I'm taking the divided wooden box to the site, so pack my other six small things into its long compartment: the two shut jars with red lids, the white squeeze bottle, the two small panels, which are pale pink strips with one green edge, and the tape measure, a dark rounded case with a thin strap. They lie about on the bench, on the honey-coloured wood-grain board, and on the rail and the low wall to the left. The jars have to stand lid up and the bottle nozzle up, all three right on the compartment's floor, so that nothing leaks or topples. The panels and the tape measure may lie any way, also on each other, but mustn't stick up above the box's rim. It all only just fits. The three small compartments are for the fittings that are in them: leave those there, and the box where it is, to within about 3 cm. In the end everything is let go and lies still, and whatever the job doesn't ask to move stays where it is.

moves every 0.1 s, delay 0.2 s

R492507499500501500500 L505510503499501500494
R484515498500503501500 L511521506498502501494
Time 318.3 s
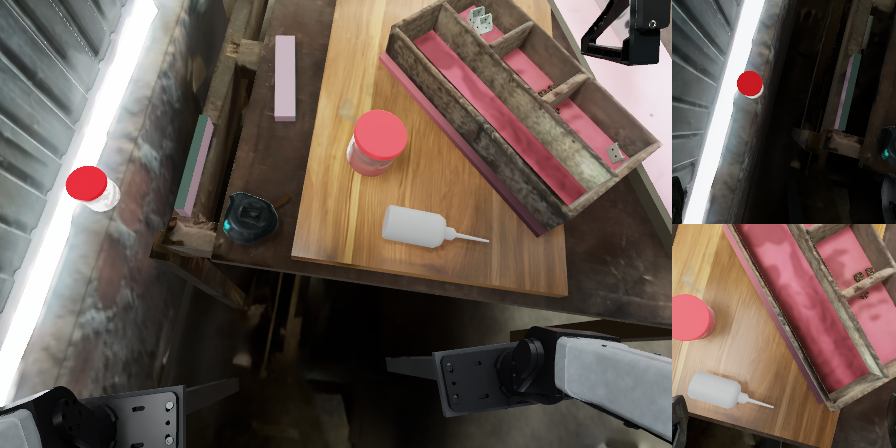C571 R570564316493589545599501513098 L414562297493586550599500513098

R477519498500504502500 L515532509496502500486
R476517497501507502500 L516534509495502500489
R476515498502508502500 L515533510495501500495
R485509498502508501500 L510522507497500500500
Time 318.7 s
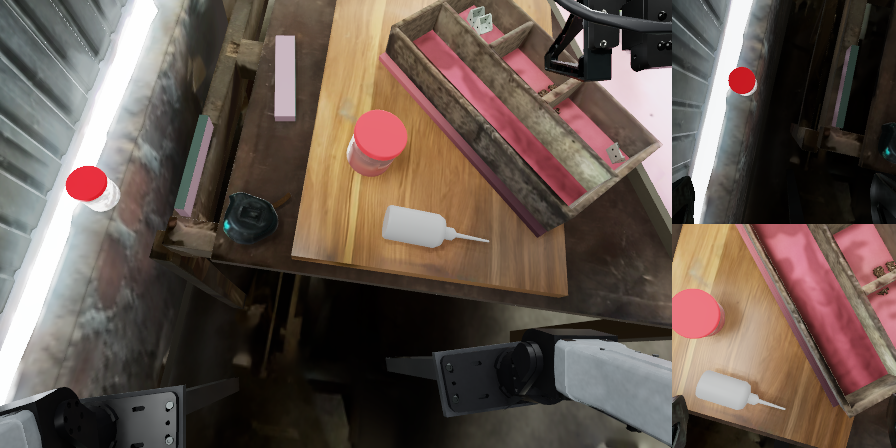C571 R563571316491590543599503514098 L417570300495588547600500510085

R485513499501508501500 L511524507497501500488
R481517501501509502500 L513529510497501500488
R475523501499508502500 L517536511495502500494
R474524500499509502500 L518539511494502500488
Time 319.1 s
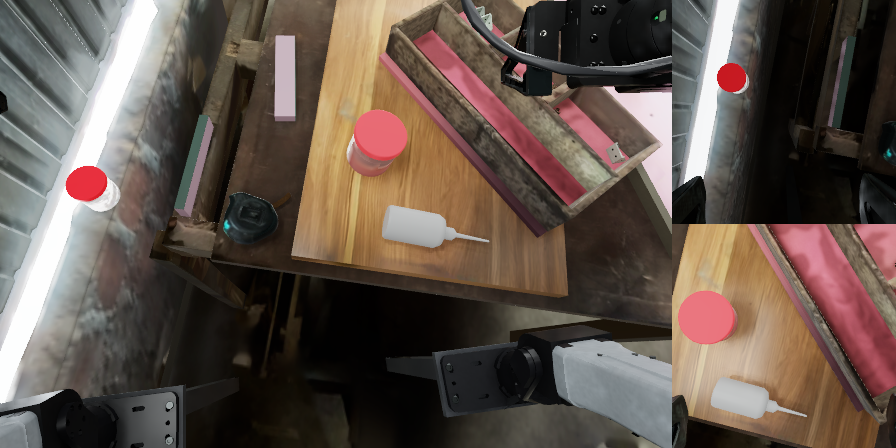C571 R556577316491590543599505510098 L422579303496590544600501507074

R473524501500510502500 L518540512494502500488
R474524501500510502500 L517539511495502500494
R474524501500511502500 L517538511495502500490
R474524501500511502500 L518539510495503500490
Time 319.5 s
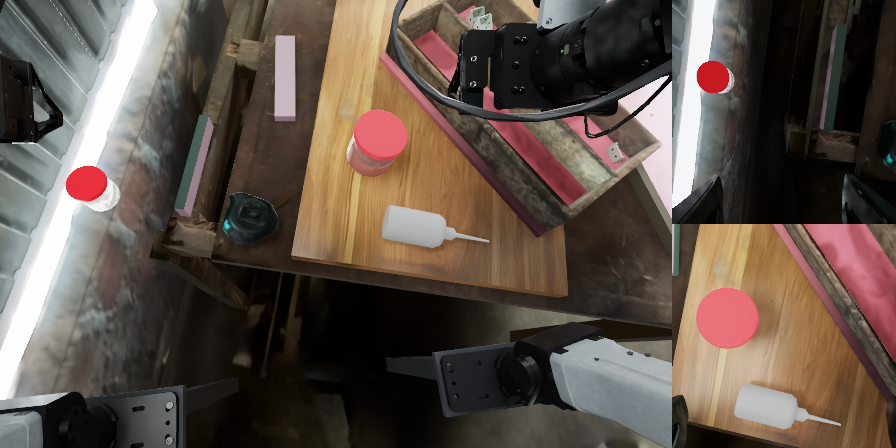C571 R544587316490590542600508506098 L429593308499592539600501501059

R474524501500510502500 L518538510495503500495
R475523502500510502500 L518539510494503500500
R475524503500510502500 L518538511495503500500
R477522503500509502500 L517536511495502500500
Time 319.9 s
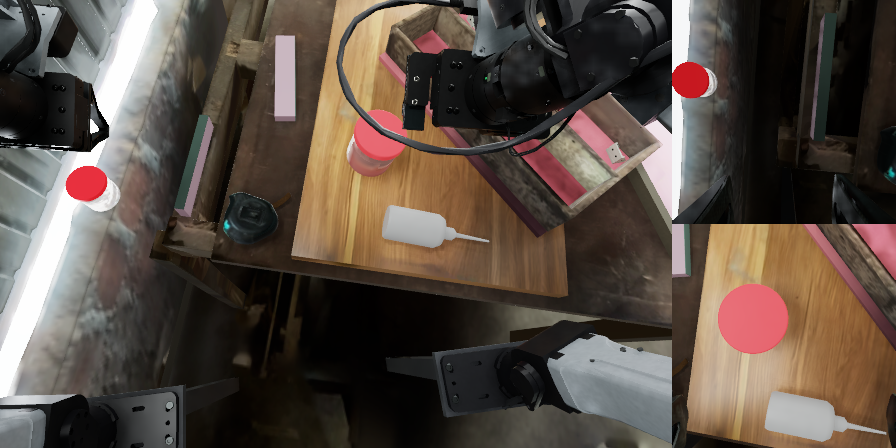C571 R534595316490590542599510500098 L434604313501594535600501496050

R482522504500508502500 L518537510495503500500
R486520506501507501500 L517536511495503500500
R489518506501506500500 L516534509495502500500
R494512504501505500500 L510524504496501500500
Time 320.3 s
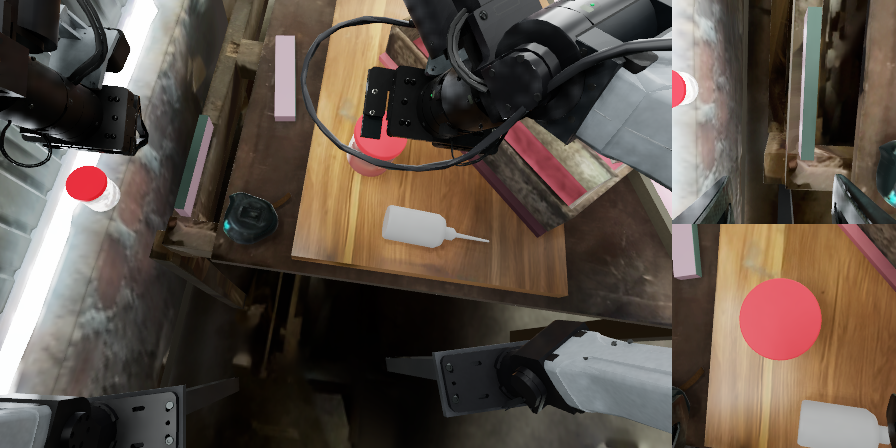C571 R527601317490590542599513495098 L440614317502595532600500492050

R498508504501504500500 L508520503
R499506505502503499500 L506518505499500500500
R499506505 L507520504
R500506504 L506520502497501501500
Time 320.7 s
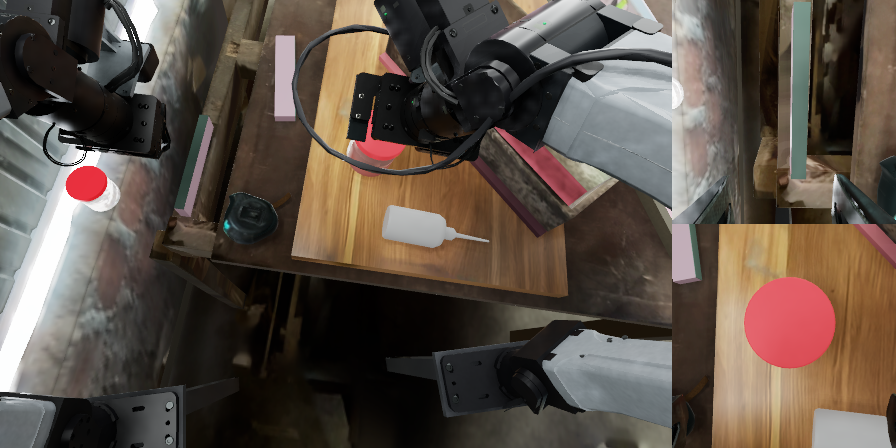C571 R525605318490590542599515492098 L443622321503595530599500490050

R500505504 L505516501
R500504504 L504512501
R500503503 L503510502
R501502502 L502511502
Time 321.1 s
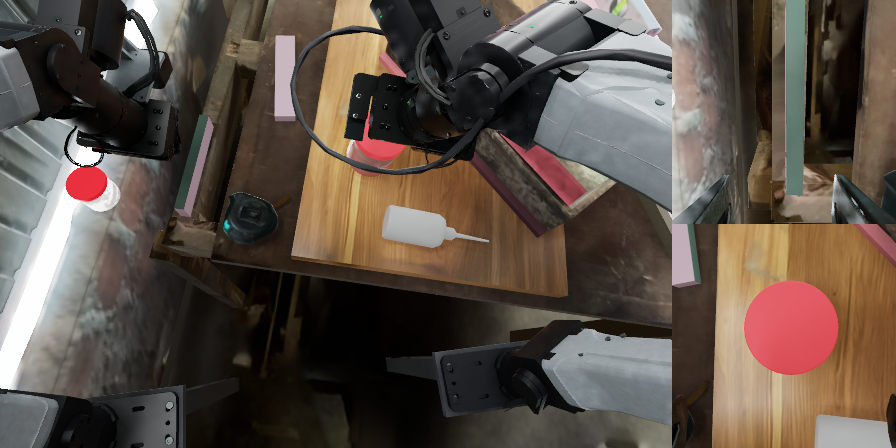C571 R524607319491590542599514491098 L445627322503596528599500489050

R501501502 L502512502
R501501502 L502513501499500500500
R501501502 L502510500
R501501501 L502508498
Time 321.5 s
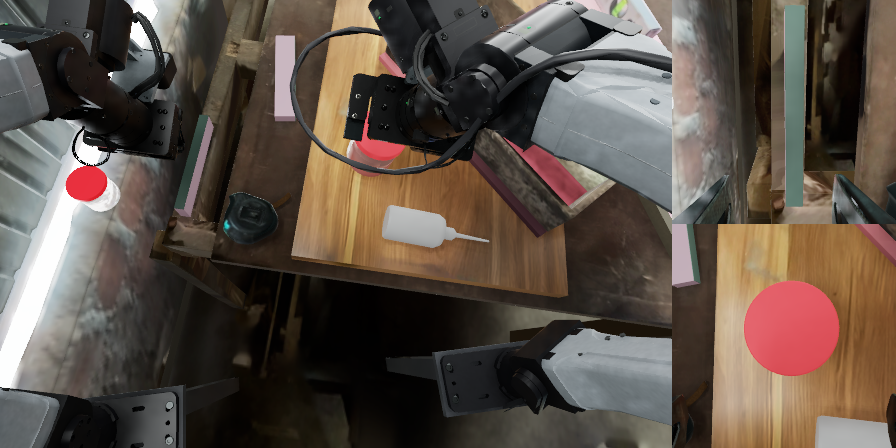C571 R524607319491590542599514491098 L445629323503596529599500489050

L502506498
L501506498
L501506498
L502506497
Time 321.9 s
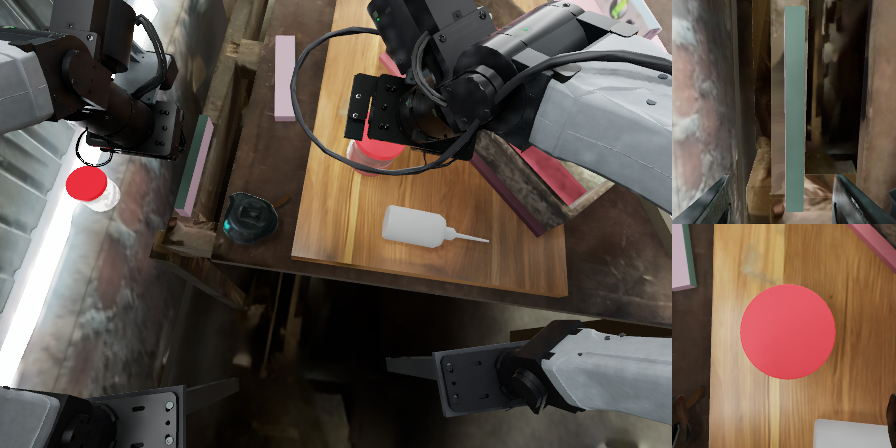C571 R525607320492590543599513490098 L445629324503596529599500489050

L501504498
L501502499
hold
hold
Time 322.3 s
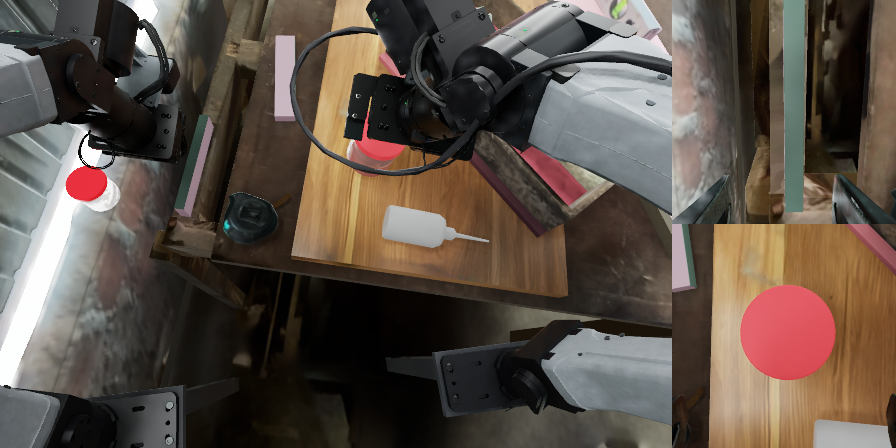C571 R525607320492590543599513490098 L445631323503596528599500488050

hold
R499509504499499501500 L503505500
R499517508499499502500 L506510500501501500500
R500529512 L506520501
R500535513497498501500 L504527503500501501500
R502535515497498500500 L502530505
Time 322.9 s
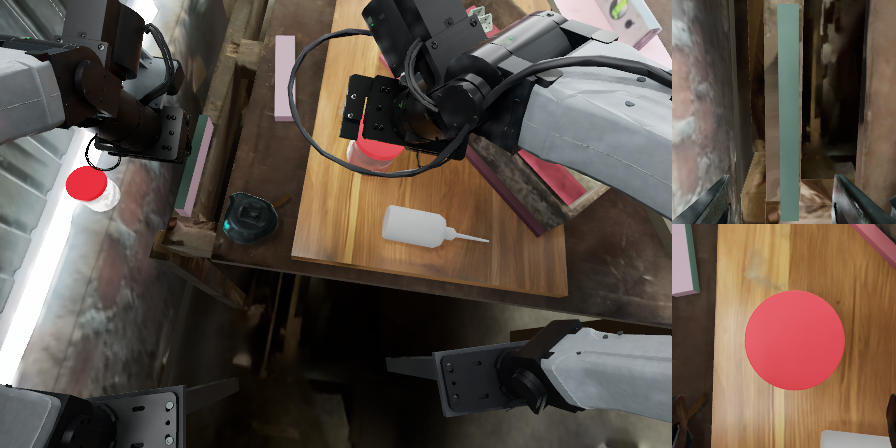C571 R523612322491589545598515491098 L447634324504595530599500487050

R502531512497498500500 L500528504
R501523510 L499522503
R501518508 L499516503
R502514508 L499513504
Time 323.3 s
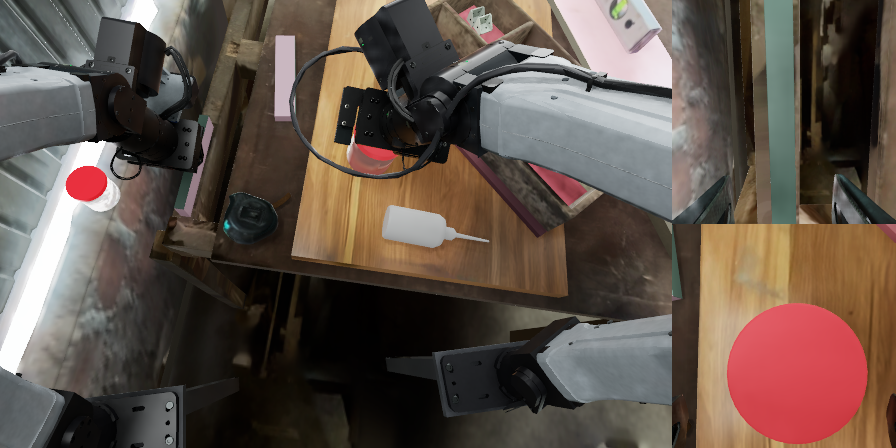C571 R523622326491589544598515490098 L448643326504595530599500487050

R502513506 L499511504
R503511505 L499509503
R502508504 L499505503
R503507504 L499504504
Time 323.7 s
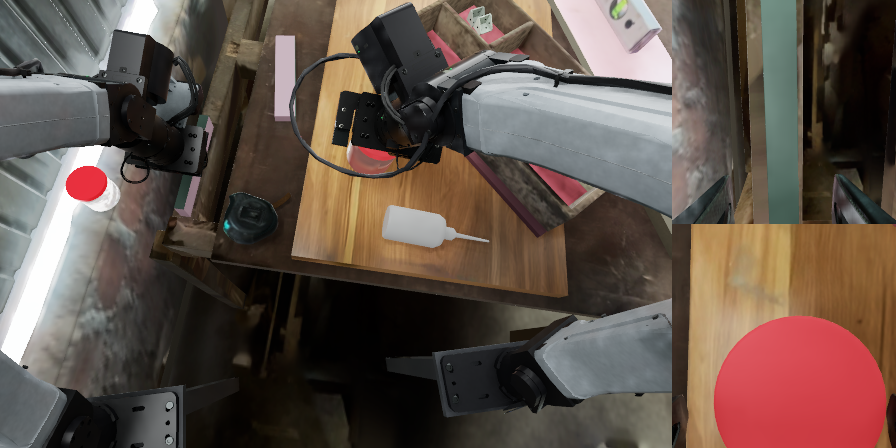C571 R522627329491590543598515490098 L448648327504596529599500487050

R502508505 L499505504
R502509505 L499506505
R503507503 L499503505
R503504502499499500500 L499501503
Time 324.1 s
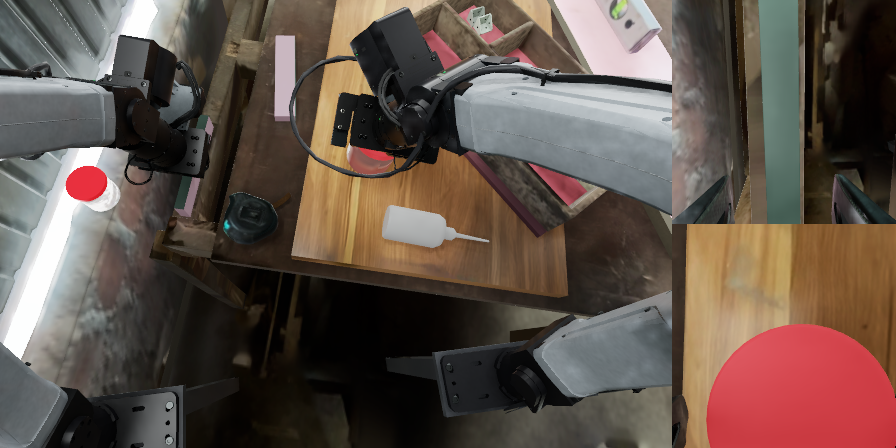C571 R522629330491590544598515491098 L448650327504596528599500487050

R503501502500500500500 L499499503
R503501502 L499498503
R503501501 L499499501
R503501501 L499499501
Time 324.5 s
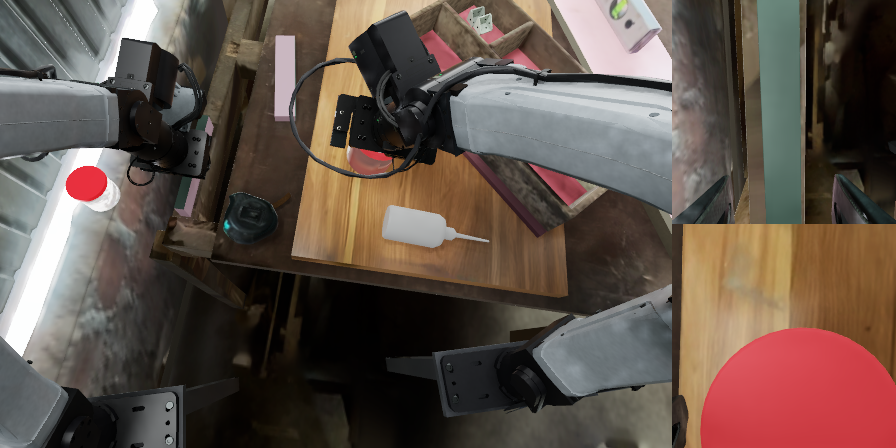C571 R522630330491590543598515491098 L448651327504596529599500487050

R503500501
R503500501
hold
hold
hold
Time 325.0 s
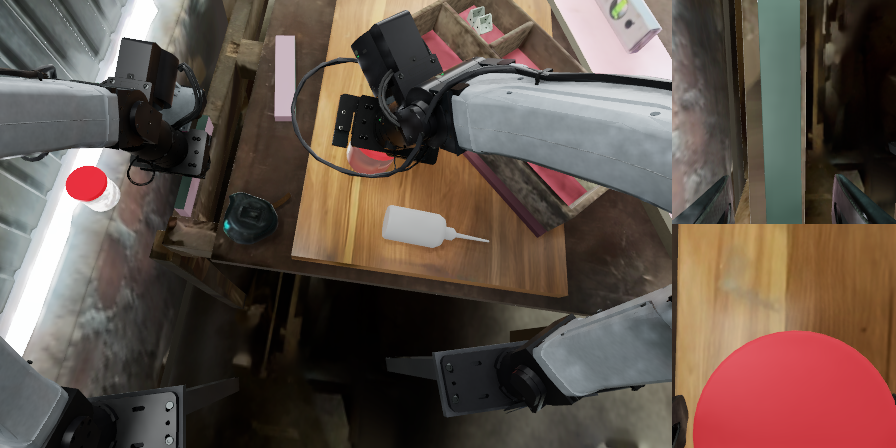C571 R522630330491590543598514490098 L448651328504596529599500487050

hold
R499500500500500500467 L501501505501501499486
R499501500500500500467 L501503509502501499486
R499501500500500500484 L501507506500501499483
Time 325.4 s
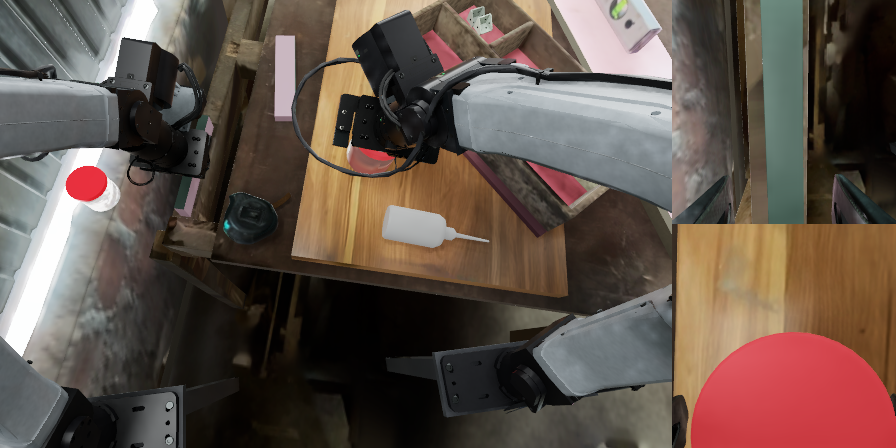C571 R523630330492590543599514490090 L448651328503596529599501487046

R498501499500499500487 L500510501498501499490
R498501499500499500487 L500506501499501499469
R498501499500500500487 L501501503500501499473
R496487505502500502490 L501500504501501499485
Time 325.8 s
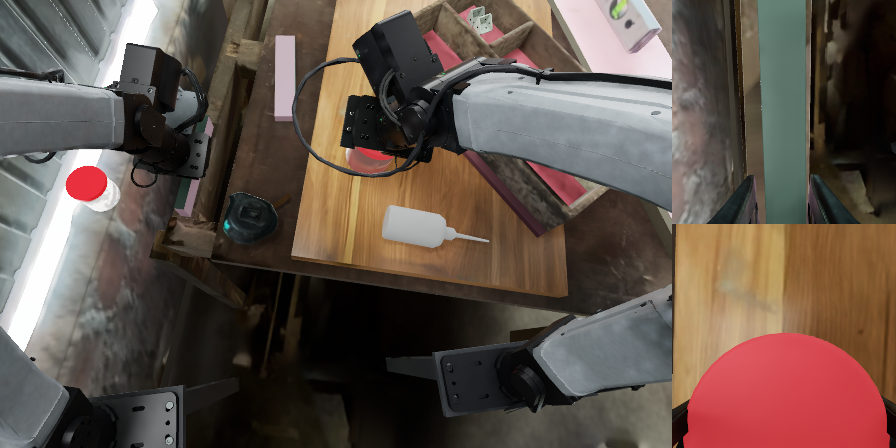C571 R523630331492590544599514490080 L448654328503596528599501487016

R494473510505500503490 L500500504501501499485
R492459515508500505490 L500500503501501499485
R495451520507500504490 L500486508502500497490
R499443526508500504490 L499472512504499496490
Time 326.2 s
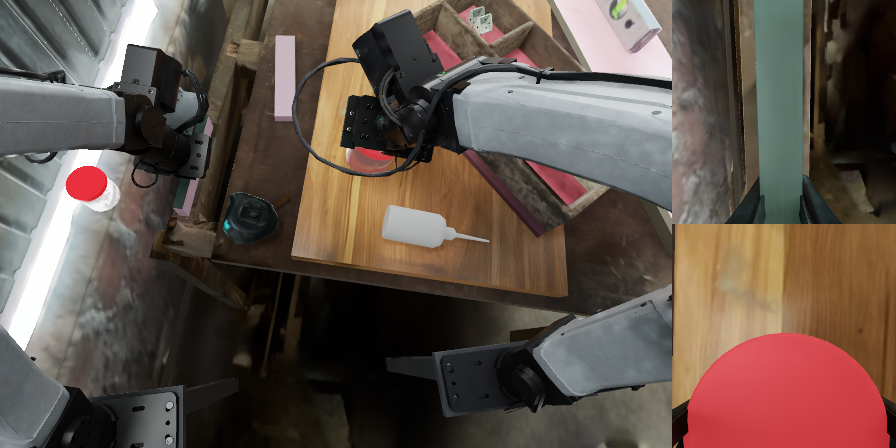C571 R523630330492590543599513490080 L448654328503596528599501487016

R506433537509500504490 L500456511505497493490
R512427542510500504490 L500441512507494491490
R516424546510499504490 L507427514510491487490
R517426546510498503490 L515421516511489484490
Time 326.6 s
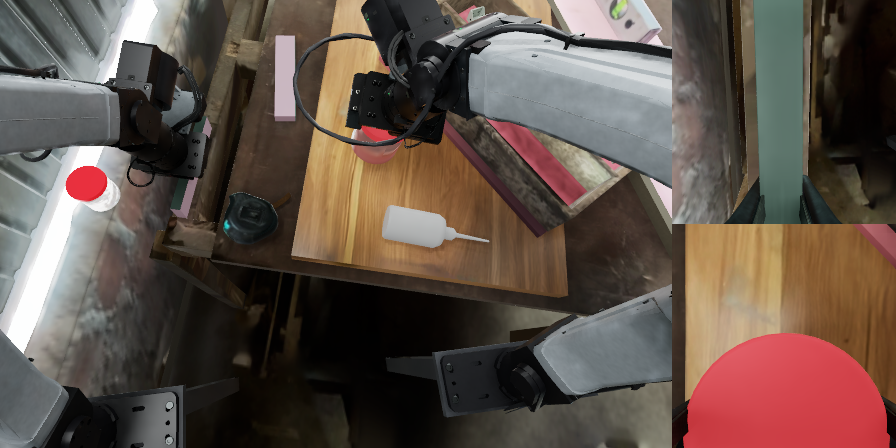C571 R525621334493591540599513489079 L448651326505597525599498488016

R516437543509497502490 L523434513510488483490
R515449540507497501490 L528448512508488483490
R514457534506497501490 L529461508506489484490
R515459536506497501490 L537473506504488485490
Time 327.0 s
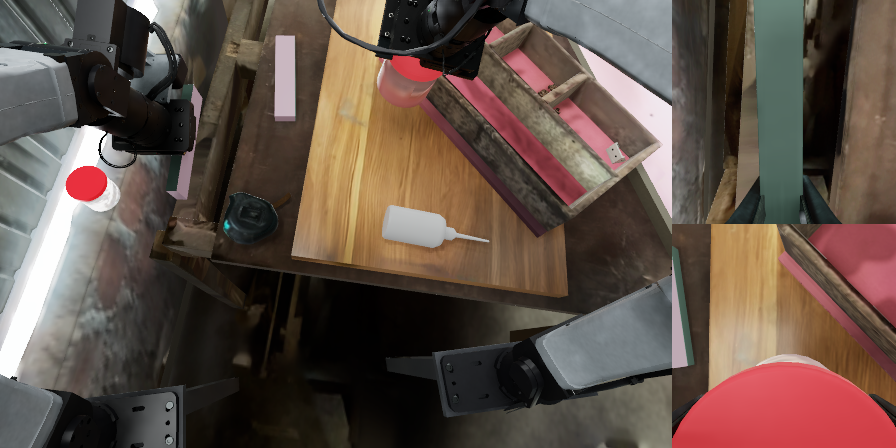C571 R532604347491589544598515489077 L451634328513594533599487498016

R517458538506497501490 L542478506504487486490
R516460537507497501490 L542482506504487487490
R516466536507497501490 L541480507504487486490
R516470535507497501490 L540479509504487486490
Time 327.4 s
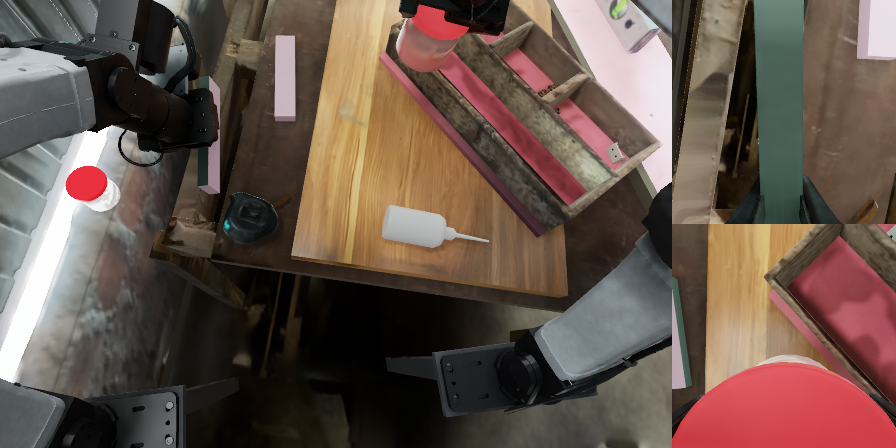C571 R538598357491590543599514490077 L462631329520591536597475507016

R517473536507498501490 L542478511504487486490
R512475527506498501490 L532480510504489488490
R511483523505498501490 L533481511504489488490
R511490522503498501490 L537483511503488488490
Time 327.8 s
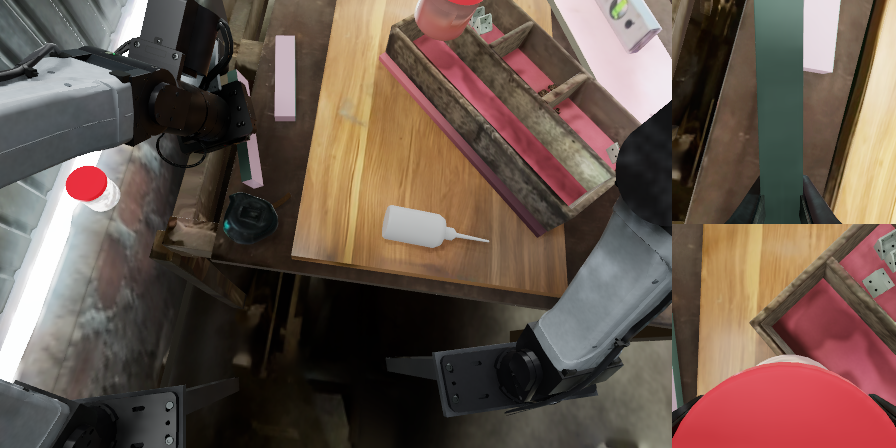C571 R544595368491589544599514491077 L475628330527587542592464516016

R514496524503498500490 L543484510503488487490
R513500521503499500490 L545486510503487487490
R509501517503499500490 L544485510503486486490
R505497516504499501490 L542485511502486487490
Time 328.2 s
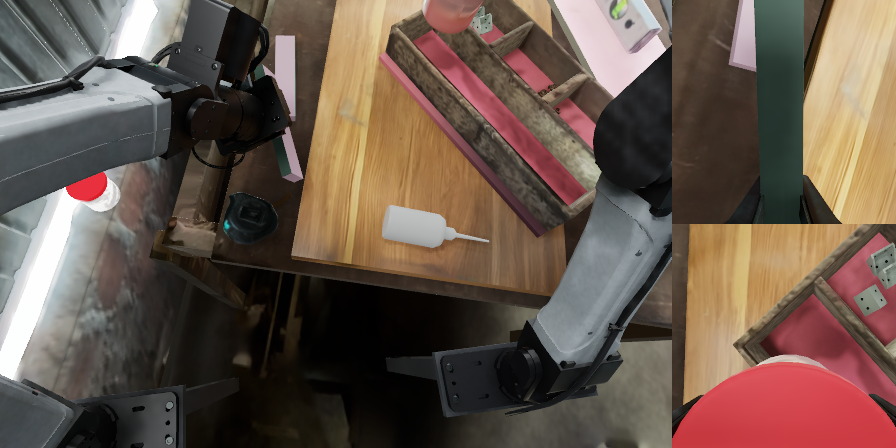C571 R548600374491591541599513492077 L488626332533582547586453522016

R502495514506499501490 L542486511502485487490
R502494512506499501490 L540486512503486487490
R502494507505500501490 L535487511503487488490
R502497501 L524487510502489491490
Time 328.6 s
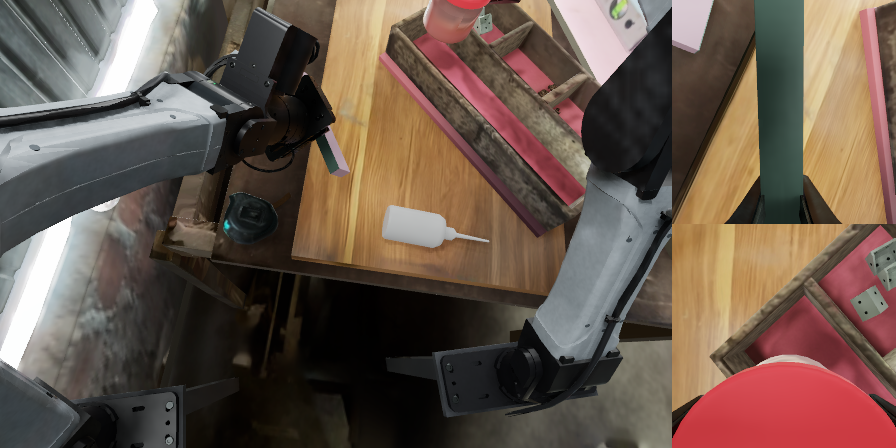C571 R550605378491591541599513493077 L504625333538576552575441530016

R502494501 L517493509501490493490
R502488502503500501490 L514496509502492494490
R502486503503500501490 L513499507502493496490
R502486503504500501490 L512499505501495497490
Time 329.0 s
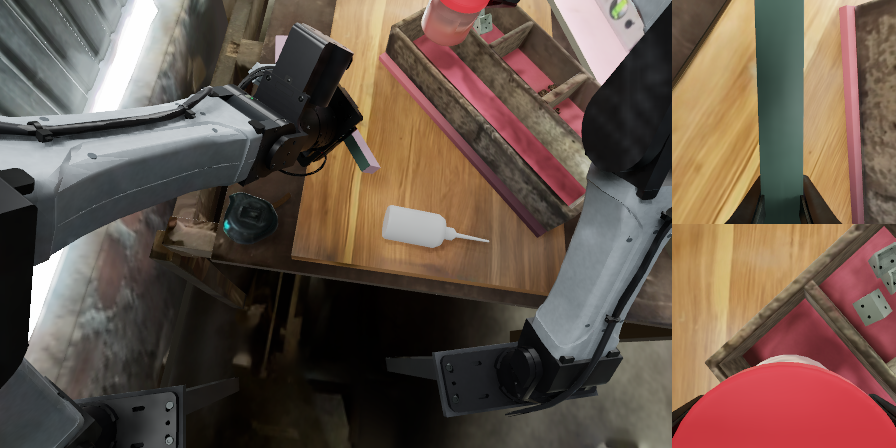C571 R550608377491591540599512493077 L510626333539574555569437536016

R502485503504500501490 L510497505501495497490
R502486503503500501490 L508493507502496497490
R501486503503500501490 L506493508503497497490
R499487503503500500490 L506494509503498498490
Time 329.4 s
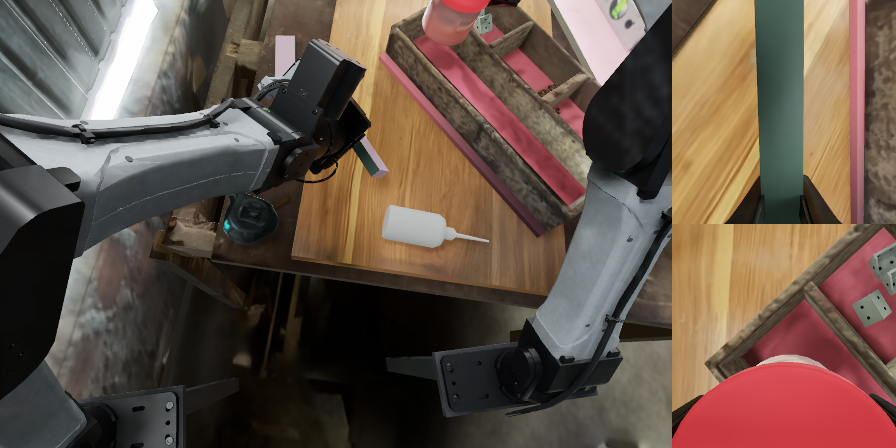C571 R550608377491591540599513493077 L513629332538574556566436539016

R499487502503500500490 L505497507503498498490
R499488502 L505499506502498499490
R499491501 L504497505
R499492501 L503496504
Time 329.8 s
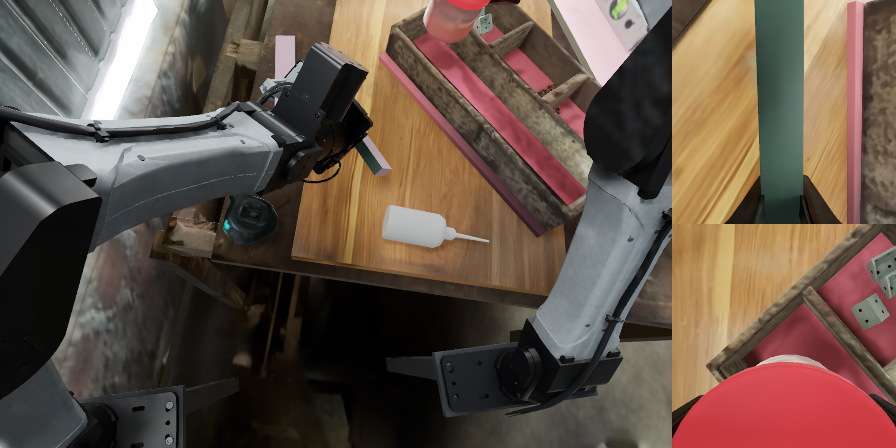C571 R550607378491591541599513493077 L513630334539572557564434539016

R499495500 L503494505
R499496499 L503493505
R500496499 L503493505
R500496499 L504493505
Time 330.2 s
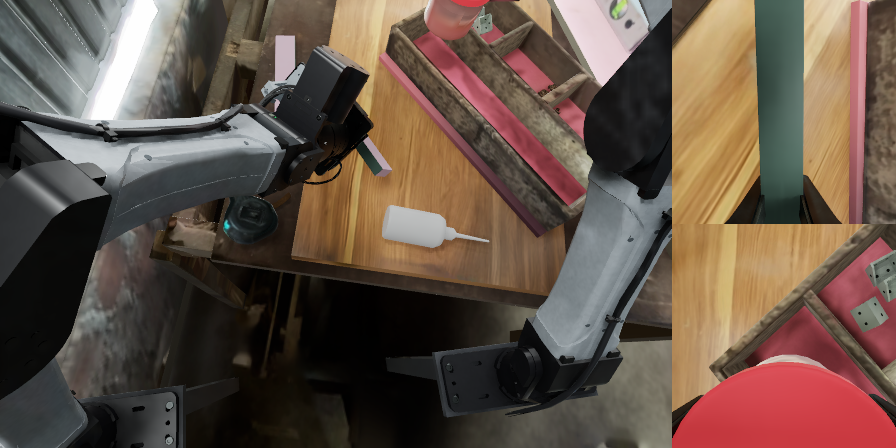C571 R550606378491590542599514493077 L514631334538573557564435540016

R500496499 L504493504
R500496499 L502495503
R500498500 L501498501
hold
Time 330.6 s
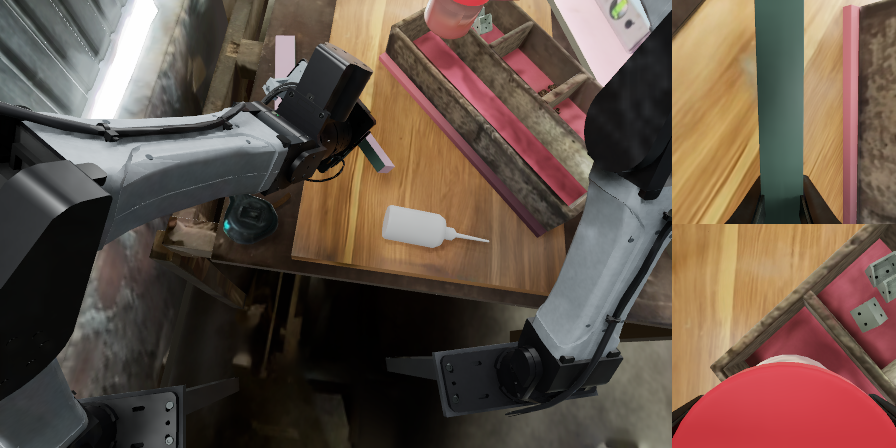C571 R550605378490590542599514493077 L514630335538572558564434540016

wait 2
R500510503499498501490 L500503500
R501518507498496501490 L500507500
R502531506495494501490 L500513500
R503544506493492501490 L499519499
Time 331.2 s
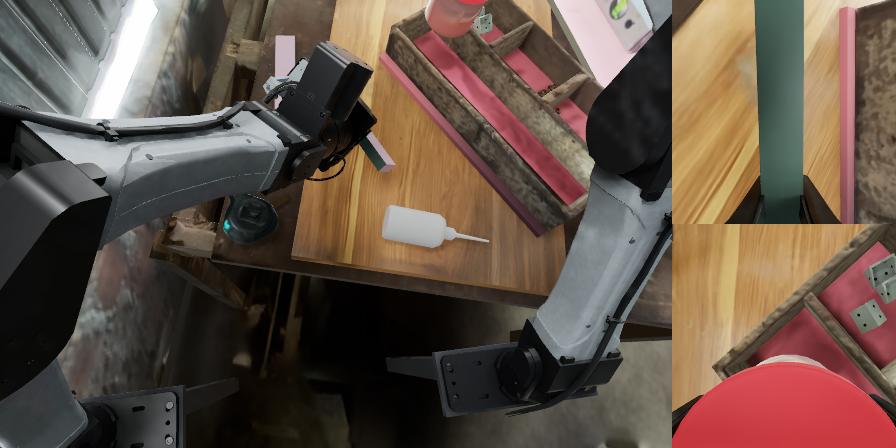C571 R550605378490590542599514494077 L515630335539571559563433539016

R503553506493493501490 L498521497
R501559505493495501490 L497522496
R498560499492497501490 L496520494
R496563493491498501490 L494520493
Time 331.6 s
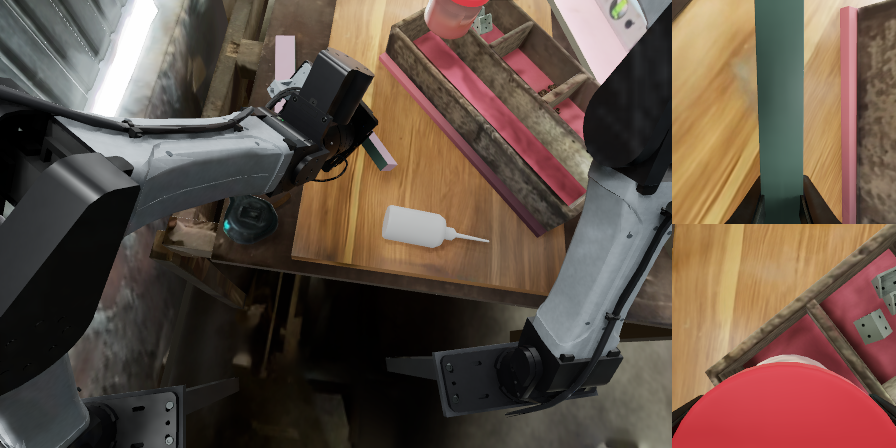C571 R551608381487589543599514500077 L516632336539570560562432538016

R494562492491499500490 L494517492
R492559491491499500490 L493516491497501502490
R492549496492500499490 L493515491497501502490
R492542501494500499490 L493515491497501502490
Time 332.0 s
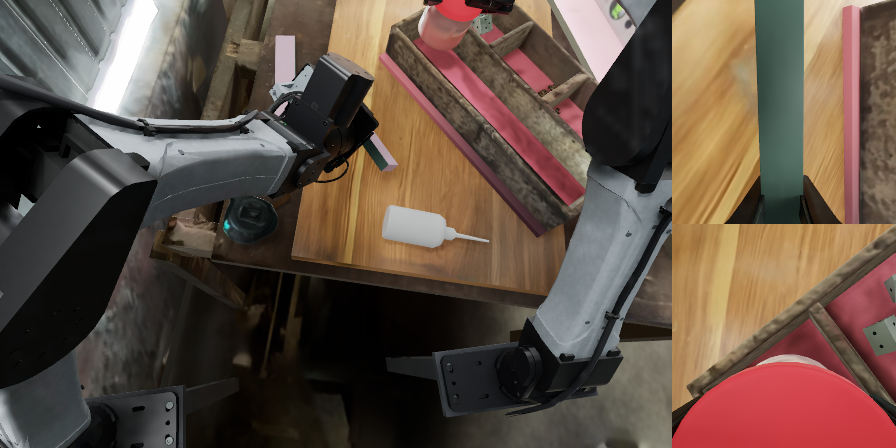C571 R550616381486589543599515501077 L516634337540569561562431538016

R490540502494500499490 L493515491497500502490
R489538503494500499490 L493516490497500502490
R491535501494501499490 L494513492497500502490
R492531503495501499490 L497506496
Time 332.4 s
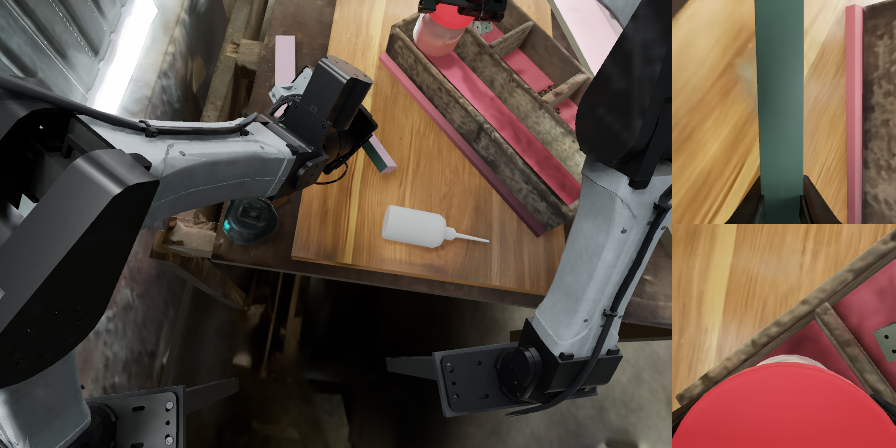C571 R549620382486589543599515502077 L516635336540569560562432538016

R493527504495501500490 L499502499
R497525502496501500490
R500524499496501501490
R501524498496500501490
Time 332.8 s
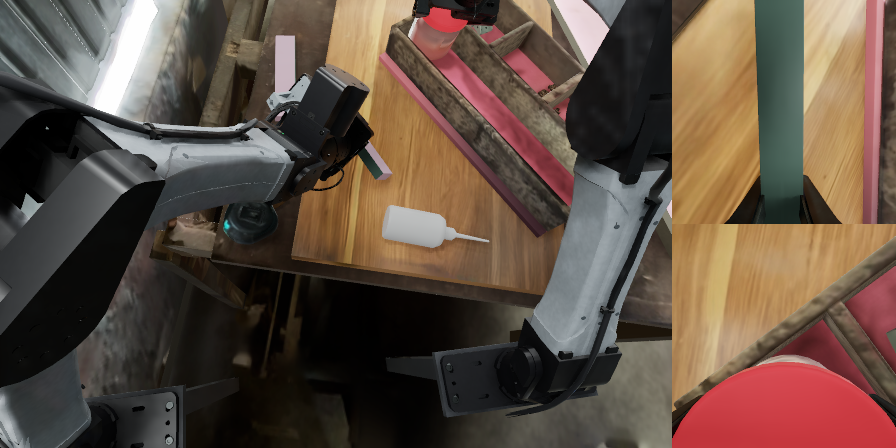C571 R548622383486590541599515502077 L515638335539571559563433539016

R501524498496501501490
R500524498496500501490
R499524497496500501490
R499524497496500501490
R498524497496500501490
R498523497495500501490
R498521497495500501490
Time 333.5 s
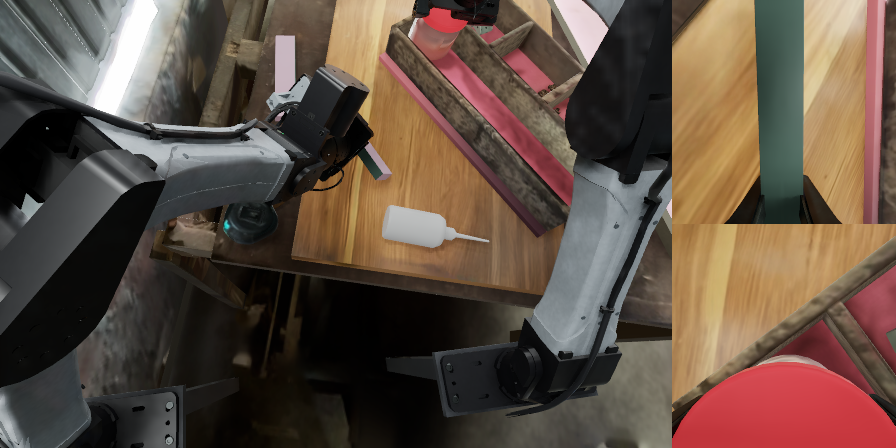C571 R548623383486590542599515502077 L515638335539571559563433539016

R499518497496500501490
R500510497
R500501498
R501498499
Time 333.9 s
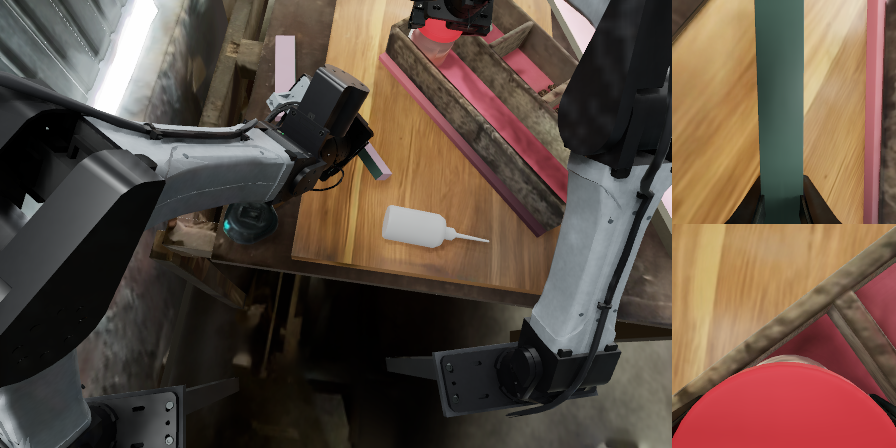C571 R547628382485591538599515502077 L515638335539571559563433539016

R501498499
R501498499
R500498499
R501498499
R501498499
R501498499
hold
R500498499
hold
R501498500
R501498500
R500498500
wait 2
R501498500500500499514 L500500499500501500525
R501497500500500499514 L500500499500501500525
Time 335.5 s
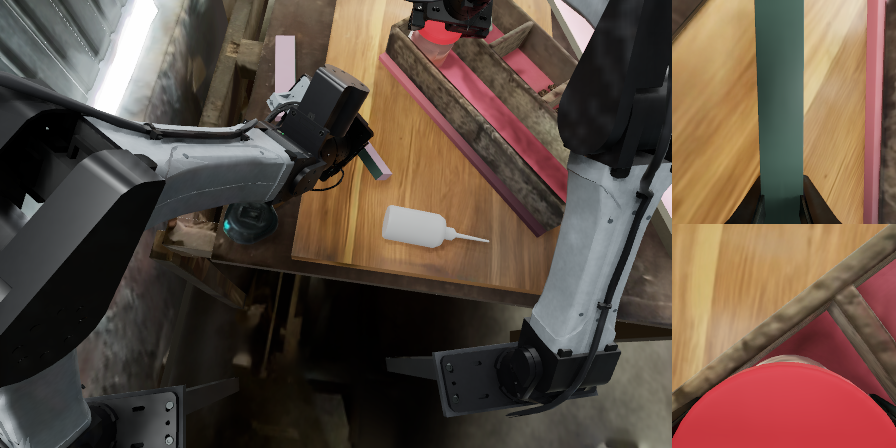C571 R547629382485591538599516501077 L515638335539571559563433539016

R501497501501500500509 L500499499500500500519
R500497502
R504489495 L495489498501501500500
R508482489500500500500 L489478495
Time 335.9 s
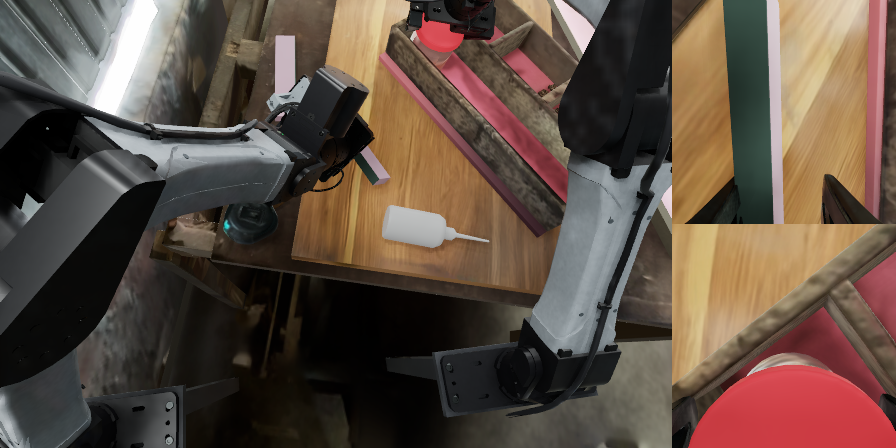C571 R548629382486592537599515501089 L515638335539571559563433539040

R510472483500501501500 L480471491500502500500
R512467483 L474458494502502499500
R510473482498504502500 L466459500502503499510
R507481481497505503500 L462468501501504501510
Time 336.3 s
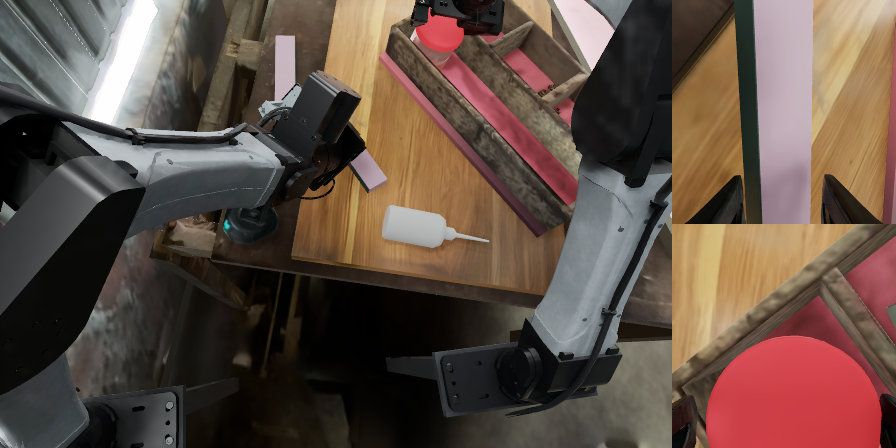C571 R549622378486592538599515500089 L510638330537575555565437542040

R505490482496506504500 L464478501500505502505
R504497479495508505500 L466478504501506503508
R504501477494511506500 L466473508502506502508
R503503475493512507500 L465469512503506502500
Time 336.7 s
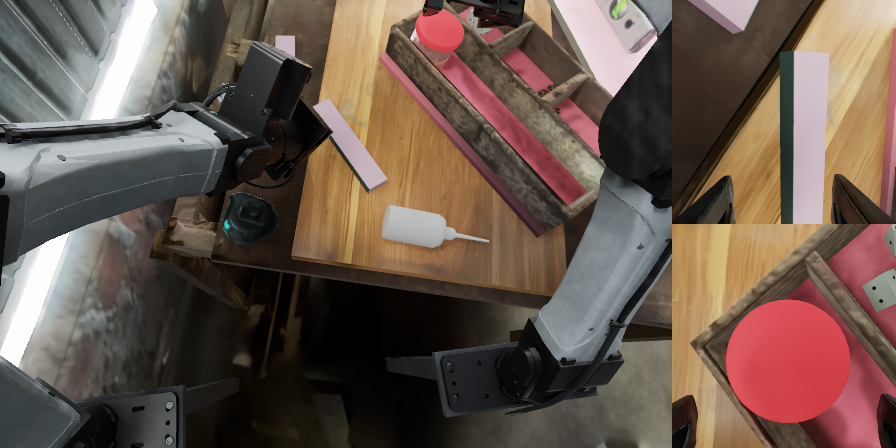C571 R551613372485592537598518495089 L495632330535579551568441544053

R503503475492514507500 L463473512502506502508
R503504475492515507500 L464477511502507503508
R504504475492516507500 L464477512502508503500
R504504482494512505500 L479473514505507501500
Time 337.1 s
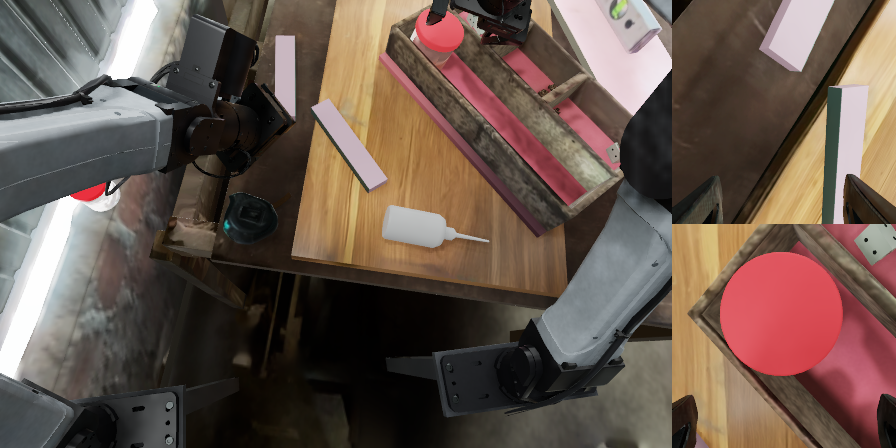C571 R551613365484593533596522482089 L480632330531584544572449547064

R504504482494512505500 L479473516506507501508
R504505479493512505500 L474476514505507502508
R504506475492514506500 L464480514503506503500
R503504482494511505500 L474479515505505502500
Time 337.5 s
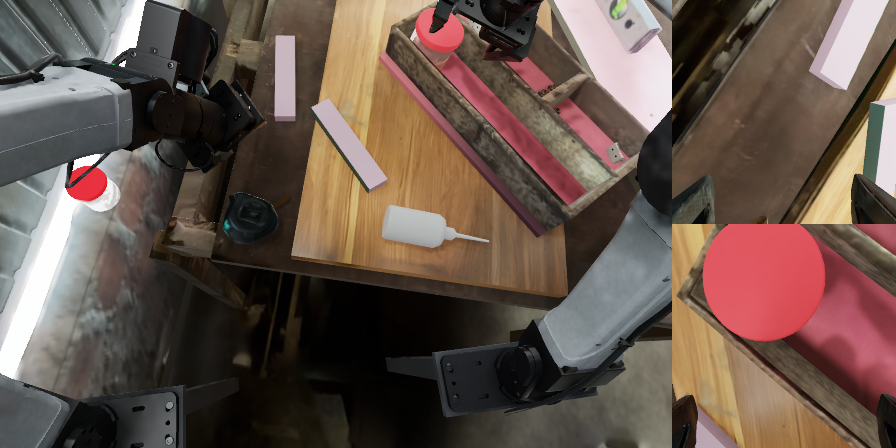C571 R552613358484594529592525470089 L470632330530588537576454547072

R503504482494512505500 L475480516505506503508
R503506479493513506500 L471484514503506504508
R504506475492514506500 L462487515502506504500
R504505482494511505500 L471489514503505503500
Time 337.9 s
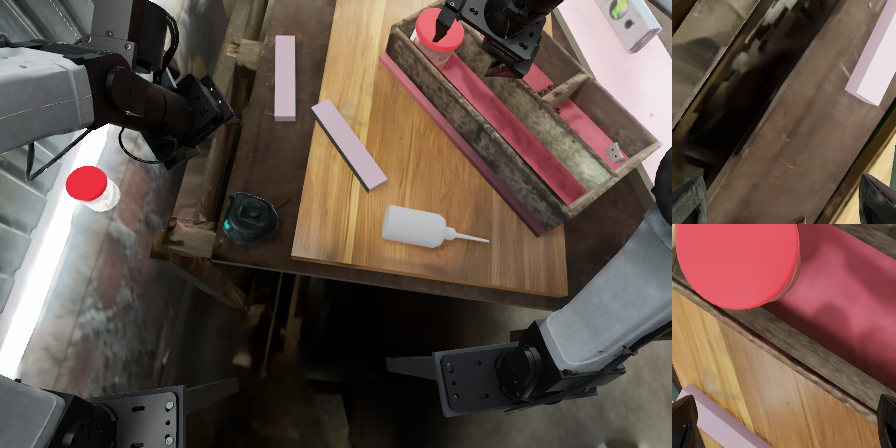C571 R552612353483595527588527460089 L461632330528590534578458546077

R503505483494511505500 L472494513502506504509
R503506480493512505500 L469497511500506505509
R503507476492514506500 L461499513500506506500
R503505481493512505500 L468497513501505505500
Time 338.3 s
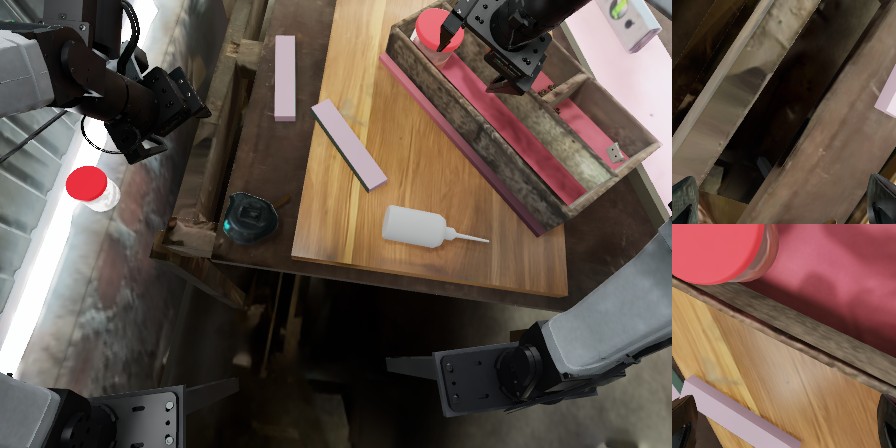C571 R552612348482595524581529449089 L450631331525592531581463546086

R503505481493512505495 L468498513501505505507
R503506479493512505495 L465500512500505506507
R503507475492513506500 L457503512500505507500
R503505481493511505500 L464502511501505507500
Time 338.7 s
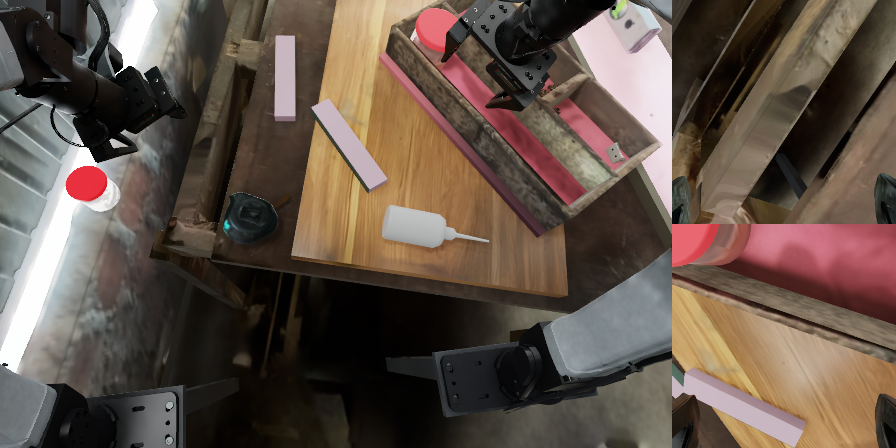C571 R553612342480596521574529439086 L439633332522594526583468545093

R502505481493512505500 L464502511500505507500
R502507479492513505500 L462504511499505507500
R502507475491514506500 L455506512499505508500
R502506482493511505500 L464504510500504507500
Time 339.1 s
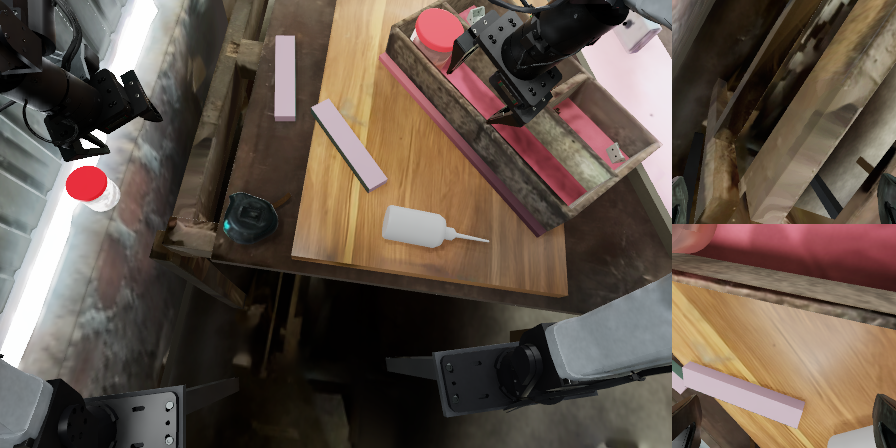C571 R553612335478596518564528428085 L427637332518596520586474544094

R502506482493512505500 L464504509500505507500
R502507479492513505500 L462506509499505507500
R503507475491514506500 L454509510498505508500
R502506481493511505500 L464507508499504507500
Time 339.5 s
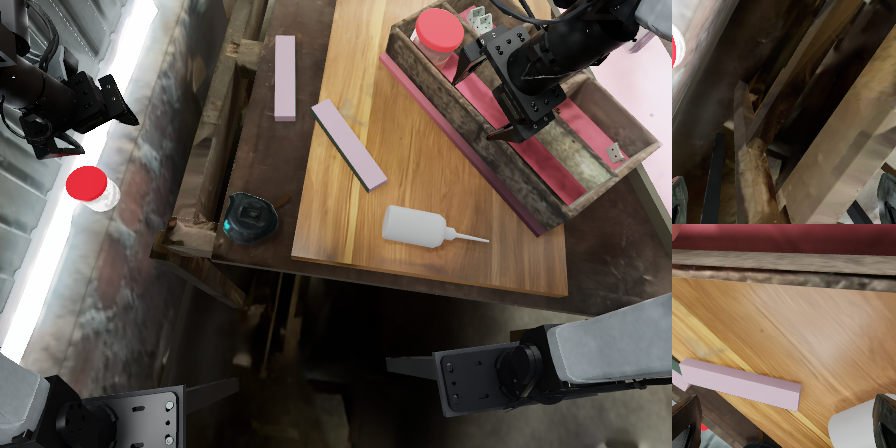C571 R553612330476596516555527421085 L417640333515597517588479543094

R502506481493511505500 L464508507498505507500
R501507478492512506500 L463509507497505507500
R502507475491514506500 L456513508497505508500
R502506473490516507500 L453517506496504508500
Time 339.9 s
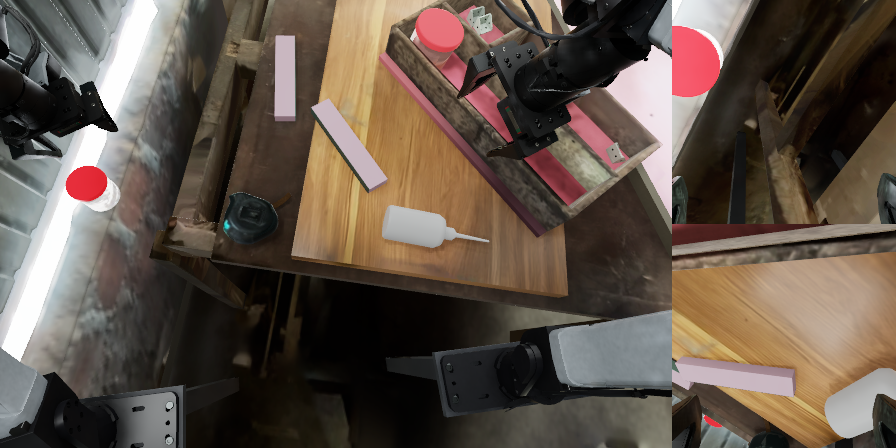C571 R554612323473595514543525413085 L405646333510599511590486541094

R501506472490516507500 L454518505496505508500
R501506474491516507500 L457516506497505508500
R500506471490517508500 L462519506497505507500
R501507467488519509500 L464523506497505507500
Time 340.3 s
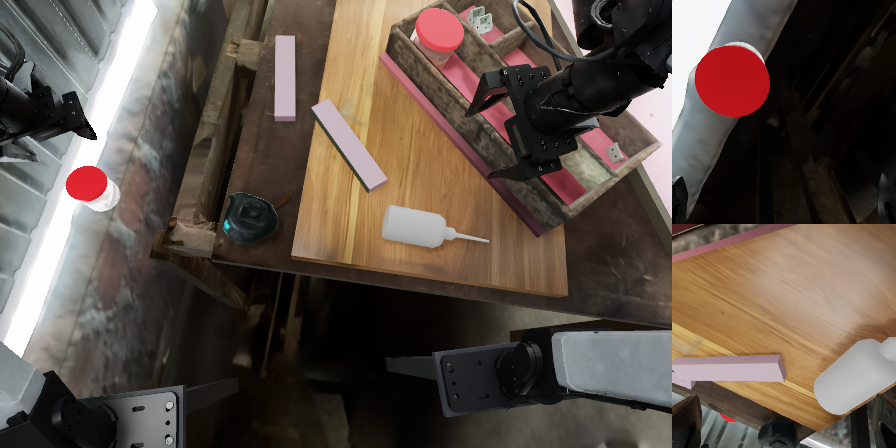C571 R554612316470594512530522407085 L394652333506600505592492539094

R501507465487521509500 L475523505498504505500
R501506466487522509500 L485521503498503504500
R501506469488522509500 L490510504500502503500
R501507473489520508500 L491502508502501504500
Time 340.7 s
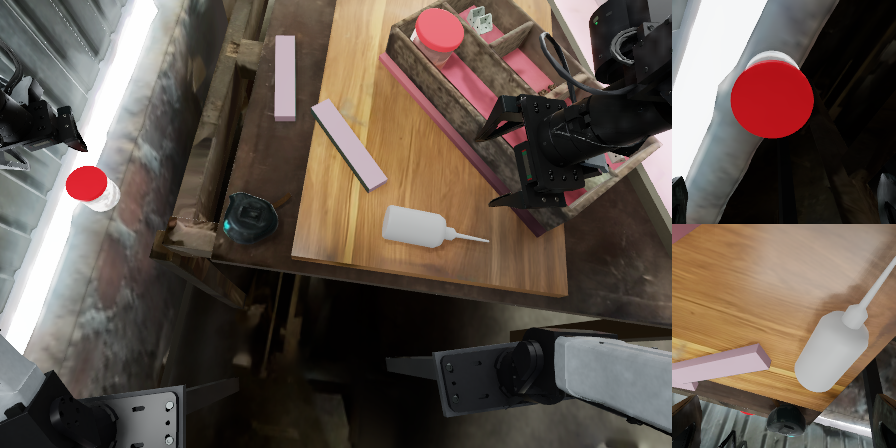C571 R555612304464593510508514401085 L386662332503600499593497536094

R500507480491515507500 L491497510503501504500
R496510485492511505500 L491496509503501503500
R494512487492508504500 L492496509503501503500
R494513488493506504500 L492496508502501503500
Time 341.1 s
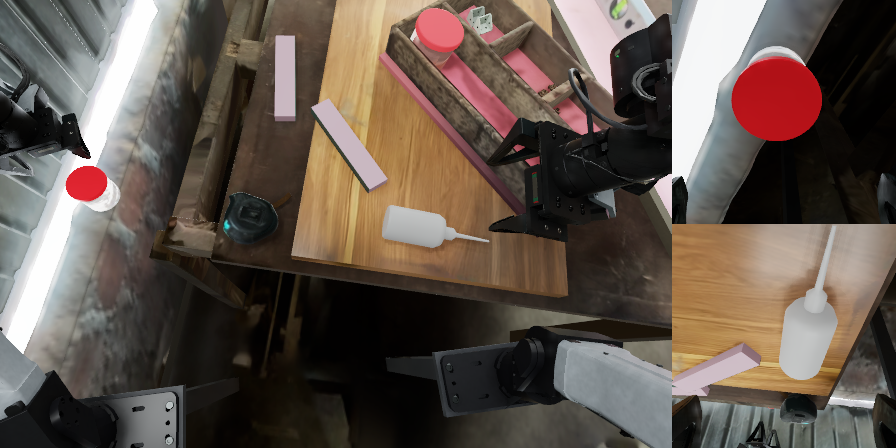C571 R556612298461591511492508401085 L386664332503600498593498536094

R495512490494504503500 L493496507502500502500
R495512494495503503500 L495498505
R495513498496502502500 L498501501
R494514498496501501500 L499502499
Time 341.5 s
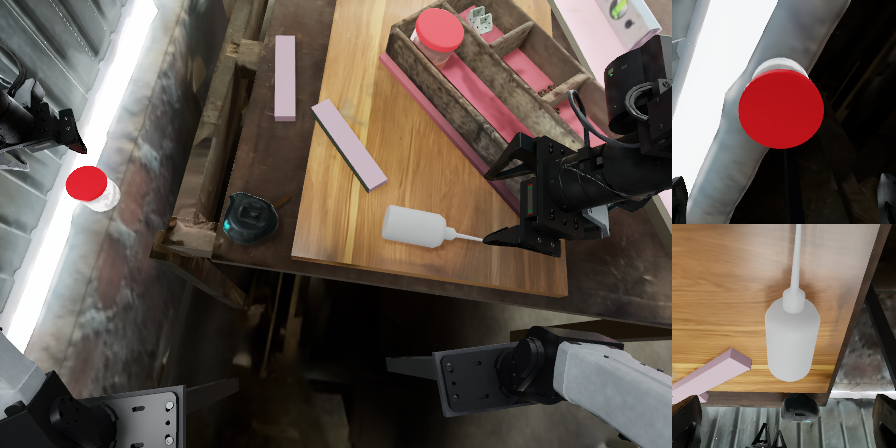C571 R555614295459591509486503401085 L385662334501600501594499535094

R494514497496501501500
R495512497496500501500
R497510497496500501500
R497508497496500501500
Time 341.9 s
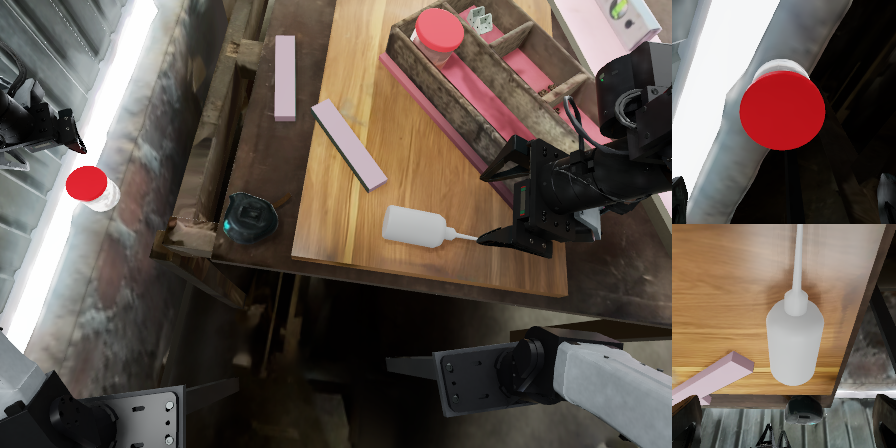C571 R554616295459591510484503401085 L384663334500600500594499535094

R497508496496499501500
R497508496496499501500
R497508497496499501500
R498507498497499501500
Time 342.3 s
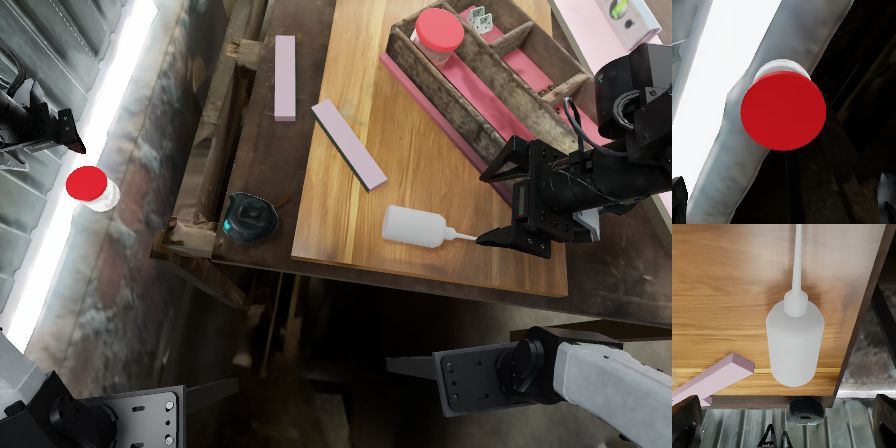C571 R554616295459591510483503401085 L384663334500600500593499535094

R498505498
R499503499
hold
hold
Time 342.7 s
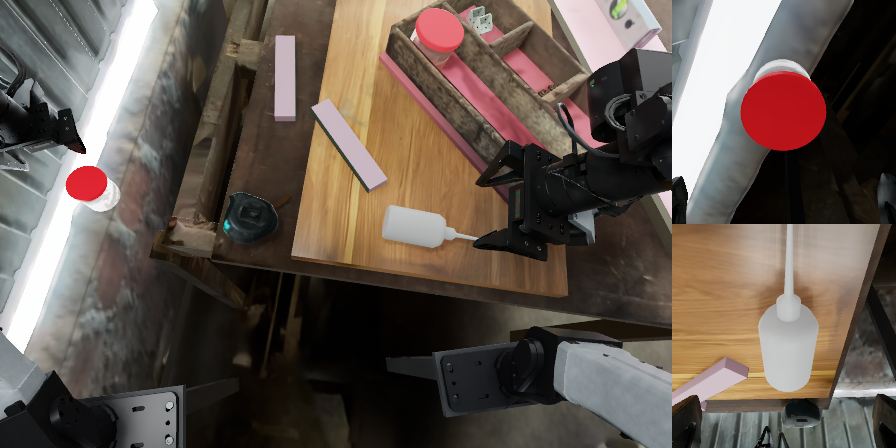C571 R553618295458591507484500401085 L384663334500600501593499535094

hold
hold
R498510499499500500500 L505510495498502500500
R495520499498501500500 L509521489497503499500
R492531498497501500500 L512532486496504499500
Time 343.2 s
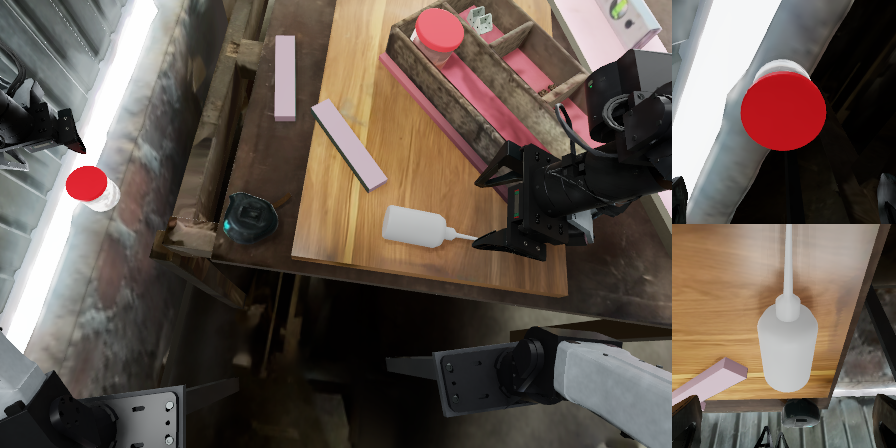C571 R553619295458590508484501401085 L384663335500600501594500535094

R490535497497502500500 L514539483495506499500
R489536497497503499500 L510539490497505500500
R489535497496503499500 L507533496498505500500
R494523497496503498500 L507522497498504500500
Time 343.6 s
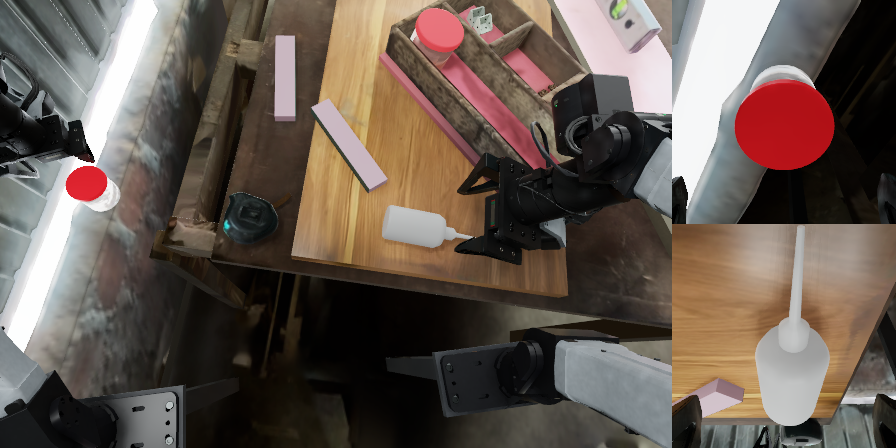C571 R550629296458590508485501401085 L384671333499600502594500533094

R496520497496503498500 L506520498498503500500
R496518501499503497500 L504519502
R497517500498503497500 L504517503
R499513498497503497500 L504516503
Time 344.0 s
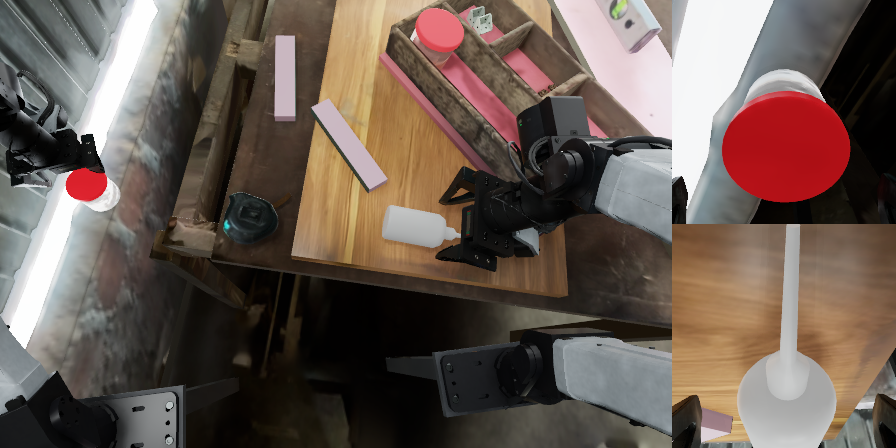C571 R546638296457590507485500401085 L385680332500600501595500532094

R501510500498503497500 L503511505
R501509500499502497500 L503509506
R502507500499502497500 L503507505
R501503500500502499500 L503507504
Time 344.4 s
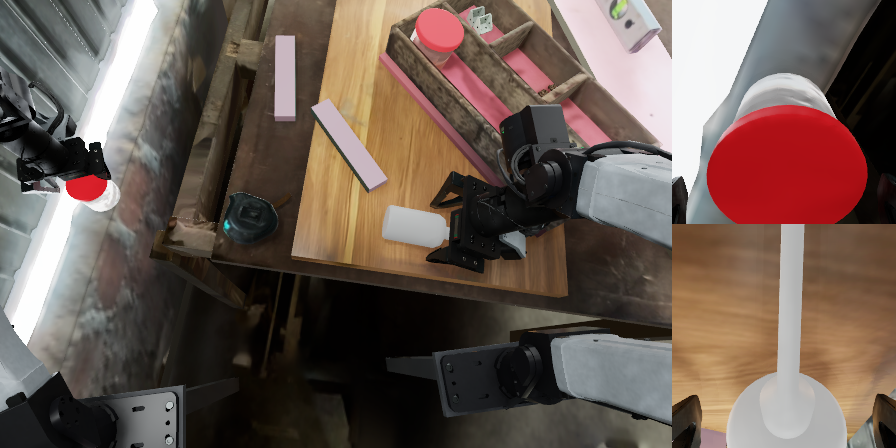C571 R544642296457590506484499401085 L385686332500600500595500532094

R500499502501502500500 L503507504
R500497502 L503506504
R501497502 L501504502
R501497502 L499501501501501501500
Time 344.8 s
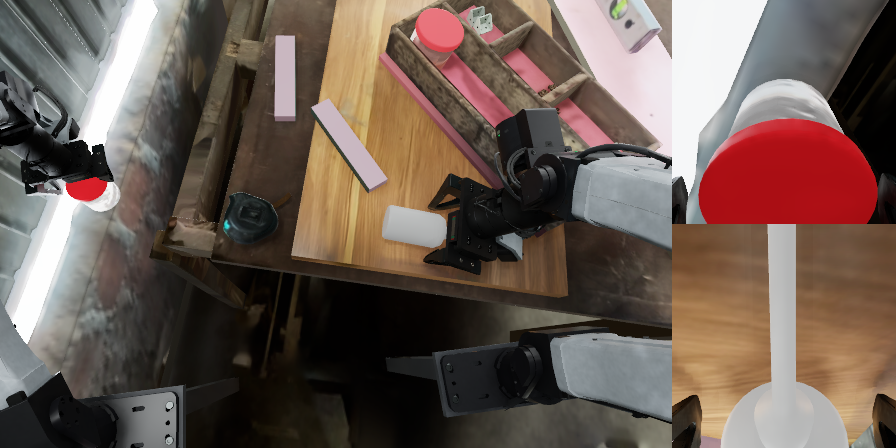C571 R544642295457590506483499401085 L385688332500600500595500532094

R501497502
R501497502
R501497502 L503500499
R501497502 L503500498
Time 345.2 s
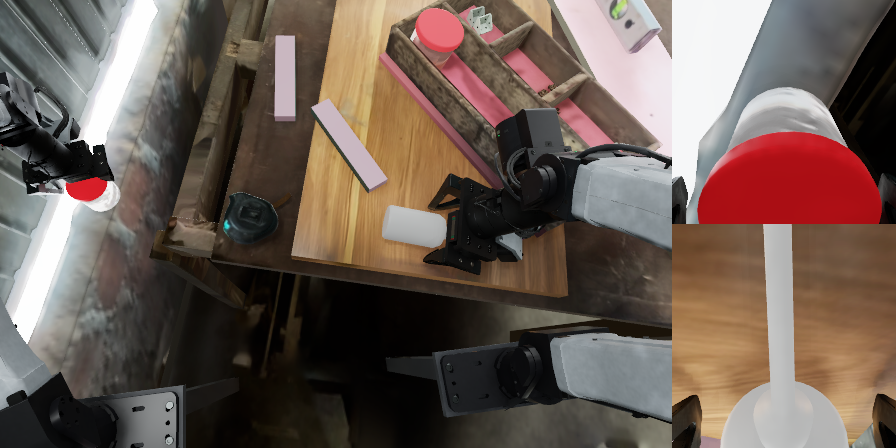C571 R544642295457590506483498401085 L384689333499600502595500531094

R501498502 L502500498
L502500498
L502500498
L501499498
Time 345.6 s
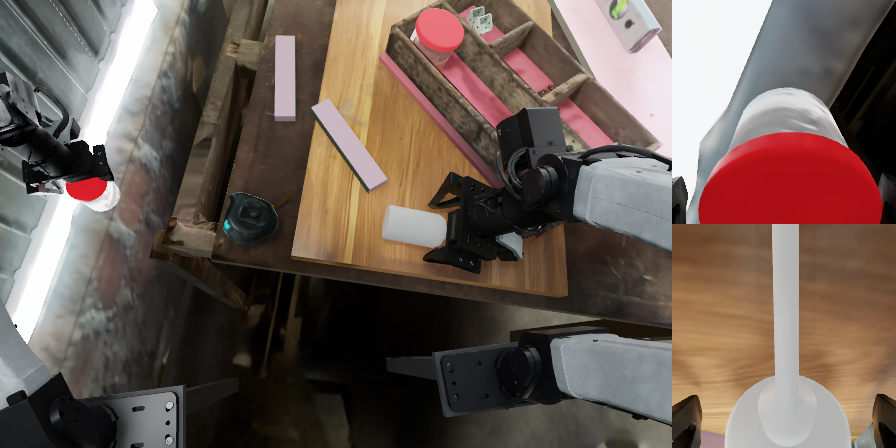C571 R544642296457590507482499402085 L384689333499600502595500531094

hold
hold
L500498501
L500498501
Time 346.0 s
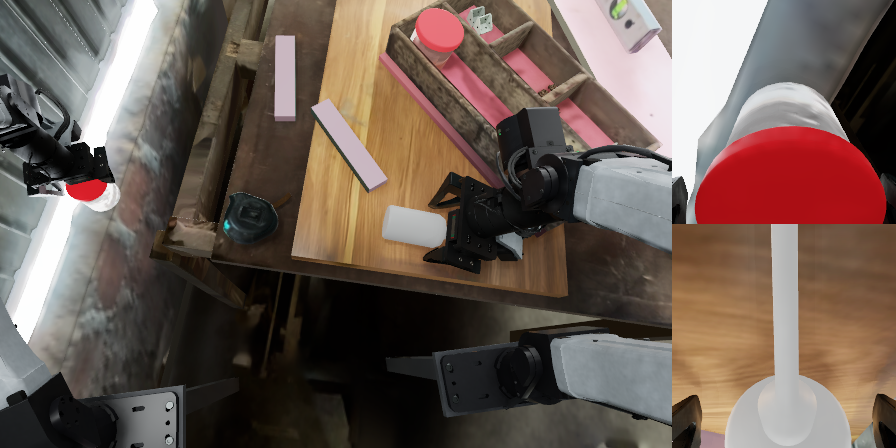C571 R544642296457590507482499402085 L385689332499600501595501531094

L500498501
L500498501
L500498502
L500498502
L500498502
L500498502
L500498502
L500498502
L499498502
L500498502
L500498502
L500498502
L499498502
L499498502
L499498502
R500499501501499501460 L499498502500500500466
R500499501501499501460 L499498502500500500466
R500500501501499501473 L499498502501500500483
R500500501501500500486 L498498503501500501487
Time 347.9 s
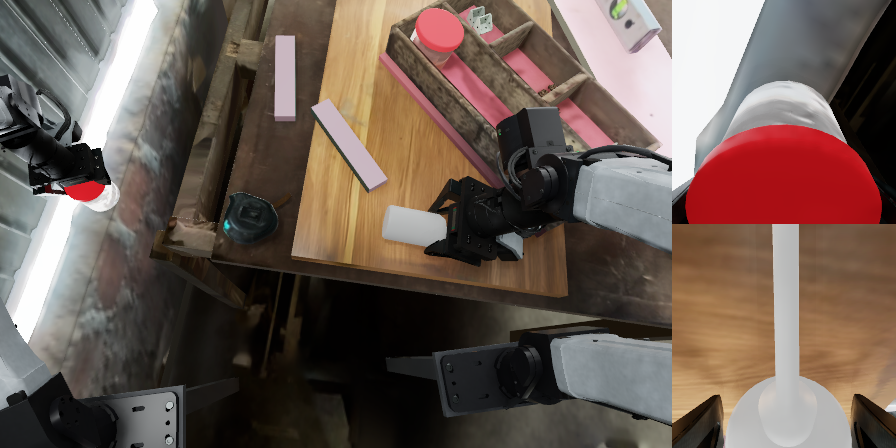C571 R544642296457590507482499402057 L385689332499600501595500531076

R500500501501500500486 L499499502500500500487
R501501501501500500486 L499499502500499500487
R499487508504498501490 L500489499
R498473515508497501490 L502480494499500500490
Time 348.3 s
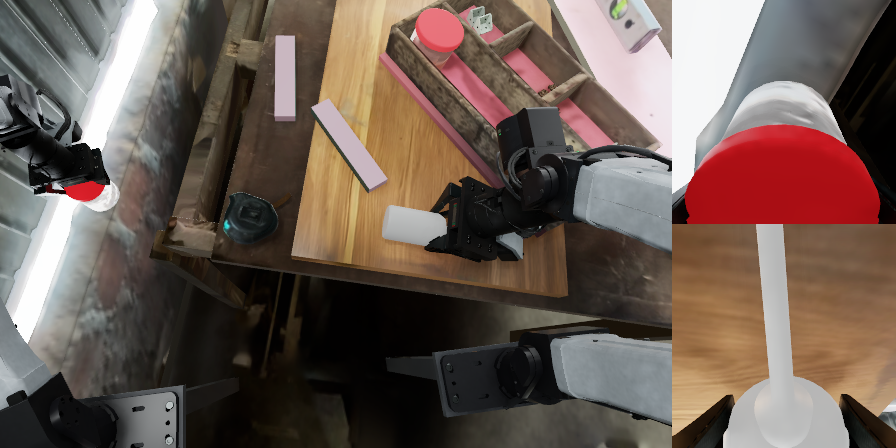C571 R544642296457590507482499402051 L385689333499600501595501531074

R497464515510495498490 L502465494
R497462511511494496490 L502455496
R498470505509493494490 L501453499501500500490
R499476503508493493490 L501456500
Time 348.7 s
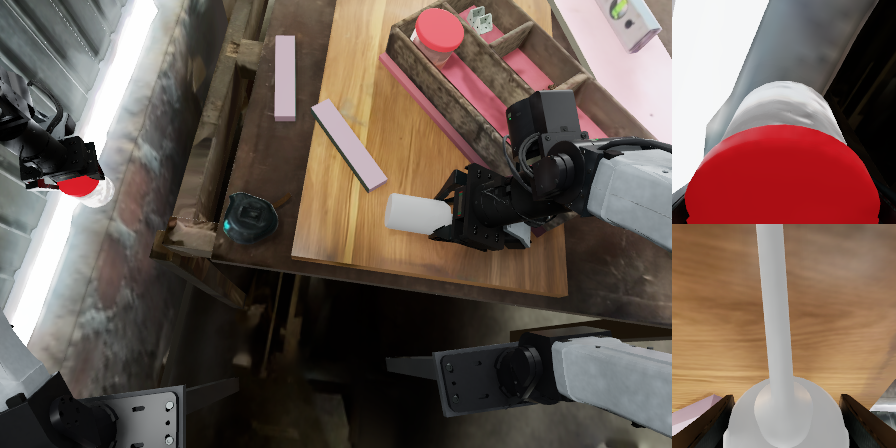C571 R544634299458590512485506401051 L385682332499600501595501531074

R500478504508492491490 L503459498500500500490
R500483504506494493490 L503473498
R501486508507493492490 L506472496
R502487510506492490490 L509467492498499499490
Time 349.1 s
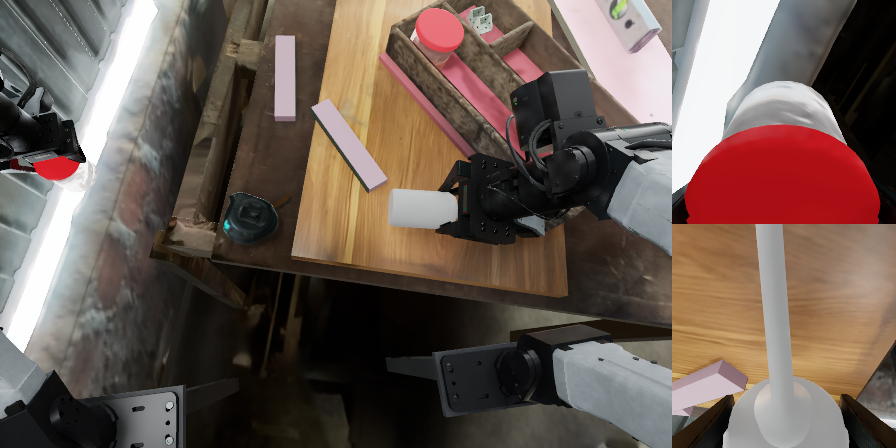C571 R544627299464592516493514401051 L384666333498600502595501530074

R502488510506492490490 L510466490498499498490
R503487516508491489490 L515466490
R504487519509491488490 L520468490
R504489519508491488490 L523474488498498499490
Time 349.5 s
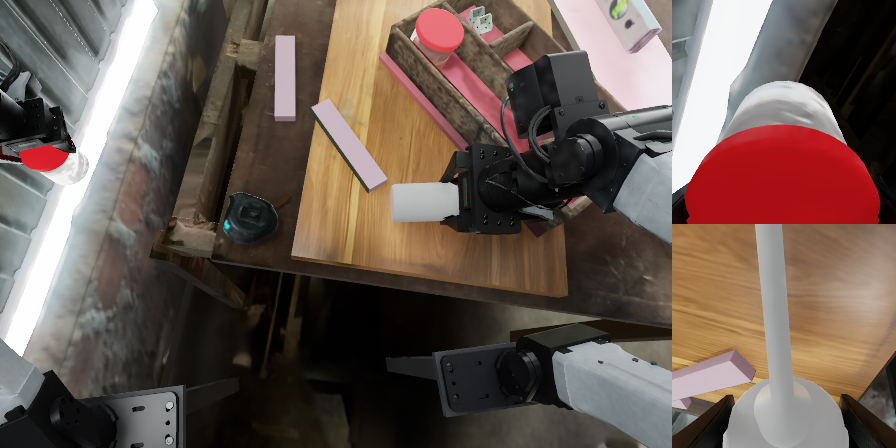C571 R544623301470594519503520402051 L386655332499600502595501530074

R505490520508491488490 L529478487498498499490
R505492520507491488490 L533482484498498498490
R505491521508491488490 L536484481497498498490
R504490522508490487490 L537483482497498498490
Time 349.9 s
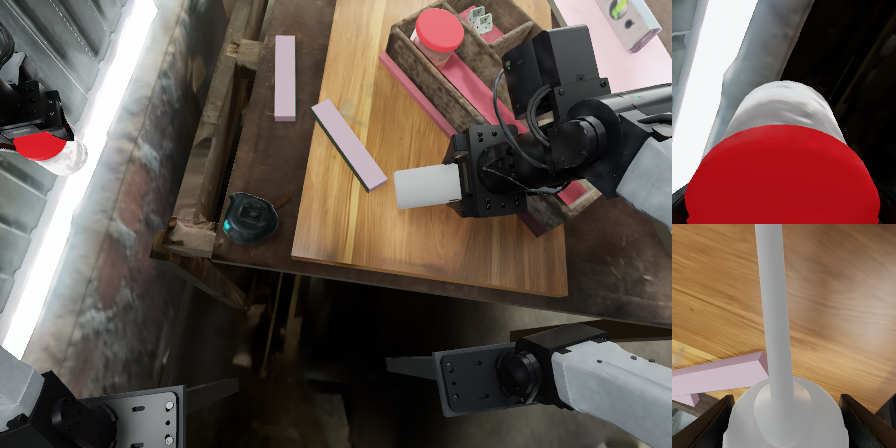C571 R545619307479594526515530406051 L395643330498600503596501529074

R505489523509490487490 L538483482497497498490
R505489524509490487490 L538484482497497499490
R505489524509491487490 L538485482498497499490
R505489524509491487490 L538486481498497499490
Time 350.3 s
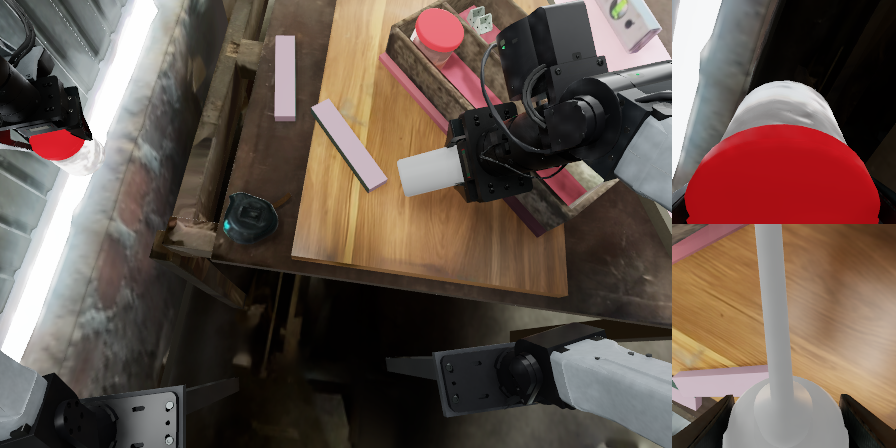C571 R546616312486594532526534410051 L405636328499600502596501528074

R505489524509491487490 L537487481497496499490
R505488524509491487490 L537487481497496499490
R505488524509490486490 L537488481497496499490
R505488523509490486490 L536489480497496499490
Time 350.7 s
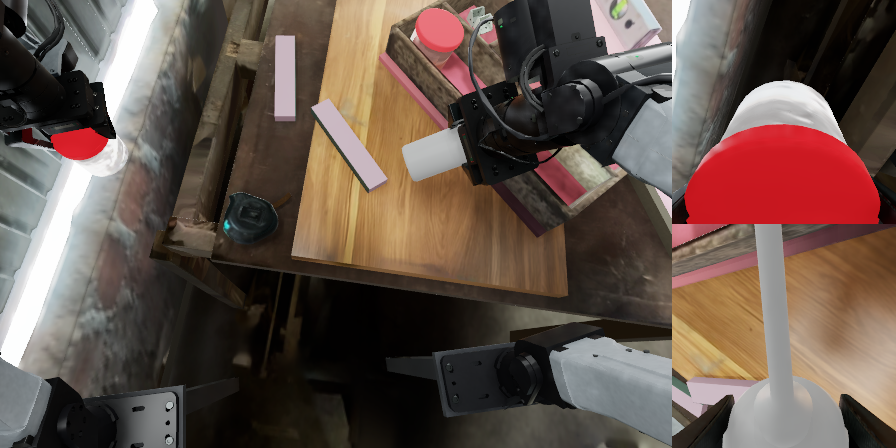C571 R548613318493592539538538416051 L418629324499600503596500527074

R505488523509491486490 L537488483497496499490
R506487524509491486490 L537487485498496499490
R506487524509491486490 L537487487499496499490
R507487524509492486490 L537487487499496499490
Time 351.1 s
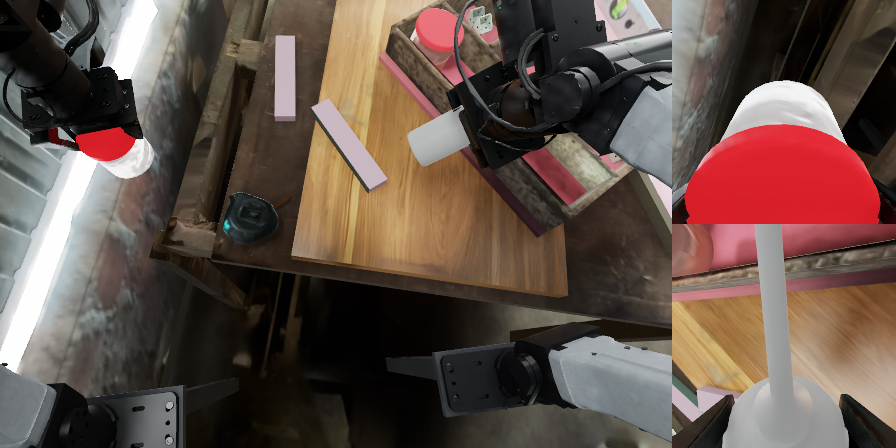C571 R549610324499588547550541424051 L431623321499600503596500527074

R509487524508492486490 L538487487499496498490
R510487525508493486490 L539487488499496498490
R508490519506495489490 L526491493500495499490
R508490518506495489490 L527493494500495499490
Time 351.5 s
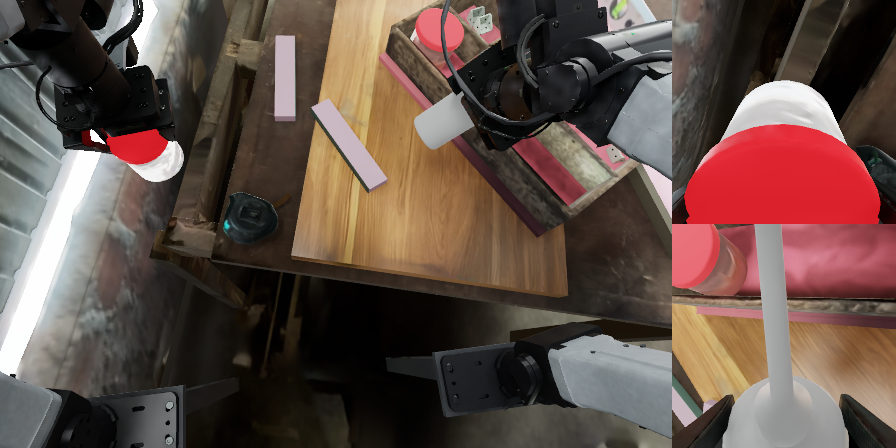C571 R551606330504584555562541433051 L444618317500600503596499526074

R509489520507494488490 L531494492499495499490
R509487523508494487490 L538494490498496499490
R511489523508493486490 L541494489498497499490
R512490523508493486490 L541495490499496499490
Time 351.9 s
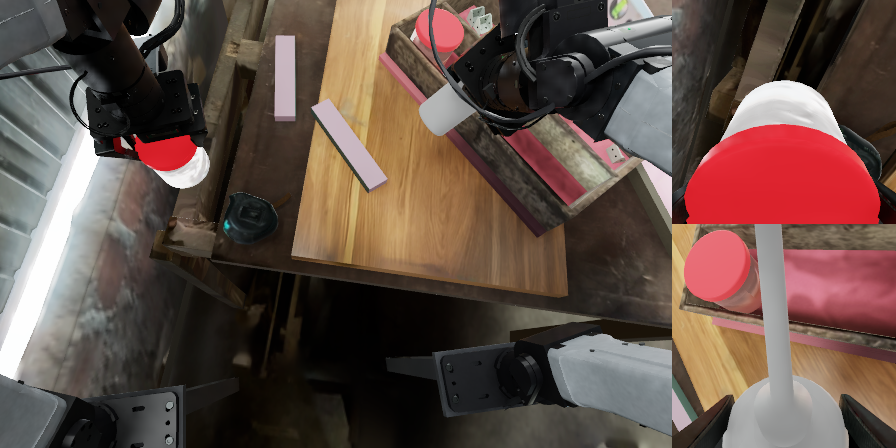C571 R551603336507578562572539442051 L456615313500600502596500527074

R513491521507494486490 L540496489498495499490
R512496518505493485490 L540498489498495499490
R512499517504493485490 L541500489497495499490
R512502516504493485490 L541503489497495499490
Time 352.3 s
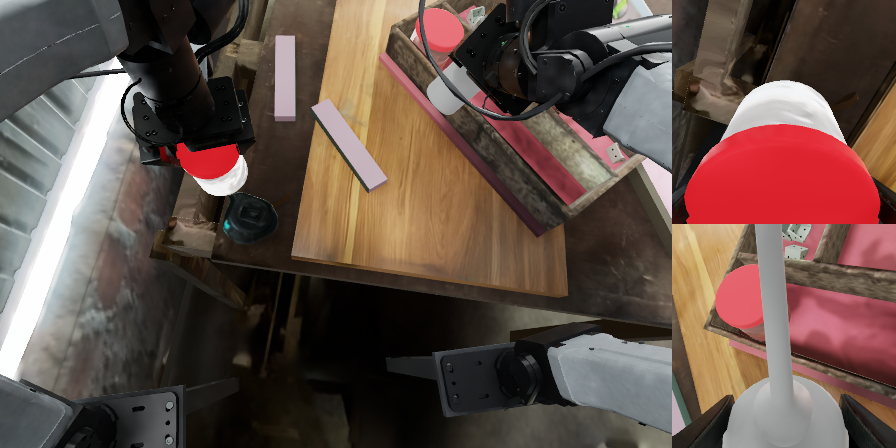C571 R553599342509571570580536453051 L470612310501600503597498526074

R511502517504492485490 L541506489496495500490
R510502517504491485490 L541509488495496501490
R510504515503492486490 L539511489495496501490
R510504515503491486490 L540512490496496501490
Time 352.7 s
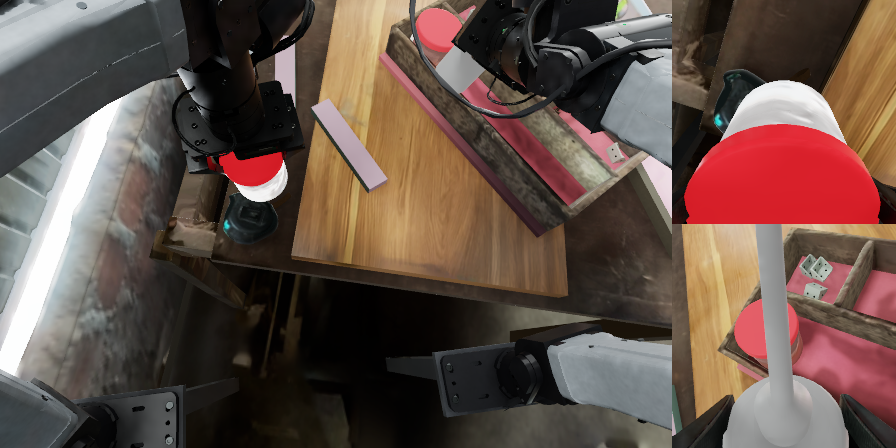C571 R554595348510563577587532463051 L483609306503600504597496526074

R509505516504491485490 L541513491496496501490
R508506515503491486490 L537514492496496501490
R507508516503490485490 L531521492496496502490
R507507519504489483490 L526527491495496503490
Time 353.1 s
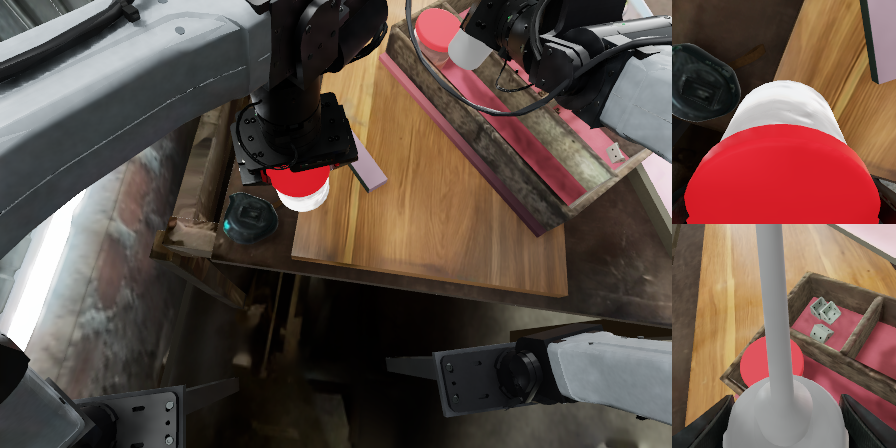C571 R556591354510553584594524474051 L497609303504600504597495525074

R506510520504488483490 L518530495496496504490
R505515518502488483490 L511530499497497503490
R503525513499490486490 L505523503498497502490
R501530508498492490490 L499520501497497503490
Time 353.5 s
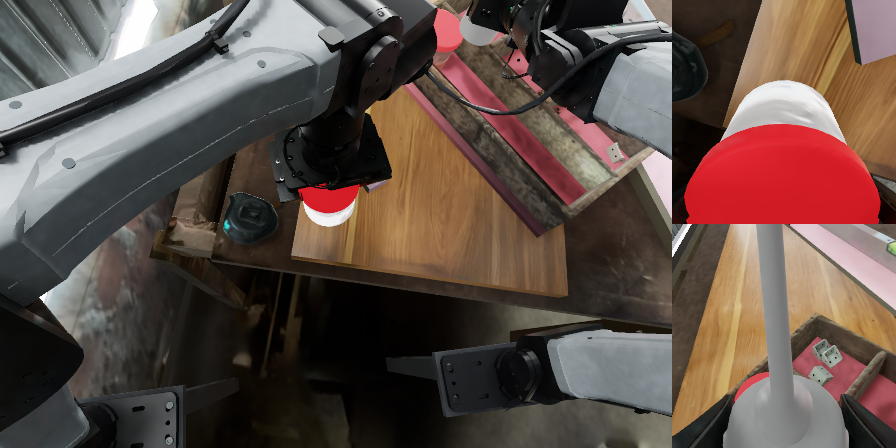C571 R557588362509543590598512485051 L505613300503600503597497526074

R500531504497494493490 L497520499496498504490
R501526501496497496490 L497519499496498504490
R502522500496498498490 L497520499496498504490
R502520499 L497520499496498504490
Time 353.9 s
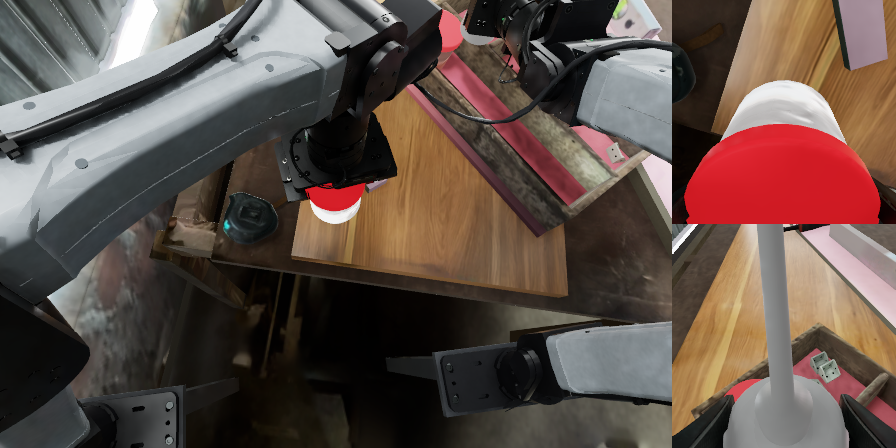C571 R557593365506541591600501493051 L506613301504600504596495527074

R502522499 L497517499497499504490
R502525498497500500490 L497510498498499502490
R502525498496500500490 L497505499
R502523498496500500490 L498502499
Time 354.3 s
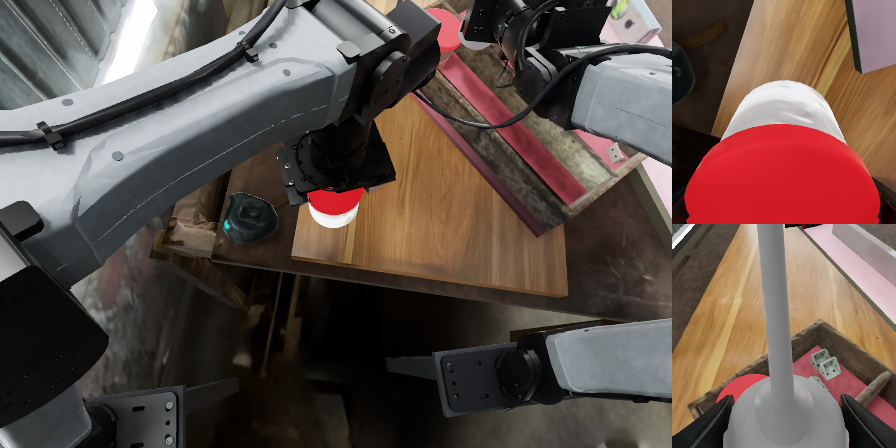C571 R557595365505540591600501494051 L506617301501600501596498528074

R502518499497500500490
R502515499
R502514499
R502514499
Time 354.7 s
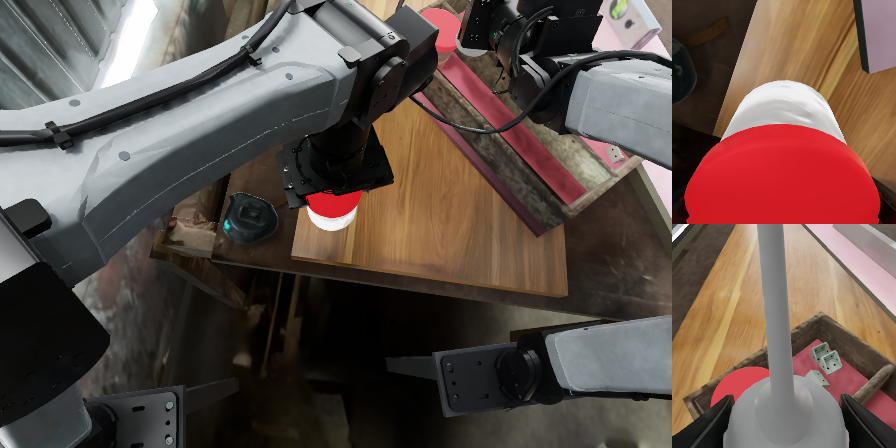C571 R557597365506541591600500494051 L505618301501600501596499528074

R502514499
R502513499
R502507499
R501502500
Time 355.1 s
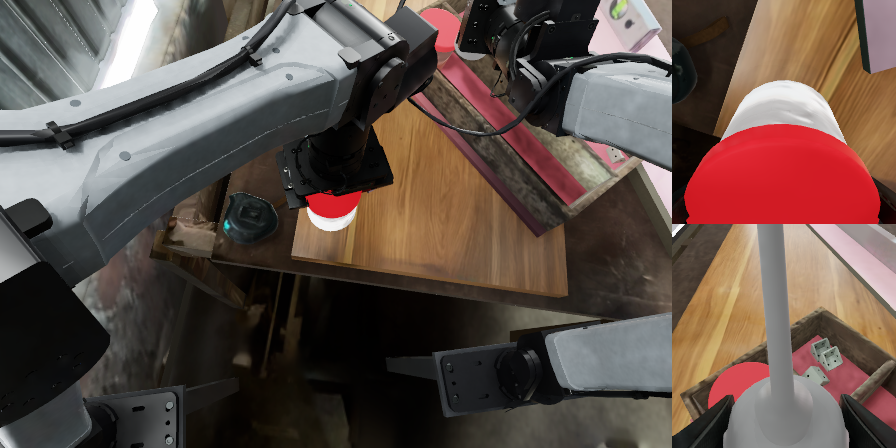C571 R557599364506543590600500494051 L505619300500600500596499528074

hold
hold
hold
hold
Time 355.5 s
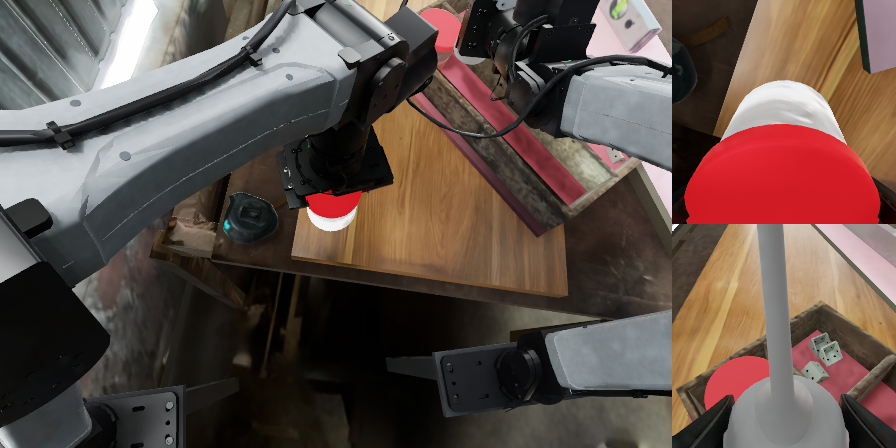C571 R558601364505543590600500494051 L505619300500600500596499528074

R502505498 L500504501
R503511497 L500509502
R504521496 L499515502
R503527496 L499519502
R502532497 L498521501
R501532498 L498521500
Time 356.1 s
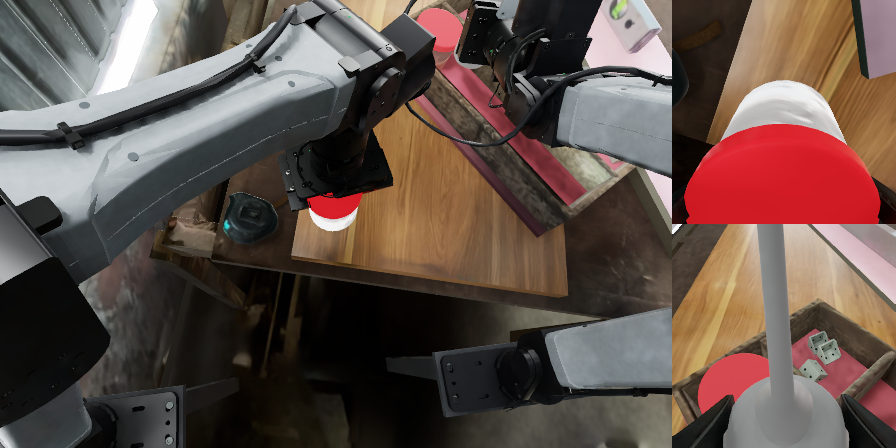C571 R559604364506542591600501493051 L506621301502600502596498528074

R500531499 L497519500
R500529499 L497518500498501502490
R498523502499501500490 L498513499
R496517504500501500490 L499509499
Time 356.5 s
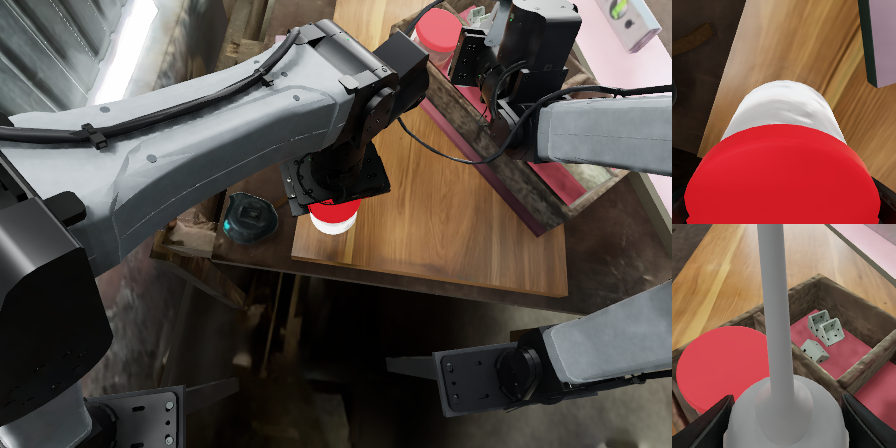C571 R559614363506542591600501493051 L506626301502600502596497528074

R492508507502501500490 L499507499
R490502509503502501490 L499507500
R489500509502502501490 L499507500
R485498509 L499507499
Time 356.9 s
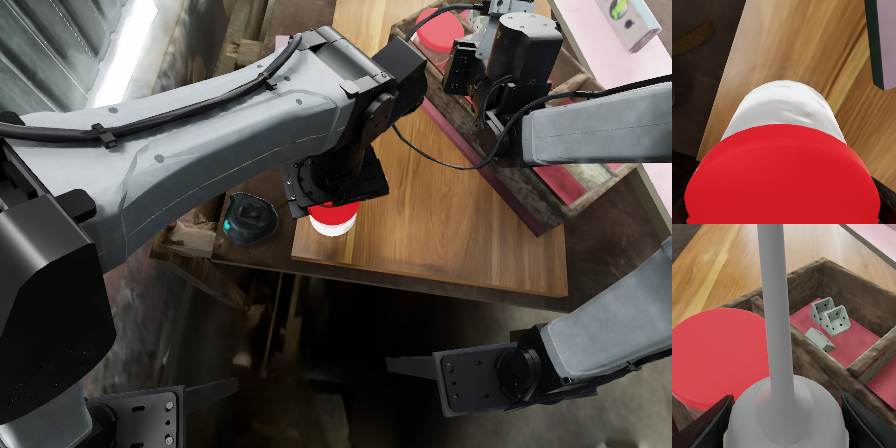C571 R559620365506542591600501493051 L506627301502600502596498528074

R486494511503501501490 L499507499
R487490512504502502490 L499505500
R492490510504502501490 L499503500
R495492507503502501490
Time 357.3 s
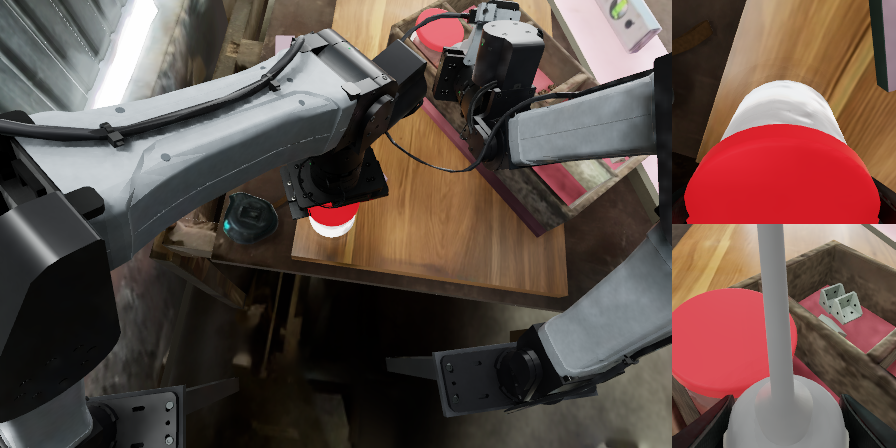C571 R557624365506544590600500493051 L506628301501600501596499528074

R497494505
R498496503501501501490
R499499501
R500500501500500500490
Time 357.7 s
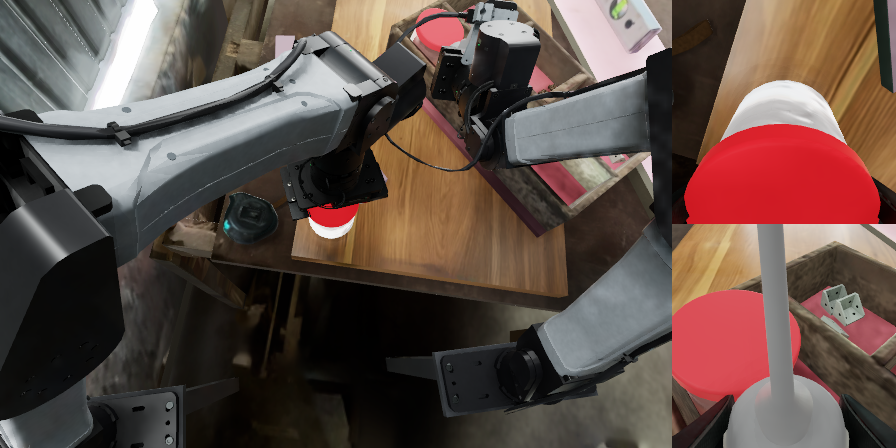C571 R556624365506543590600500493051 L506629301501600501596499528074

R499500500
R497500500
R497500500
R497500500
R497500500
R497500500
R498500500
hold
R499500501500501500514 L500500500500499500525
R499500501500501500510 L500500500500499500525
R500499501500501500506 L500500500500499500516
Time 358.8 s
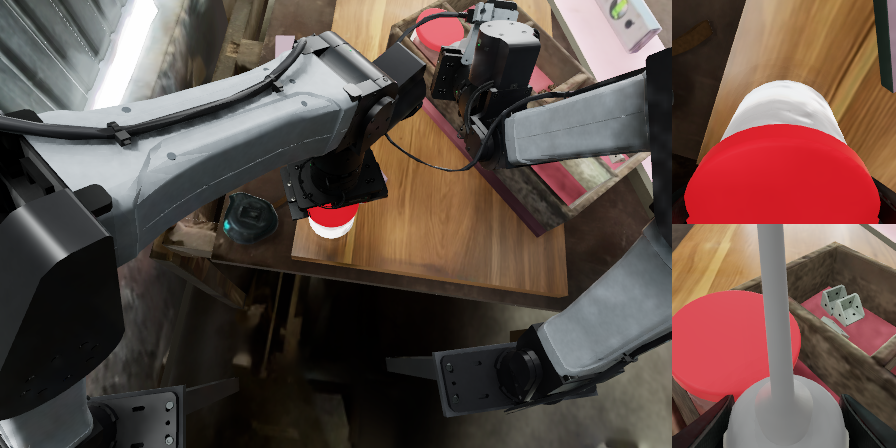C571 R556624365506543590600500493053 L506629301501600501596499528082

hold
R500499491499501500500 L501485504502500499500
R501498481498501500500 L502470507504500498500
R501498479 L504467510505500497500
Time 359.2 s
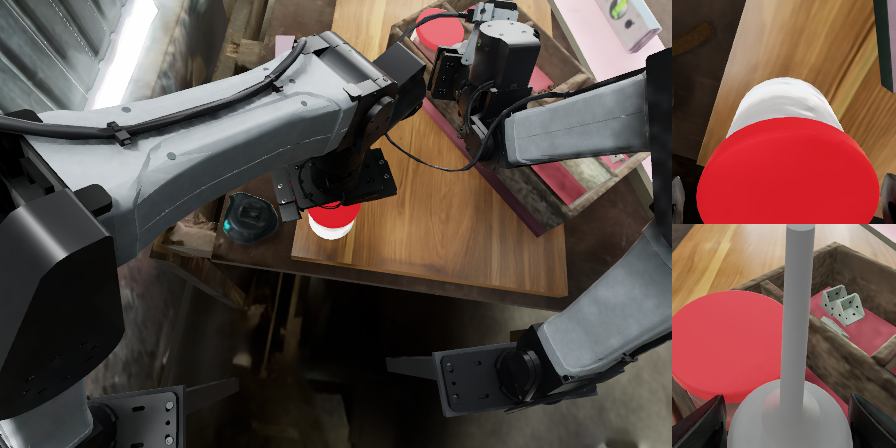C571 R556624365507543590600500493060 L506629301501600501596499528098

R499490473 L499464509505500498500
R498484470 L489464504504500500500
R493476471 L480461507507501499500
R489469476502501501500 L476456512511502497500
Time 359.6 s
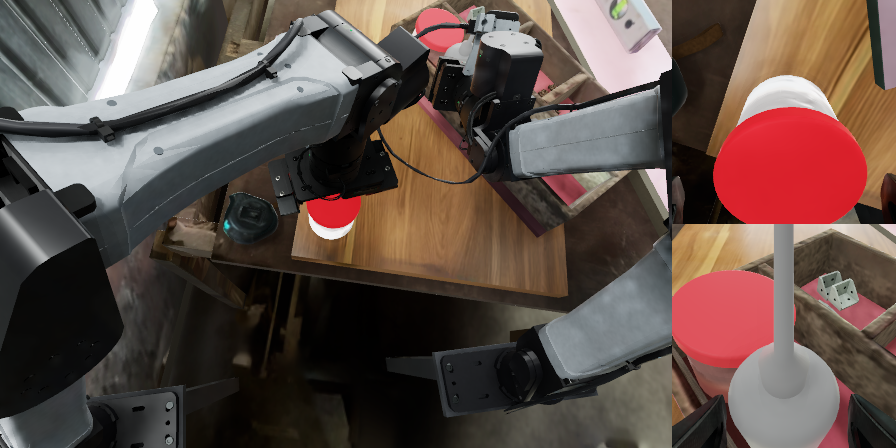C571 R556623358507545589600499493060 L503624301498600499596503529098

R482478483499500501500 L467459511513503498500
R478492485495501501500 L459470508512504500500
R479502489493501501500 L460480505510504502500
R473493498494501502500 L460483506510505502500
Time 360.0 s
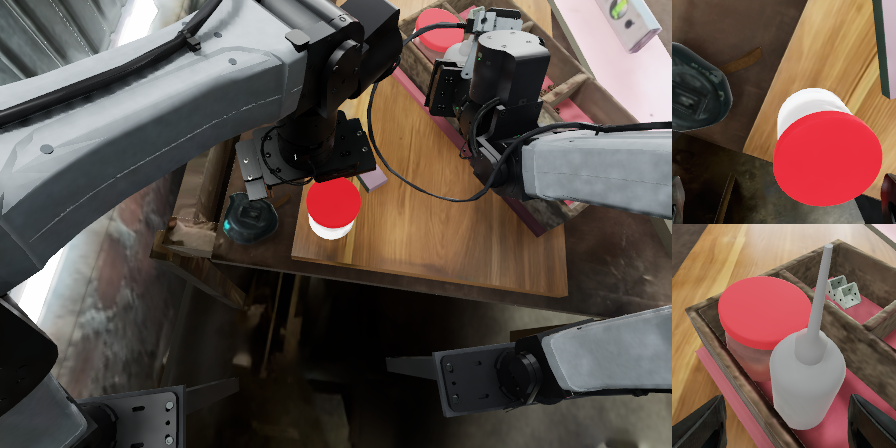C571 R551618352505548588600499495060 L495616304499600506596499529098

R467486506495502502500 L459483506511505502500
R463485508495502503500 L459482506511505502500
R462491508494502503500 L458481506511505503500
R462498506491501503500 L458481506511506503500
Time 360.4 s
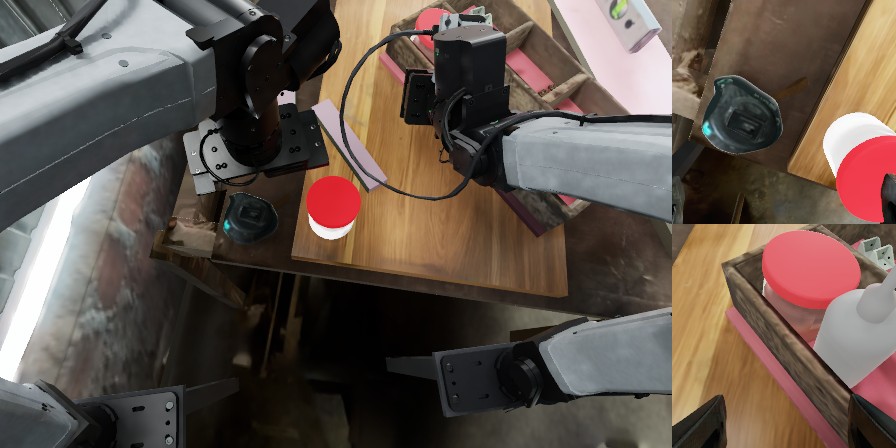C571 R541619349504559581600497498060 L482613306497599514596499527098

R462498506491501503500 L460483505510506503500
R460497506491501503505 L460483505510506503500
R458496506491501504505 L461483504510506502500
R459497506492501504500 L463484503509506502500
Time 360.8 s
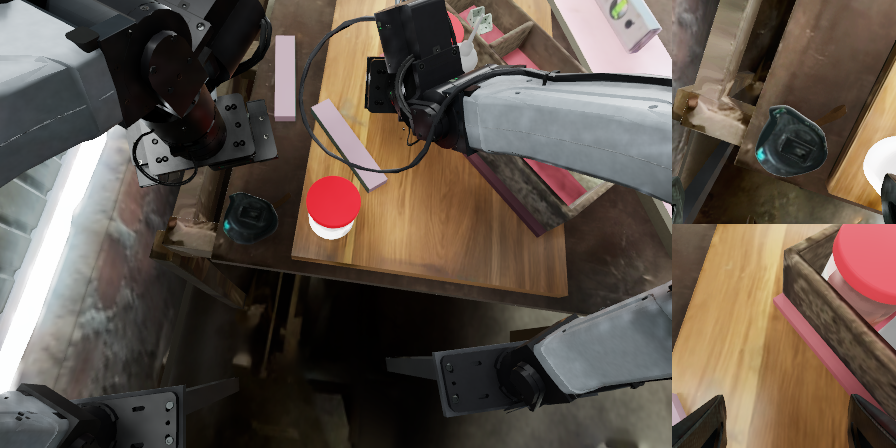C571 R528620350502569573600497500061 L468610308496597523597498526098

R458498506491501504500 L462484504509507502500
R457499505490500503500 L460486504510507503500
R458499504491500504500 L464487503509507503500
R457499504491500504500 L465487502508508503500
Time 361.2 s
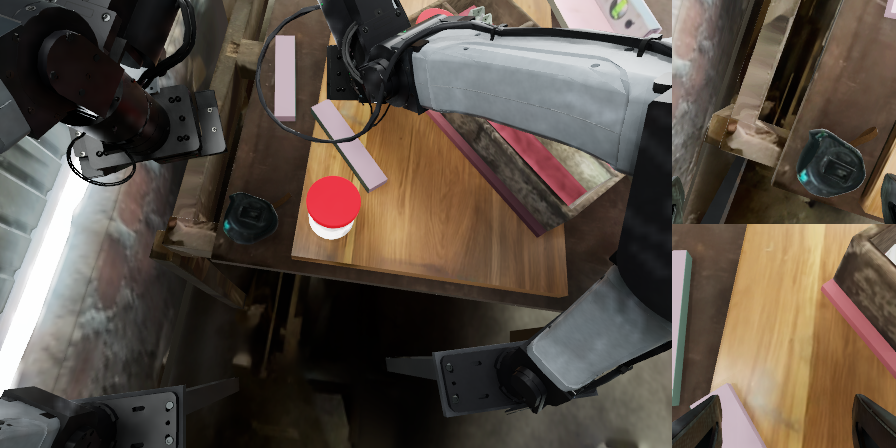C571 R514620351502579562600497501065 L453607310494594533597498524098

R456500504489500504500 L464487504509508503500
R458500504490500504500 L466488503508508502500
R458502504490500504500 L468488502508508502500
R461503503491500503500 L472488503508508502500
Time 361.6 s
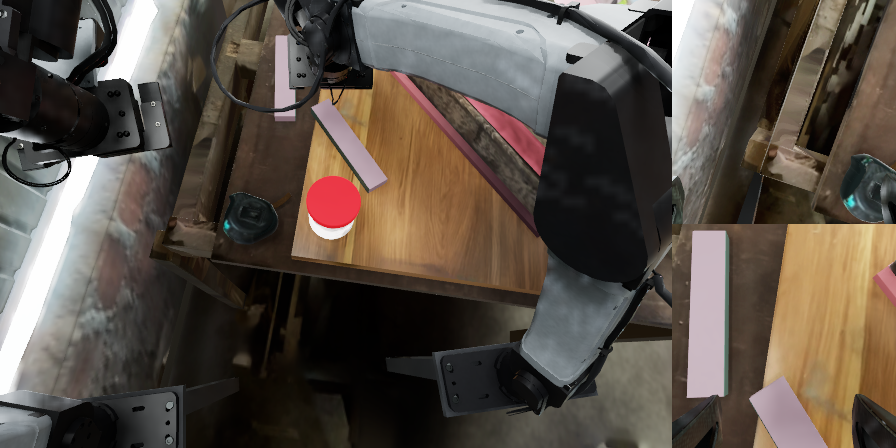C571 R503621352502585553600497502065 L440605312492592539598499522098

R464503503492499503500 L476489502507508501500
R473503501494500503500 L485490501505508501500
R479505503495500503500 L489490501505507500500
R483506504496500503500 L492491502505507500500
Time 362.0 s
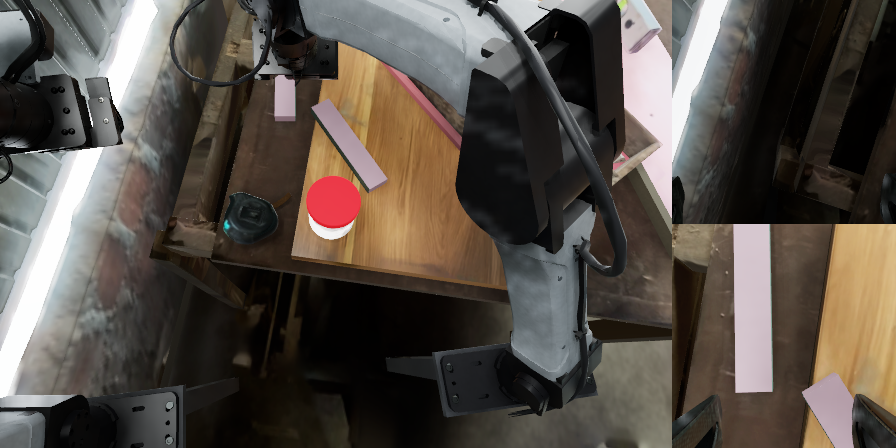C571 R492621354501590545600498503065 L429604313490589544598501520098

R485508504496500502500 L492490502505506500500
R487509503496500501500 L494491501505505500500
R489507502 L497491501505505499500
R490508501 L500492500504504499500
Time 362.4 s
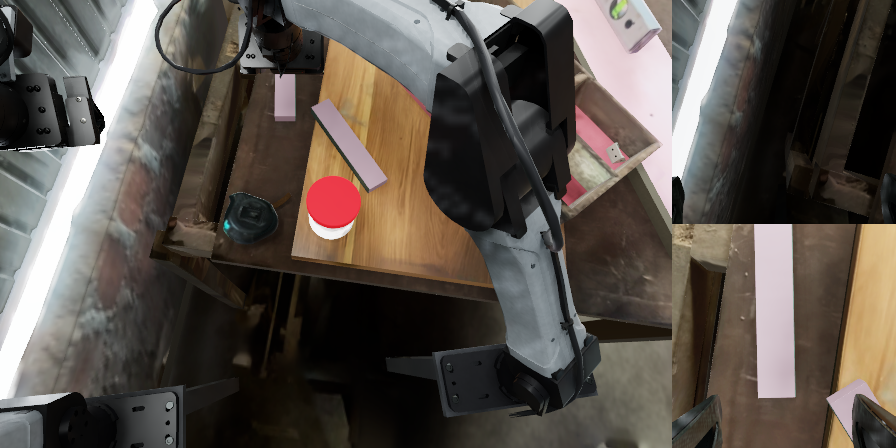C571 R487623356500591541600499503065 L424603314491588546599501517098

R492508500 L503491500504504499500
R493510500 L504491500504503499500
R494510499 L504491500504502499500
R494507499 L504491499504502499500
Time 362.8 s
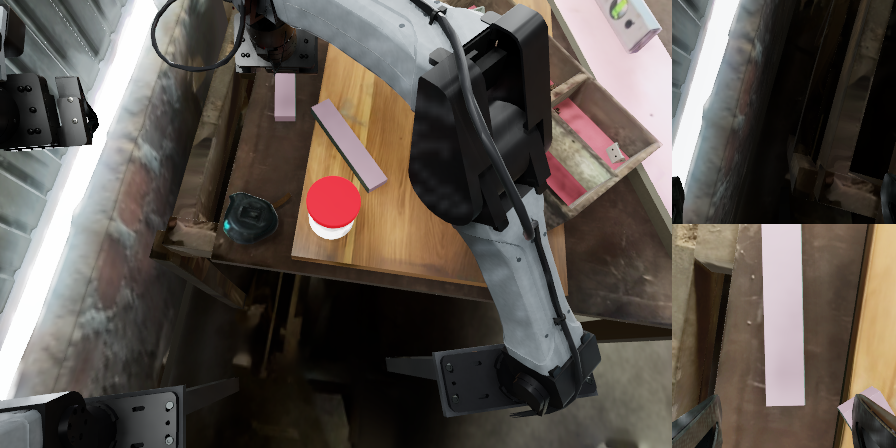C571 R485625357499591540600499503065 L422603314492588547599501515098

R494504499 L504492499504502499500
R494503499 L503493500503502499500
R495502499 L502497500
R495502499
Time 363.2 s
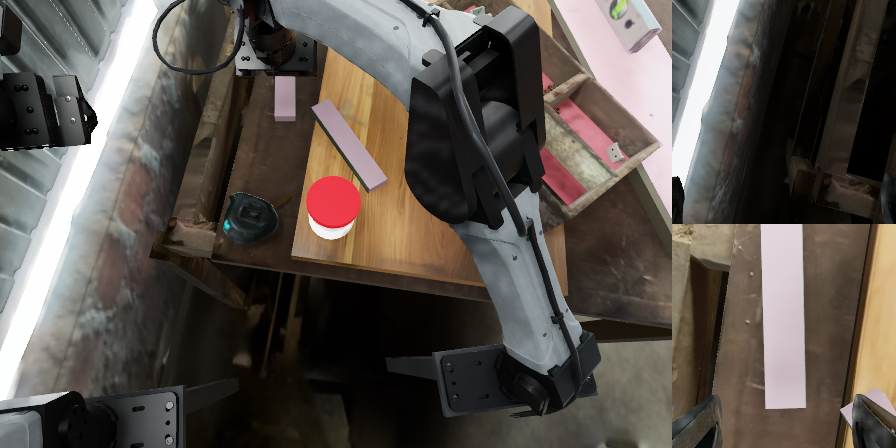C571 R485626357500592540600499503065 L423602314493587550599501514098

R495502499
R497502499
hold
hold
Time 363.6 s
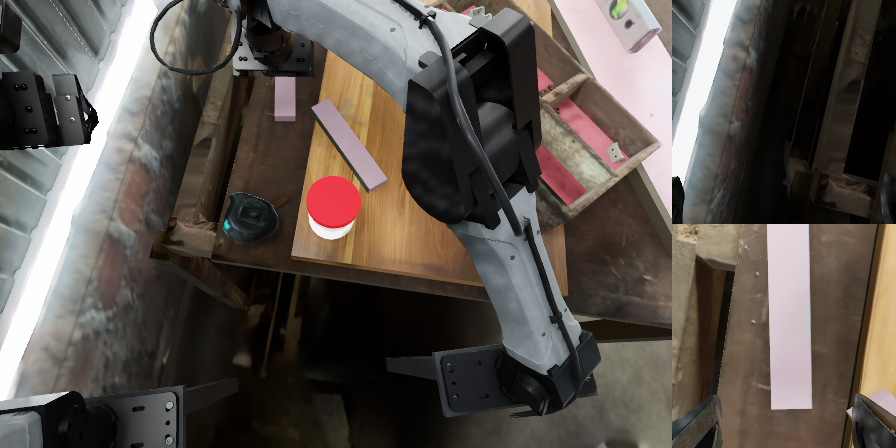C571 R484627357499592540600500503065 L423601314494586550599500513098

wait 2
R506513501499500498500
R512526503497500497500
R511533511498500498500
R510538515499499498500
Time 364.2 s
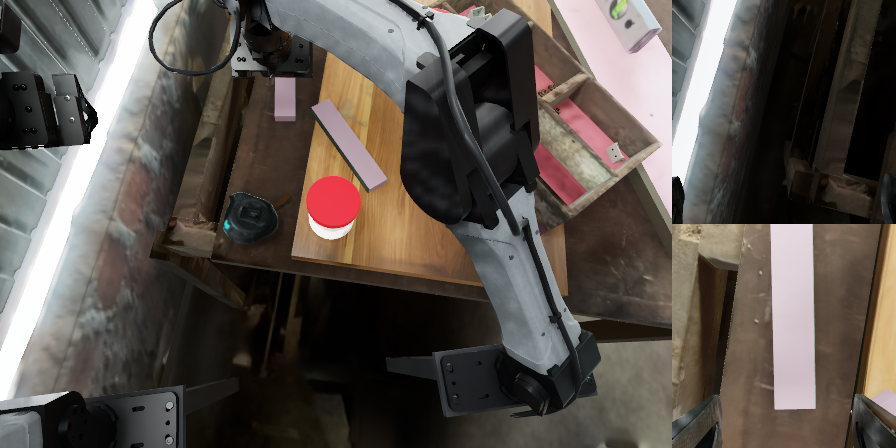C571 R483627357498592540600501503065 L423601314494586550599500513098

R510540517
R513538515498499497500
R513531510497499496500
R511524510498499497500
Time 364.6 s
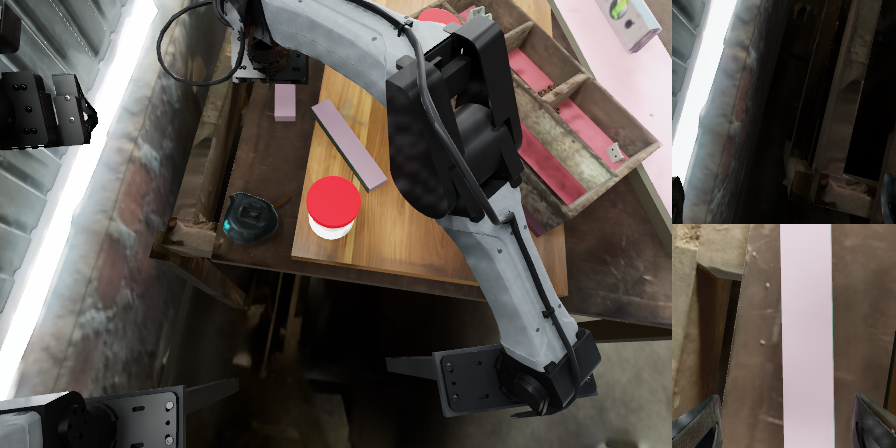C571 R482636361497591541600502503065 L423601314494586550599500513098

R508515512
R506510513
R507508513
R507508512
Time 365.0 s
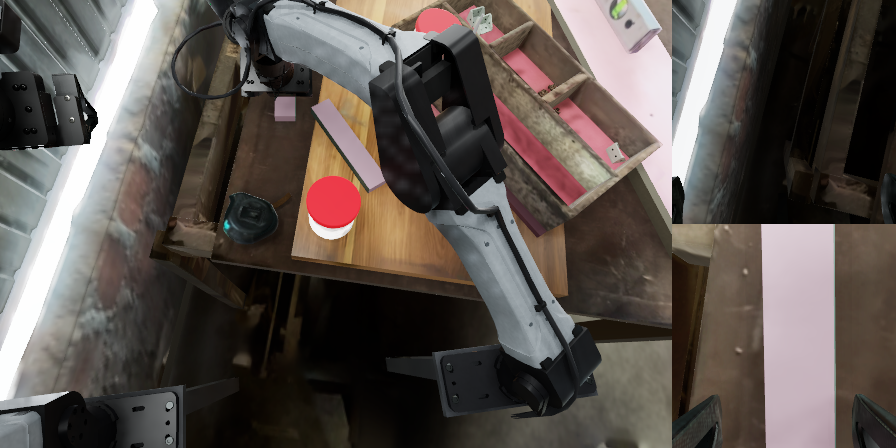C571 R483646363499592539600500503065 L423601314494586550599500513098

R507508511
R507507511
R507505509
R505502507
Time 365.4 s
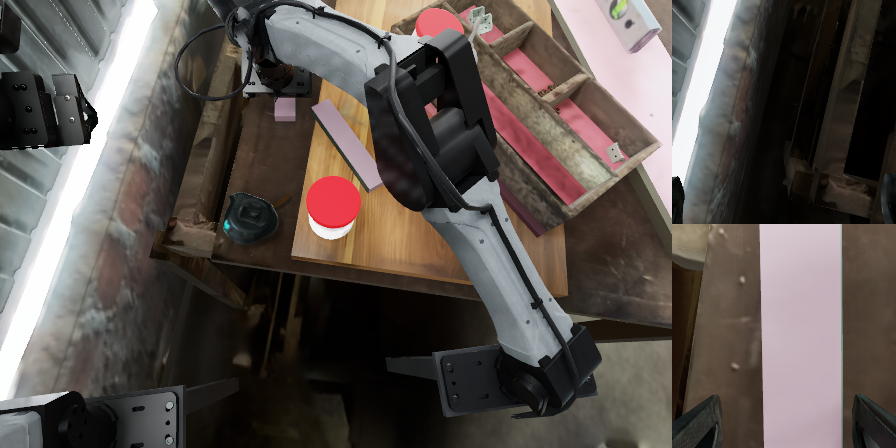C571 R483648364499592539600500503065 L423601314494586550599500513098

R503500505
R503499505
R504500504
R505501504
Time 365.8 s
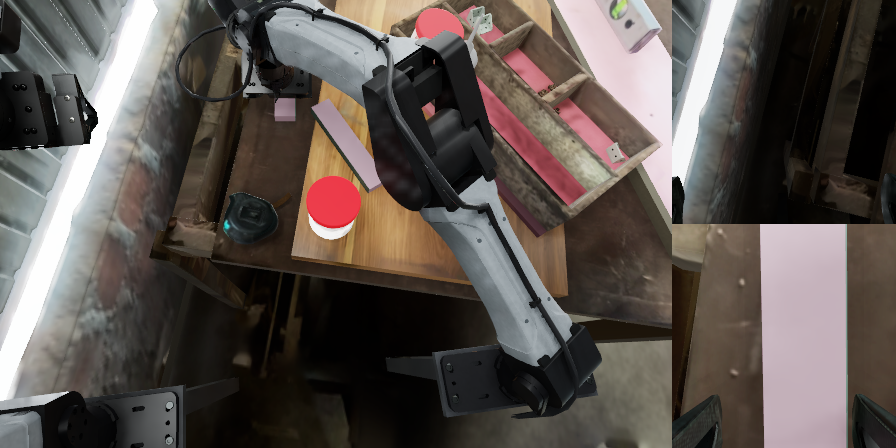C571 R483649365499592539600500503065 L423601314494586550599500513098

R505501504
R505501504
R505501504
R504501504
R504501503
R504501503
R503500503
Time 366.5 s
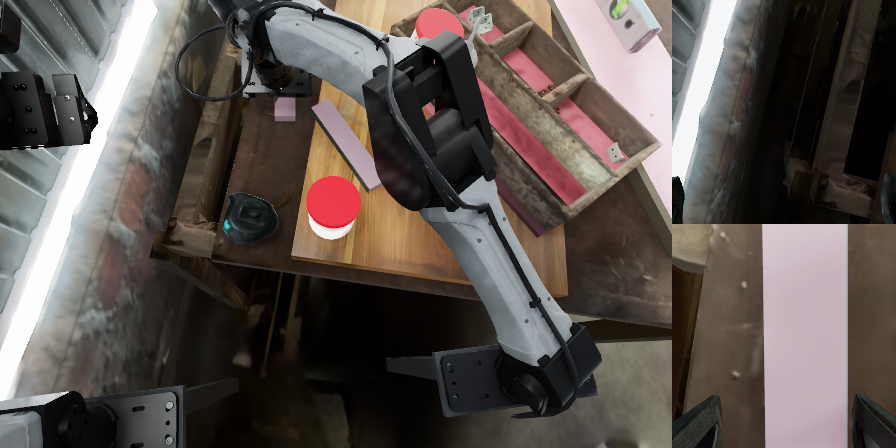C571 R483649365499592539600500504065 L423601314494586550599500513098

R502500501
hold
hold
hold
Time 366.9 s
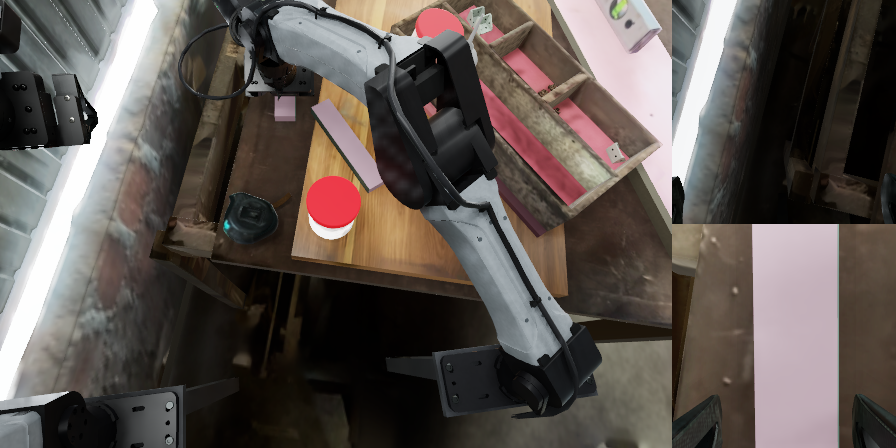C571 R484649366499592539600500504065 L423601314494586550599500513098

hold
R500500499500500500460
R500500499500500500460
R501501499500500500477
R501501499500500500486
R501502498500500500486
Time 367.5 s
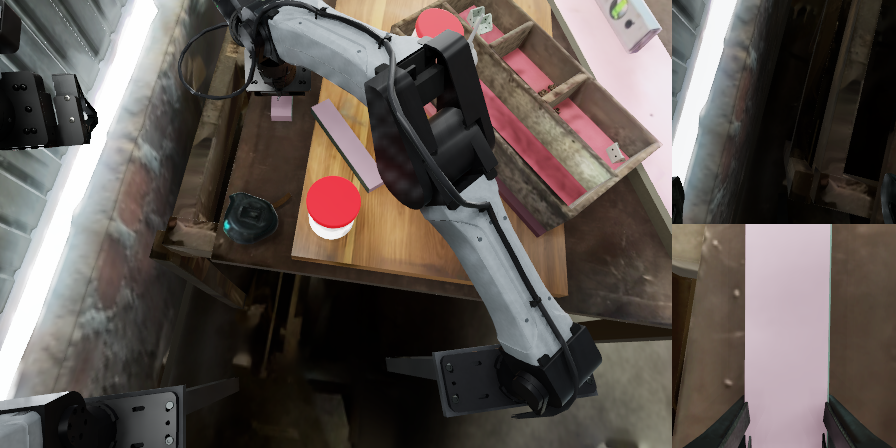C571 R484649366498592540600500504035 L423601314494586550599500513098

R502502497499500500486
R502489497
R503476497500500500490
R504463495500498502490
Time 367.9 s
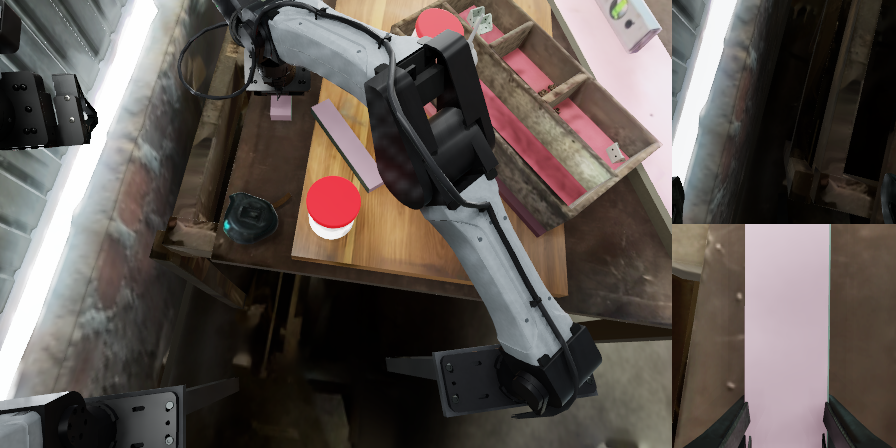C571 R483649366498592540600500504035 L423601314494586550599500513098

R504451495501497503490
R510442488501494506490
R516436483502493508490
R522443478503492508490
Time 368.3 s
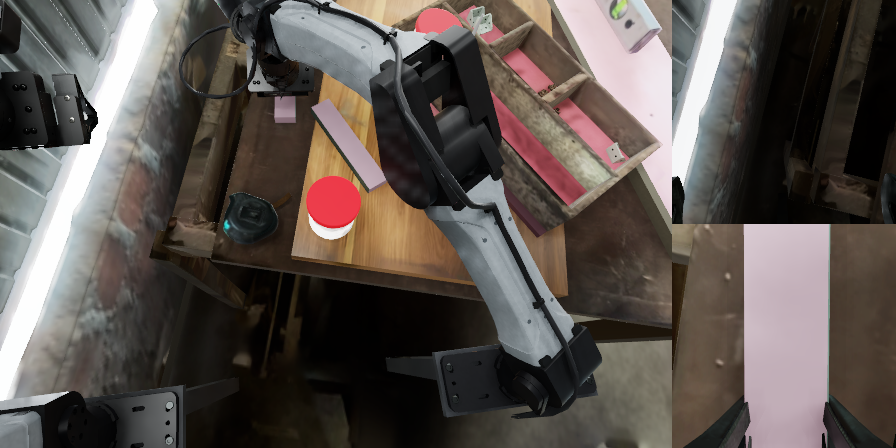C571 R486645362499593536600498506035 L423601314494586550599500513098

R524453475503492508490
R525466472501492507490
R526474470500492506490
R527475470500492506490
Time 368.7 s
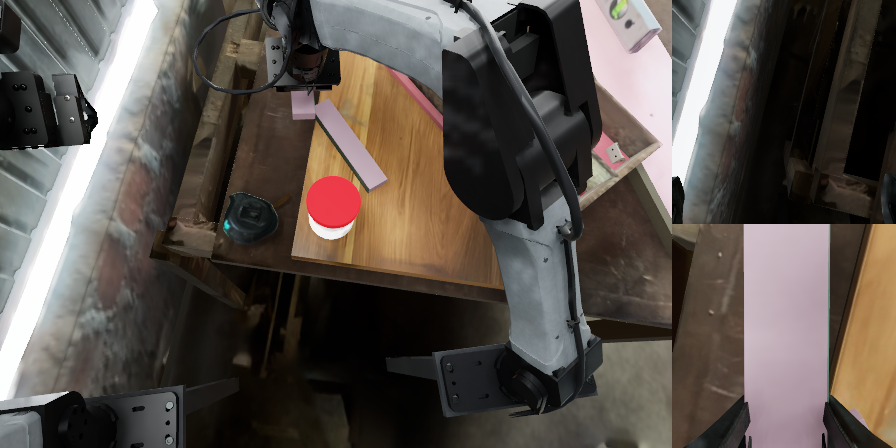C571 R495633355491593537599504513035 L423601314494586550599500513098

R526473471501492507490
R526471473501492507490
R527472473501491507490
R527474473501491507490
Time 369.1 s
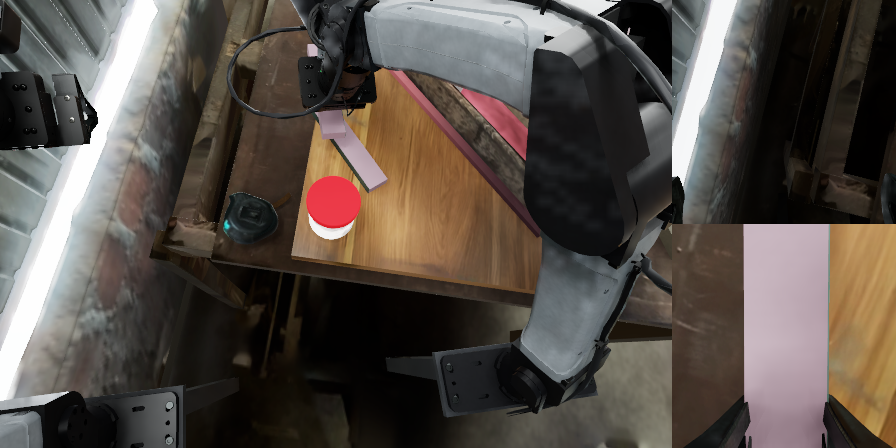C571 R506631345487593534598508518035 L423601314494586550599500513098

R528476473501491507490
R528477474501491507490
R528477475501491507490
R516480483502492506490
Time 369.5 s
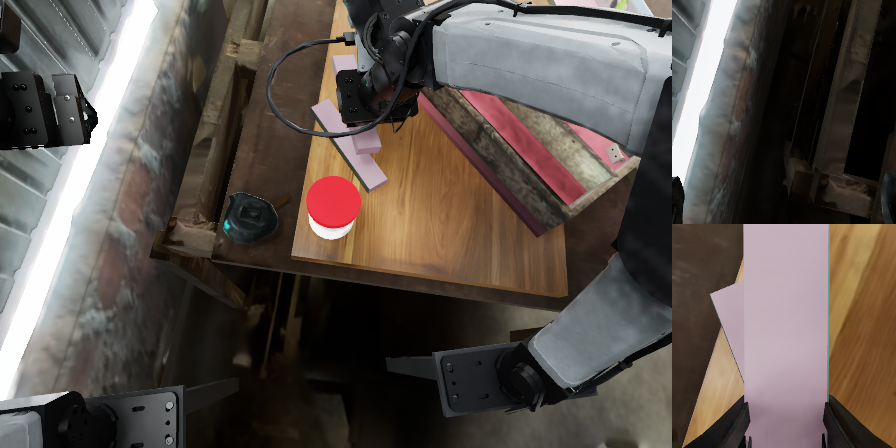C571 R518627336482593531597511523035 L423601314494586550599500513098

R518481483501491506490
R523483480500491506490
R531482477500491507490
R531476483503490507490
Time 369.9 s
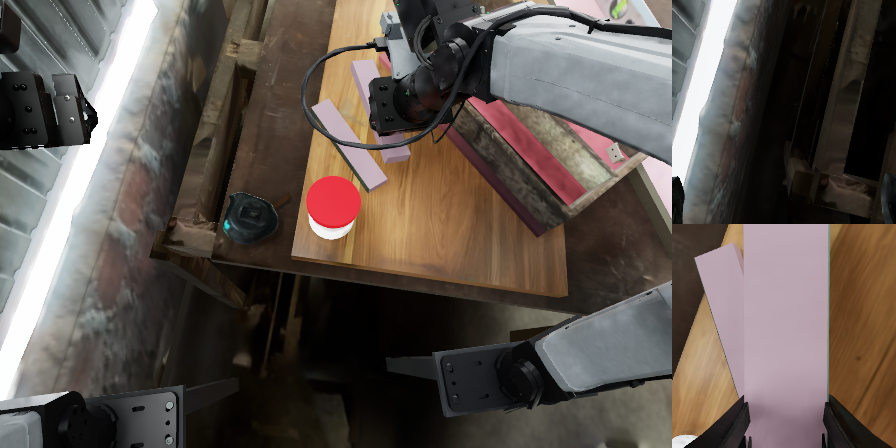C571 R526624332477593530595514528035 L423601314494586550599500513098

R529472486504489508490
R528471489505488508490
R530477488503487507490
R530483486501487507490
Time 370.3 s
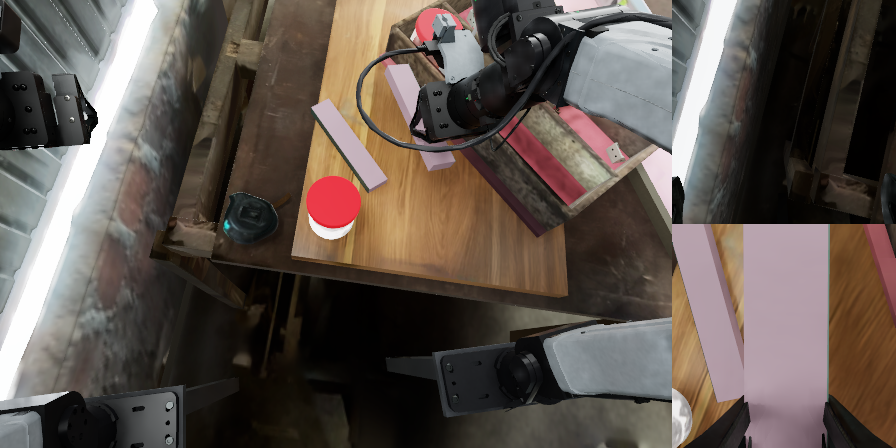C571 R539619328472592528593518531035 L423601314494586550599500513098

R530487487501487507490
R529482492503487507490
R530478496505487507490
R530474501507487507490
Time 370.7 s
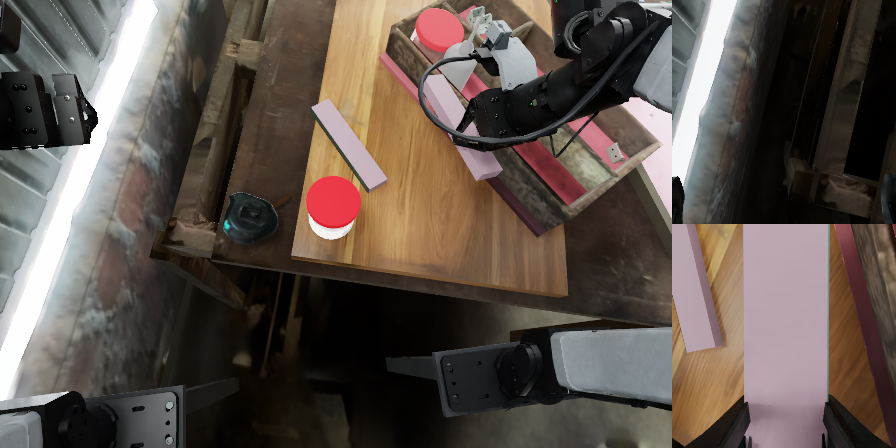C571 R553618323467592521591524535035 L423601314494586550599500513098

R531475504507487507490
R532478504506487507490
R533480505507487507490
R533482506507487507490
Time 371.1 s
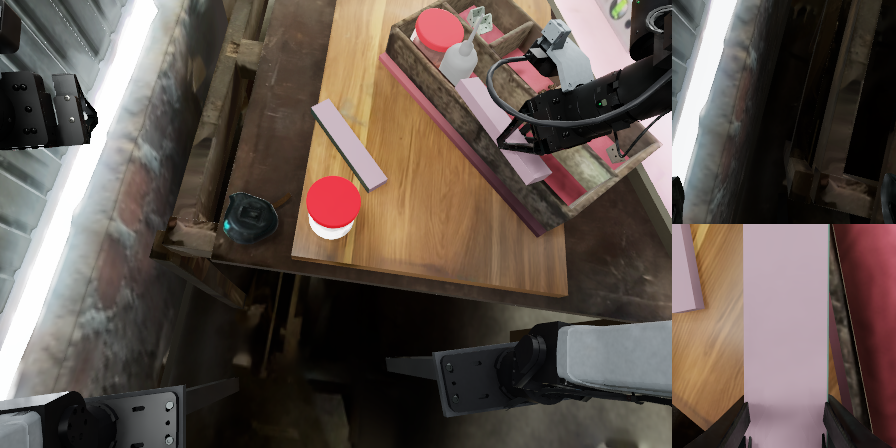C571 R569613320461591516586530541035 L423601314494586550599500513098

R530484506508488506490
R525486507508489505490
R515487507508491504490
R509493507507493504490
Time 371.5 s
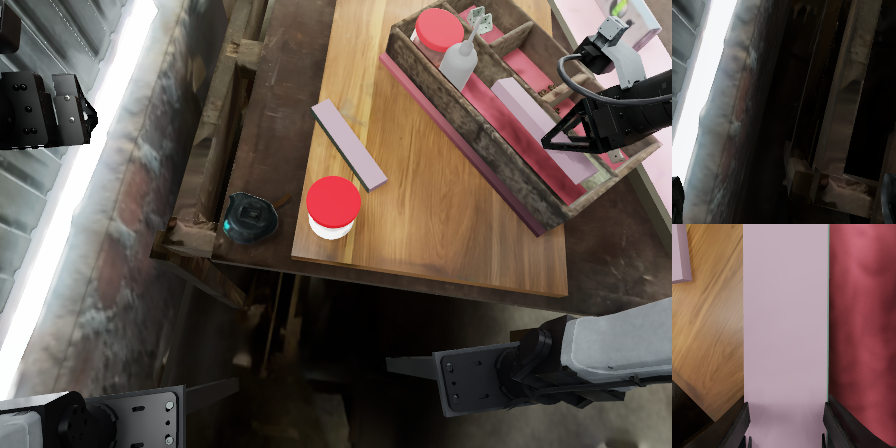C571 R580611319456589513582533546035 L423601314494586550599500513098

R505498506505495504490
R505501505504497504490
R504500505504498504490
R502497505504498504490
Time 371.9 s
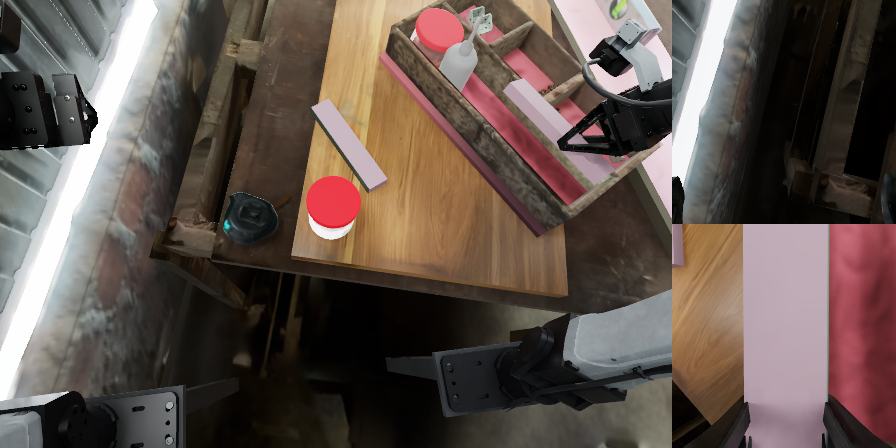C571 R585612319454588512579533552035 L423601314494586550599500513098

R500498506504499504490
R499499507505499503490
R498500507505500503490
R497502506504500503490
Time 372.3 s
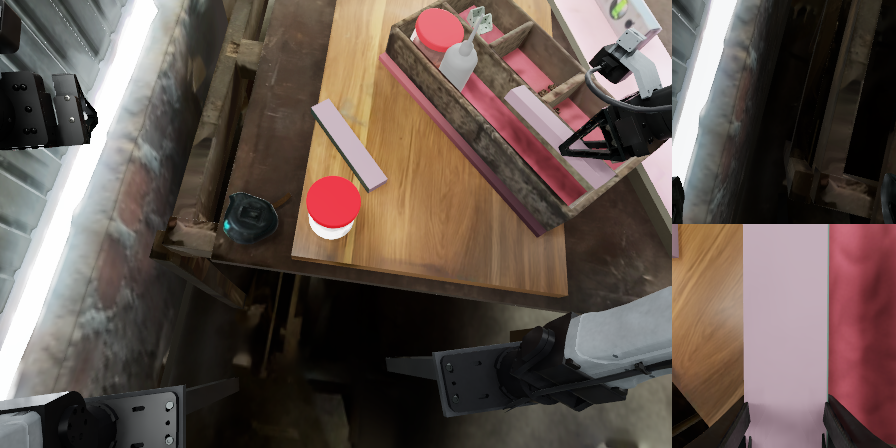C571 R586614319454588511577534553035 L423601314494586550599500513098

R495501503502500504490
R494501500501500505490
R494500500501500505490
R494499500501500505490
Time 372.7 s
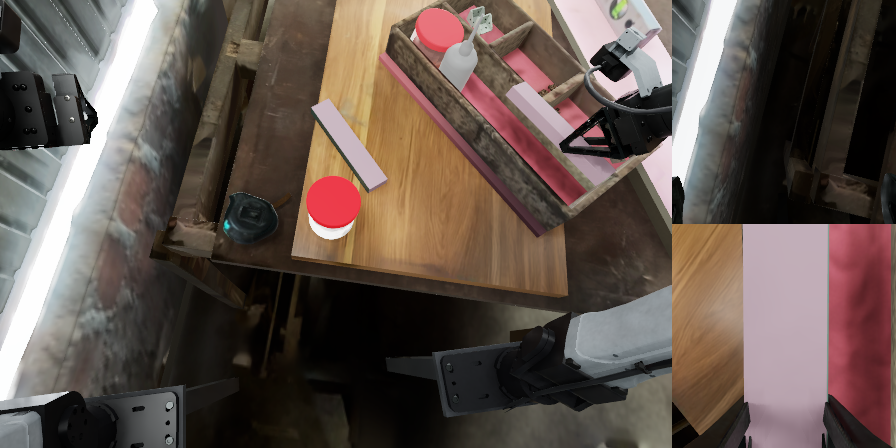C571 R587615321455588513578532555035 L423601314494586550599500513098

R494499500501501505490
R494498500501501505490
R494498500501500504490
R496498501501500503490
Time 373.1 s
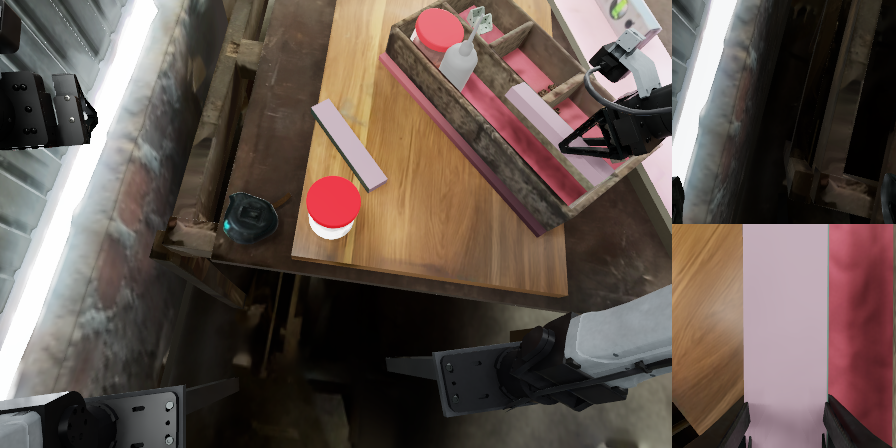C571 R587615321453587513577533555035 L423601314494586550599500513098

R497499500
hold
hold
hold
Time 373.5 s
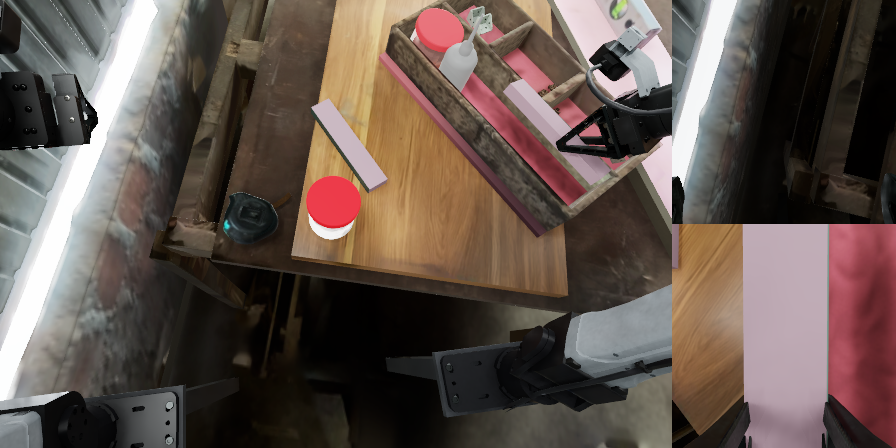C571 R586615321451586514576534555035 L423601314494586550599500513098

hold
R499506498
R498513496
R498522496
R499526497
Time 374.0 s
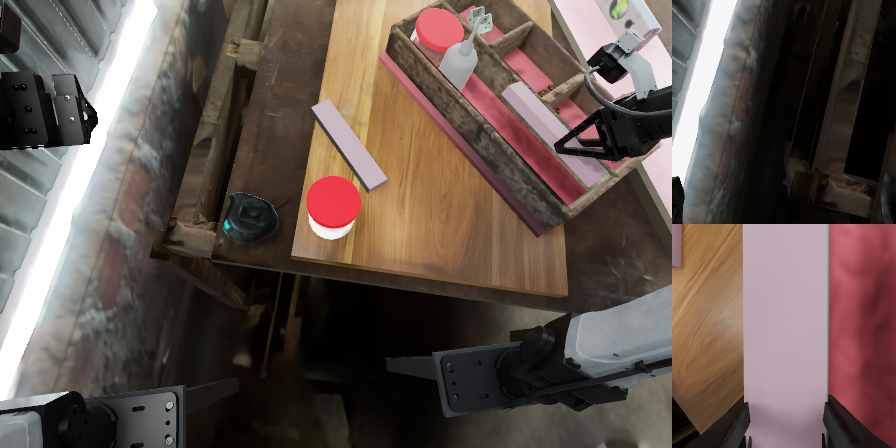C571 R585616320450586514576535555035 L423601314494586550599500513098

R499527498
R500526499
R500520499
R501516499
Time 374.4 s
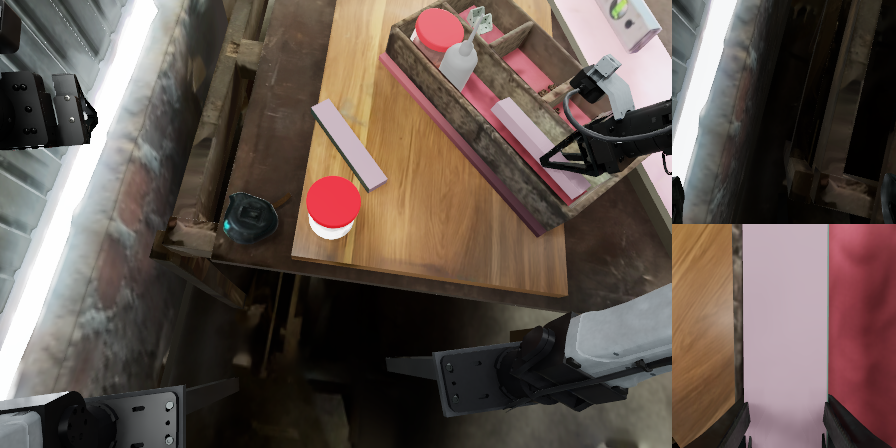C571 R585625320451586515576534555035 L423601314494586550599500513098

R501514499
R501512500
R501510498
R502509498
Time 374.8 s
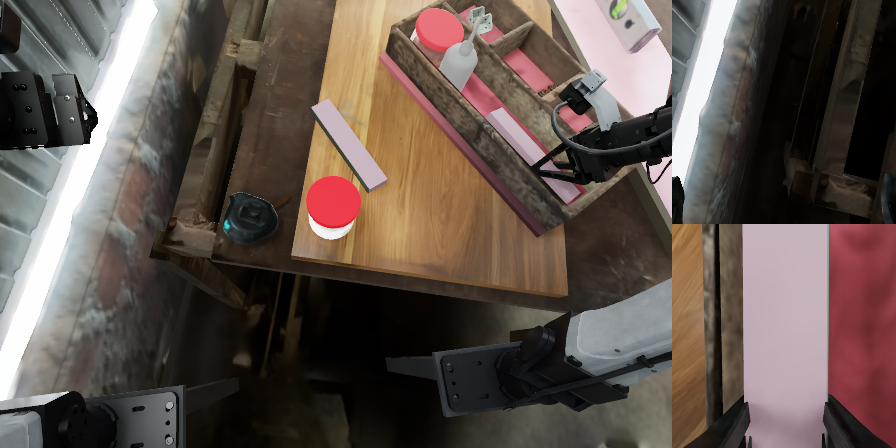C571 R585630319451586514576535555035 L423601314494586550599500513098

R503509497500500499490
R503509497
R503508496
R502506498
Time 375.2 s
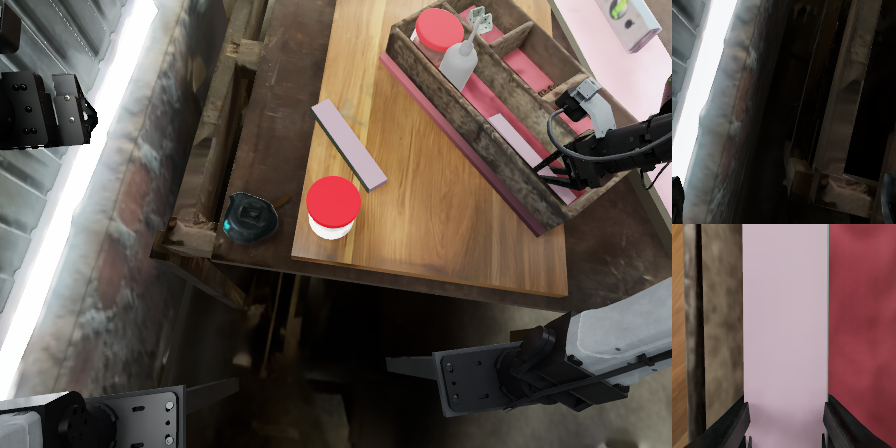C571 R585633318451586514576535555035 L423601314494586550599500513098

R501503500
R500502500
R501502500
R501502500
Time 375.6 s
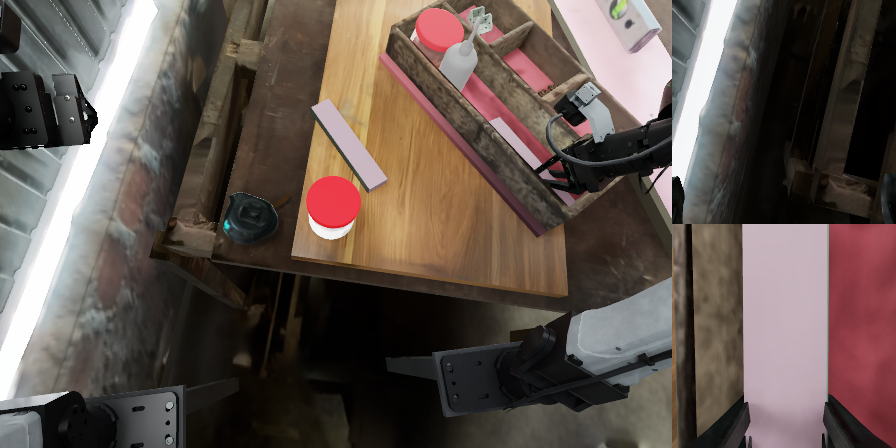C571 R586634318451586515576535554035 L423601314494586550599500513098

R501502500
R500502500
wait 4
R501501500500500499514
R501501500499500499510
R500501500499500499507
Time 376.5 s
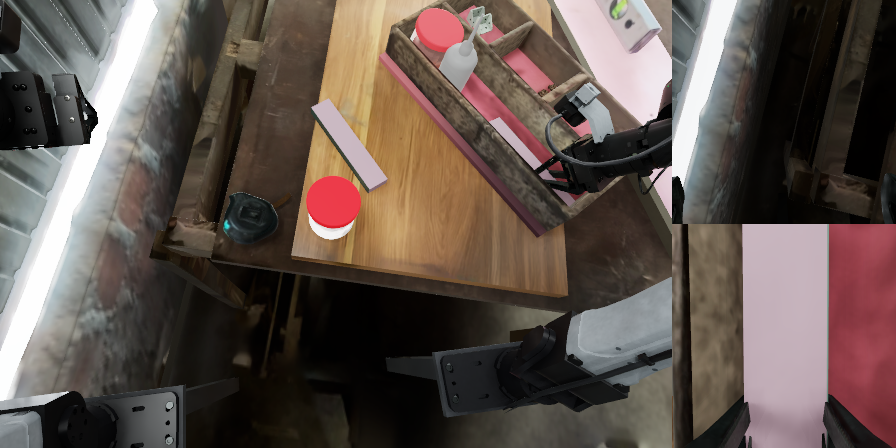C571 R586635318451586515576534555037 L423601314494586550599500513098

R499500498
R507487501501500498500
R514475503502500496500
R513462503502499495500
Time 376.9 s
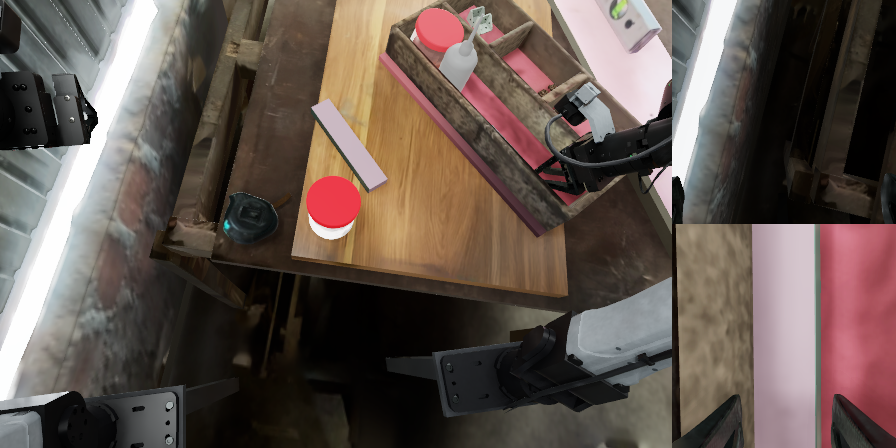C571 R587635319452586516577533555045 L423601314494586550599500513098

R511454504503499494500
R501453505504499492500
R492456505504499490500
R480465509503500488505
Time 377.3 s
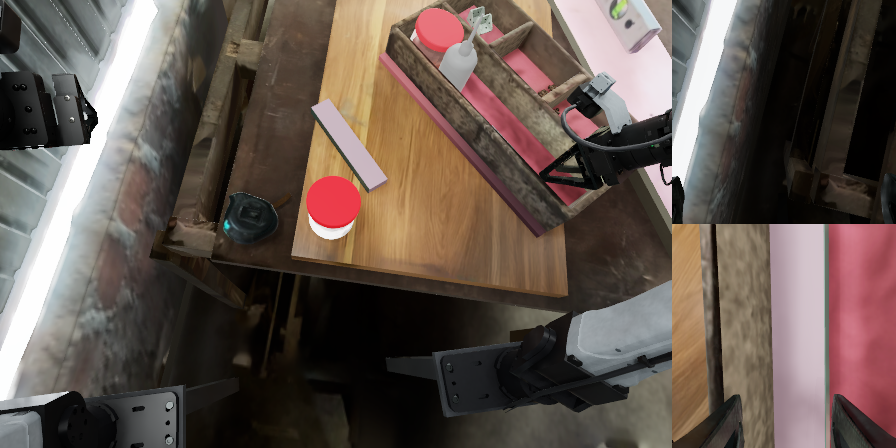C571 R588625316453588510577535553044 L423601314494586550599500513098

R470471514503501488505
R472477514502503490500
R472481516502504491505
R471484519503505491505
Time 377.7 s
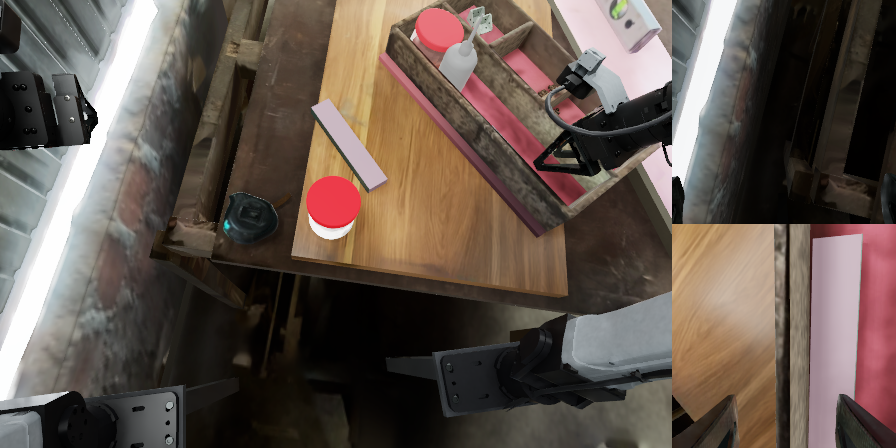C571 R578618317460591508577528557049 L423601314494586550599500513098

R466483522504505490500
R478483518505505493500
R478483516504506493505
R473482517504505492505
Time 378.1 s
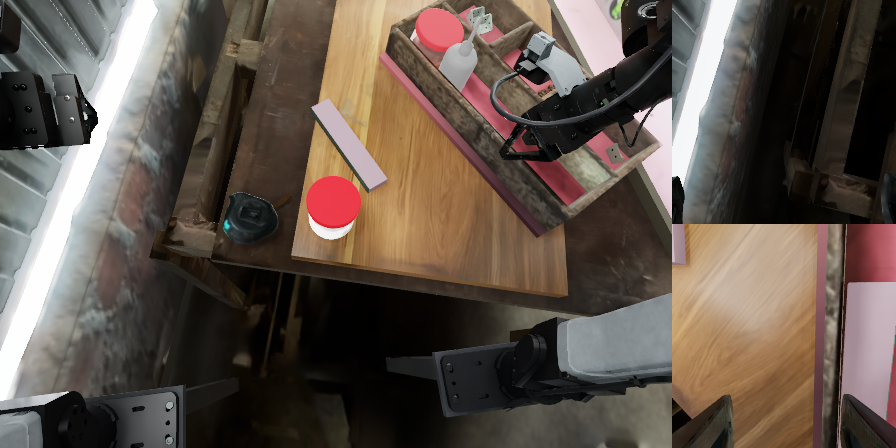C571 R568618320466594506578525557054 L423601314494586550599500513098

R463482519504504491500
R461482520504504492500
R462484520504506492500
R462487520503506492500
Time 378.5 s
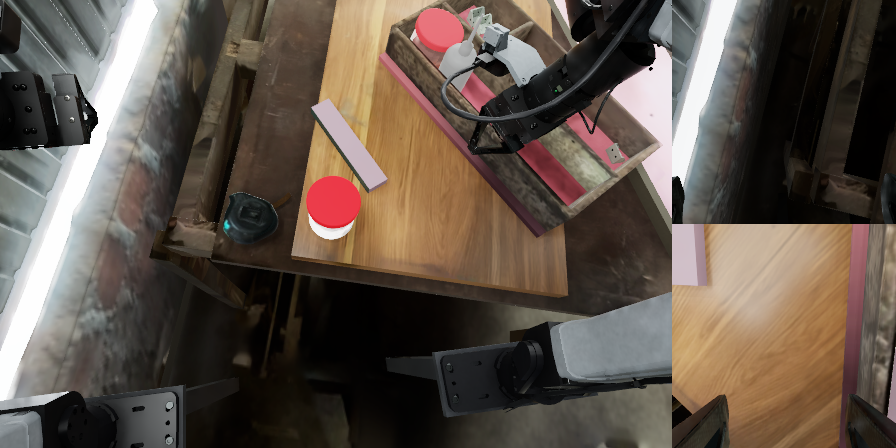C571 R557616322473596503580520557058 L423601314494586550599500513098

R462489518502506492507
R462489518502506492507
R461489518502506492500
R460489518502505492500
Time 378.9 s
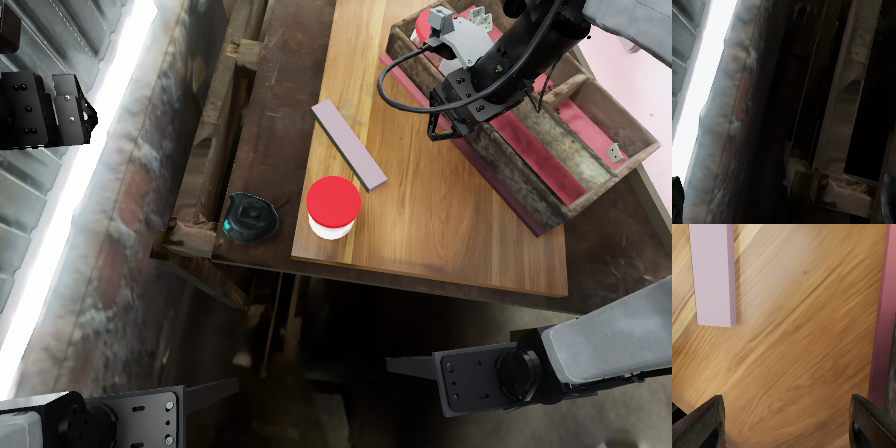C571 R543615326480598503581514557063 L423601314494586550599500513098

R459489518502505492500
R461489518503505492500
R461490518504505493500
R463491517504505493500
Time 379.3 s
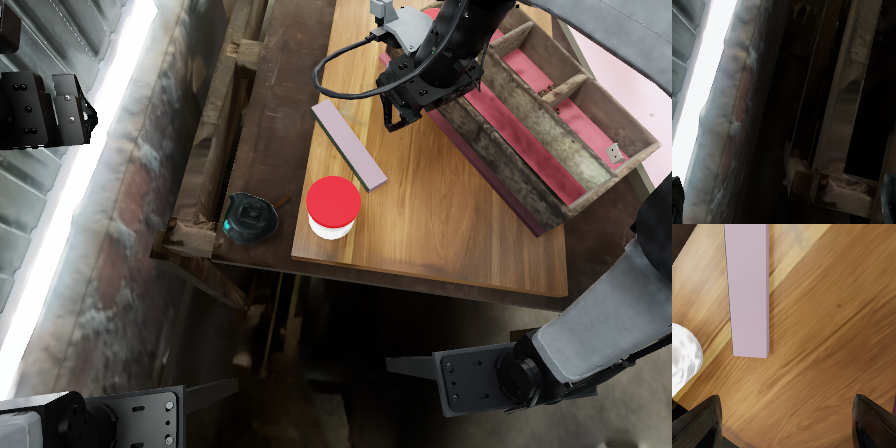C571 R527614329489599500582509557065 L423601314494586550599500513098

R467492516503504494500
R477493514504504496500
R484498512504504497500
R487501509503503497500
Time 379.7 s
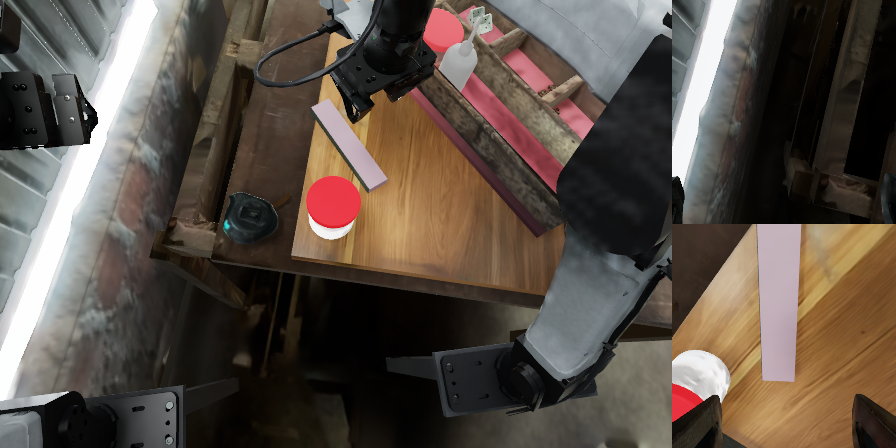C571 R517614331495600498583505556065 L423601314494586550599500513098

R487504508502502497500
R488504507502501497500
R489501507503501498500
R491497507504501499500
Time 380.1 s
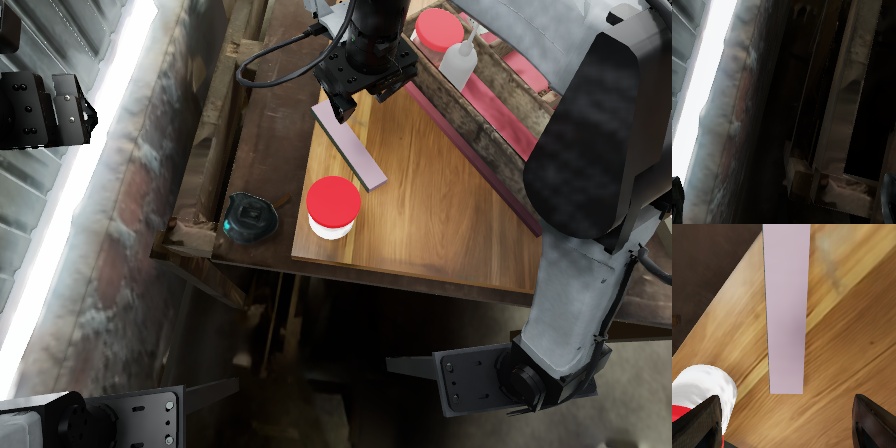C571 R514616332499600497584503555065 L423601314494586550599500513098

R493497507504501500500
R494499508504501500500
R494502508504501500500
R495503507504501500500
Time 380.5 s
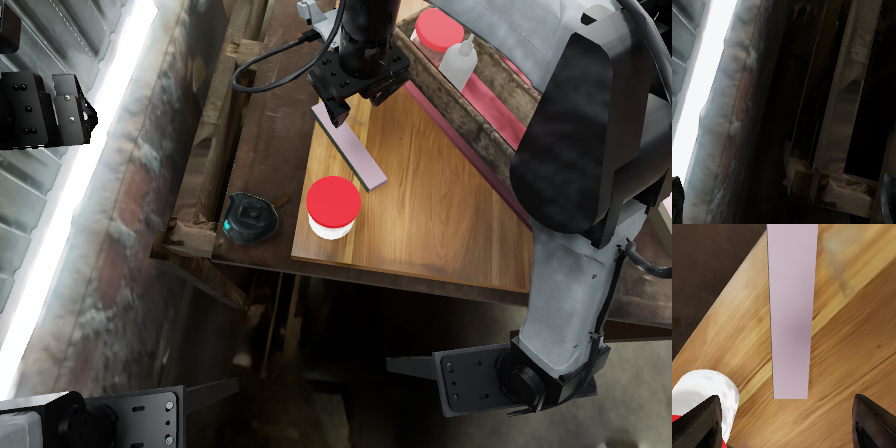C571 R513618332500600496584502554065 L423601314494586550599500513098

R495502506504501500500
R497501504
R498501502
R498501502
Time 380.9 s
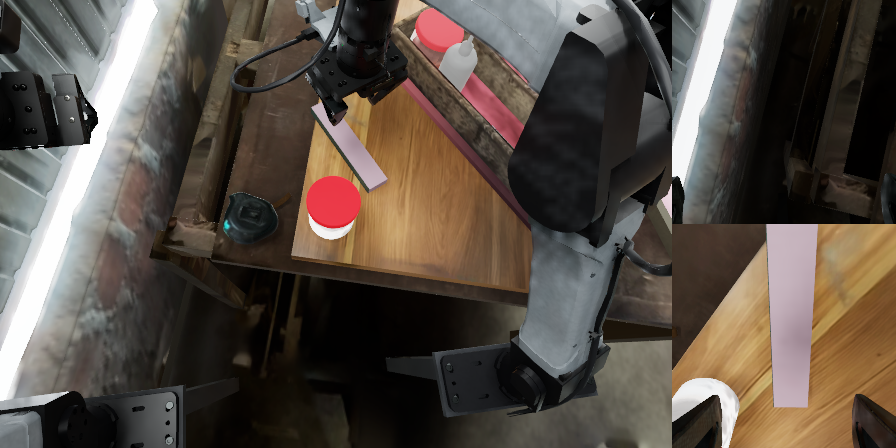C571 R512619333499600497584502554065 L423601314494586550599500513098

R498500502
R498500502
R498500502
hold
hold
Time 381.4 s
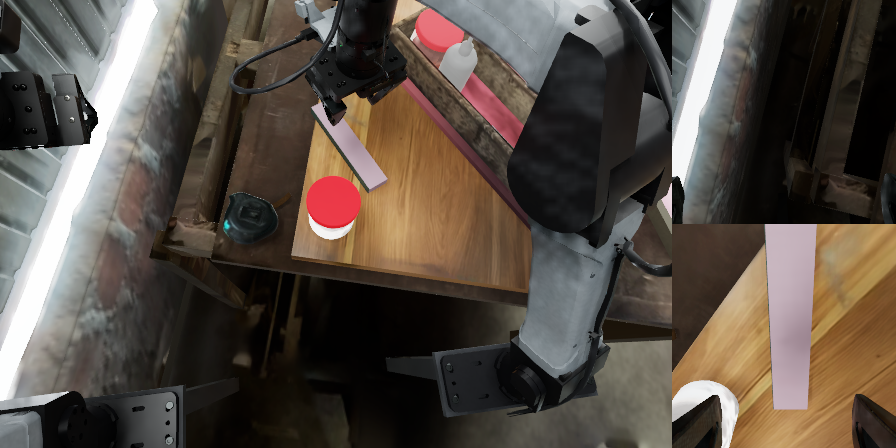C571 R512619334500600498584501554065 L423601314494586550599500513098

hold
hold
R502508502
R505517503
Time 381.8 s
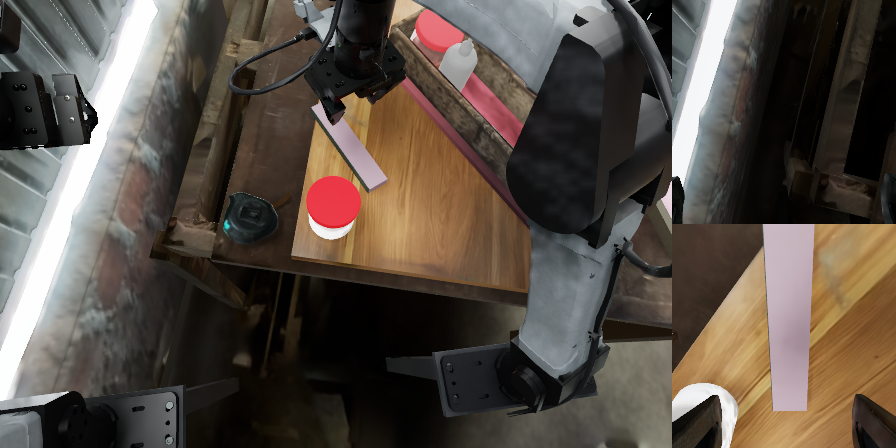C571 R512619334500600499584500554065 L423601314494586550599500513098

R508529502498501499500
R510536501
R509539501
R509537499
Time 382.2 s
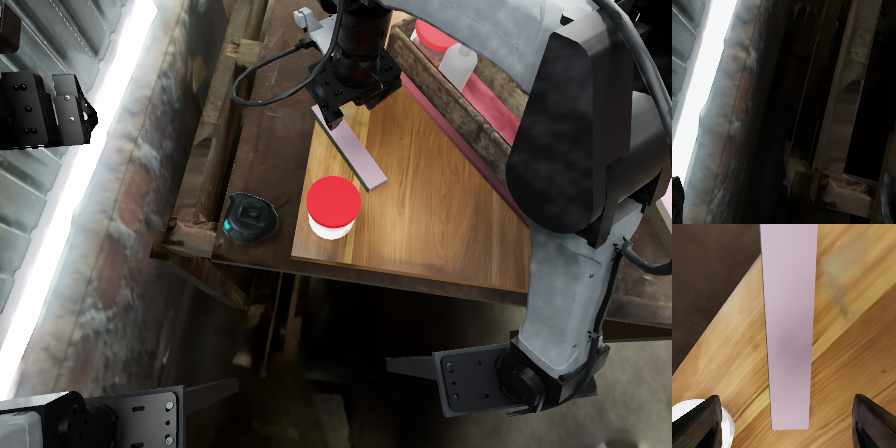C571 R511627335499600501584500554065 L423601314494586550599500513098

R508527500
R508521501
R507518502
R507517502
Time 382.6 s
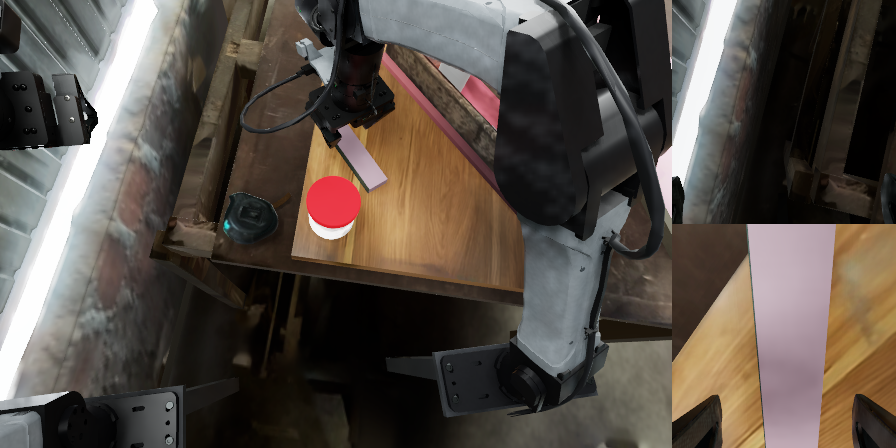C571 R511637334500600500584500554065 L423601314494586550599500513098

R508514501
R507512501
R507510502
R507511502
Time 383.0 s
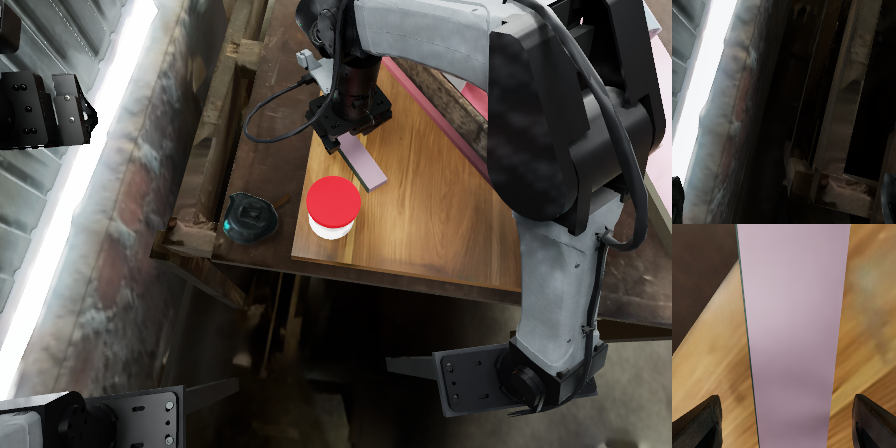C571 R512641334500600499584500554065 L423601314494586550599500513098

R507508501
R505505500
R502503499
R501502499
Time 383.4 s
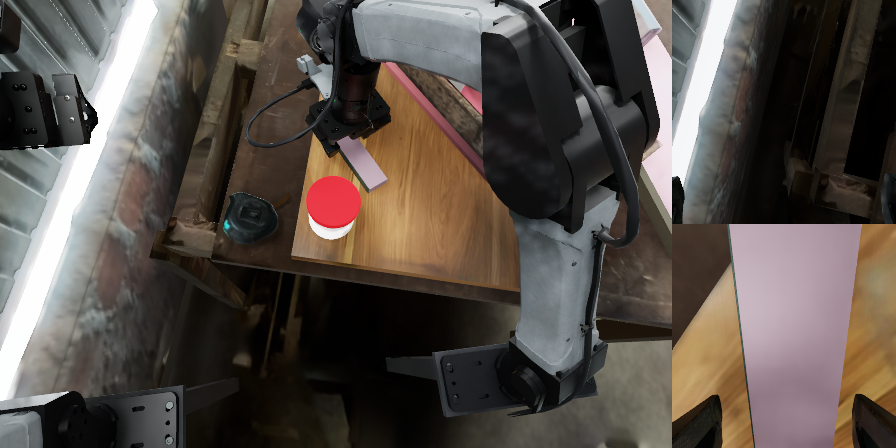C571 R512643334500600499584500554065 L423601314494586550599500513098

R502502499
R503503500
R503502500
R503502500
R503502500
R503502500
R503502500
R502501500
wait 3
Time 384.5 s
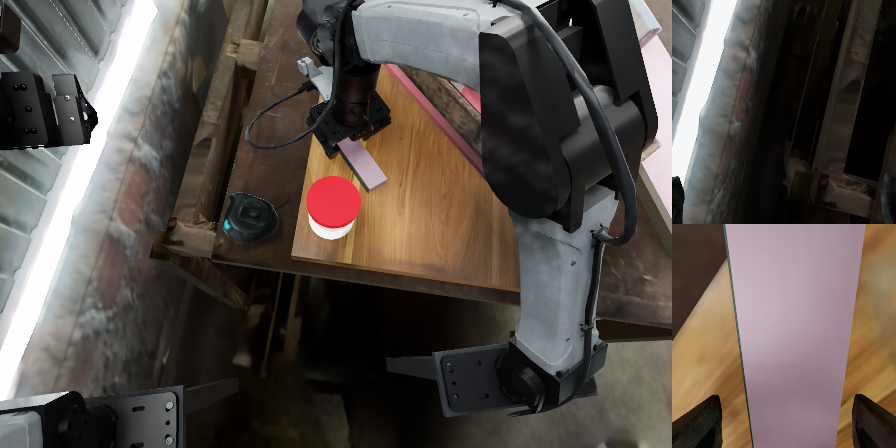C571 R512644334501600499585500553065 L423601314494586550599500513098

R500500500500499500460
R500500500501499501460
R500500500500499501477
R500501500500499500486
R500501500500499500486
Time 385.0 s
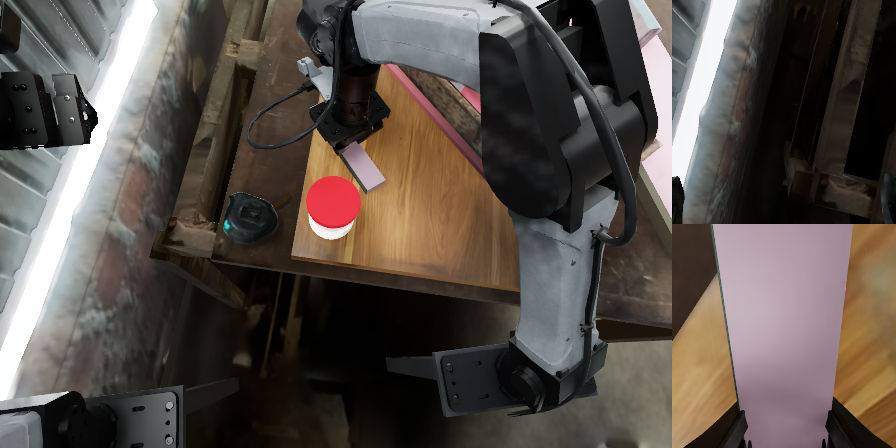C571 R512644334501600499585500553035 L423601314494586550599500513098

R500501500500499501486
R500487502502499501490
R500473505504498502490
R510463502503498501490
R519454499503498500490
R531442502506498500490
R539437503508498500490
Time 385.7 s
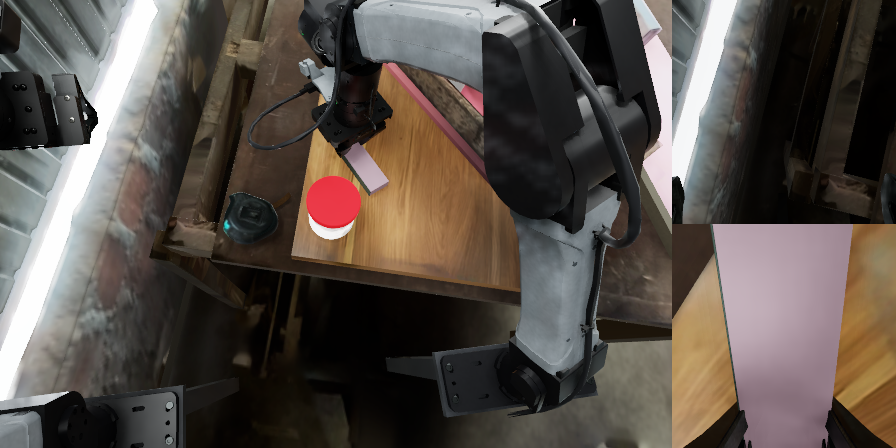C571 R515641332502600496584500554035 L423601314494586550599500513098

R547437502508498499490
R550441501508497498490
R553445499508496497490
R554449498508495496490
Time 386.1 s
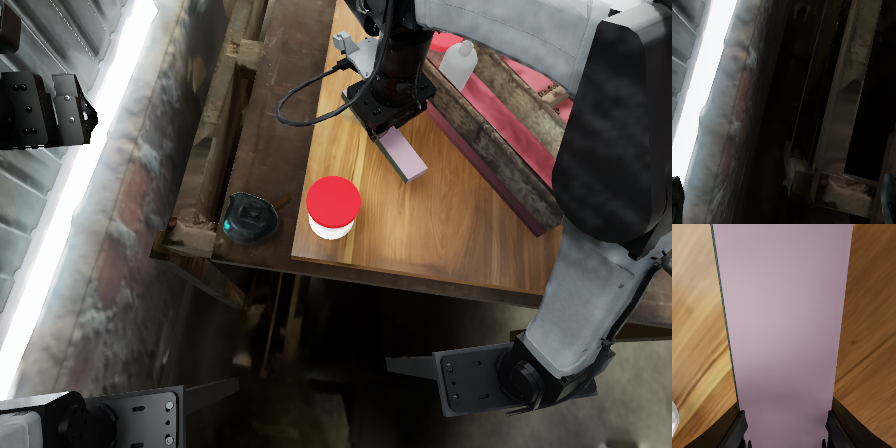C571 R527627332503600499585498553035 L423601314494586550599500513098

R551456497507495496490
R546462498507495496490
R541467497506495496490
R541471497506495496490
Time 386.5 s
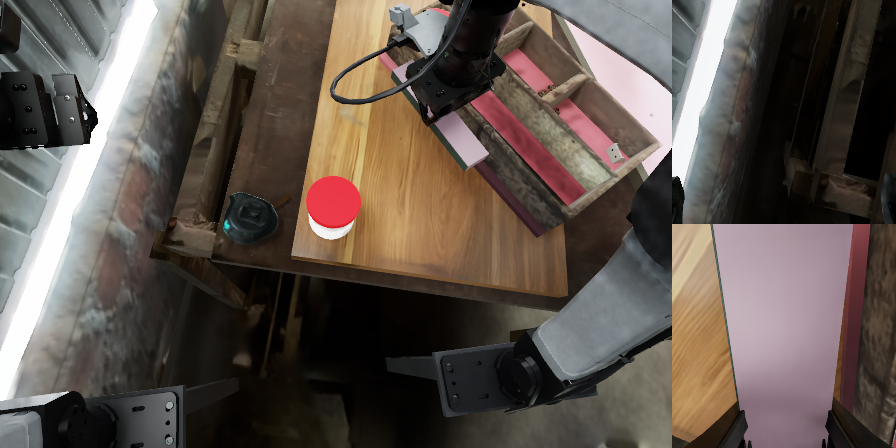C571 R545614331507600504584492553035 L423601314494586550599500513098

R543473497506495496490
R543475497506495496490
R543478496506495495490
R544481495506495495490
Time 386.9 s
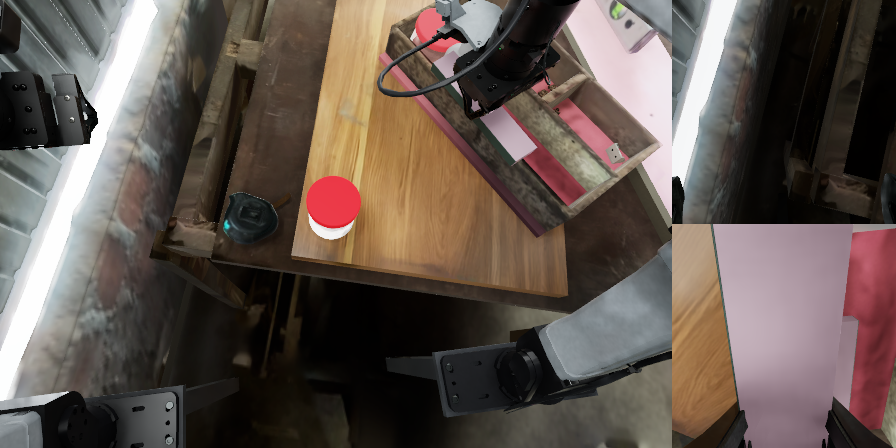C571 R559610331509599506583489554035 L423601314494586550599500513098

R544482495506496495490
R545485496506496495490
R542488496506495495490
R536490496505495495490
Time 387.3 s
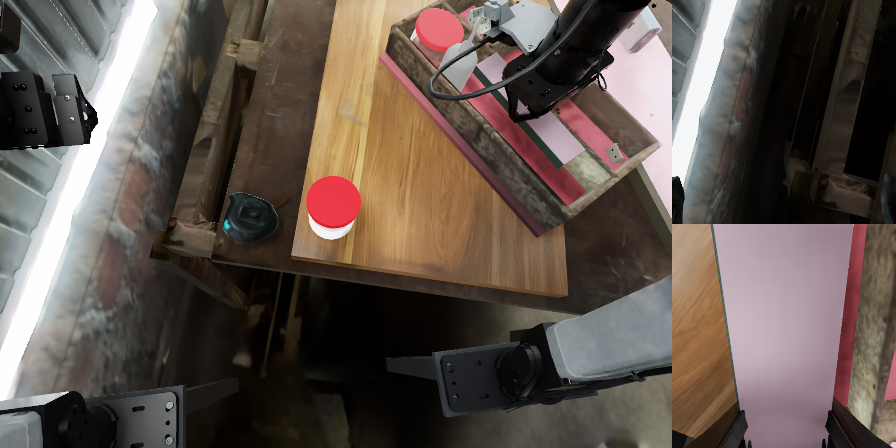C571 R571609329512599508583485554035 L423601314494586550599500513098

R527496497504495496490
R519499499504496496490
R514500498503496497490
R511497498503497497490
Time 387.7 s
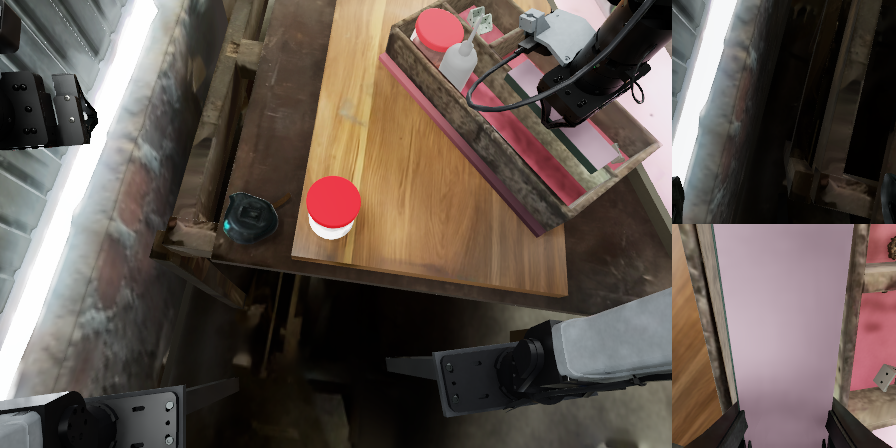C571 R583612328515598510581482556035 L423601314494586550599500513098

R508496500503498498490
R505496501503499498490
R504496501503499498490
R503498500
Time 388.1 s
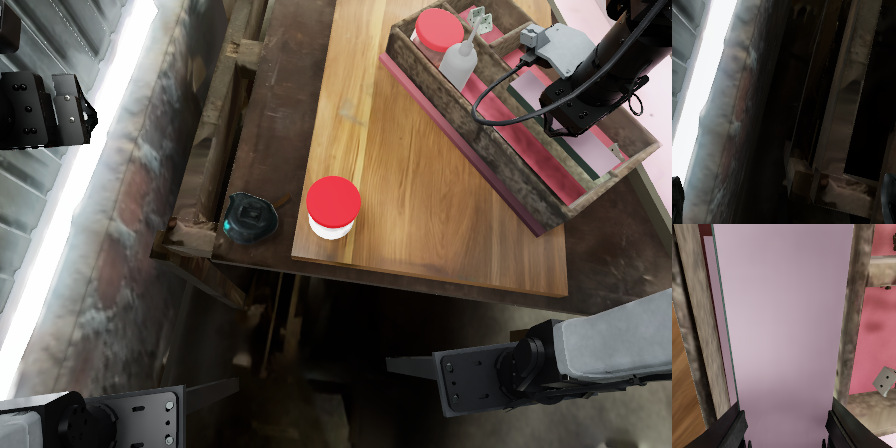C571 R585615328516598510580481557035 L423601314494586550599500513098

R503498500502499499490
R503498500
R503496501
R503495501
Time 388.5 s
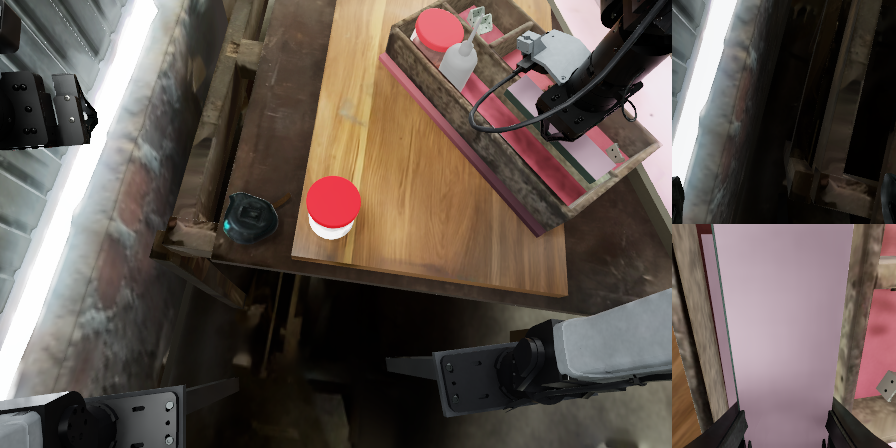C571 R585617327516598510580481557035 L423601314494586550599500513098

R503493501
R503492502
R503492502
R503492502
R502492502
R501493502
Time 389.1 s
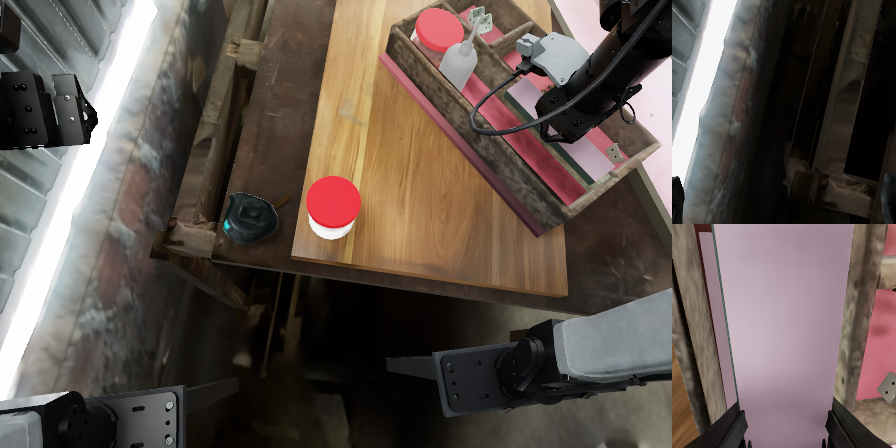C571 R585618327516598510580481558035 L423601314494586550599500513098

R501493502
R501493502
R501493502
R501495502
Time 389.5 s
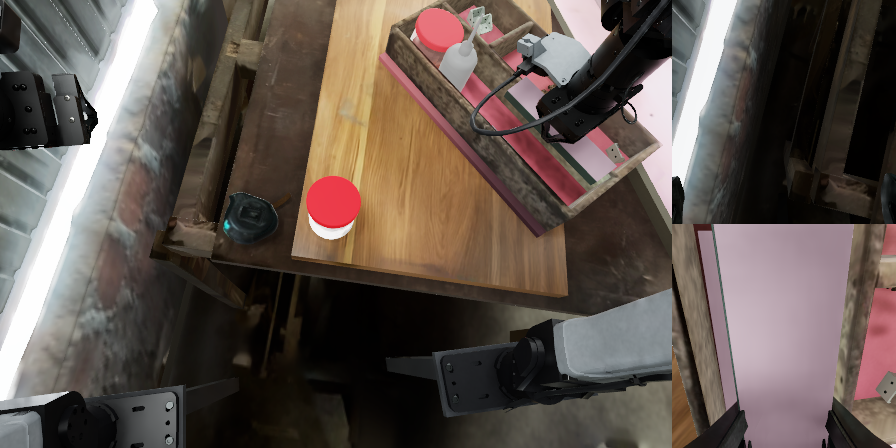C571 R585617327516598511579481558035 L423601314494586550599500513098

R501497502
R501498502
R500498502
R500498502
R500498502
hold
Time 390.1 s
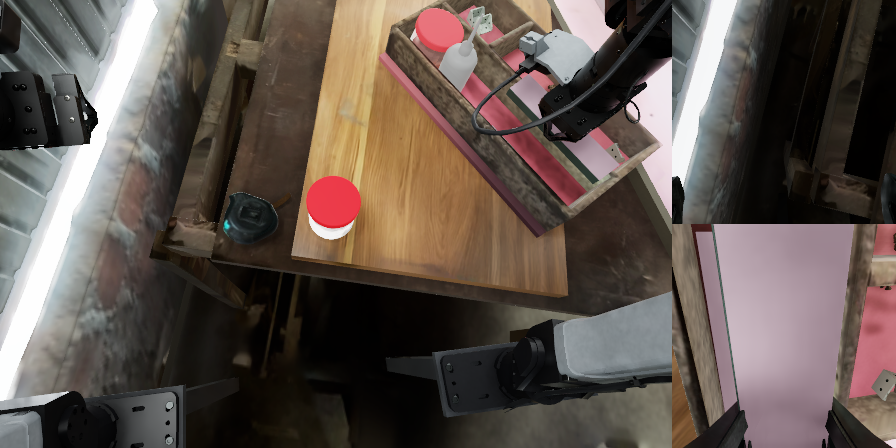C571 R585617328516598512579480558035 L423601314494586550599500513098

hold
hold
hold
R501507499499500500490
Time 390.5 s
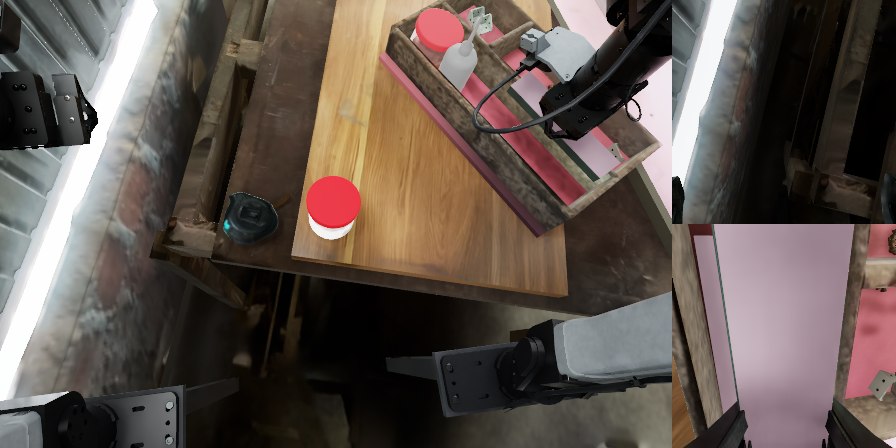C571 R586616328516598513579479557035 L423601314494586550599500513098

R502515499498501501490
R502525498
R502536496497500501490
R500547490494500501490
R498552488492500501490
R497549487492500502490
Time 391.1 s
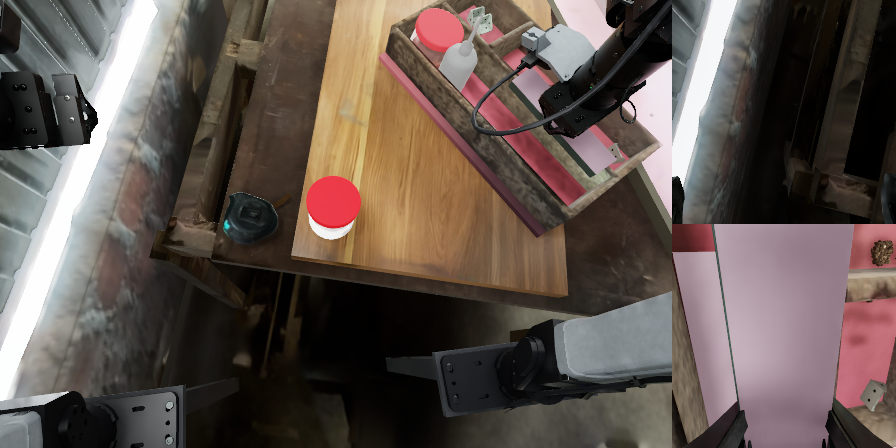C571 R587620331517597518579475556035 L423601314494586550599500513098

R497545486492500502490
R499536489493500502490
R501530492494499502490
R505525494495499503490
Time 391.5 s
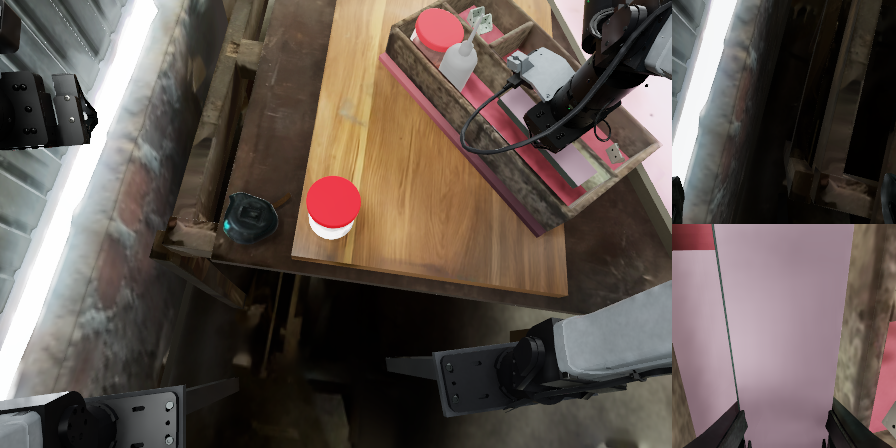C571 R587628331517597517579476556035 L423601314494586550599500513098

R506523494495499503490
R503523493495499503490
R501523493495499503490
R500523493495499503490
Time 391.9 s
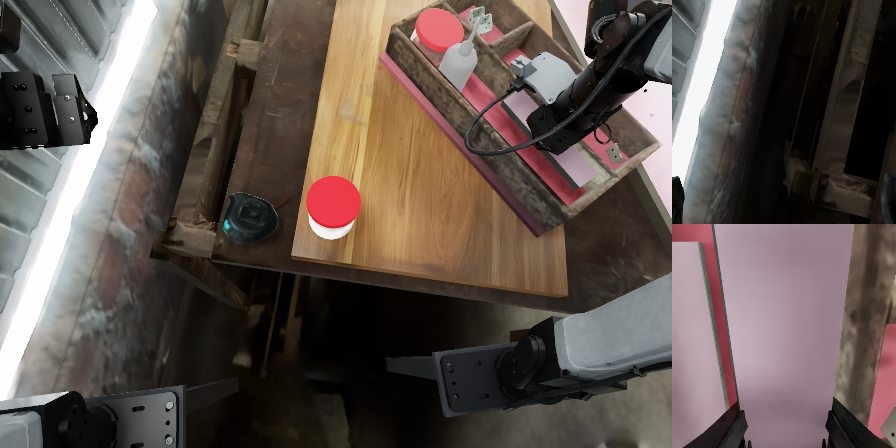C571 R590631332518597517580476555035 L423601314494586550599500513098

R500523489494499502490
R499522486493499501490
R498522485493499501490
R497522485493500502490
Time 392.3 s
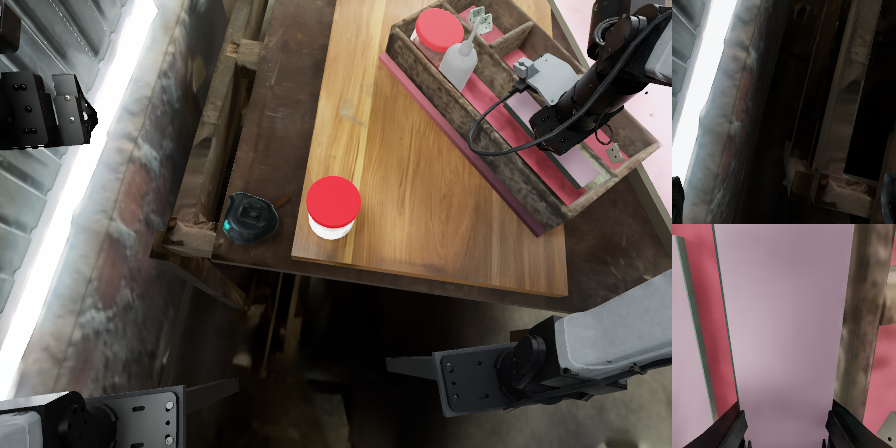C571 R591632332518597517579475556035 L423601314494586550599500513098

R497521486493500502490
R497520487494500502490
R497520487494500502490
R497520487494500502490
R498517489495500502490
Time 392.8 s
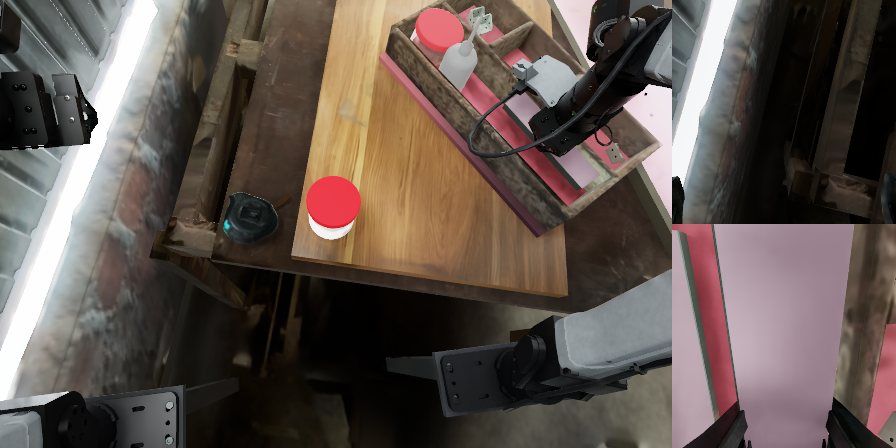C571 R591633331518597516579476556035 L423601314494586550599500513098

R498510494497500501490
R499504498
hold
hold
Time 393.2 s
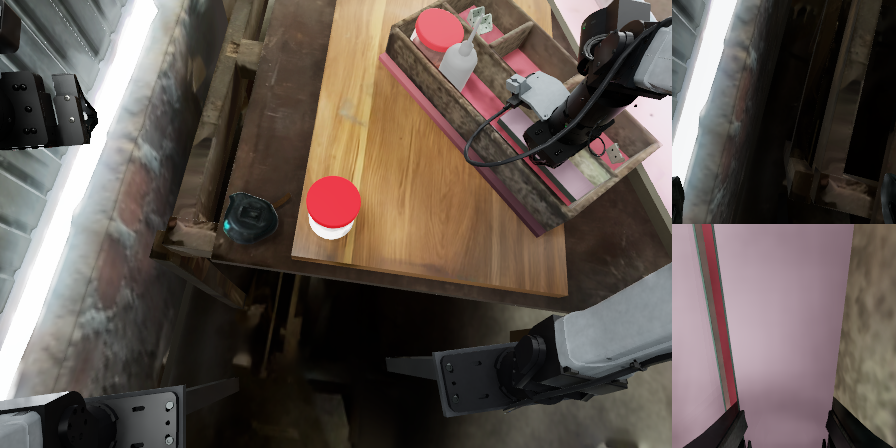C571 R591637329517598511580479557035 L423601314494586550599500513098

R498501500500500501514
R498500500500499500510
R499500500500500500507
hold
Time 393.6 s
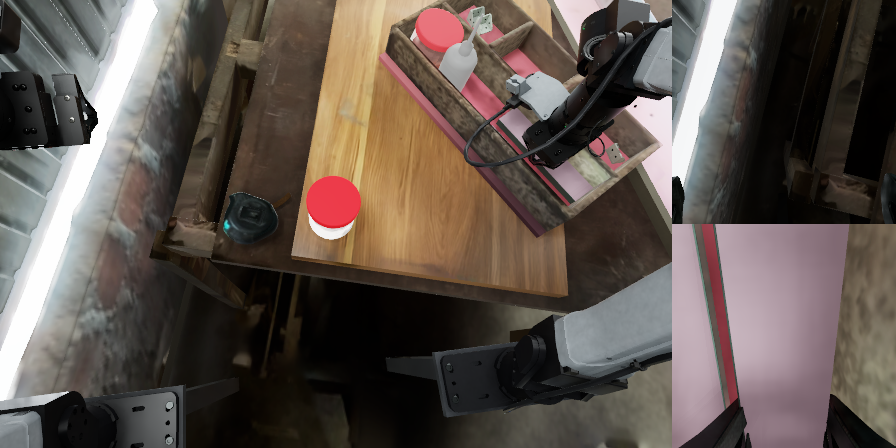C571 R591637329517598512580479557046 L423601314494586550599500513098

R497487501501499500500
R495473503503499500500
R492457503505498501500
R491442507508497502500
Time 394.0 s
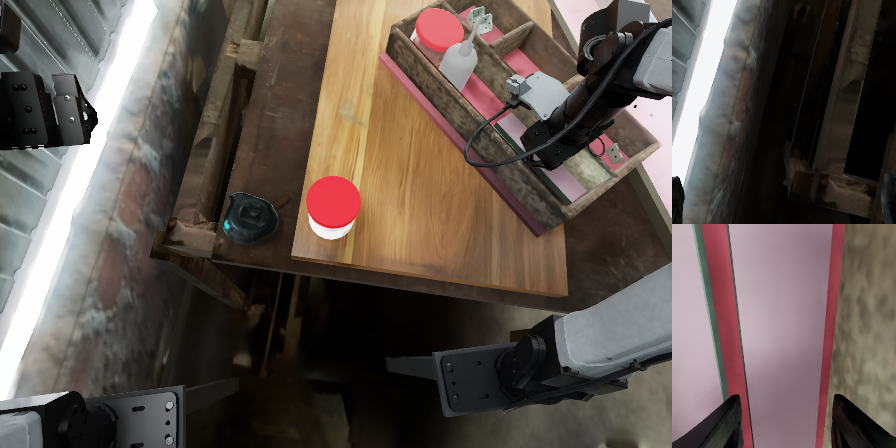C571 R591637327517598509580481557045 L423601314494586550599500513098

R483441504510497505500
R475448497510497508500
R465461490509496510513
R460468489510495510513
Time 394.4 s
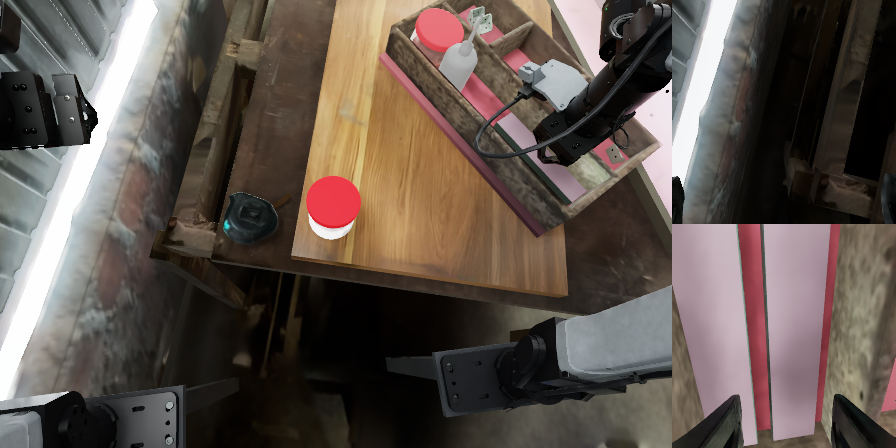C571 R589625324514599510580483558045 L423601314494586550599500513098

R461477487508496510507
R459484481506497510511
R458487480506498510511
R458487479506499510505
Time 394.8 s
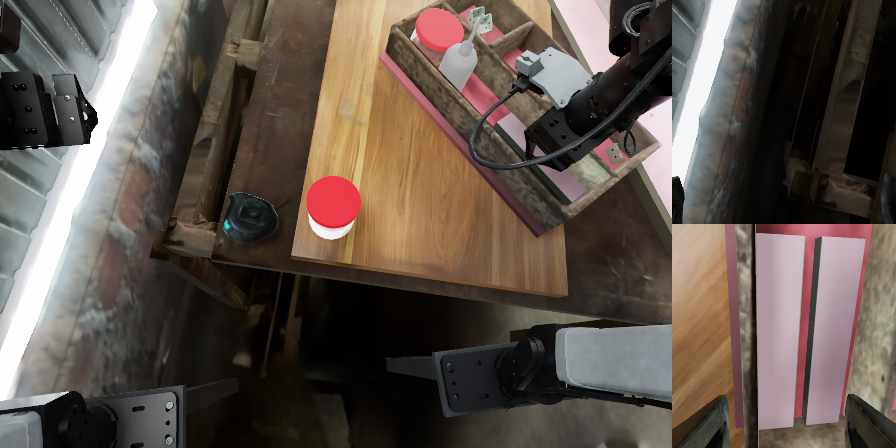C571 R579617320505598518577485562060 L423601314494586550599500513098

R458485480506499511511
R457485479506499511511
R458487479505499511505
R458487479505500511511
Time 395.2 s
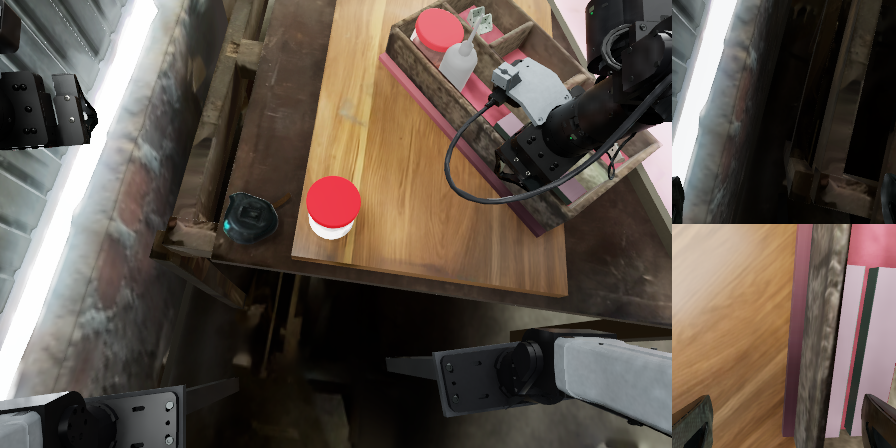C571 R565614313495597524575488565078 L423601314494586550599500513098

R458487478505500511511
R462487479505501510505
R462487479505501510507
R461487479505501510507
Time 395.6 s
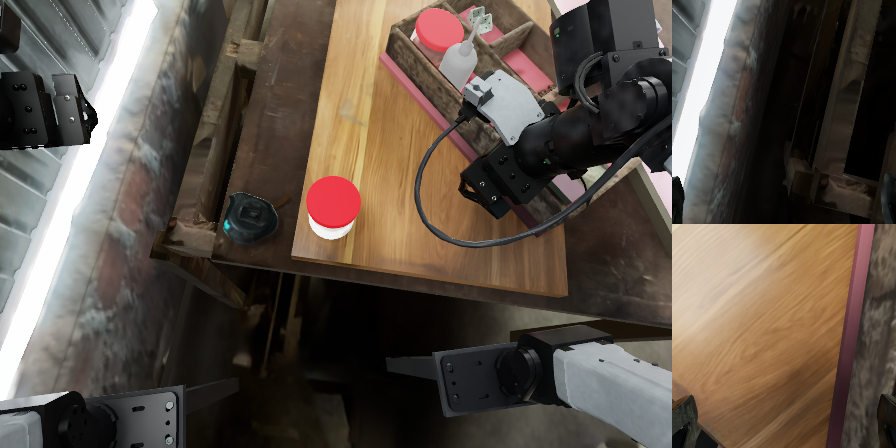C571 R552611306486595529573490568089 L423601314494586550599500513098

R463488481505502510500
R464487482505502511500
R464486481505502511500
R465486481504502510500
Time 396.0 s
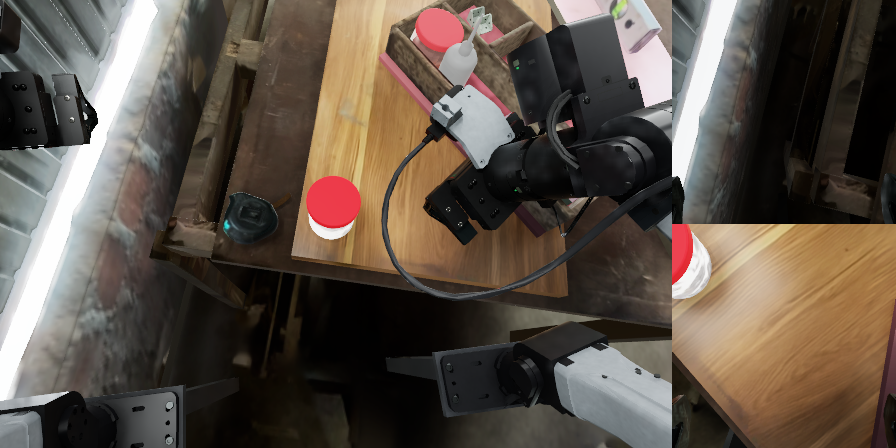C571 R540609300477592532571493570096 L423601314494586550599500513098

R465488481503503510500
R468492484503504508500
R472494486502504507500
R482495491502505505500
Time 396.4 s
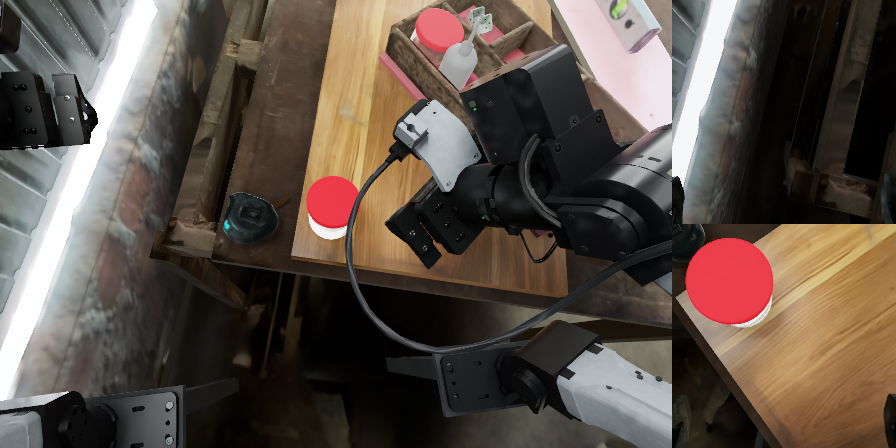C571 R526606293466588534567497574096 L423601314494586550599500513098

R486496495502505505500
R487498497502504504500
R487499497502503504500
R489500497502503503500
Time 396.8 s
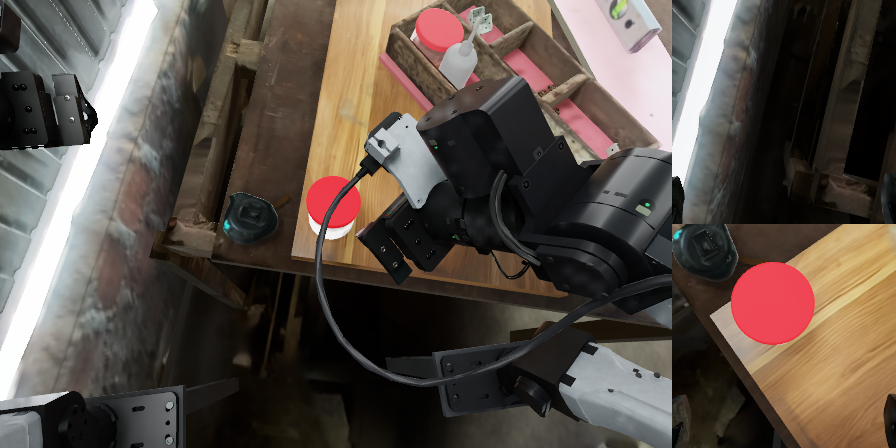C571 R520606291463586535568499573096 L423601314494586550599500513098

R491500498501503502500
R493501500501503502500
R494502503501503502500
R495504503
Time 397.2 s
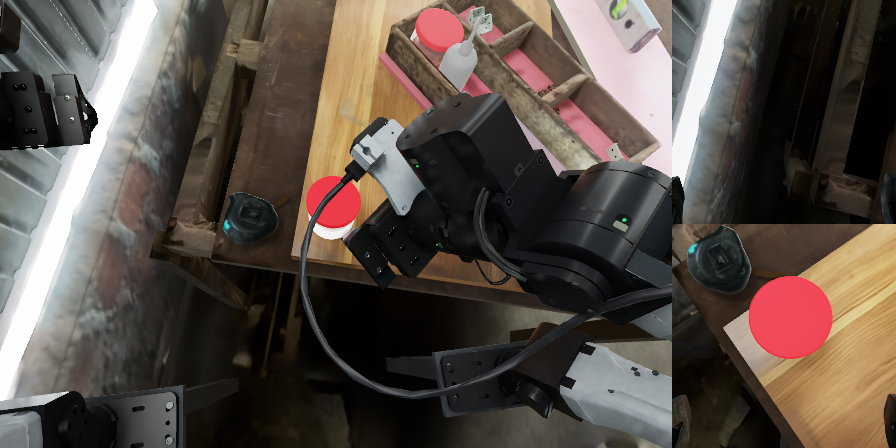C571 R516606290460584537568500573096 L423601314494586550599500513098

R495505502
R497502501
hold
R500498500
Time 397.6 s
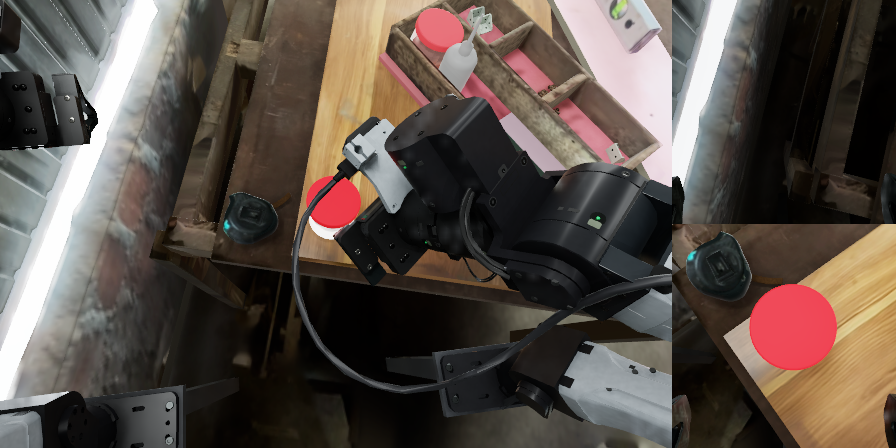C571 R515608291460584537569501573096 L423601314494586550599500513098

R500498500
R499498500
R499498500
R500498500
hold
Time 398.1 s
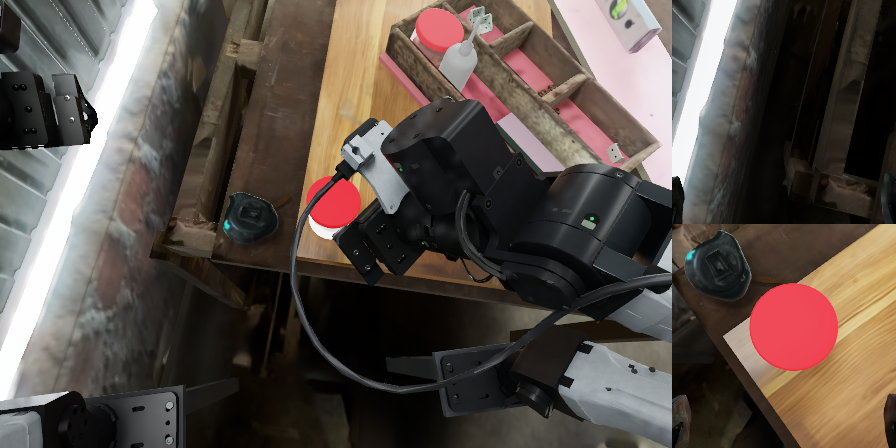C571 R514608291460584537569501572096 L423601314494586550599500513098

hold
hold
hold
hold
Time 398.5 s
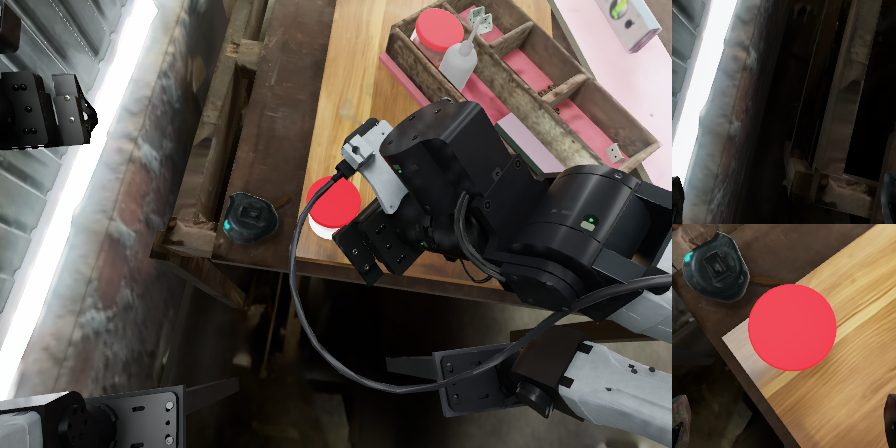C571 R515608291461584538570501571096 L423601314494586550599500513098

hold
hold
hold
R498505504500498500500
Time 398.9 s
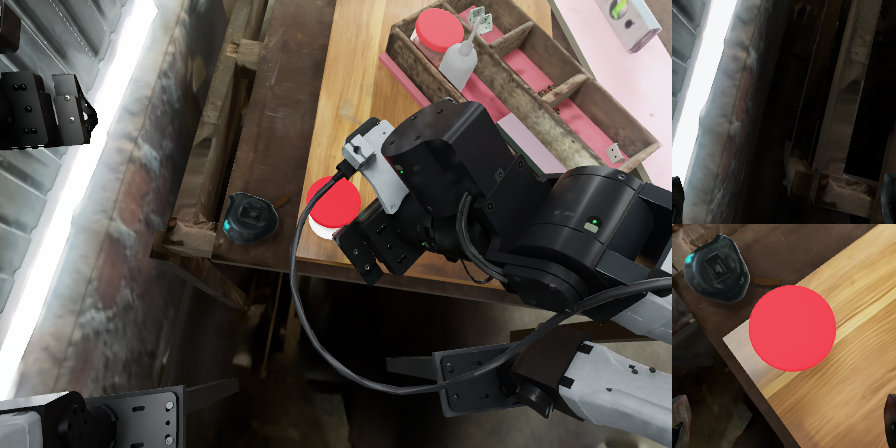C571 R515608291460583538570501571096 L423601314494586550599500513098

R496510508499496501500
R493519513499495500500
R492528515498494498500
R490533514497495498500
R490533512497495498500
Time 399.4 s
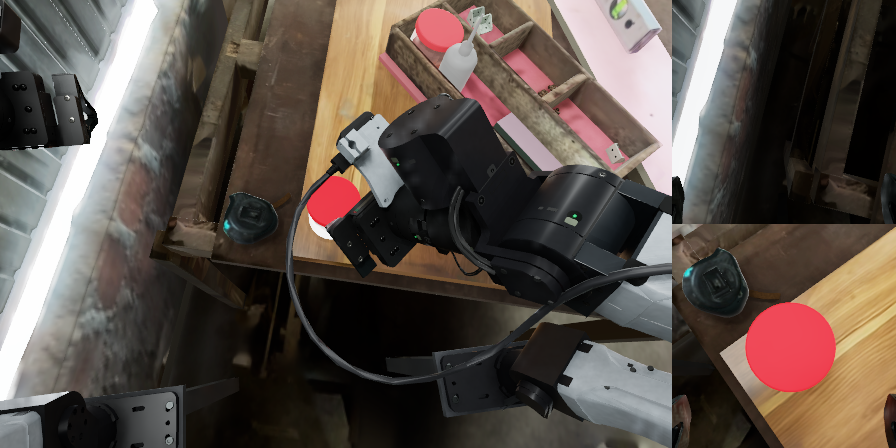C571 R512610295457581540569501572096 L423601314494586550599500513098

R494523507497496498500
R496522505497497498500
R494519507498498499500
R495521507497498498500
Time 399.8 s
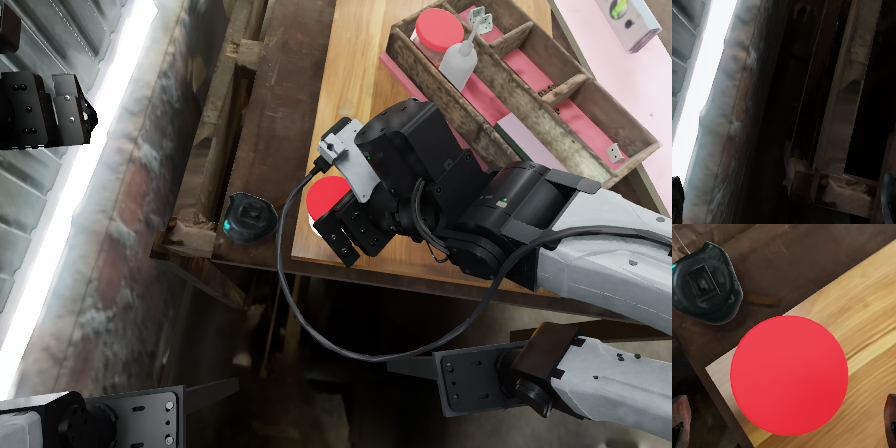C571 R508618299457582538567500575096 L423601314494586550599500513098

R497520505497498498500
R497517505497498499500
R498516504497499499500
R499515503497499498500
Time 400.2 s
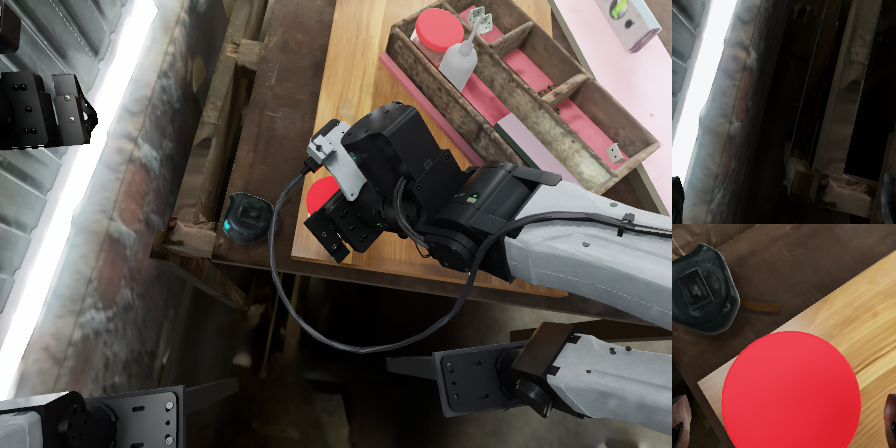C571 R506623301457582538566500575096 L423601314494586550599500513098

R500512502497499498500
R499511502
R498511504
R498511503
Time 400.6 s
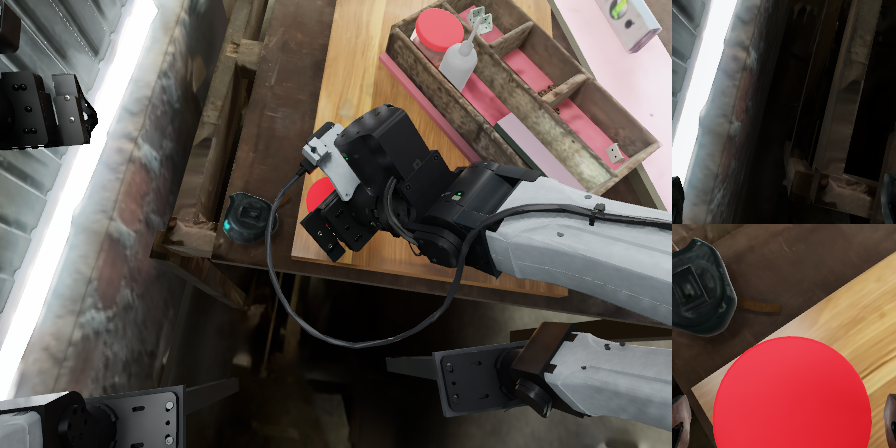C571 R505626302457583537566501575096 L423601314494586550599500513098

R499509502
R500506500499500499500
R500505500
R501506500
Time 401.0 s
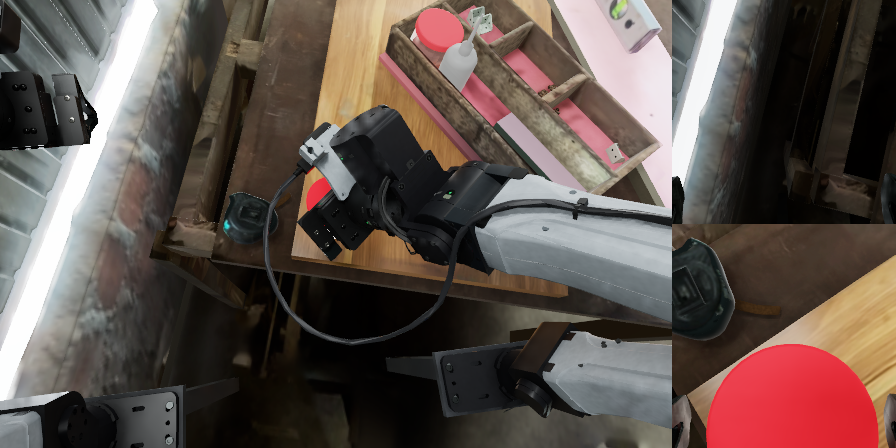C571 R504627302457583537566501575096 L423601314494586550599500513098

R502506500
R502505500
R501505501
R501503500
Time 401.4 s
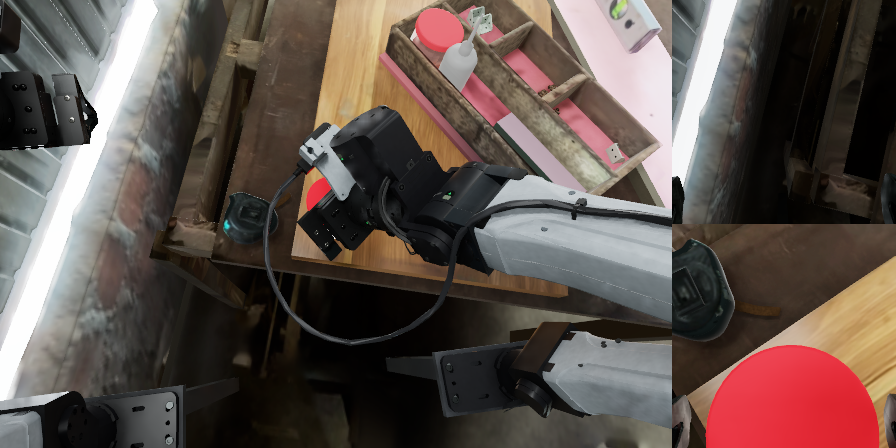C571 R504627302457582537566501575096 L423601314494586550599500513098

hold
hold
hold
R499500500500500500465
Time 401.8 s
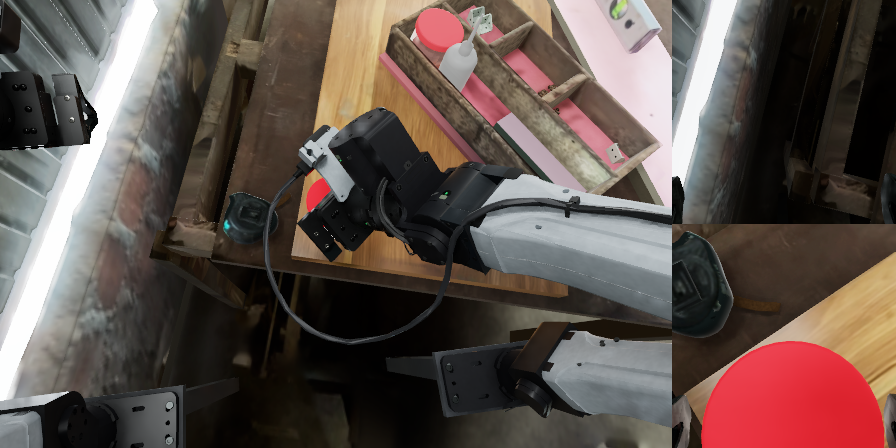C571 R504628302458583536566501575096 L423601314494586550599500513098

R500500501500500500465
R500500501500500500483
R500501500500500500487
R500501500500500500487
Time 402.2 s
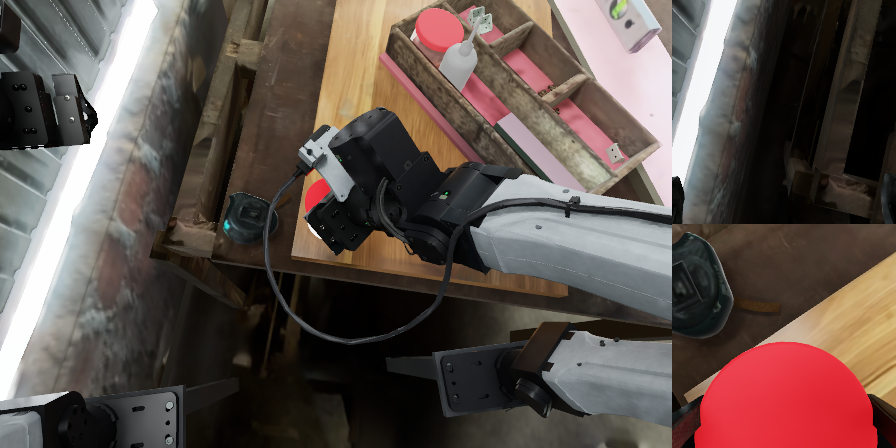C571 R504628302458583536566501575074 L423601314494586550599500513098

R500501500500500500487
R497485505502500502490
R494468509504500504490
R501457514504502504490
R507447519506504506490
R516440527507507506490
R524440529506509505490
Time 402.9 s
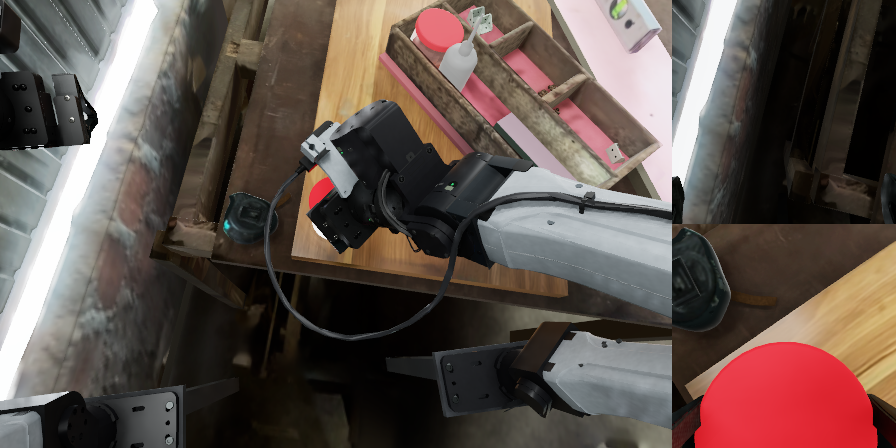C571 R507623304461584536569501573074 L423601314494586550599500513098

R530442532506510505490
R532443533506510504490
R531450531505509503490
R528455530505508503490
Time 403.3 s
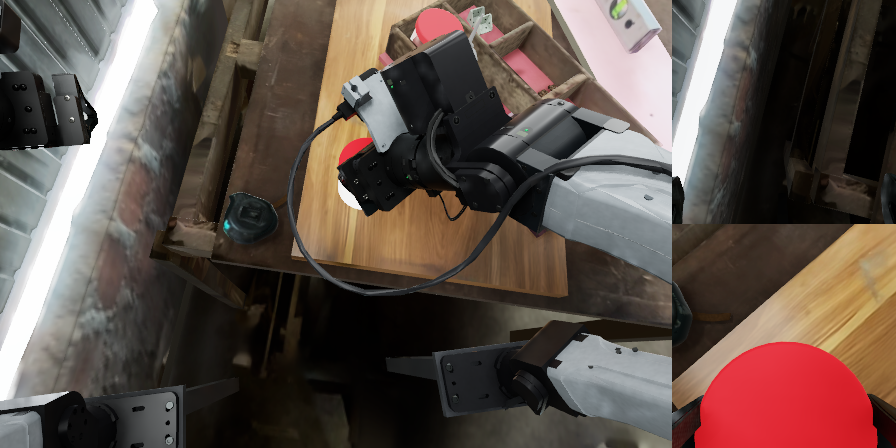C571 R519611312466584542578500562074 L423601314494586550599500513098

R523463525505506503490
R523465523505506502490
R524467523504507502490
R525467524504507502490
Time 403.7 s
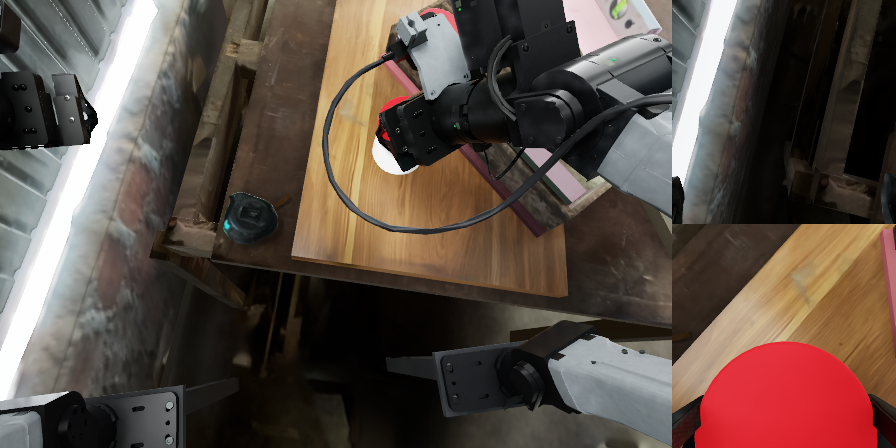C571 R528603320471584546584500554074 L423601314494586550599500513098

R526470526504508502490
R528473526503508501490
R528474526503508501490
R530476527504508501490
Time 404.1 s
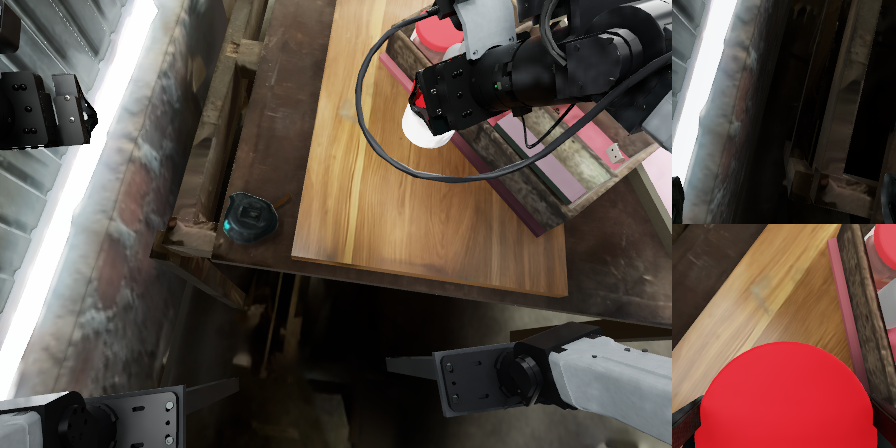C571 R539596328477584550591500542074 L423601314494586550599500513098

R531478528504509501490
R532480527504509501490
R532483528504510501490
R533484528504510500490
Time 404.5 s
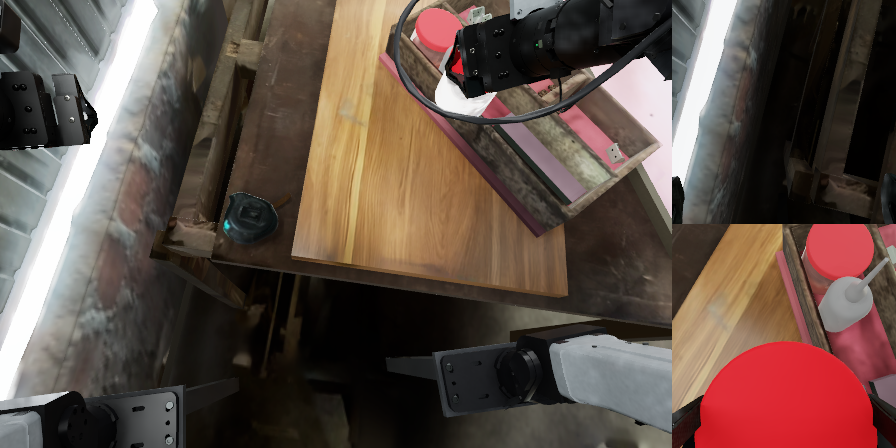C571 R549593335482583553595500532074 L423601314494586550599500513098

R534485529504510500490
R533493526502510500490
R530500522501509500490
R525503518501508500490
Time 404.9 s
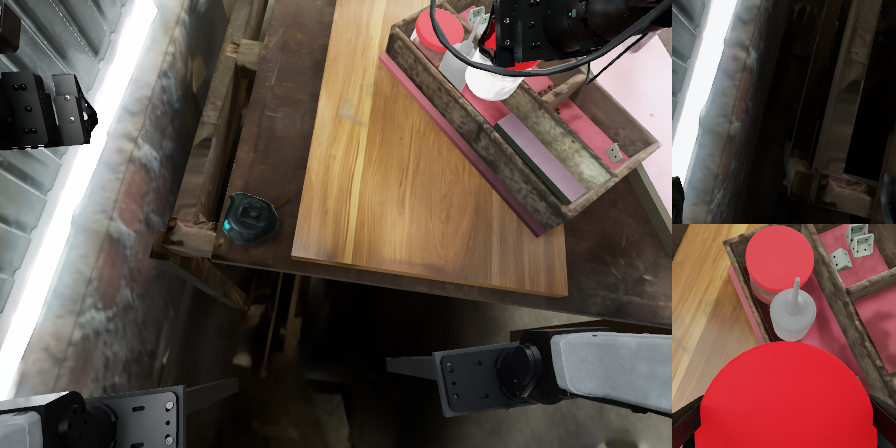C571 R560593343489584554598500520074 L423601314494586550599500513098

R517498514502505500490
R513496512503504500490
R510497512504503500490
R510499512504503500490
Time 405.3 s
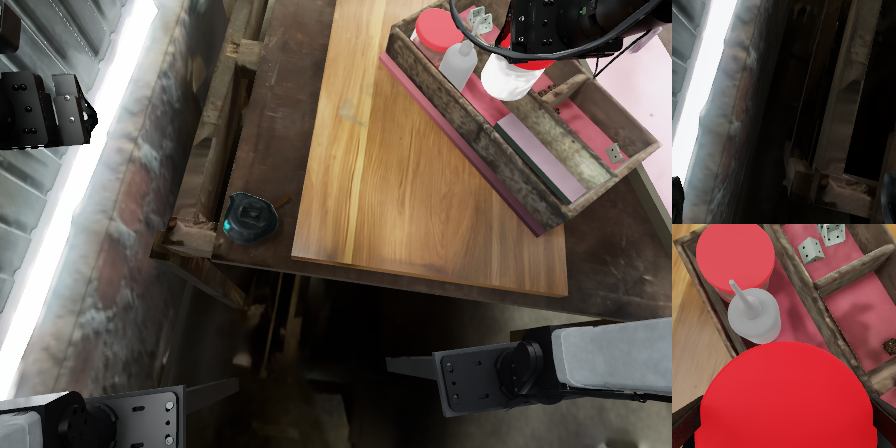C571 R567598347493585552599501513074 L423601314494586550599500513098

R509502509503503500490
R507502505
R504505501
R503508499
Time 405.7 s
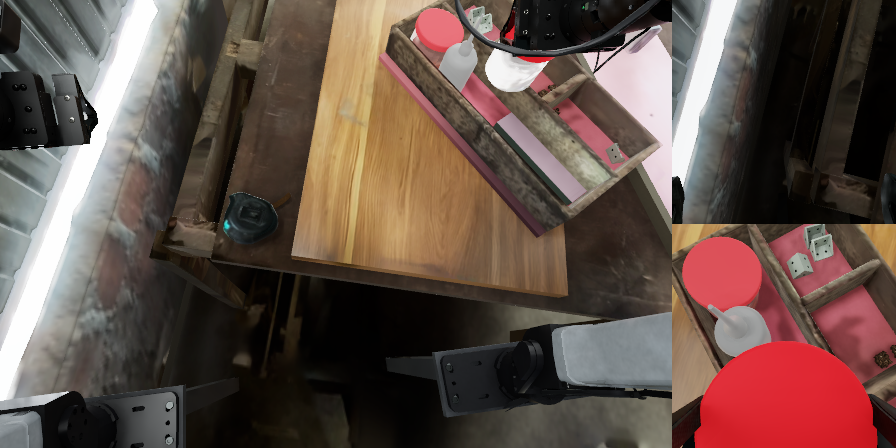C571 R569598350494583555599500511074 L423601314494586550599500513098

R502510499
R502510499499501500490
R502507500
R502504500
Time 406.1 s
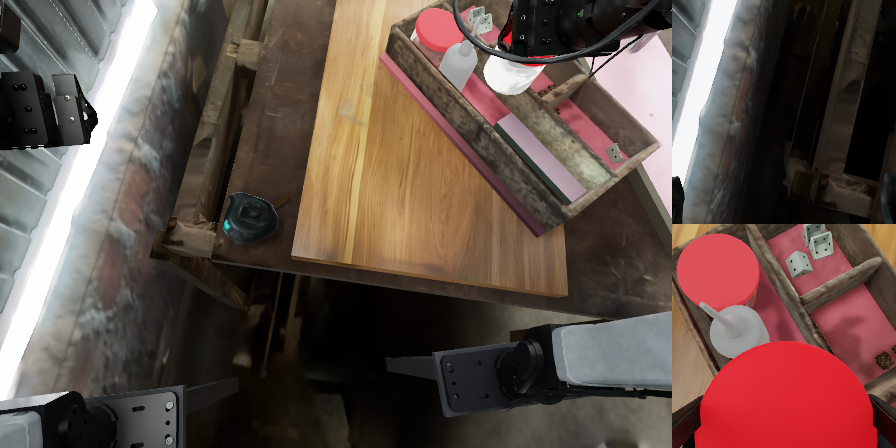C571 R569601350494583555599500511074 L423601314494586550599500513098

R502502500
R502501500
R502501500
R502501499
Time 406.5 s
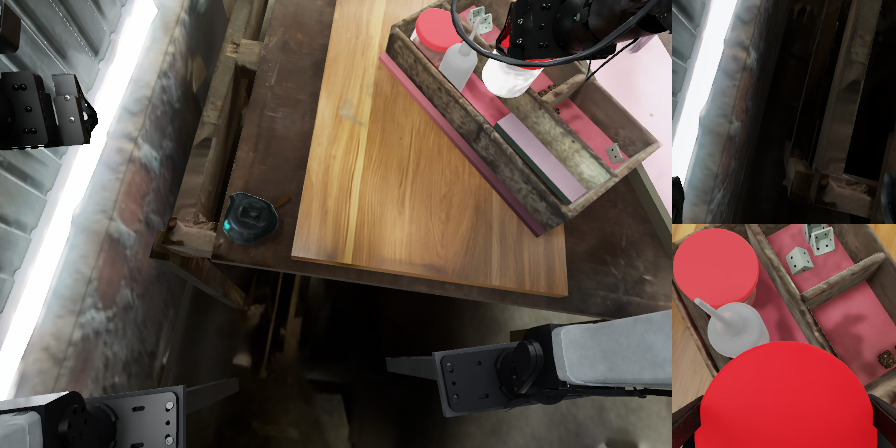C571 R569602350494583555599500511074 L423601314494586550599500513098

R502501499
hold
hold
hold
hold
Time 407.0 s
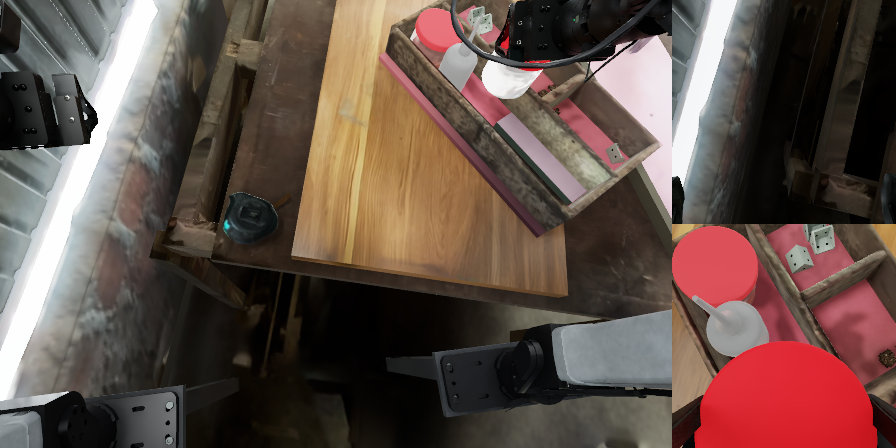C571 R569602350494584555599500511074 L423601314494586550599500513098

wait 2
R497504500500502500490
R494509499500504500490
R495517498500506500490
R497523498499507500490
R495526498499504500490
R495528499
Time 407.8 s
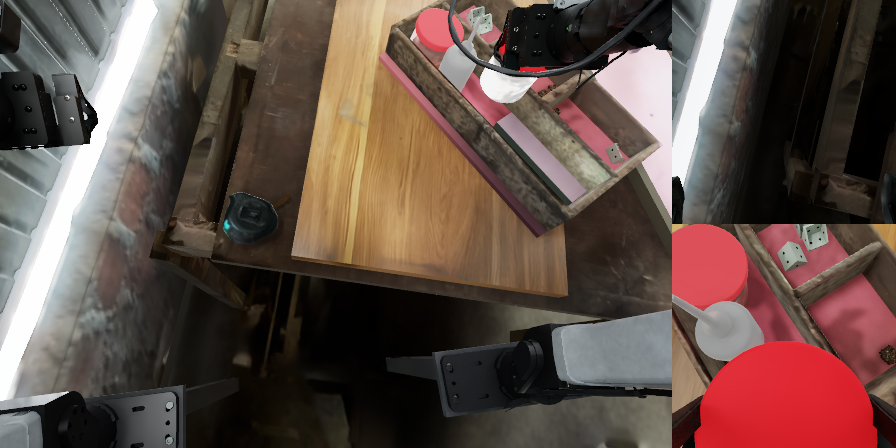C571 R570606350496583556600501505074 L423601314494586550599500513098

R495524504500500499490
R494517509501500499490
R493514510500499499490
R493517507
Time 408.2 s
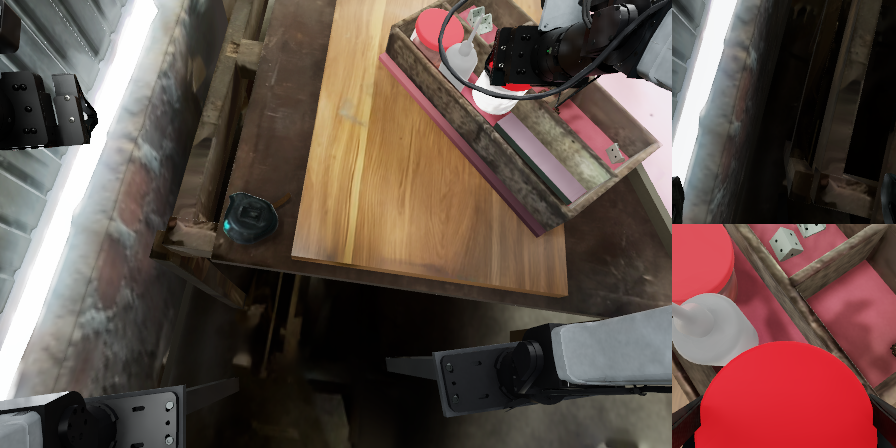C571 R570613351498582557600501502074 L423601314494586550599500513098

R493522504497499499490
R493523501496499499490
R493518499496499499490
R493515499
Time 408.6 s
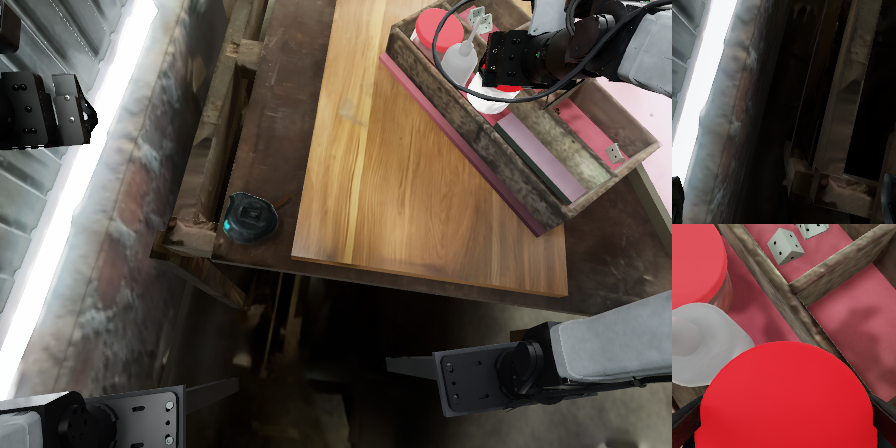C571 R570619354498582557600501501074 L423601314494586550599500513098

R492512501
R492512500
R492512500
R492510500
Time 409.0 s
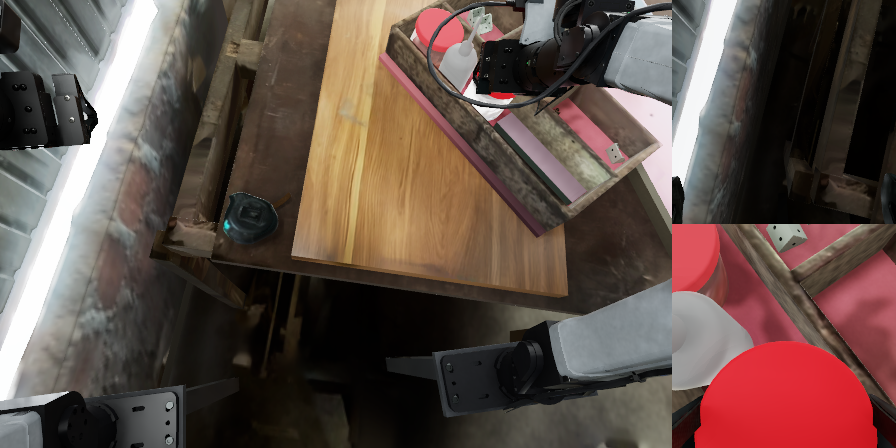C571 R570622354498583556600502501074 L423601314494586550599500513098

R495507500
R499505499499500499490
R501504500
R501504500
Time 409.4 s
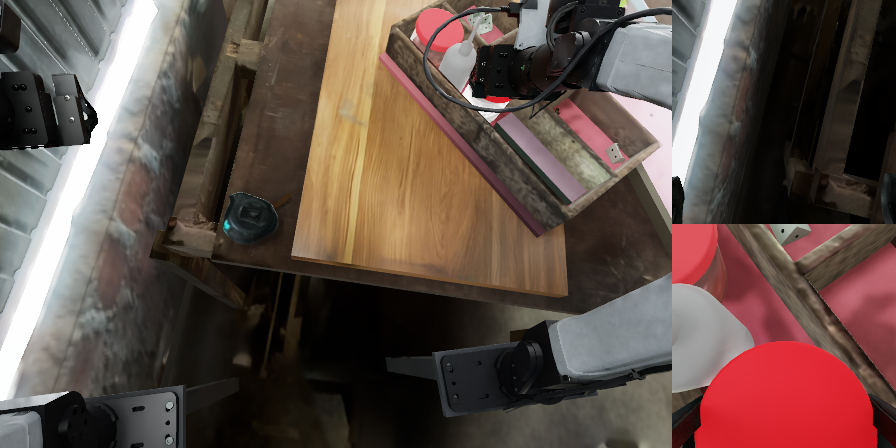C571 R569624354498583556600502501074 L423601314494586550599500513098

R499503500
R498504499
R498504500
R498504500
R498503500
R499502500
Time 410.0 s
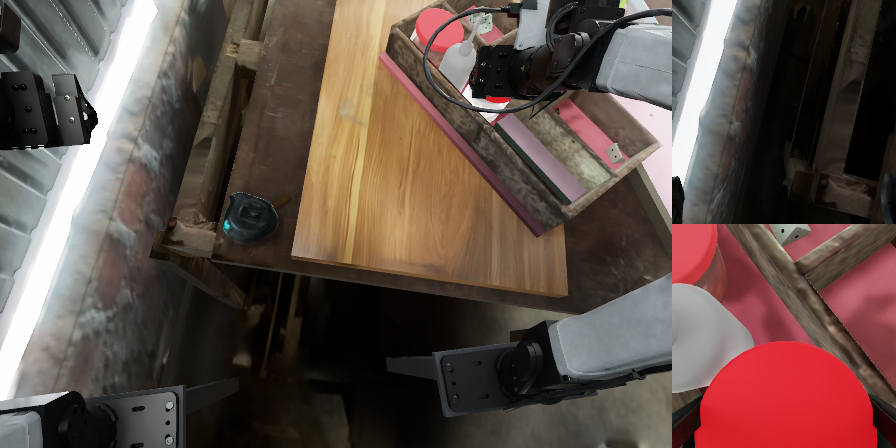C571 R569625354498583555600502501074 L423601314494586550599500513098

hold
hold
hold
R500500500500500499514
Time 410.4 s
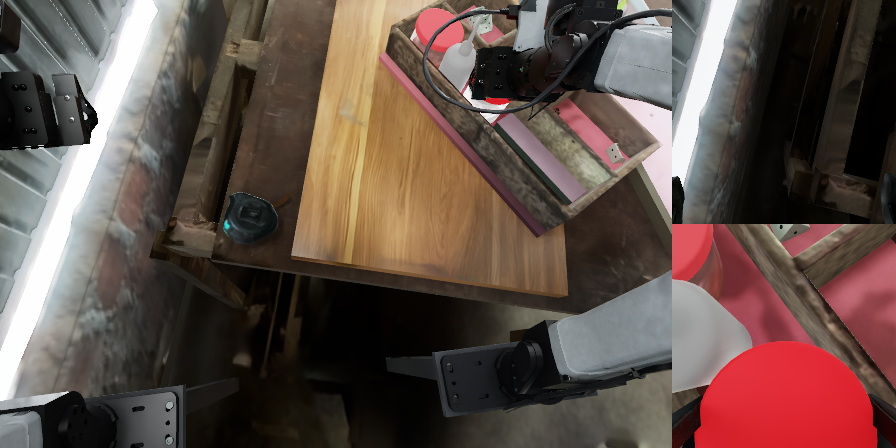C571 R570625354499583555600501501074 L423601314494586550599500513098

R500500500500500499511
R500500500500500499507
hold
R499490495
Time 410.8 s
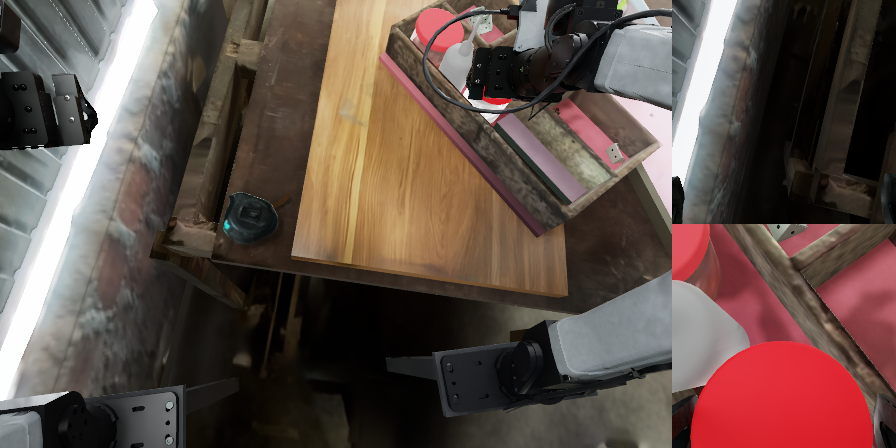C571 R570625354500583555600500500085 L423601314494586550599500513098

R498480490501499500500
R497468486
R496453486506500500500
R487450486506500501500
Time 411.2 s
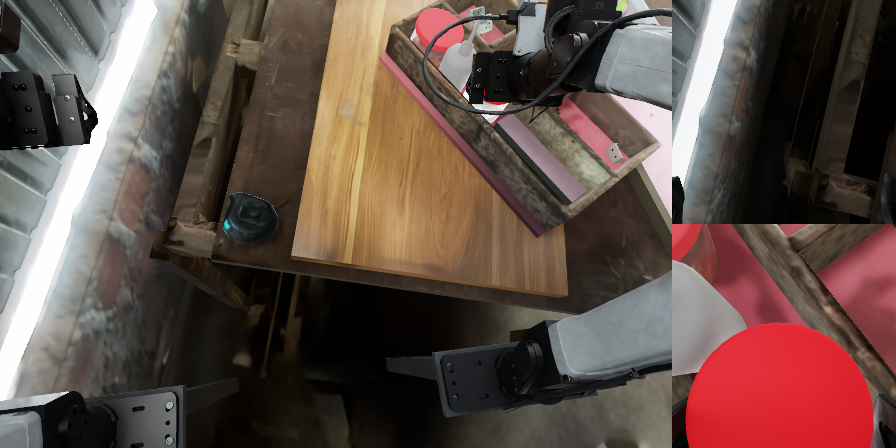C571 R570625351500585552600500500085 L423601314494586550599500513098

R477453486505500501500
R468468486501501502500
R464478488500503502500
R466483491499505502500
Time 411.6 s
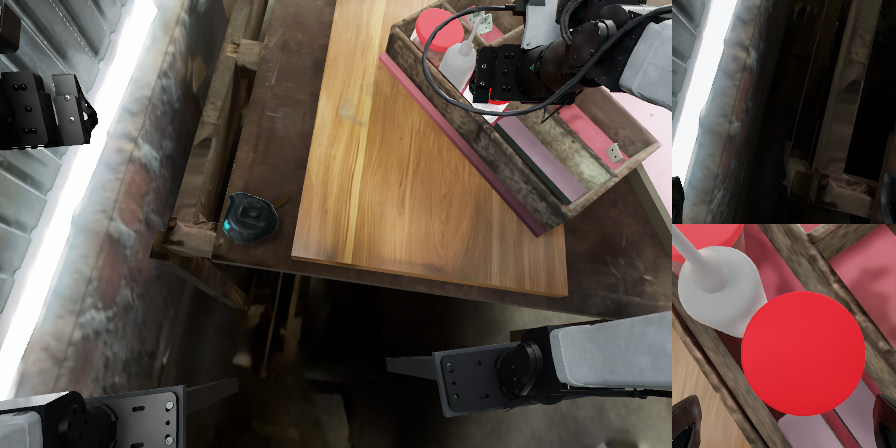C571 R564616343499587550600500503085 L423601314494586550599500513098

R465483490499506502505
R465480491500507503505
R464481492500507503500
R463483491499507503500
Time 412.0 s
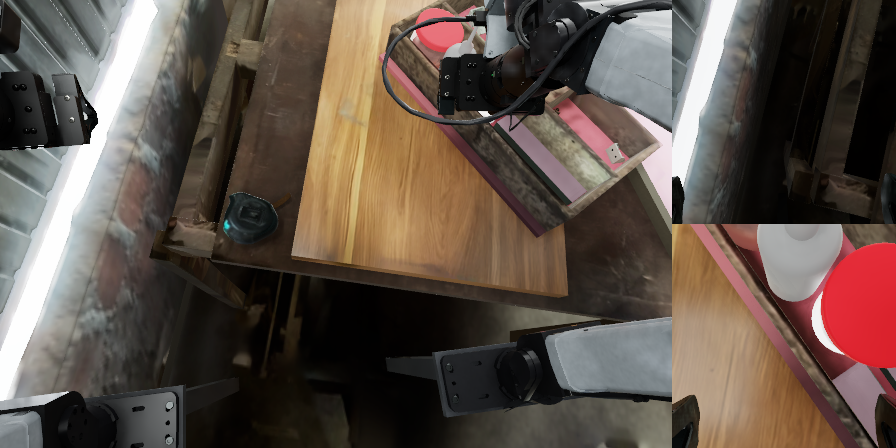C571 R553616338499590543600500502088 L423601314494586550599500513098

R462484491499507503500
R462488490498507503500
R462491489497507503505
R461491489496507504505
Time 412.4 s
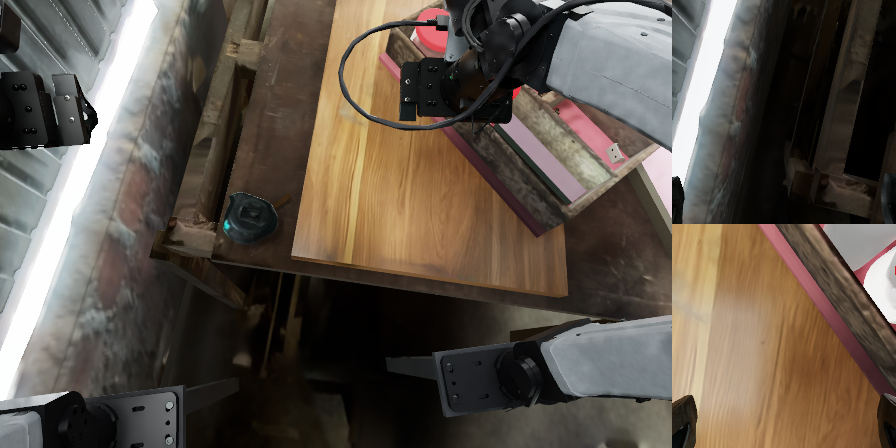C571 R538614331500593537600500500089 L423601314494586550599500513098

R460491489496507504500
R472490495499506504500
R472491494498506504500
R469491491497506504500
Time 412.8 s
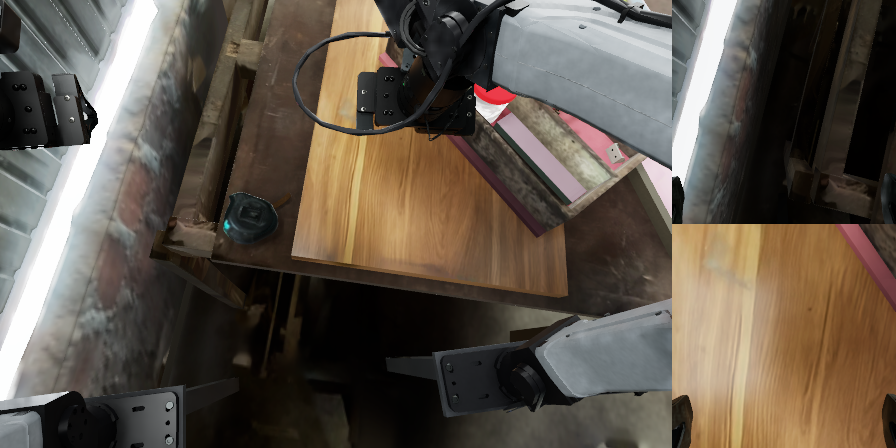C571 R526615326500595530600501498094 L423601314494586550599500513098

R459492487495505504500
R469492492497504504500
R469492491497505505500
R465492488496505504500
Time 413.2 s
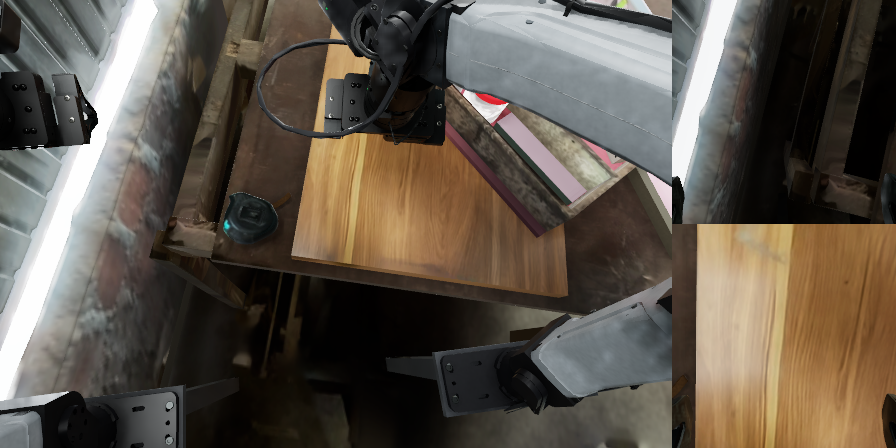C571 R518615322500597525600501496094 L423601314494586550599500513098

R458492484494504505500
R455494483494505505505
R456493483493506505505
R456493483493506505500
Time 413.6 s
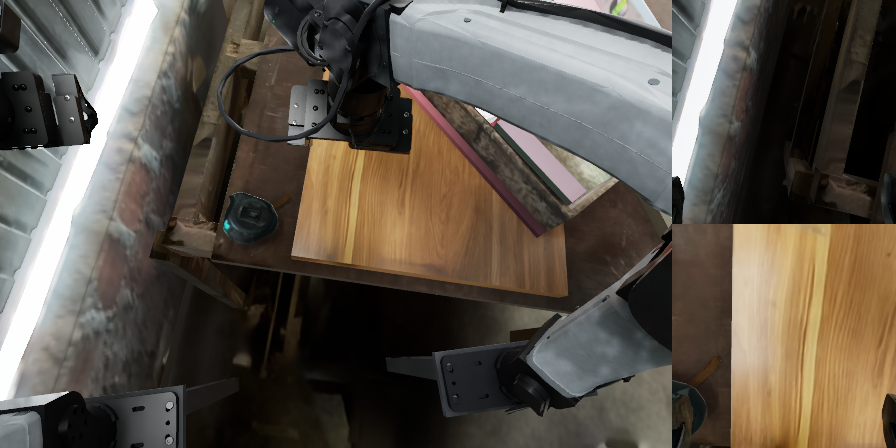C571 R507615317501598519600501494096 L423601314494586550599500513098

R456494482493505505500
R455494481493505505500
R457494481493505504500
R457495481493505504500
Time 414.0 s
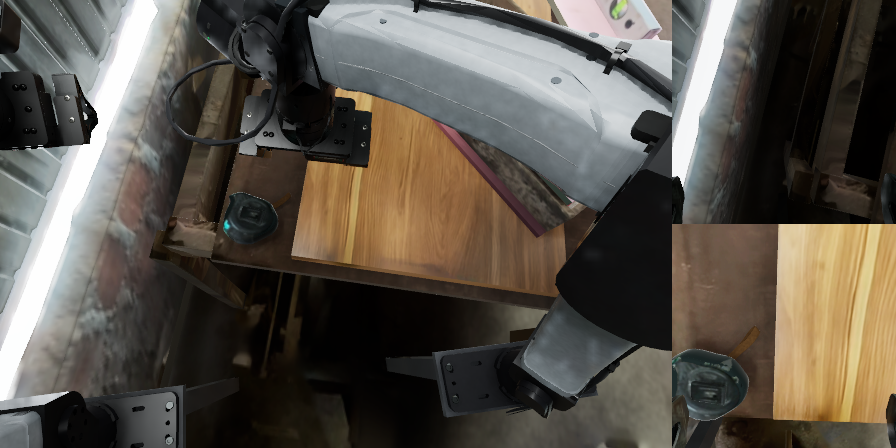C571 R495615312501599512600500491098 L423601314494586550599500513098

R459496482493505504500
R462496484494505504500
R474496488495505504500
R481501490496504503500
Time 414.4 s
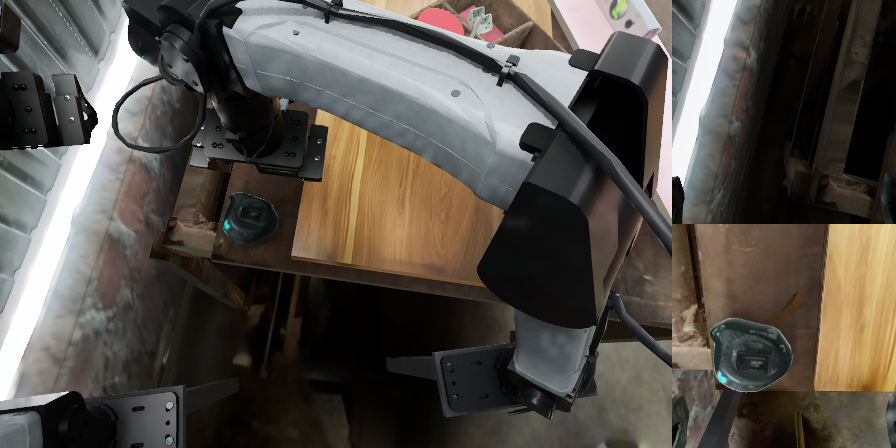C571 R483615306501600506599500489098 L423601314494586550599500513098

R486504491496503502500
R486506491496503501500
R487506490496502501500
R488503491497502502500
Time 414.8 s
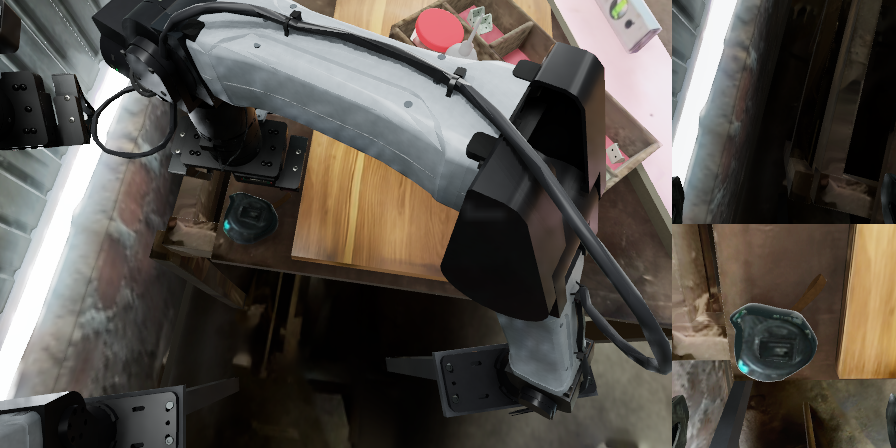C571 R478617304500600502599500487098 L423601314494586550599500513098

R491500494498502502500
R492500496
R493502497
R493504497
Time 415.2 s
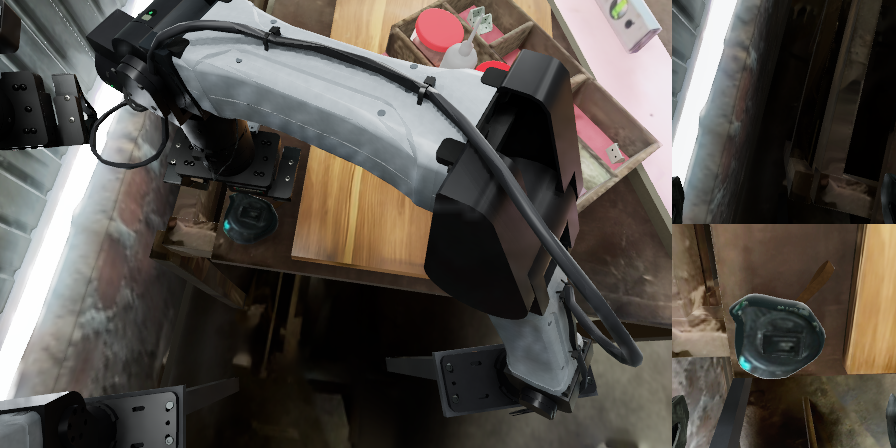C571 R477620302502600500599498485098 L423601314494586550599500513098

R493506496
R495506495
R497505494
R499504494
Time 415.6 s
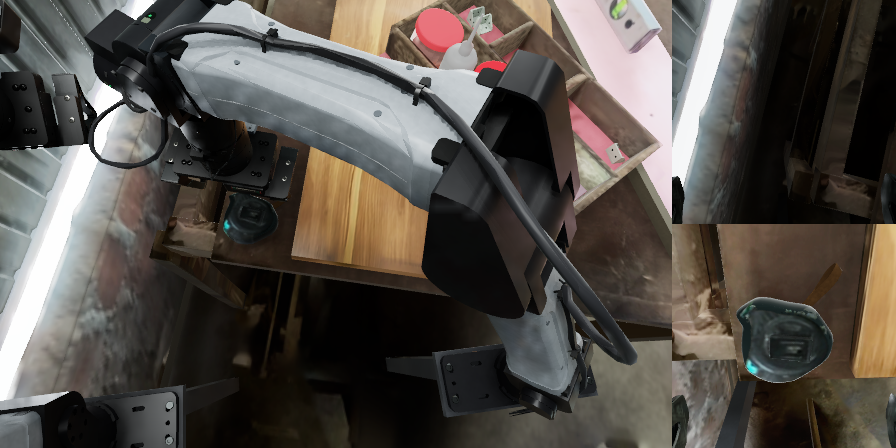C571 R475621303500600501599500485098 L423601314494586550599500513098

R499504494
R499504494
R499504494
R499503495
R499502497
hold
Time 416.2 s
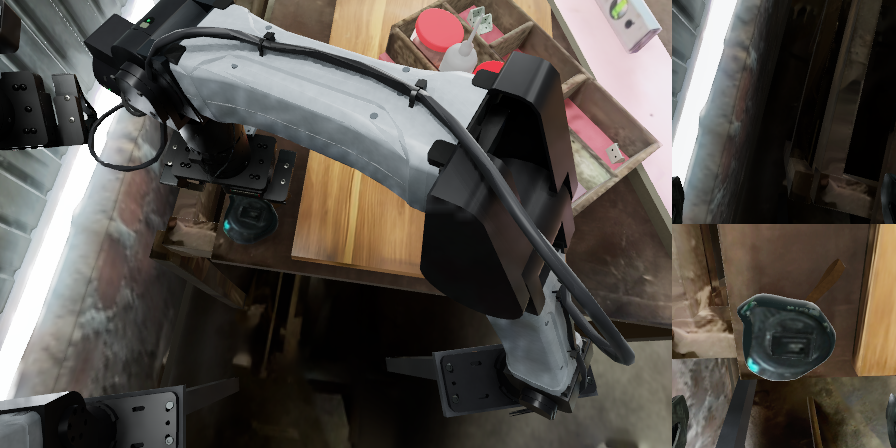C571 R475621302500600500599500485098 L423601314494586550599500513098

hold
hold
hold
R501509501500498500500
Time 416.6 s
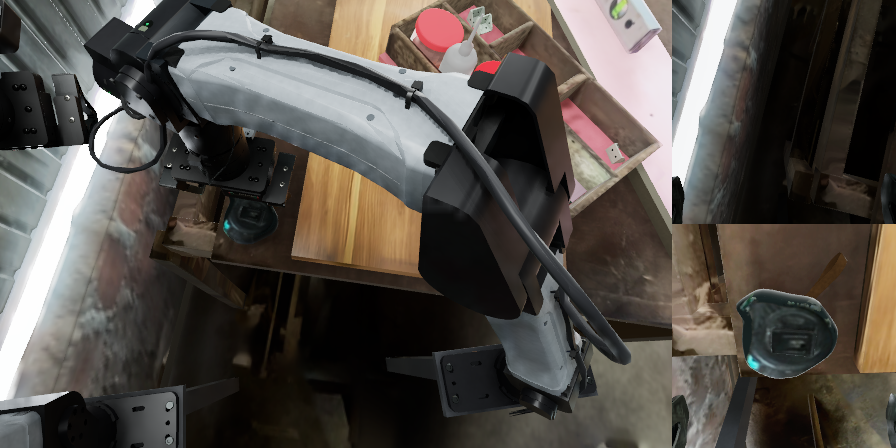C571 R475622301500600499599500484098 L423601314494586550599500513098

R503517502500496500500
R505529501500495499500
R505534501500494499500
R505534501500495499500
R505531501500496499500
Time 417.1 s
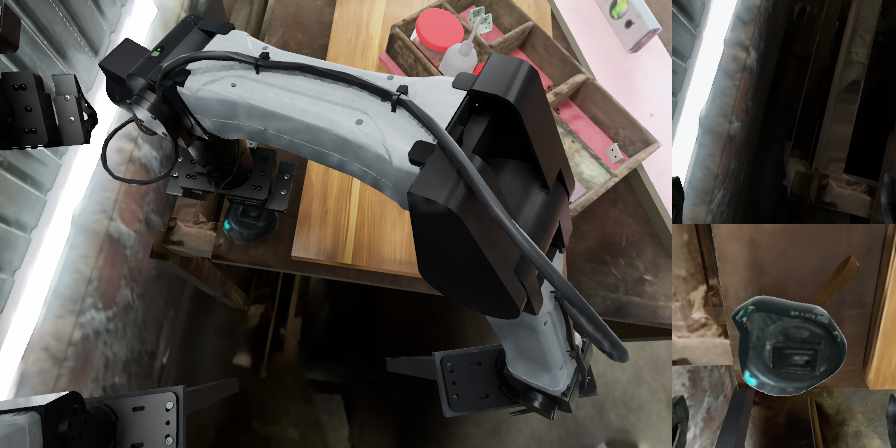C571 R474629301499600499599501486098 L423601314494586550599500513098

R505524502500497499500
R504519502
R503515503
R503513503
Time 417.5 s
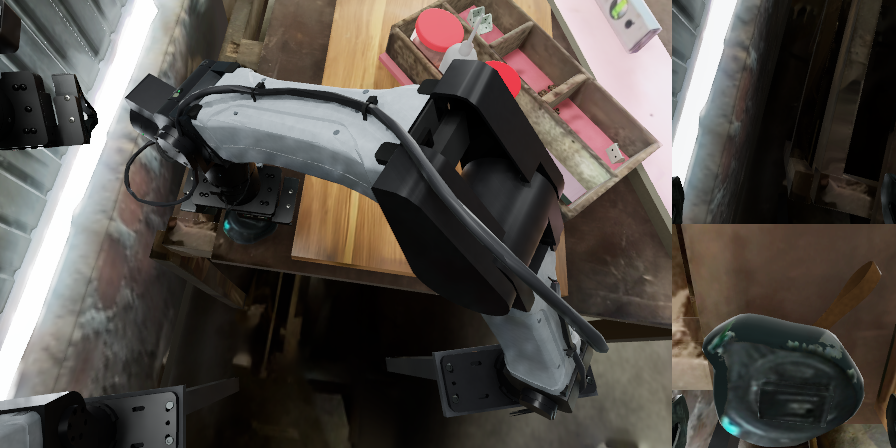C571 R475639301499600499599501488098 L423601314494586550599500513098

R503511503
R503507503
R503507503
R503507504
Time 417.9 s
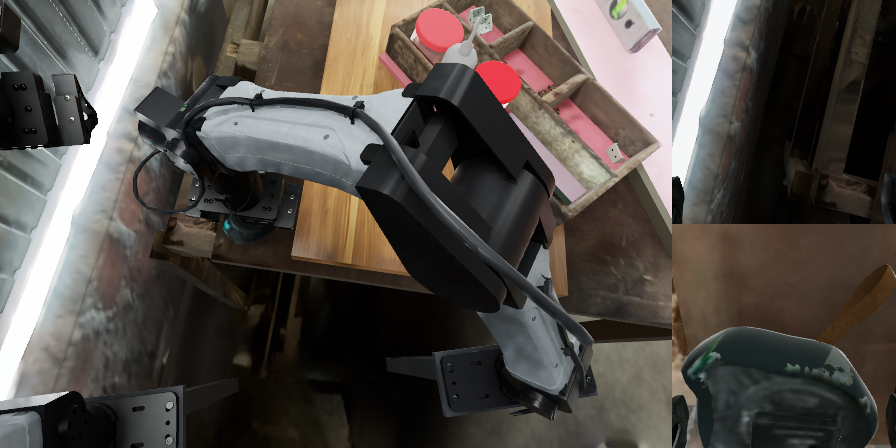C571 R475644301500600499599500488098 L423601314494586550599500513098

R503509504
R503507503
R502503502
R501501501500499499500
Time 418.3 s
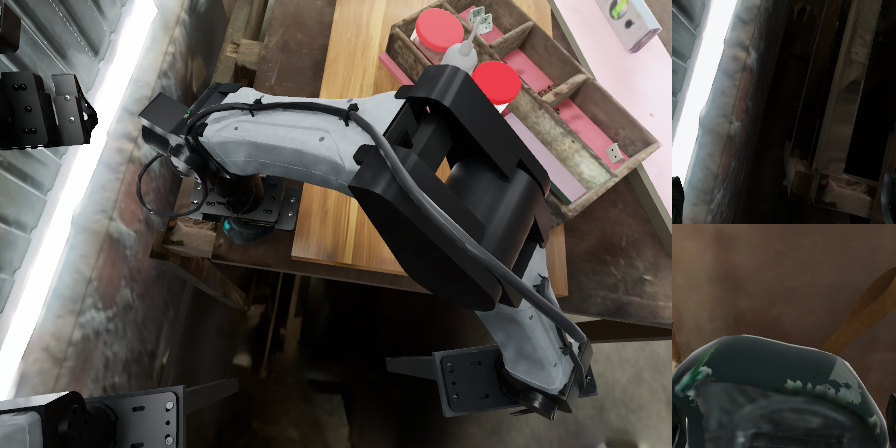C571 R475646301499600499599500488098 L423601314494586550599500513098

hold
hold
R500498502
R500497502
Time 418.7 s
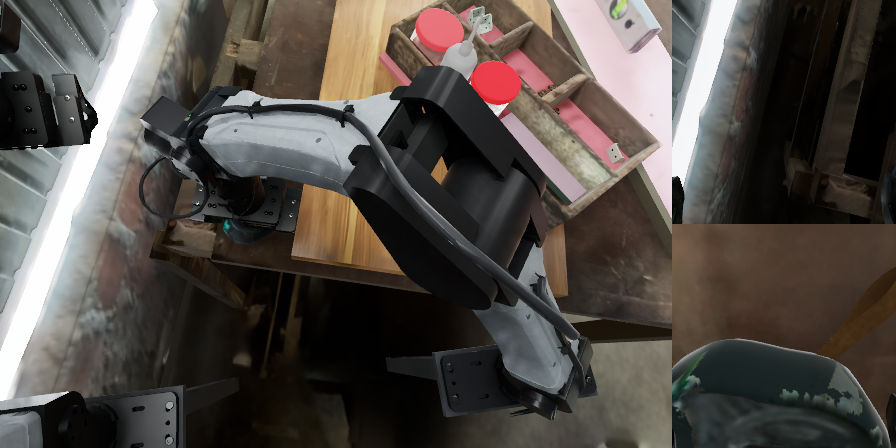C571 R476647301500600498599500488098 L423601314494586550599500513098

R499497503
R499497503
R499497503
R499497503
R499497503
R498497503
R498498503
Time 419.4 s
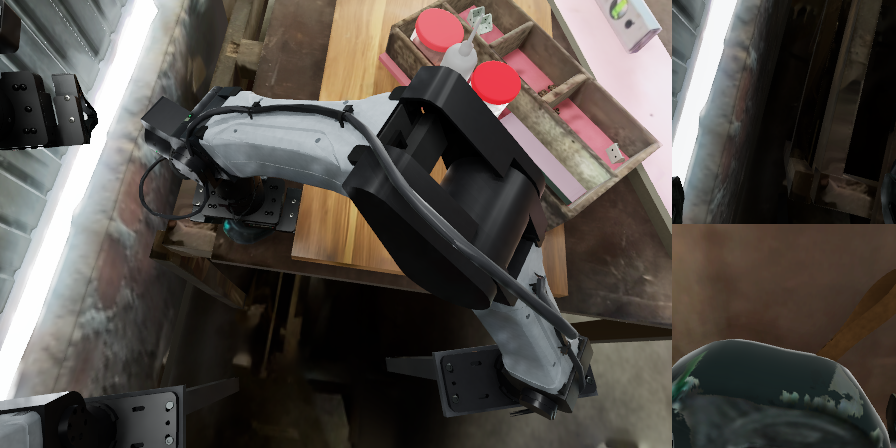C571 R476647301500600498599500489098 L423601314494586550599500513098

R499498502
hold
hold
R501500501500501500469
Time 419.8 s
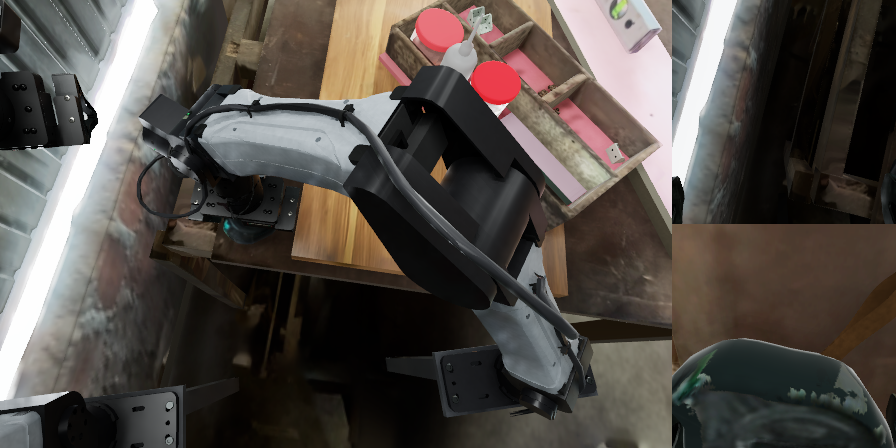C571 R475647301500600499599500489098 L423601314494586550599500513098

R501501501500501500469
R501501501501501500485
R500501501501501500487
R501501500500501500487
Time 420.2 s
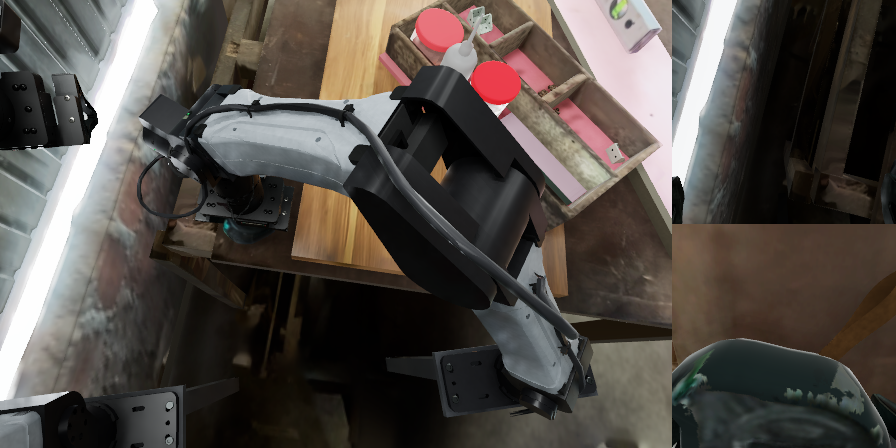C571 R475647301500600499599500489080 L423601314494586550599500513098

R501501500500501500487
R496482505502502503490
R491464509504504506490
R497455508503507505490
R502448506503509504490
R511442509503513506490
R516439515505517508490
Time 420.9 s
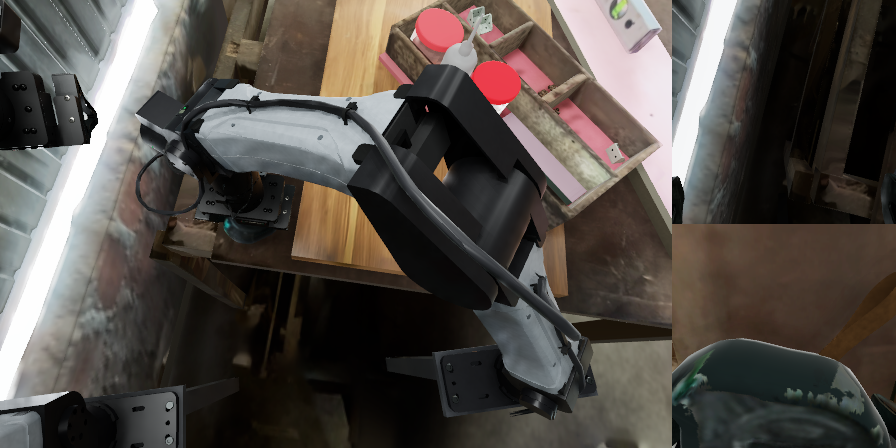C571 R478643300503600497599496486080 L423601314494586550599500513098

R525447517505518508490
R536460514504518506490
R540473509502516503490
R542479507501514502490
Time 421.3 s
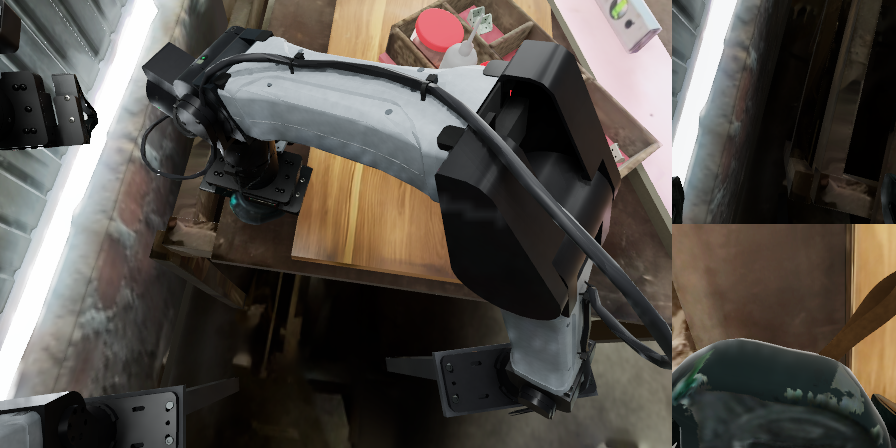C571 R483630304498600500596502473080 L423601314494586550599500513098

R542480507501514502490
R543478508502514502490
R528480506503510503490
R528481505503509503490
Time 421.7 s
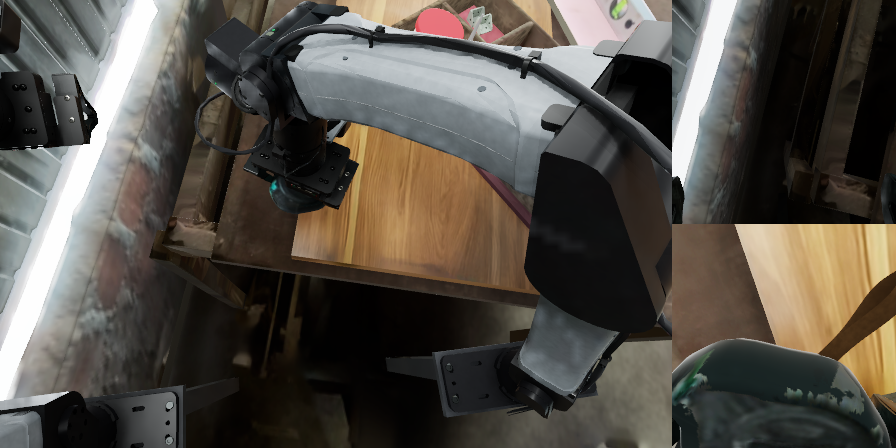C571 R497627306500600499591500459080 L423601314494586550599500513098

R534483504502509502490
R542482506501511502490
R530483506502508502490
R529483504502508502490
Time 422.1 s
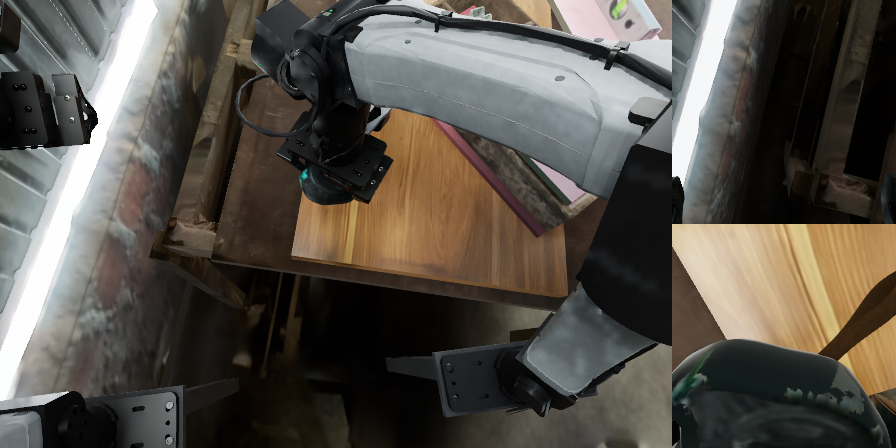C571 R507624309500600500586500450080 L423601314494586550599500513098

R534484503502509502490
R542483504501511502490
R544481506502511502490
R543481505502510502490
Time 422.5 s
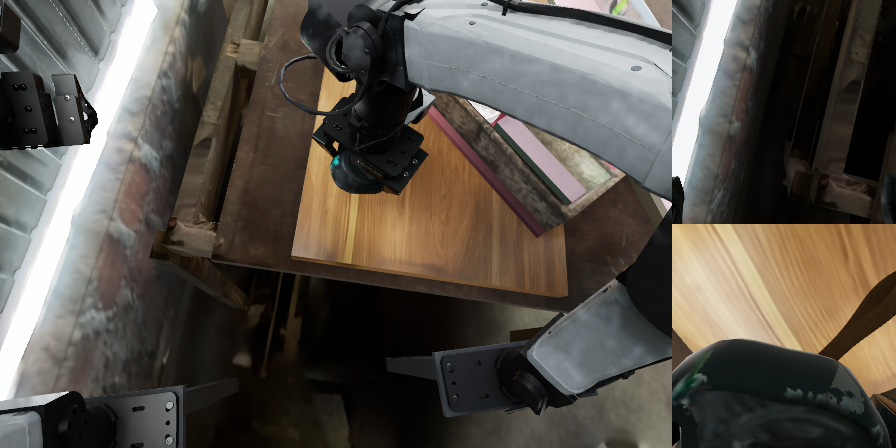C571 R520621312500600500579500438080 L423601314494586550599500513098

R542483503502510502490
R541481506503510502490
R540478508504509502490
R539476511505509502490
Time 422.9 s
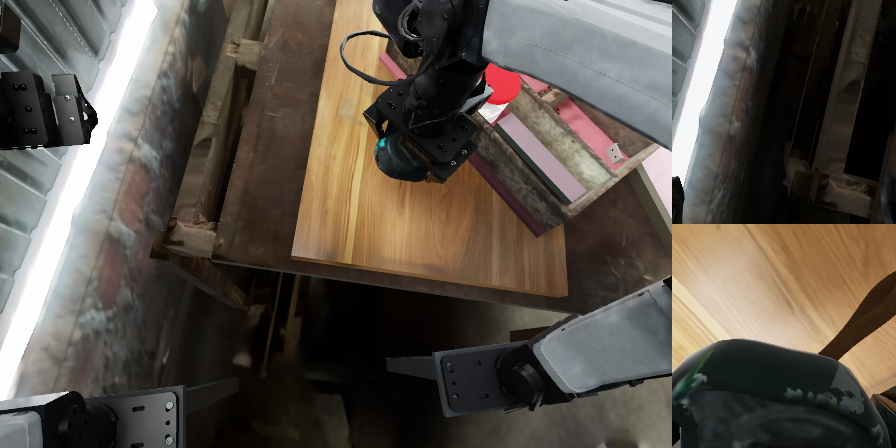C571 R532617315500600501570501429080 L423601314494586550599500513098

R526479508505505502490
R527481508504506502490
R531482509504507502490
R539480511504509502490
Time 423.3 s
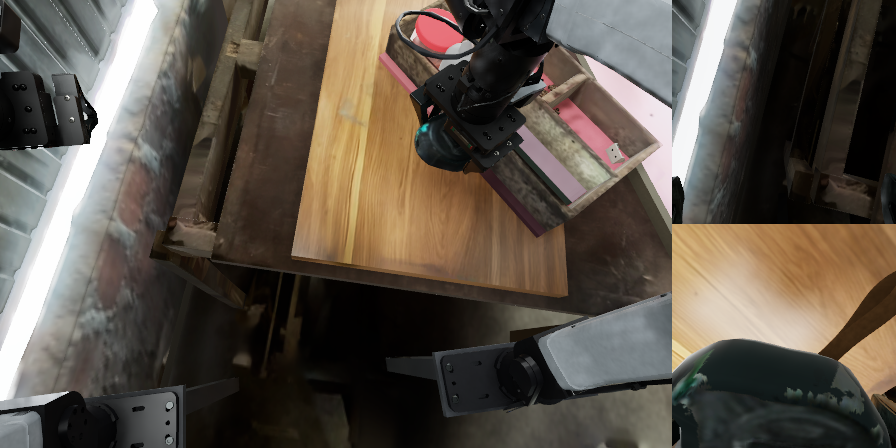C571 R545615317500600501561500421080 L423601314494586550599500513098

R540478512505509502490
R539477512505509501490
R539477512505509501490
R526480510505505501490
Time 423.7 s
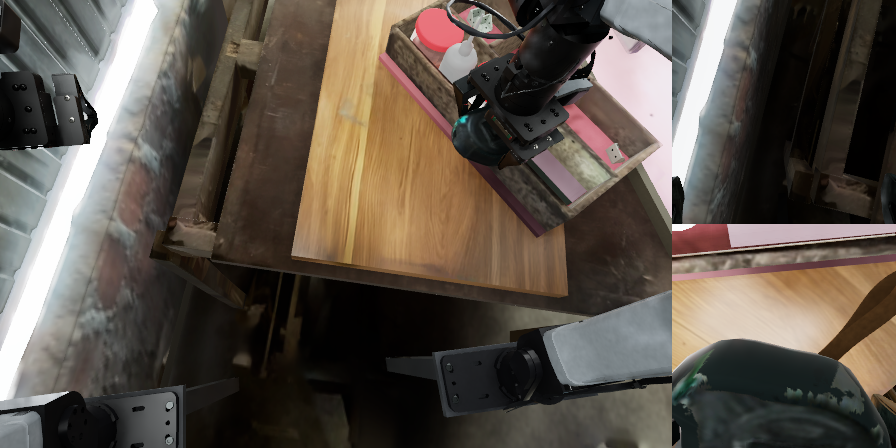C571 R559612320501600499549499413080 L423601314494586550599500513098

R527482510504505501490
R531483509503506501490
R538483511503509501490
R537491509502509501490
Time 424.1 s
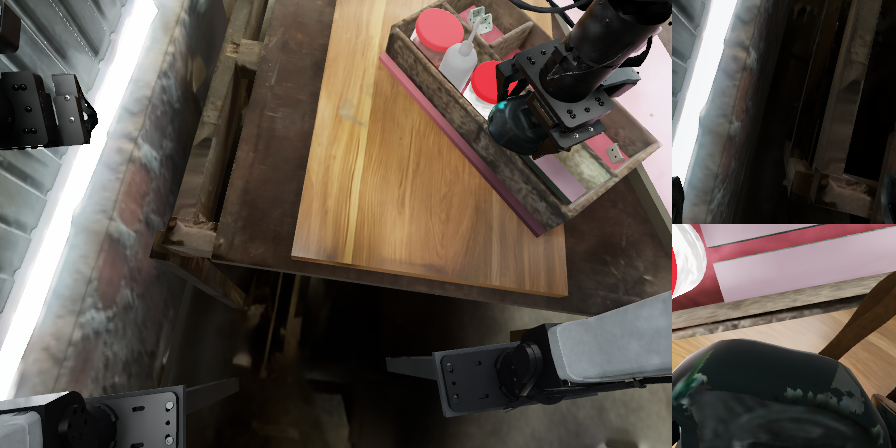C571 R568609322501600501542501409081 L423601314494586550599500513098

R532497507500507501490
R527500504500506501490
R518499504500503501490
R513500505502502501490
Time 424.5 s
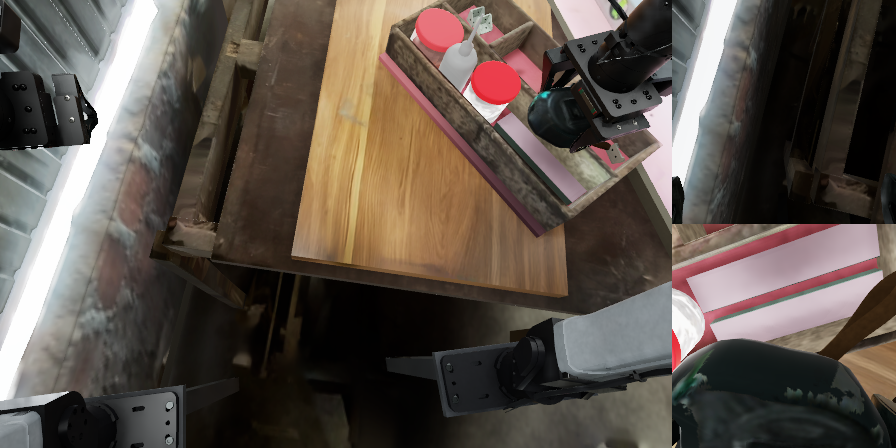C571 R582608323500600499530499405081 L423601314494586550599500513098

R510502507502501501490
R509503506502502501490
R508504506
R505504505
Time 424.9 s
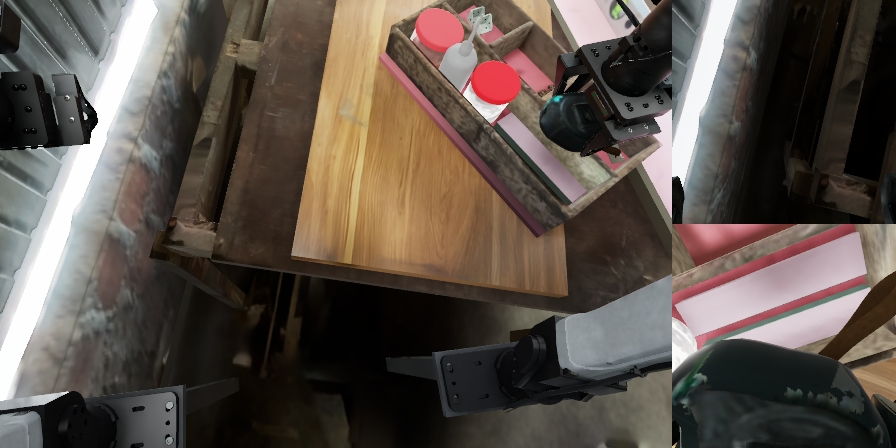C571 R585610323500600498527498404081 L423601314494586550599500513098

R502505503
R500508500
R499510498
R498510497
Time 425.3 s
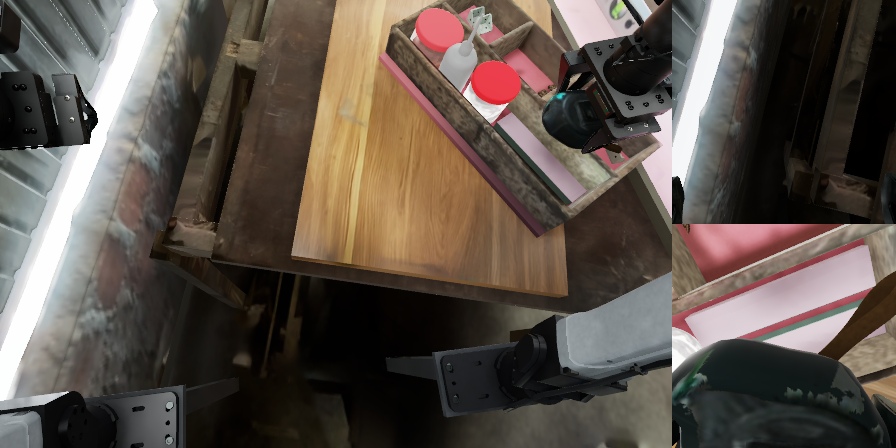C571 R587611326501600501526500403081 L423601314494586550599500513098

R499507498
R499505498
R499504497
R499503497
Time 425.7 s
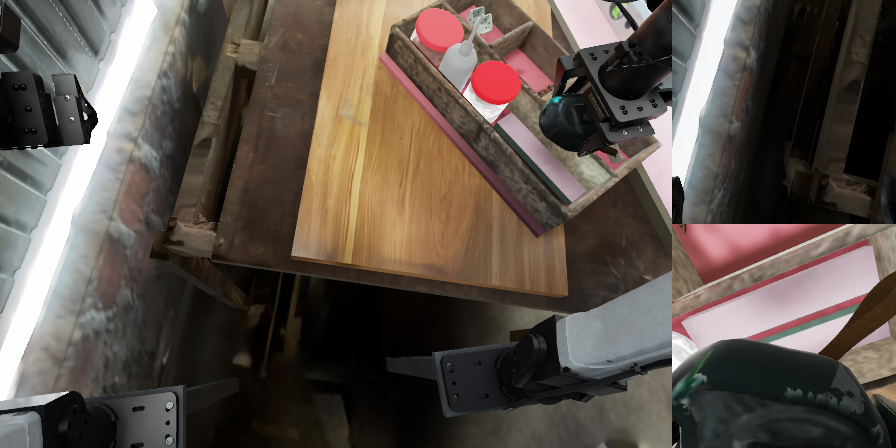C571 R587613325501600500526500403081 L423601314494586550599500513098

R499503498
R499501499
hold
hold
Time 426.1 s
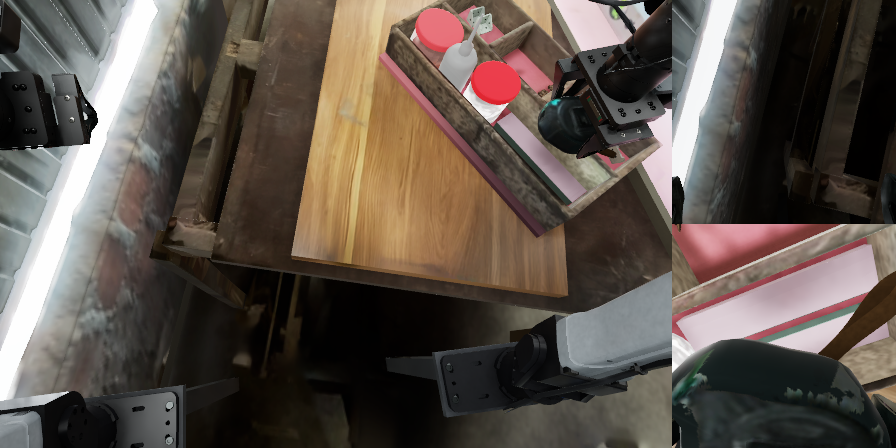C571 R587614325500600500526500404081 L423601314494586550599500513098

hold
hold
hold
hold
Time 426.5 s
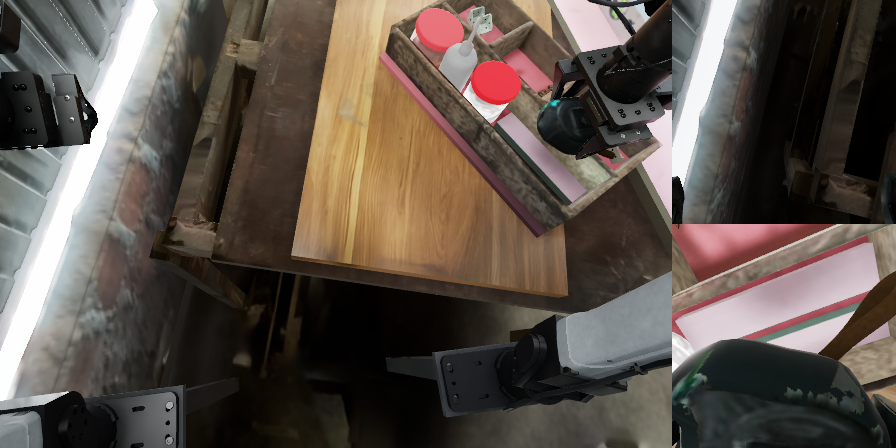C571 R586614325499600500527500404081 L423601314494586550599500513098

R500505499
R500511498500499500490
R500518497
R500521497
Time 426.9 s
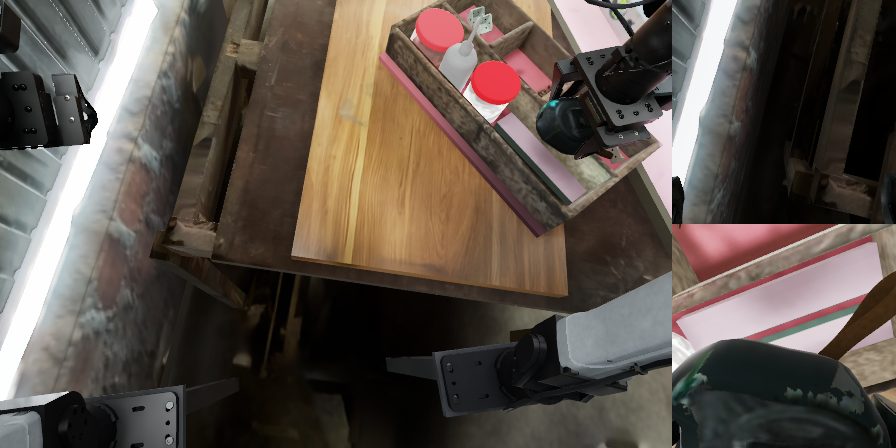C571 R586615325499600500527500404081 L423601314494586550599500513098

R501524498
R500524498
R500518498
R500516498
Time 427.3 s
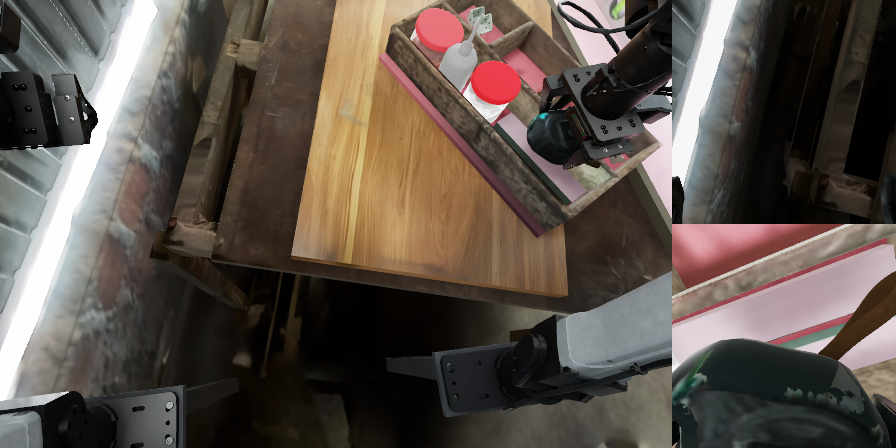C571 R587623325500600502527502404081 L423601314494586550599500513098

R500515500
R500515500
R499514498
R499512498
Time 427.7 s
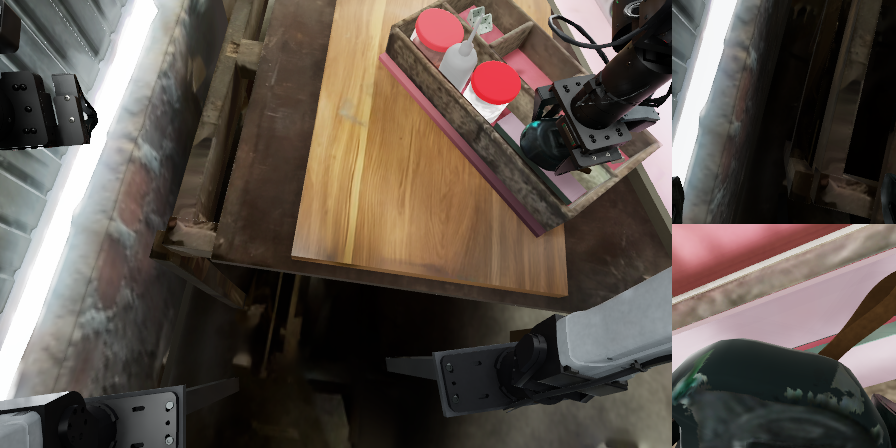C571 R587627325500600501527502404081 L423601314494586550599500513098

R499511499
R499510499
R499510499
R499511499
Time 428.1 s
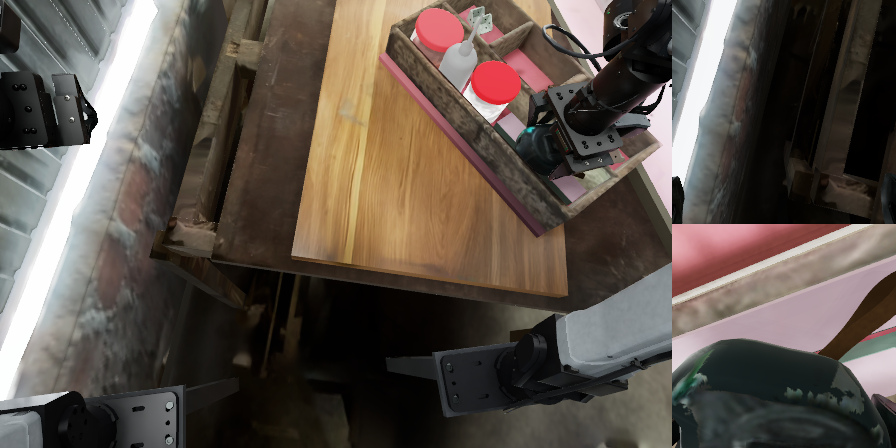C571 R587631325499600501527501404081 L423601314494586550599500513098

R499508499
R499506499
R500503499
R500503499
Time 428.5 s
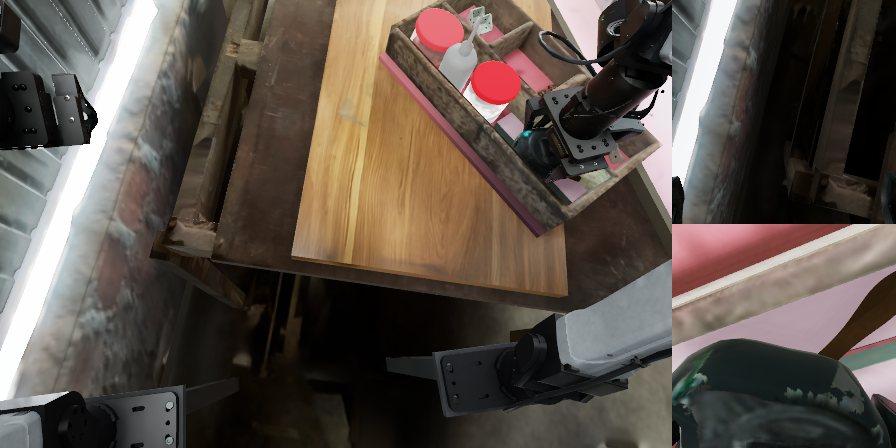C571 R587633325499600501527501404081 L423601314494586550599500513098

R499503500
R500503500
R500502500
hold
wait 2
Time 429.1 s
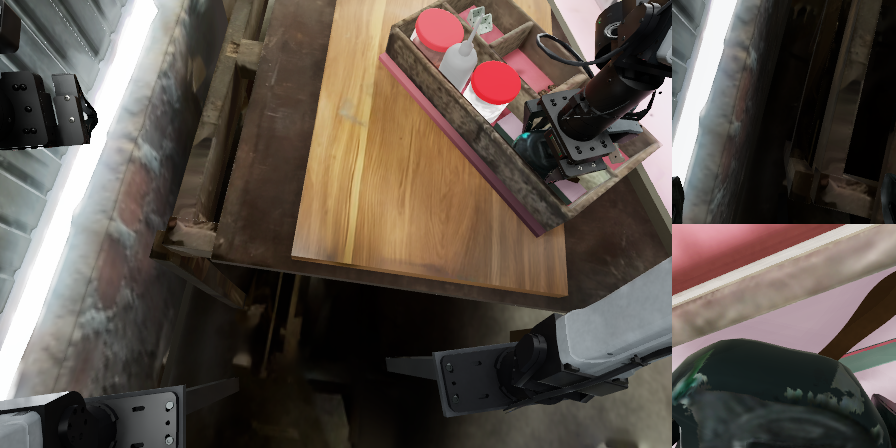C571 R587633324499600500527500404081 L423601314494586550599500513098

R500499501500500500516
R500499501500500500516
R500499501500500500512
hold
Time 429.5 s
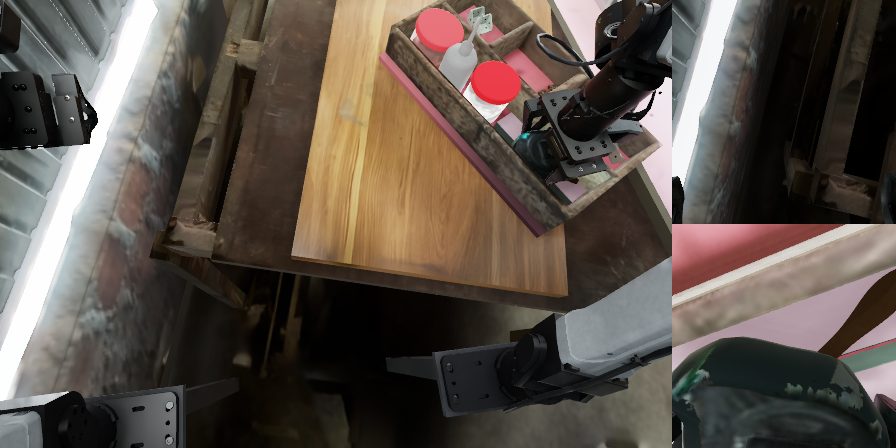C571 R587633324499600500527500404089 L423601314494586550599500513098

R501484505503500500500
R502469510505500499500
R503457511506500499500
R503451509507500498500
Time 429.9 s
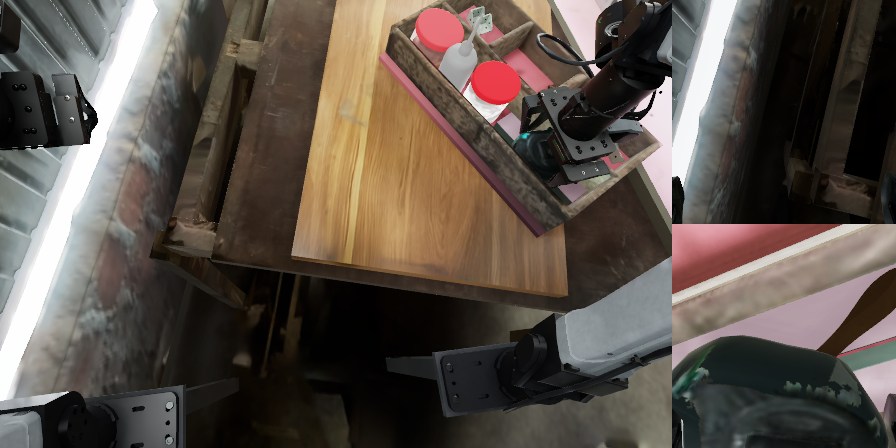C571 R587633324499600499527499404095 L423601314494586550599500513098

R501448504506500499500
R500448500505500499500
R500447497504500499500
R499446495504500499500
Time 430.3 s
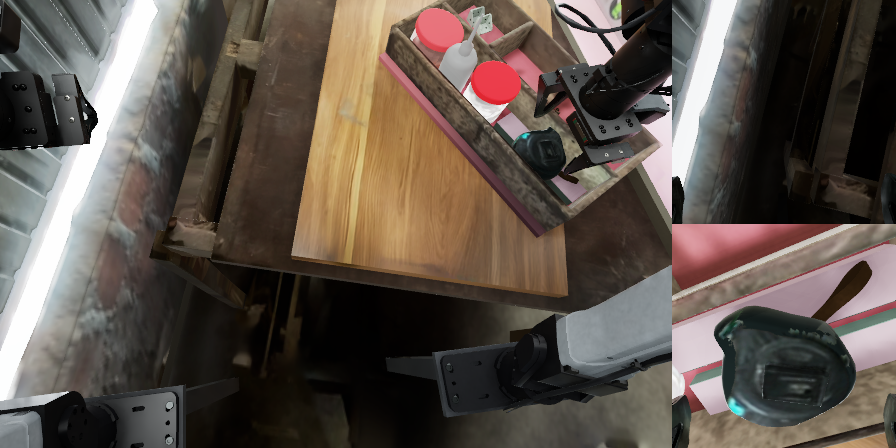C571 R587621325499600499527499404095 L423601314494586550599500513098

R499446494505500499500
R499446493505500499500
R499454494504500499500
R500462495504500499500
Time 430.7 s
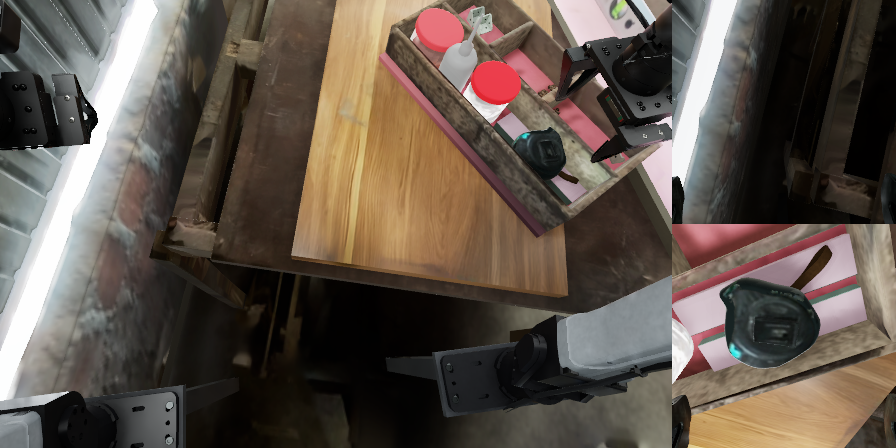C571 R586604321498600497527497404095 L423601314494586550599500513098

R500475498504500499500
R500483499504500499500
R500488499504500499500
R500489499504500499500
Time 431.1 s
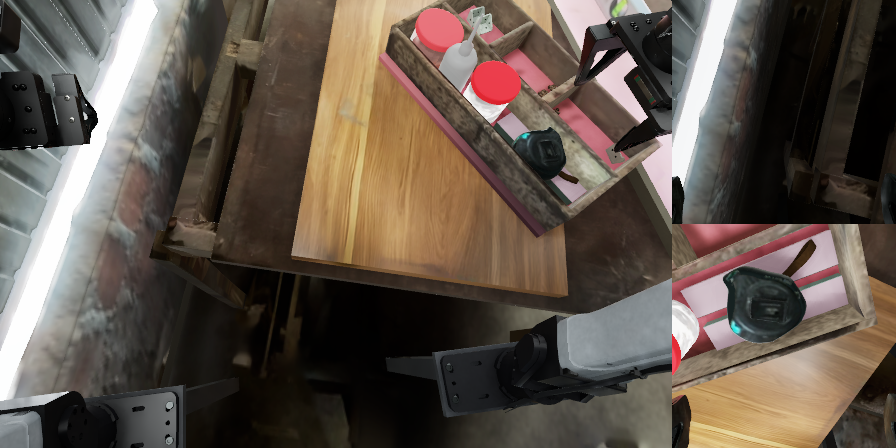C571 R586597320498600497527498404095 L423601314494586550599500513098

R500489499504500499500
R500489499504500499500
R500490499503500499500
R501493500
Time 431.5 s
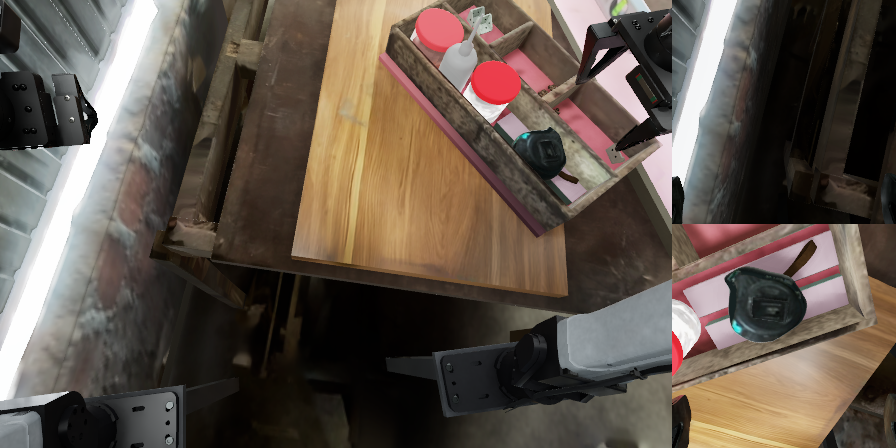C571 R586597320498600498527498404095 L423601314494586550599500513098

R501497500
hold
hold
hold
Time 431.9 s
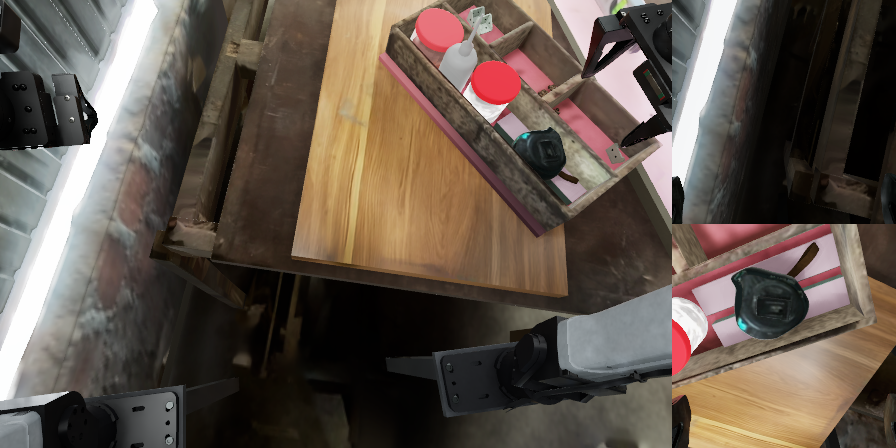C571 R586595320499600500527500404095 L423601314494586550599500513098

hold
hold
hold
hold
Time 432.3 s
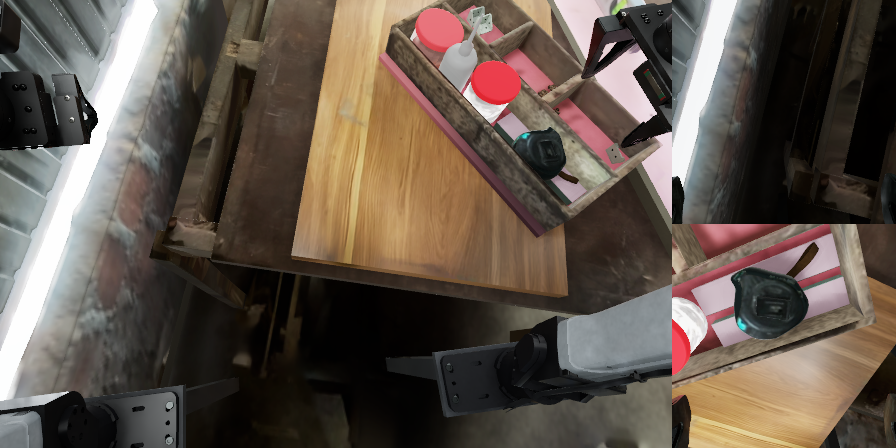C571 R586595320499600500527500404095 L423601314494586550599500513098

hold
hold
hold
hold
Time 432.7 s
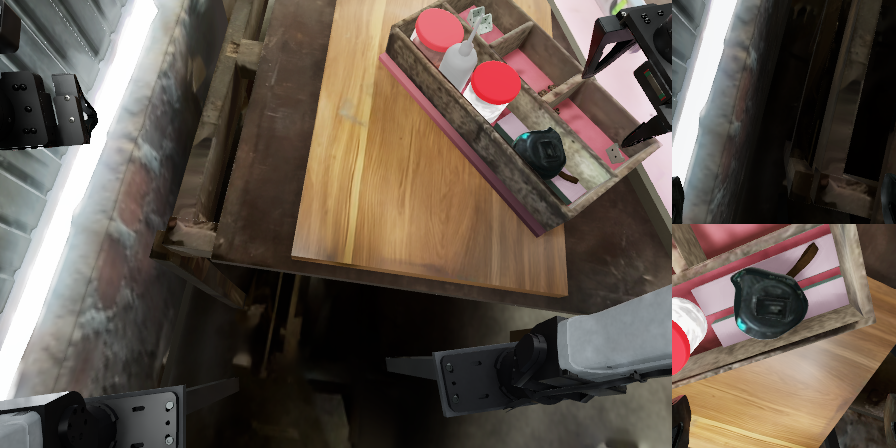C571 R586595320499600500527500404095 L423601314494586550599500513098

hold
hold
hold
hold
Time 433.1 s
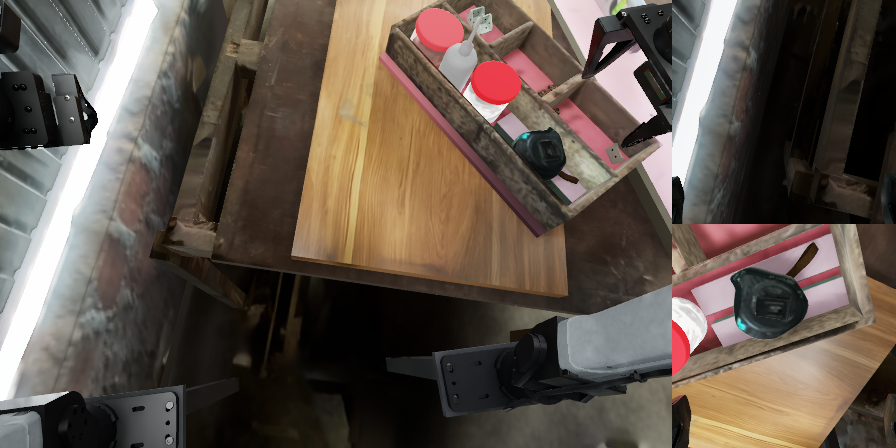C571 R586595320499600500527500404095 L423601314494586550599500513098

done
